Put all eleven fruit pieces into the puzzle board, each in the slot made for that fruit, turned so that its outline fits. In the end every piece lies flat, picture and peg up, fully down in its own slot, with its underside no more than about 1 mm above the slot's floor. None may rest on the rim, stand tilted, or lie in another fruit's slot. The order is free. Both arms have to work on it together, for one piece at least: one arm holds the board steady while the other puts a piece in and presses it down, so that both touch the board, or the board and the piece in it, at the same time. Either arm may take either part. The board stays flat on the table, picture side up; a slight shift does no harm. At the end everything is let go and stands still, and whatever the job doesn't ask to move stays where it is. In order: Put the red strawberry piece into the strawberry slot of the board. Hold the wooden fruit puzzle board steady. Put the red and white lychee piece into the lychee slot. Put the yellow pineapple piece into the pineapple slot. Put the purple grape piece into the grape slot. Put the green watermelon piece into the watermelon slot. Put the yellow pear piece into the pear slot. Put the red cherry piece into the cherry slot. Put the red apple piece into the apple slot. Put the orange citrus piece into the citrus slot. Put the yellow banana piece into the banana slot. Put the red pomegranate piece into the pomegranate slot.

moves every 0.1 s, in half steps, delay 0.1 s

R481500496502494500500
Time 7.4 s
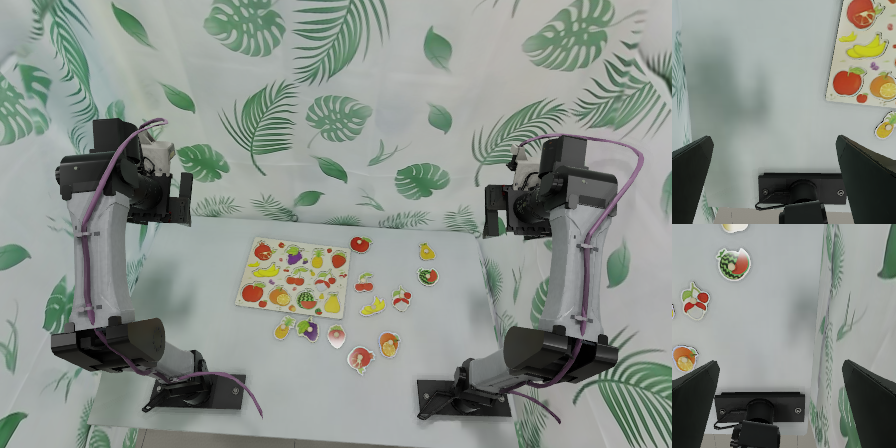C556 R596662354502589545600499498087 L416659358499587548600502498087

R461498492506488501500
R420496483513476501500
R390486473521468502500
R365480464526462505500
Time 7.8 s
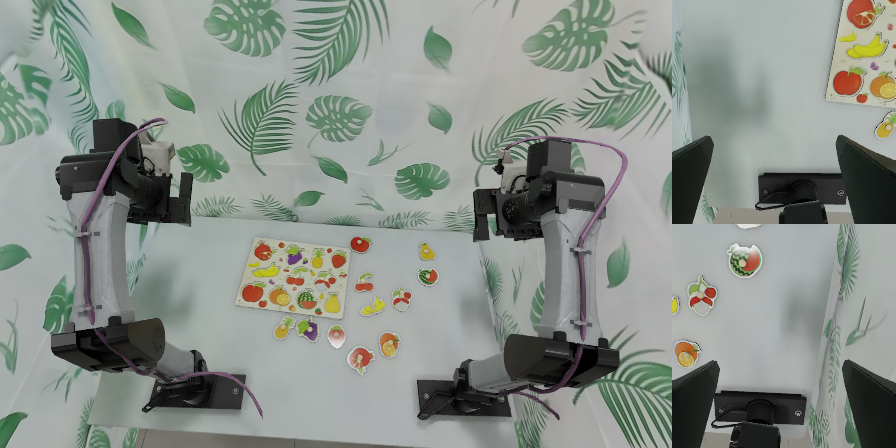C556 R586663353496588547599498512087 L416659358499587548600502498087

R360482461526464507500
R359488464523464509500
R361492463519466512500
R363494465517468513500
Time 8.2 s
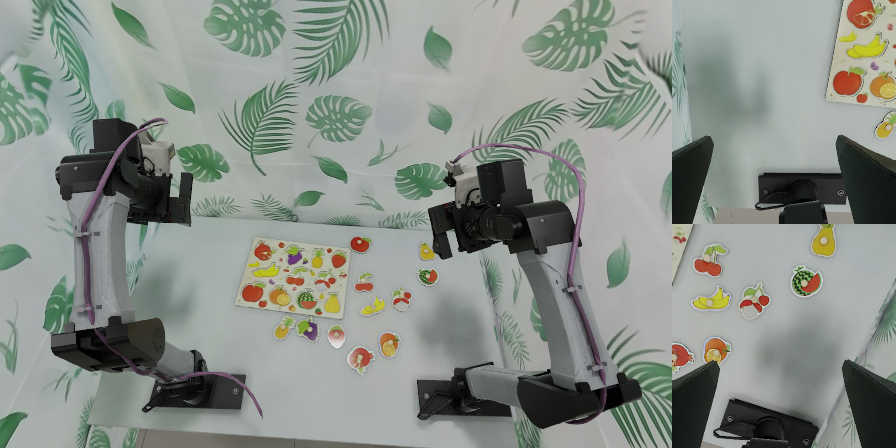C556 R563661348480581555593498536087 L416659358499587548600502498087

R363494463518468515500
R367492464518470515500
R373492464516470515500
R393492470513476513500
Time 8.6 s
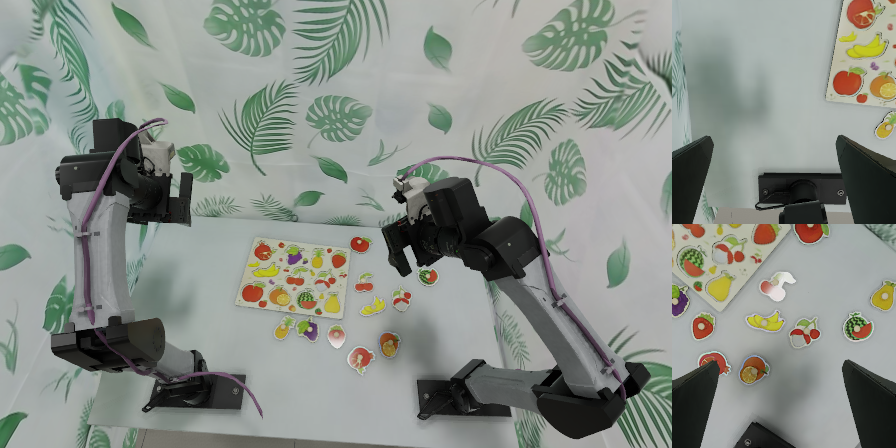C556 R535660342458572556579499561087 L416659358499587548600502498087

R408494475511480512500
R433500482506486509500
R450504488503490505500
R474504493
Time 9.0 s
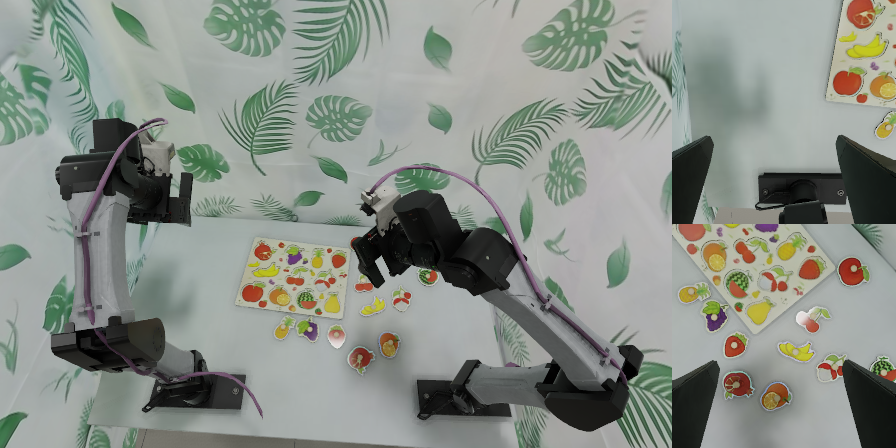C556 R522659339448566554571499570087 L416659358499587548600502498087

R485502497
R493502497
R494502499
R494502499
R494500499
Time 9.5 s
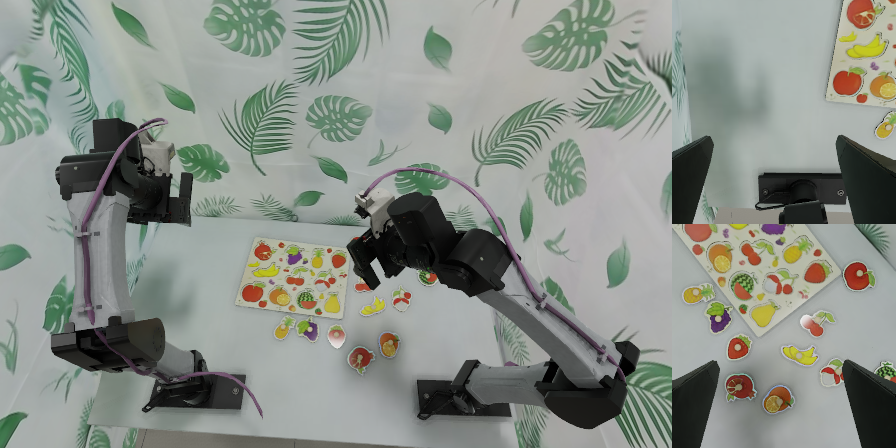C556 R521659338448566554571499571087 L416659358499587548600502498087

R495500497
hold
hold
hold
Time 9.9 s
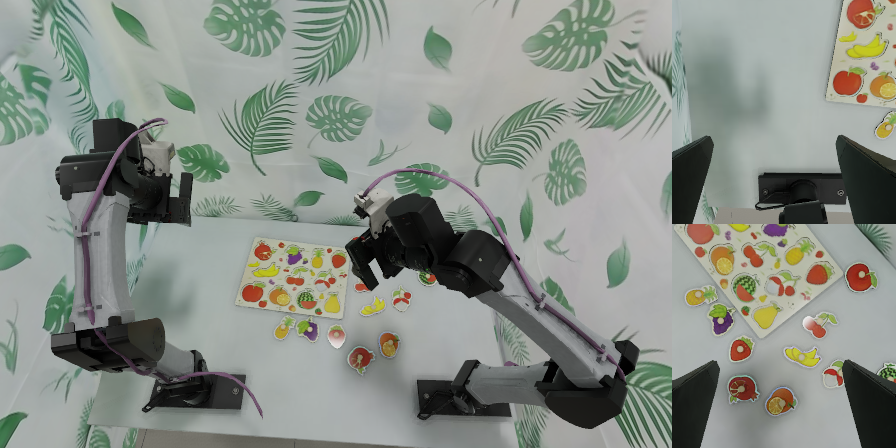C556 R520659338447566554571499570087 L416659358499587548600502498087

hold
R495520495498498498494 L506518501502502500494
R490542490498496498494 L515534503504502499494
R483586477493490495485 L531566501510506498483
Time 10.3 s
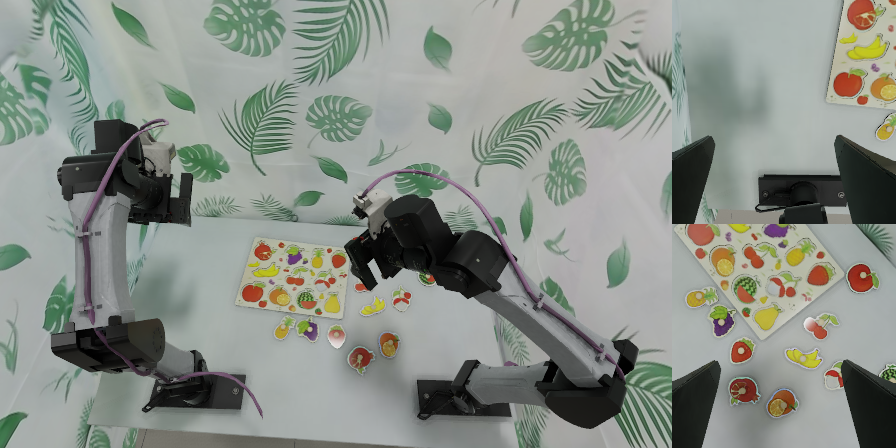C556 R519663338447567553571500571082 L417662359499588548600502498082

R479610468492486493488 L545582498516508499486
R475630460490482492479 L554602492516510499475
R472640455490480490485 L558614493516510497483
R471644453488478490479 L558624493515508495474
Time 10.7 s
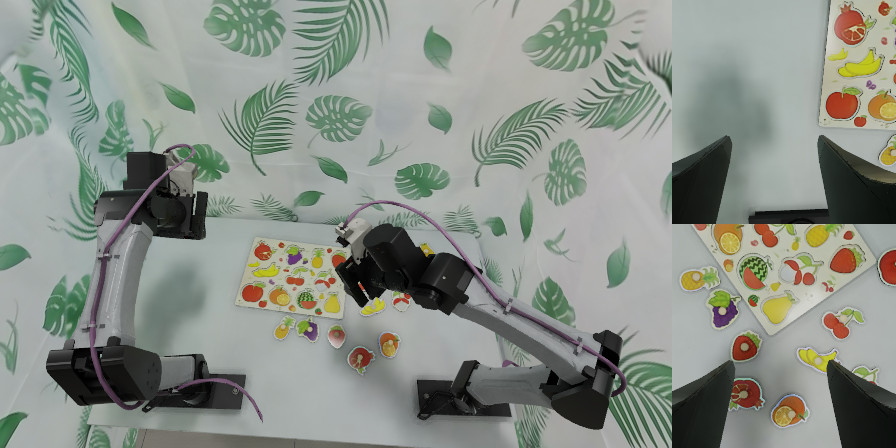C556 R515682334447570547566499575061 L424677361503582557600502491056

R469648454488478490486 L556628494515508495483
R470652455487478488479 L556628494516506497473
R471654453486476485486 L554628494514506497482
R478632456486478483487 L550624493511506495480
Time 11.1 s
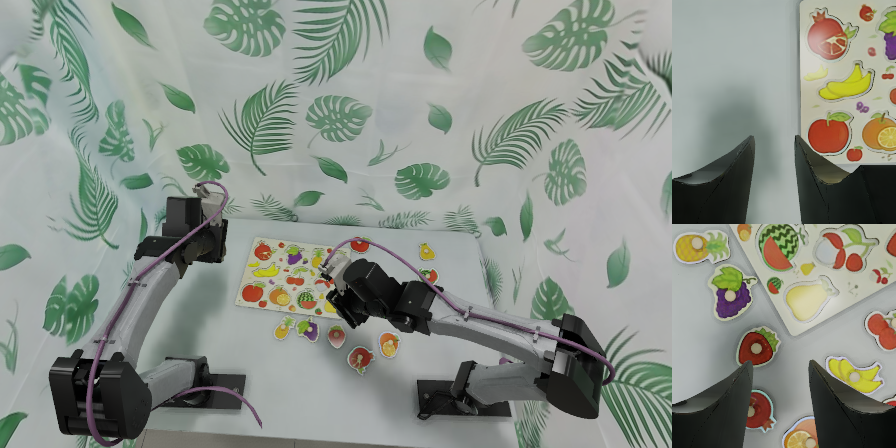C556 R508711328446575538557500582032 L436702363511574567599500483018

R481612461486480483494 L545620492509506496489
R485576470489484486500 L535602492500504500488
R490552475491486488500 L528594488486504503500
R495526485494490493500 L514566491484502503500
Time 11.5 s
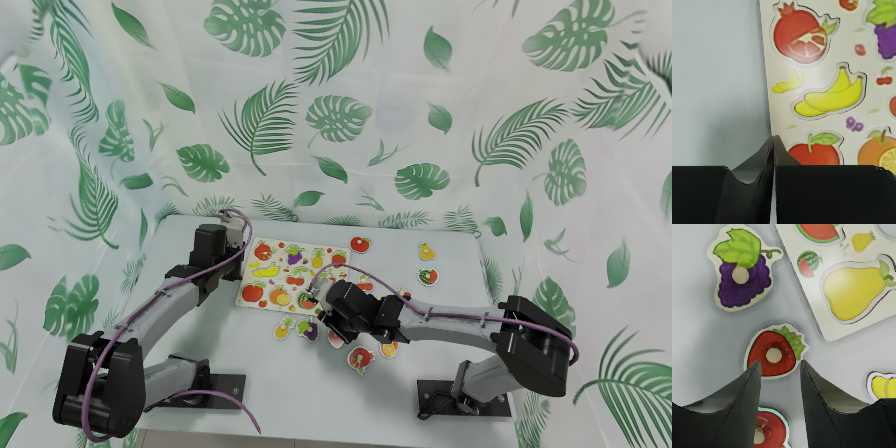C556 R506726323451582529552500585027 L443720362515572567598499478000

R494510491498492498500 L508544492486502503500
R493502495498492500500 L503522497495500503500
R495502495498492500500 L504510499
R497502495498492498500
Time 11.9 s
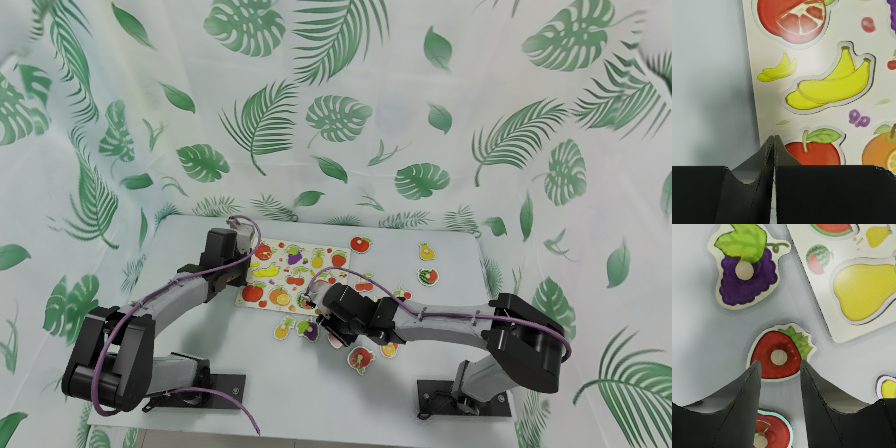C556 R506727322452583529551500586027 L444725361515577563597499478000

R497502495498494500500
R497500497
hold
hold
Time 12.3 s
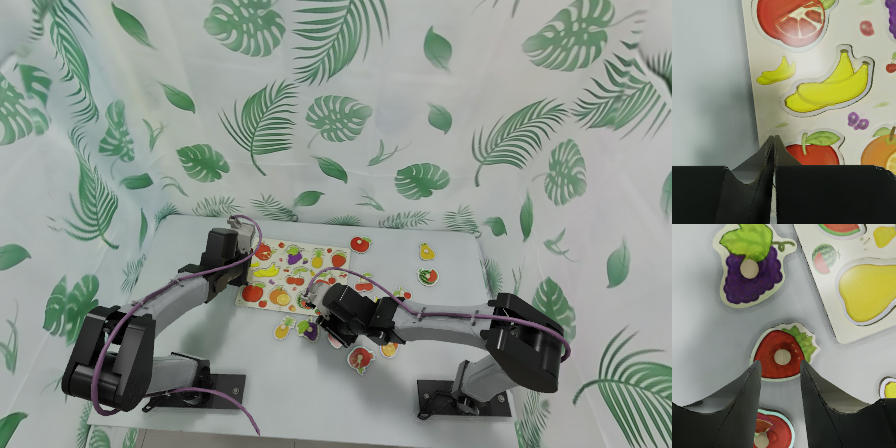C556 R505728322451583527550501587027 L445725362514576563598500478000

hold
hold
hold
hold
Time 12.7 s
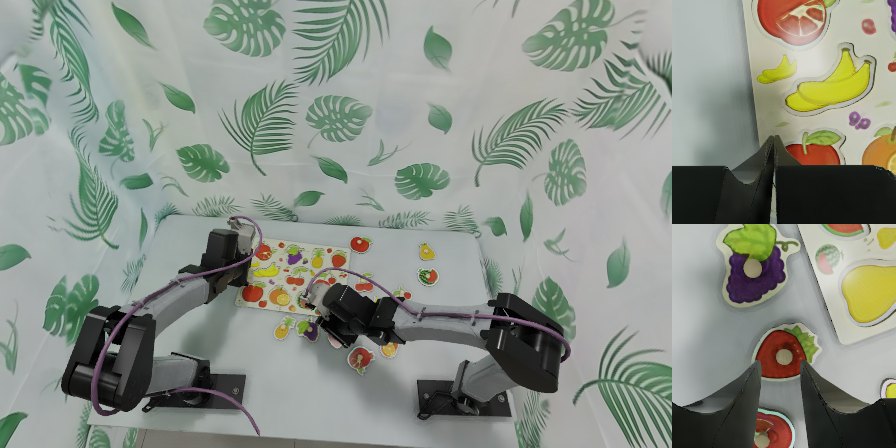C556 R505728321451583526549501587027 L444726361514576563598500478000

R498514502499500494500
R498528502496500491500
R497532503495500489500
R491520506498500492500
R485502507
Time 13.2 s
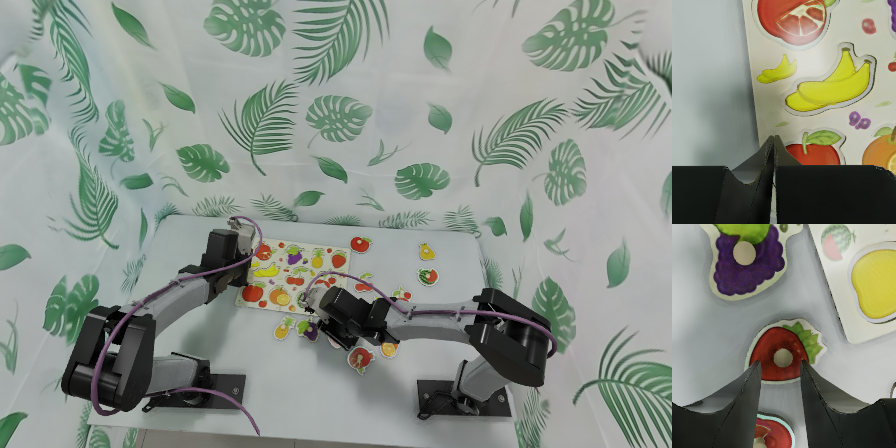C556 R507734321456587524549501587027 L444726361514576563598500478000

R489498506
R493496504
R493496504
R493496504
R493496504
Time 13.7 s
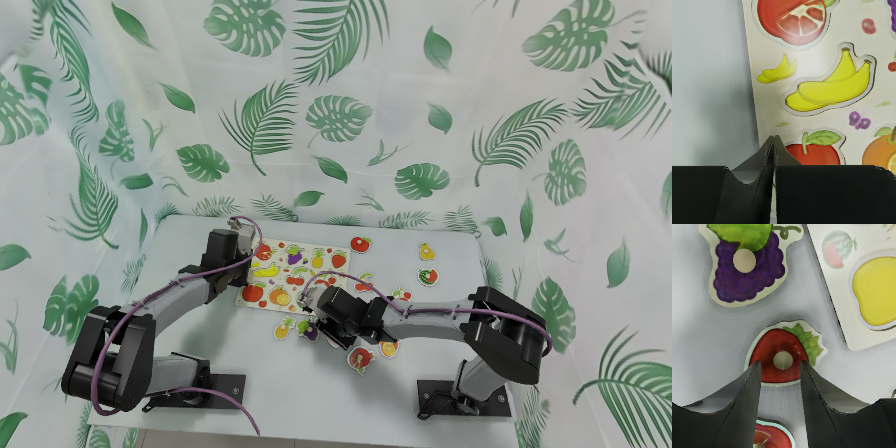C556 R506734321457587523549501587027 L444726361514576563598500478000

R495496503
R497496503
R496498501
hold
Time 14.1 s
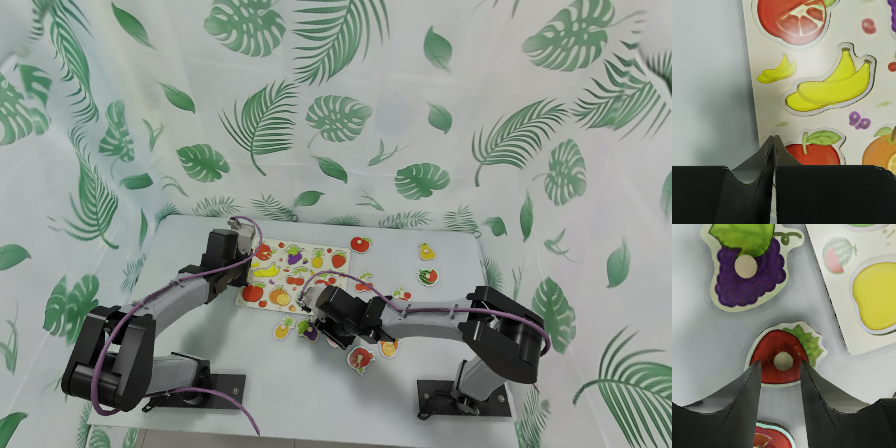C556 R505734321457587523549501587027 L444726361514576563598500478000

hold
hold
hold
R500498502500500500473
R500498502500500500473
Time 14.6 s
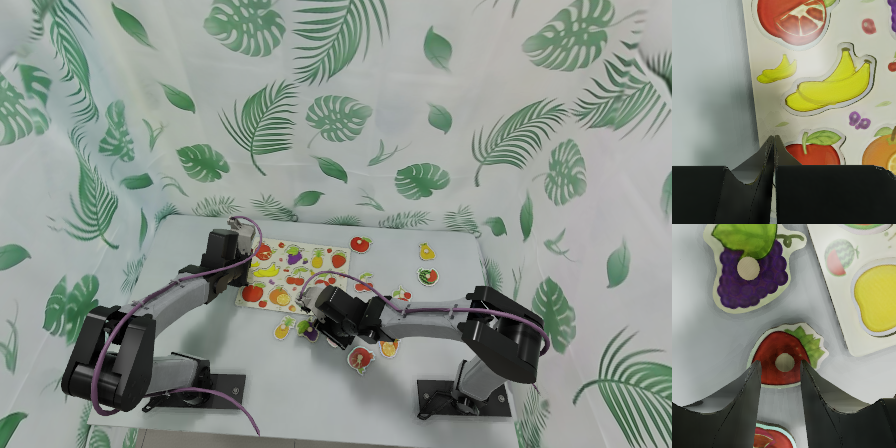C556 R505734321456587523548501588019 L444726361514576563598500478000

R500498502500500500489
R502500502500502500489
R502500502500502500489
R500480502504500507490 L495512503494498501500
R500458502505500513490 L489526506488496503500
R502438502509500521490 L490532508486496503500
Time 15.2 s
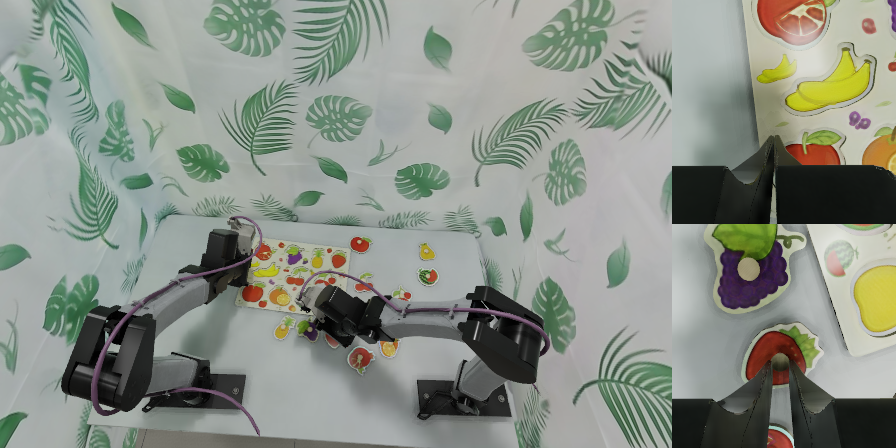C556 R505733321456586524548501588011 L444727361514577562598500478000

R504426499511500524490 L494526511488498501500
R512442518508506517490 L496510517494498499500
R517462541504510509490 L497502521
R519478584500518502490 L495500522498496500500
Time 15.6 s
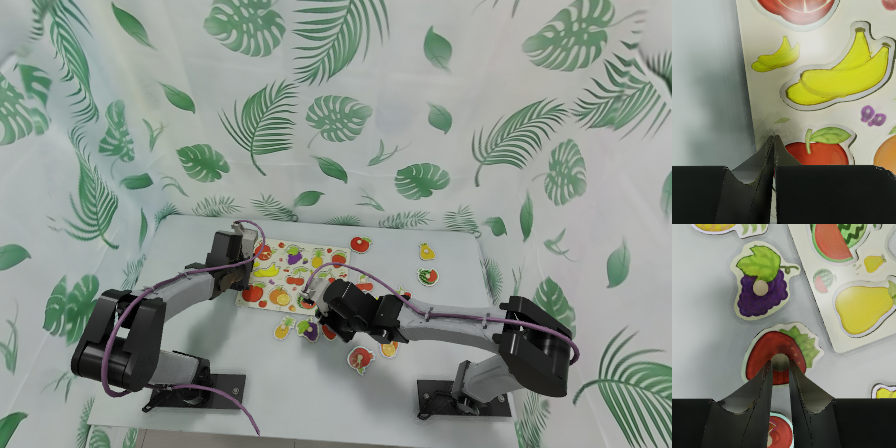C556 R503722323446579529549501587011 L444732360512582556598500478000

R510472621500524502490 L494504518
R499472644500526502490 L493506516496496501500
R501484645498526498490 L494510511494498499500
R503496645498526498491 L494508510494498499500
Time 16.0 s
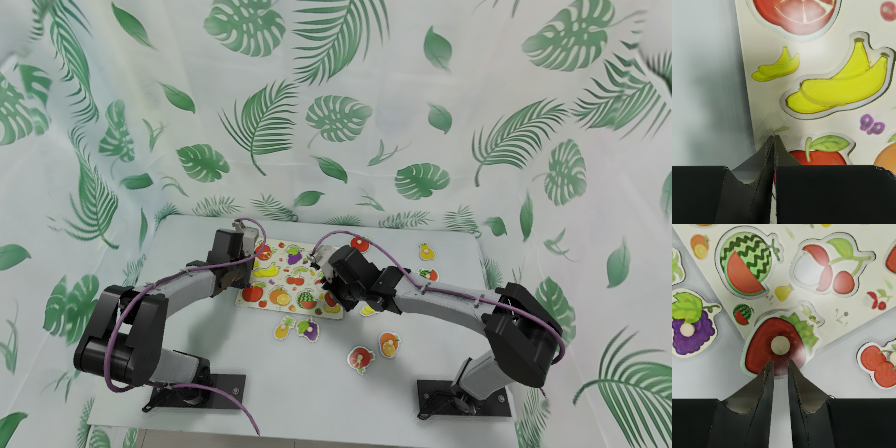C556 R506718347454580539564500577000 L444732361512582556598500478000

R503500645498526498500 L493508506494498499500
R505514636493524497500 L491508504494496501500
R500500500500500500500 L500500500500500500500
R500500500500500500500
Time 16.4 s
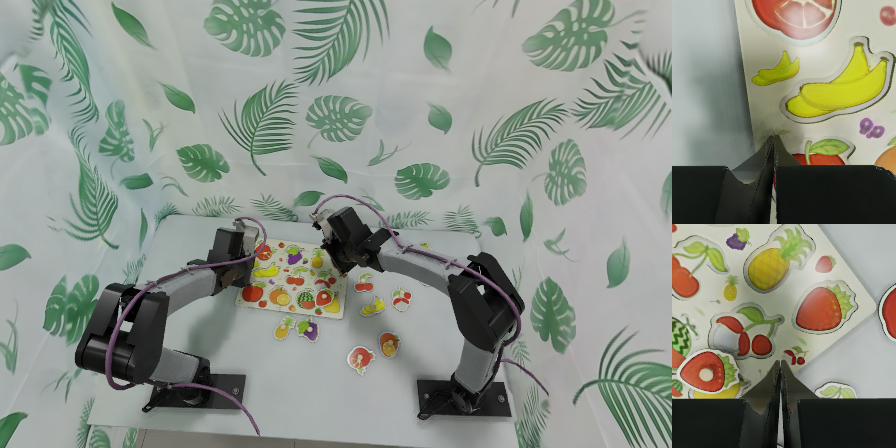C556 R507719368462582543574499567000 L445732362512582556598500478000

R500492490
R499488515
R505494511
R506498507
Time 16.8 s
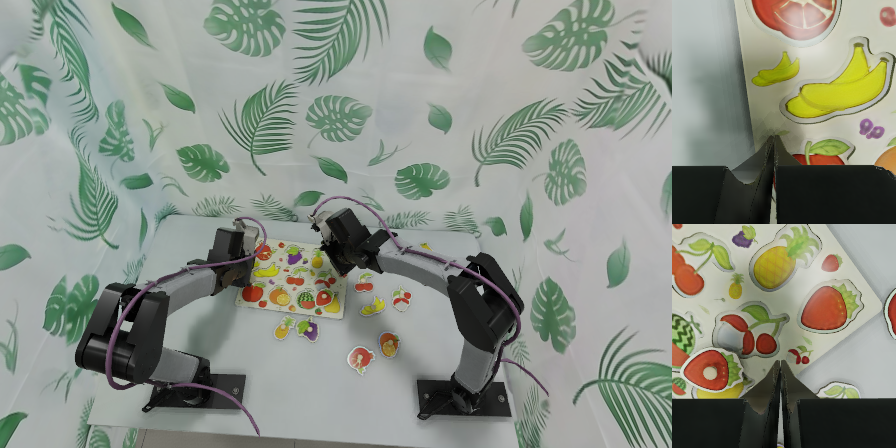C556 R505718365460581542572500569000 L445732362512582556598500478000

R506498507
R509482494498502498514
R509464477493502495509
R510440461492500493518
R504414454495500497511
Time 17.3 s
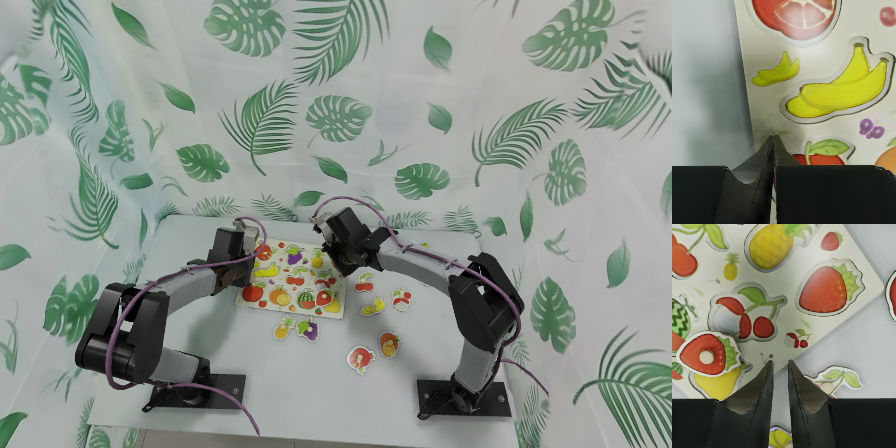C556 R509718362465586537573500569011 L445732362512582556598500478000

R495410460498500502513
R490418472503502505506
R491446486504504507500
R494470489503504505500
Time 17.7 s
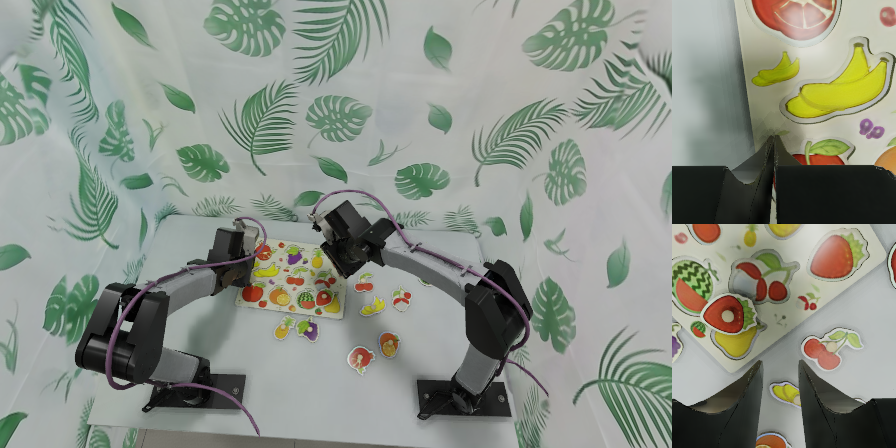C556 R510708356468588533572500570024 L445732362512582556598500478000

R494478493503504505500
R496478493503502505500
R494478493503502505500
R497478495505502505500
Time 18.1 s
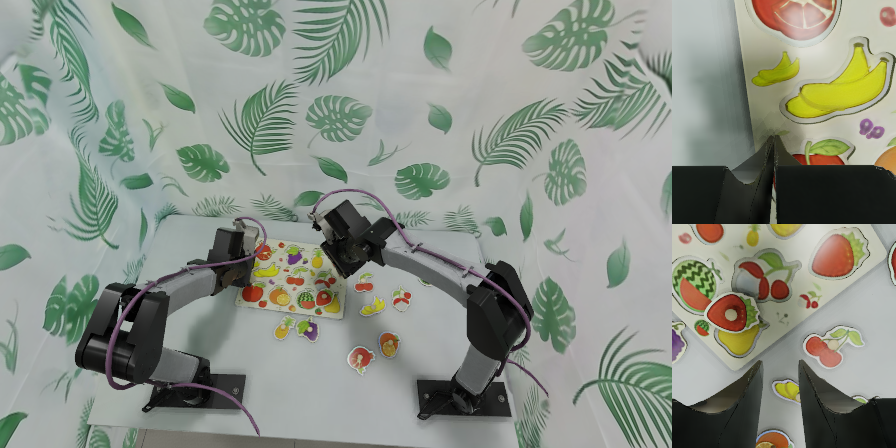C556 R509708356467588533572500569024 L445732362512582556598500478000

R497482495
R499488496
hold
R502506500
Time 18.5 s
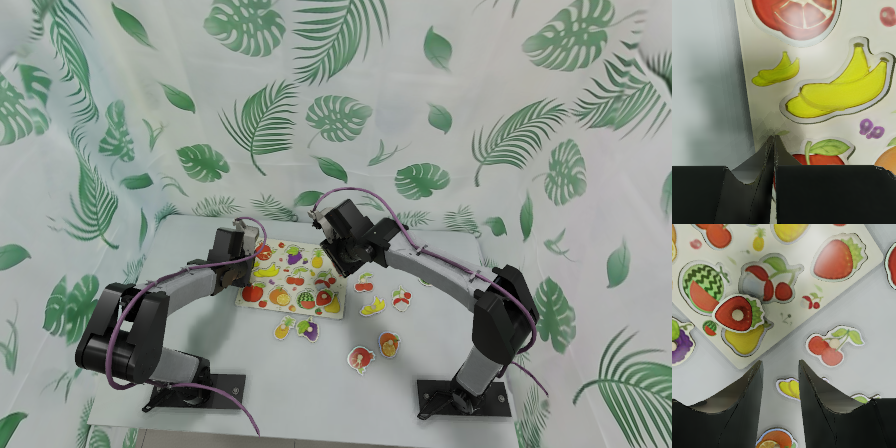C556 R509704355465587536573501569024 L445732362512582556598500478000

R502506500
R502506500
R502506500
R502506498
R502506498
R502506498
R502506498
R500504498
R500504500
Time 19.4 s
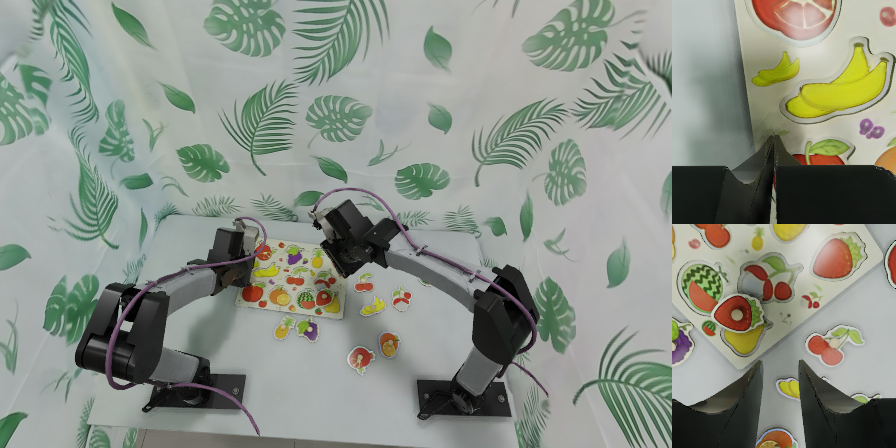C556 R509705355466587536573500569024 L445732362512582556598500478000

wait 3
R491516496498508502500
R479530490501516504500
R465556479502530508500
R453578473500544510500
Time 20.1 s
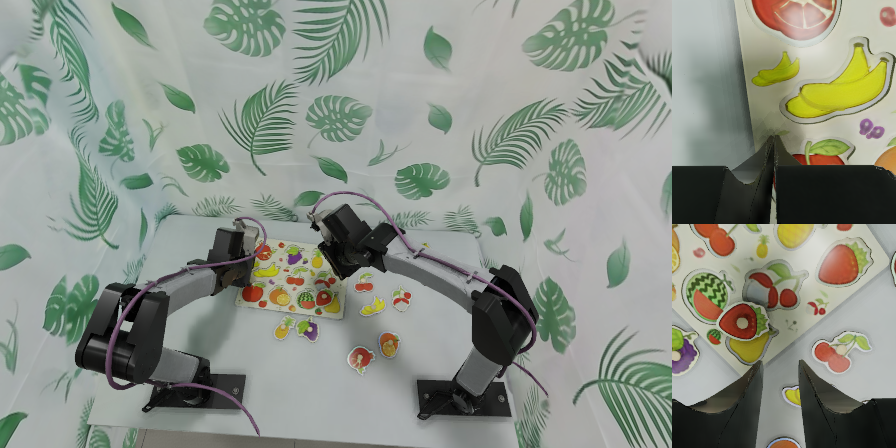C556 R506707354464585539575501566024 L445732362512582556598500478000

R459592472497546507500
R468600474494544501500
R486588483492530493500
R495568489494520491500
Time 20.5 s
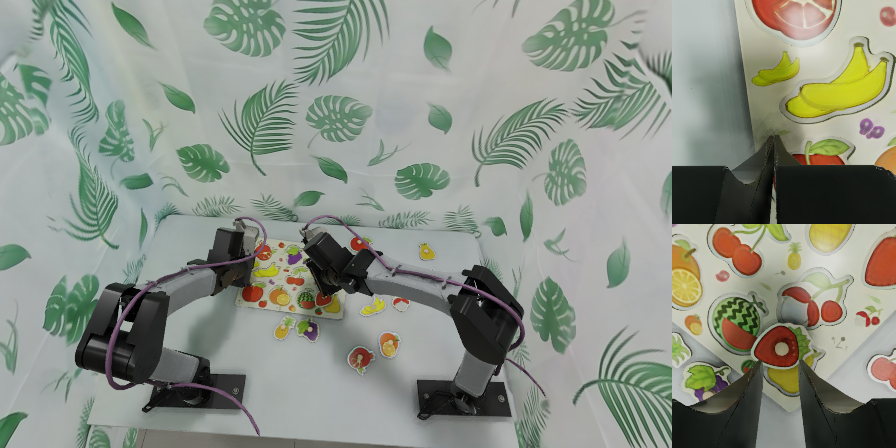C556 R497721348468583545586505551024 L445732362512582556598500478000

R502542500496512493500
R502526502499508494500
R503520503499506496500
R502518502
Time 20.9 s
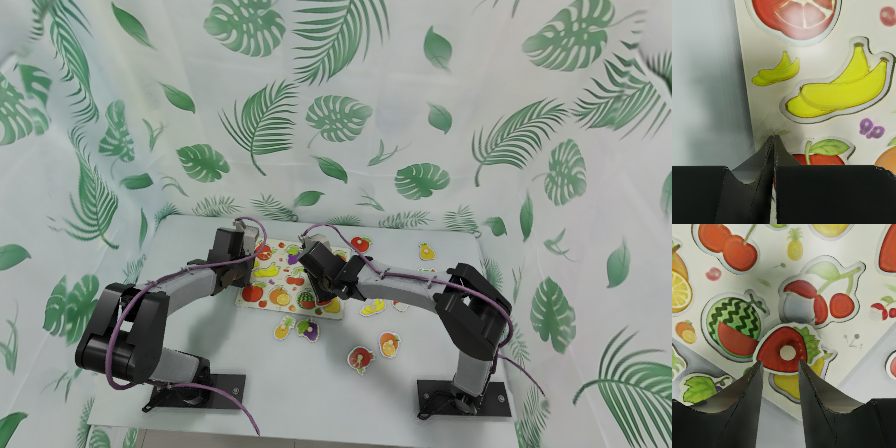C556 R497724348471584546588504548024 L445732362512582556598500478000

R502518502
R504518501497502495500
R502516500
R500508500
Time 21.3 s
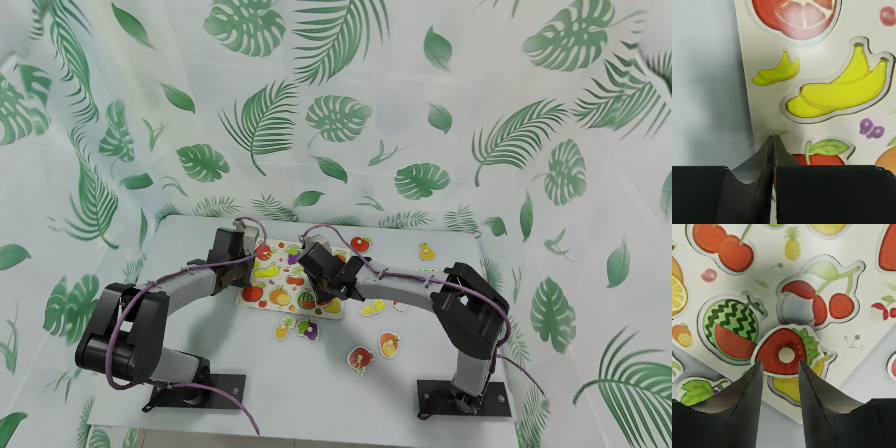C556 R497725348473585546588503547024 L445732362512582556598500478000

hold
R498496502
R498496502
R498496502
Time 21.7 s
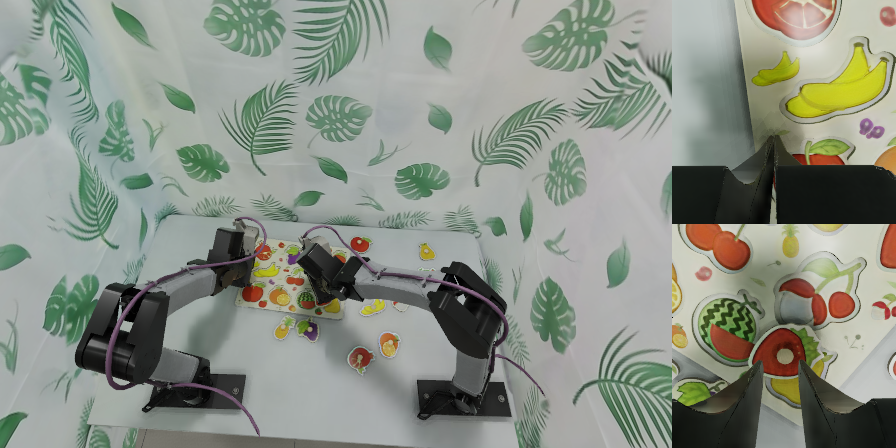C556 R498726348474585545589502546024 L445732362512582556598500478000

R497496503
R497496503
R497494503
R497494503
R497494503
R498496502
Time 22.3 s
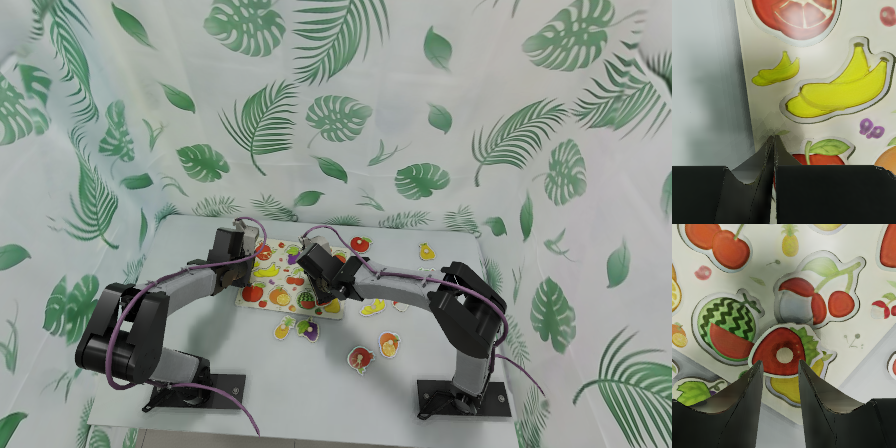C556 R497726348474585545589502546024 L445732362512582556598500478000

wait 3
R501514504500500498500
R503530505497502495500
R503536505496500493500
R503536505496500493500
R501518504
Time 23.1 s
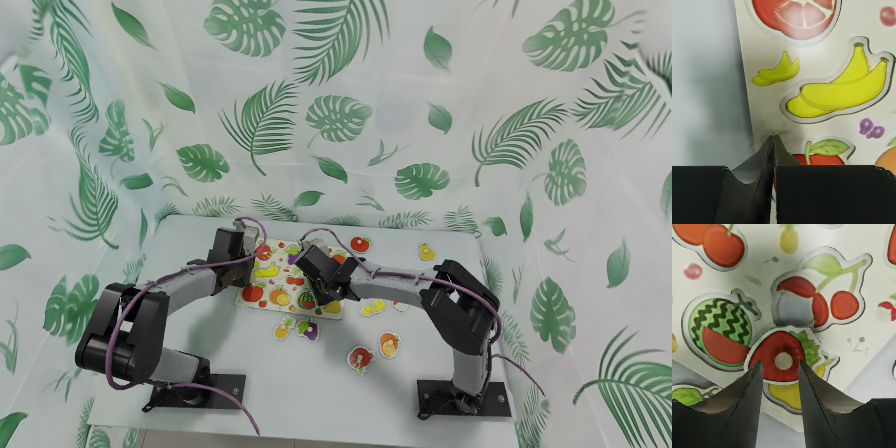C556 R498731348477587543589500546024 L445732362512582556598500478000

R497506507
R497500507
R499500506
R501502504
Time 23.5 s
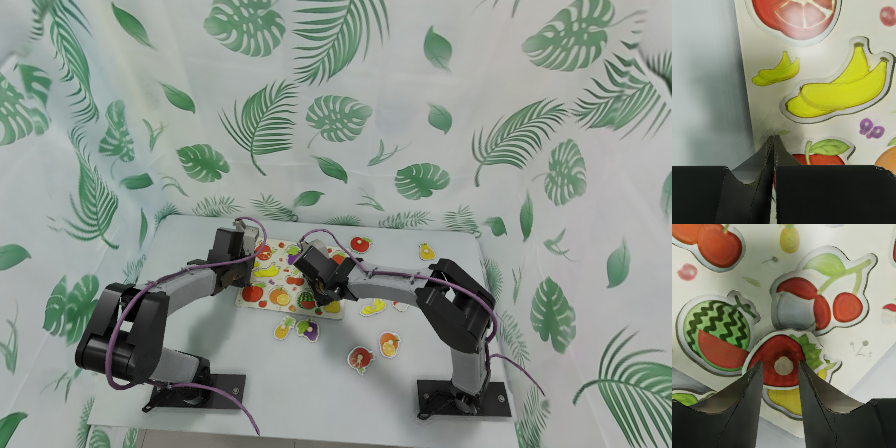C556 R498732348477587543589500546024 L445732362512582556598500478000

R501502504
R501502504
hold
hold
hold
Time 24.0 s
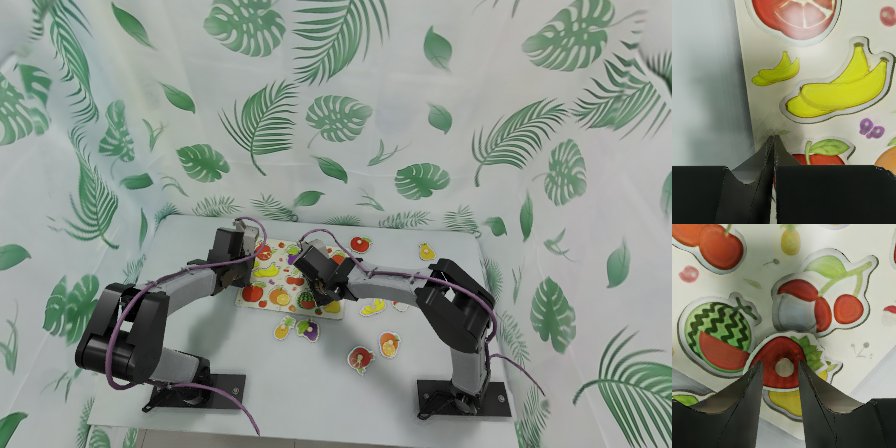C556 R497732348477587543589500547024 L445732362512582556598500478000

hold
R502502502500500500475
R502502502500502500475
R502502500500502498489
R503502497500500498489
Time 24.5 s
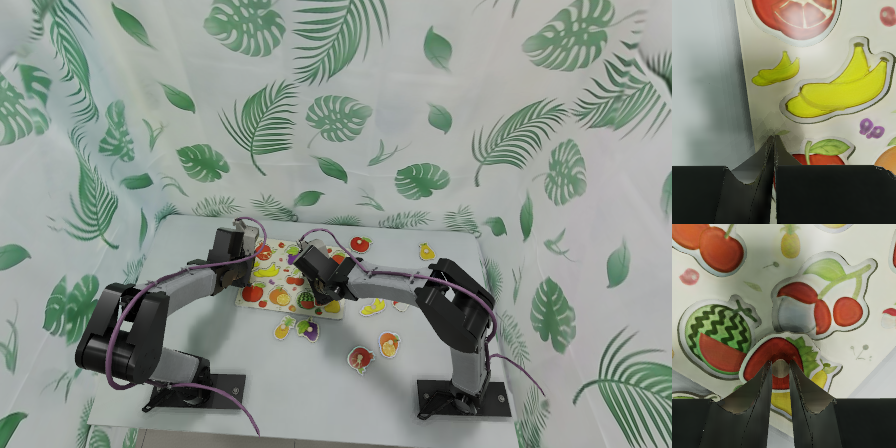C556 R497732349477587544589500547011 L445732362512582556598500478000

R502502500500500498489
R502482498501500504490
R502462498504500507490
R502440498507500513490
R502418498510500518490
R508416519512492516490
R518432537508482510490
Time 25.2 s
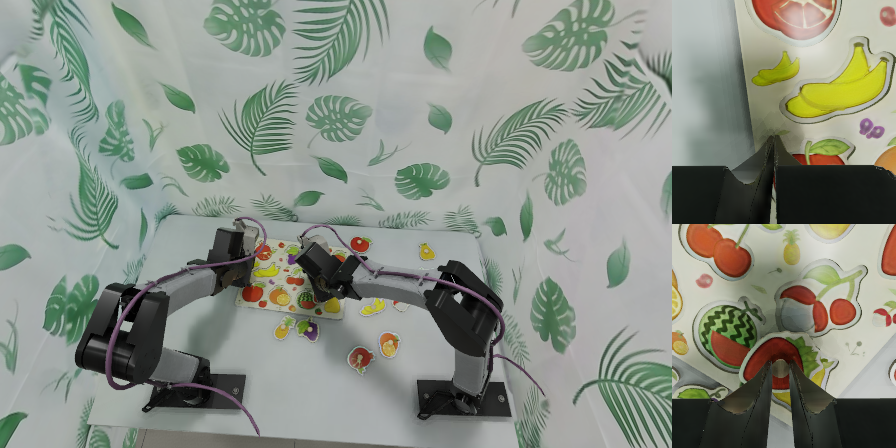C556 R497723350472583548588504546011 L445732362512582556598500478000

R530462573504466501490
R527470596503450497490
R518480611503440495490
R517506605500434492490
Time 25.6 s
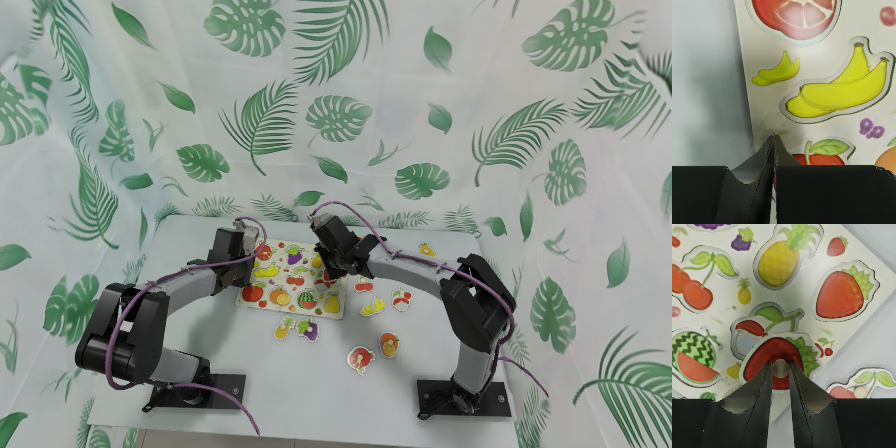C556 R503719365468582547584501555011 L445732362512582556598500478000

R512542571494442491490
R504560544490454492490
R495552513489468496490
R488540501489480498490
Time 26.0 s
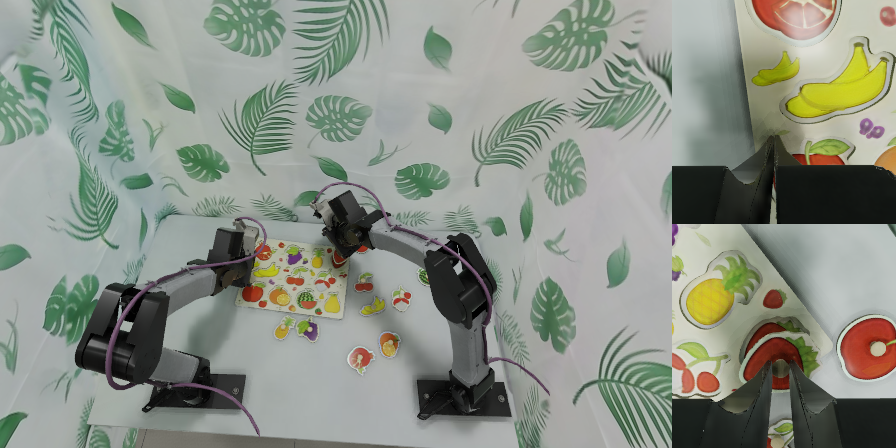C556 R509729379466587535569497572011 L445732362512582556598500478000

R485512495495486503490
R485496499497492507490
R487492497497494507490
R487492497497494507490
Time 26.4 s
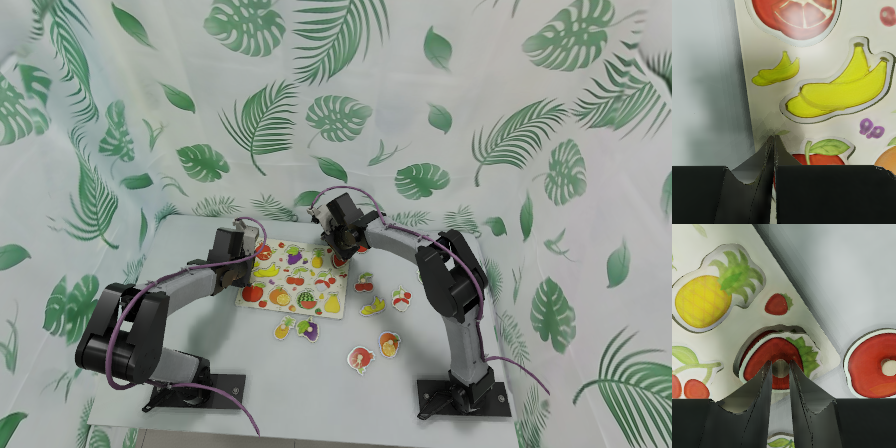C556 R509731379466588533567498575012 L445732362512582556598500478000

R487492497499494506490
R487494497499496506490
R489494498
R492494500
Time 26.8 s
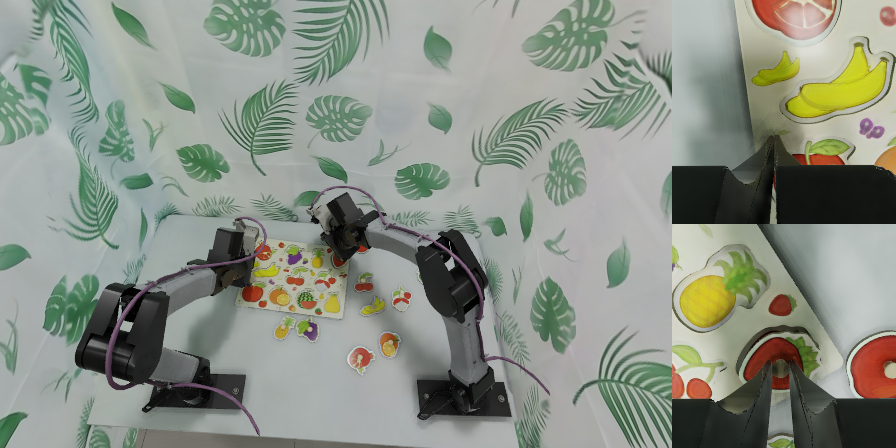C556 R508731379465588531565499576012 L445732362512582556598500478000

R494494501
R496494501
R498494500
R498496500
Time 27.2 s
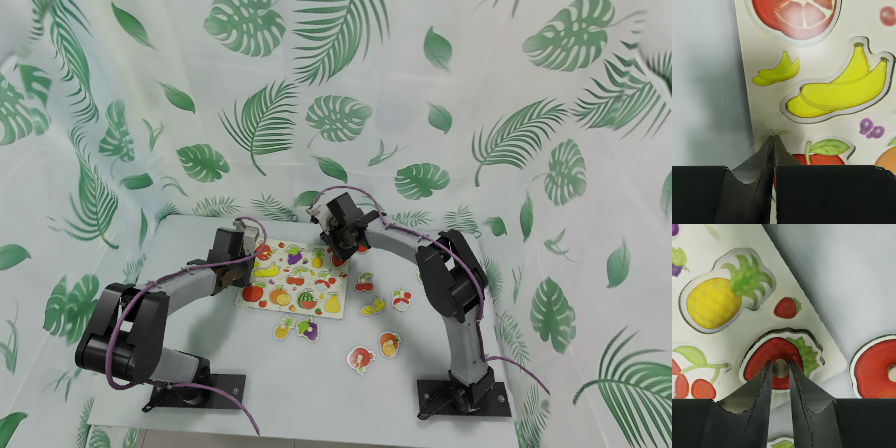C556 R507731379463588531565500576012 L445732362512582556598500478000

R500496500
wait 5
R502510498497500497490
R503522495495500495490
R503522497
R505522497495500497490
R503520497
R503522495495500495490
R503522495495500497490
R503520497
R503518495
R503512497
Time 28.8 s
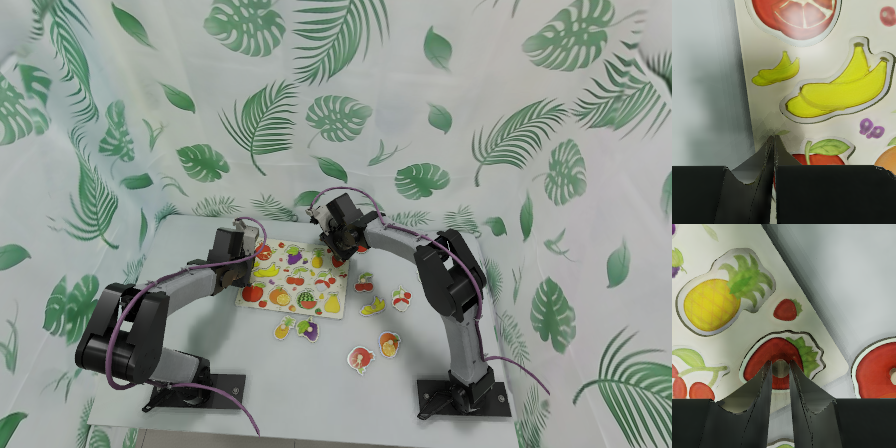C556 R507732379464588530565501576012 L445732362512582556598500478000

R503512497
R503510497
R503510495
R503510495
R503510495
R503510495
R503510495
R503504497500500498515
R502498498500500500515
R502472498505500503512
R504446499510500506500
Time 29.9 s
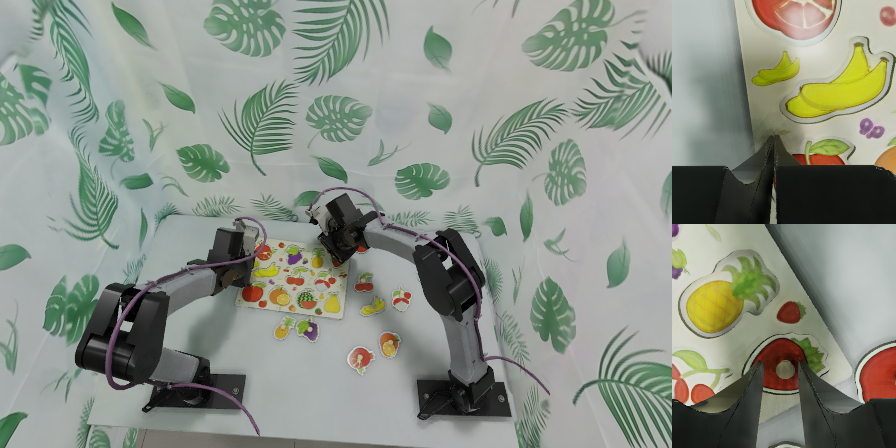C556 R507733378463588529564502576024 L445732362512582556598500478000

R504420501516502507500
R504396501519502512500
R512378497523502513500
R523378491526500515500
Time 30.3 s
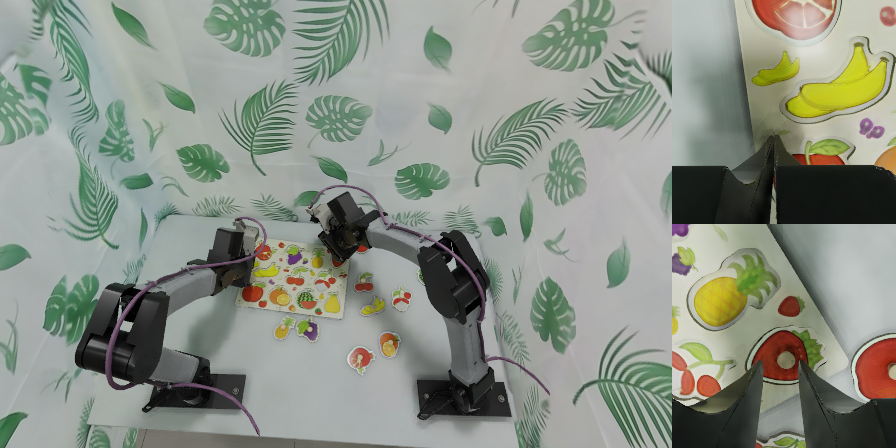C556 R507726378460586533564501576024 L445732362512582556598500478000

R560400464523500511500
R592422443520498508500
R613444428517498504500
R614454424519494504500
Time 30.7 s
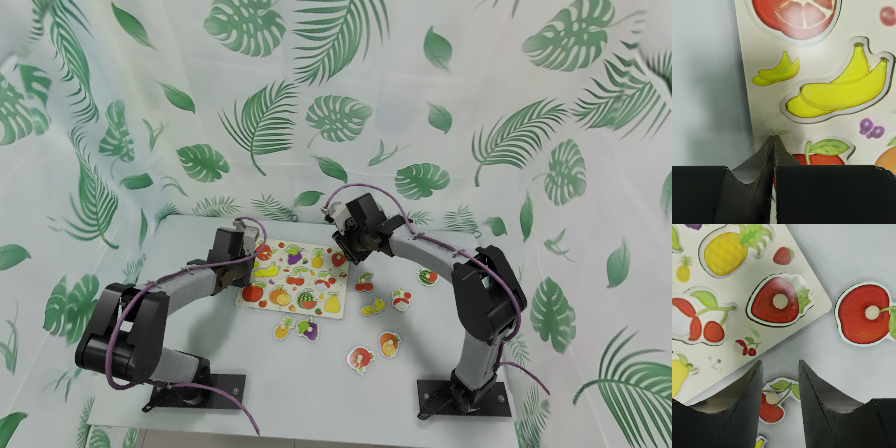C556 R520717369459583538565497576024 L445732362512582556598500478000

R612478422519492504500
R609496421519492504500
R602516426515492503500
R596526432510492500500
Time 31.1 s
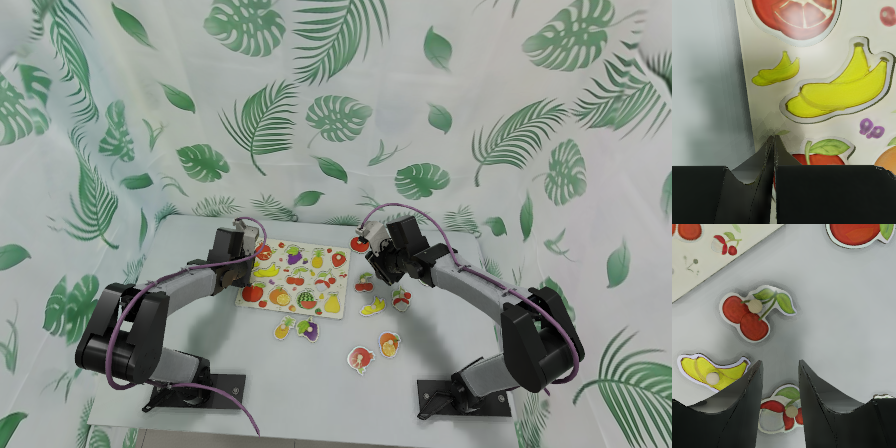C556 R540719356458581542565494576024 L445732362512582556598500478000

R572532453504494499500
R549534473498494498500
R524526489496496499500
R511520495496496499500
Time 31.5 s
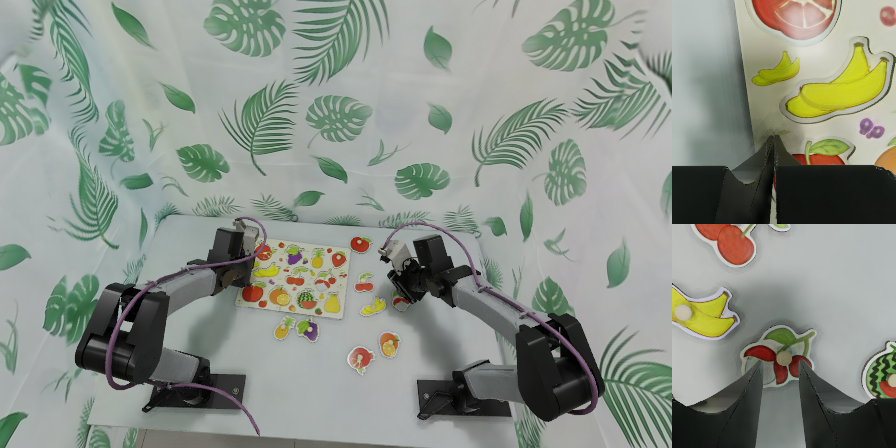C556 R550726350460583539564495576024 L445732362512582556598500478000

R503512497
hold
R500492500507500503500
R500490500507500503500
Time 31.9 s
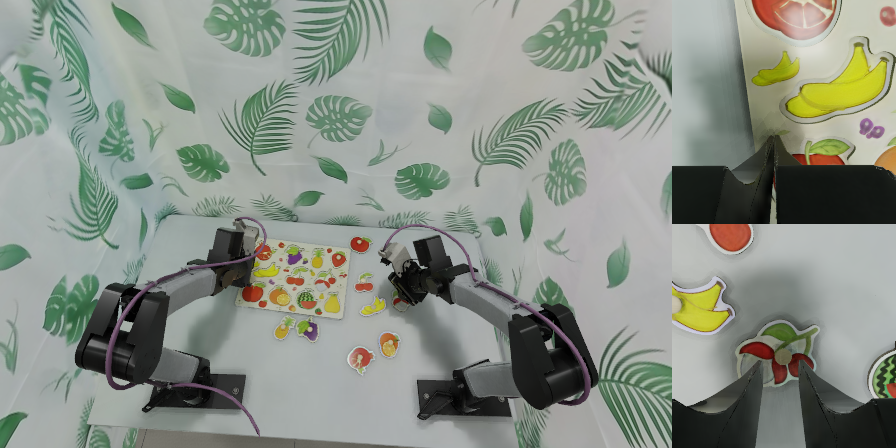C556 R551729349461585536563497577024 L445732362512582556598500478000

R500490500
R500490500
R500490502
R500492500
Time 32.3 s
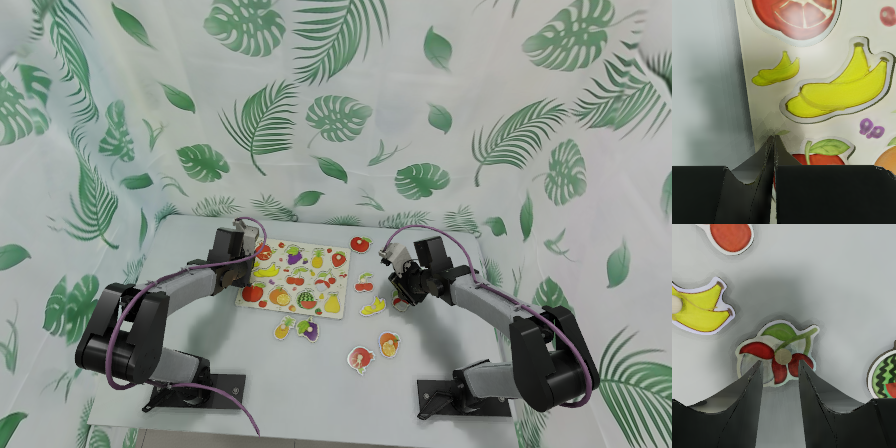C556 R551728349460584537563496577024 L445732362512582556598500478000

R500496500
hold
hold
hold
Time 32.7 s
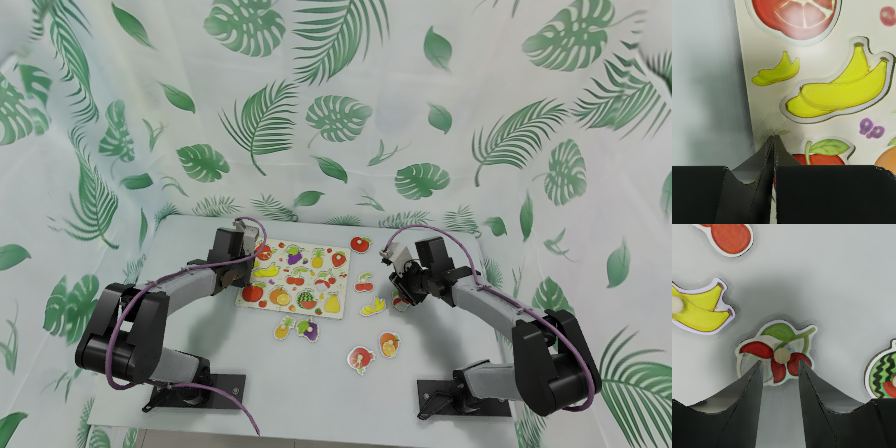C556 R551728349460583538563495577024 L445732362512582556598500478000

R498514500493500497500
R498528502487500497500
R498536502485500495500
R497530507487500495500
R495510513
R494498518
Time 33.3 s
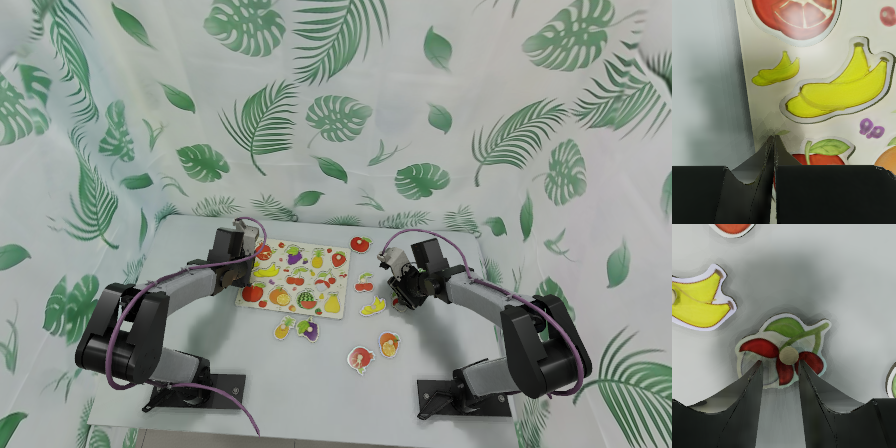C556 R552734347462587530563501577024 L445732362512582556598500478000

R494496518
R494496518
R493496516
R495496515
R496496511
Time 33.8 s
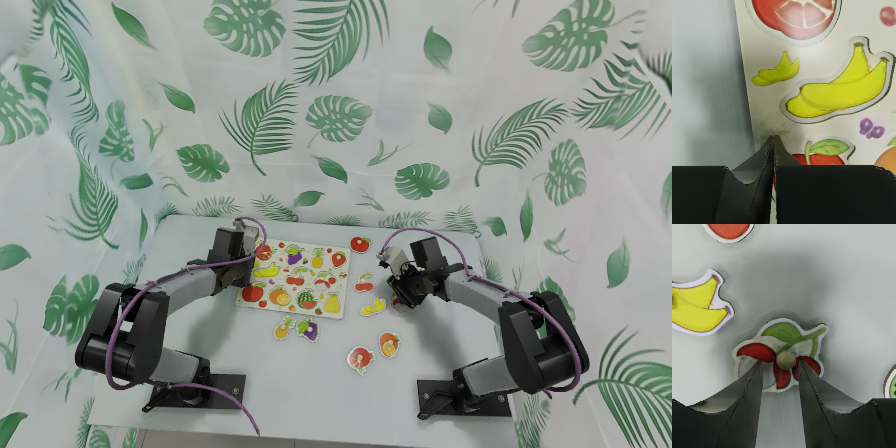C556 R551734348462588530563501577024 L445732362512582556598500478000

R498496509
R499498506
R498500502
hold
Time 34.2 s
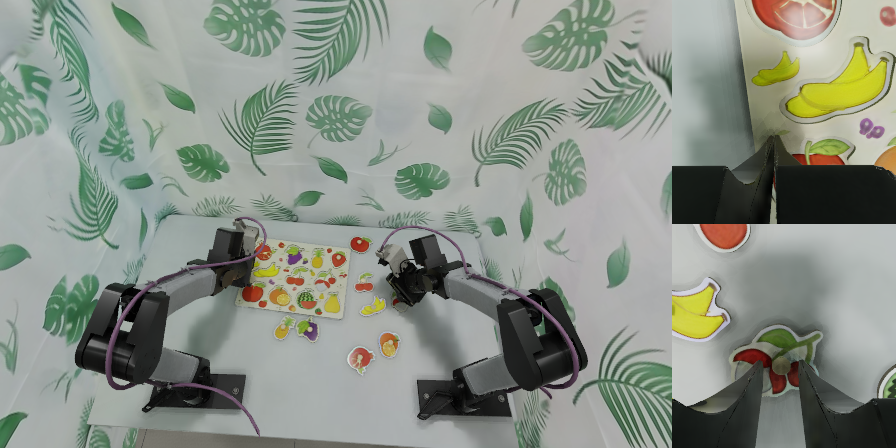C556 R551733349462587531563500577024 L445732362512582556598500478000

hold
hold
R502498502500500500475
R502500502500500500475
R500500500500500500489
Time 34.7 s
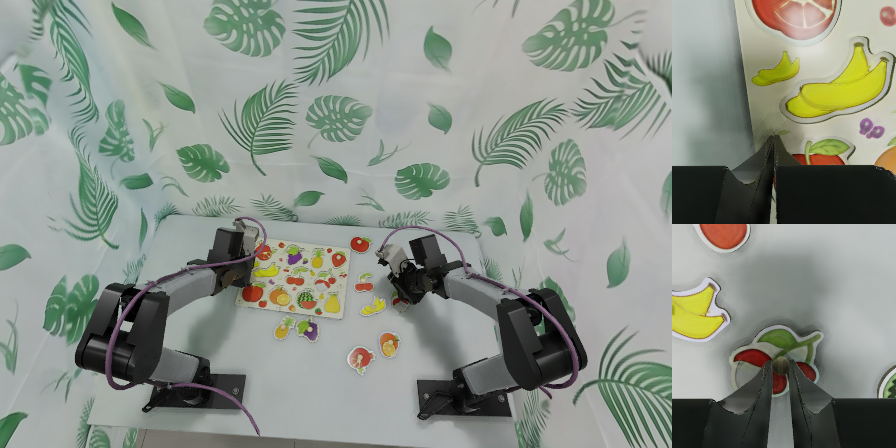C556 R551733350462587531563500577011 L445732362512582556598500478000

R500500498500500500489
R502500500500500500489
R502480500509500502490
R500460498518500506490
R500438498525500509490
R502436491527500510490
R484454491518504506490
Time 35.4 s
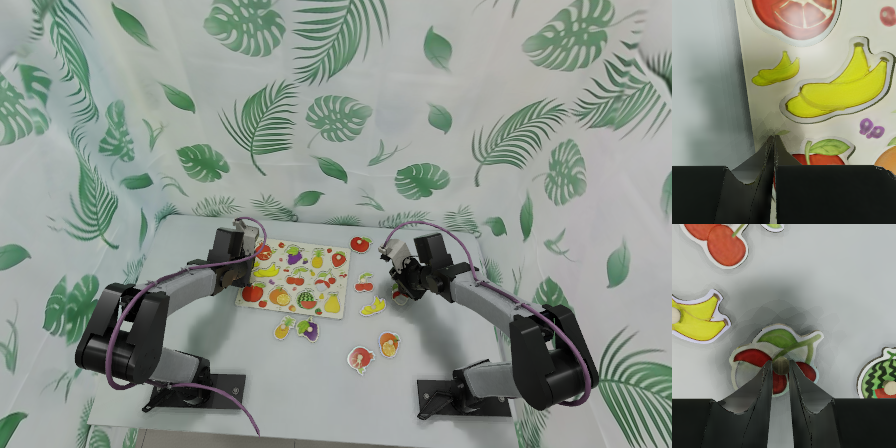C556 R550723352458580542563493577011 L445732362512582556598500478000

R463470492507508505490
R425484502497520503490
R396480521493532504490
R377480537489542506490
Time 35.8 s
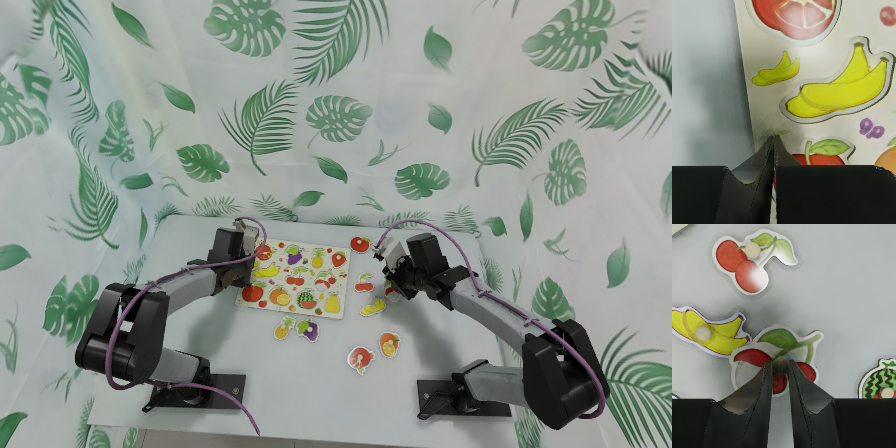C556 R539719352458579544564491576011 L445732362512582556598500478000

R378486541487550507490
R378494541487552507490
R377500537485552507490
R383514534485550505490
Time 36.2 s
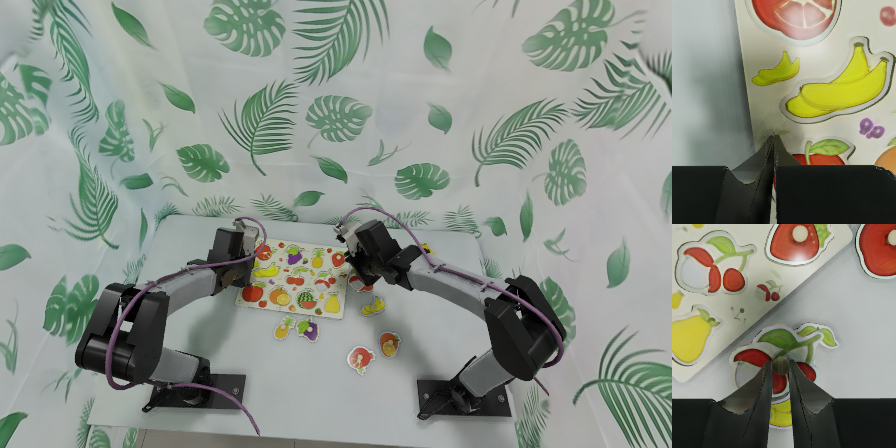C556 R518718358463581546575497566011 L445732362512582556598500478000

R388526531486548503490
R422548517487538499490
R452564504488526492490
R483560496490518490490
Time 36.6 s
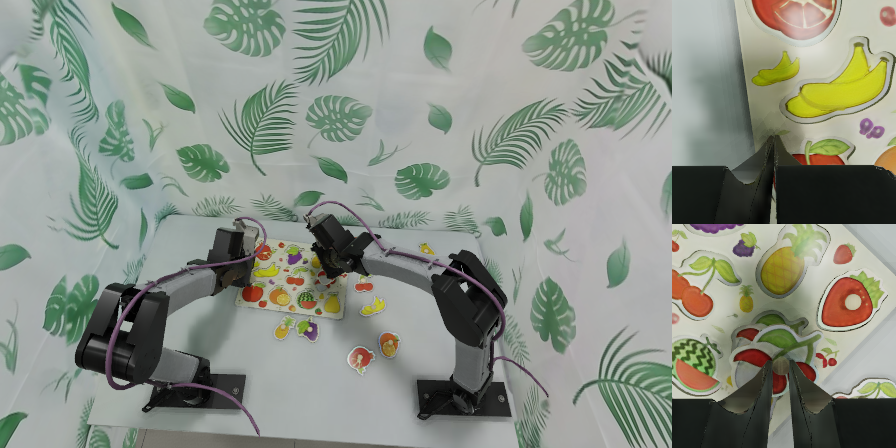C556 R500725363472585544586501552011 L445732362512582556598500478000

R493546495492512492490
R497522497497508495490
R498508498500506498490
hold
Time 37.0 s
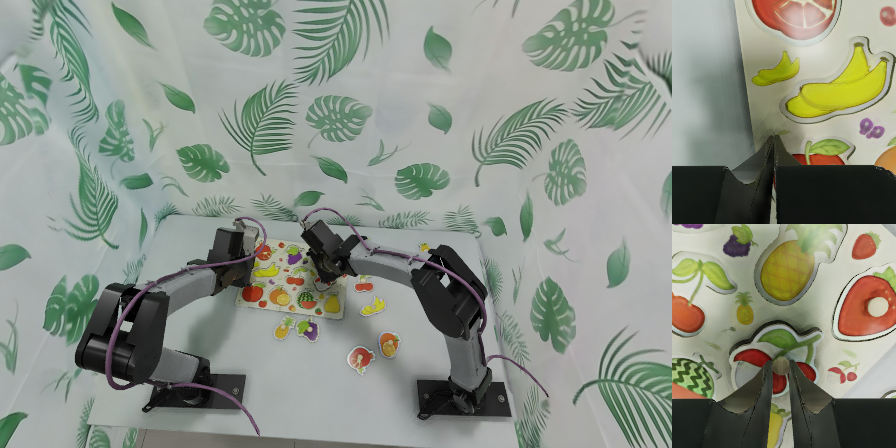C556 R499730363476587542587500549011 L445732362512582556598500478000

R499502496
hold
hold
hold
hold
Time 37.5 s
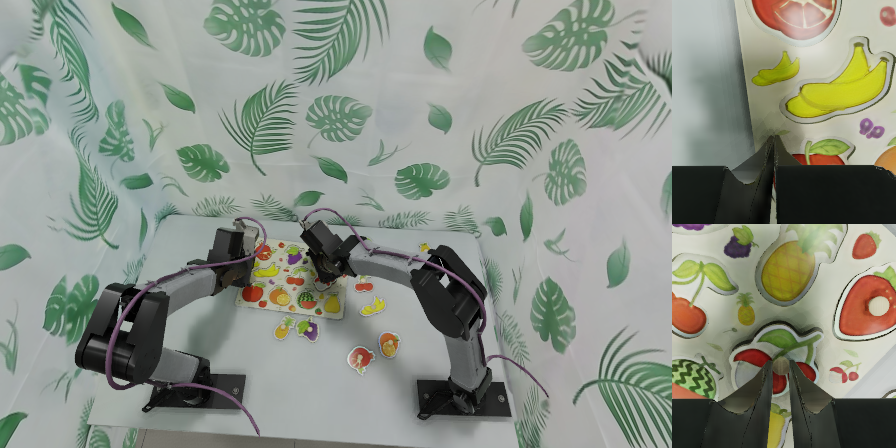C556 R499730362477587543588500548011 L445732362512582556598500478000

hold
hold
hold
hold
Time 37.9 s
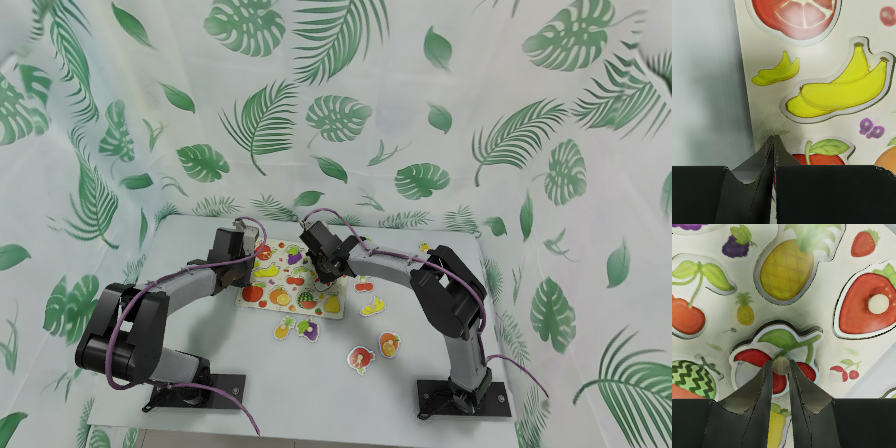C556 R499731362477587543588500547011 L445732362512582556598500478000

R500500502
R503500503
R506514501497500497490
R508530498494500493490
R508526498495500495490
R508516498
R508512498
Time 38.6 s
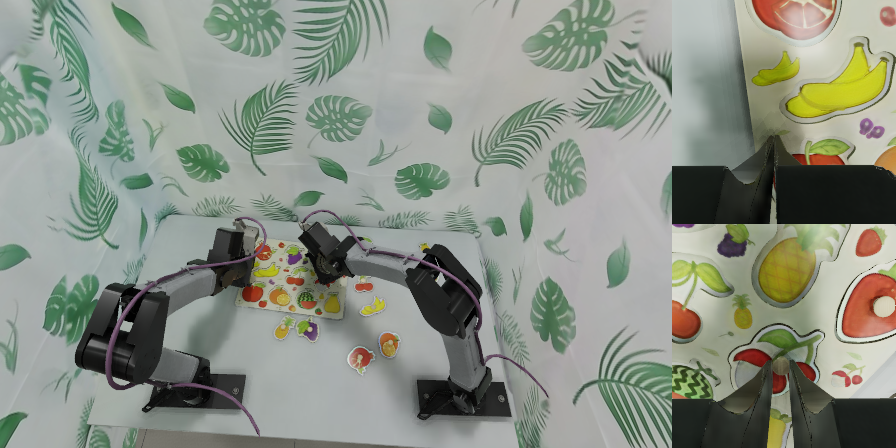C556 R499733362479588542588499547011 L445732362512582556598500478000

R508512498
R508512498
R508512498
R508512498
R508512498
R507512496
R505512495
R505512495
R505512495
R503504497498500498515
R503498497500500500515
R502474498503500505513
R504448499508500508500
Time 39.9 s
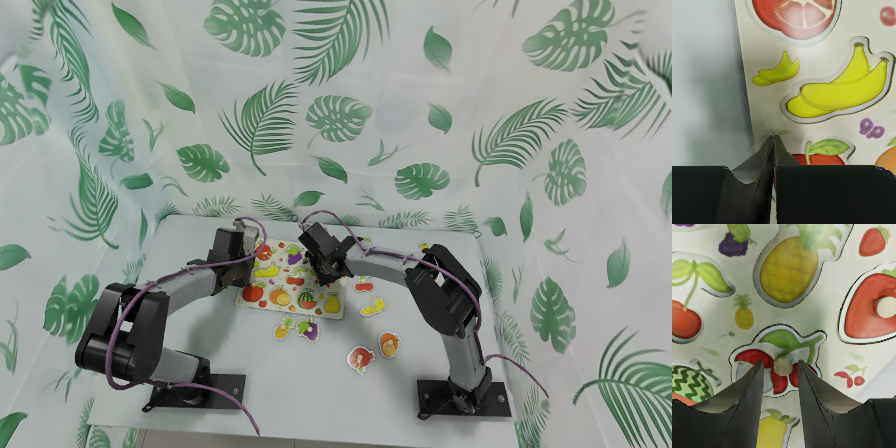C556 R499733362479589541588499547024 L445732362512582556598500478000

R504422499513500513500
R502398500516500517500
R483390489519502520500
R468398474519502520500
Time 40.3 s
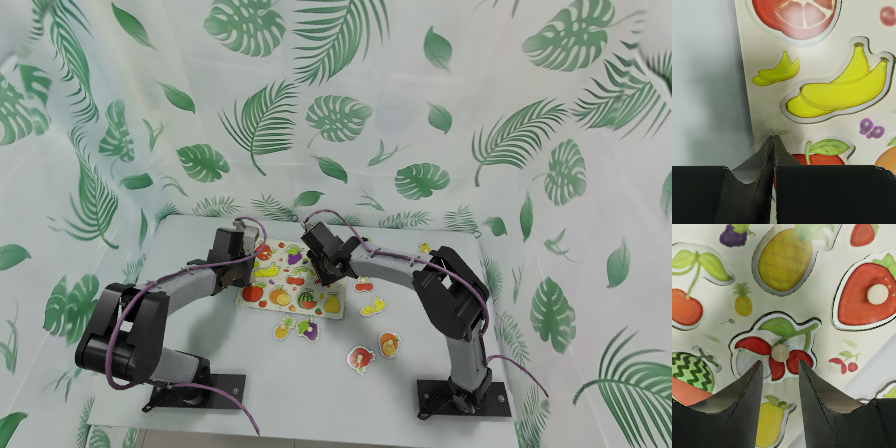C556 R500728361476587543588501547025 L445732362512582556598500478000

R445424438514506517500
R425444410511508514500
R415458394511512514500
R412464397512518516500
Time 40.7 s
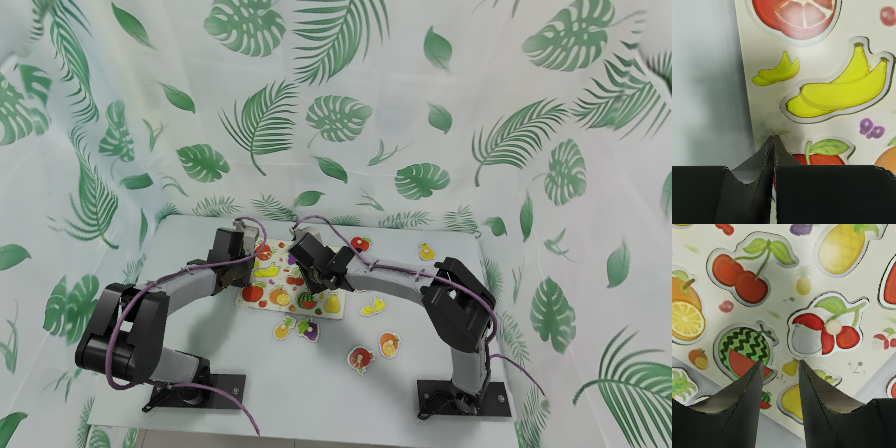C556 R490723350472584547587502549025 L445732362512582556598500478000

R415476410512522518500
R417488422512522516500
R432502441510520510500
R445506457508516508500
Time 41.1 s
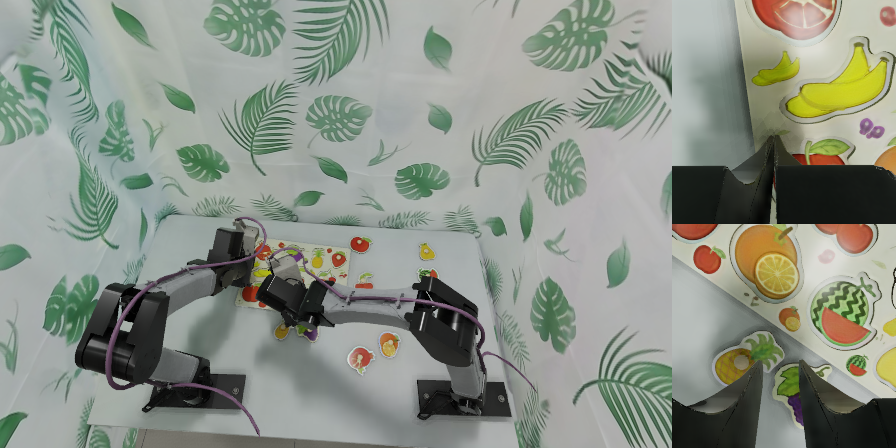C556 R476726330472582550589502546025 L445732362512582556598500478000

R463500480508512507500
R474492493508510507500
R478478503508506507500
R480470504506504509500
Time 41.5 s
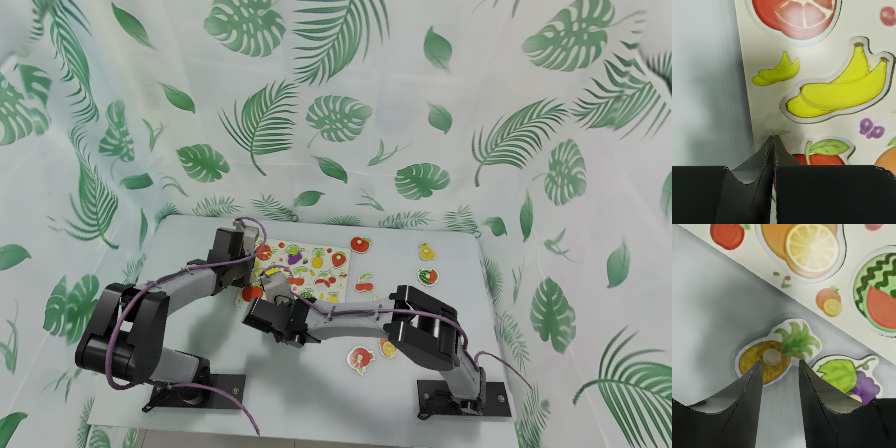C556 R474732327475582552590500543025 L445732362512582556598500478000

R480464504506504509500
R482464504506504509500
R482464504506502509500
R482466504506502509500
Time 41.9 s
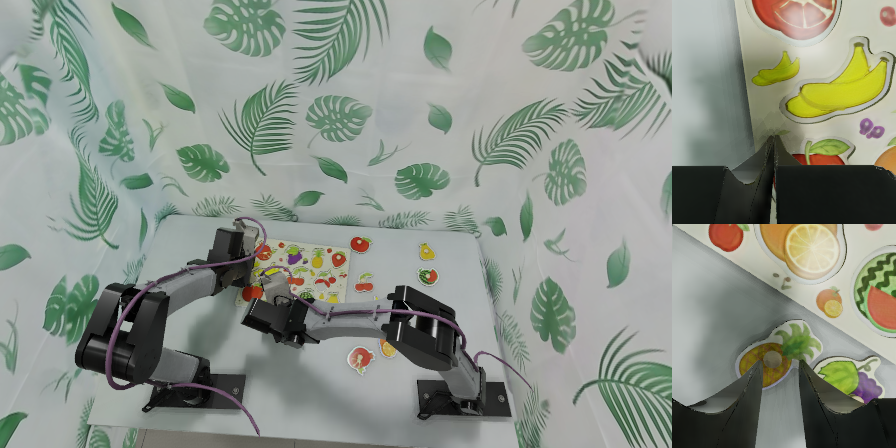C556 R473731327476582552591500542025 L445732362512582556598500478000

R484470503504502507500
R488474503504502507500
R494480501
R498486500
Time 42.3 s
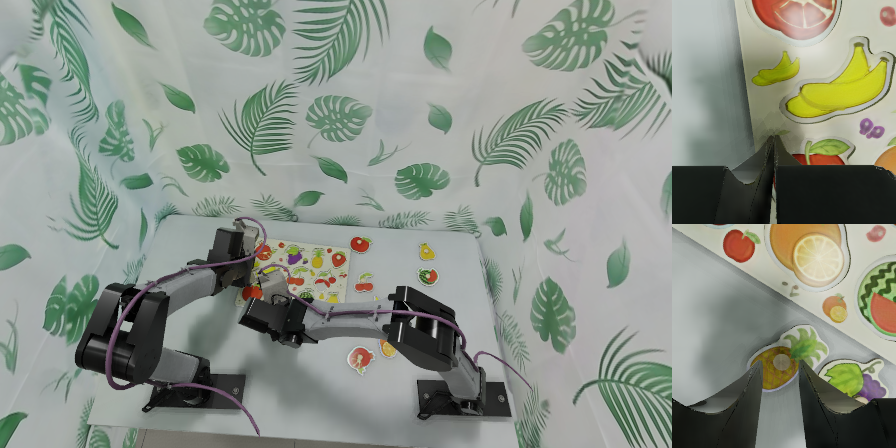C556 R472729328474580554591502541025 L445732362512582556598500478000

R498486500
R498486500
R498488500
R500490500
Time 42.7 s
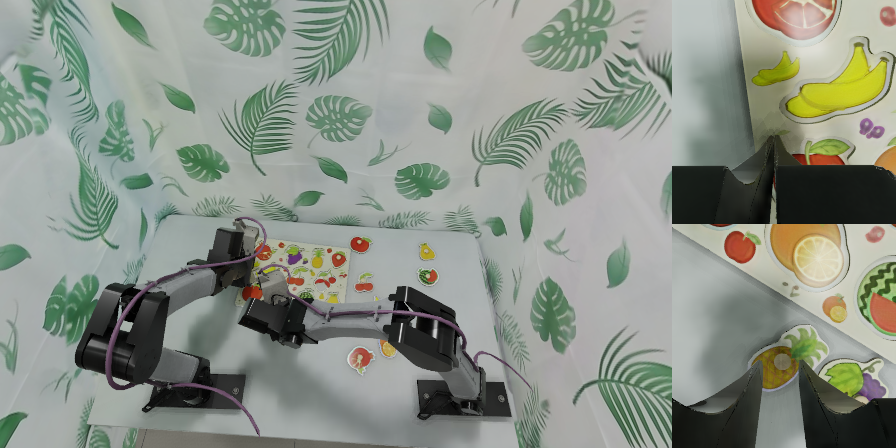C556 R471728328474580554591502541025 L445732362512582556598500478000

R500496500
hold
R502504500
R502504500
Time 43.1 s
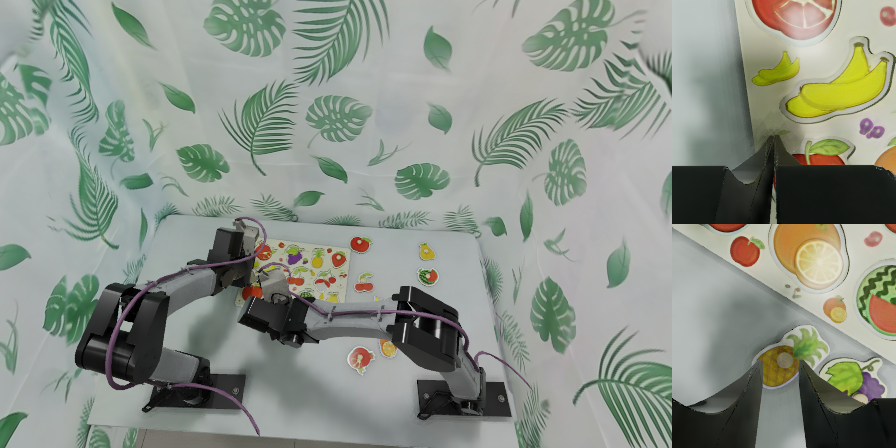C556 R471727328473579555591503541025 L445732362512582556598500478000

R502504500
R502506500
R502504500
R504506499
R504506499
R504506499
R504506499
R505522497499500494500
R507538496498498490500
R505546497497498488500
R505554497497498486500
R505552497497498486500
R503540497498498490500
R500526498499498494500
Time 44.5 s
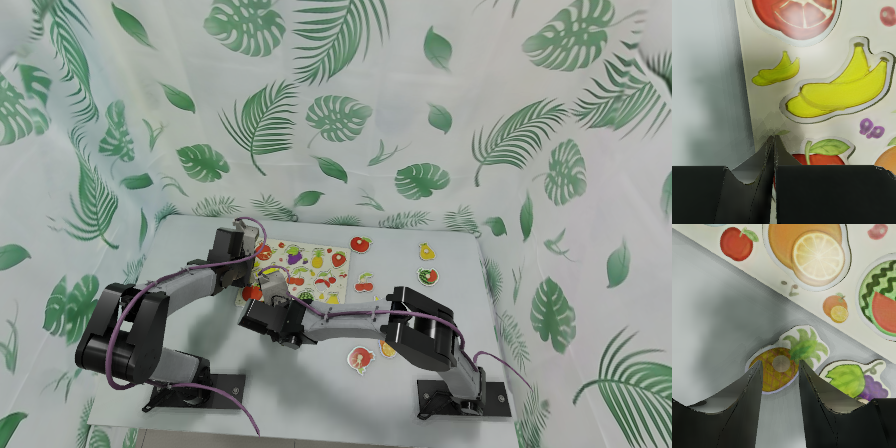C556 R472731328475580554591501541025 L445732362512582556598500478000

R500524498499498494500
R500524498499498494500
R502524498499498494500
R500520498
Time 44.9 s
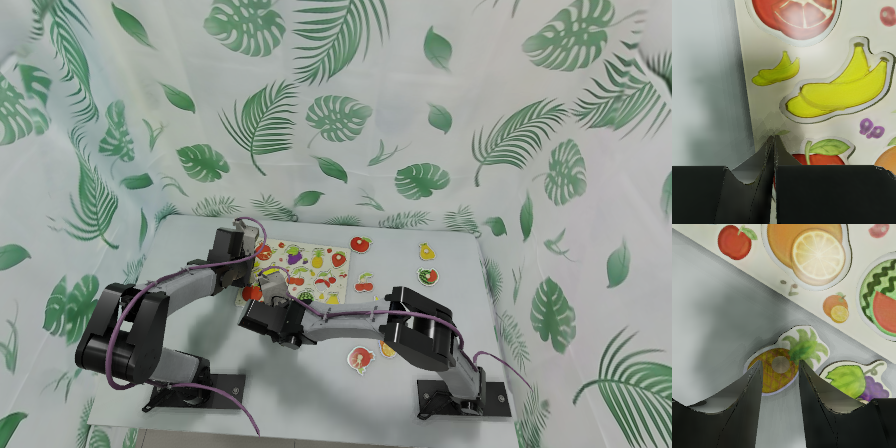C556 R472732328476581554591500541025 L445732362512582556598500478000

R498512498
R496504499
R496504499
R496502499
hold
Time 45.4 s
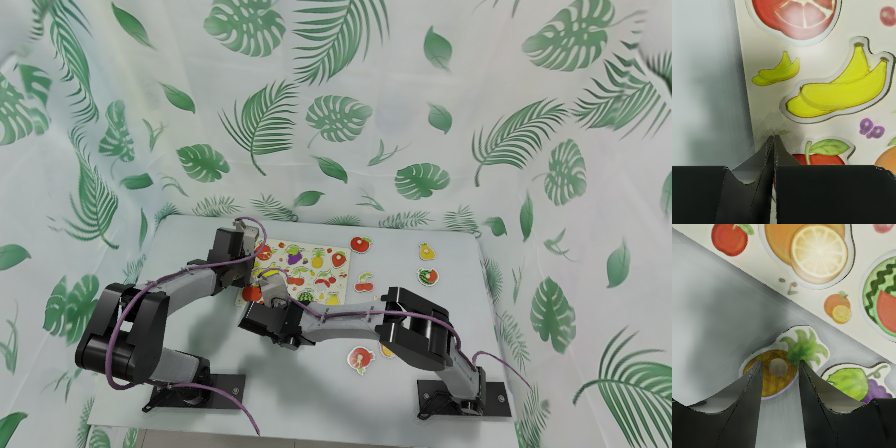C556 R472734327477581554591499541025 L445732362512582556598500478000

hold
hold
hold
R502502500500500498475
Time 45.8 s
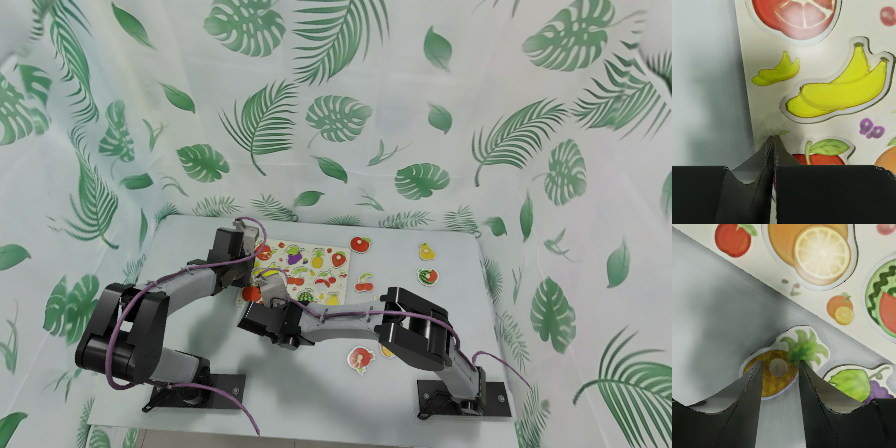C556 R472734327477581554591499541025 L445732362512582556598500478000

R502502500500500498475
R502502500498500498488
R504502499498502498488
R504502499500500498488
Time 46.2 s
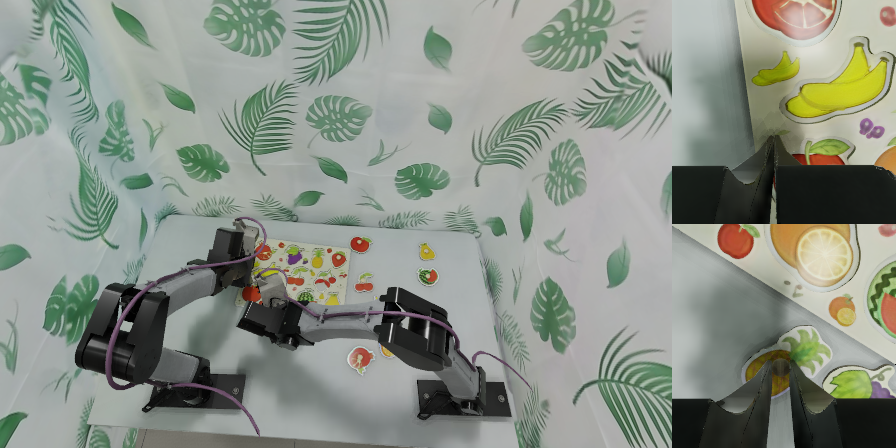C556 R471734327477581554591499541012 L445732362512582556598500478000

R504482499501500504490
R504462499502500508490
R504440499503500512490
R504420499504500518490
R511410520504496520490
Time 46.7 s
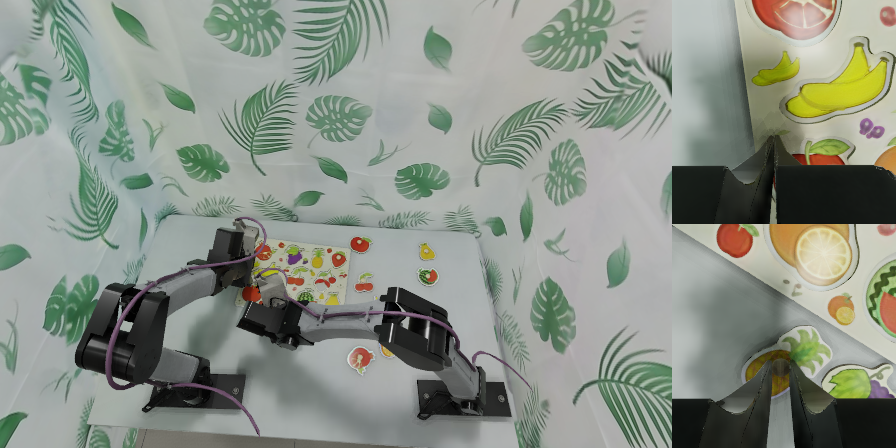C556 R472733327476581554591499541012 L445732362512582556598500478000

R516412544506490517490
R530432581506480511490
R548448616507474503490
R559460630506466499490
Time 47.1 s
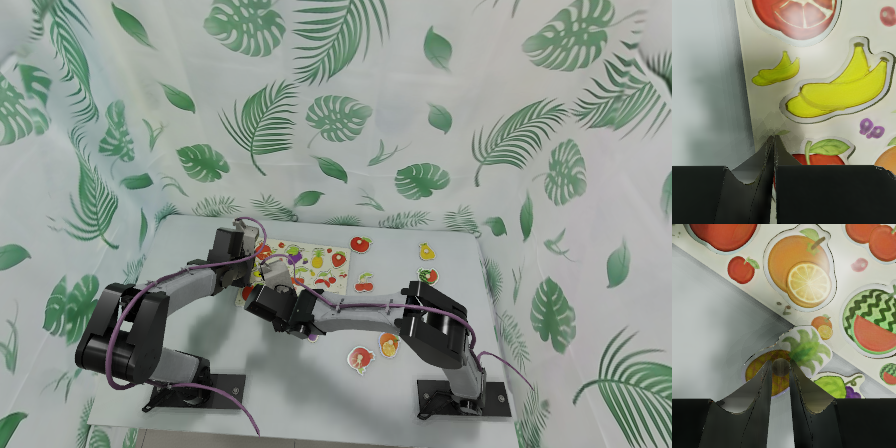C556 R473724335468578553589505546012 L445732362512582556598500478000

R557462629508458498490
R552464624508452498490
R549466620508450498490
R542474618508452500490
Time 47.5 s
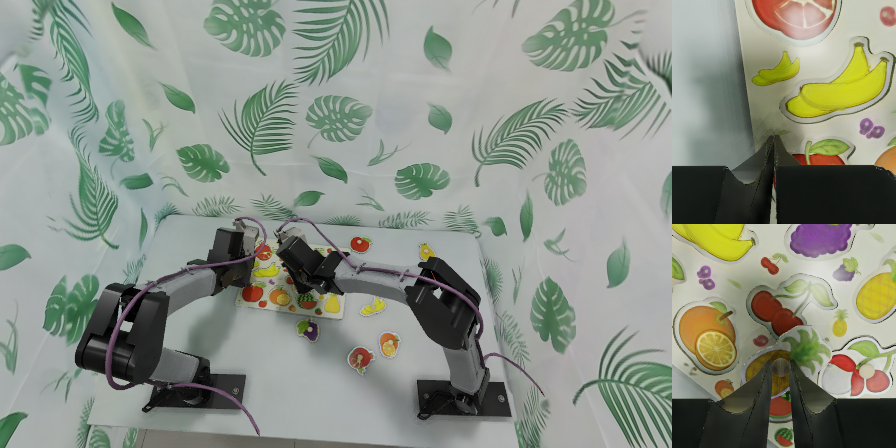C556 R484724358464580549581501558012 L445732362512582556598500478000

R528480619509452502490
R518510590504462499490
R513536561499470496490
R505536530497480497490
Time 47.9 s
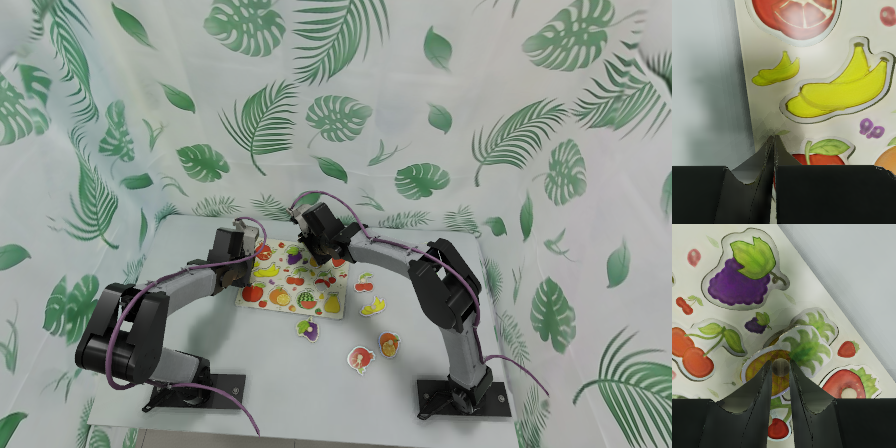C556 R492728377459581542570498571012 L445732362512582556598500478000

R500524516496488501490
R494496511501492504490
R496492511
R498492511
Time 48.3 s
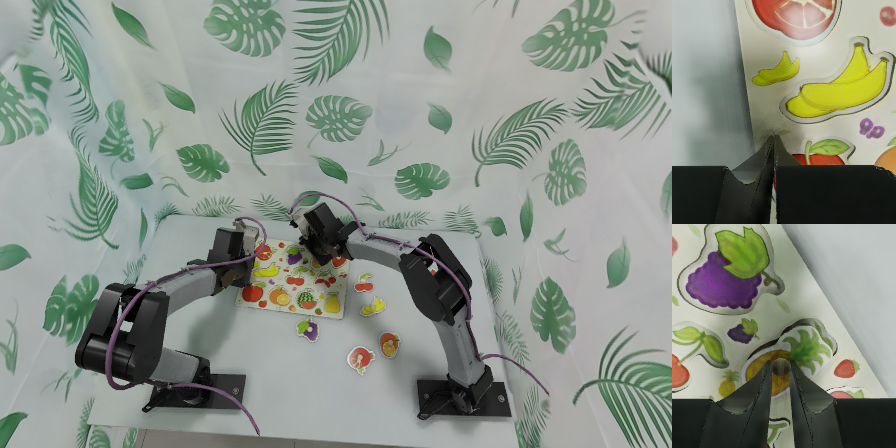C556 R492732377458582539566498575012 L445732362512582556598500478000

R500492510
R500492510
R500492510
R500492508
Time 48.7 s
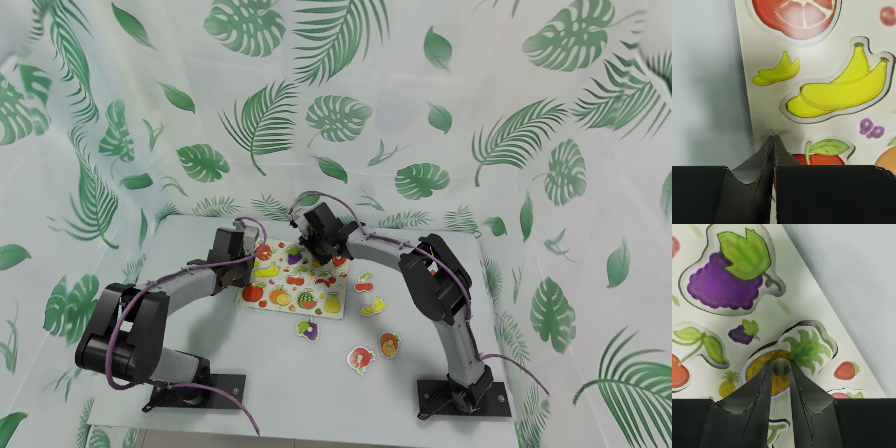C556 R491732378457582538565498576012 L445732362512582556598500478000

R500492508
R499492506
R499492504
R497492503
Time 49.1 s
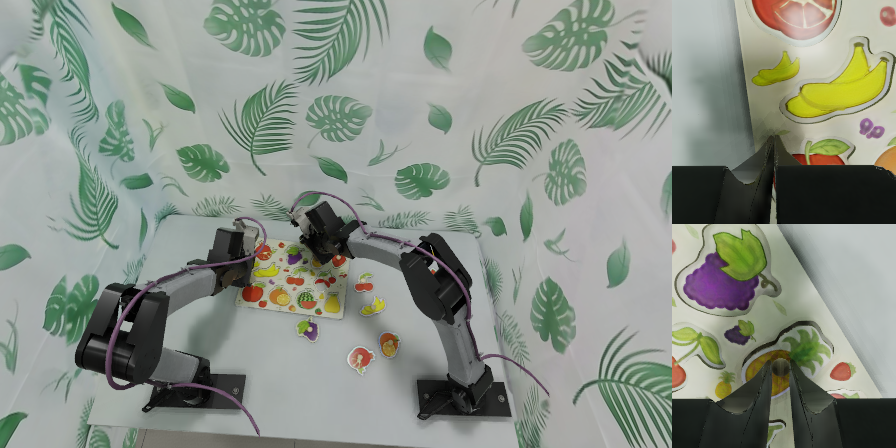C556 R492732378457582538565499576012 L445732362512582556598500478000

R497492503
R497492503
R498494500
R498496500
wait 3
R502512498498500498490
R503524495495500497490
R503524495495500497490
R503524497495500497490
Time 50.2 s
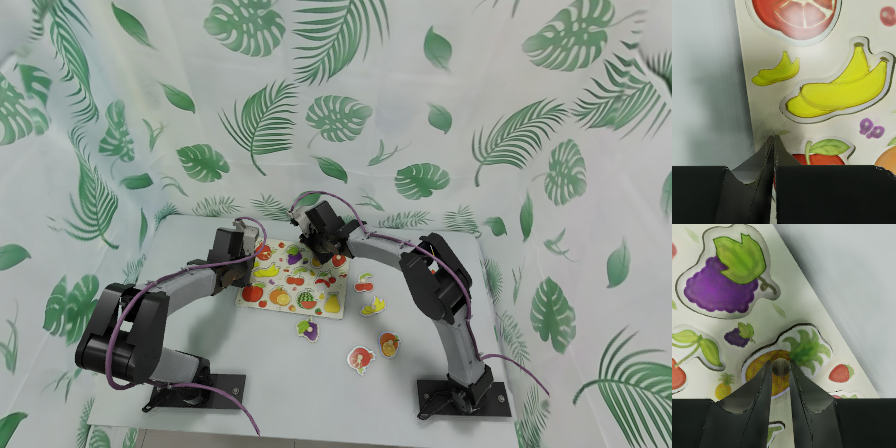C556 R492732378457582538565499576012 L445732362512582556598500478000

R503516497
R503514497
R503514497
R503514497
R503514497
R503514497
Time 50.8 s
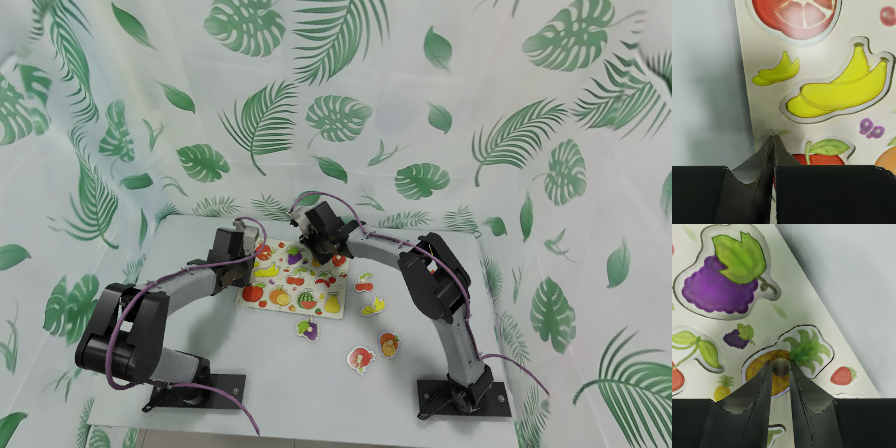C556 R491732379457582538565499576012 L445732362512582556598500478000

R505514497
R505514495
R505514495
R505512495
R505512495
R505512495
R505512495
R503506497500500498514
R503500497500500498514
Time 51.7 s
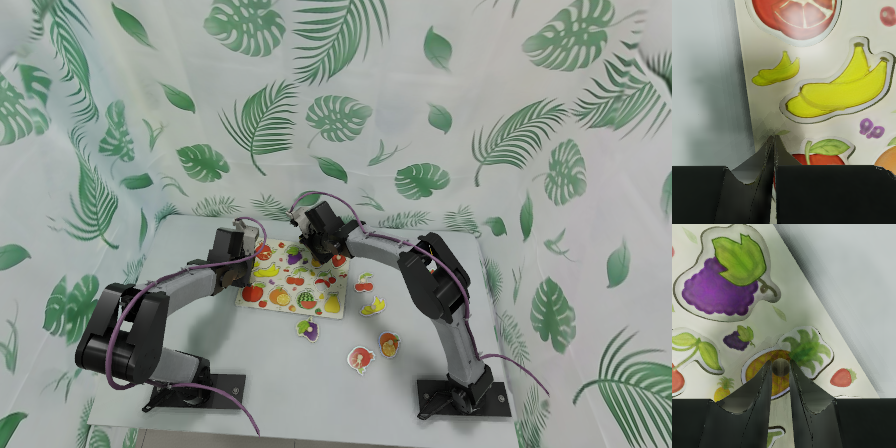C556 R491733379457582538565499576013 L445732362512582556598500478000

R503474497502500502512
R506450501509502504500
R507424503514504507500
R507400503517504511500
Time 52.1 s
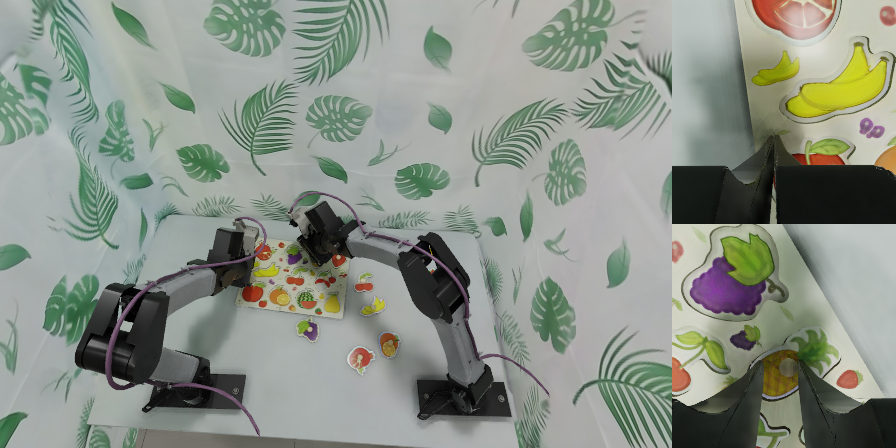C556 R491732378455582536564501577024 L445732362512582556598500478000

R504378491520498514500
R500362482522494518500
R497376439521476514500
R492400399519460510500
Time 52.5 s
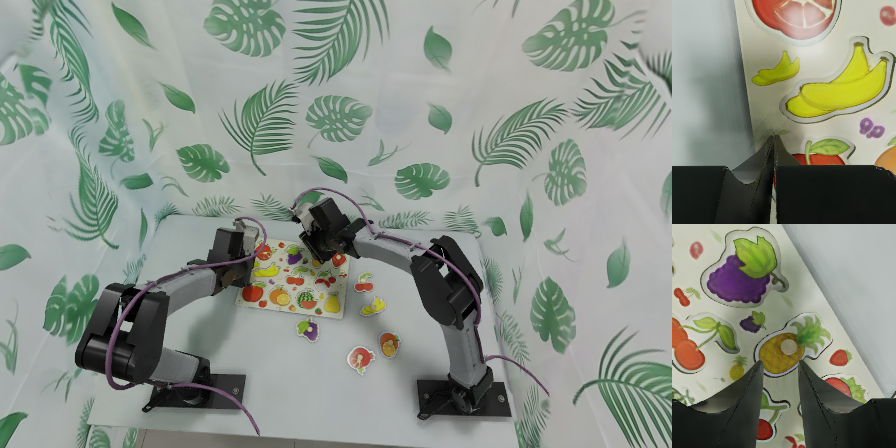C556 R492723376452579539563500577024 L445732362512582556598500478000

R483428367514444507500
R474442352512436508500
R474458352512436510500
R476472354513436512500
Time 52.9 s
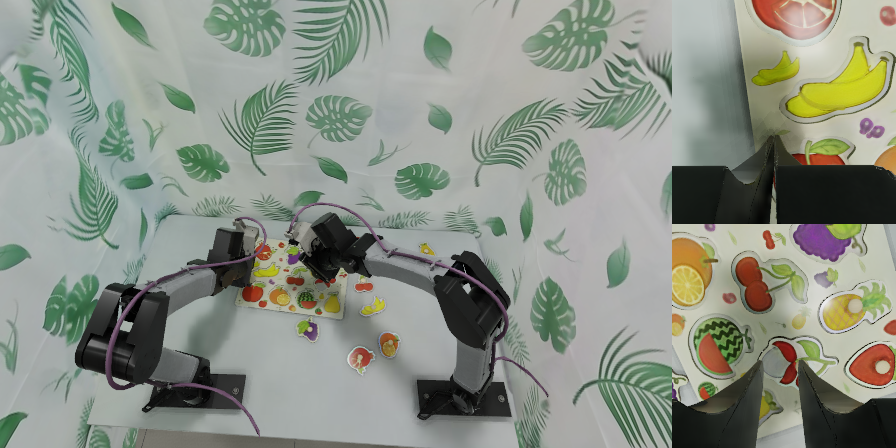C556 R492719356444578527542499591024 L445732362512582556598500478000

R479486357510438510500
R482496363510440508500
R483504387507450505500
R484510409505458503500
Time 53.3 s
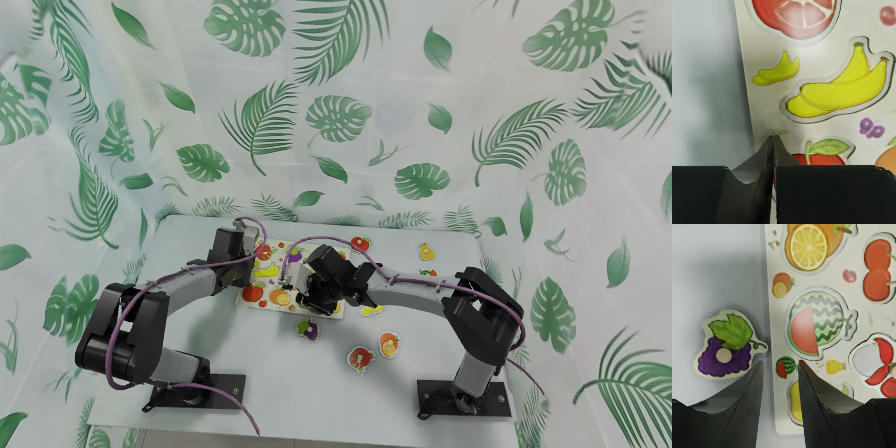C556 R490724334439579509513498599024 L445732362512582556598500478000

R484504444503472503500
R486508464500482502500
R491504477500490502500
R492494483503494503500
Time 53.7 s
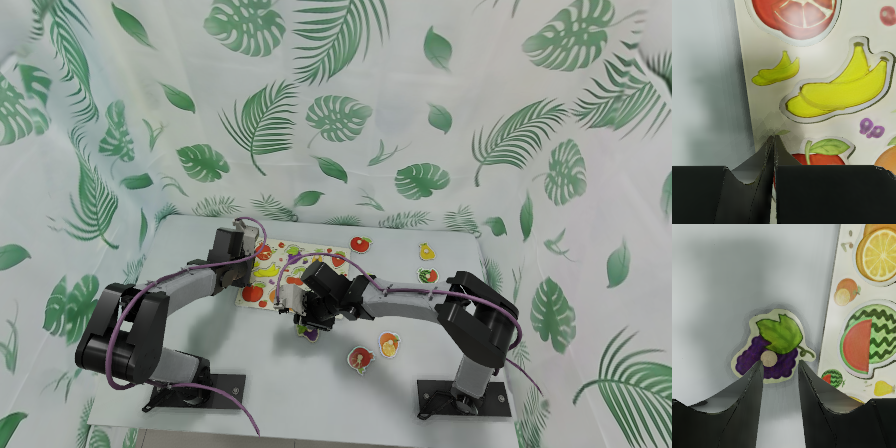C556 R488730326440580500500500600024 L445732362512582556598500478000

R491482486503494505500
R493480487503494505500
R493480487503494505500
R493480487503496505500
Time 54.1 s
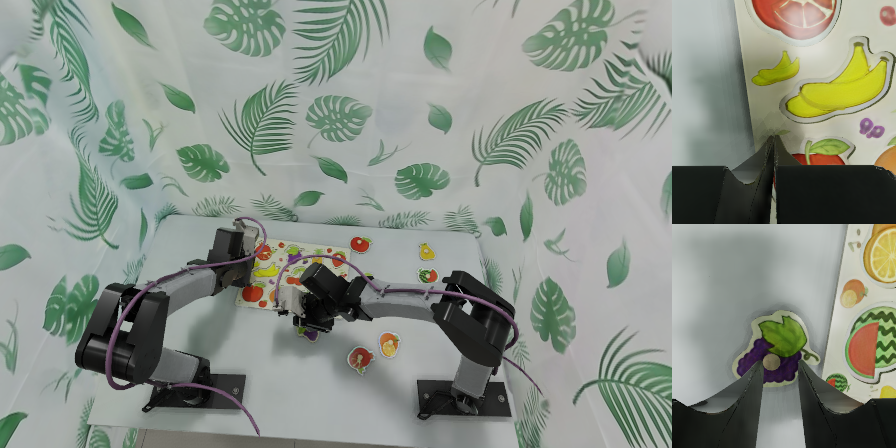C556 R488730326440580500499499600024 L445732362512582556598500478000

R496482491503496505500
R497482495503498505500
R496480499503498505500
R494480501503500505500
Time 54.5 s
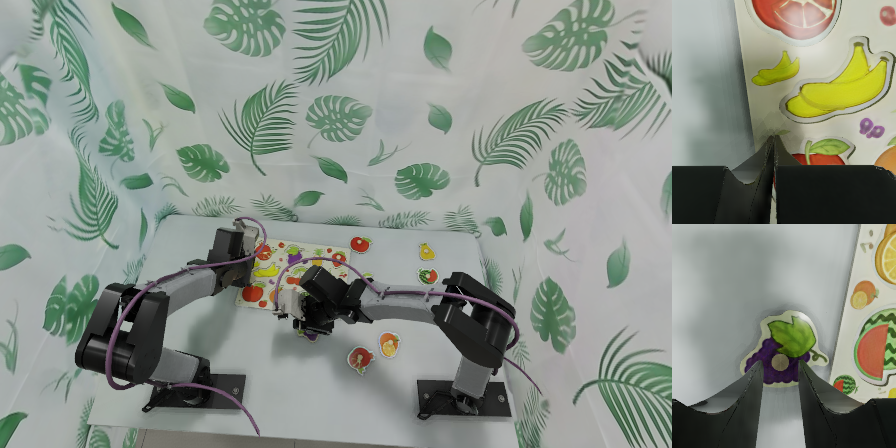C556 R488729324440580500497499600024 L445732362512582556598500478000

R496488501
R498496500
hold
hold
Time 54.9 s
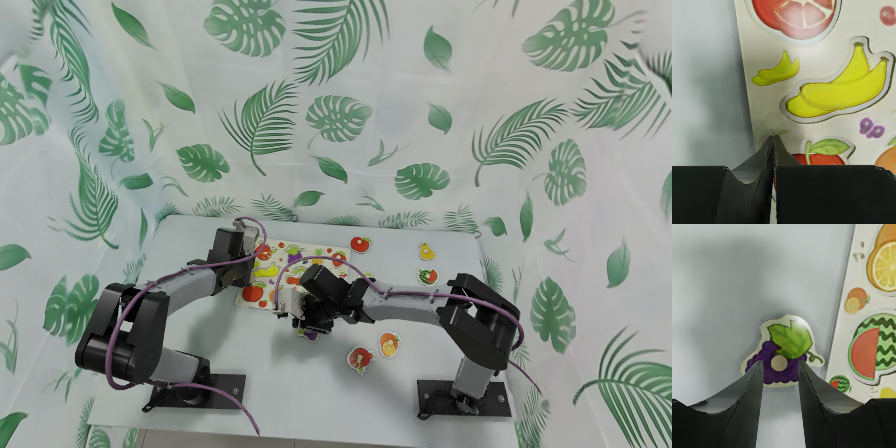C556 R487727324438579500497498600024 L445732362512582556598500478000

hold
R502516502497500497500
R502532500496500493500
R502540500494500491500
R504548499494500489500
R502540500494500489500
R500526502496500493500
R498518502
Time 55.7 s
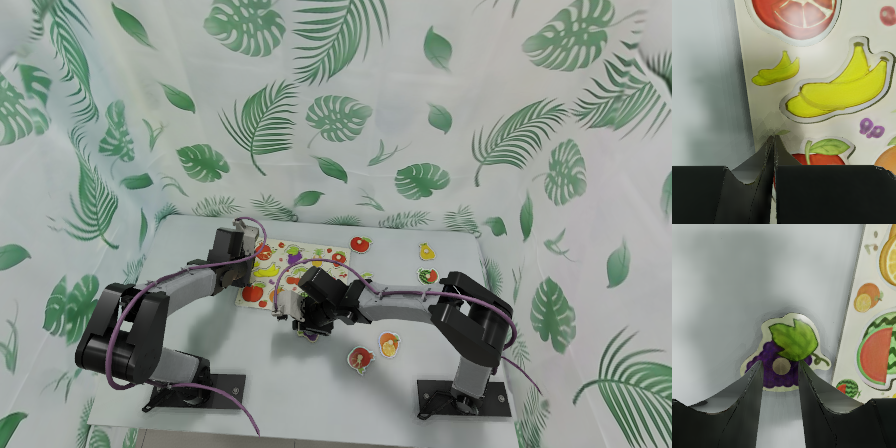C556 R488731324441581499497499600024 L445732362512582556598500478000

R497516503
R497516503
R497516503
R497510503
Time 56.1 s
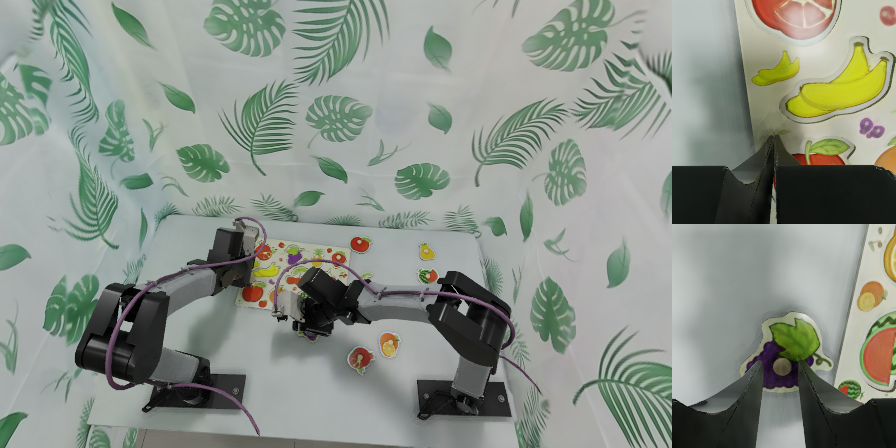C556 R488733324442581498497500600024 L445732362512582556598500478000

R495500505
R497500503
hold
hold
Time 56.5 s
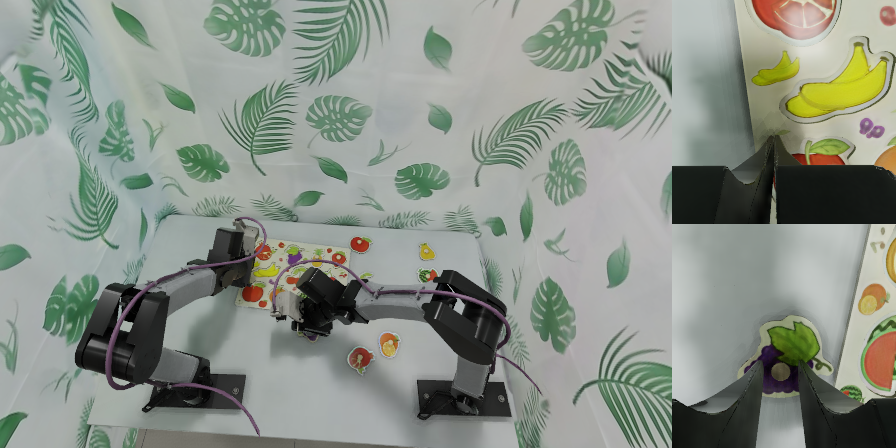C556 R487734324442582498497500600024 L445732362512582556598500478000

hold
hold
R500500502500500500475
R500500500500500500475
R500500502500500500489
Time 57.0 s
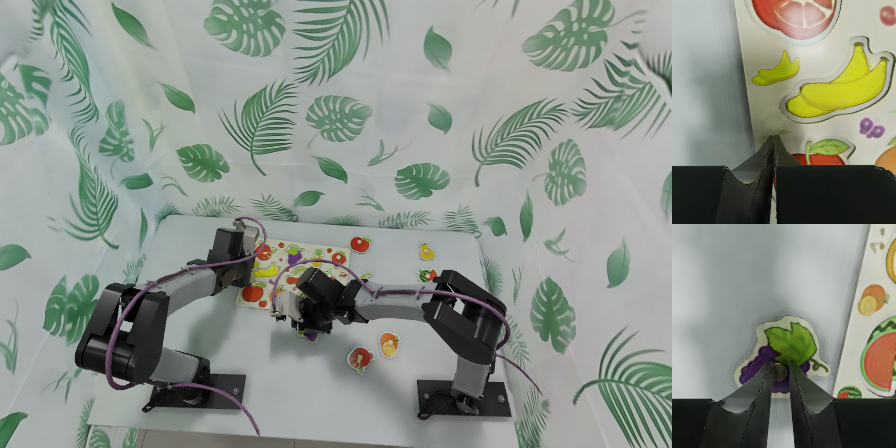C556 R487733324442582498497500600011 L445732362512582556598500478000

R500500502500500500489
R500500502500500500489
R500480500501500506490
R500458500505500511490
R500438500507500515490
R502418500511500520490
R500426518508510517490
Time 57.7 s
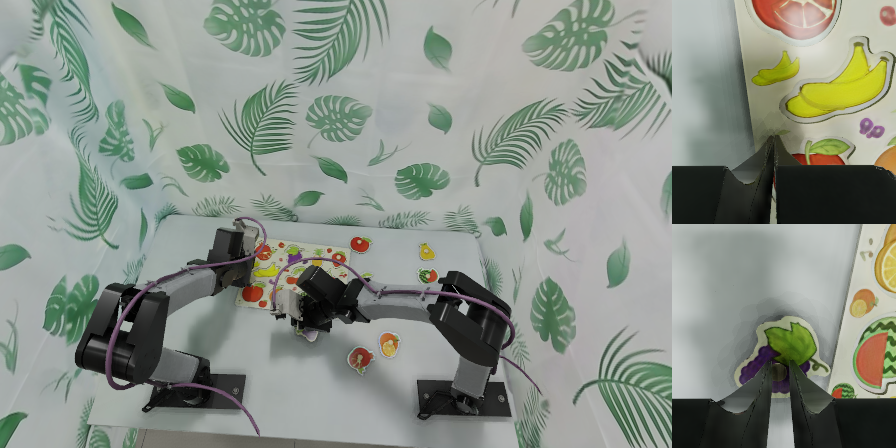C556 R486727325438578500497497600011 L445732362512582556598500478000

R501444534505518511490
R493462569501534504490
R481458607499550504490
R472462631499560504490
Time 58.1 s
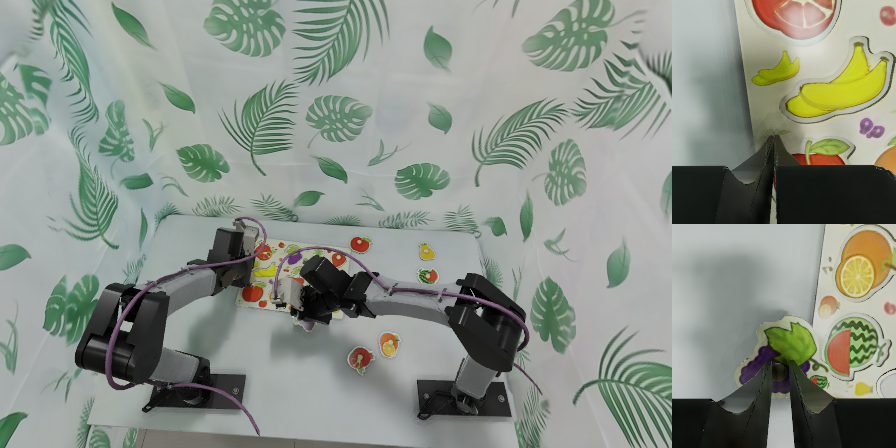C556 R483718333434575508507495600011 L445732362512582556598500478000

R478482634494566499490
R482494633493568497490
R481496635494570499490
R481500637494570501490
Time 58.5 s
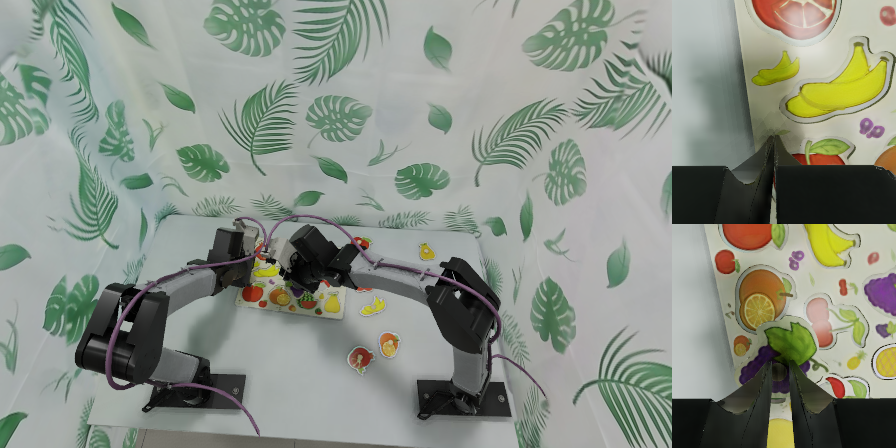C556 R478716351439576523532497595011 L445732362512582556598500478000

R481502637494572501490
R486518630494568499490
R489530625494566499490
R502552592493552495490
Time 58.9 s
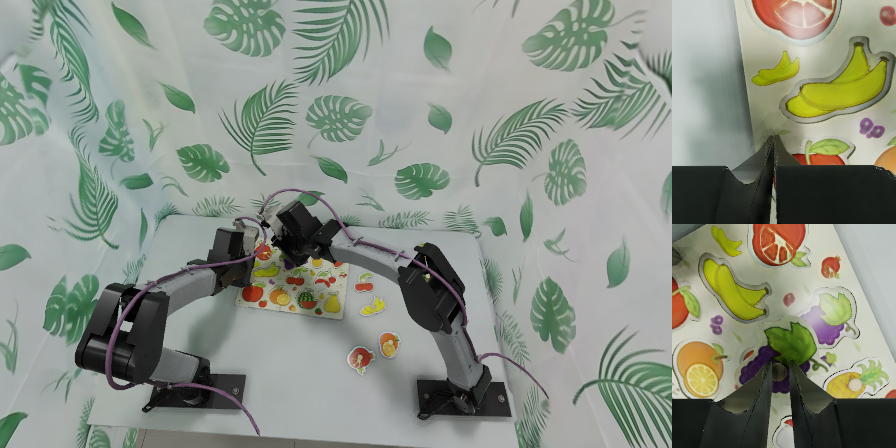C556 R472719374450578539562501578011 L445732362512582556598500478000

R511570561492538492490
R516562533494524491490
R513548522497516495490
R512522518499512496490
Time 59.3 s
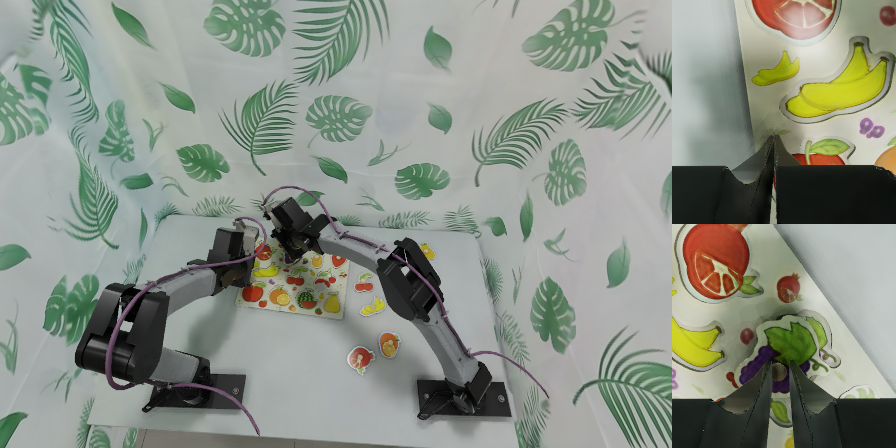C556 R473729379459582540571501571011 L445732362512582556598500478000

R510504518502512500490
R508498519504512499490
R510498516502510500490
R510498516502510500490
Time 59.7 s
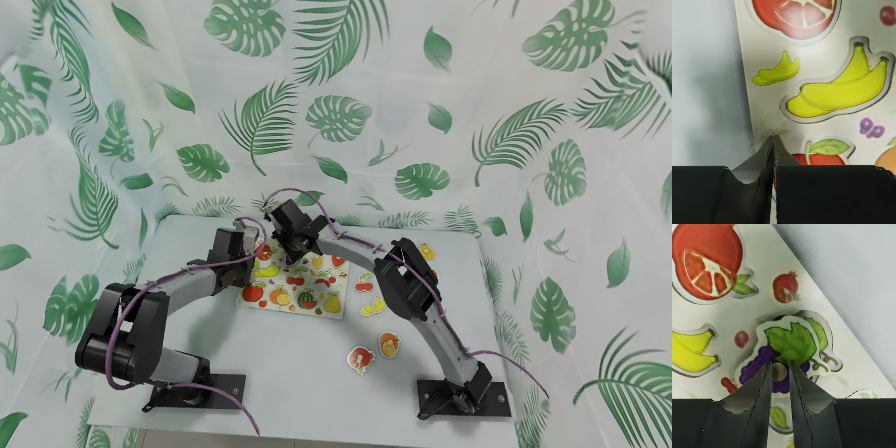C556 R473731380460582540572501570011 L445732362512582556598500478000

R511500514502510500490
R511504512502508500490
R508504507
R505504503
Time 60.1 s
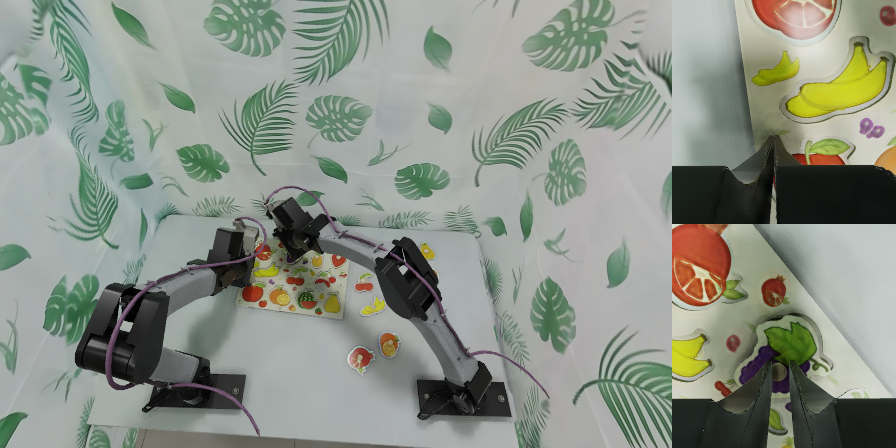C556 R474730381461582542574500567011 L445732362512582556598500478000

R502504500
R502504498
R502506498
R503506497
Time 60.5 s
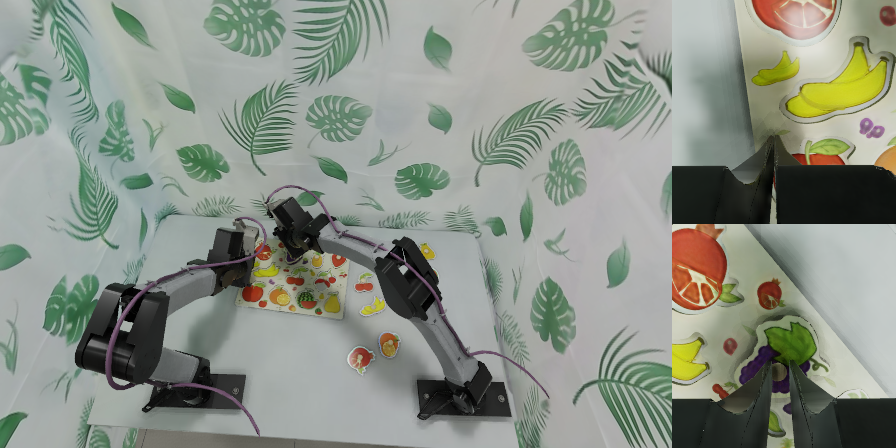C556 R474730382461581543575500567011 L445732362512582556598500478000

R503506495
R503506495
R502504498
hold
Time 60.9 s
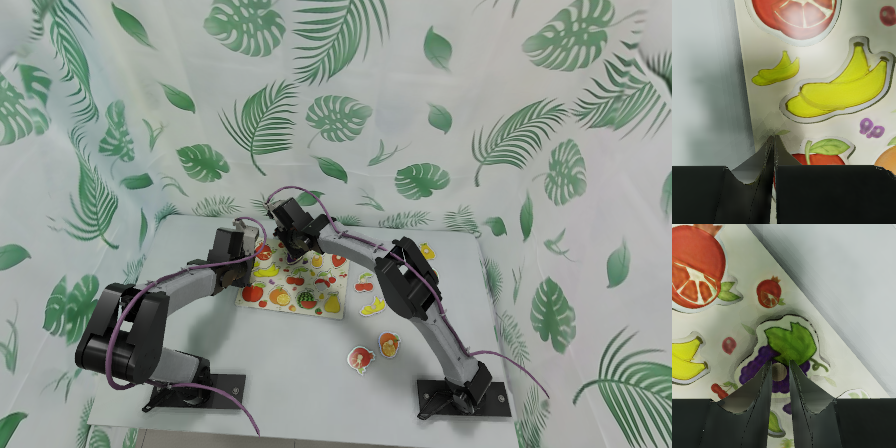C556 R474731382461582543575500567011 L445732362512582556598500478000

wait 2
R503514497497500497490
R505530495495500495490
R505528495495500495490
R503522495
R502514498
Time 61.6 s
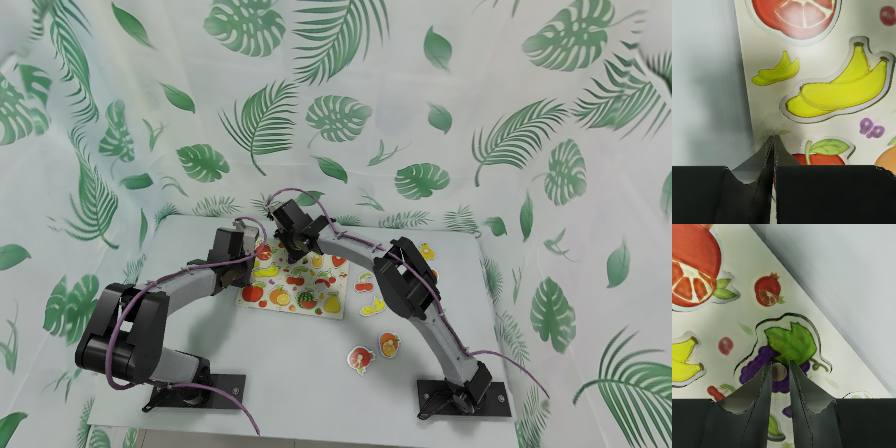C556 R475733381462582542575500567012 L445732362512582556598500478000

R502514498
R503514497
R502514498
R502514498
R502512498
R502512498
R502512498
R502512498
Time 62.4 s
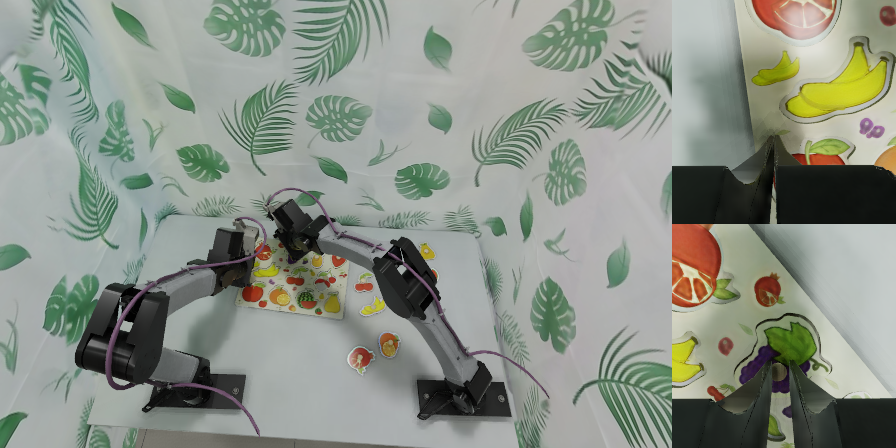C556 R475733382462583542575500567012 L445732362512582556598500478000

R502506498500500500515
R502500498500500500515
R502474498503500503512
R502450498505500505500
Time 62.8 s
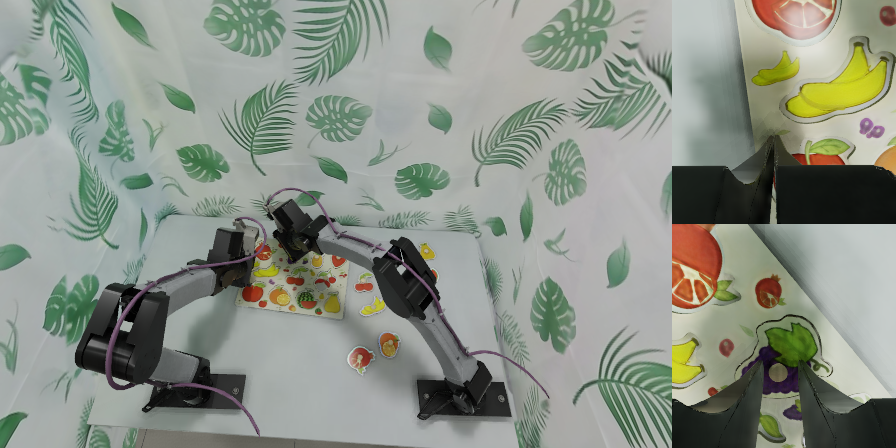C556 R474733382462582542574500567024 L445732362512582556598500478000

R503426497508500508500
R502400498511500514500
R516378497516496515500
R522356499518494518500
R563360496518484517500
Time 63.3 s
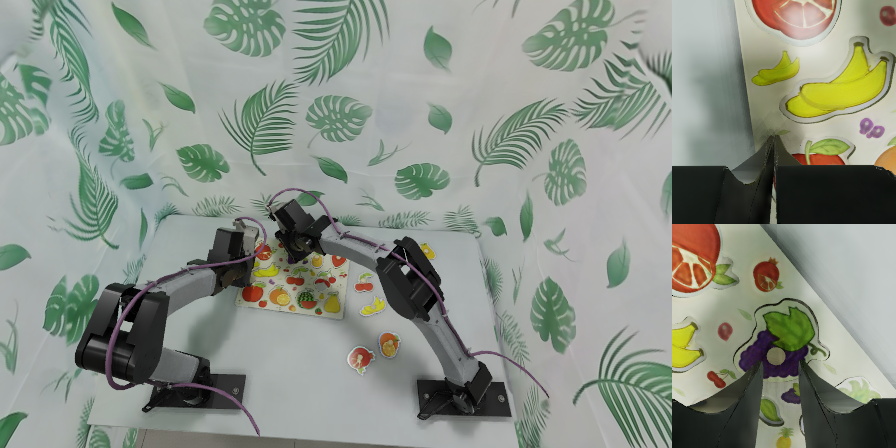C556 R478728379463583542575500566024 L445732362512582556598500478000

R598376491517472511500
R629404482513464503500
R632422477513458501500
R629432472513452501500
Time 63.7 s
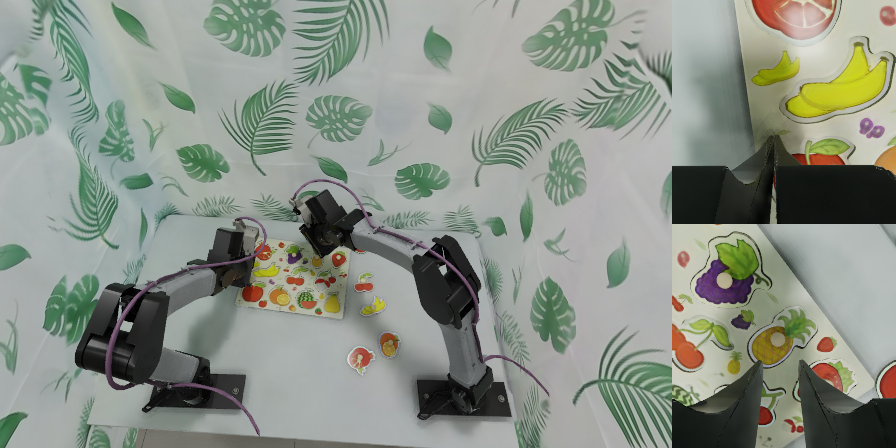C556 R497720378460583540570499571024 L445732362512582556598500478000

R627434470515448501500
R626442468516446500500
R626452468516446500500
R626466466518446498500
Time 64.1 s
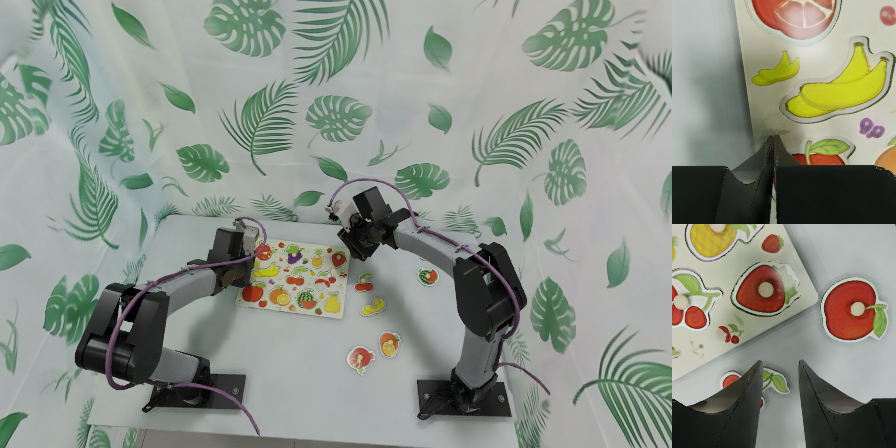C556 R522718374458585531557498582024 L445732362512582556598500478000

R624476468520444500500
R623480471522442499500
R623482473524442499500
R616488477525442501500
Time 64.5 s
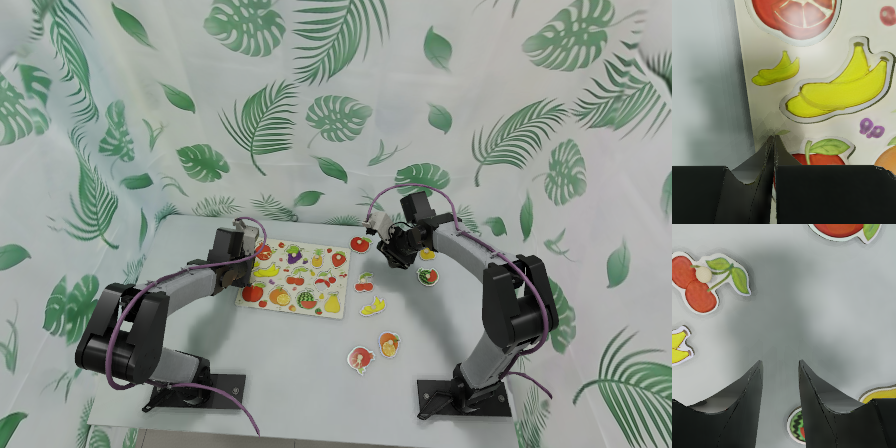C556 R547721368457588522541498591024 L445732362512582556598500478000

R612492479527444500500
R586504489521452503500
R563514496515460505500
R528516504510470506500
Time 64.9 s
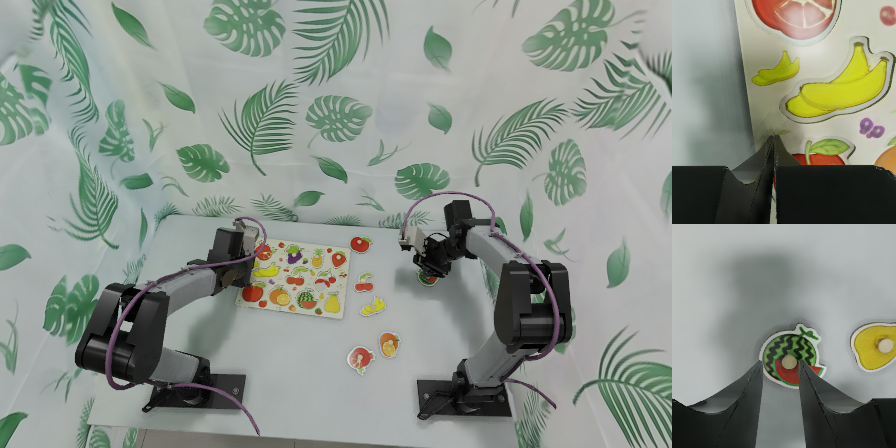C556 R570725364455588515522495597024 L445732362512582556598500478000

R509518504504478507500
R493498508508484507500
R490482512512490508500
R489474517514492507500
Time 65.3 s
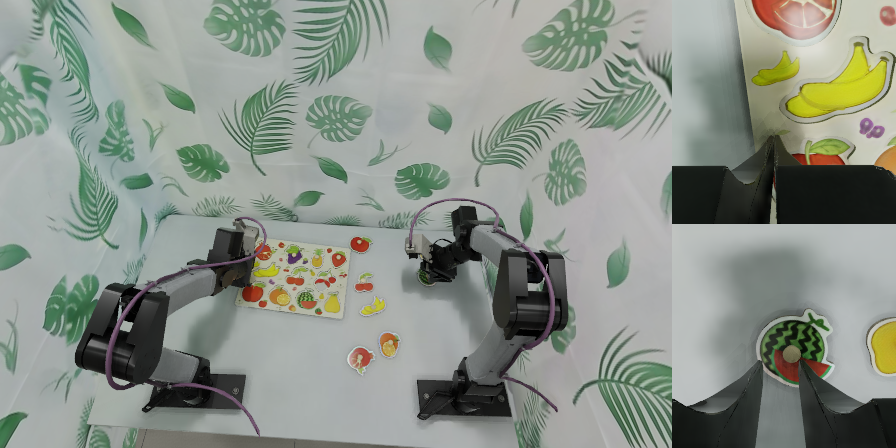C556 R572731362454589508516500599024 L445732362512582556598500478000

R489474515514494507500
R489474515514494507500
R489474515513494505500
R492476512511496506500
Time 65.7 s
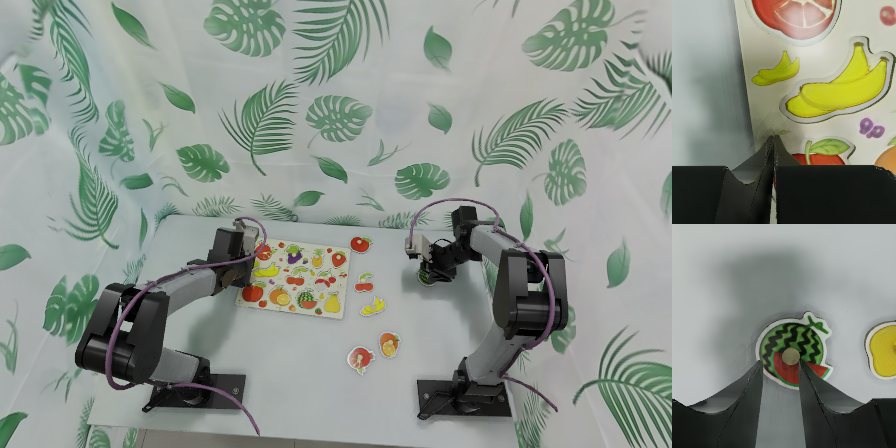C556 R572731362453588508515499599024 L444732362512582556598500478000

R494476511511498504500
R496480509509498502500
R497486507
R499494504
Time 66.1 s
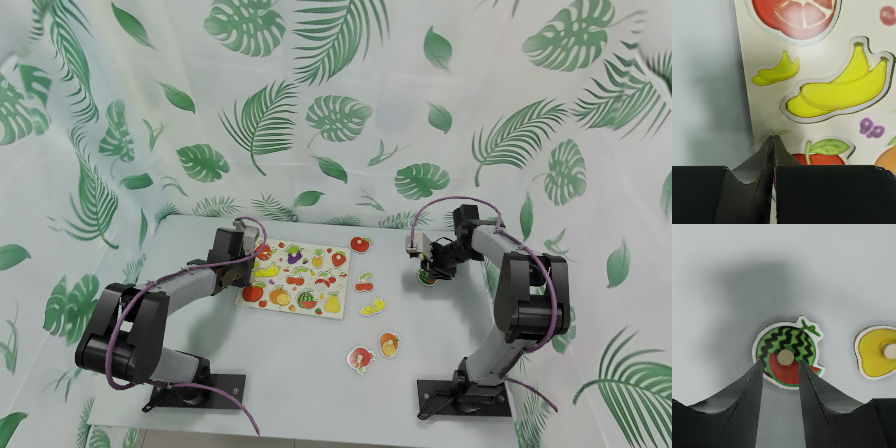C556 R571728363451586511513495599024 L444732362512582556598500478000

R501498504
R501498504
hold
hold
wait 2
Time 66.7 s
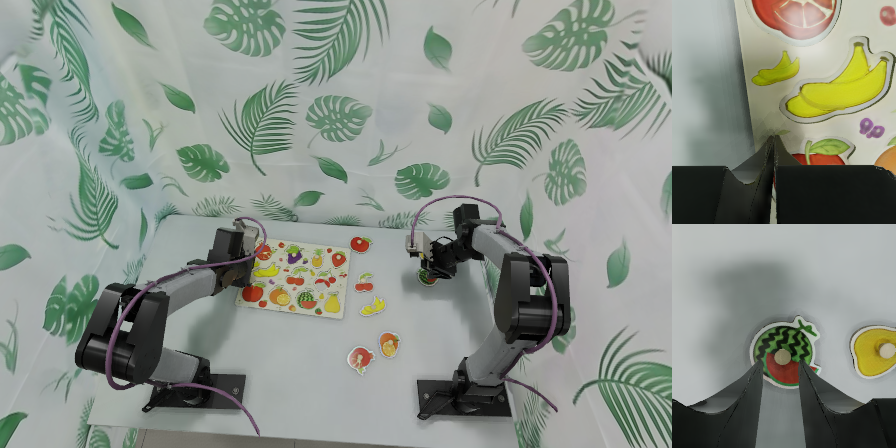C556 R571728364451586511513494599024 L444732362512582556598500478000

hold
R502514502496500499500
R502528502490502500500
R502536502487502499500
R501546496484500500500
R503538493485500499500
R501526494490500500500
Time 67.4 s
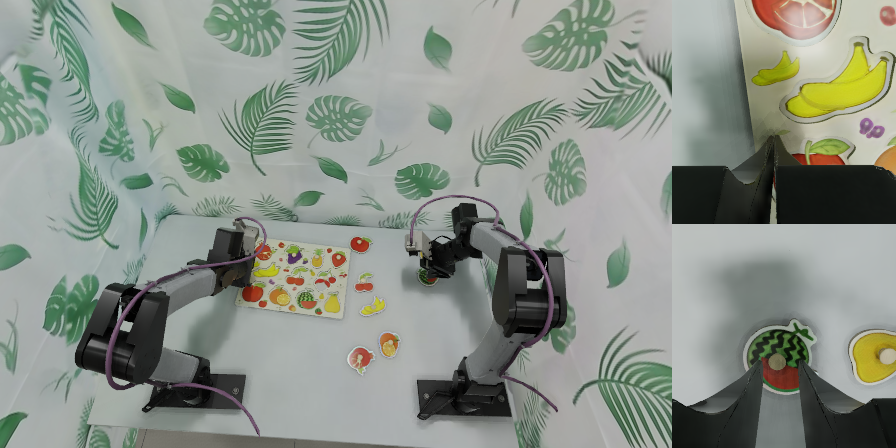C556 R571731365451587508513498599024 L444732362512582556598500478000

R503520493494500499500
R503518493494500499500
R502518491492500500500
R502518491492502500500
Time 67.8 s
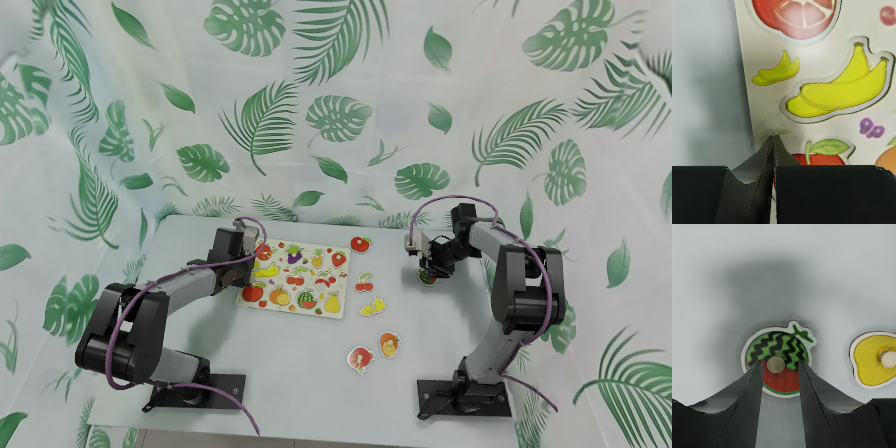C556 R571731365451587508513499599024 L444732362512582556598500478000

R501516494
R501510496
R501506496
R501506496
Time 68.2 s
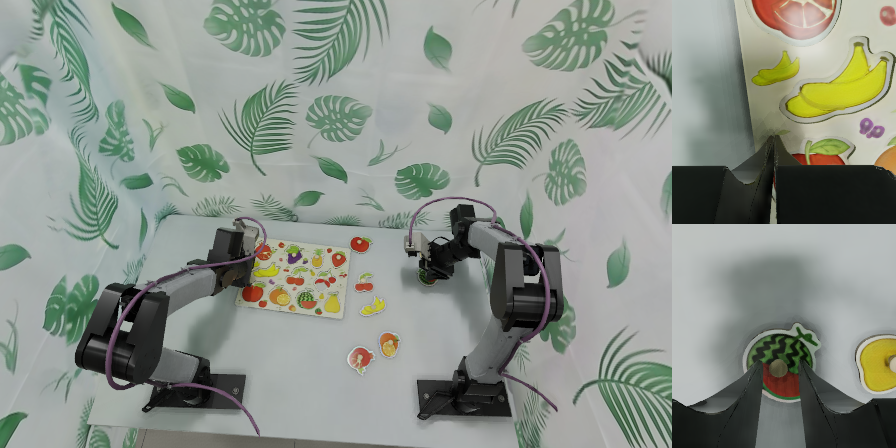C556 R571733364451587506513500599024 L444732362512582556598500478000

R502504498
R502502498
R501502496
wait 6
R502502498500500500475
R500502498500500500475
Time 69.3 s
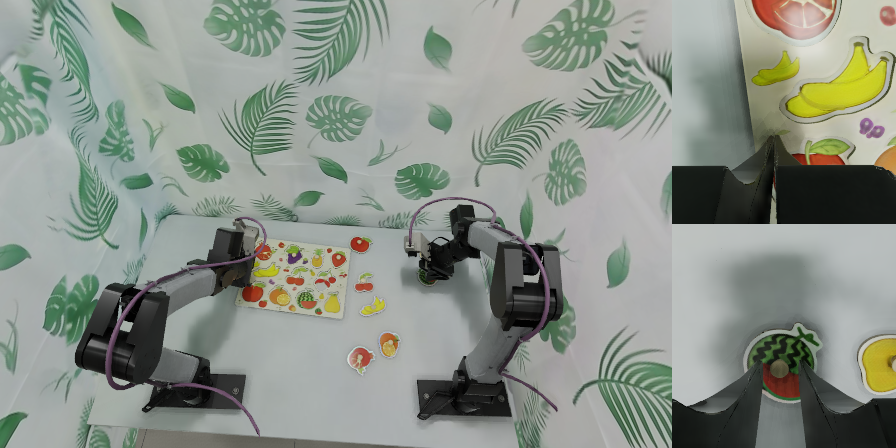C556 R571733364451587506514501599011 L444732362512582556598500478000

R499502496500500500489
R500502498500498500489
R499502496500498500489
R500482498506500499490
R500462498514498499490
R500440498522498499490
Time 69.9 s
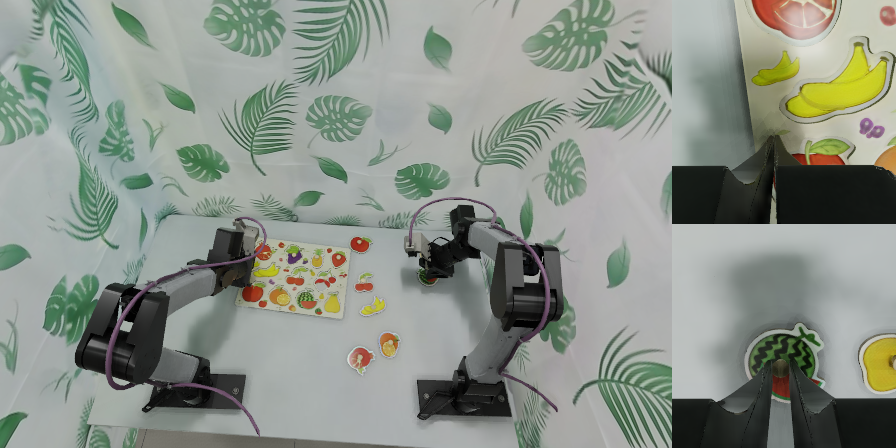C556 R571733363451587506514501599011 L444732362512582556598500478000

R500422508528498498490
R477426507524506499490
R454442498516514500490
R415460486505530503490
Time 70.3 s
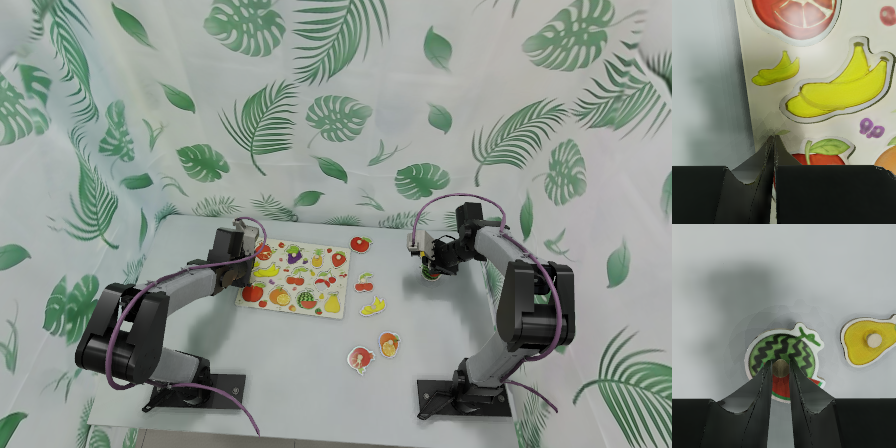C556 R569723364452586518516488598011 L444732362512582556598500478000

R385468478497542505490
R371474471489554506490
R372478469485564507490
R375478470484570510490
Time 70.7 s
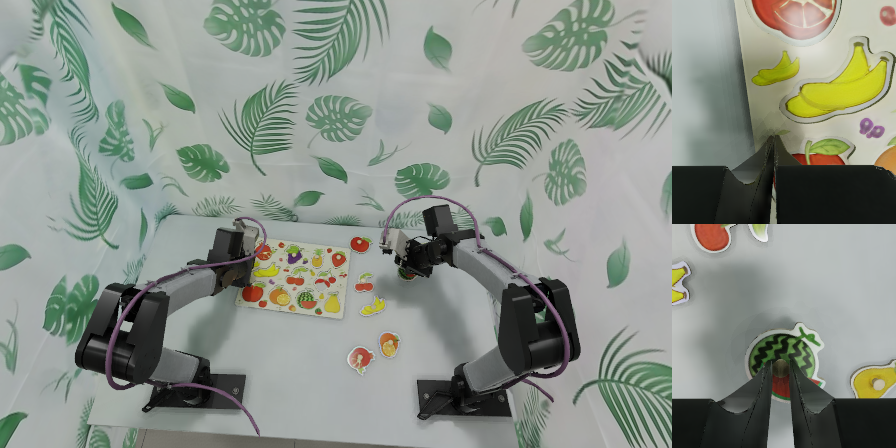C556 R547720361454585526531488594011 L444732362512582556598500478000

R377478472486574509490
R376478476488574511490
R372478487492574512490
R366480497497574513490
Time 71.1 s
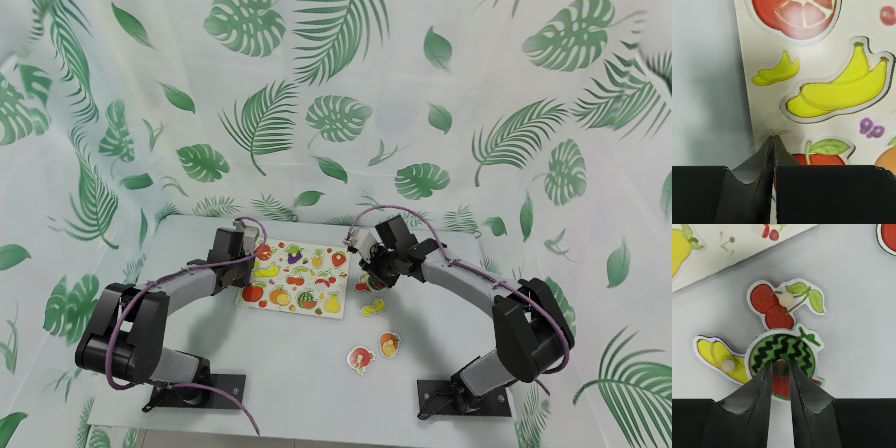C556 R527720353460586531557497582011 L444732362512582556598500478000

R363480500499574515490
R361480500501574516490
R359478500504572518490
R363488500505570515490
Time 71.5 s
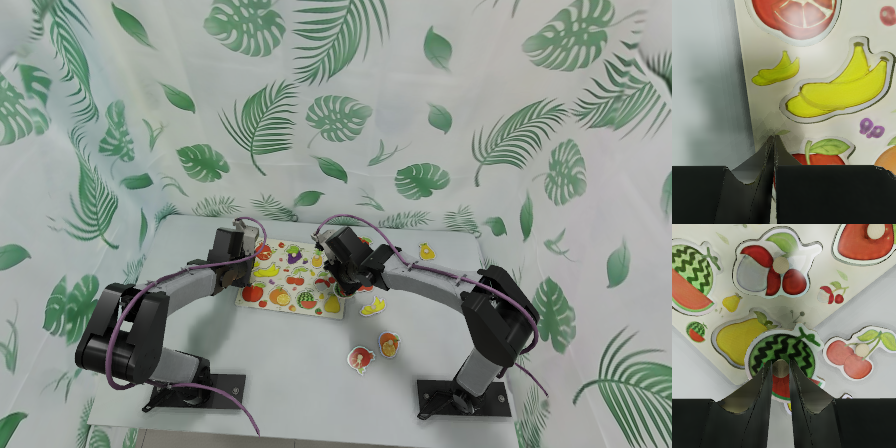C556 R504721350467586539578502562011 L444732362512582556598500478000

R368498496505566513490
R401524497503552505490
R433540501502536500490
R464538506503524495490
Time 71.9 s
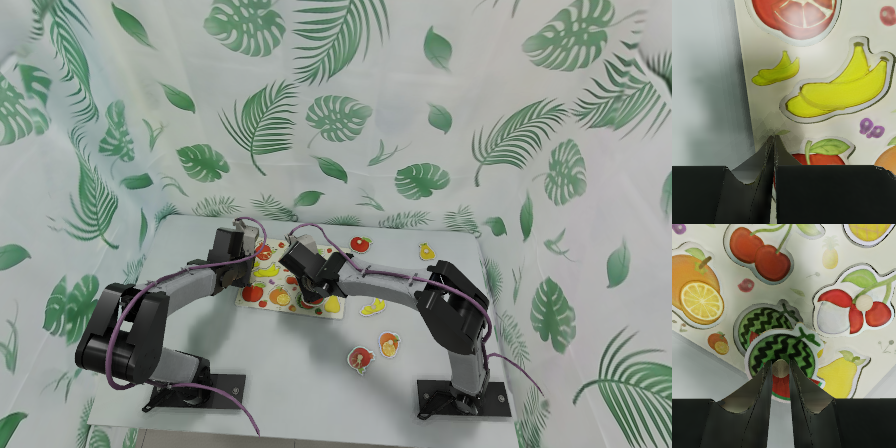C556 R489726347476587543590503543011 L444732362512582556598500478000

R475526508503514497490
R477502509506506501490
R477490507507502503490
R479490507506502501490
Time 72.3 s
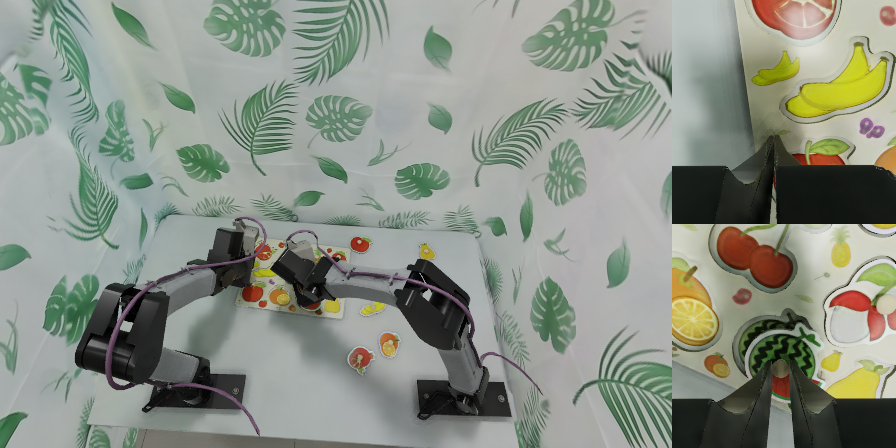C556 R488732347482588544593501536011 L444732362512582556598500478000

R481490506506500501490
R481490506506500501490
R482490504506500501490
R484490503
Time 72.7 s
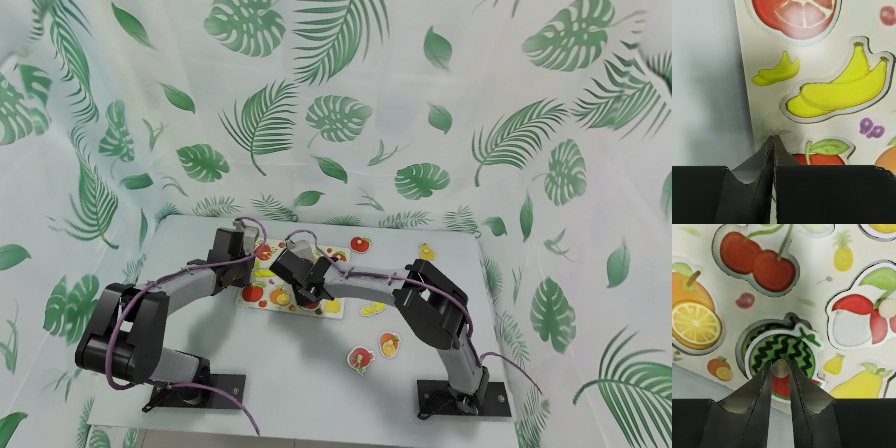C556 R486732347483588545593500536011 L444732362512582556598500478000

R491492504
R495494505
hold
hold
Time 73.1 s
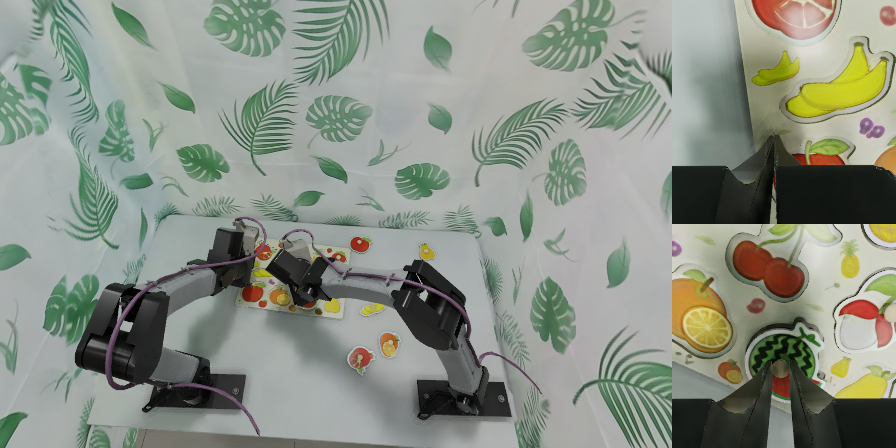C556 R485730348482587546593500536011 L444732362512582556598500478000

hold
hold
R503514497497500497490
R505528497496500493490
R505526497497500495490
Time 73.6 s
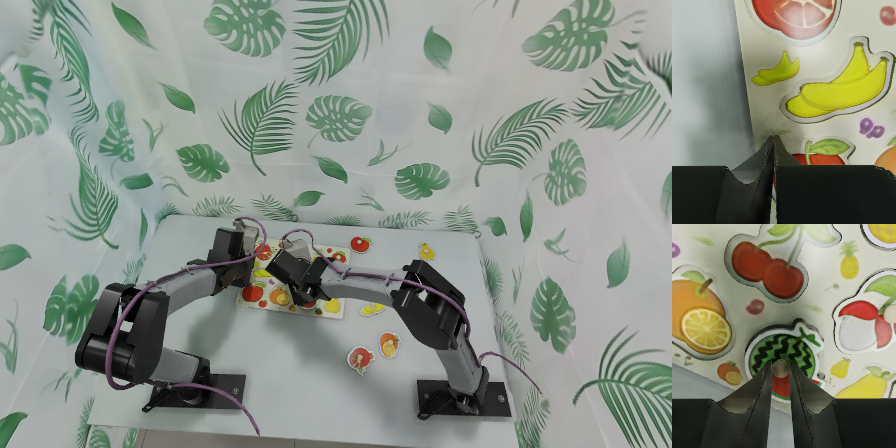C556 R485732348484587546593499536011 L445732362512582556598500478000

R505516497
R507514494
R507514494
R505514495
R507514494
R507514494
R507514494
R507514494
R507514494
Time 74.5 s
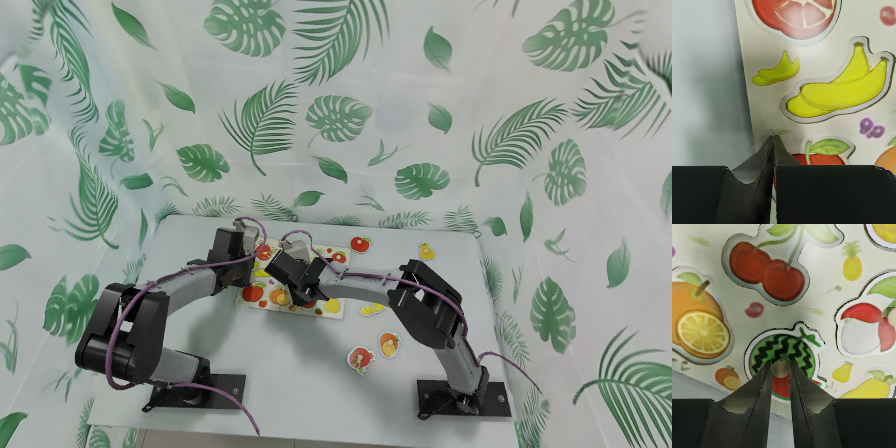C556 R485732348484587546593499536011 L445732362512582556598500478000

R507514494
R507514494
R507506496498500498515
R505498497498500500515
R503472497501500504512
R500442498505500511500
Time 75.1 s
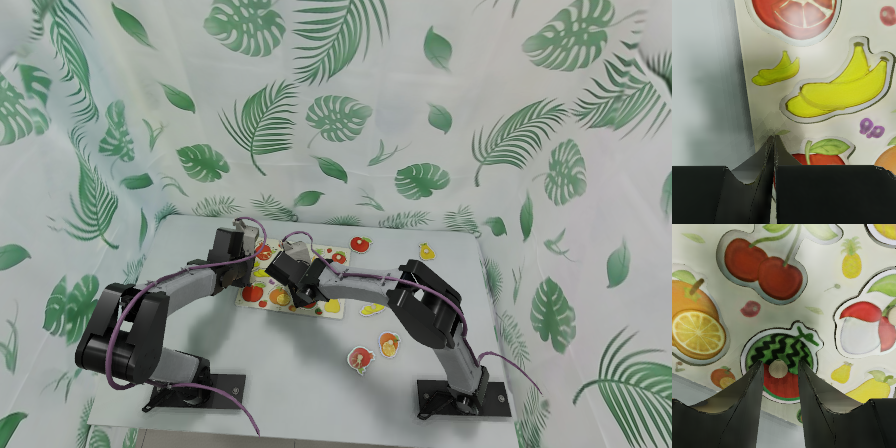C556 R485733347484588546593498536024 L445732362512582556598500478000

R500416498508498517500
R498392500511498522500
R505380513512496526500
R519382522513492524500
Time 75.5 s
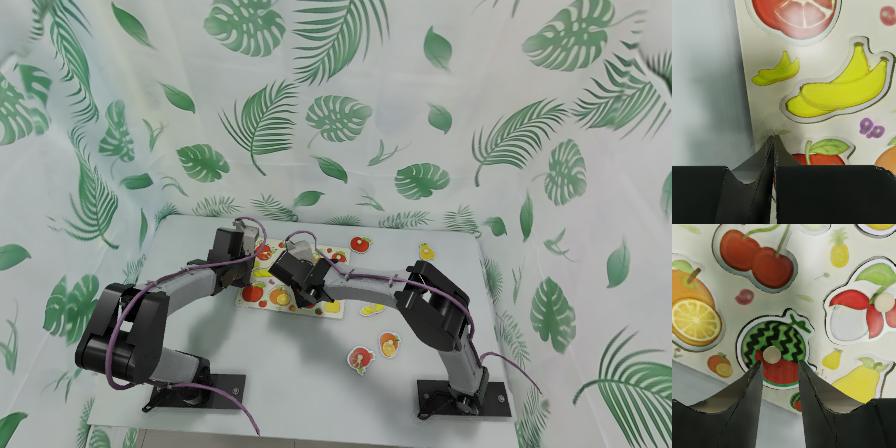C556 R487727346481586547593501536024 L445732362512582556598500478000

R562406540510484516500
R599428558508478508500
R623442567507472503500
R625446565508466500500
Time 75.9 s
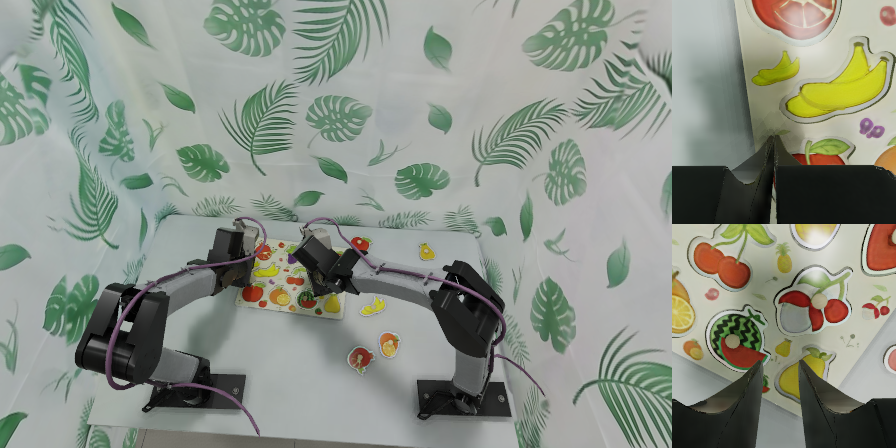C556 R502721354477585548592503539024 L445732362512582556598500478000

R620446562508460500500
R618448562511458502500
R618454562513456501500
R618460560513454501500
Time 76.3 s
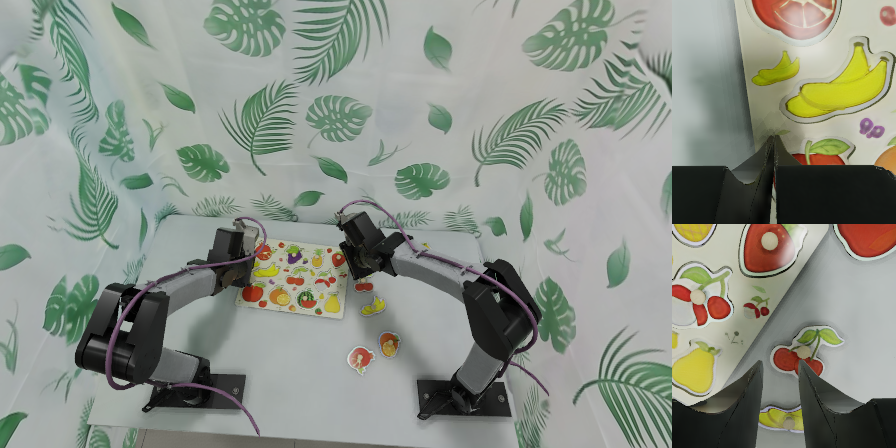C556 R526720364476586544588500548024 L445732362512582556598500478000

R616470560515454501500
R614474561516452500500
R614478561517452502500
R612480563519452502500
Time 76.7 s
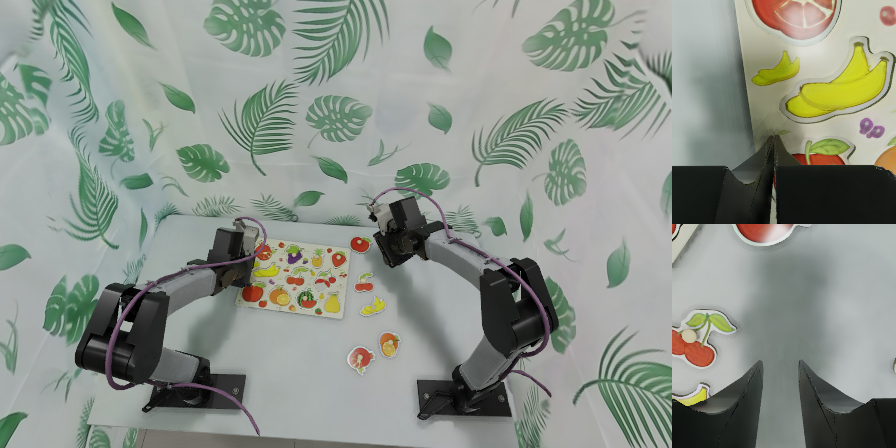C556 R546721373472587542582498558024 L445732362512582556598500478000

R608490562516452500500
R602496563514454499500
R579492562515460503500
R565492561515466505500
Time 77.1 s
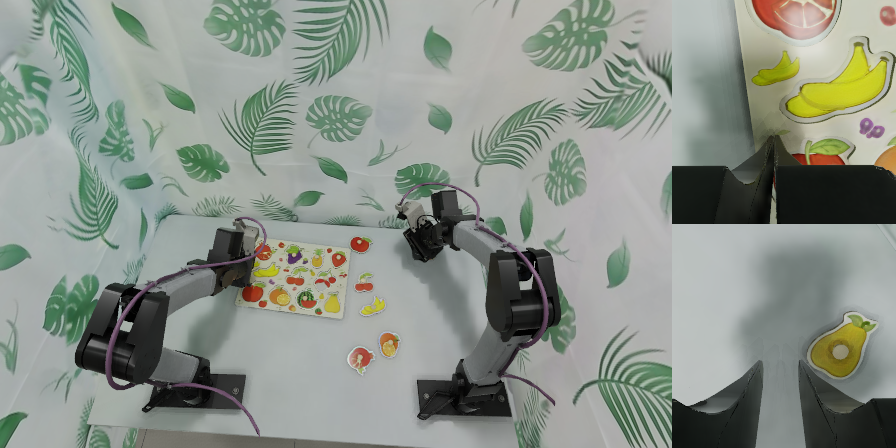C556 R567727379468588536572498569024 L445732362512582556598500478000

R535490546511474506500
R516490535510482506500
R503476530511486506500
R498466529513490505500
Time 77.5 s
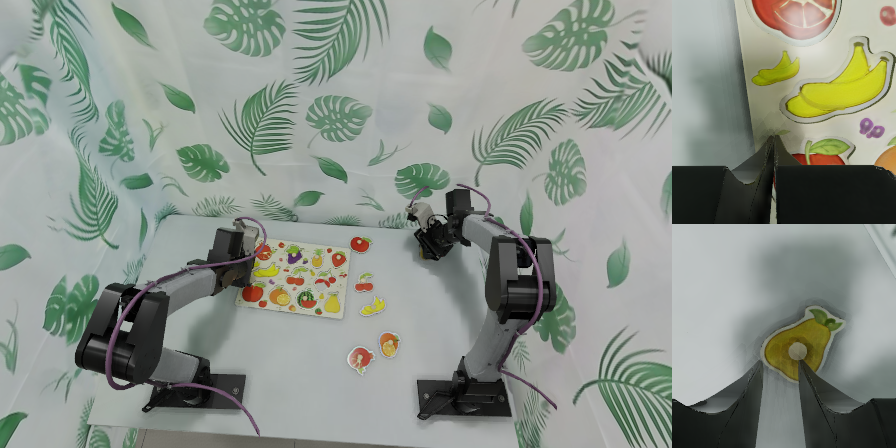C556 R573732383465588531566499575024 L445732362512582556598500478000

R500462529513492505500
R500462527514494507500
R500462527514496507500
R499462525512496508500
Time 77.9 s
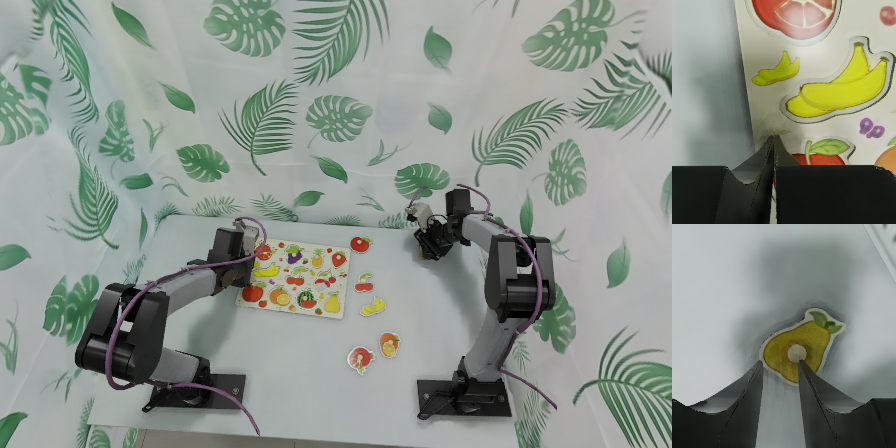C556 R573732383464588531565499576024 L445732362512582556598500478000

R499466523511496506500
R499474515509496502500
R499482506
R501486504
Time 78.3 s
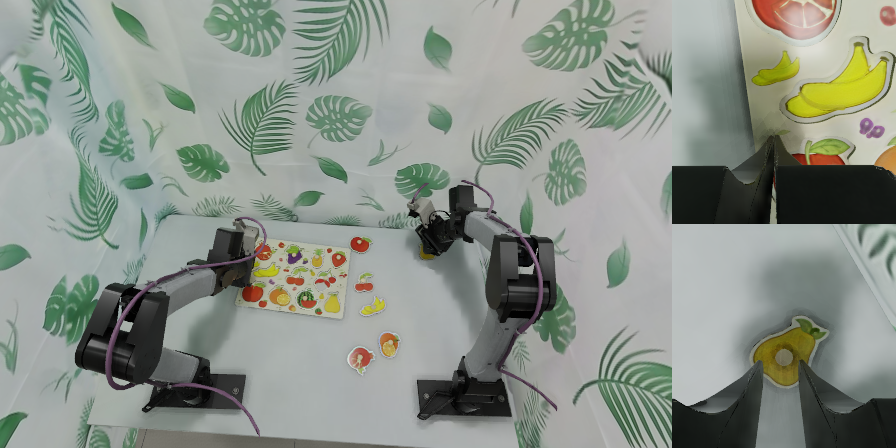C556 R573730386462586534563498577024 L445732362512582556598500478000

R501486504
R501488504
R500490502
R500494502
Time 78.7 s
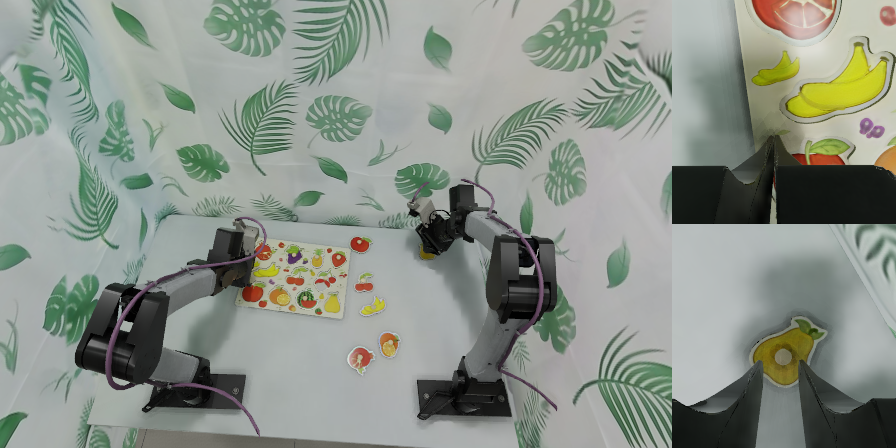C556 R573728386461585535563497578024 L445732362512582556598500478000

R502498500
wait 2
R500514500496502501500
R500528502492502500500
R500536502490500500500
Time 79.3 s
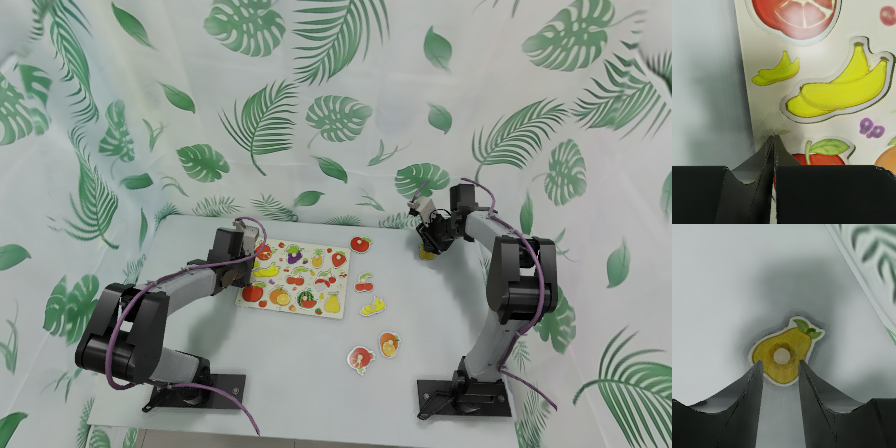C556 R573728386462585535563496578024 L445732362512582556598500478000

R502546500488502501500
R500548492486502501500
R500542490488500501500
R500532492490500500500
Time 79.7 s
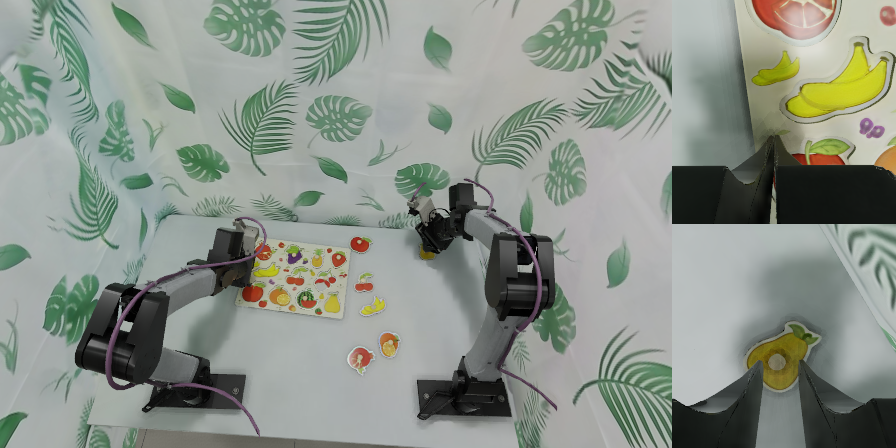C556 R573729387461586534563497578024 L445732362512582556598500478000

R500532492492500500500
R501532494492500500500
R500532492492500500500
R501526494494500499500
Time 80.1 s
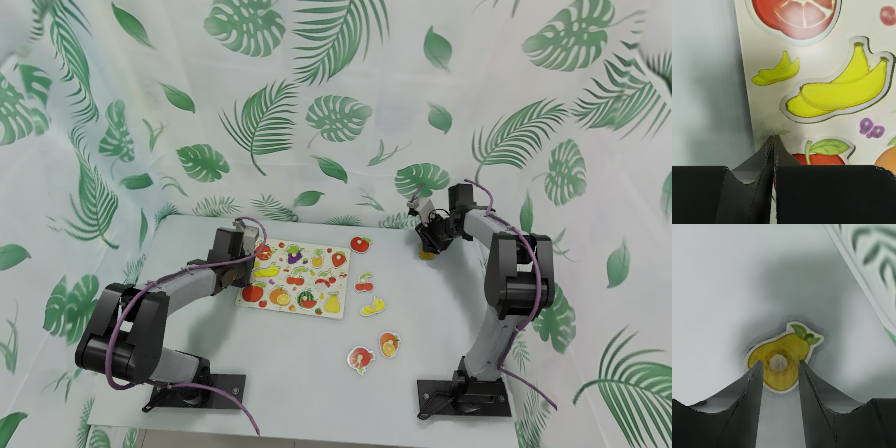C556 R573732387461587532563499578024 L445732362512582556598500478000

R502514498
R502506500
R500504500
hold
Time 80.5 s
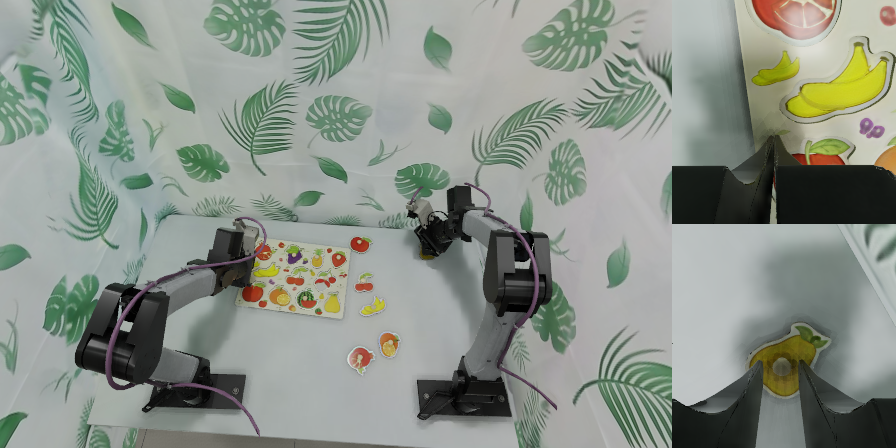C556 R573733386461587531563500578024 L445732362512582556598500478000

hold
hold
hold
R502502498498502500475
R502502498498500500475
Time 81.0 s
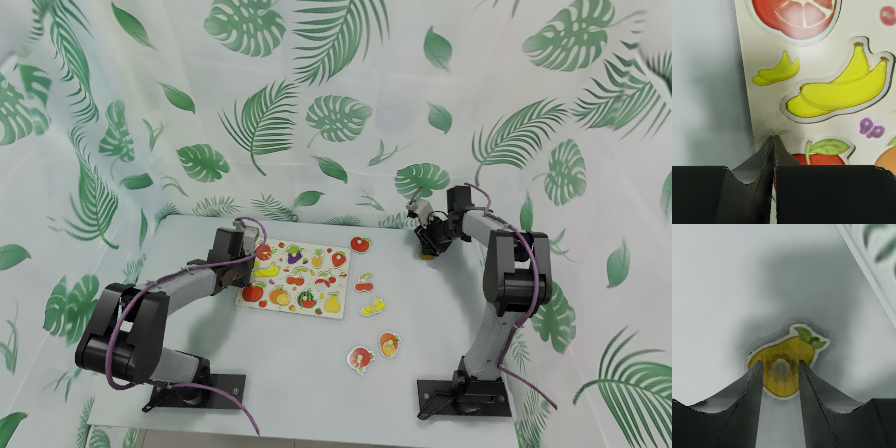C556 R573733386461587531563500578011 L445732362512582556598500478000

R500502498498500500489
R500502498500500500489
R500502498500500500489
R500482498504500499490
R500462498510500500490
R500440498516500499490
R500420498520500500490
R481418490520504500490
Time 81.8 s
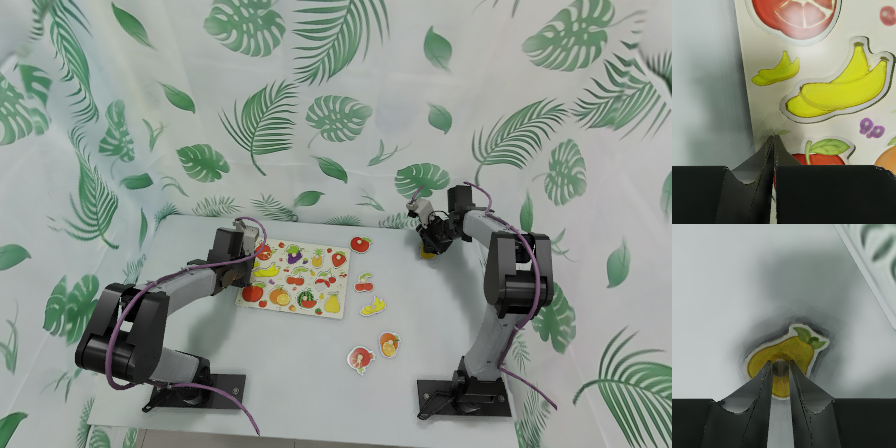C556 R573730387462586533563498578011 L445732362512582556598500478000

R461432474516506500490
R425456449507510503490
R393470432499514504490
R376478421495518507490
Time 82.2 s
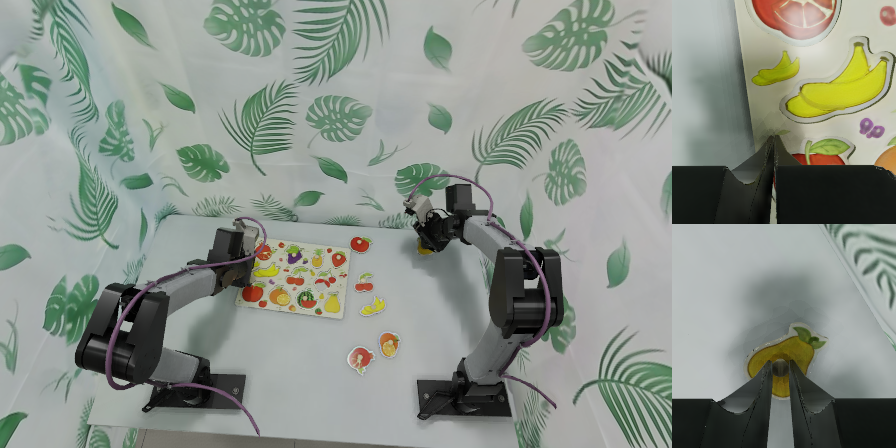C556 R566722383462583540564492577011 L445732362512582556598500478000

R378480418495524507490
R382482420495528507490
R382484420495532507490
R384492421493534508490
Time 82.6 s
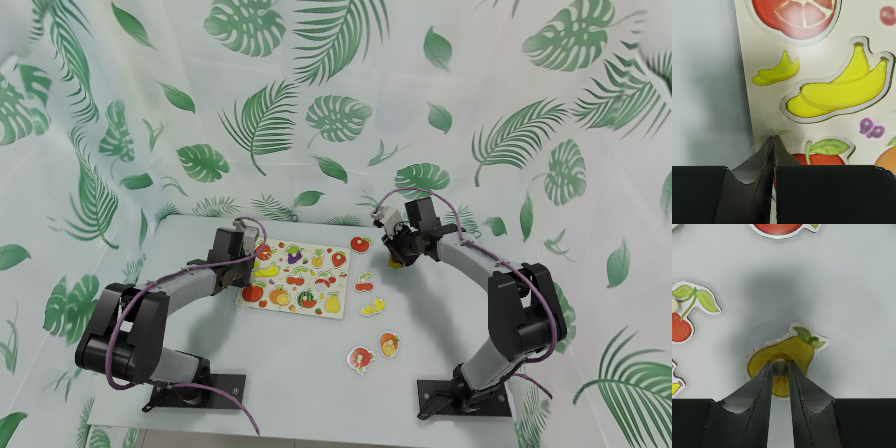C556 R541720369462584540567495574011 L445732362512582556598500478000

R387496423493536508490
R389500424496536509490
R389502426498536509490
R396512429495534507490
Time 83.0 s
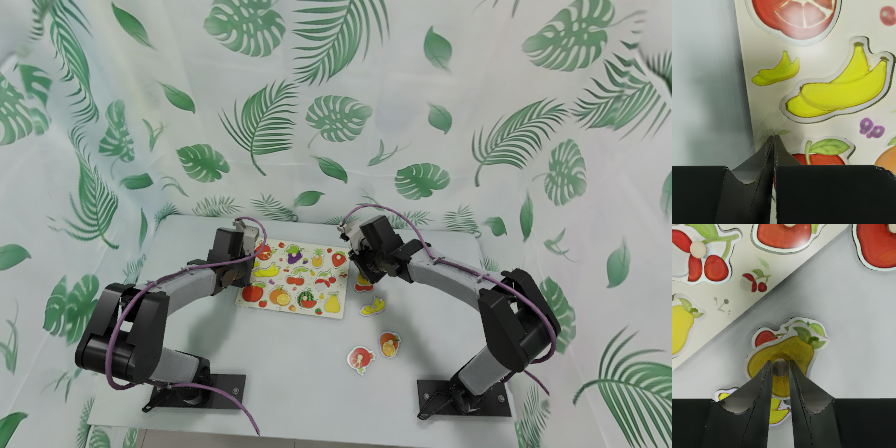C556 R519720356462583541573499569011 L445732362512582556598500478000

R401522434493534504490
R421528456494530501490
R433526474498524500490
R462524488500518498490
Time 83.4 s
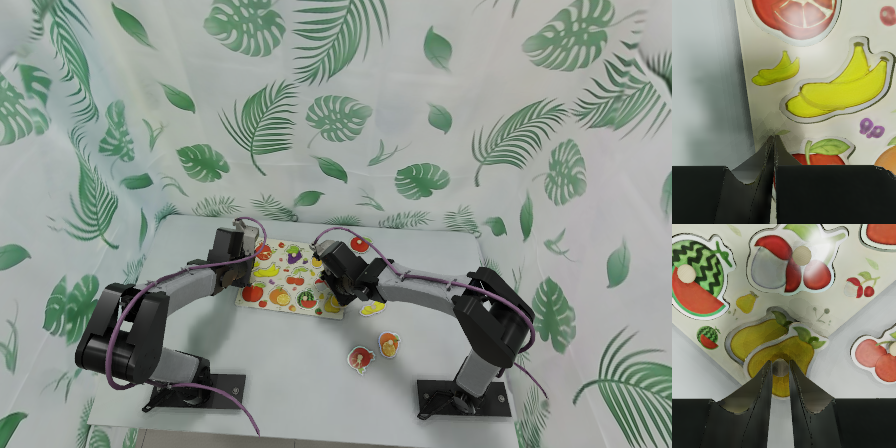C556 R506728345468587538579501562011 L445732362512582556598500478000

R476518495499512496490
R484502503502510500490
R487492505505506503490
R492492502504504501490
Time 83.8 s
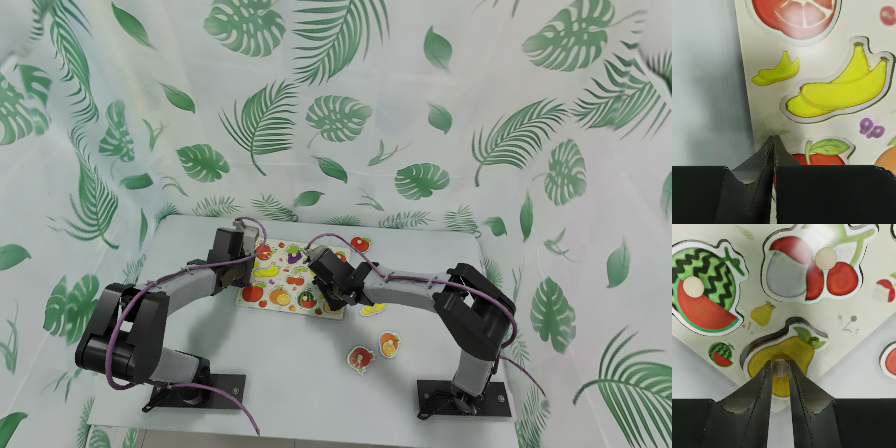C556 R504731344471588538581501559011 L445732362512582556598500478000

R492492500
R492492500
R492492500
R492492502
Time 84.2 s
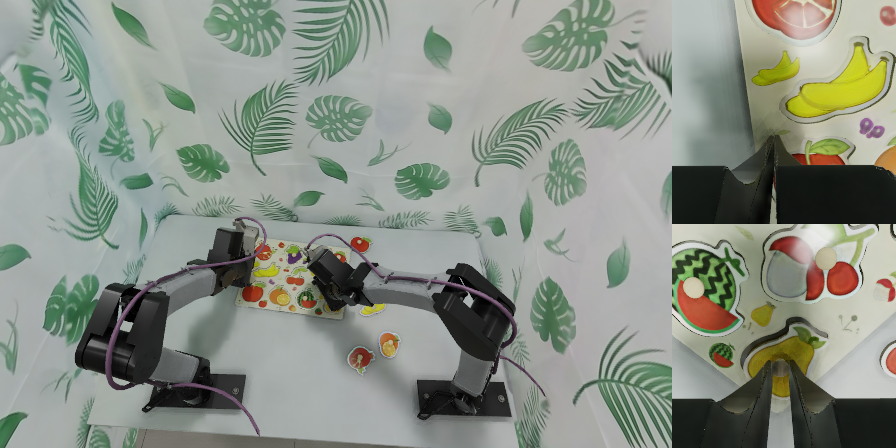C556 R503731344472588539581500558011 L445732362512582556598500478000

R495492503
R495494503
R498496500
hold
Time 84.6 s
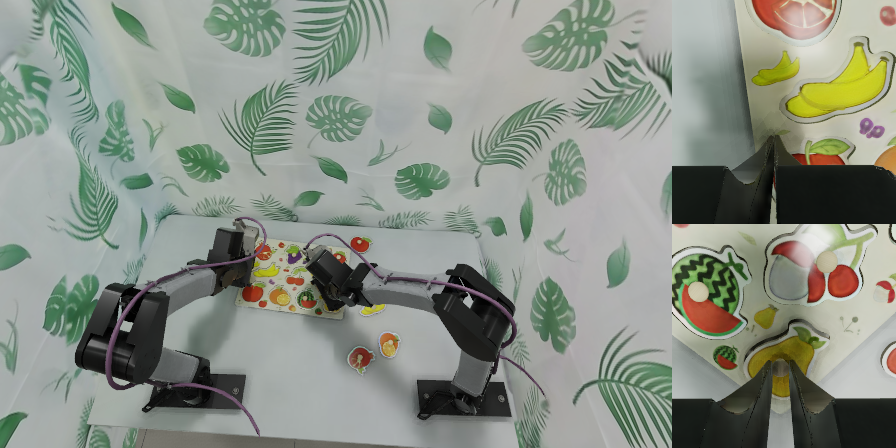C556 R503731344472587540582500557011 L445732362512582556598500478000

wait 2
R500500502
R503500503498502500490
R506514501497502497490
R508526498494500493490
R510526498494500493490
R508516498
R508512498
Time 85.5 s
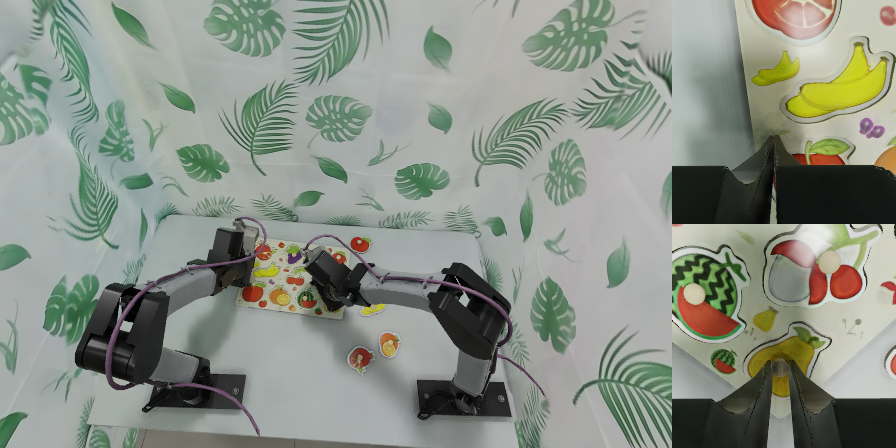C556 R503732344473588540582499557011 L445732362512582556598500478000

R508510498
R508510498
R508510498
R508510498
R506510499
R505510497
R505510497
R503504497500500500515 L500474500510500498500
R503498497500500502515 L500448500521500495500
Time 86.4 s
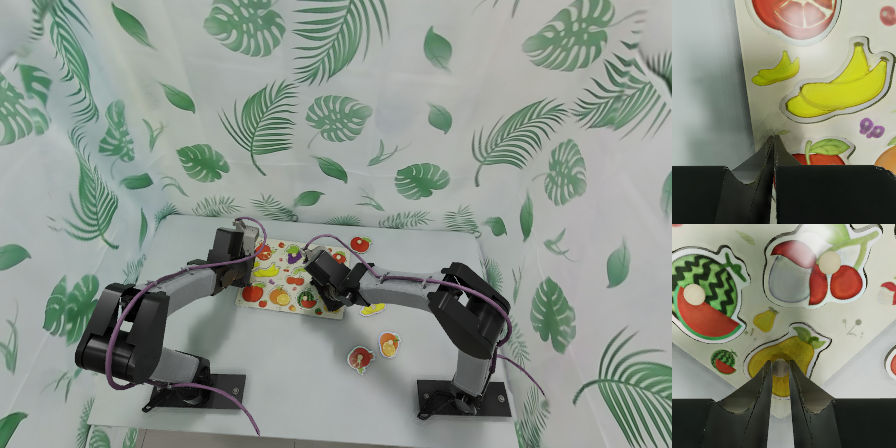C556 R503732344474588539582499557012 L444732362512582556598500478000

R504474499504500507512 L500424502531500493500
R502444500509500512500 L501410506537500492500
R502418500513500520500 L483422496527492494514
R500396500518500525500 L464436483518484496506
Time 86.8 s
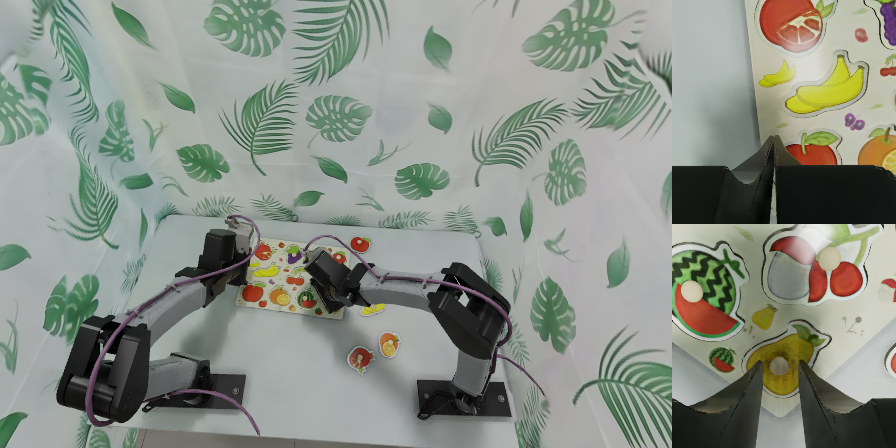C556 R503730344472587540582500557024 L444720361515571569598500478003

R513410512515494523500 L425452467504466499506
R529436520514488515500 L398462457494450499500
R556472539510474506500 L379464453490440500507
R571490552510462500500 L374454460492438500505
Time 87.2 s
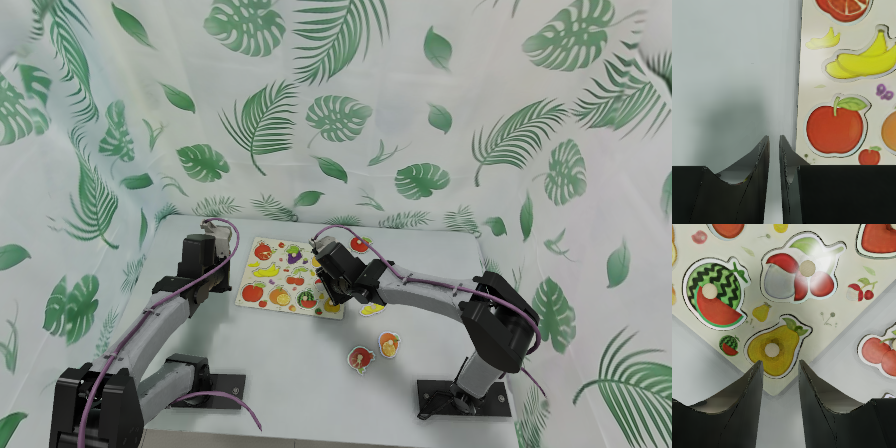C556 R507721348465583544581502559024 L429718350500578563600500500009

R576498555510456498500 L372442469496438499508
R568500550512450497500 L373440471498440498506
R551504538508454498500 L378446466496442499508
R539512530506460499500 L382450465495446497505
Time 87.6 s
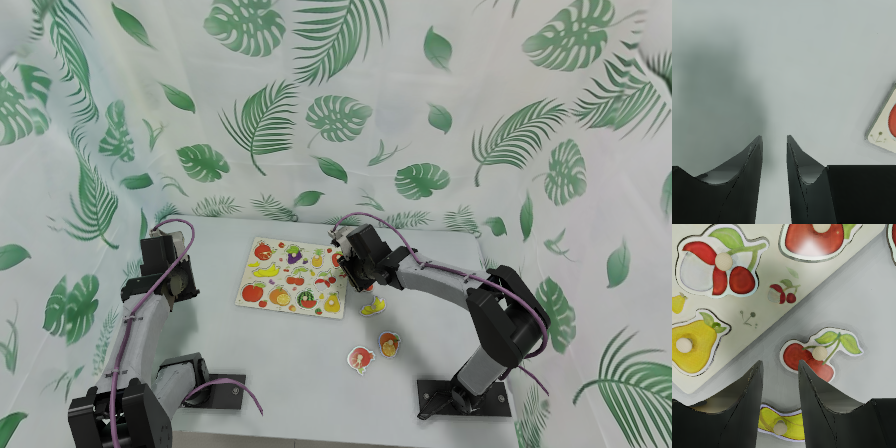C556 R521724358462584540571499570024 L408713340479584550593501538019

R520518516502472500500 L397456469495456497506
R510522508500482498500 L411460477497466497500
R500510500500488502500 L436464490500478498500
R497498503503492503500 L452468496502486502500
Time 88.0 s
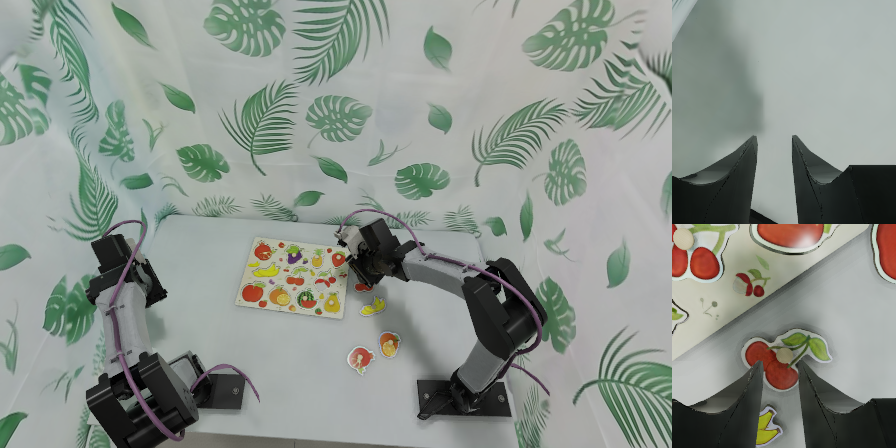C556 R525729360461586534564499577024 L392710333471588536580502560024

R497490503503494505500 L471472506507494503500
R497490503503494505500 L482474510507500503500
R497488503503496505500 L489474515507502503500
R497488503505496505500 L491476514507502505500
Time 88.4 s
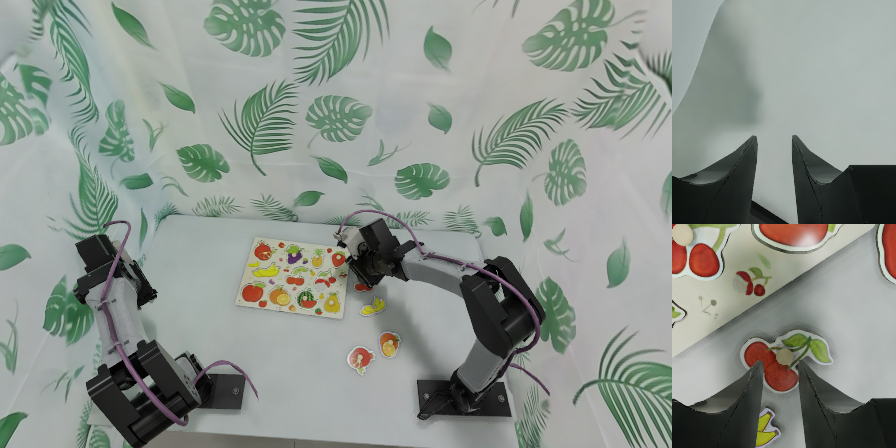C556 R524729360461586533563499578024 L390710332470589534578502563024

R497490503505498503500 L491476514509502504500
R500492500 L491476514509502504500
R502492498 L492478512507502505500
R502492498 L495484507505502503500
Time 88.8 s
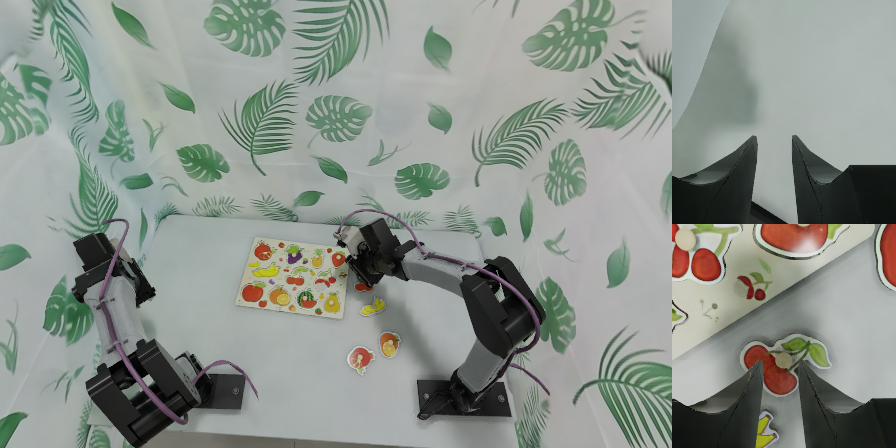C556 R524729361459585534562499578024 L389708333470588536578501562024

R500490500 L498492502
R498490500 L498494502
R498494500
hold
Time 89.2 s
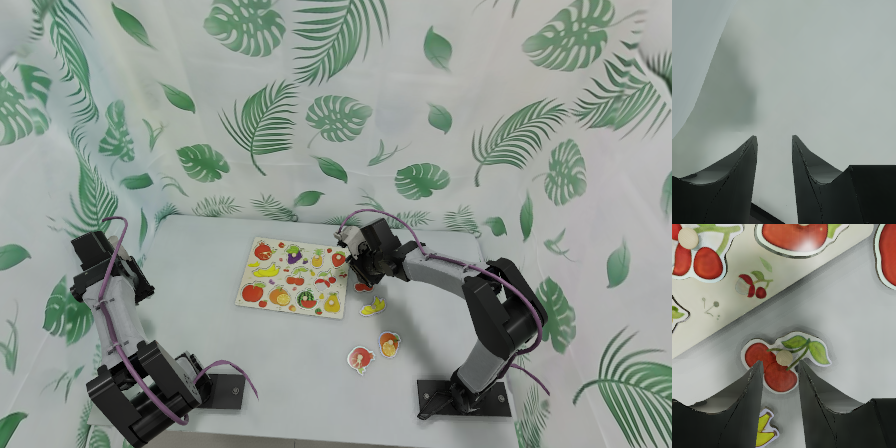C556 R524728361459584535562498578024 L389707334470588538579501562024

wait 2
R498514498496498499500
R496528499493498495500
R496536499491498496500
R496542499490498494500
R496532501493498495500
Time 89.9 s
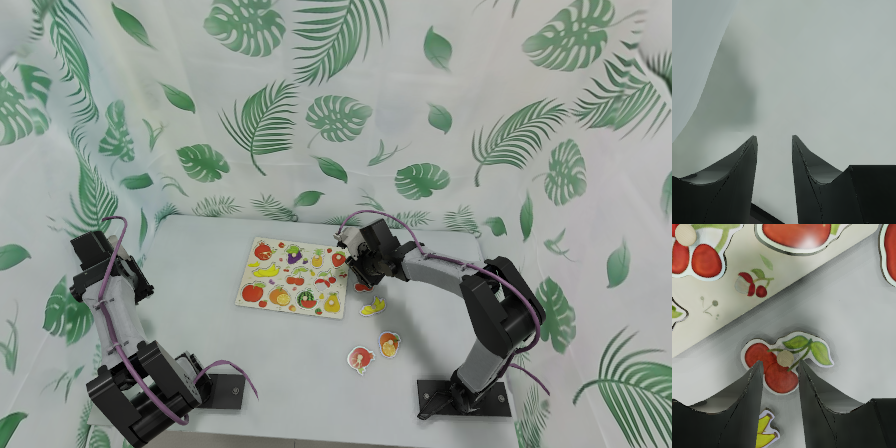C556 R524730360460585533562499578024 L389706334469587538579501562024

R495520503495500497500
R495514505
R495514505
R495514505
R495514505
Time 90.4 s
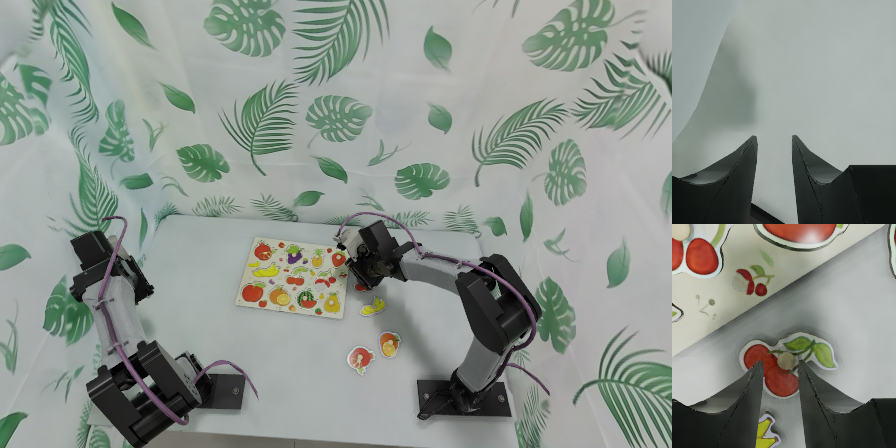C556 R524732360461586531562500578024 L389706334469587538579501562024

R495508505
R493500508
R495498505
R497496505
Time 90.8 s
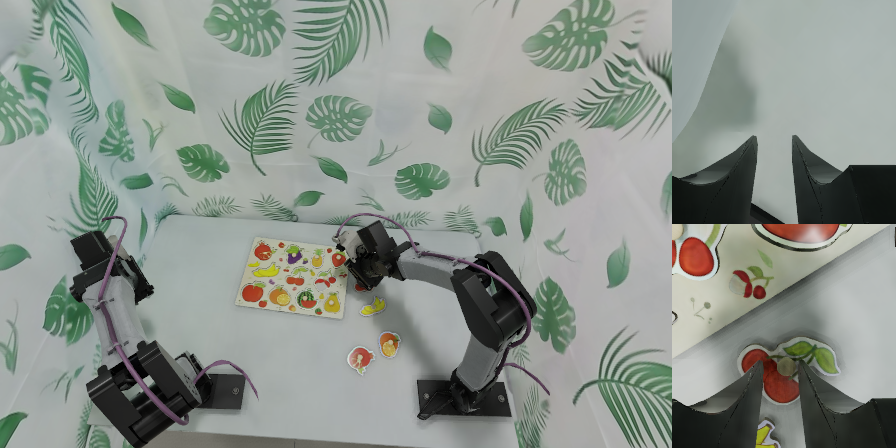C556 R524734360461587530562500578024 L389706334469587538579501562024

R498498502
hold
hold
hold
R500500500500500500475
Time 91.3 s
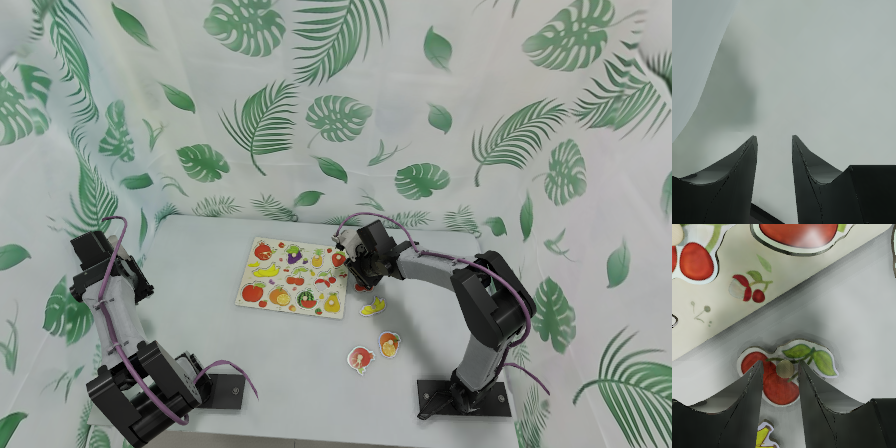C556 R524733361461587531562500578024 L389706334469587538579501562024

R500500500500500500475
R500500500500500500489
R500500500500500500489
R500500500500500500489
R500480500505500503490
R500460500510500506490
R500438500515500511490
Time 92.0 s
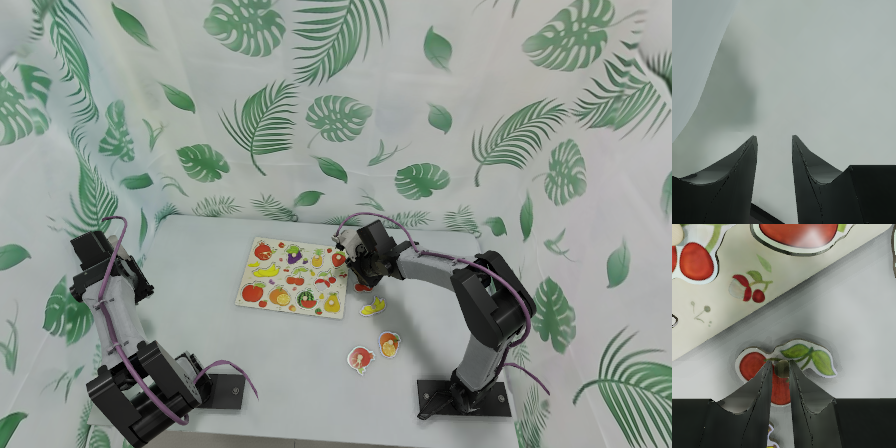C556 R524733361461587531562500578011 L389706334469587538579501562024

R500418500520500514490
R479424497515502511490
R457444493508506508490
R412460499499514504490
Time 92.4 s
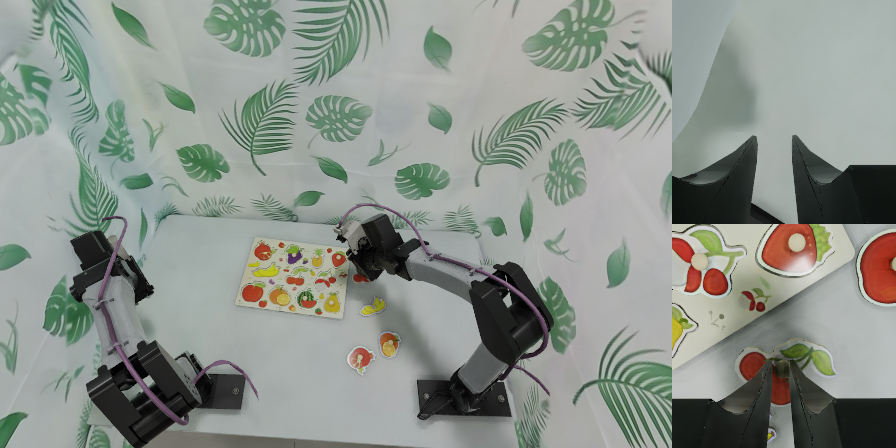C556 R521722362456581538562497579011 L389706334469587538579501562024

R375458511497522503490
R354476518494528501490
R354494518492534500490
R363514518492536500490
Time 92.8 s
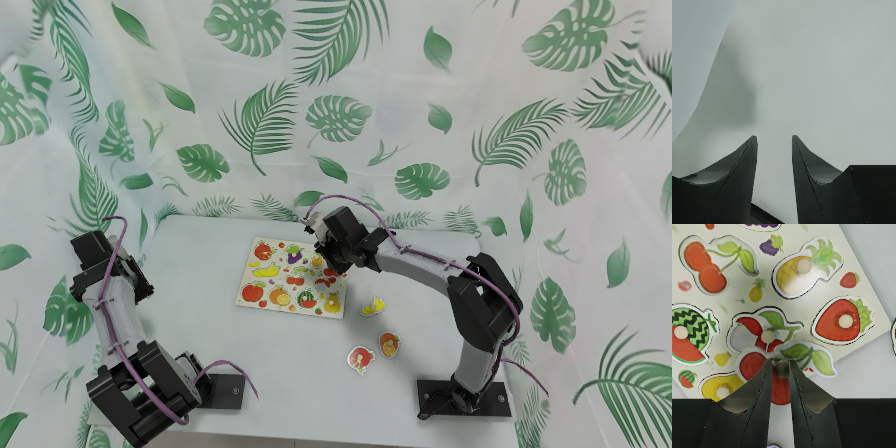C556 R495716364456581538565500576011 L389706334469587538579501562024

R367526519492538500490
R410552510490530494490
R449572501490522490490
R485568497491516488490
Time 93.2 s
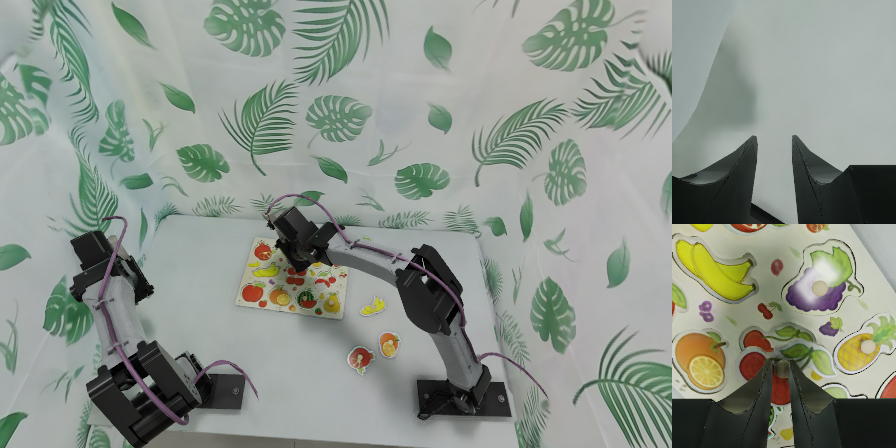C556 R476724366462584538573502568011 L389706334469587538579501562024

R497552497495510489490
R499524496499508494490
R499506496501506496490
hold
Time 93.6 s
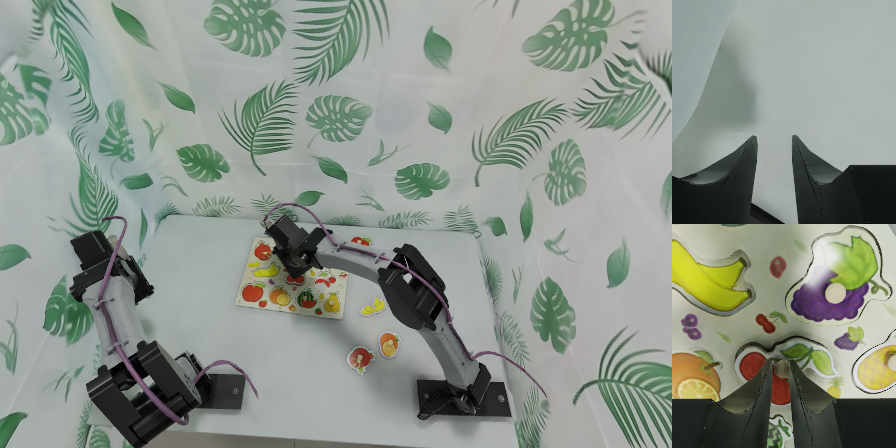C556 R476731366467587536575502566011 L389706334469587538579501562024

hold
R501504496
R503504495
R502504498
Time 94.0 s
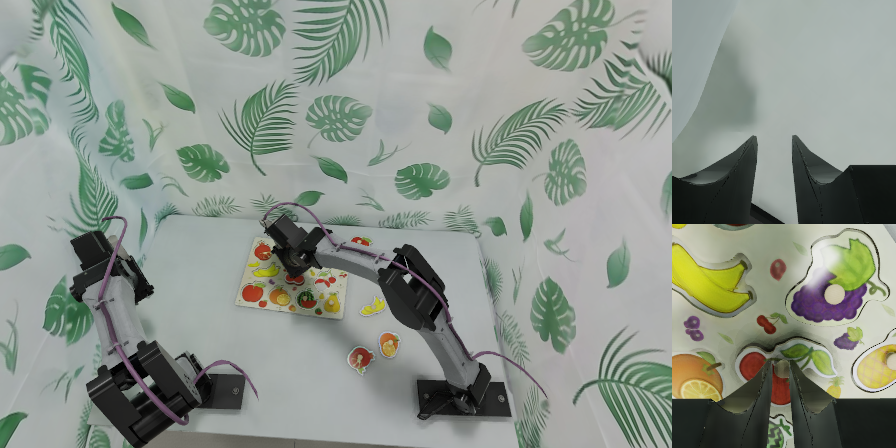C556 R476730366467587537576501565011 L389706334469587538579501562024

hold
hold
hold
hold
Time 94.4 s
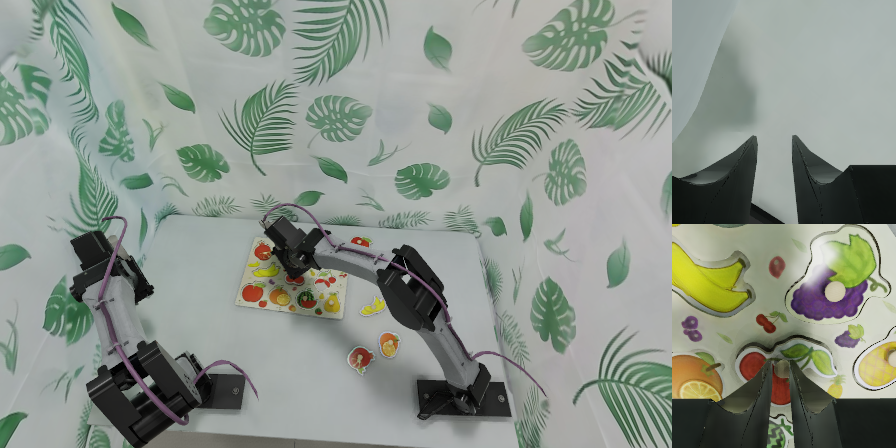C556 R476731365469587538577500564011 L389706334469587538579501562024

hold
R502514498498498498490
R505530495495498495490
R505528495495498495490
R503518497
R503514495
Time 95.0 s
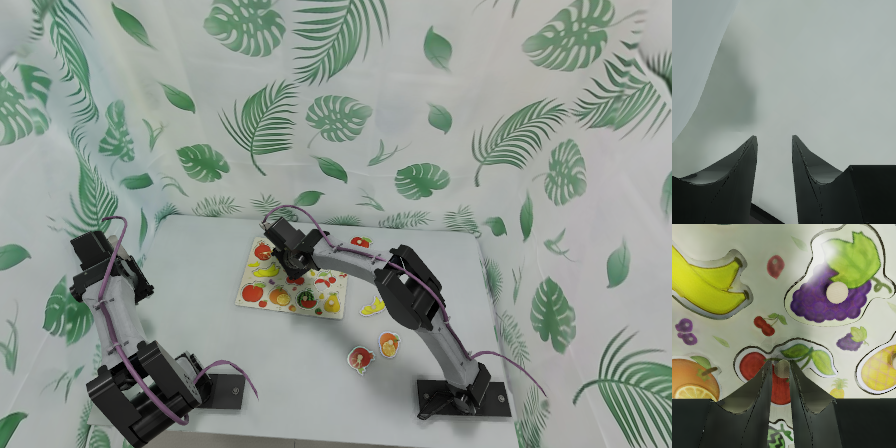C556 R476733365470588537577499564012 L389706334469587538579501562024

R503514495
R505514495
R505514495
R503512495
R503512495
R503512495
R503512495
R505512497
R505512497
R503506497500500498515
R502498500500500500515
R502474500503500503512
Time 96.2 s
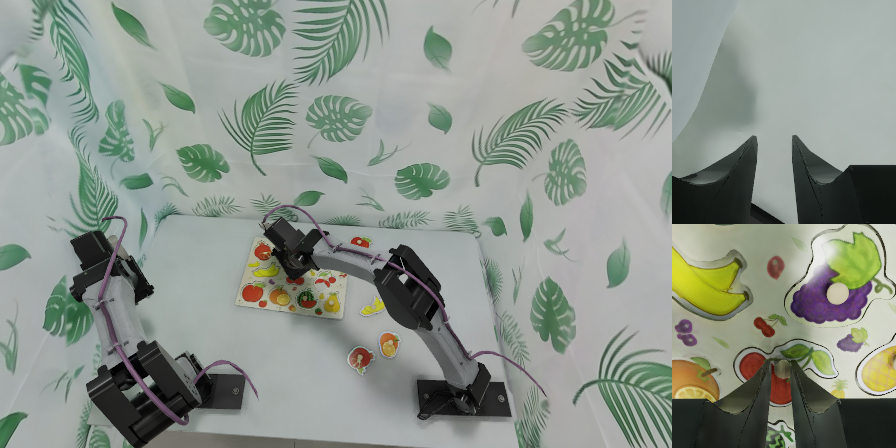C556 R476733365469588536577500564024 L389706334469587538579501562024

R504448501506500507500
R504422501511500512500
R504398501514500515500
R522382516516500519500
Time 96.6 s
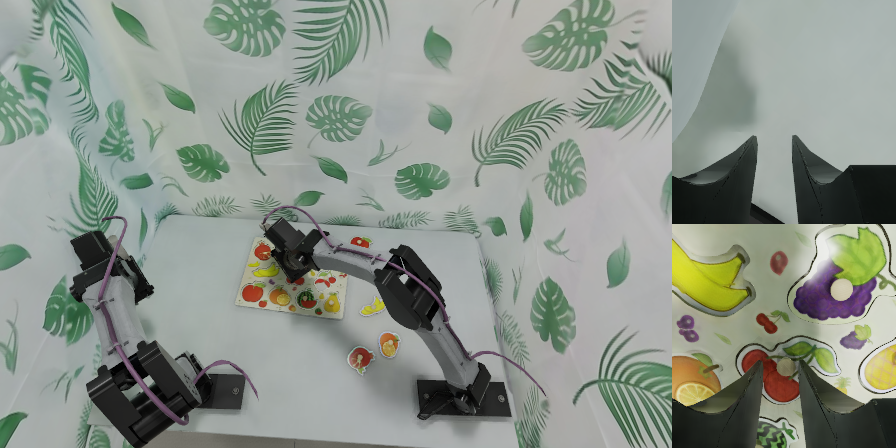C556 R477732364470588536576500564024 L389706334469587538579501562024

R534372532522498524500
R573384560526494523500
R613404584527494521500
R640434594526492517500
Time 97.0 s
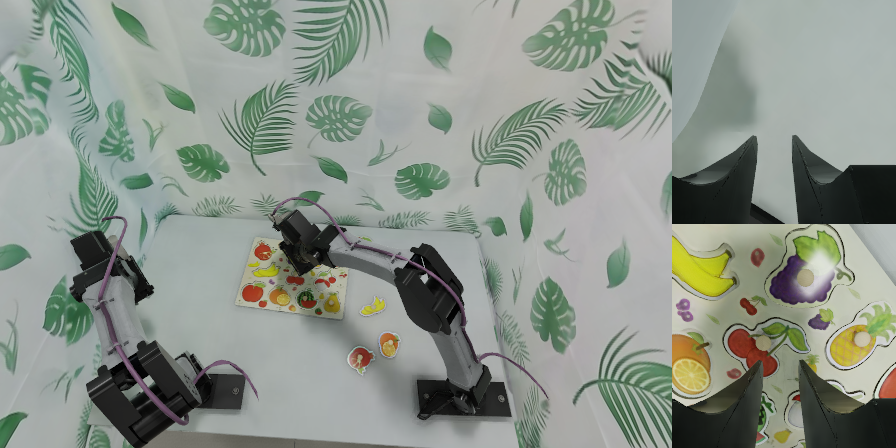C556 R486723371462582543576501565024 L389706334469587538579501562024

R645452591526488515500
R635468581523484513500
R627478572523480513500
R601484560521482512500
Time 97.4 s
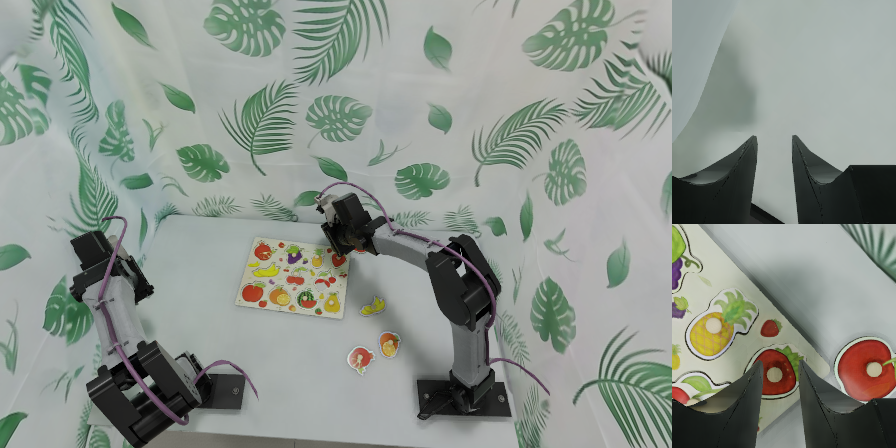C556 R512726387458577549576500565024 L389706334469587538579501562024

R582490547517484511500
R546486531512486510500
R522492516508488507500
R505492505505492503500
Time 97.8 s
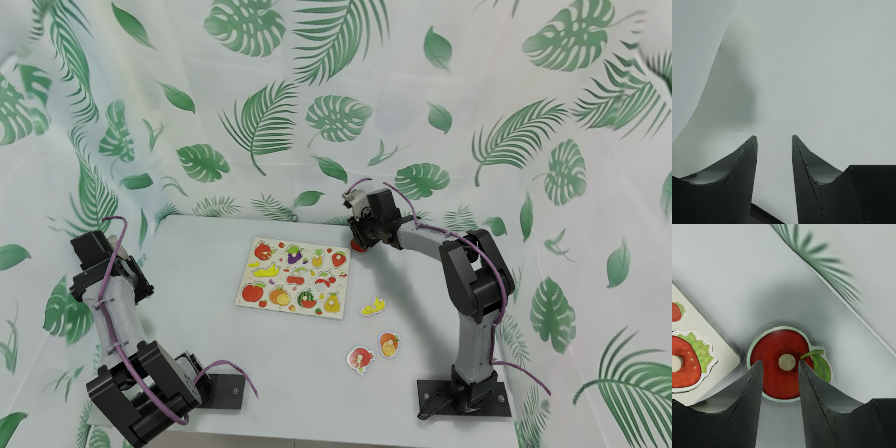C556 R523728393455574550574499568024 L389706334469587538579501562024

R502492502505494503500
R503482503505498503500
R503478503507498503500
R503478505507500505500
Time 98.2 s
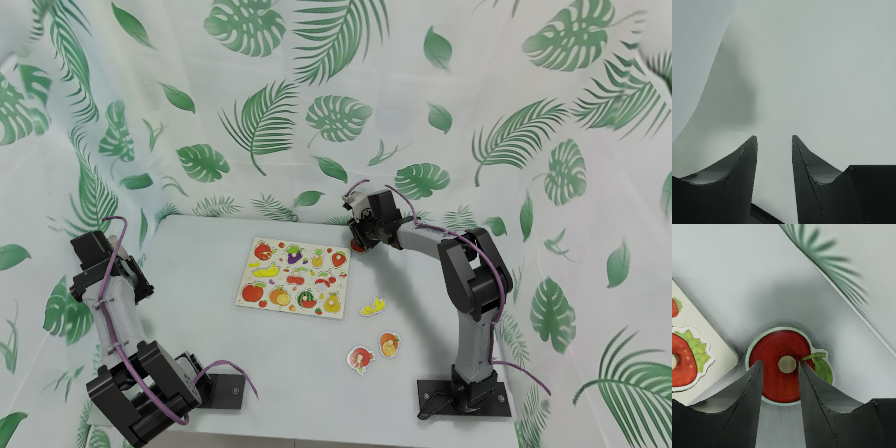C556 R523730393453574548572500570024 L389706334469587538579501562024

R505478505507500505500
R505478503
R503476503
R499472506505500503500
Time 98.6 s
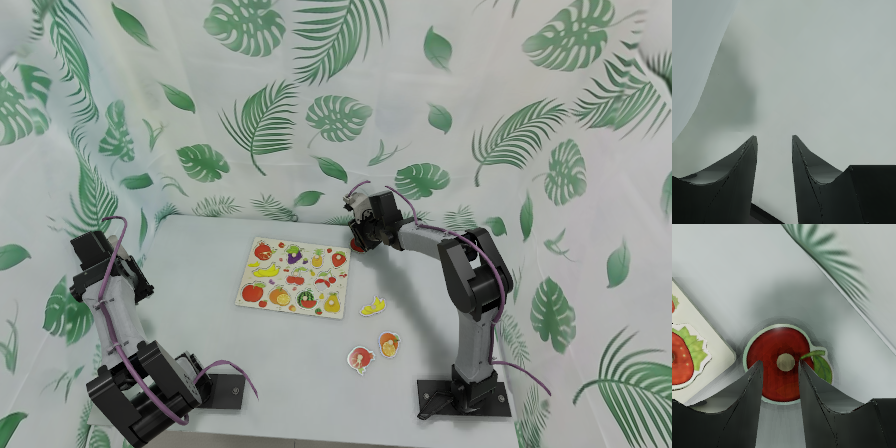C556 R523731392453574548572500570024 L389706334469587538579501562024

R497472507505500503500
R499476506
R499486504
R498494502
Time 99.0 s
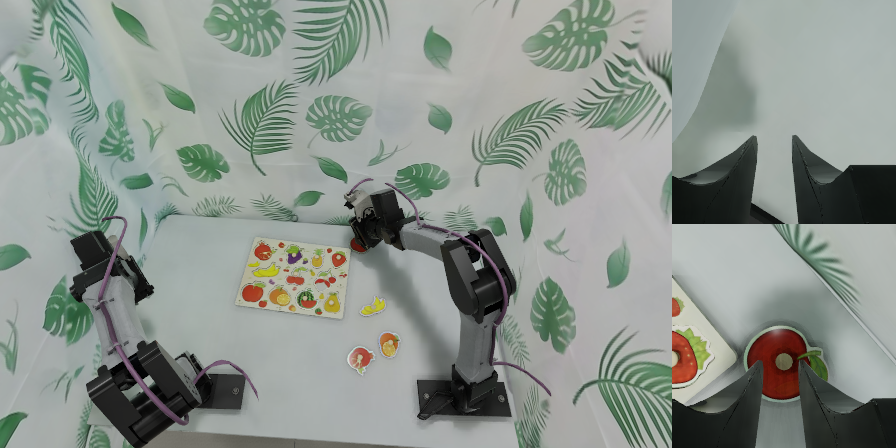C556 R523728393452572550572500570024 L389706334469587538579501562024

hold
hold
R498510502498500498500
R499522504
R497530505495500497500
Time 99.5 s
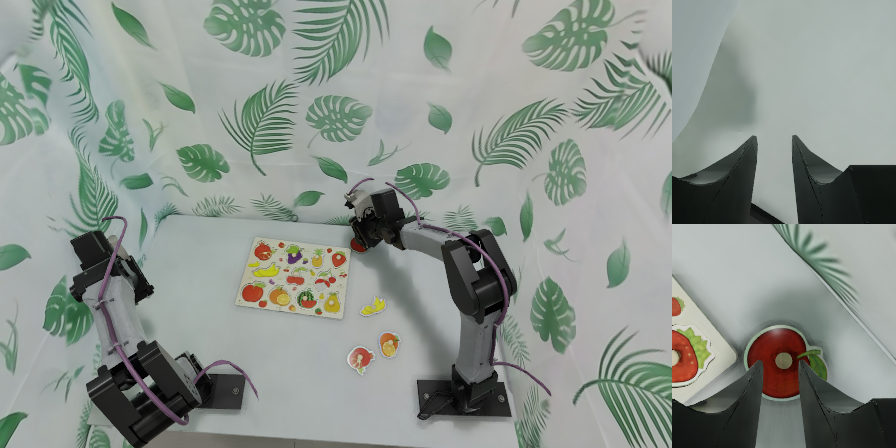C556 R523728393452572550572500570024 L389706334469587538579501562024

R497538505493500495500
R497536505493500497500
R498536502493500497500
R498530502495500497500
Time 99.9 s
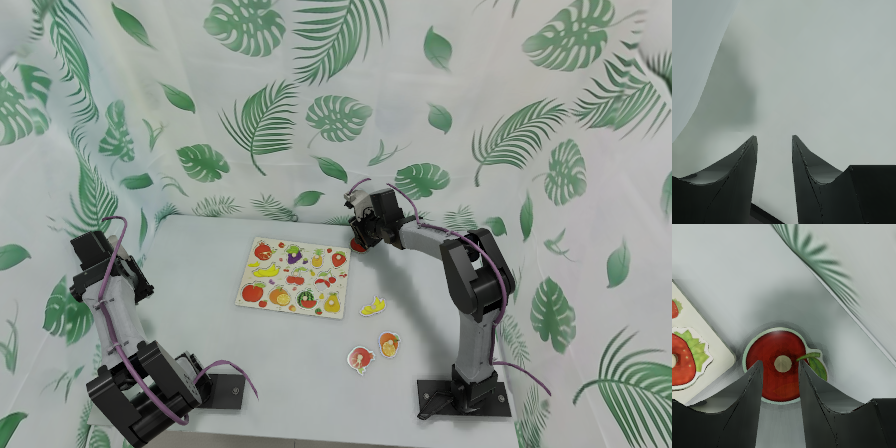C556 R523729393452573549572500570024 L389706334469587538579501562024

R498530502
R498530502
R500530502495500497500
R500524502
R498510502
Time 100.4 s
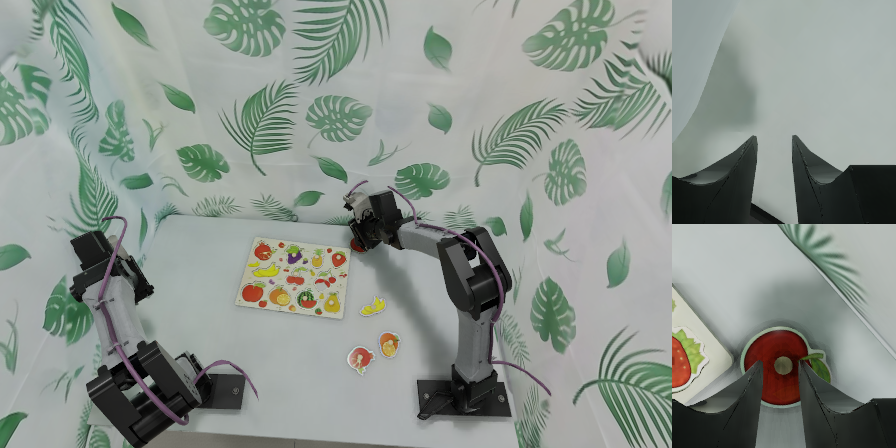C556 R523732393453574548572501570024 L389706334469587538579501562024

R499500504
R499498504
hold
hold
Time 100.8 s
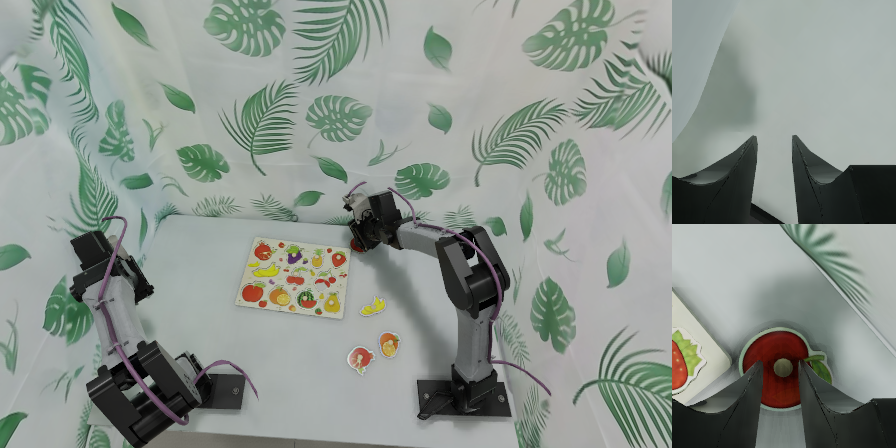C556 R523733393453575547572501570024 L389706334469587538579501562024

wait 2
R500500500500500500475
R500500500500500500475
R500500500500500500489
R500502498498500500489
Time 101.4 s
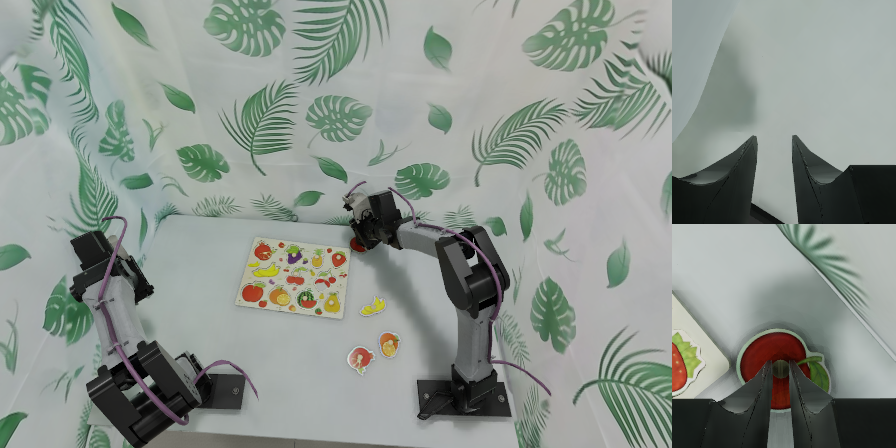C556 R523733394453574548571500570011 L389706334469587538579501562024

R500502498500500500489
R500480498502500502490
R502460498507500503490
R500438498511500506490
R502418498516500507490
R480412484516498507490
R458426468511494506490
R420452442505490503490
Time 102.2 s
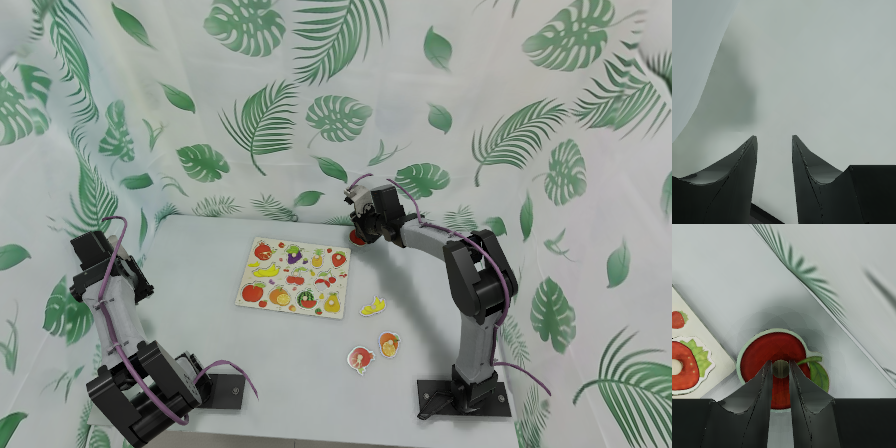C556 R521722395450569553571497571011 L389706334469587538579501562024

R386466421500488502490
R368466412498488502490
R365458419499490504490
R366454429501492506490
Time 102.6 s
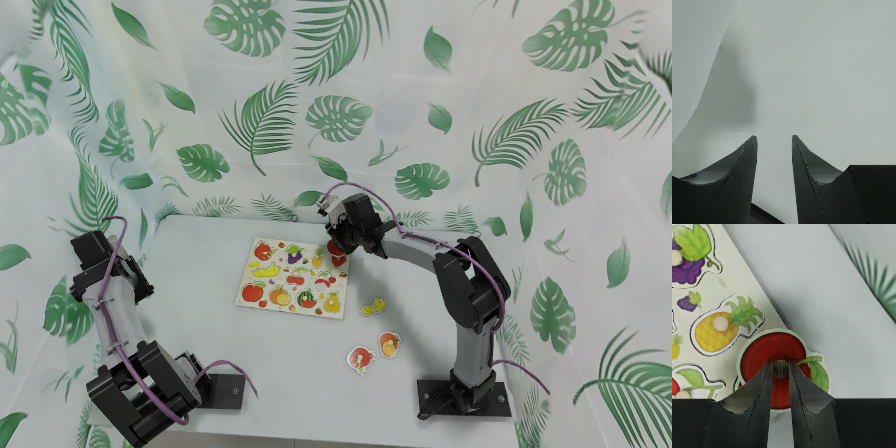C556 R499720380444570545561498579011 L389706334469587538579501562024

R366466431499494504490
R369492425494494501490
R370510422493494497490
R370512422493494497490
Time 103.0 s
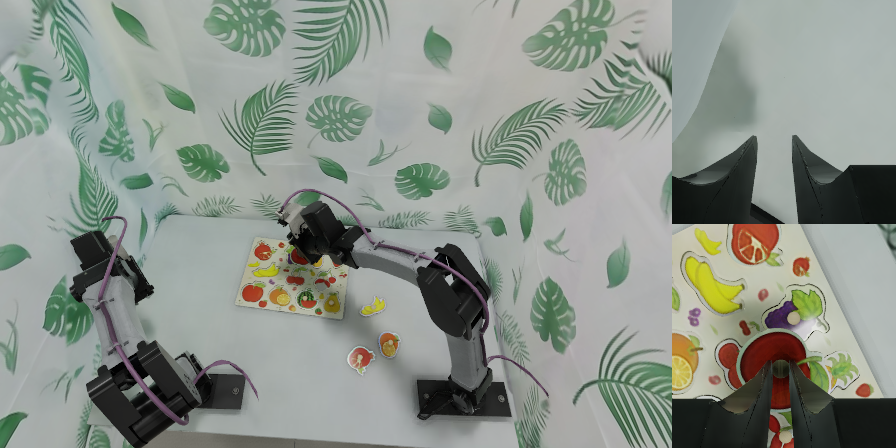C556 R475716369439568540553498585011 L389706334469587538579501562024

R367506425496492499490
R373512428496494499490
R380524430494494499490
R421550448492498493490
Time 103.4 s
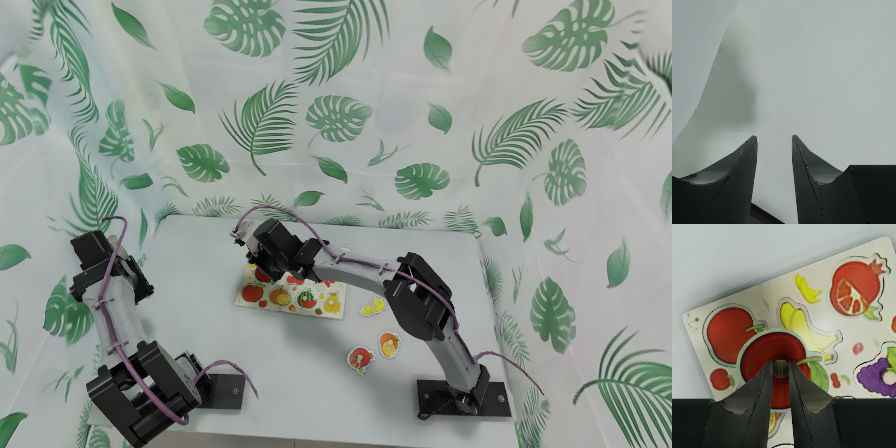C556 R454717358436569533546499589011 L389706334469587538579501562024

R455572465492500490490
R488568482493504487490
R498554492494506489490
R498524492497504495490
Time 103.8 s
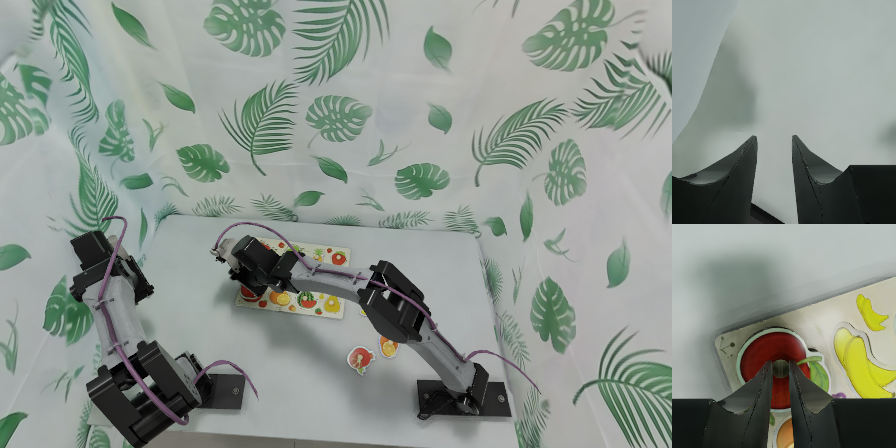C556 R447730352440575529543500590011 L389706334469587538579501562024

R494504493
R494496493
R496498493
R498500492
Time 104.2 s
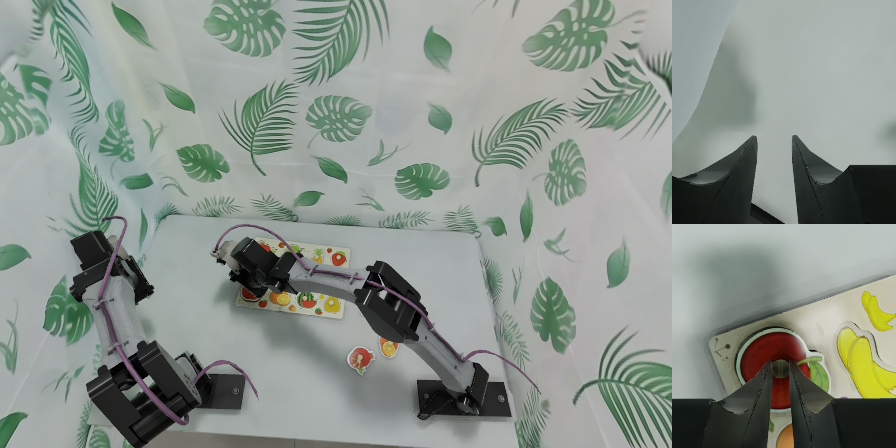C556 R446730352440575529543500590011 L389706334469587538579501562024

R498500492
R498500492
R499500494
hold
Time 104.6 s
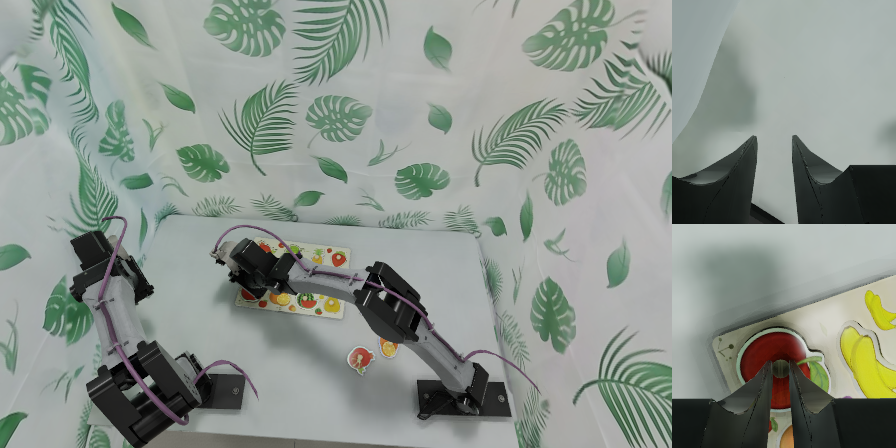C556 R446730351440575529544501590011 L389706334469587538579501562024

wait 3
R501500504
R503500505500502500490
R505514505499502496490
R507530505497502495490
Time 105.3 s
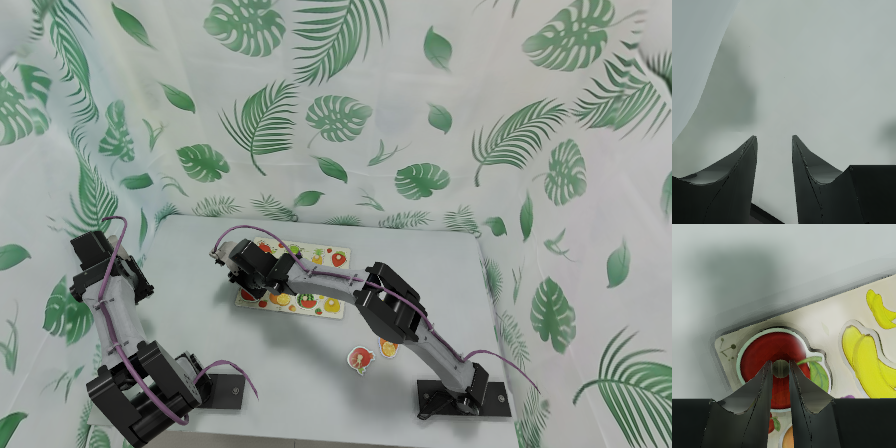C556 R446730351441575529545501589011 L389706334469587538579501562024

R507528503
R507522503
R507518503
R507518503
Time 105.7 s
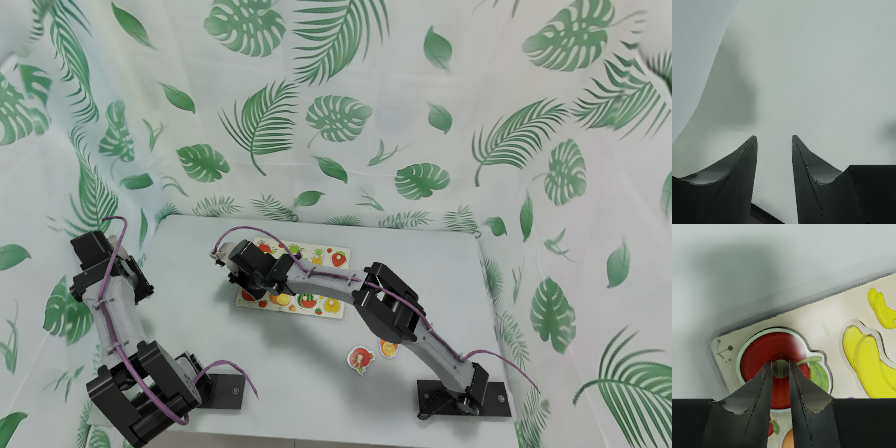C556 R446731352442576529545501589011 L389706334469587538579501562024

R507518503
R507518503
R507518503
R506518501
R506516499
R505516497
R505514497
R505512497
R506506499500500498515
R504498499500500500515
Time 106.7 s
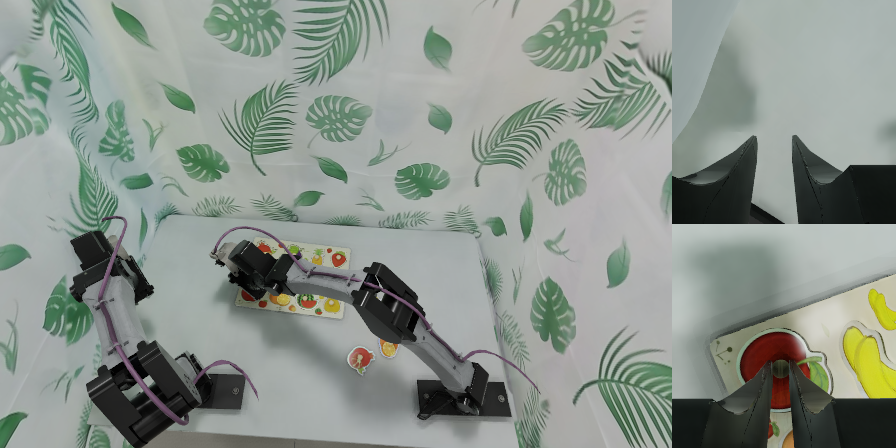C556 R446732352442576529545501589012 L389706334469587538579501562024

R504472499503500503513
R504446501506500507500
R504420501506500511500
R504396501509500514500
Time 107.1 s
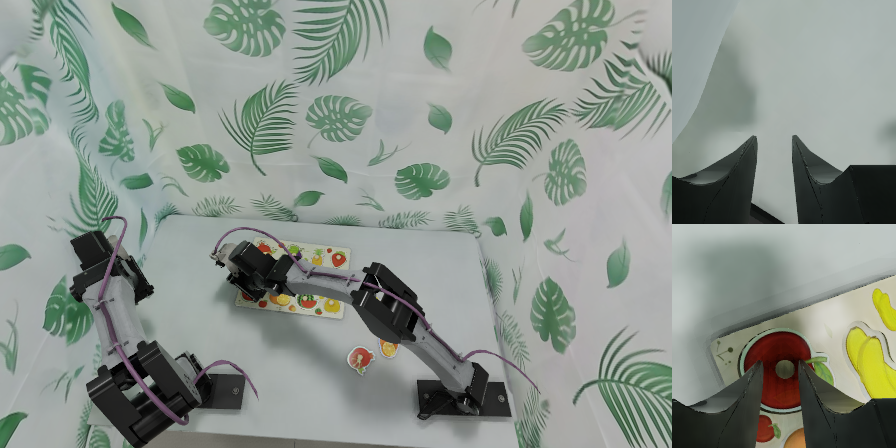C556 R446733351442576529545501589024 L389706334469587538579501562024

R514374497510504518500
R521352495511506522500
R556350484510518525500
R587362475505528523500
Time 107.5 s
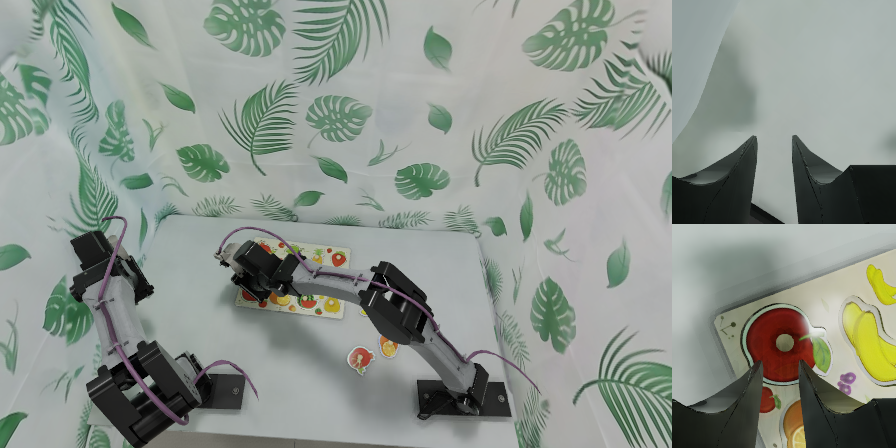C556 R451728349441576529546502589025 L389706334469587538579501562024

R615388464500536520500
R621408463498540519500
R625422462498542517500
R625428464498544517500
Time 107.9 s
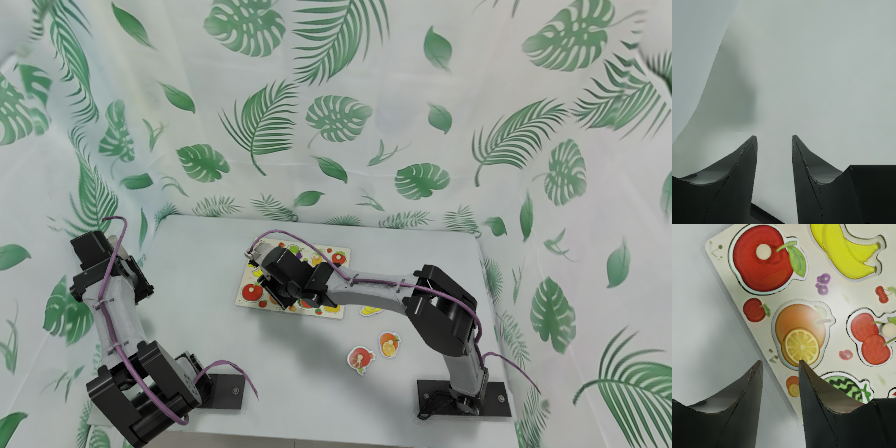C556 R473720341446576537562506578025 L389706334469587538579501562024

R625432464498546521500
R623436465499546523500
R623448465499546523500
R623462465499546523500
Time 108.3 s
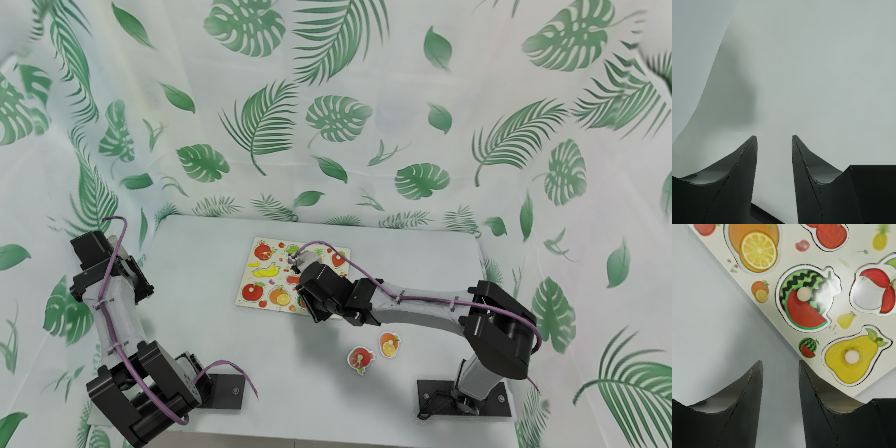C556 R496717333452576545577511563025 L389706334469587538579501562024

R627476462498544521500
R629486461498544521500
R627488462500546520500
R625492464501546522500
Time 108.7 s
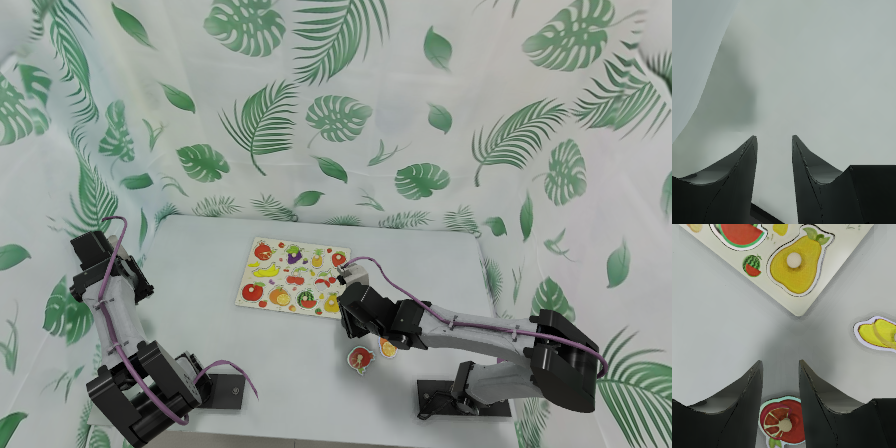C556 R516719325458576550587516547025 L389706334469587538579501562024

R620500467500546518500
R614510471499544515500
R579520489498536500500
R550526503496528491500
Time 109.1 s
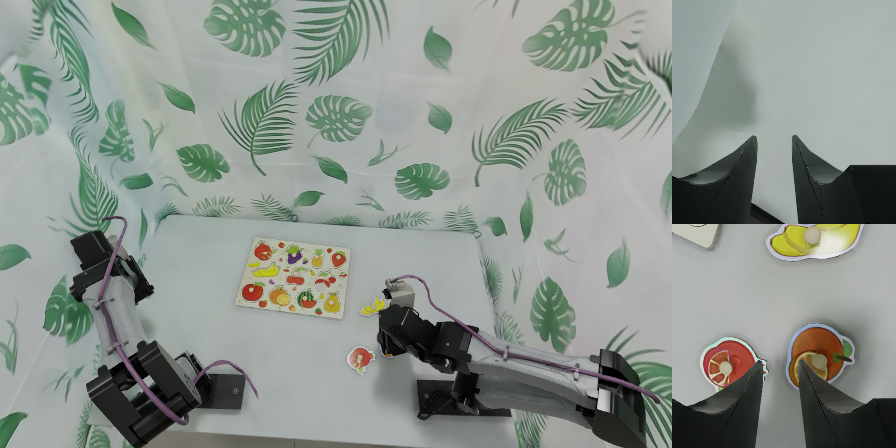C556 R539723317469578555595519525025 L389706334469587538579501562024

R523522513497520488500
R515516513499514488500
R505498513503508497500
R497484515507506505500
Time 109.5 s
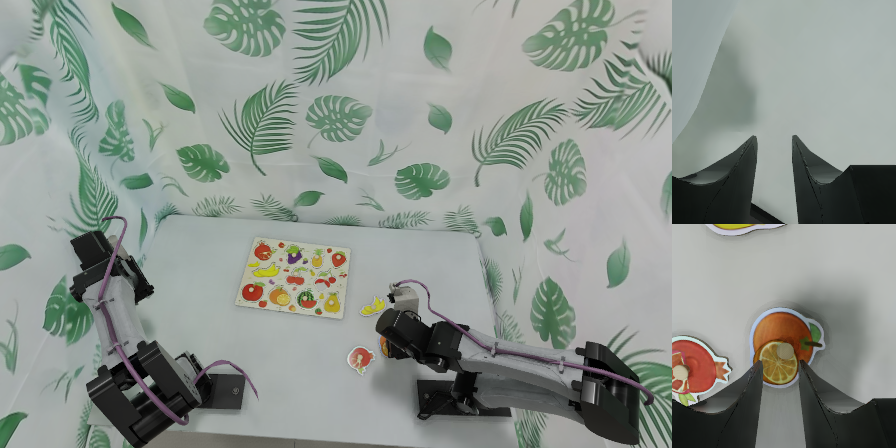C556 R543730316483584551598509518025 L389706334469587538579501562024

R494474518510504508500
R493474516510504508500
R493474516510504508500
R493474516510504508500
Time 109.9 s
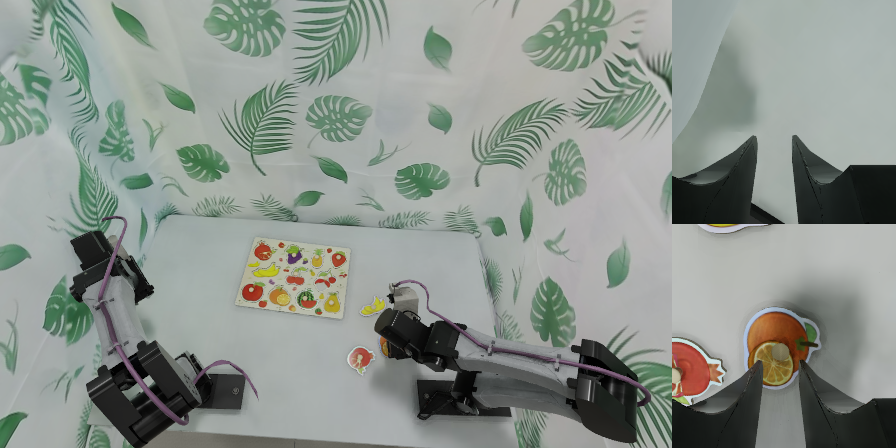C556 R543730317484584551598508517025 L389706334469587538579501562024

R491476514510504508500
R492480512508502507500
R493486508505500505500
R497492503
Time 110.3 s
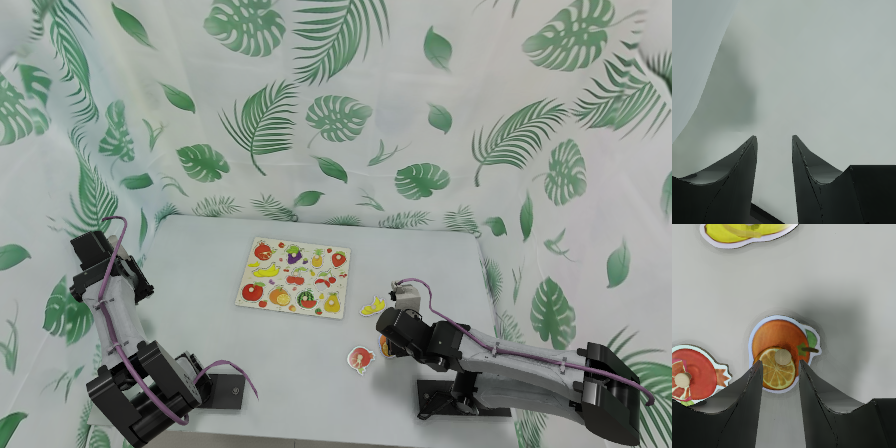C556 R542728318482582555598511516025 L389706334469587538579501562024

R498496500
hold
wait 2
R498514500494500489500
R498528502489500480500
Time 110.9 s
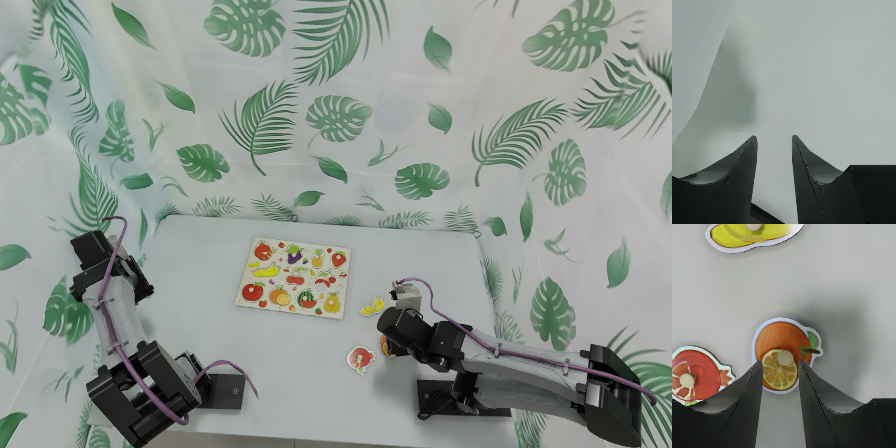C556 R542727319481581555598511516025 L389706334469587538579501562024

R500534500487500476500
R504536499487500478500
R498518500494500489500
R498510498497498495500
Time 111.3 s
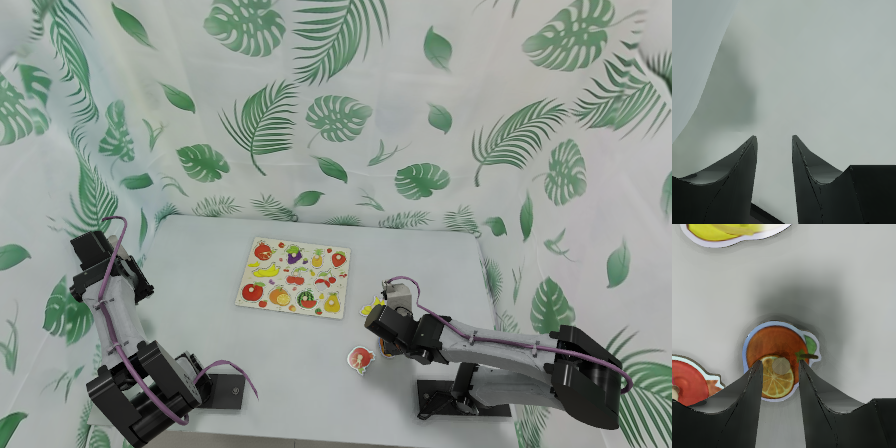C556 R542732319492586550599500515025 L389706334469587538579501562024

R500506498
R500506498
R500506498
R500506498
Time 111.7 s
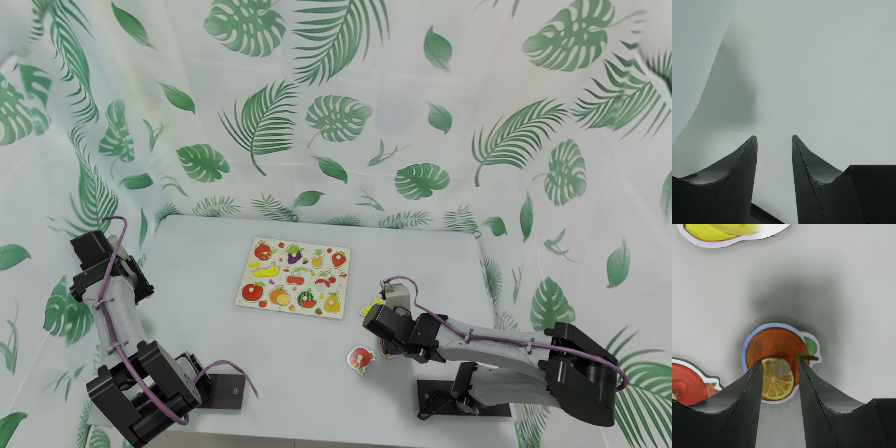C556 R542732319493587550599500515025 L389706334469587538579501562024

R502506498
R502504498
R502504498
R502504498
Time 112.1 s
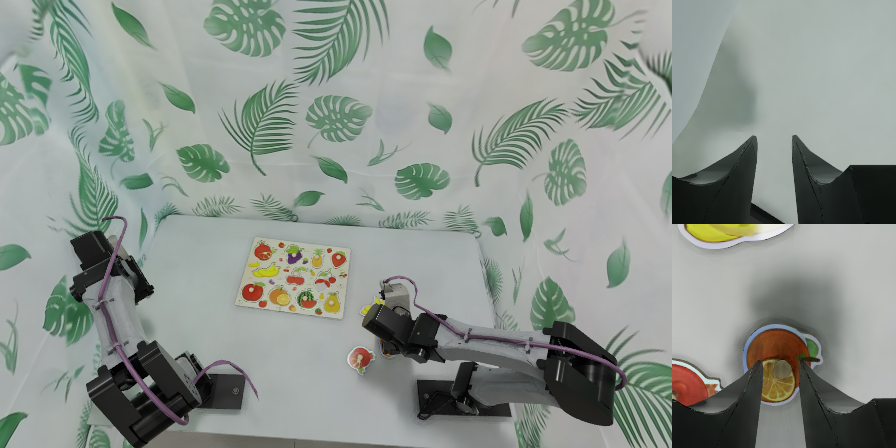C556 R542733319493587549599499516025 L389706334469587538579501562024

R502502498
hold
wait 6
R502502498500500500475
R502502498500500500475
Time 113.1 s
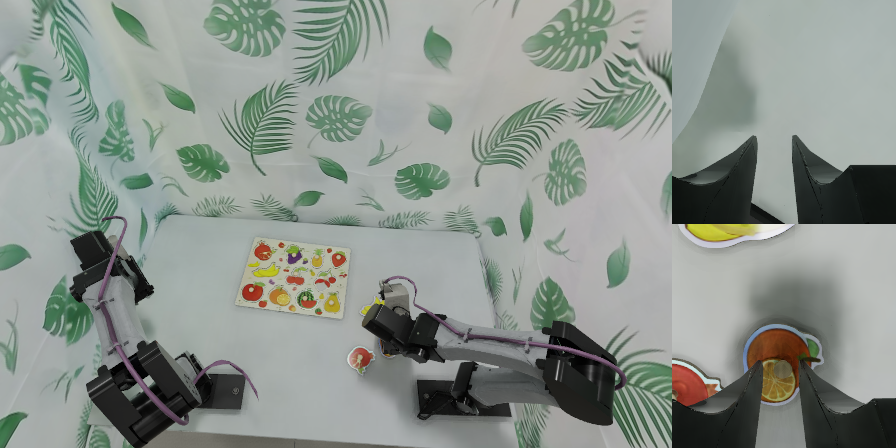C556 R542733319493587549599499516018 L389706334469587538579501562024

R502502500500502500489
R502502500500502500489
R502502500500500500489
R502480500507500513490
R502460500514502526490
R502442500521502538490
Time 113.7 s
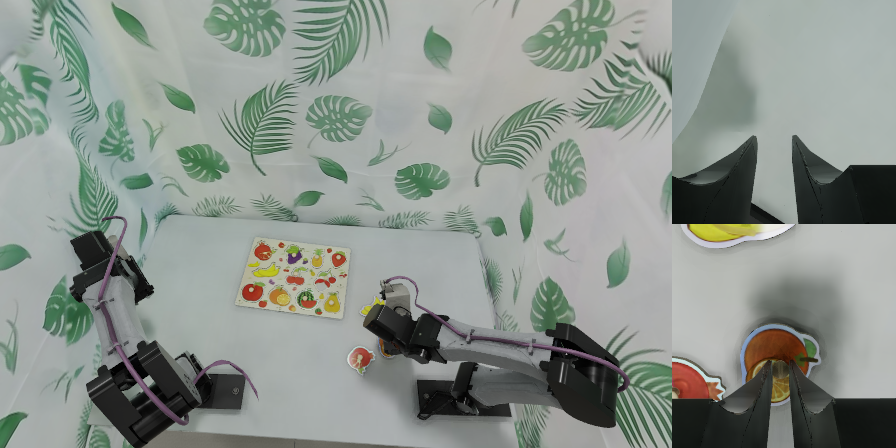C556 R541730319487584552599505516011 L389706334469587538579501562024

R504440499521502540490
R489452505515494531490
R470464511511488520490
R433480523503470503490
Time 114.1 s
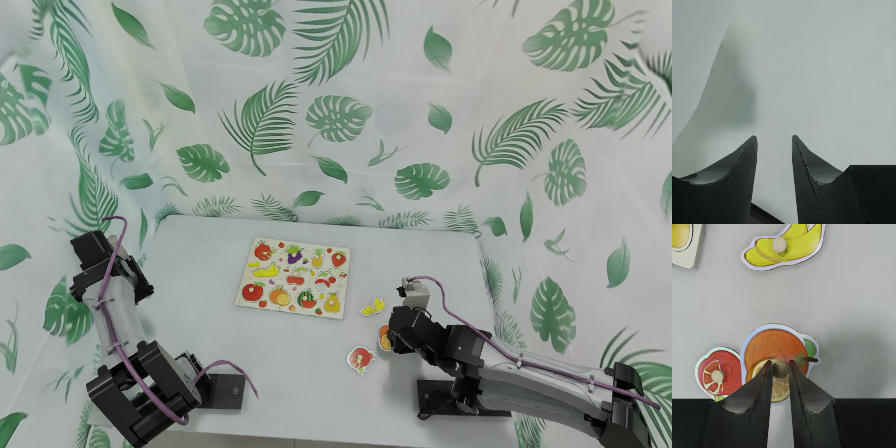C556 R539719320468572561595525520011 L389706334469587538579501562024

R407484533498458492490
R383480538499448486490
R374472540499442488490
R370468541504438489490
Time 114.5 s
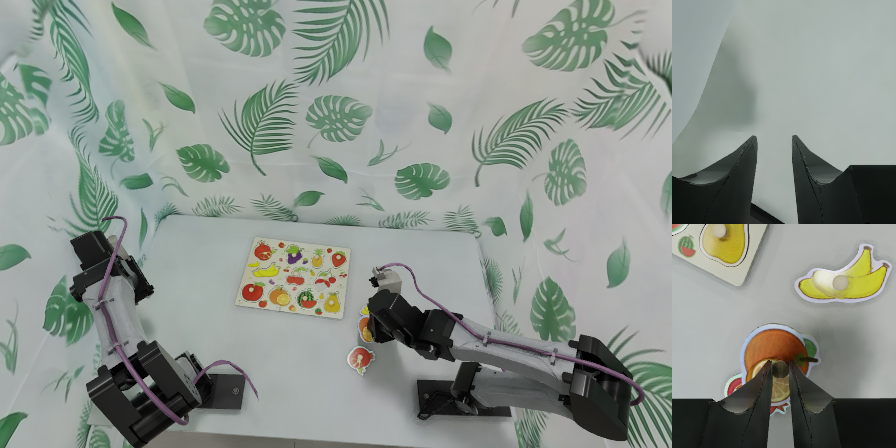C556 R525720325463576553591520535011 L389706334469587538579501562024

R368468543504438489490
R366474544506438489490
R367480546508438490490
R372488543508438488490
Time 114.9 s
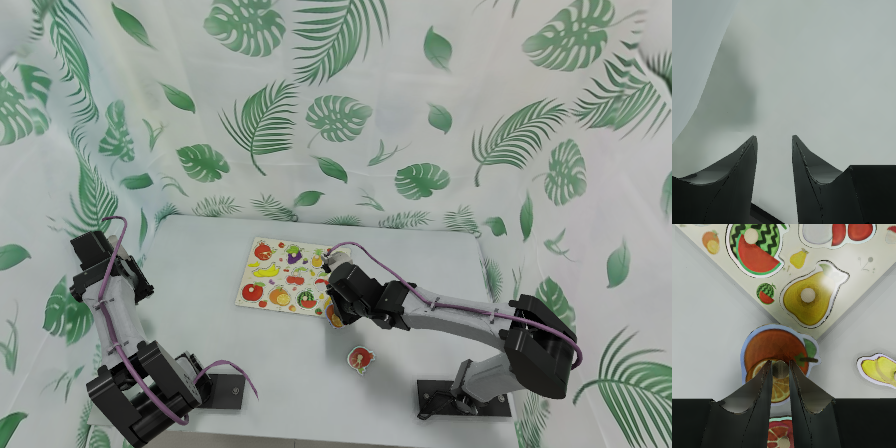C556 R504717333455579541579513560011 L389706334469587538579501562024

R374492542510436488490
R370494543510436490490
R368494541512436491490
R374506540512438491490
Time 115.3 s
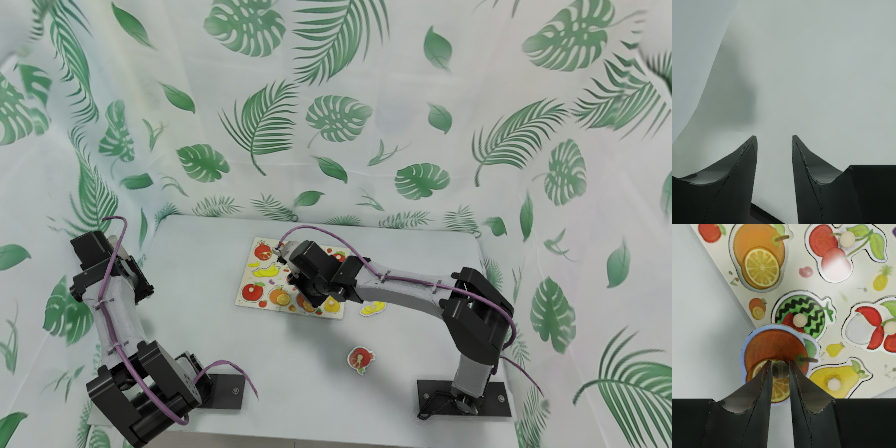C556 R484717342452582530559505581011 L389706334469587538579501562024

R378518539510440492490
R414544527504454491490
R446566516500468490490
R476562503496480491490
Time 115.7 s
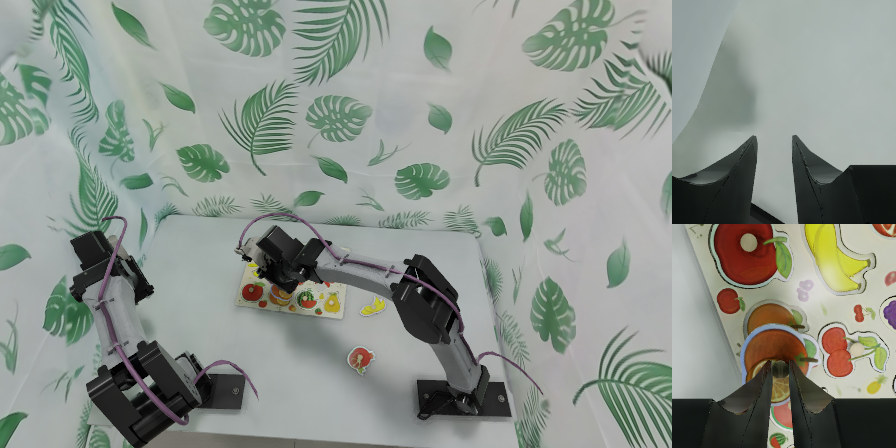C556 R468723349451585521538499593011 L389706334469587538579501562024

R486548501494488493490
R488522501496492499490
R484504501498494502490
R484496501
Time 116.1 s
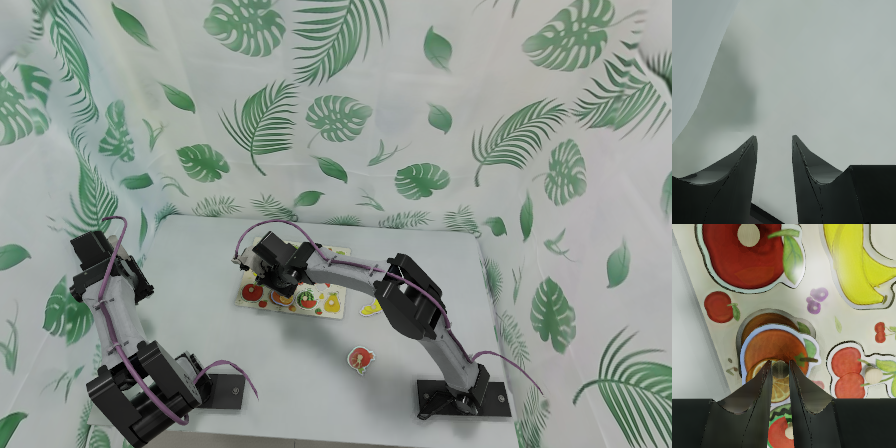C556 R468731349455588517533499595011 L389706334469587538579501562024

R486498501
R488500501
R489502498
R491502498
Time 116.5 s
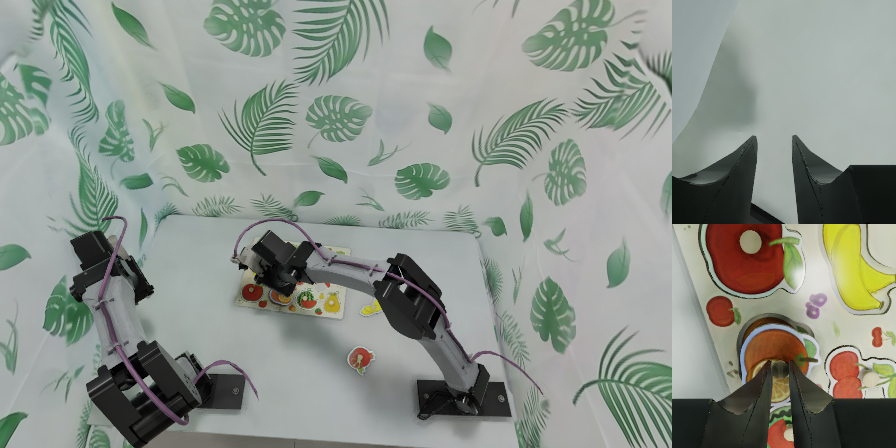C556 R466730349454587516532499595011 L389706334469587538579501562024

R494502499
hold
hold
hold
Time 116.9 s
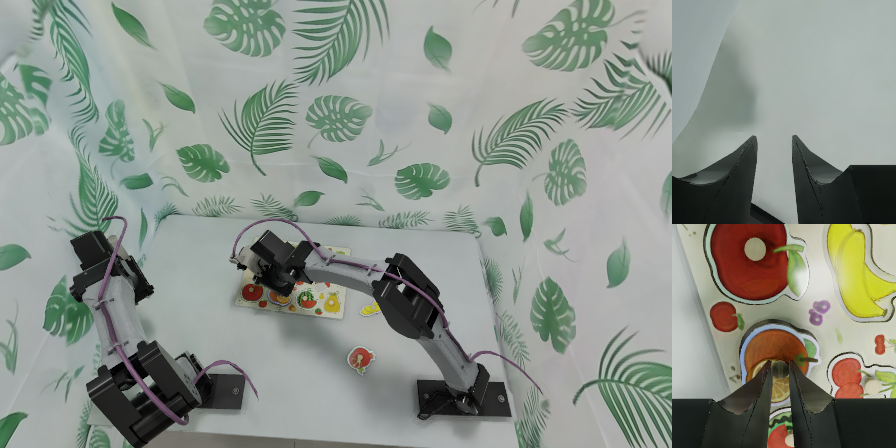C556 R466730349453587515531500595011 L389706334469587538579501562024

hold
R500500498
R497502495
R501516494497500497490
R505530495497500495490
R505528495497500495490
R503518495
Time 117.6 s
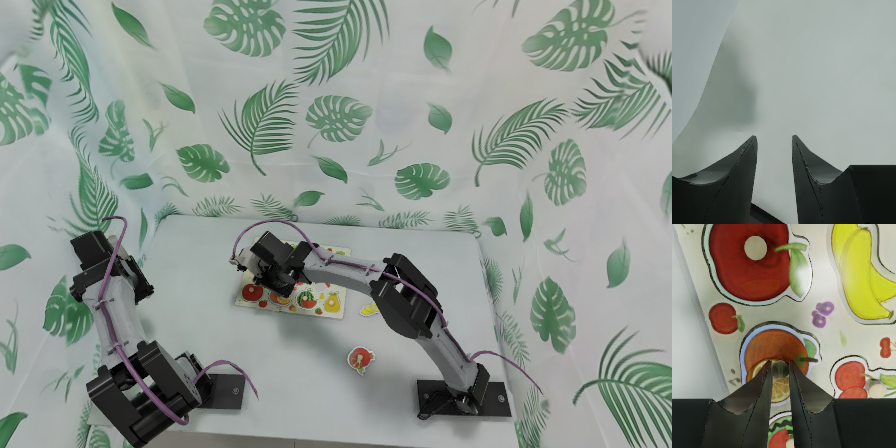C556 R466732349454588514531500595011 L389706334469587538579501562024

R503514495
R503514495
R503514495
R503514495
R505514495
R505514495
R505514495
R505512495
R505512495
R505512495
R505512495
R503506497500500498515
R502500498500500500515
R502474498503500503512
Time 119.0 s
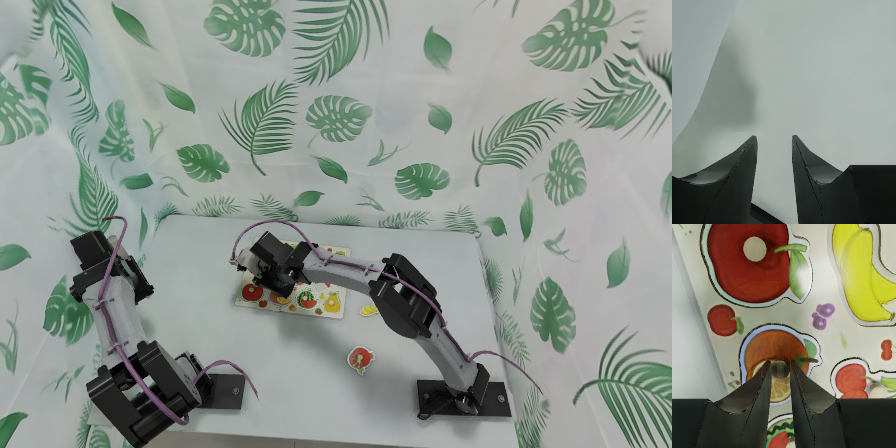C556 R466733349455588514530500595018 L389706334469587538579501562024

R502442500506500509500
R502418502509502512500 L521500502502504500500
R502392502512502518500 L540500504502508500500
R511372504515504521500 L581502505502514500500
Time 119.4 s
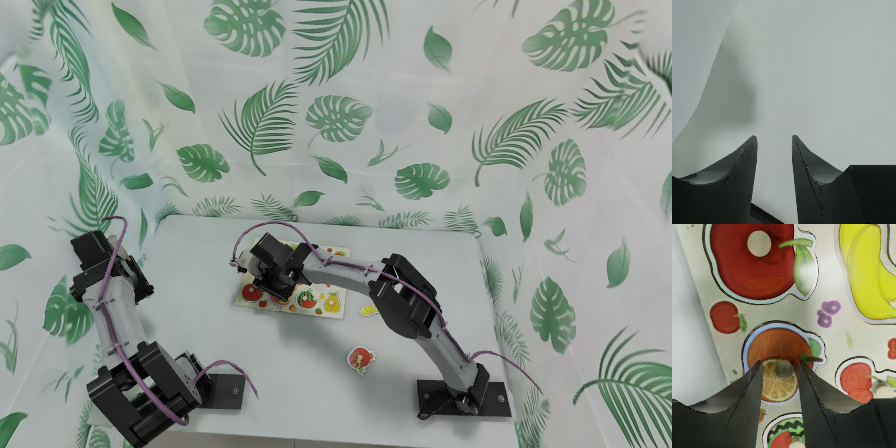C556 R467732348455588514530501595024 L390705335469586540580500561024

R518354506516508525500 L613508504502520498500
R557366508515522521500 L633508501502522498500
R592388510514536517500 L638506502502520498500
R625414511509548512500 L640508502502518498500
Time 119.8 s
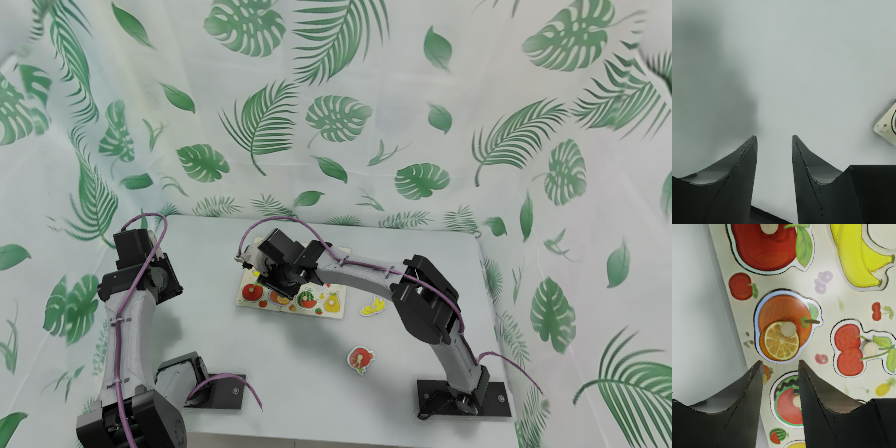C556 R474721345451585518534499594024 L413704337480586547591498542024

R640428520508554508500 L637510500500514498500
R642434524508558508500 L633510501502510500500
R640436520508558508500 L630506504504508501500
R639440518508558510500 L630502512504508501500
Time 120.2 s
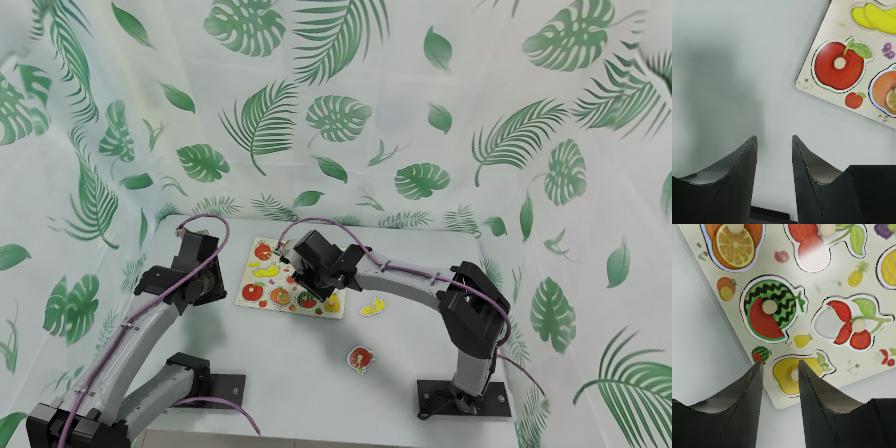C556 R498717345460587529556498583024 L439706337491586550597496524024

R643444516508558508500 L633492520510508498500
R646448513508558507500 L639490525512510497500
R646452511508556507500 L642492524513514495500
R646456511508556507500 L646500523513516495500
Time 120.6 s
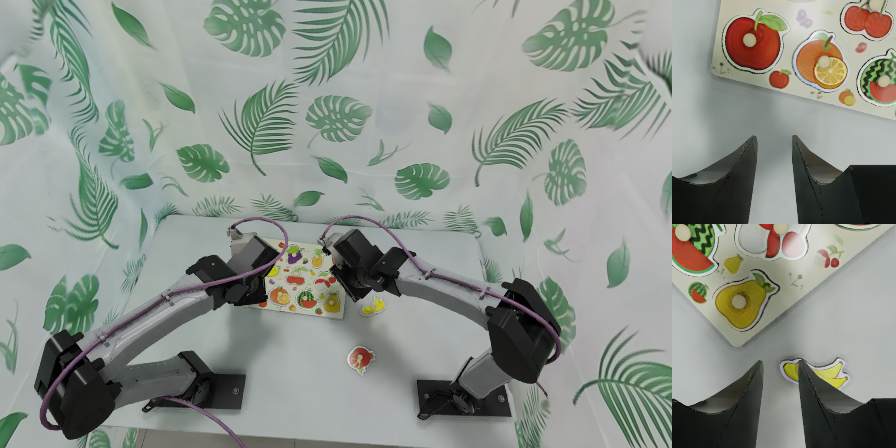C556 R518715345469587537574498567024 L460707338497587550599497512024

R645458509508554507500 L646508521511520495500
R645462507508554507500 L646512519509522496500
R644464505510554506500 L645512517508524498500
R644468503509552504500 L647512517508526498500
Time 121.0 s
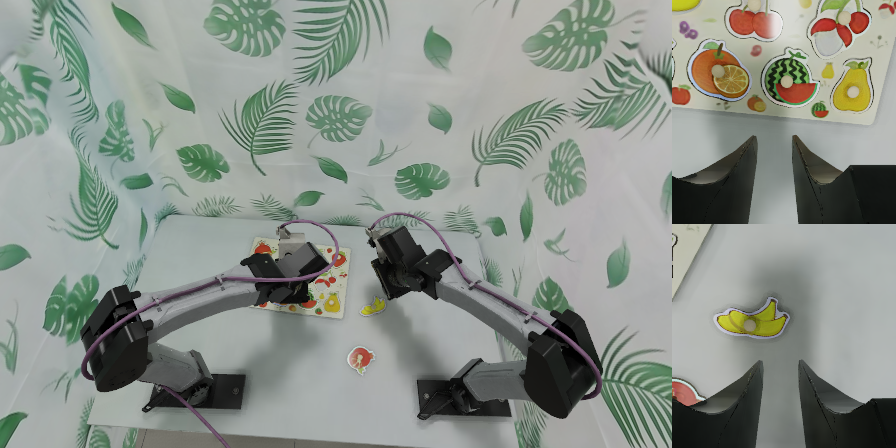C556 R545712345482588543591499541024 L488711341508585553600493496024

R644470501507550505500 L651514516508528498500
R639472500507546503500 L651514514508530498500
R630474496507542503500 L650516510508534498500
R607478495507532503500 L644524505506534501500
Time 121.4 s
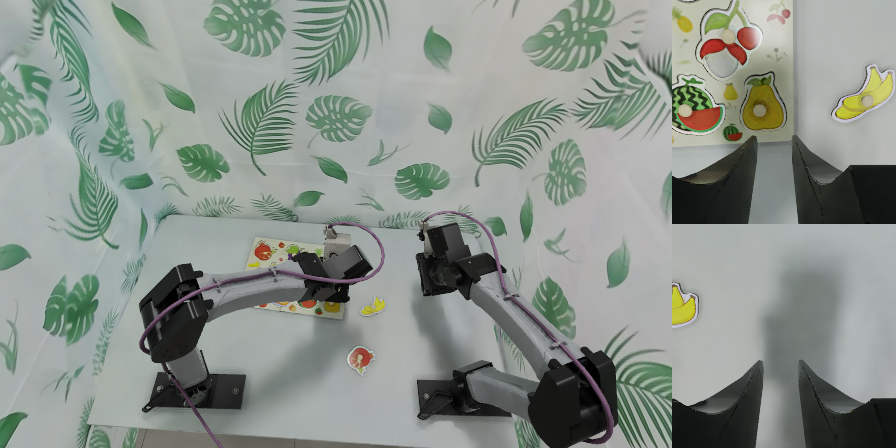C556 R570710345496589545599498511024 L513714344518583553598491482024

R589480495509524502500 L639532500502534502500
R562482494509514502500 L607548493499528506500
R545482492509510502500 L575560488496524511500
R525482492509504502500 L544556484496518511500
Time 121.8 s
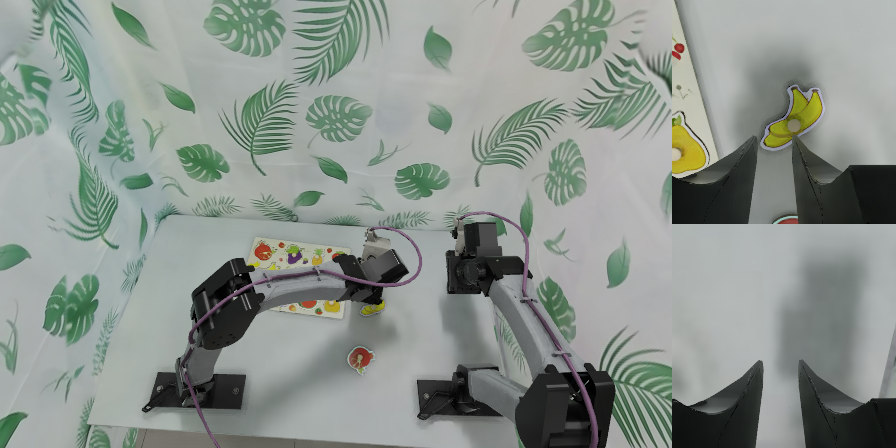C556 R582709345502589545600499498024 L530721345522583551595493470024

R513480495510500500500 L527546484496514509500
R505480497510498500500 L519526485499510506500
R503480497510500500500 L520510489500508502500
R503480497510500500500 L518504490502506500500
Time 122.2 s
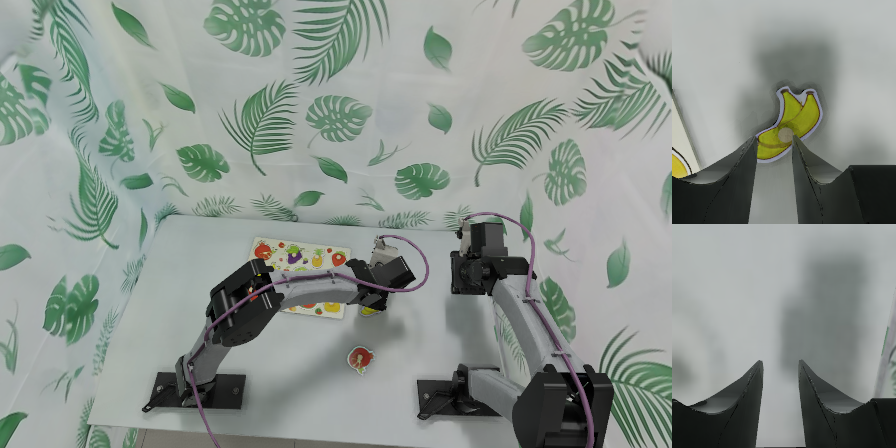C556 R583709345502590544600499498024 L532726344520585548594496467024

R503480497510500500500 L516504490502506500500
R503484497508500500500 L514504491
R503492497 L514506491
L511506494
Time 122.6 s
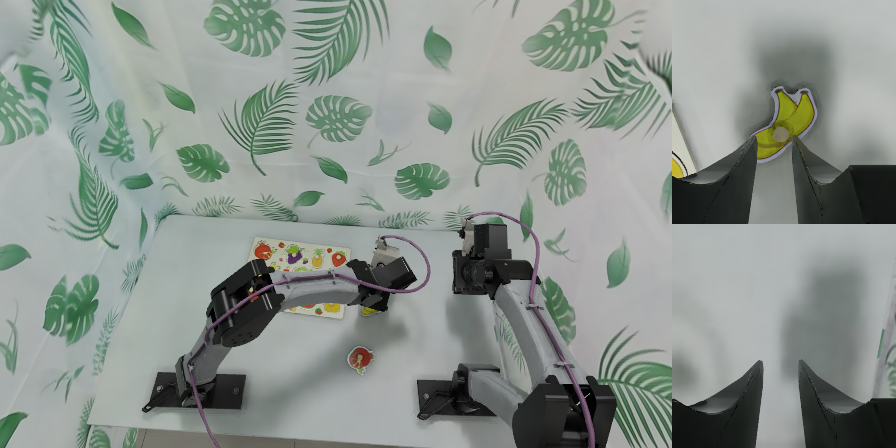C556 R584707344502588548600499498024 L533726343522585548594496466024

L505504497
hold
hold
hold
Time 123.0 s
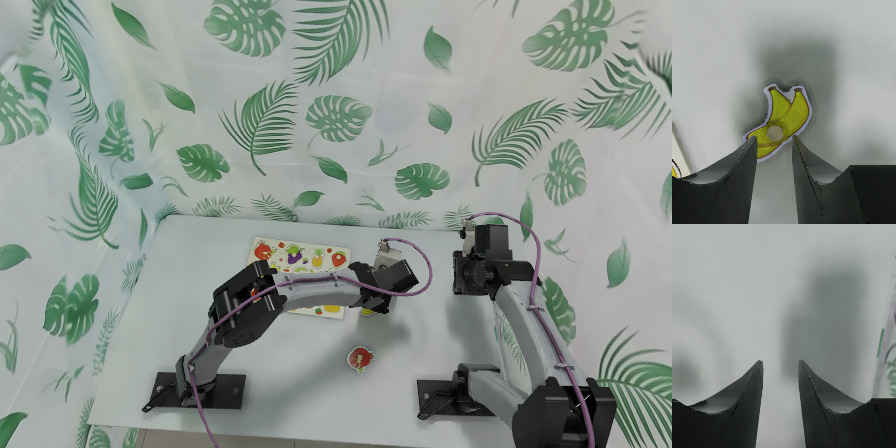C556 R584707344502588548600499498024 L533727343522585548593496464024

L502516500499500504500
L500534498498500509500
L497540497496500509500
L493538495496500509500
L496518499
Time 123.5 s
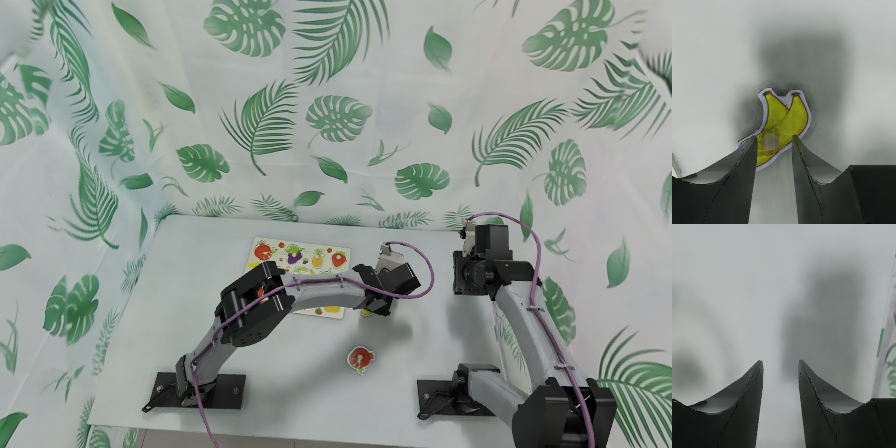C556 R584707344502588548600499498024 L534731342519586547593499464024

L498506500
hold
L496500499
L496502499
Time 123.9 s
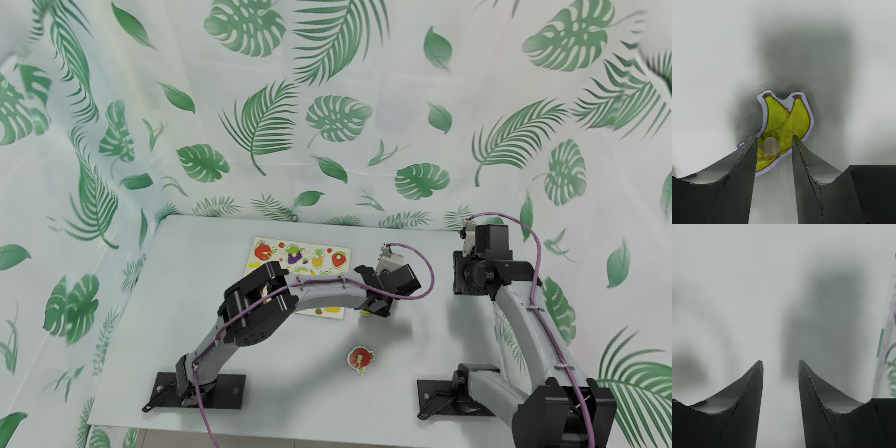C556 R584707344502588548600499498024 L534733342518586547593500464024

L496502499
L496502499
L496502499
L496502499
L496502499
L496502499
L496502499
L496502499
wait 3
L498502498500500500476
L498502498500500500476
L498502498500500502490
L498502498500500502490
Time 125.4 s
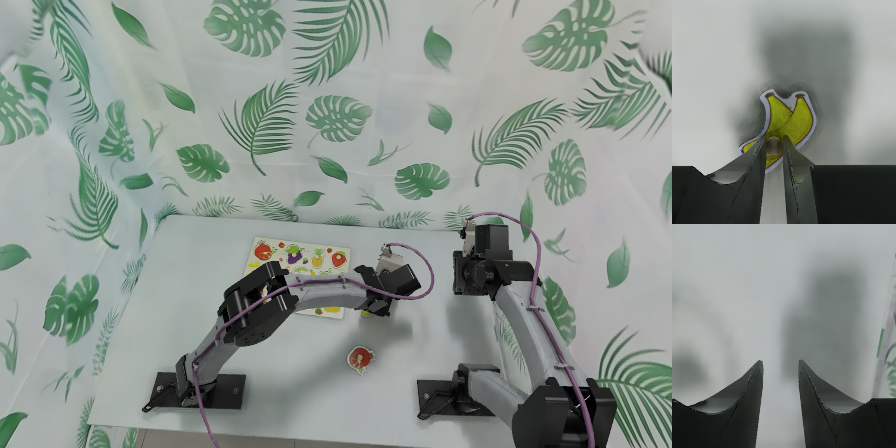C556 R584707344502588548600499498024 L534733342518586547593500464012

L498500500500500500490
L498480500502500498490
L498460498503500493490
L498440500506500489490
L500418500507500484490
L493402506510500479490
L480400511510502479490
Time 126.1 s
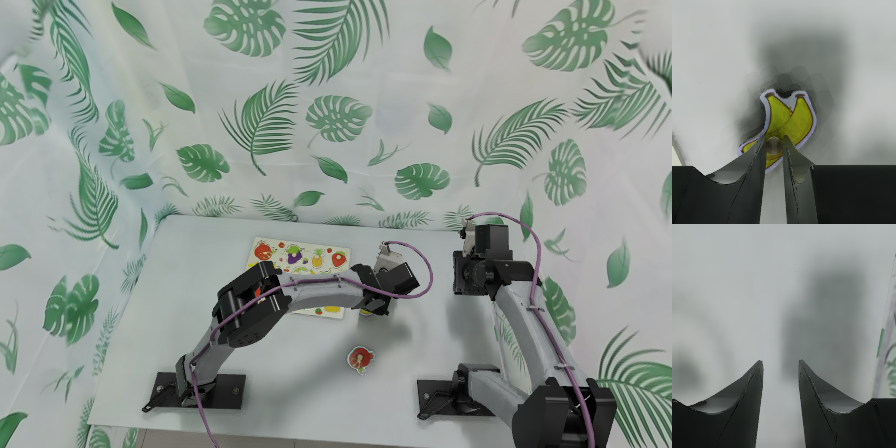C556 R584707344502588548600499498024 L533726342522585548593497464012

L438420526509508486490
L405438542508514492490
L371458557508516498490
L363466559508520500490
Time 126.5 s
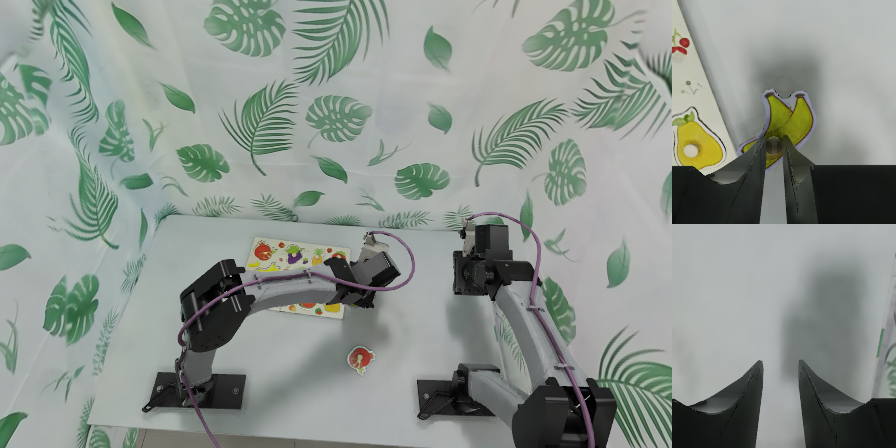C556 R584707344502588548600499498024 L519718346526583550592494461012

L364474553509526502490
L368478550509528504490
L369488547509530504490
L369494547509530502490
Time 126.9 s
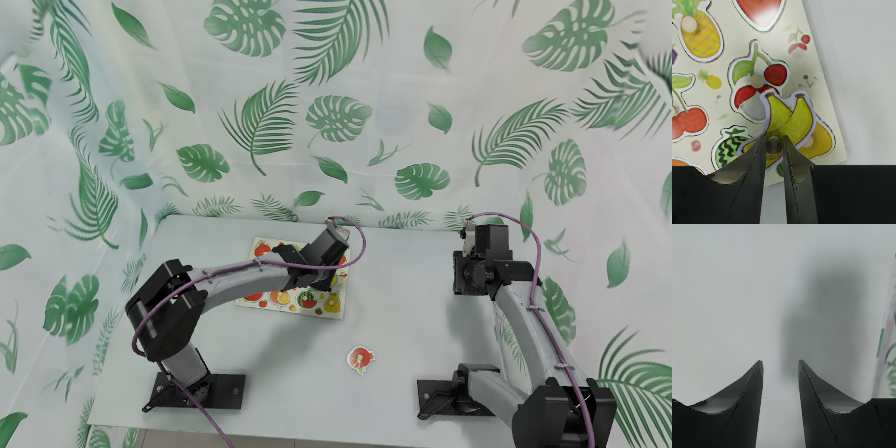C556 R584707344502588548600499498024 L494717355527582550589498454012

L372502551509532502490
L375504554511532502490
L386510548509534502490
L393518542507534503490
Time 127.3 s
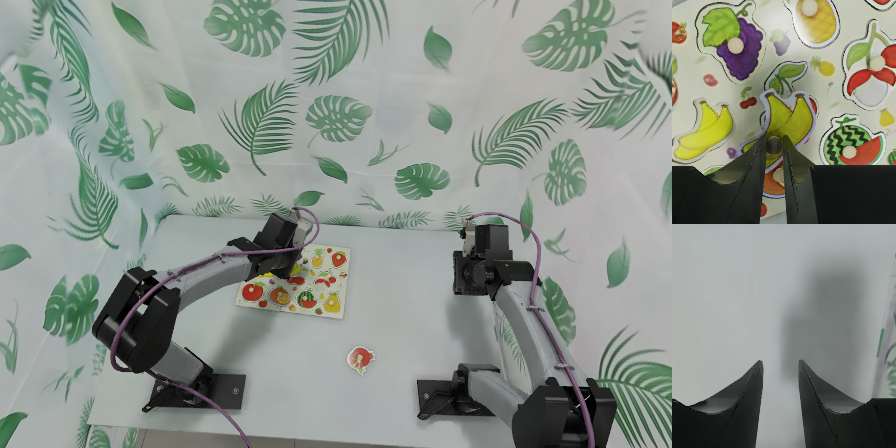C556 R584707344502588548600499498024 L470721364528583549585502448012

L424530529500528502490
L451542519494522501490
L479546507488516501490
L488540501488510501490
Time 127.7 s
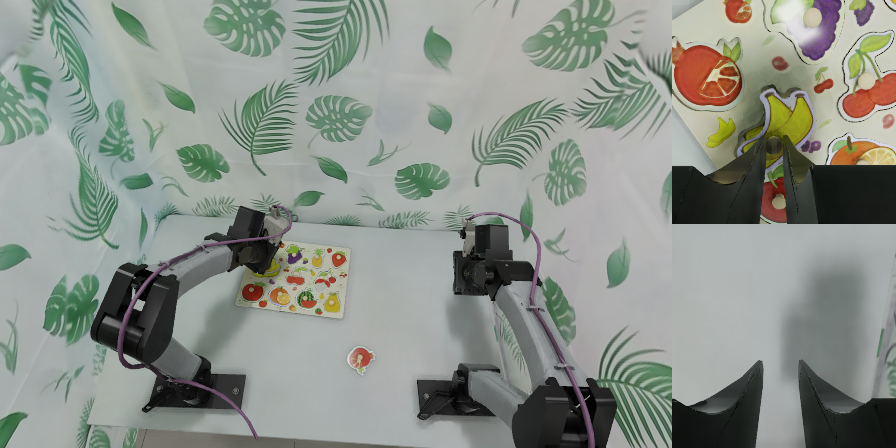C556 R584707344502588548600499498024 L458727367529586542580502441012

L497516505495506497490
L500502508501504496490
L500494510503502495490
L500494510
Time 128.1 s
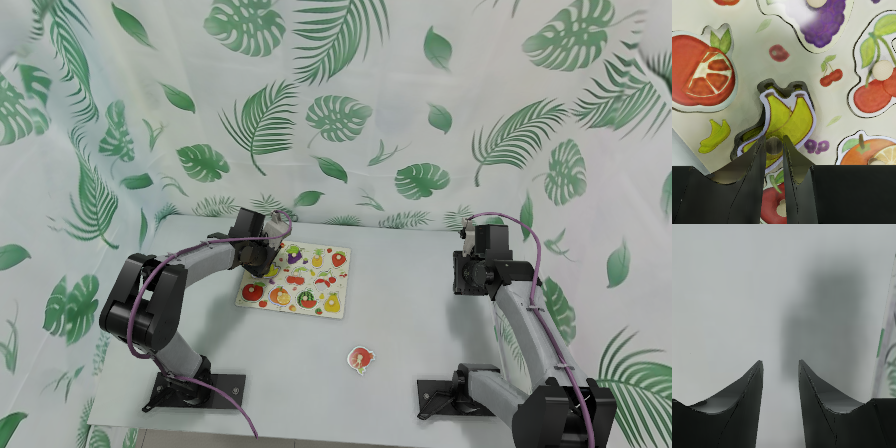C556 R584707344502588548600499498024 L458730367529587539579501439012

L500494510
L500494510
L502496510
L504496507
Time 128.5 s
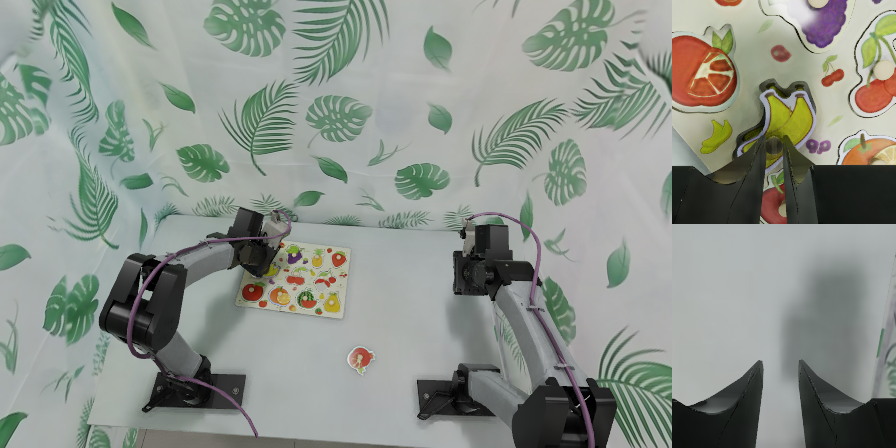C556 R584707344502588548600499498024 L458730367530587540579501439012

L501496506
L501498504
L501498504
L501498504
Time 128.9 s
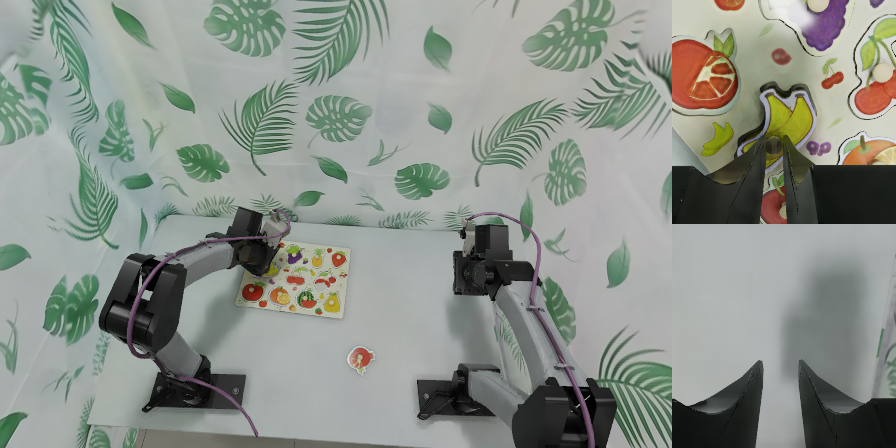C556 R584707344502588548600499498024 L458730368531586540579500438012

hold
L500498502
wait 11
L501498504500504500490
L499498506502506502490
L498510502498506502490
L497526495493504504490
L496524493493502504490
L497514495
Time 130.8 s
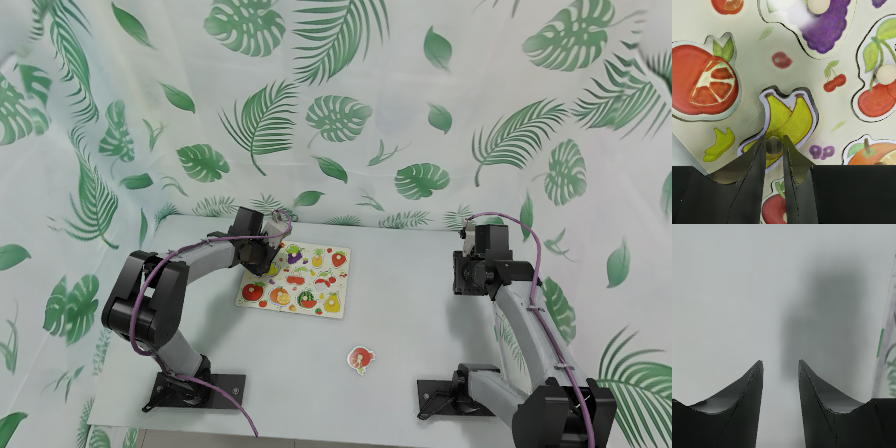C556 R584707344502588548600499498024 L458731368531587539577501437012

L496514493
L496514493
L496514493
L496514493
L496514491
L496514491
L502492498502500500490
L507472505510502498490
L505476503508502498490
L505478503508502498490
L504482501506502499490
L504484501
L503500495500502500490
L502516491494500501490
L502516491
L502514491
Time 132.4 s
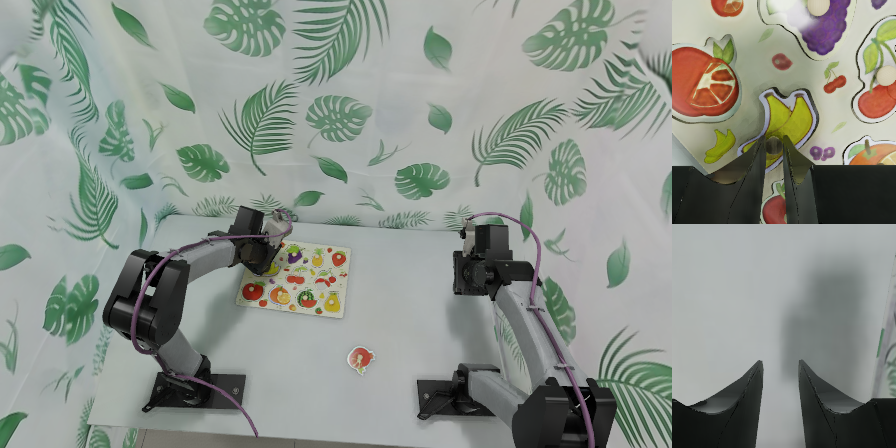C556 R584707344502588548600499498024 L458731369531587539577501436012

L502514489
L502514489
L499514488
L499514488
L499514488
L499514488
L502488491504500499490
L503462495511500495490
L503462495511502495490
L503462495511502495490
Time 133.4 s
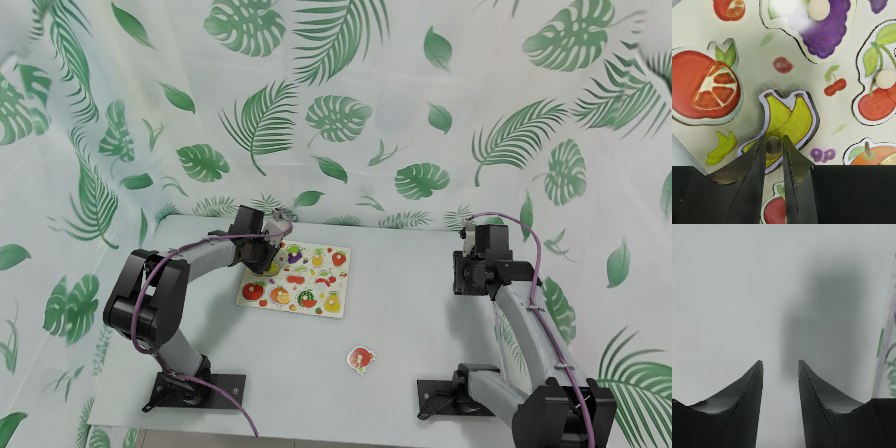C556 R584707344502588548600499498024 L459729369532586540577502436012

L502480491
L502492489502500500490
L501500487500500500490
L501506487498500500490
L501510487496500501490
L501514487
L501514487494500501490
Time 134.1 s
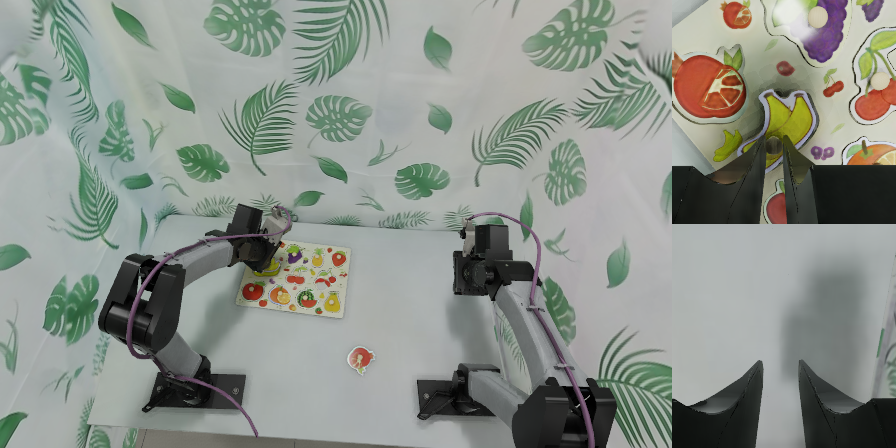C556 R584707344502588548600499498024 L459728370532585542577502436012

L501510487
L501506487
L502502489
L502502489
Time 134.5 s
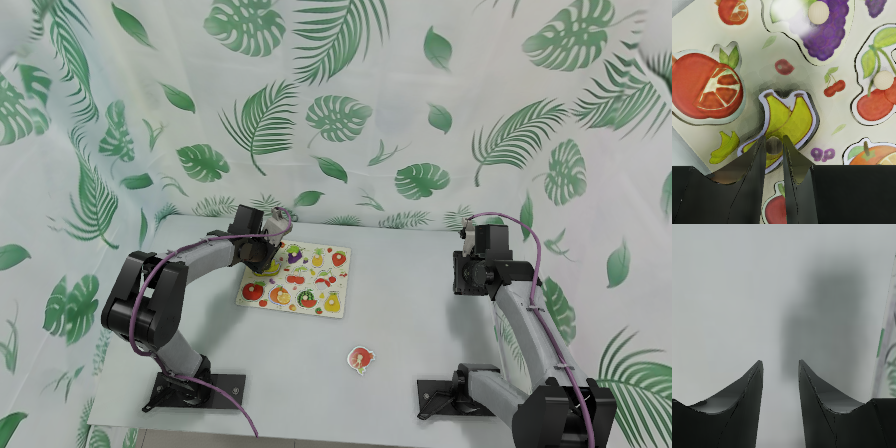C556 R584707344502588548600499498024 L459729370532586541577502436012

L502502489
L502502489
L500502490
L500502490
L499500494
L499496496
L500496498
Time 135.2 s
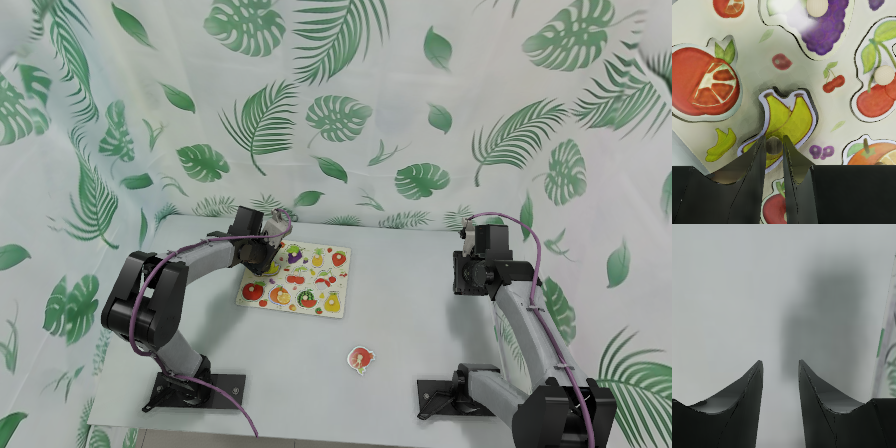C556 R584707344502588548600499498024 L458730368532586540577501436012

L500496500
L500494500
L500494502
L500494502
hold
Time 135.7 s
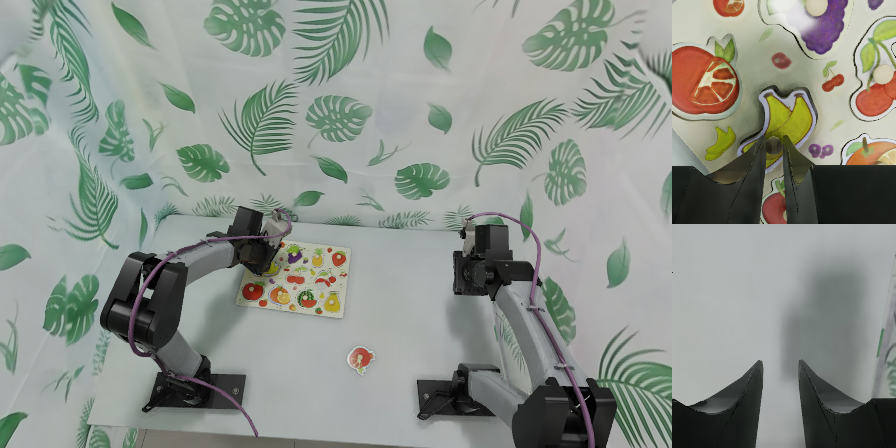C556 R584707344502588548600499498024 L458730368532586540577501436012

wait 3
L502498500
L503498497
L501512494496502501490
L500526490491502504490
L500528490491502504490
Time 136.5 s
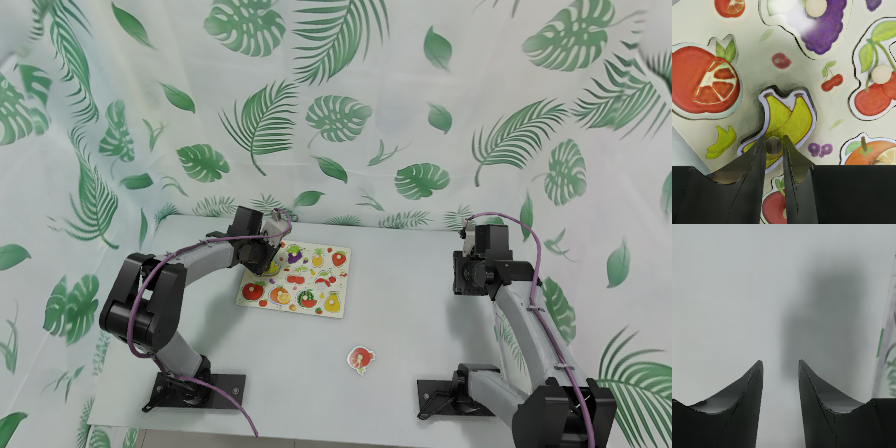C556 R584707344502588548600499498024 L458729368532586540577501436012

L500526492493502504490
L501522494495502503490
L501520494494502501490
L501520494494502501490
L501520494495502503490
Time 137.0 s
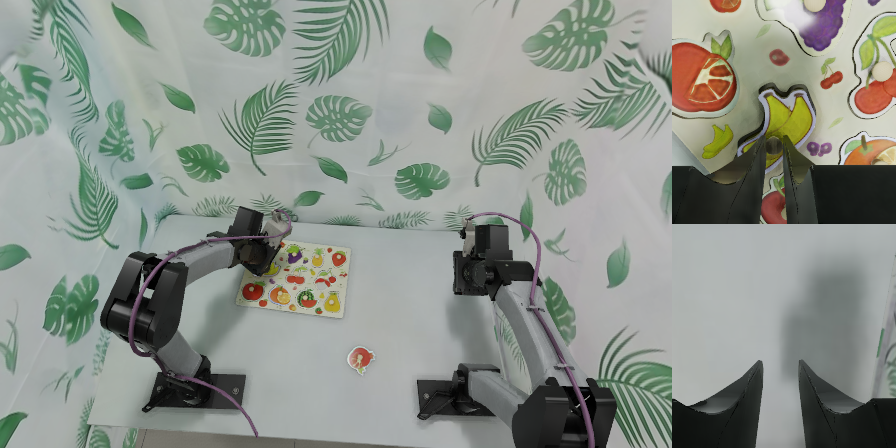C556 R584707344502588548600499498024 L458731368531587539577501436012

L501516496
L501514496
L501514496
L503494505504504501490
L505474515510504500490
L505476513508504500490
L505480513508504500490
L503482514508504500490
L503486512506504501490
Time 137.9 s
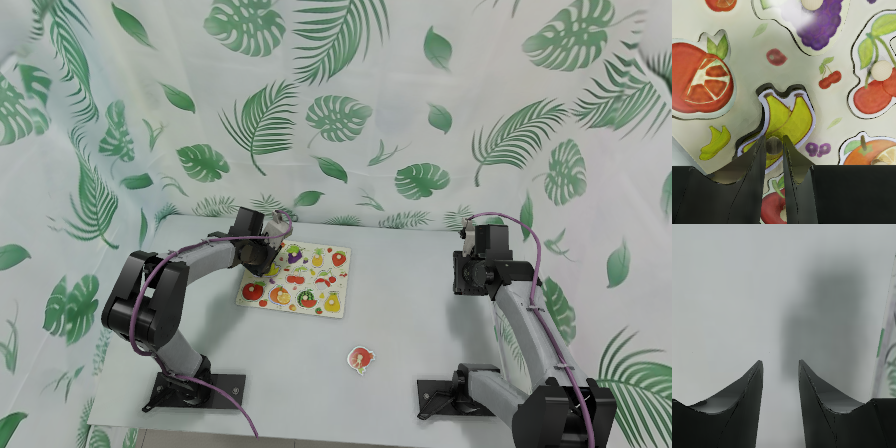C556 R584707344502588548600499498024 L458731368531587538577501436012

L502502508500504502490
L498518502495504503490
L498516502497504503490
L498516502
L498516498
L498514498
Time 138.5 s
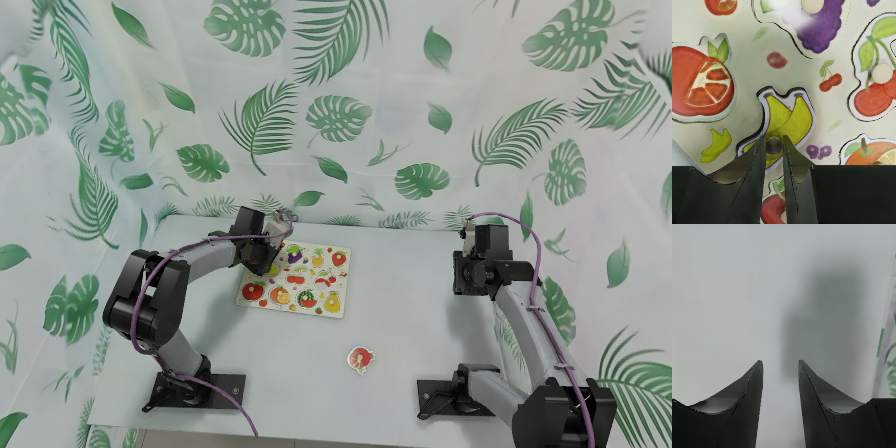C556 R584707344502588548600499498024 L459731368532587538576501435012

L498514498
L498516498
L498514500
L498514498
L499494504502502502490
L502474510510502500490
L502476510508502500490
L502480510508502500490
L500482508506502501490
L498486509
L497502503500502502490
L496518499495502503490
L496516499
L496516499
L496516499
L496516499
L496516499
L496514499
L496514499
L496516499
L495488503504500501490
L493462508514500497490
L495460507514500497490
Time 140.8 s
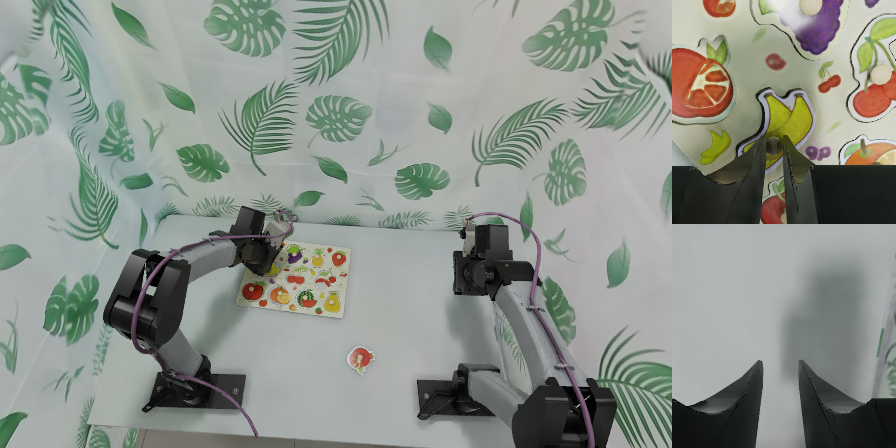C556 R584707344502588548600499498024 L459731368532587538576501435012

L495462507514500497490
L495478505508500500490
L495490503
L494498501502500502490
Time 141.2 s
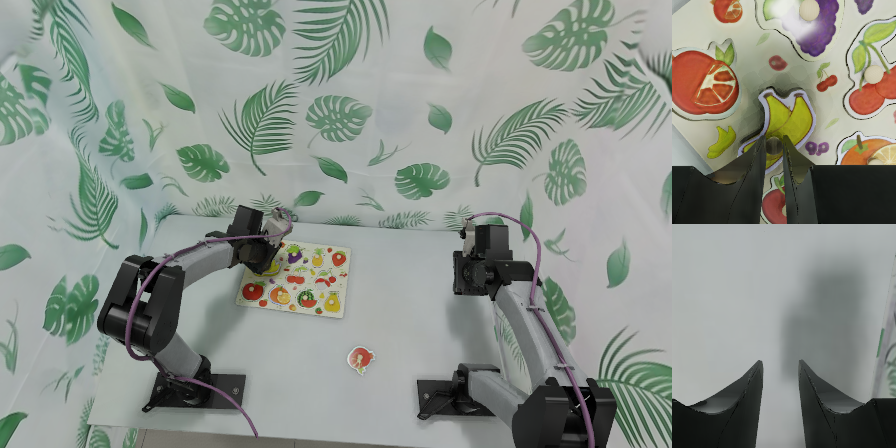C556 R584707344502588548600499498024 L459728368533585541576502435012

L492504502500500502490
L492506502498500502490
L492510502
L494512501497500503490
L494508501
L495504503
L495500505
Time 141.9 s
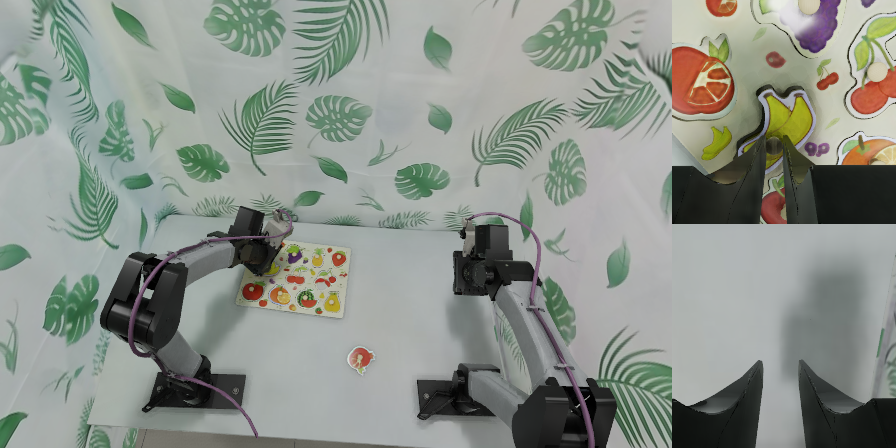C556 R584707344502588548600499498024 L459730368532586539576501435012

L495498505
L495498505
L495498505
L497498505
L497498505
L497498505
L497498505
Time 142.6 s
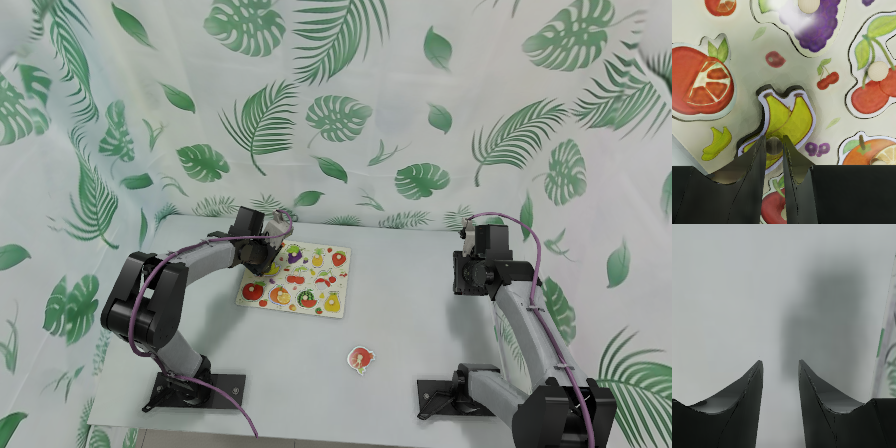C556 R584707344502588548600499498024 L459730368532586539576502435011

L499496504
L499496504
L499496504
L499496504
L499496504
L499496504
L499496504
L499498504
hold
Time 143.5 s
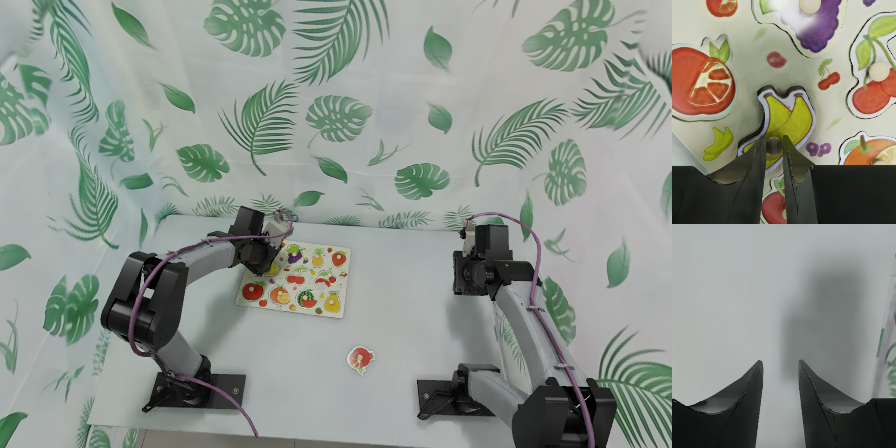C556 R584707344502588548600499498024 L459730368532586539576502435011

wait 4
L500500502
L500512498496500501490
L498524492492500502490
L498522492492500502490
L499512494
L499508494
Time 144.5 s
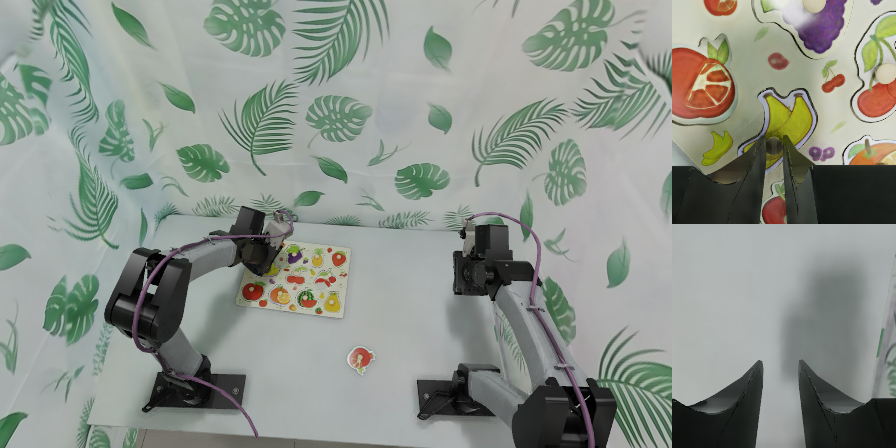C556 R584707344502588548600499498024 L458732368531587537576501435011

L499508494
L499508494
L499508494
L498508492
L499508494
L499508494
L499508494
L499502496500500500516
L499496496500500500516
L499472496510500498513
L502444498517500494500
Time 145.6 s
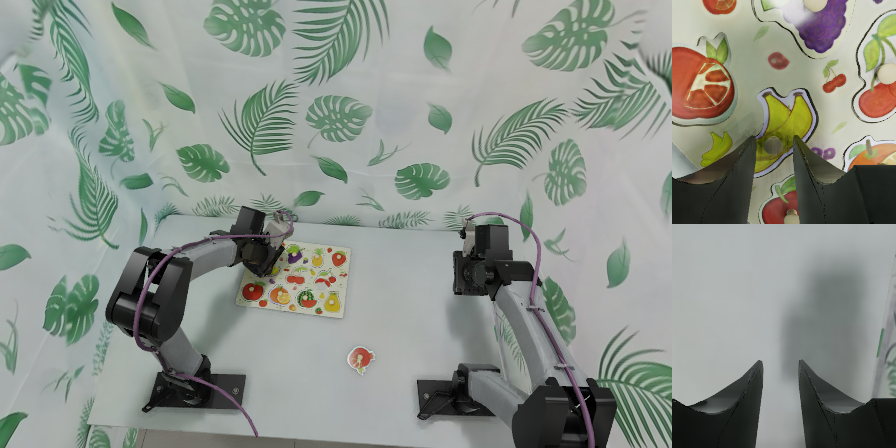C556 R584707344502588548600499498024 L458732368531588537576501435026

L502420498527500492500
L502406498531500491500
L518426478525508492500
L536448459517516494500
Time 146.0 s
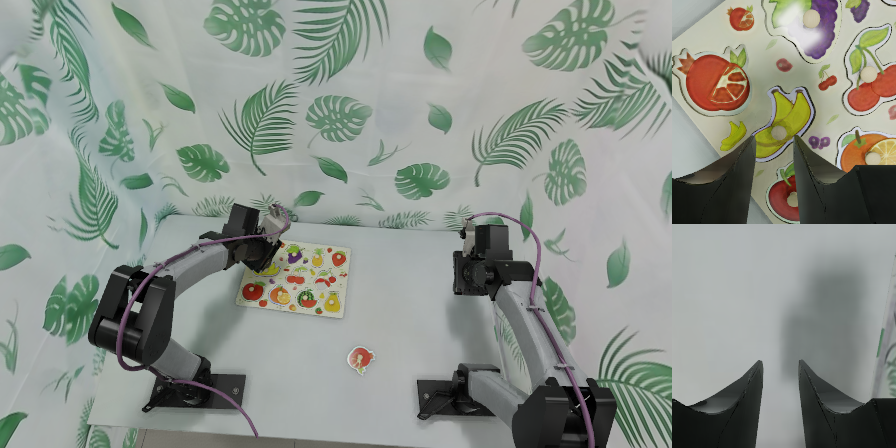C556 R584707344502588548600499498024 L459719369535580549576507435026

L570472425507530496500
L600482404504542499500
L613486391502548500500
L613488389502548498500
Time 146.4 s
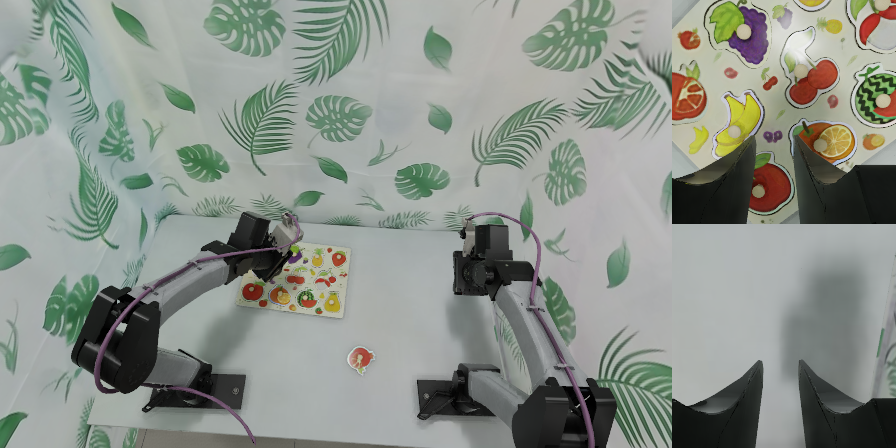C556 R584707344502588548600499498024 L473716357545579542561507421026

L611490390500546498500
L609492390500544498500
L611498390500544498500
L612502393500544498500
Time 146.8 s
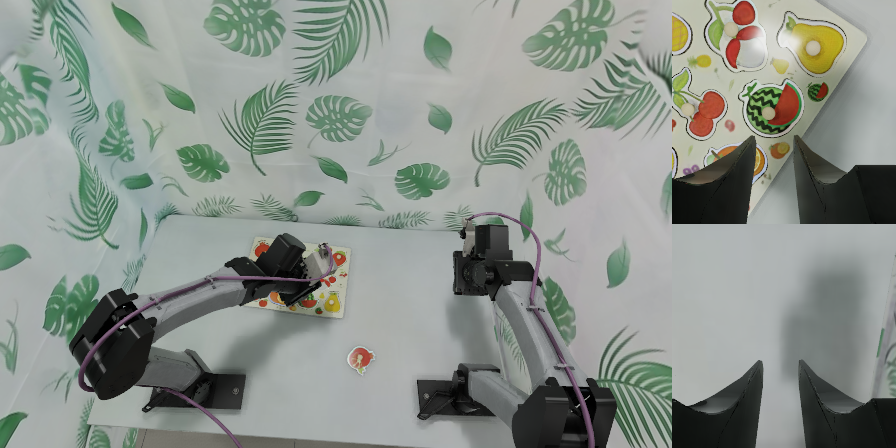C556 R584707344502588548600499498024 L489716341553580528538507408026

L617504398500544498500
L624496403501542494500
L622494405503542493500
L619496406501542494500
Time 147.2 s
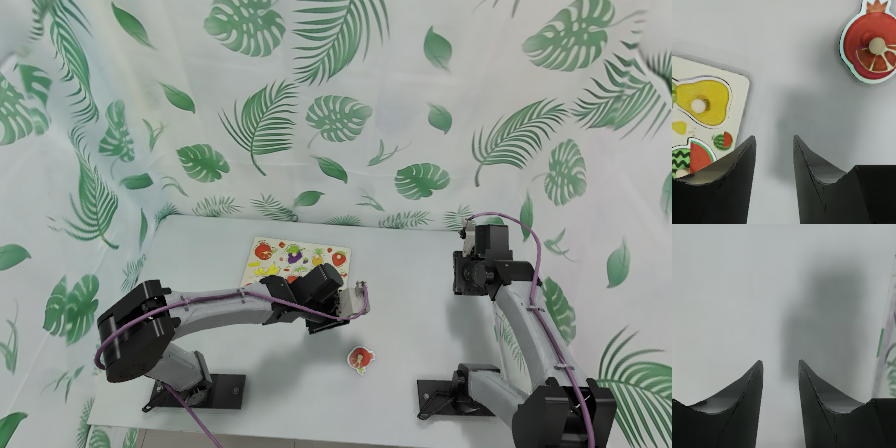C556 R584707344502588548600499498024 L509721321556582509509505401026

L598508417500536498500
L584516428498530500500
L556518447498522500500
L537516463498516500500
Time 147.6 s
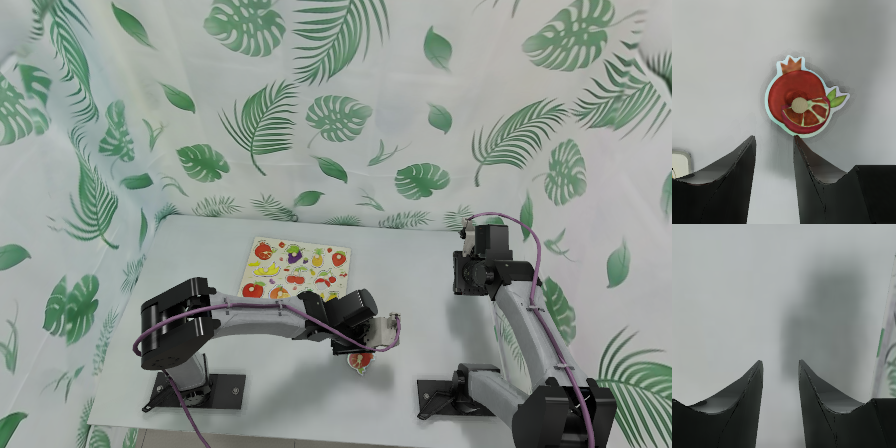C556 R584707344502588548600499498024 L521727310552585499493503400026

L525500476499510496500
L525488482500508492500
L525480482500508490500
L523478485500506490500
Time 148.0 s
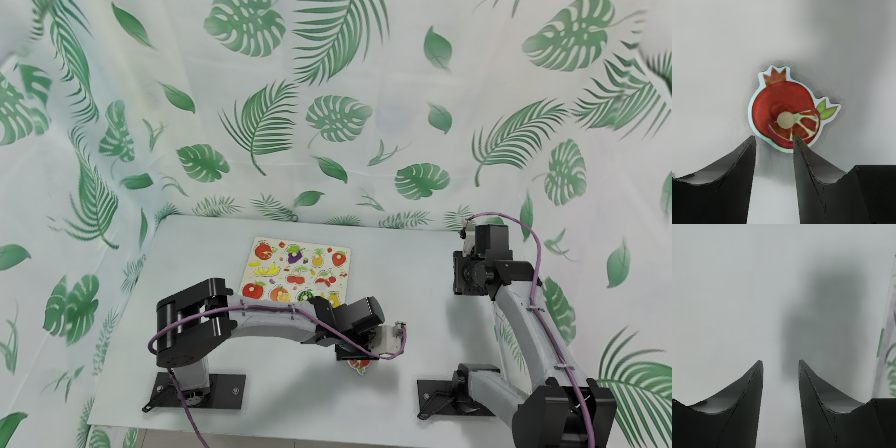C556 R584707344502588548600499498024 L522730309550586498492502400026

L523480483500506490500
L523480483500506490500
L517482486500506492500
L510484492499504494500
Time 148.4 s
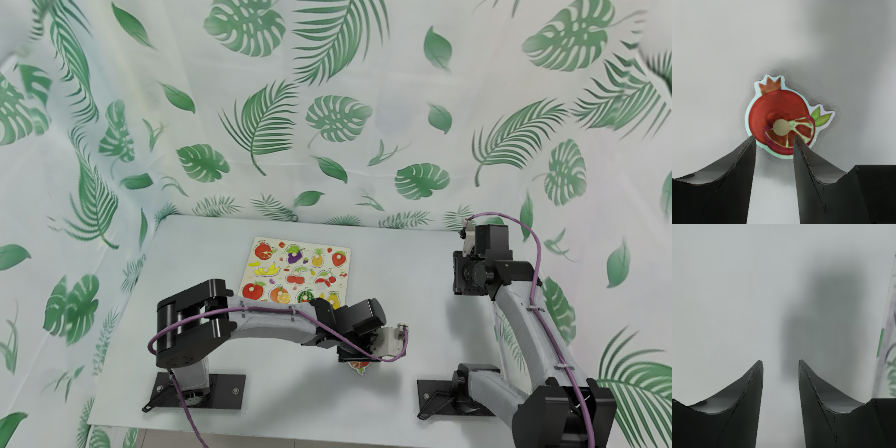C556 R584707344502588548600499498024 L524729308552585497489503401026

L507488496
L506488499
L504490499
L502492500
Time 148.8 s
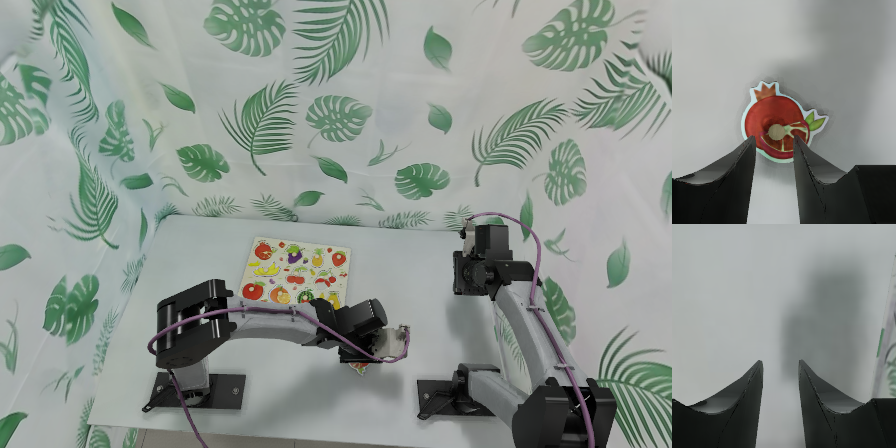C556 R584707344502588548600499498024 L524728307553585496489502401026

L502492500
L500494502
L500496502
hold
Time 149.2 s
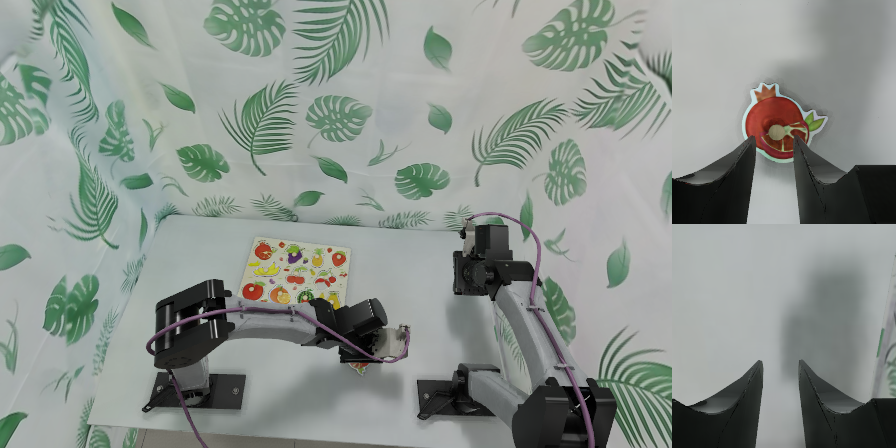C556 R584707344502588548600499498024 L525727307554584496488502401026

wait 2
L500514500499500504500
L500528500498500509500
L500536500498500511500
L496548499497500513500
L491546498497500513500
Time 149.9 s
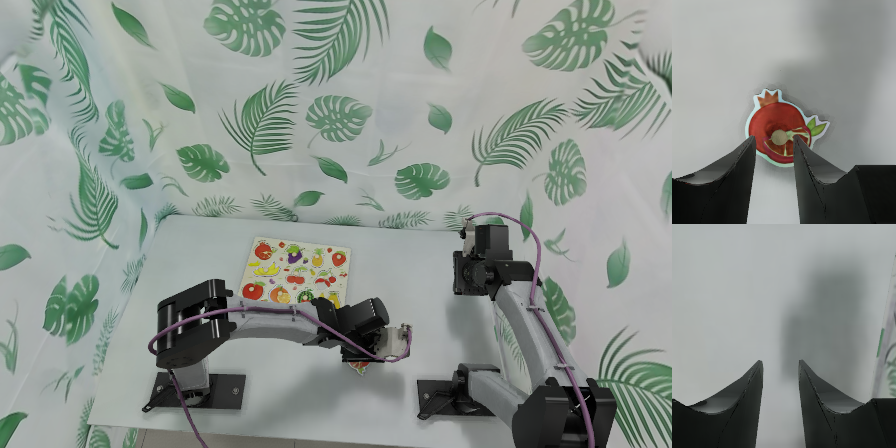C556 R584707344502588548600499498024 L526728307553585496488502401026

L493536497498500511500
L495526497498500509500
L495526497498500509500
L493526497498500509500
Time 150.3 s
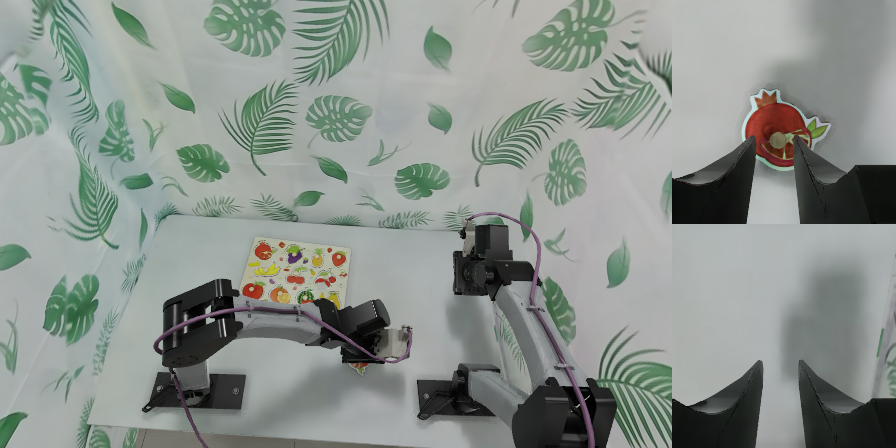C556 R584707344502588548600499498024 L526729307552585495488502401026

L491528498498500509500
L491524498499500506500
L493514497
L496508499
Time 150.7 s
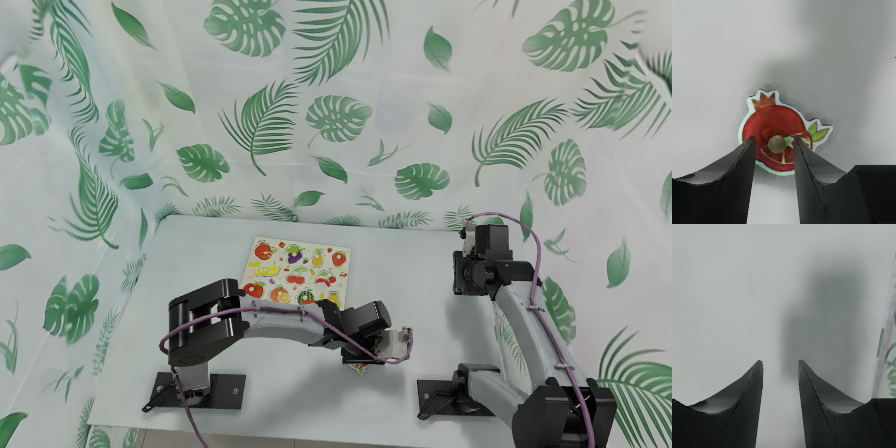C556 R584707344502588548600499498024 L525732307550586495488501401026

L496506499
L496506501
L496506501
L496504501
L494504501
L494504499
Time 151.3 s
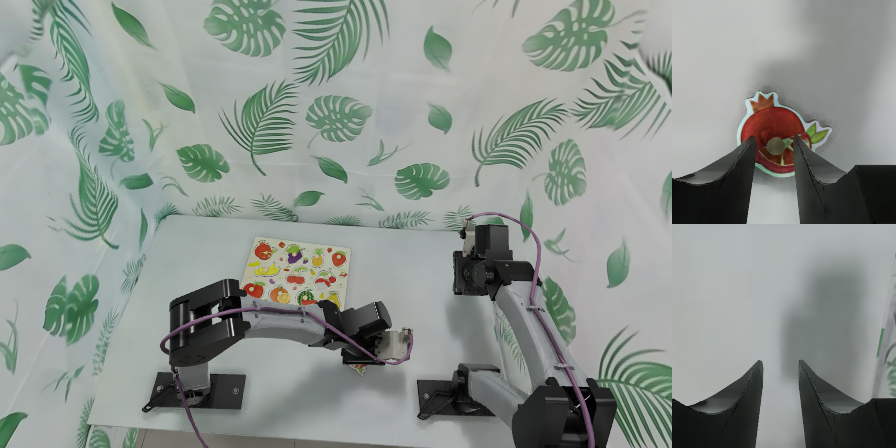C556 R584707344502588548600499498024 L525732307550586495488501401026

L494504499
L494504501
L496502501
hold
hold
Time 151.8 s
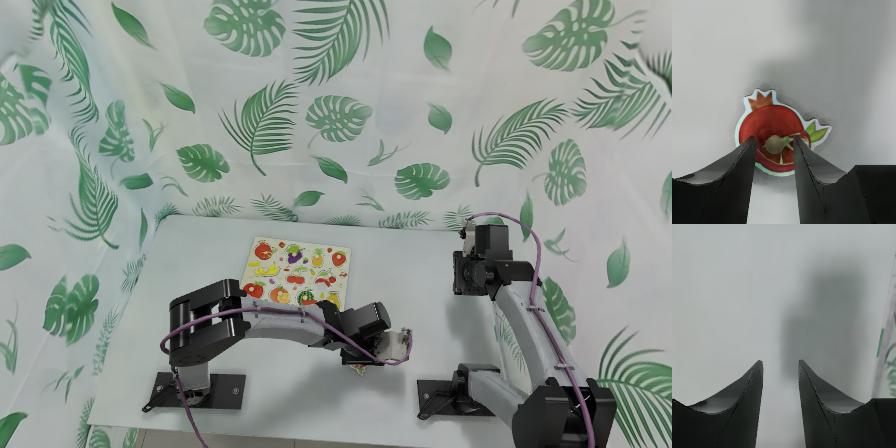C556 R584707344502588548600499498024 L525733307550587494488501401026

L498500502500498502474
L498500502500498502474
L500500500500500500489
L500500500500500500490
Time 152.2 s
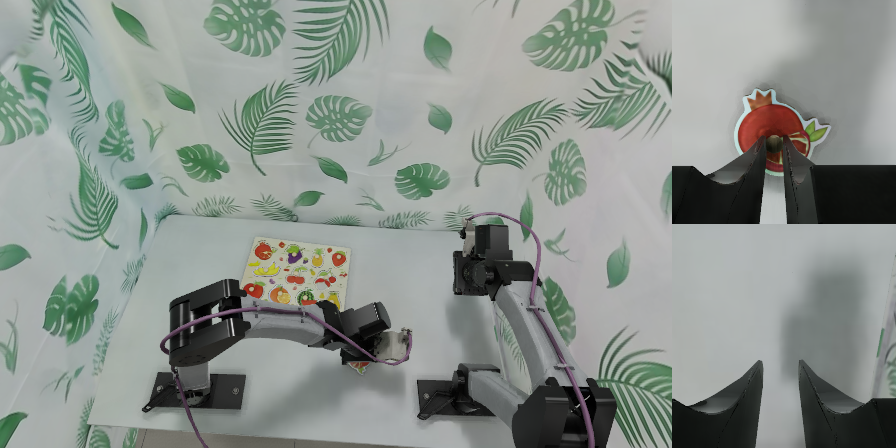C556 R584707344502588548600499498024 L525733307550587495488501401012

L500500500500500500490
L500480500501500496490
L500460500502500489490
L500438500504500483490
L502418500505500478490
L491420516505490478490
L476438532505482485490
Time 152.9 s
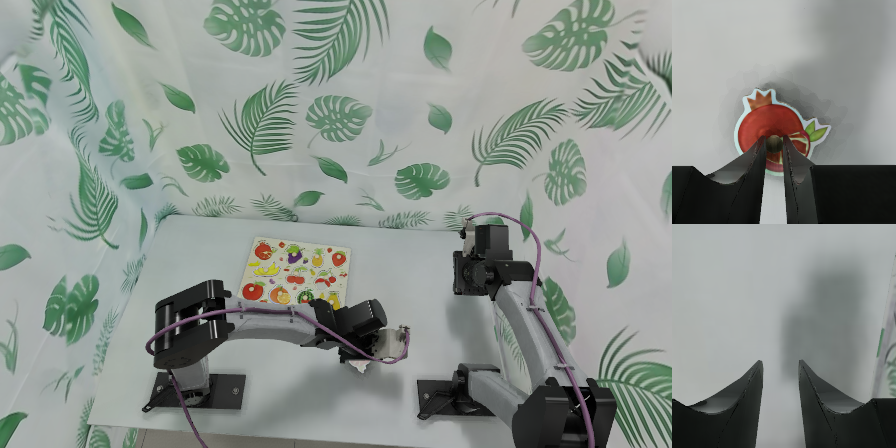C556 R584707344502588548600499498024 L525726307555583496488504401012

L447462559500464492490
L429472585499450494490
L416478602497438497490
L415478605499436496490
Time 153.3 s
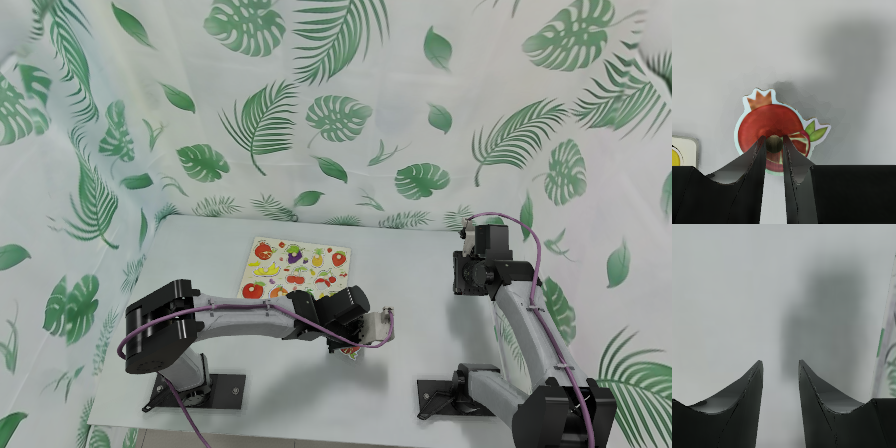C556 R584707344502588548600499498024 L516721315558581506504504400012

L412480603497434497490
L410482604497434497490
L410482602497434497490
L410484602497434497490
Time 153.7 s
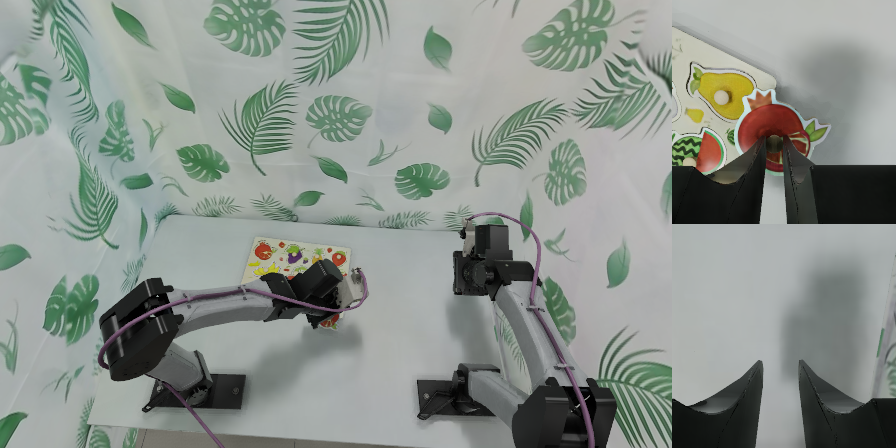C556 R584707344502588548600499498024 L503720332552582524537504407012

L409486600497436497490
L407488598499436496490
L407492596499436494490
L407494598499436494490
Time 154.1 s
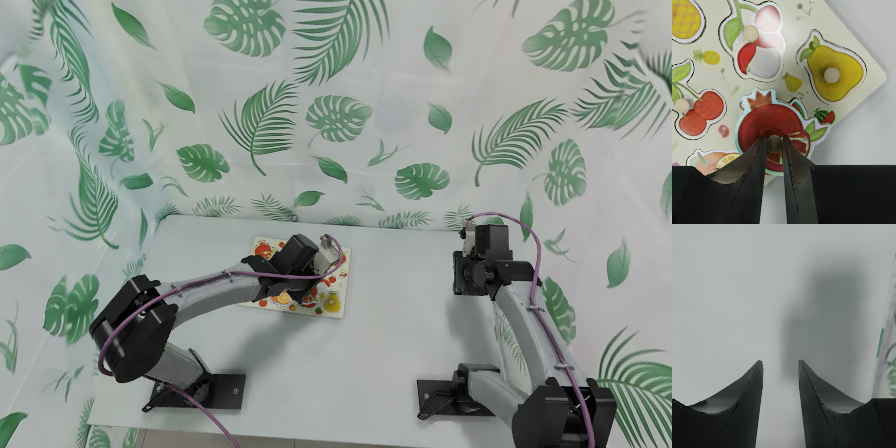C556 R584707344502588548600499498024 L488720348542582539566502425012

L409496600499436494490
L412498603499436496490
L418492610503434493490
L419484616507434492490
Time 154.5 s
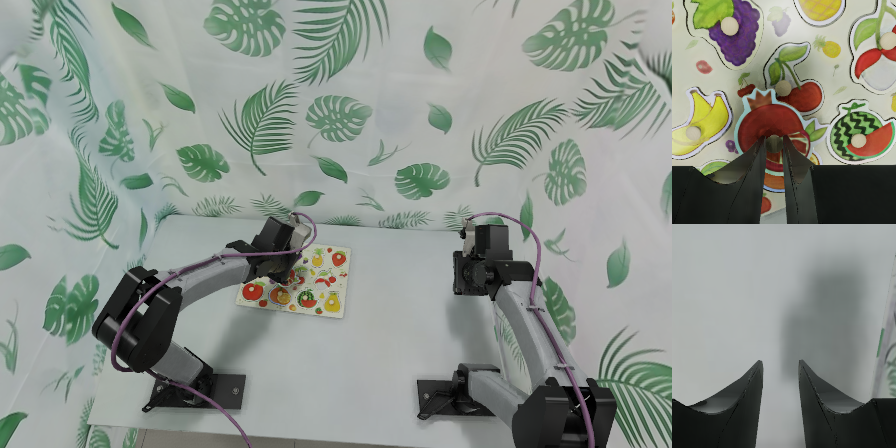C556 R584707344502588548600499498024 L472723362526584547587501450012

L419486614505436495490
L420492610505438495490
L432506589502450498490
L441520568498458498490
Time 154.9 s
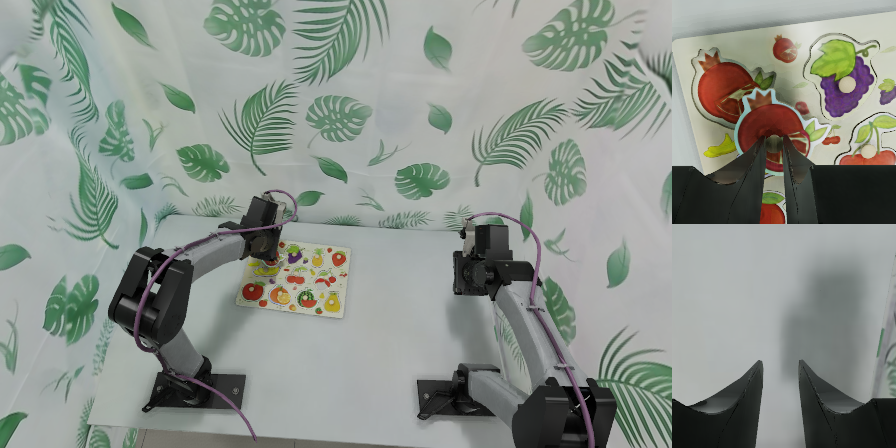C556 R584707344502588548600499498024 L458725379509585552598500482012

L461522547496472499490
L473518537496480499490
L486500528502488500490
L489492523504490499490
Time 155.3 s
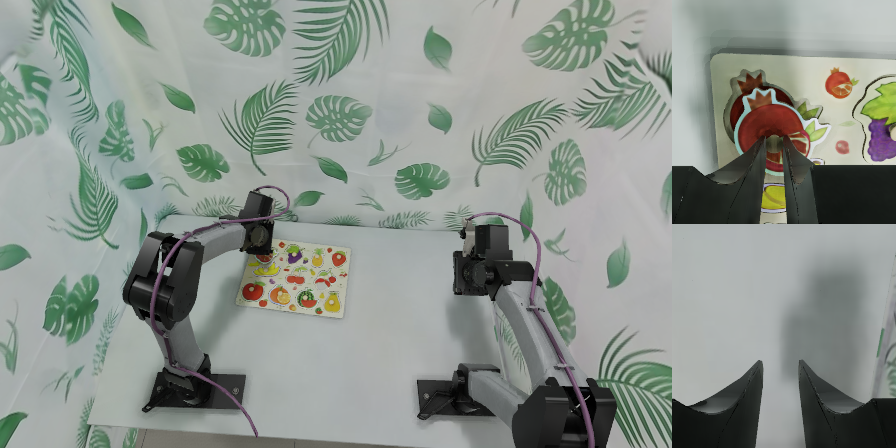C556 R584707344502588548600499498024 L454730383504587549600501491012

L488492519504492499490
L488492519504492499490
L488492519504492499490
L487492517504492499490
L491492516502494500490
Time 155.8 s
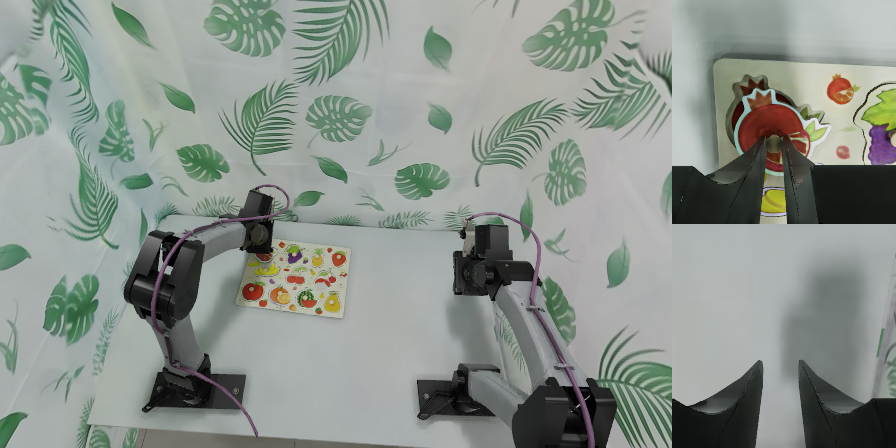C556 R584707344502588548600499498024 L453730383503587549600501493012

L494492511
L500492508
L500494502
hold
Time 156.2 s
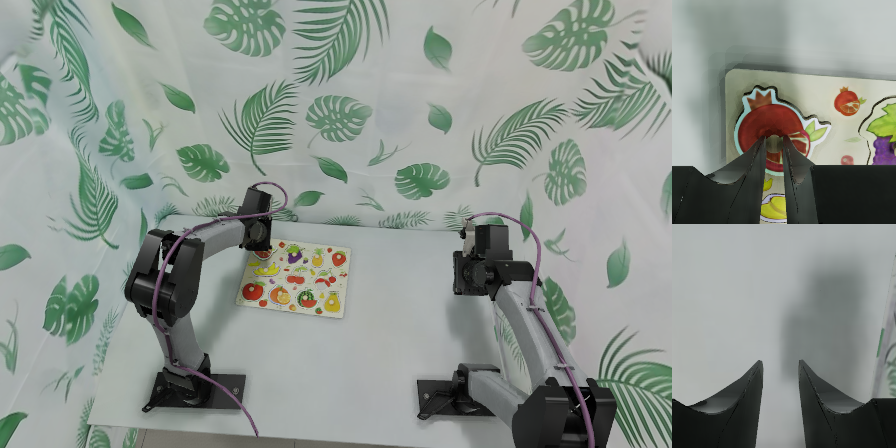C556 R584707344502588548600499498024 L453730385502586550600501495012

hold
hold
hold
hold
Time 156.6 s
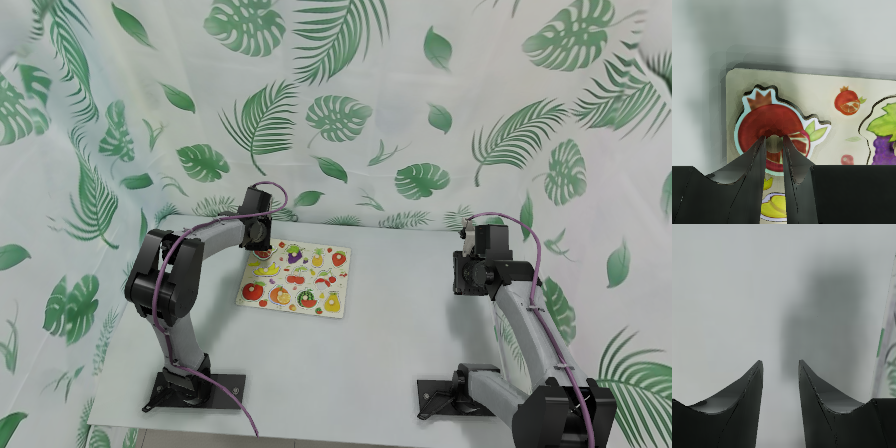C556 R584707344502588548600499498024 L453730385502587550600501495012

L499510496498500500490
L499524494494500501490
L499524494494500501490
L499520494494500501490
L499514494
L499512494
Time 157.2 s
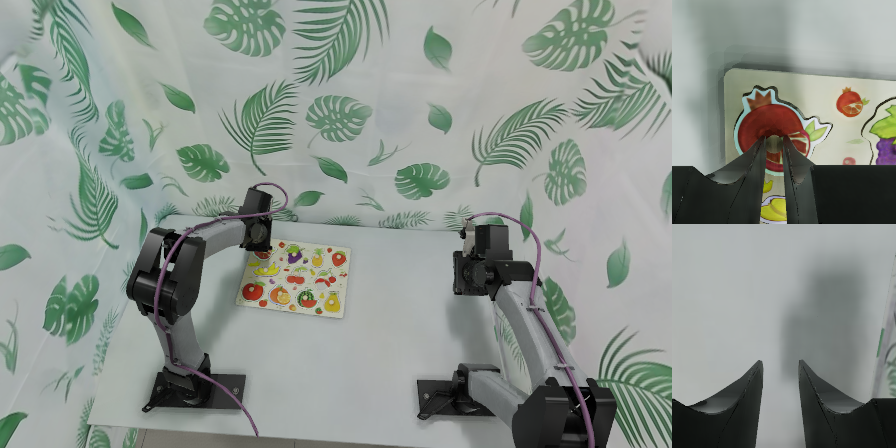C556 R584707344502588548600499498024 L453731385502587549600501495012

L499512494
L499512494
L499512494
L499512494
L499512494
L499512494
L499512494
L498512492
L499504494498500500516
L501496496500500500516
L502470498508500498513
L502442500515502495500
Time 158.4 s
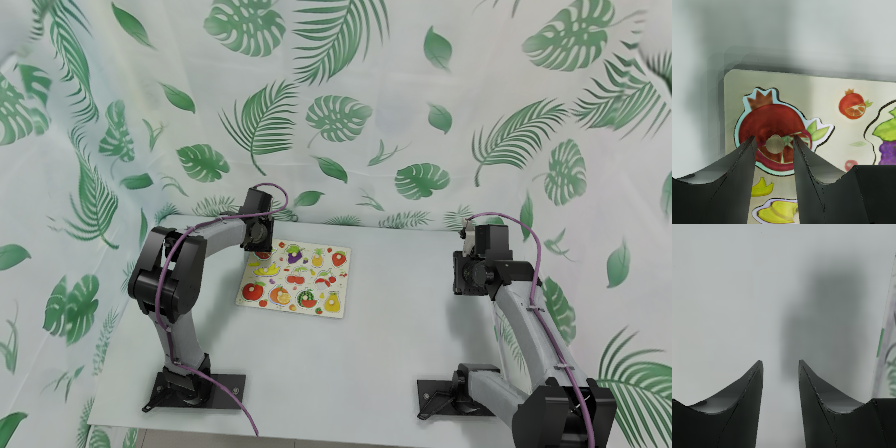C556 R584707344502588548600499498024 L452732385501588548600501495026

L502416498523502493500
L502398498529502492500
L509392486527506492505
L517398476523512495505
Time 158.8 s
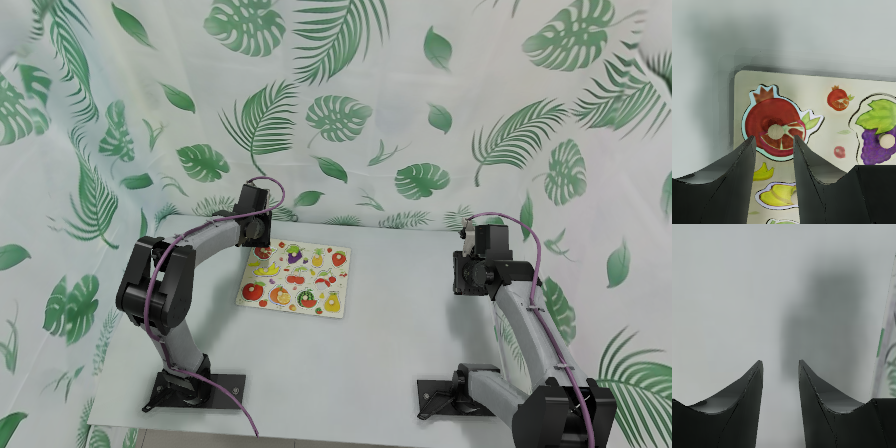C556 R584707344502588548600499498024 L453720386504582558600498495028

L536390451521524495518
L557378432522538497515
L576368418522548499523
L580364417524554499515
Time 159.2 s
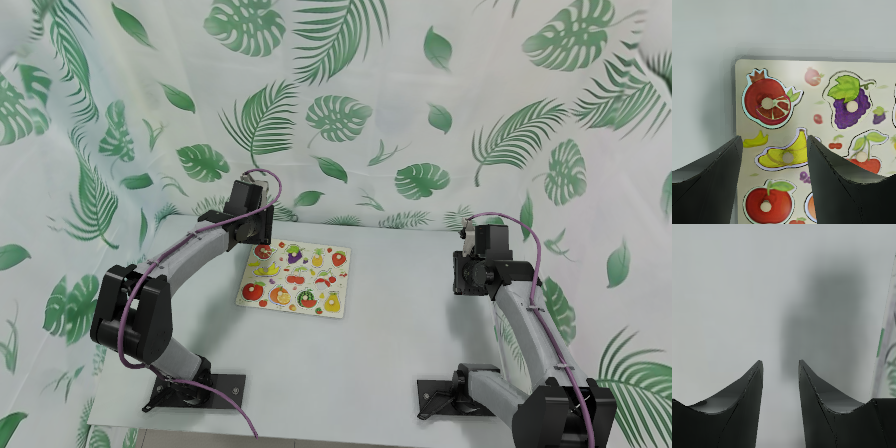C556 R584707344502588548600499498024 L456705379509577563599498487048

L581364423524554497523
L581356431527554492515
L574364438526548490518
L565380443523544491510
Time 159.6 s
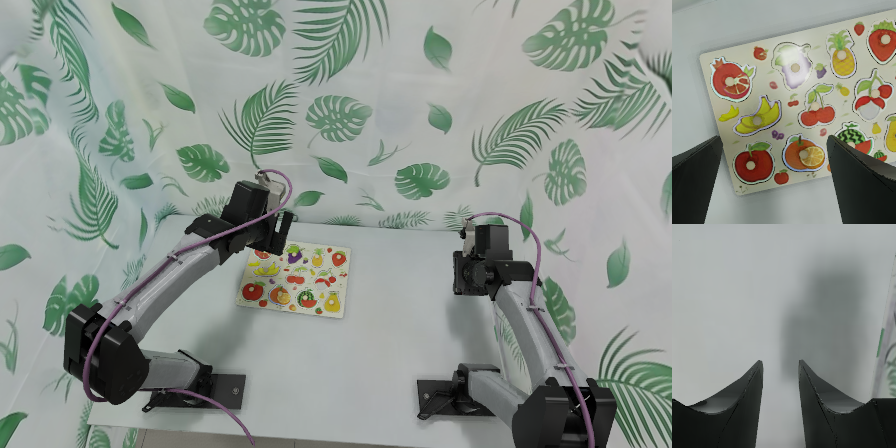C556 R584707344502588548600499498024 L468685365527572564592500461078

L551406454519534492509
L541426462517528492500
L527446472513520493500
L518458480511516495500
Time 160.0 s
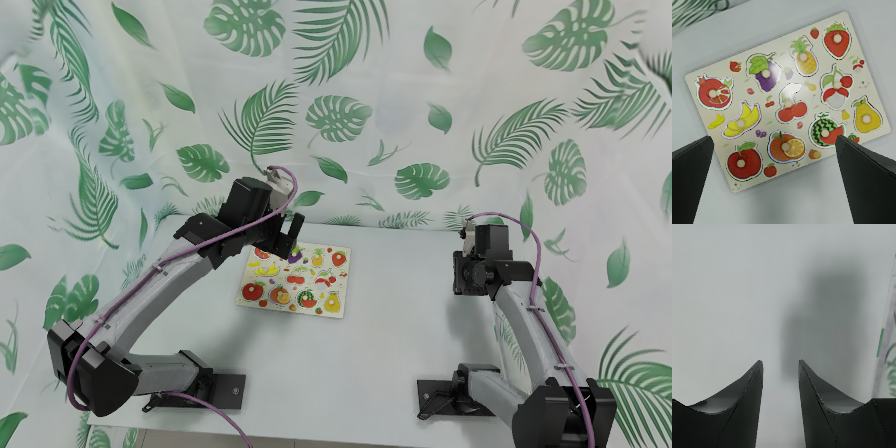C556 R584707344502588548600499498024 L473677361535569563587501451087

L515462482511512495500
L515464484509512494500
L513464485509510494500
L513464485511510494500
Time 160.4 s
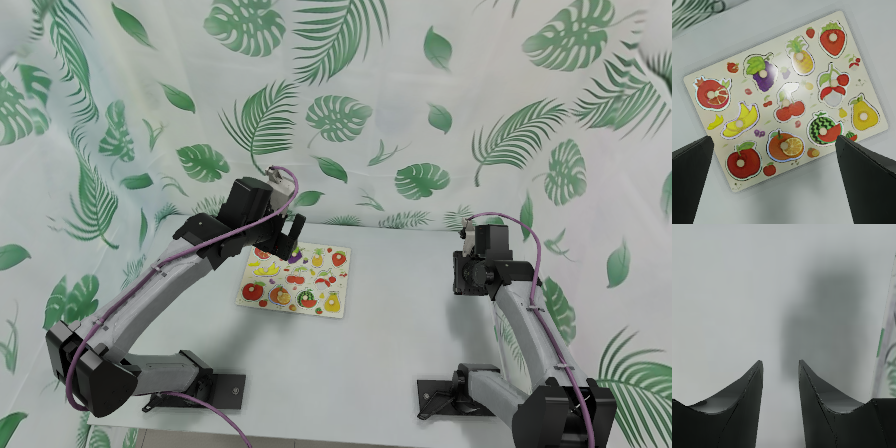C556 R584707344502588548600499498024 L474676361536569563587501450087

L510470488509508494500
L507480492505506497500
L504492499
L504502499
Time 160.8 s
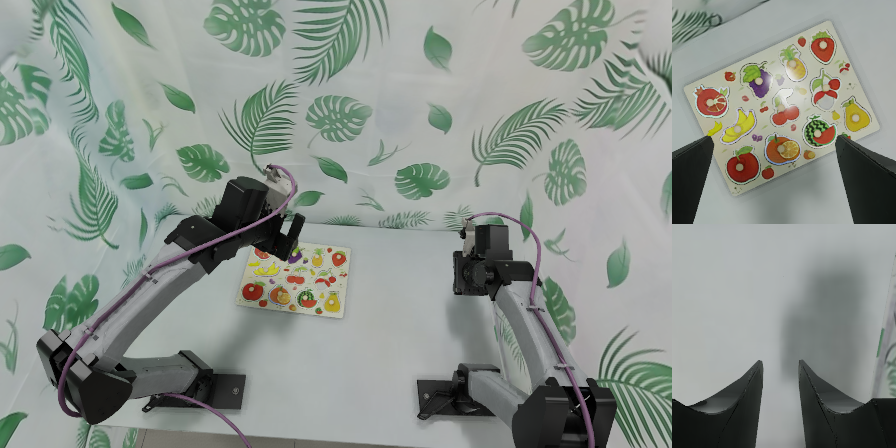C556 R584707344502588548600499498024 L475672359540565565585501447087

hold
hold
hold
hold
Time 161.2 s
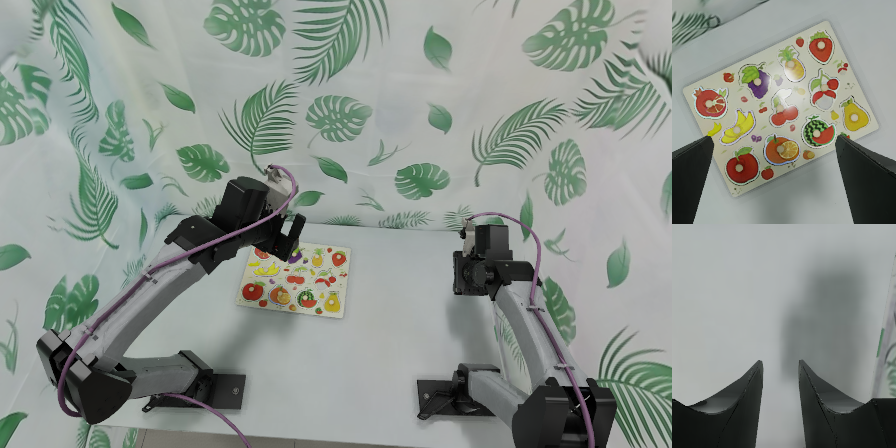C556 R584707344502588548600499498024 L475672359540565564584501446087

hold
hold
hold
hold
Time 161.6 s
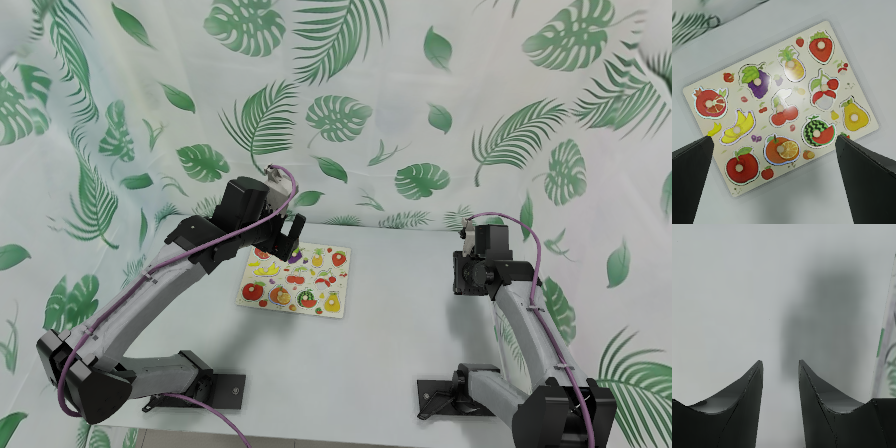C556 R584707344502588548600499498024 L475672359540565564584501446087

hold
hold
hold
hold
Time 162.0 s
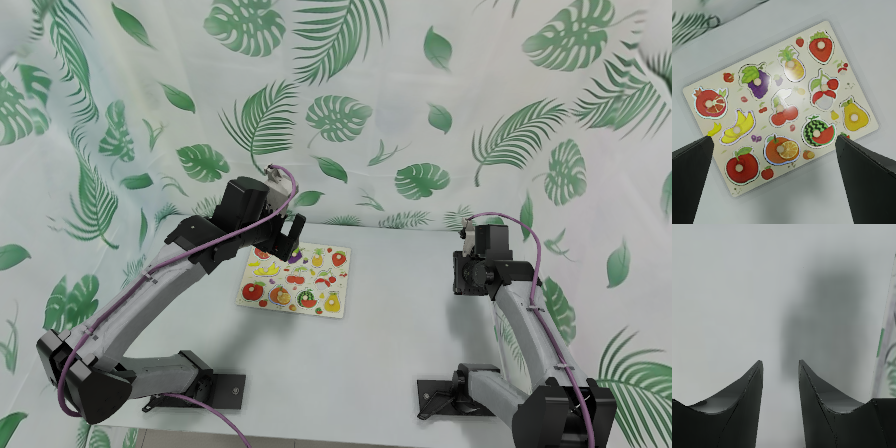C556 R584707344502588548600499498024 L475672359540565564584501446087

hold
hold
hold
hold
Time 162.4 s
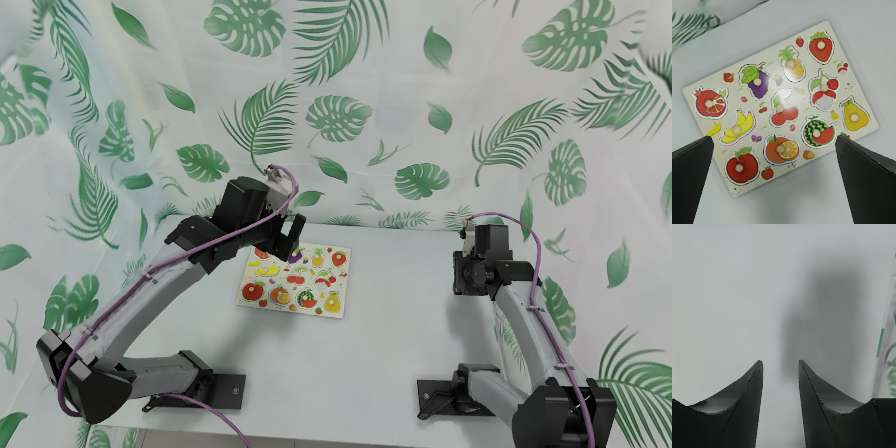C556 R584707344502588548600499498024 L475672359540565564584501446087

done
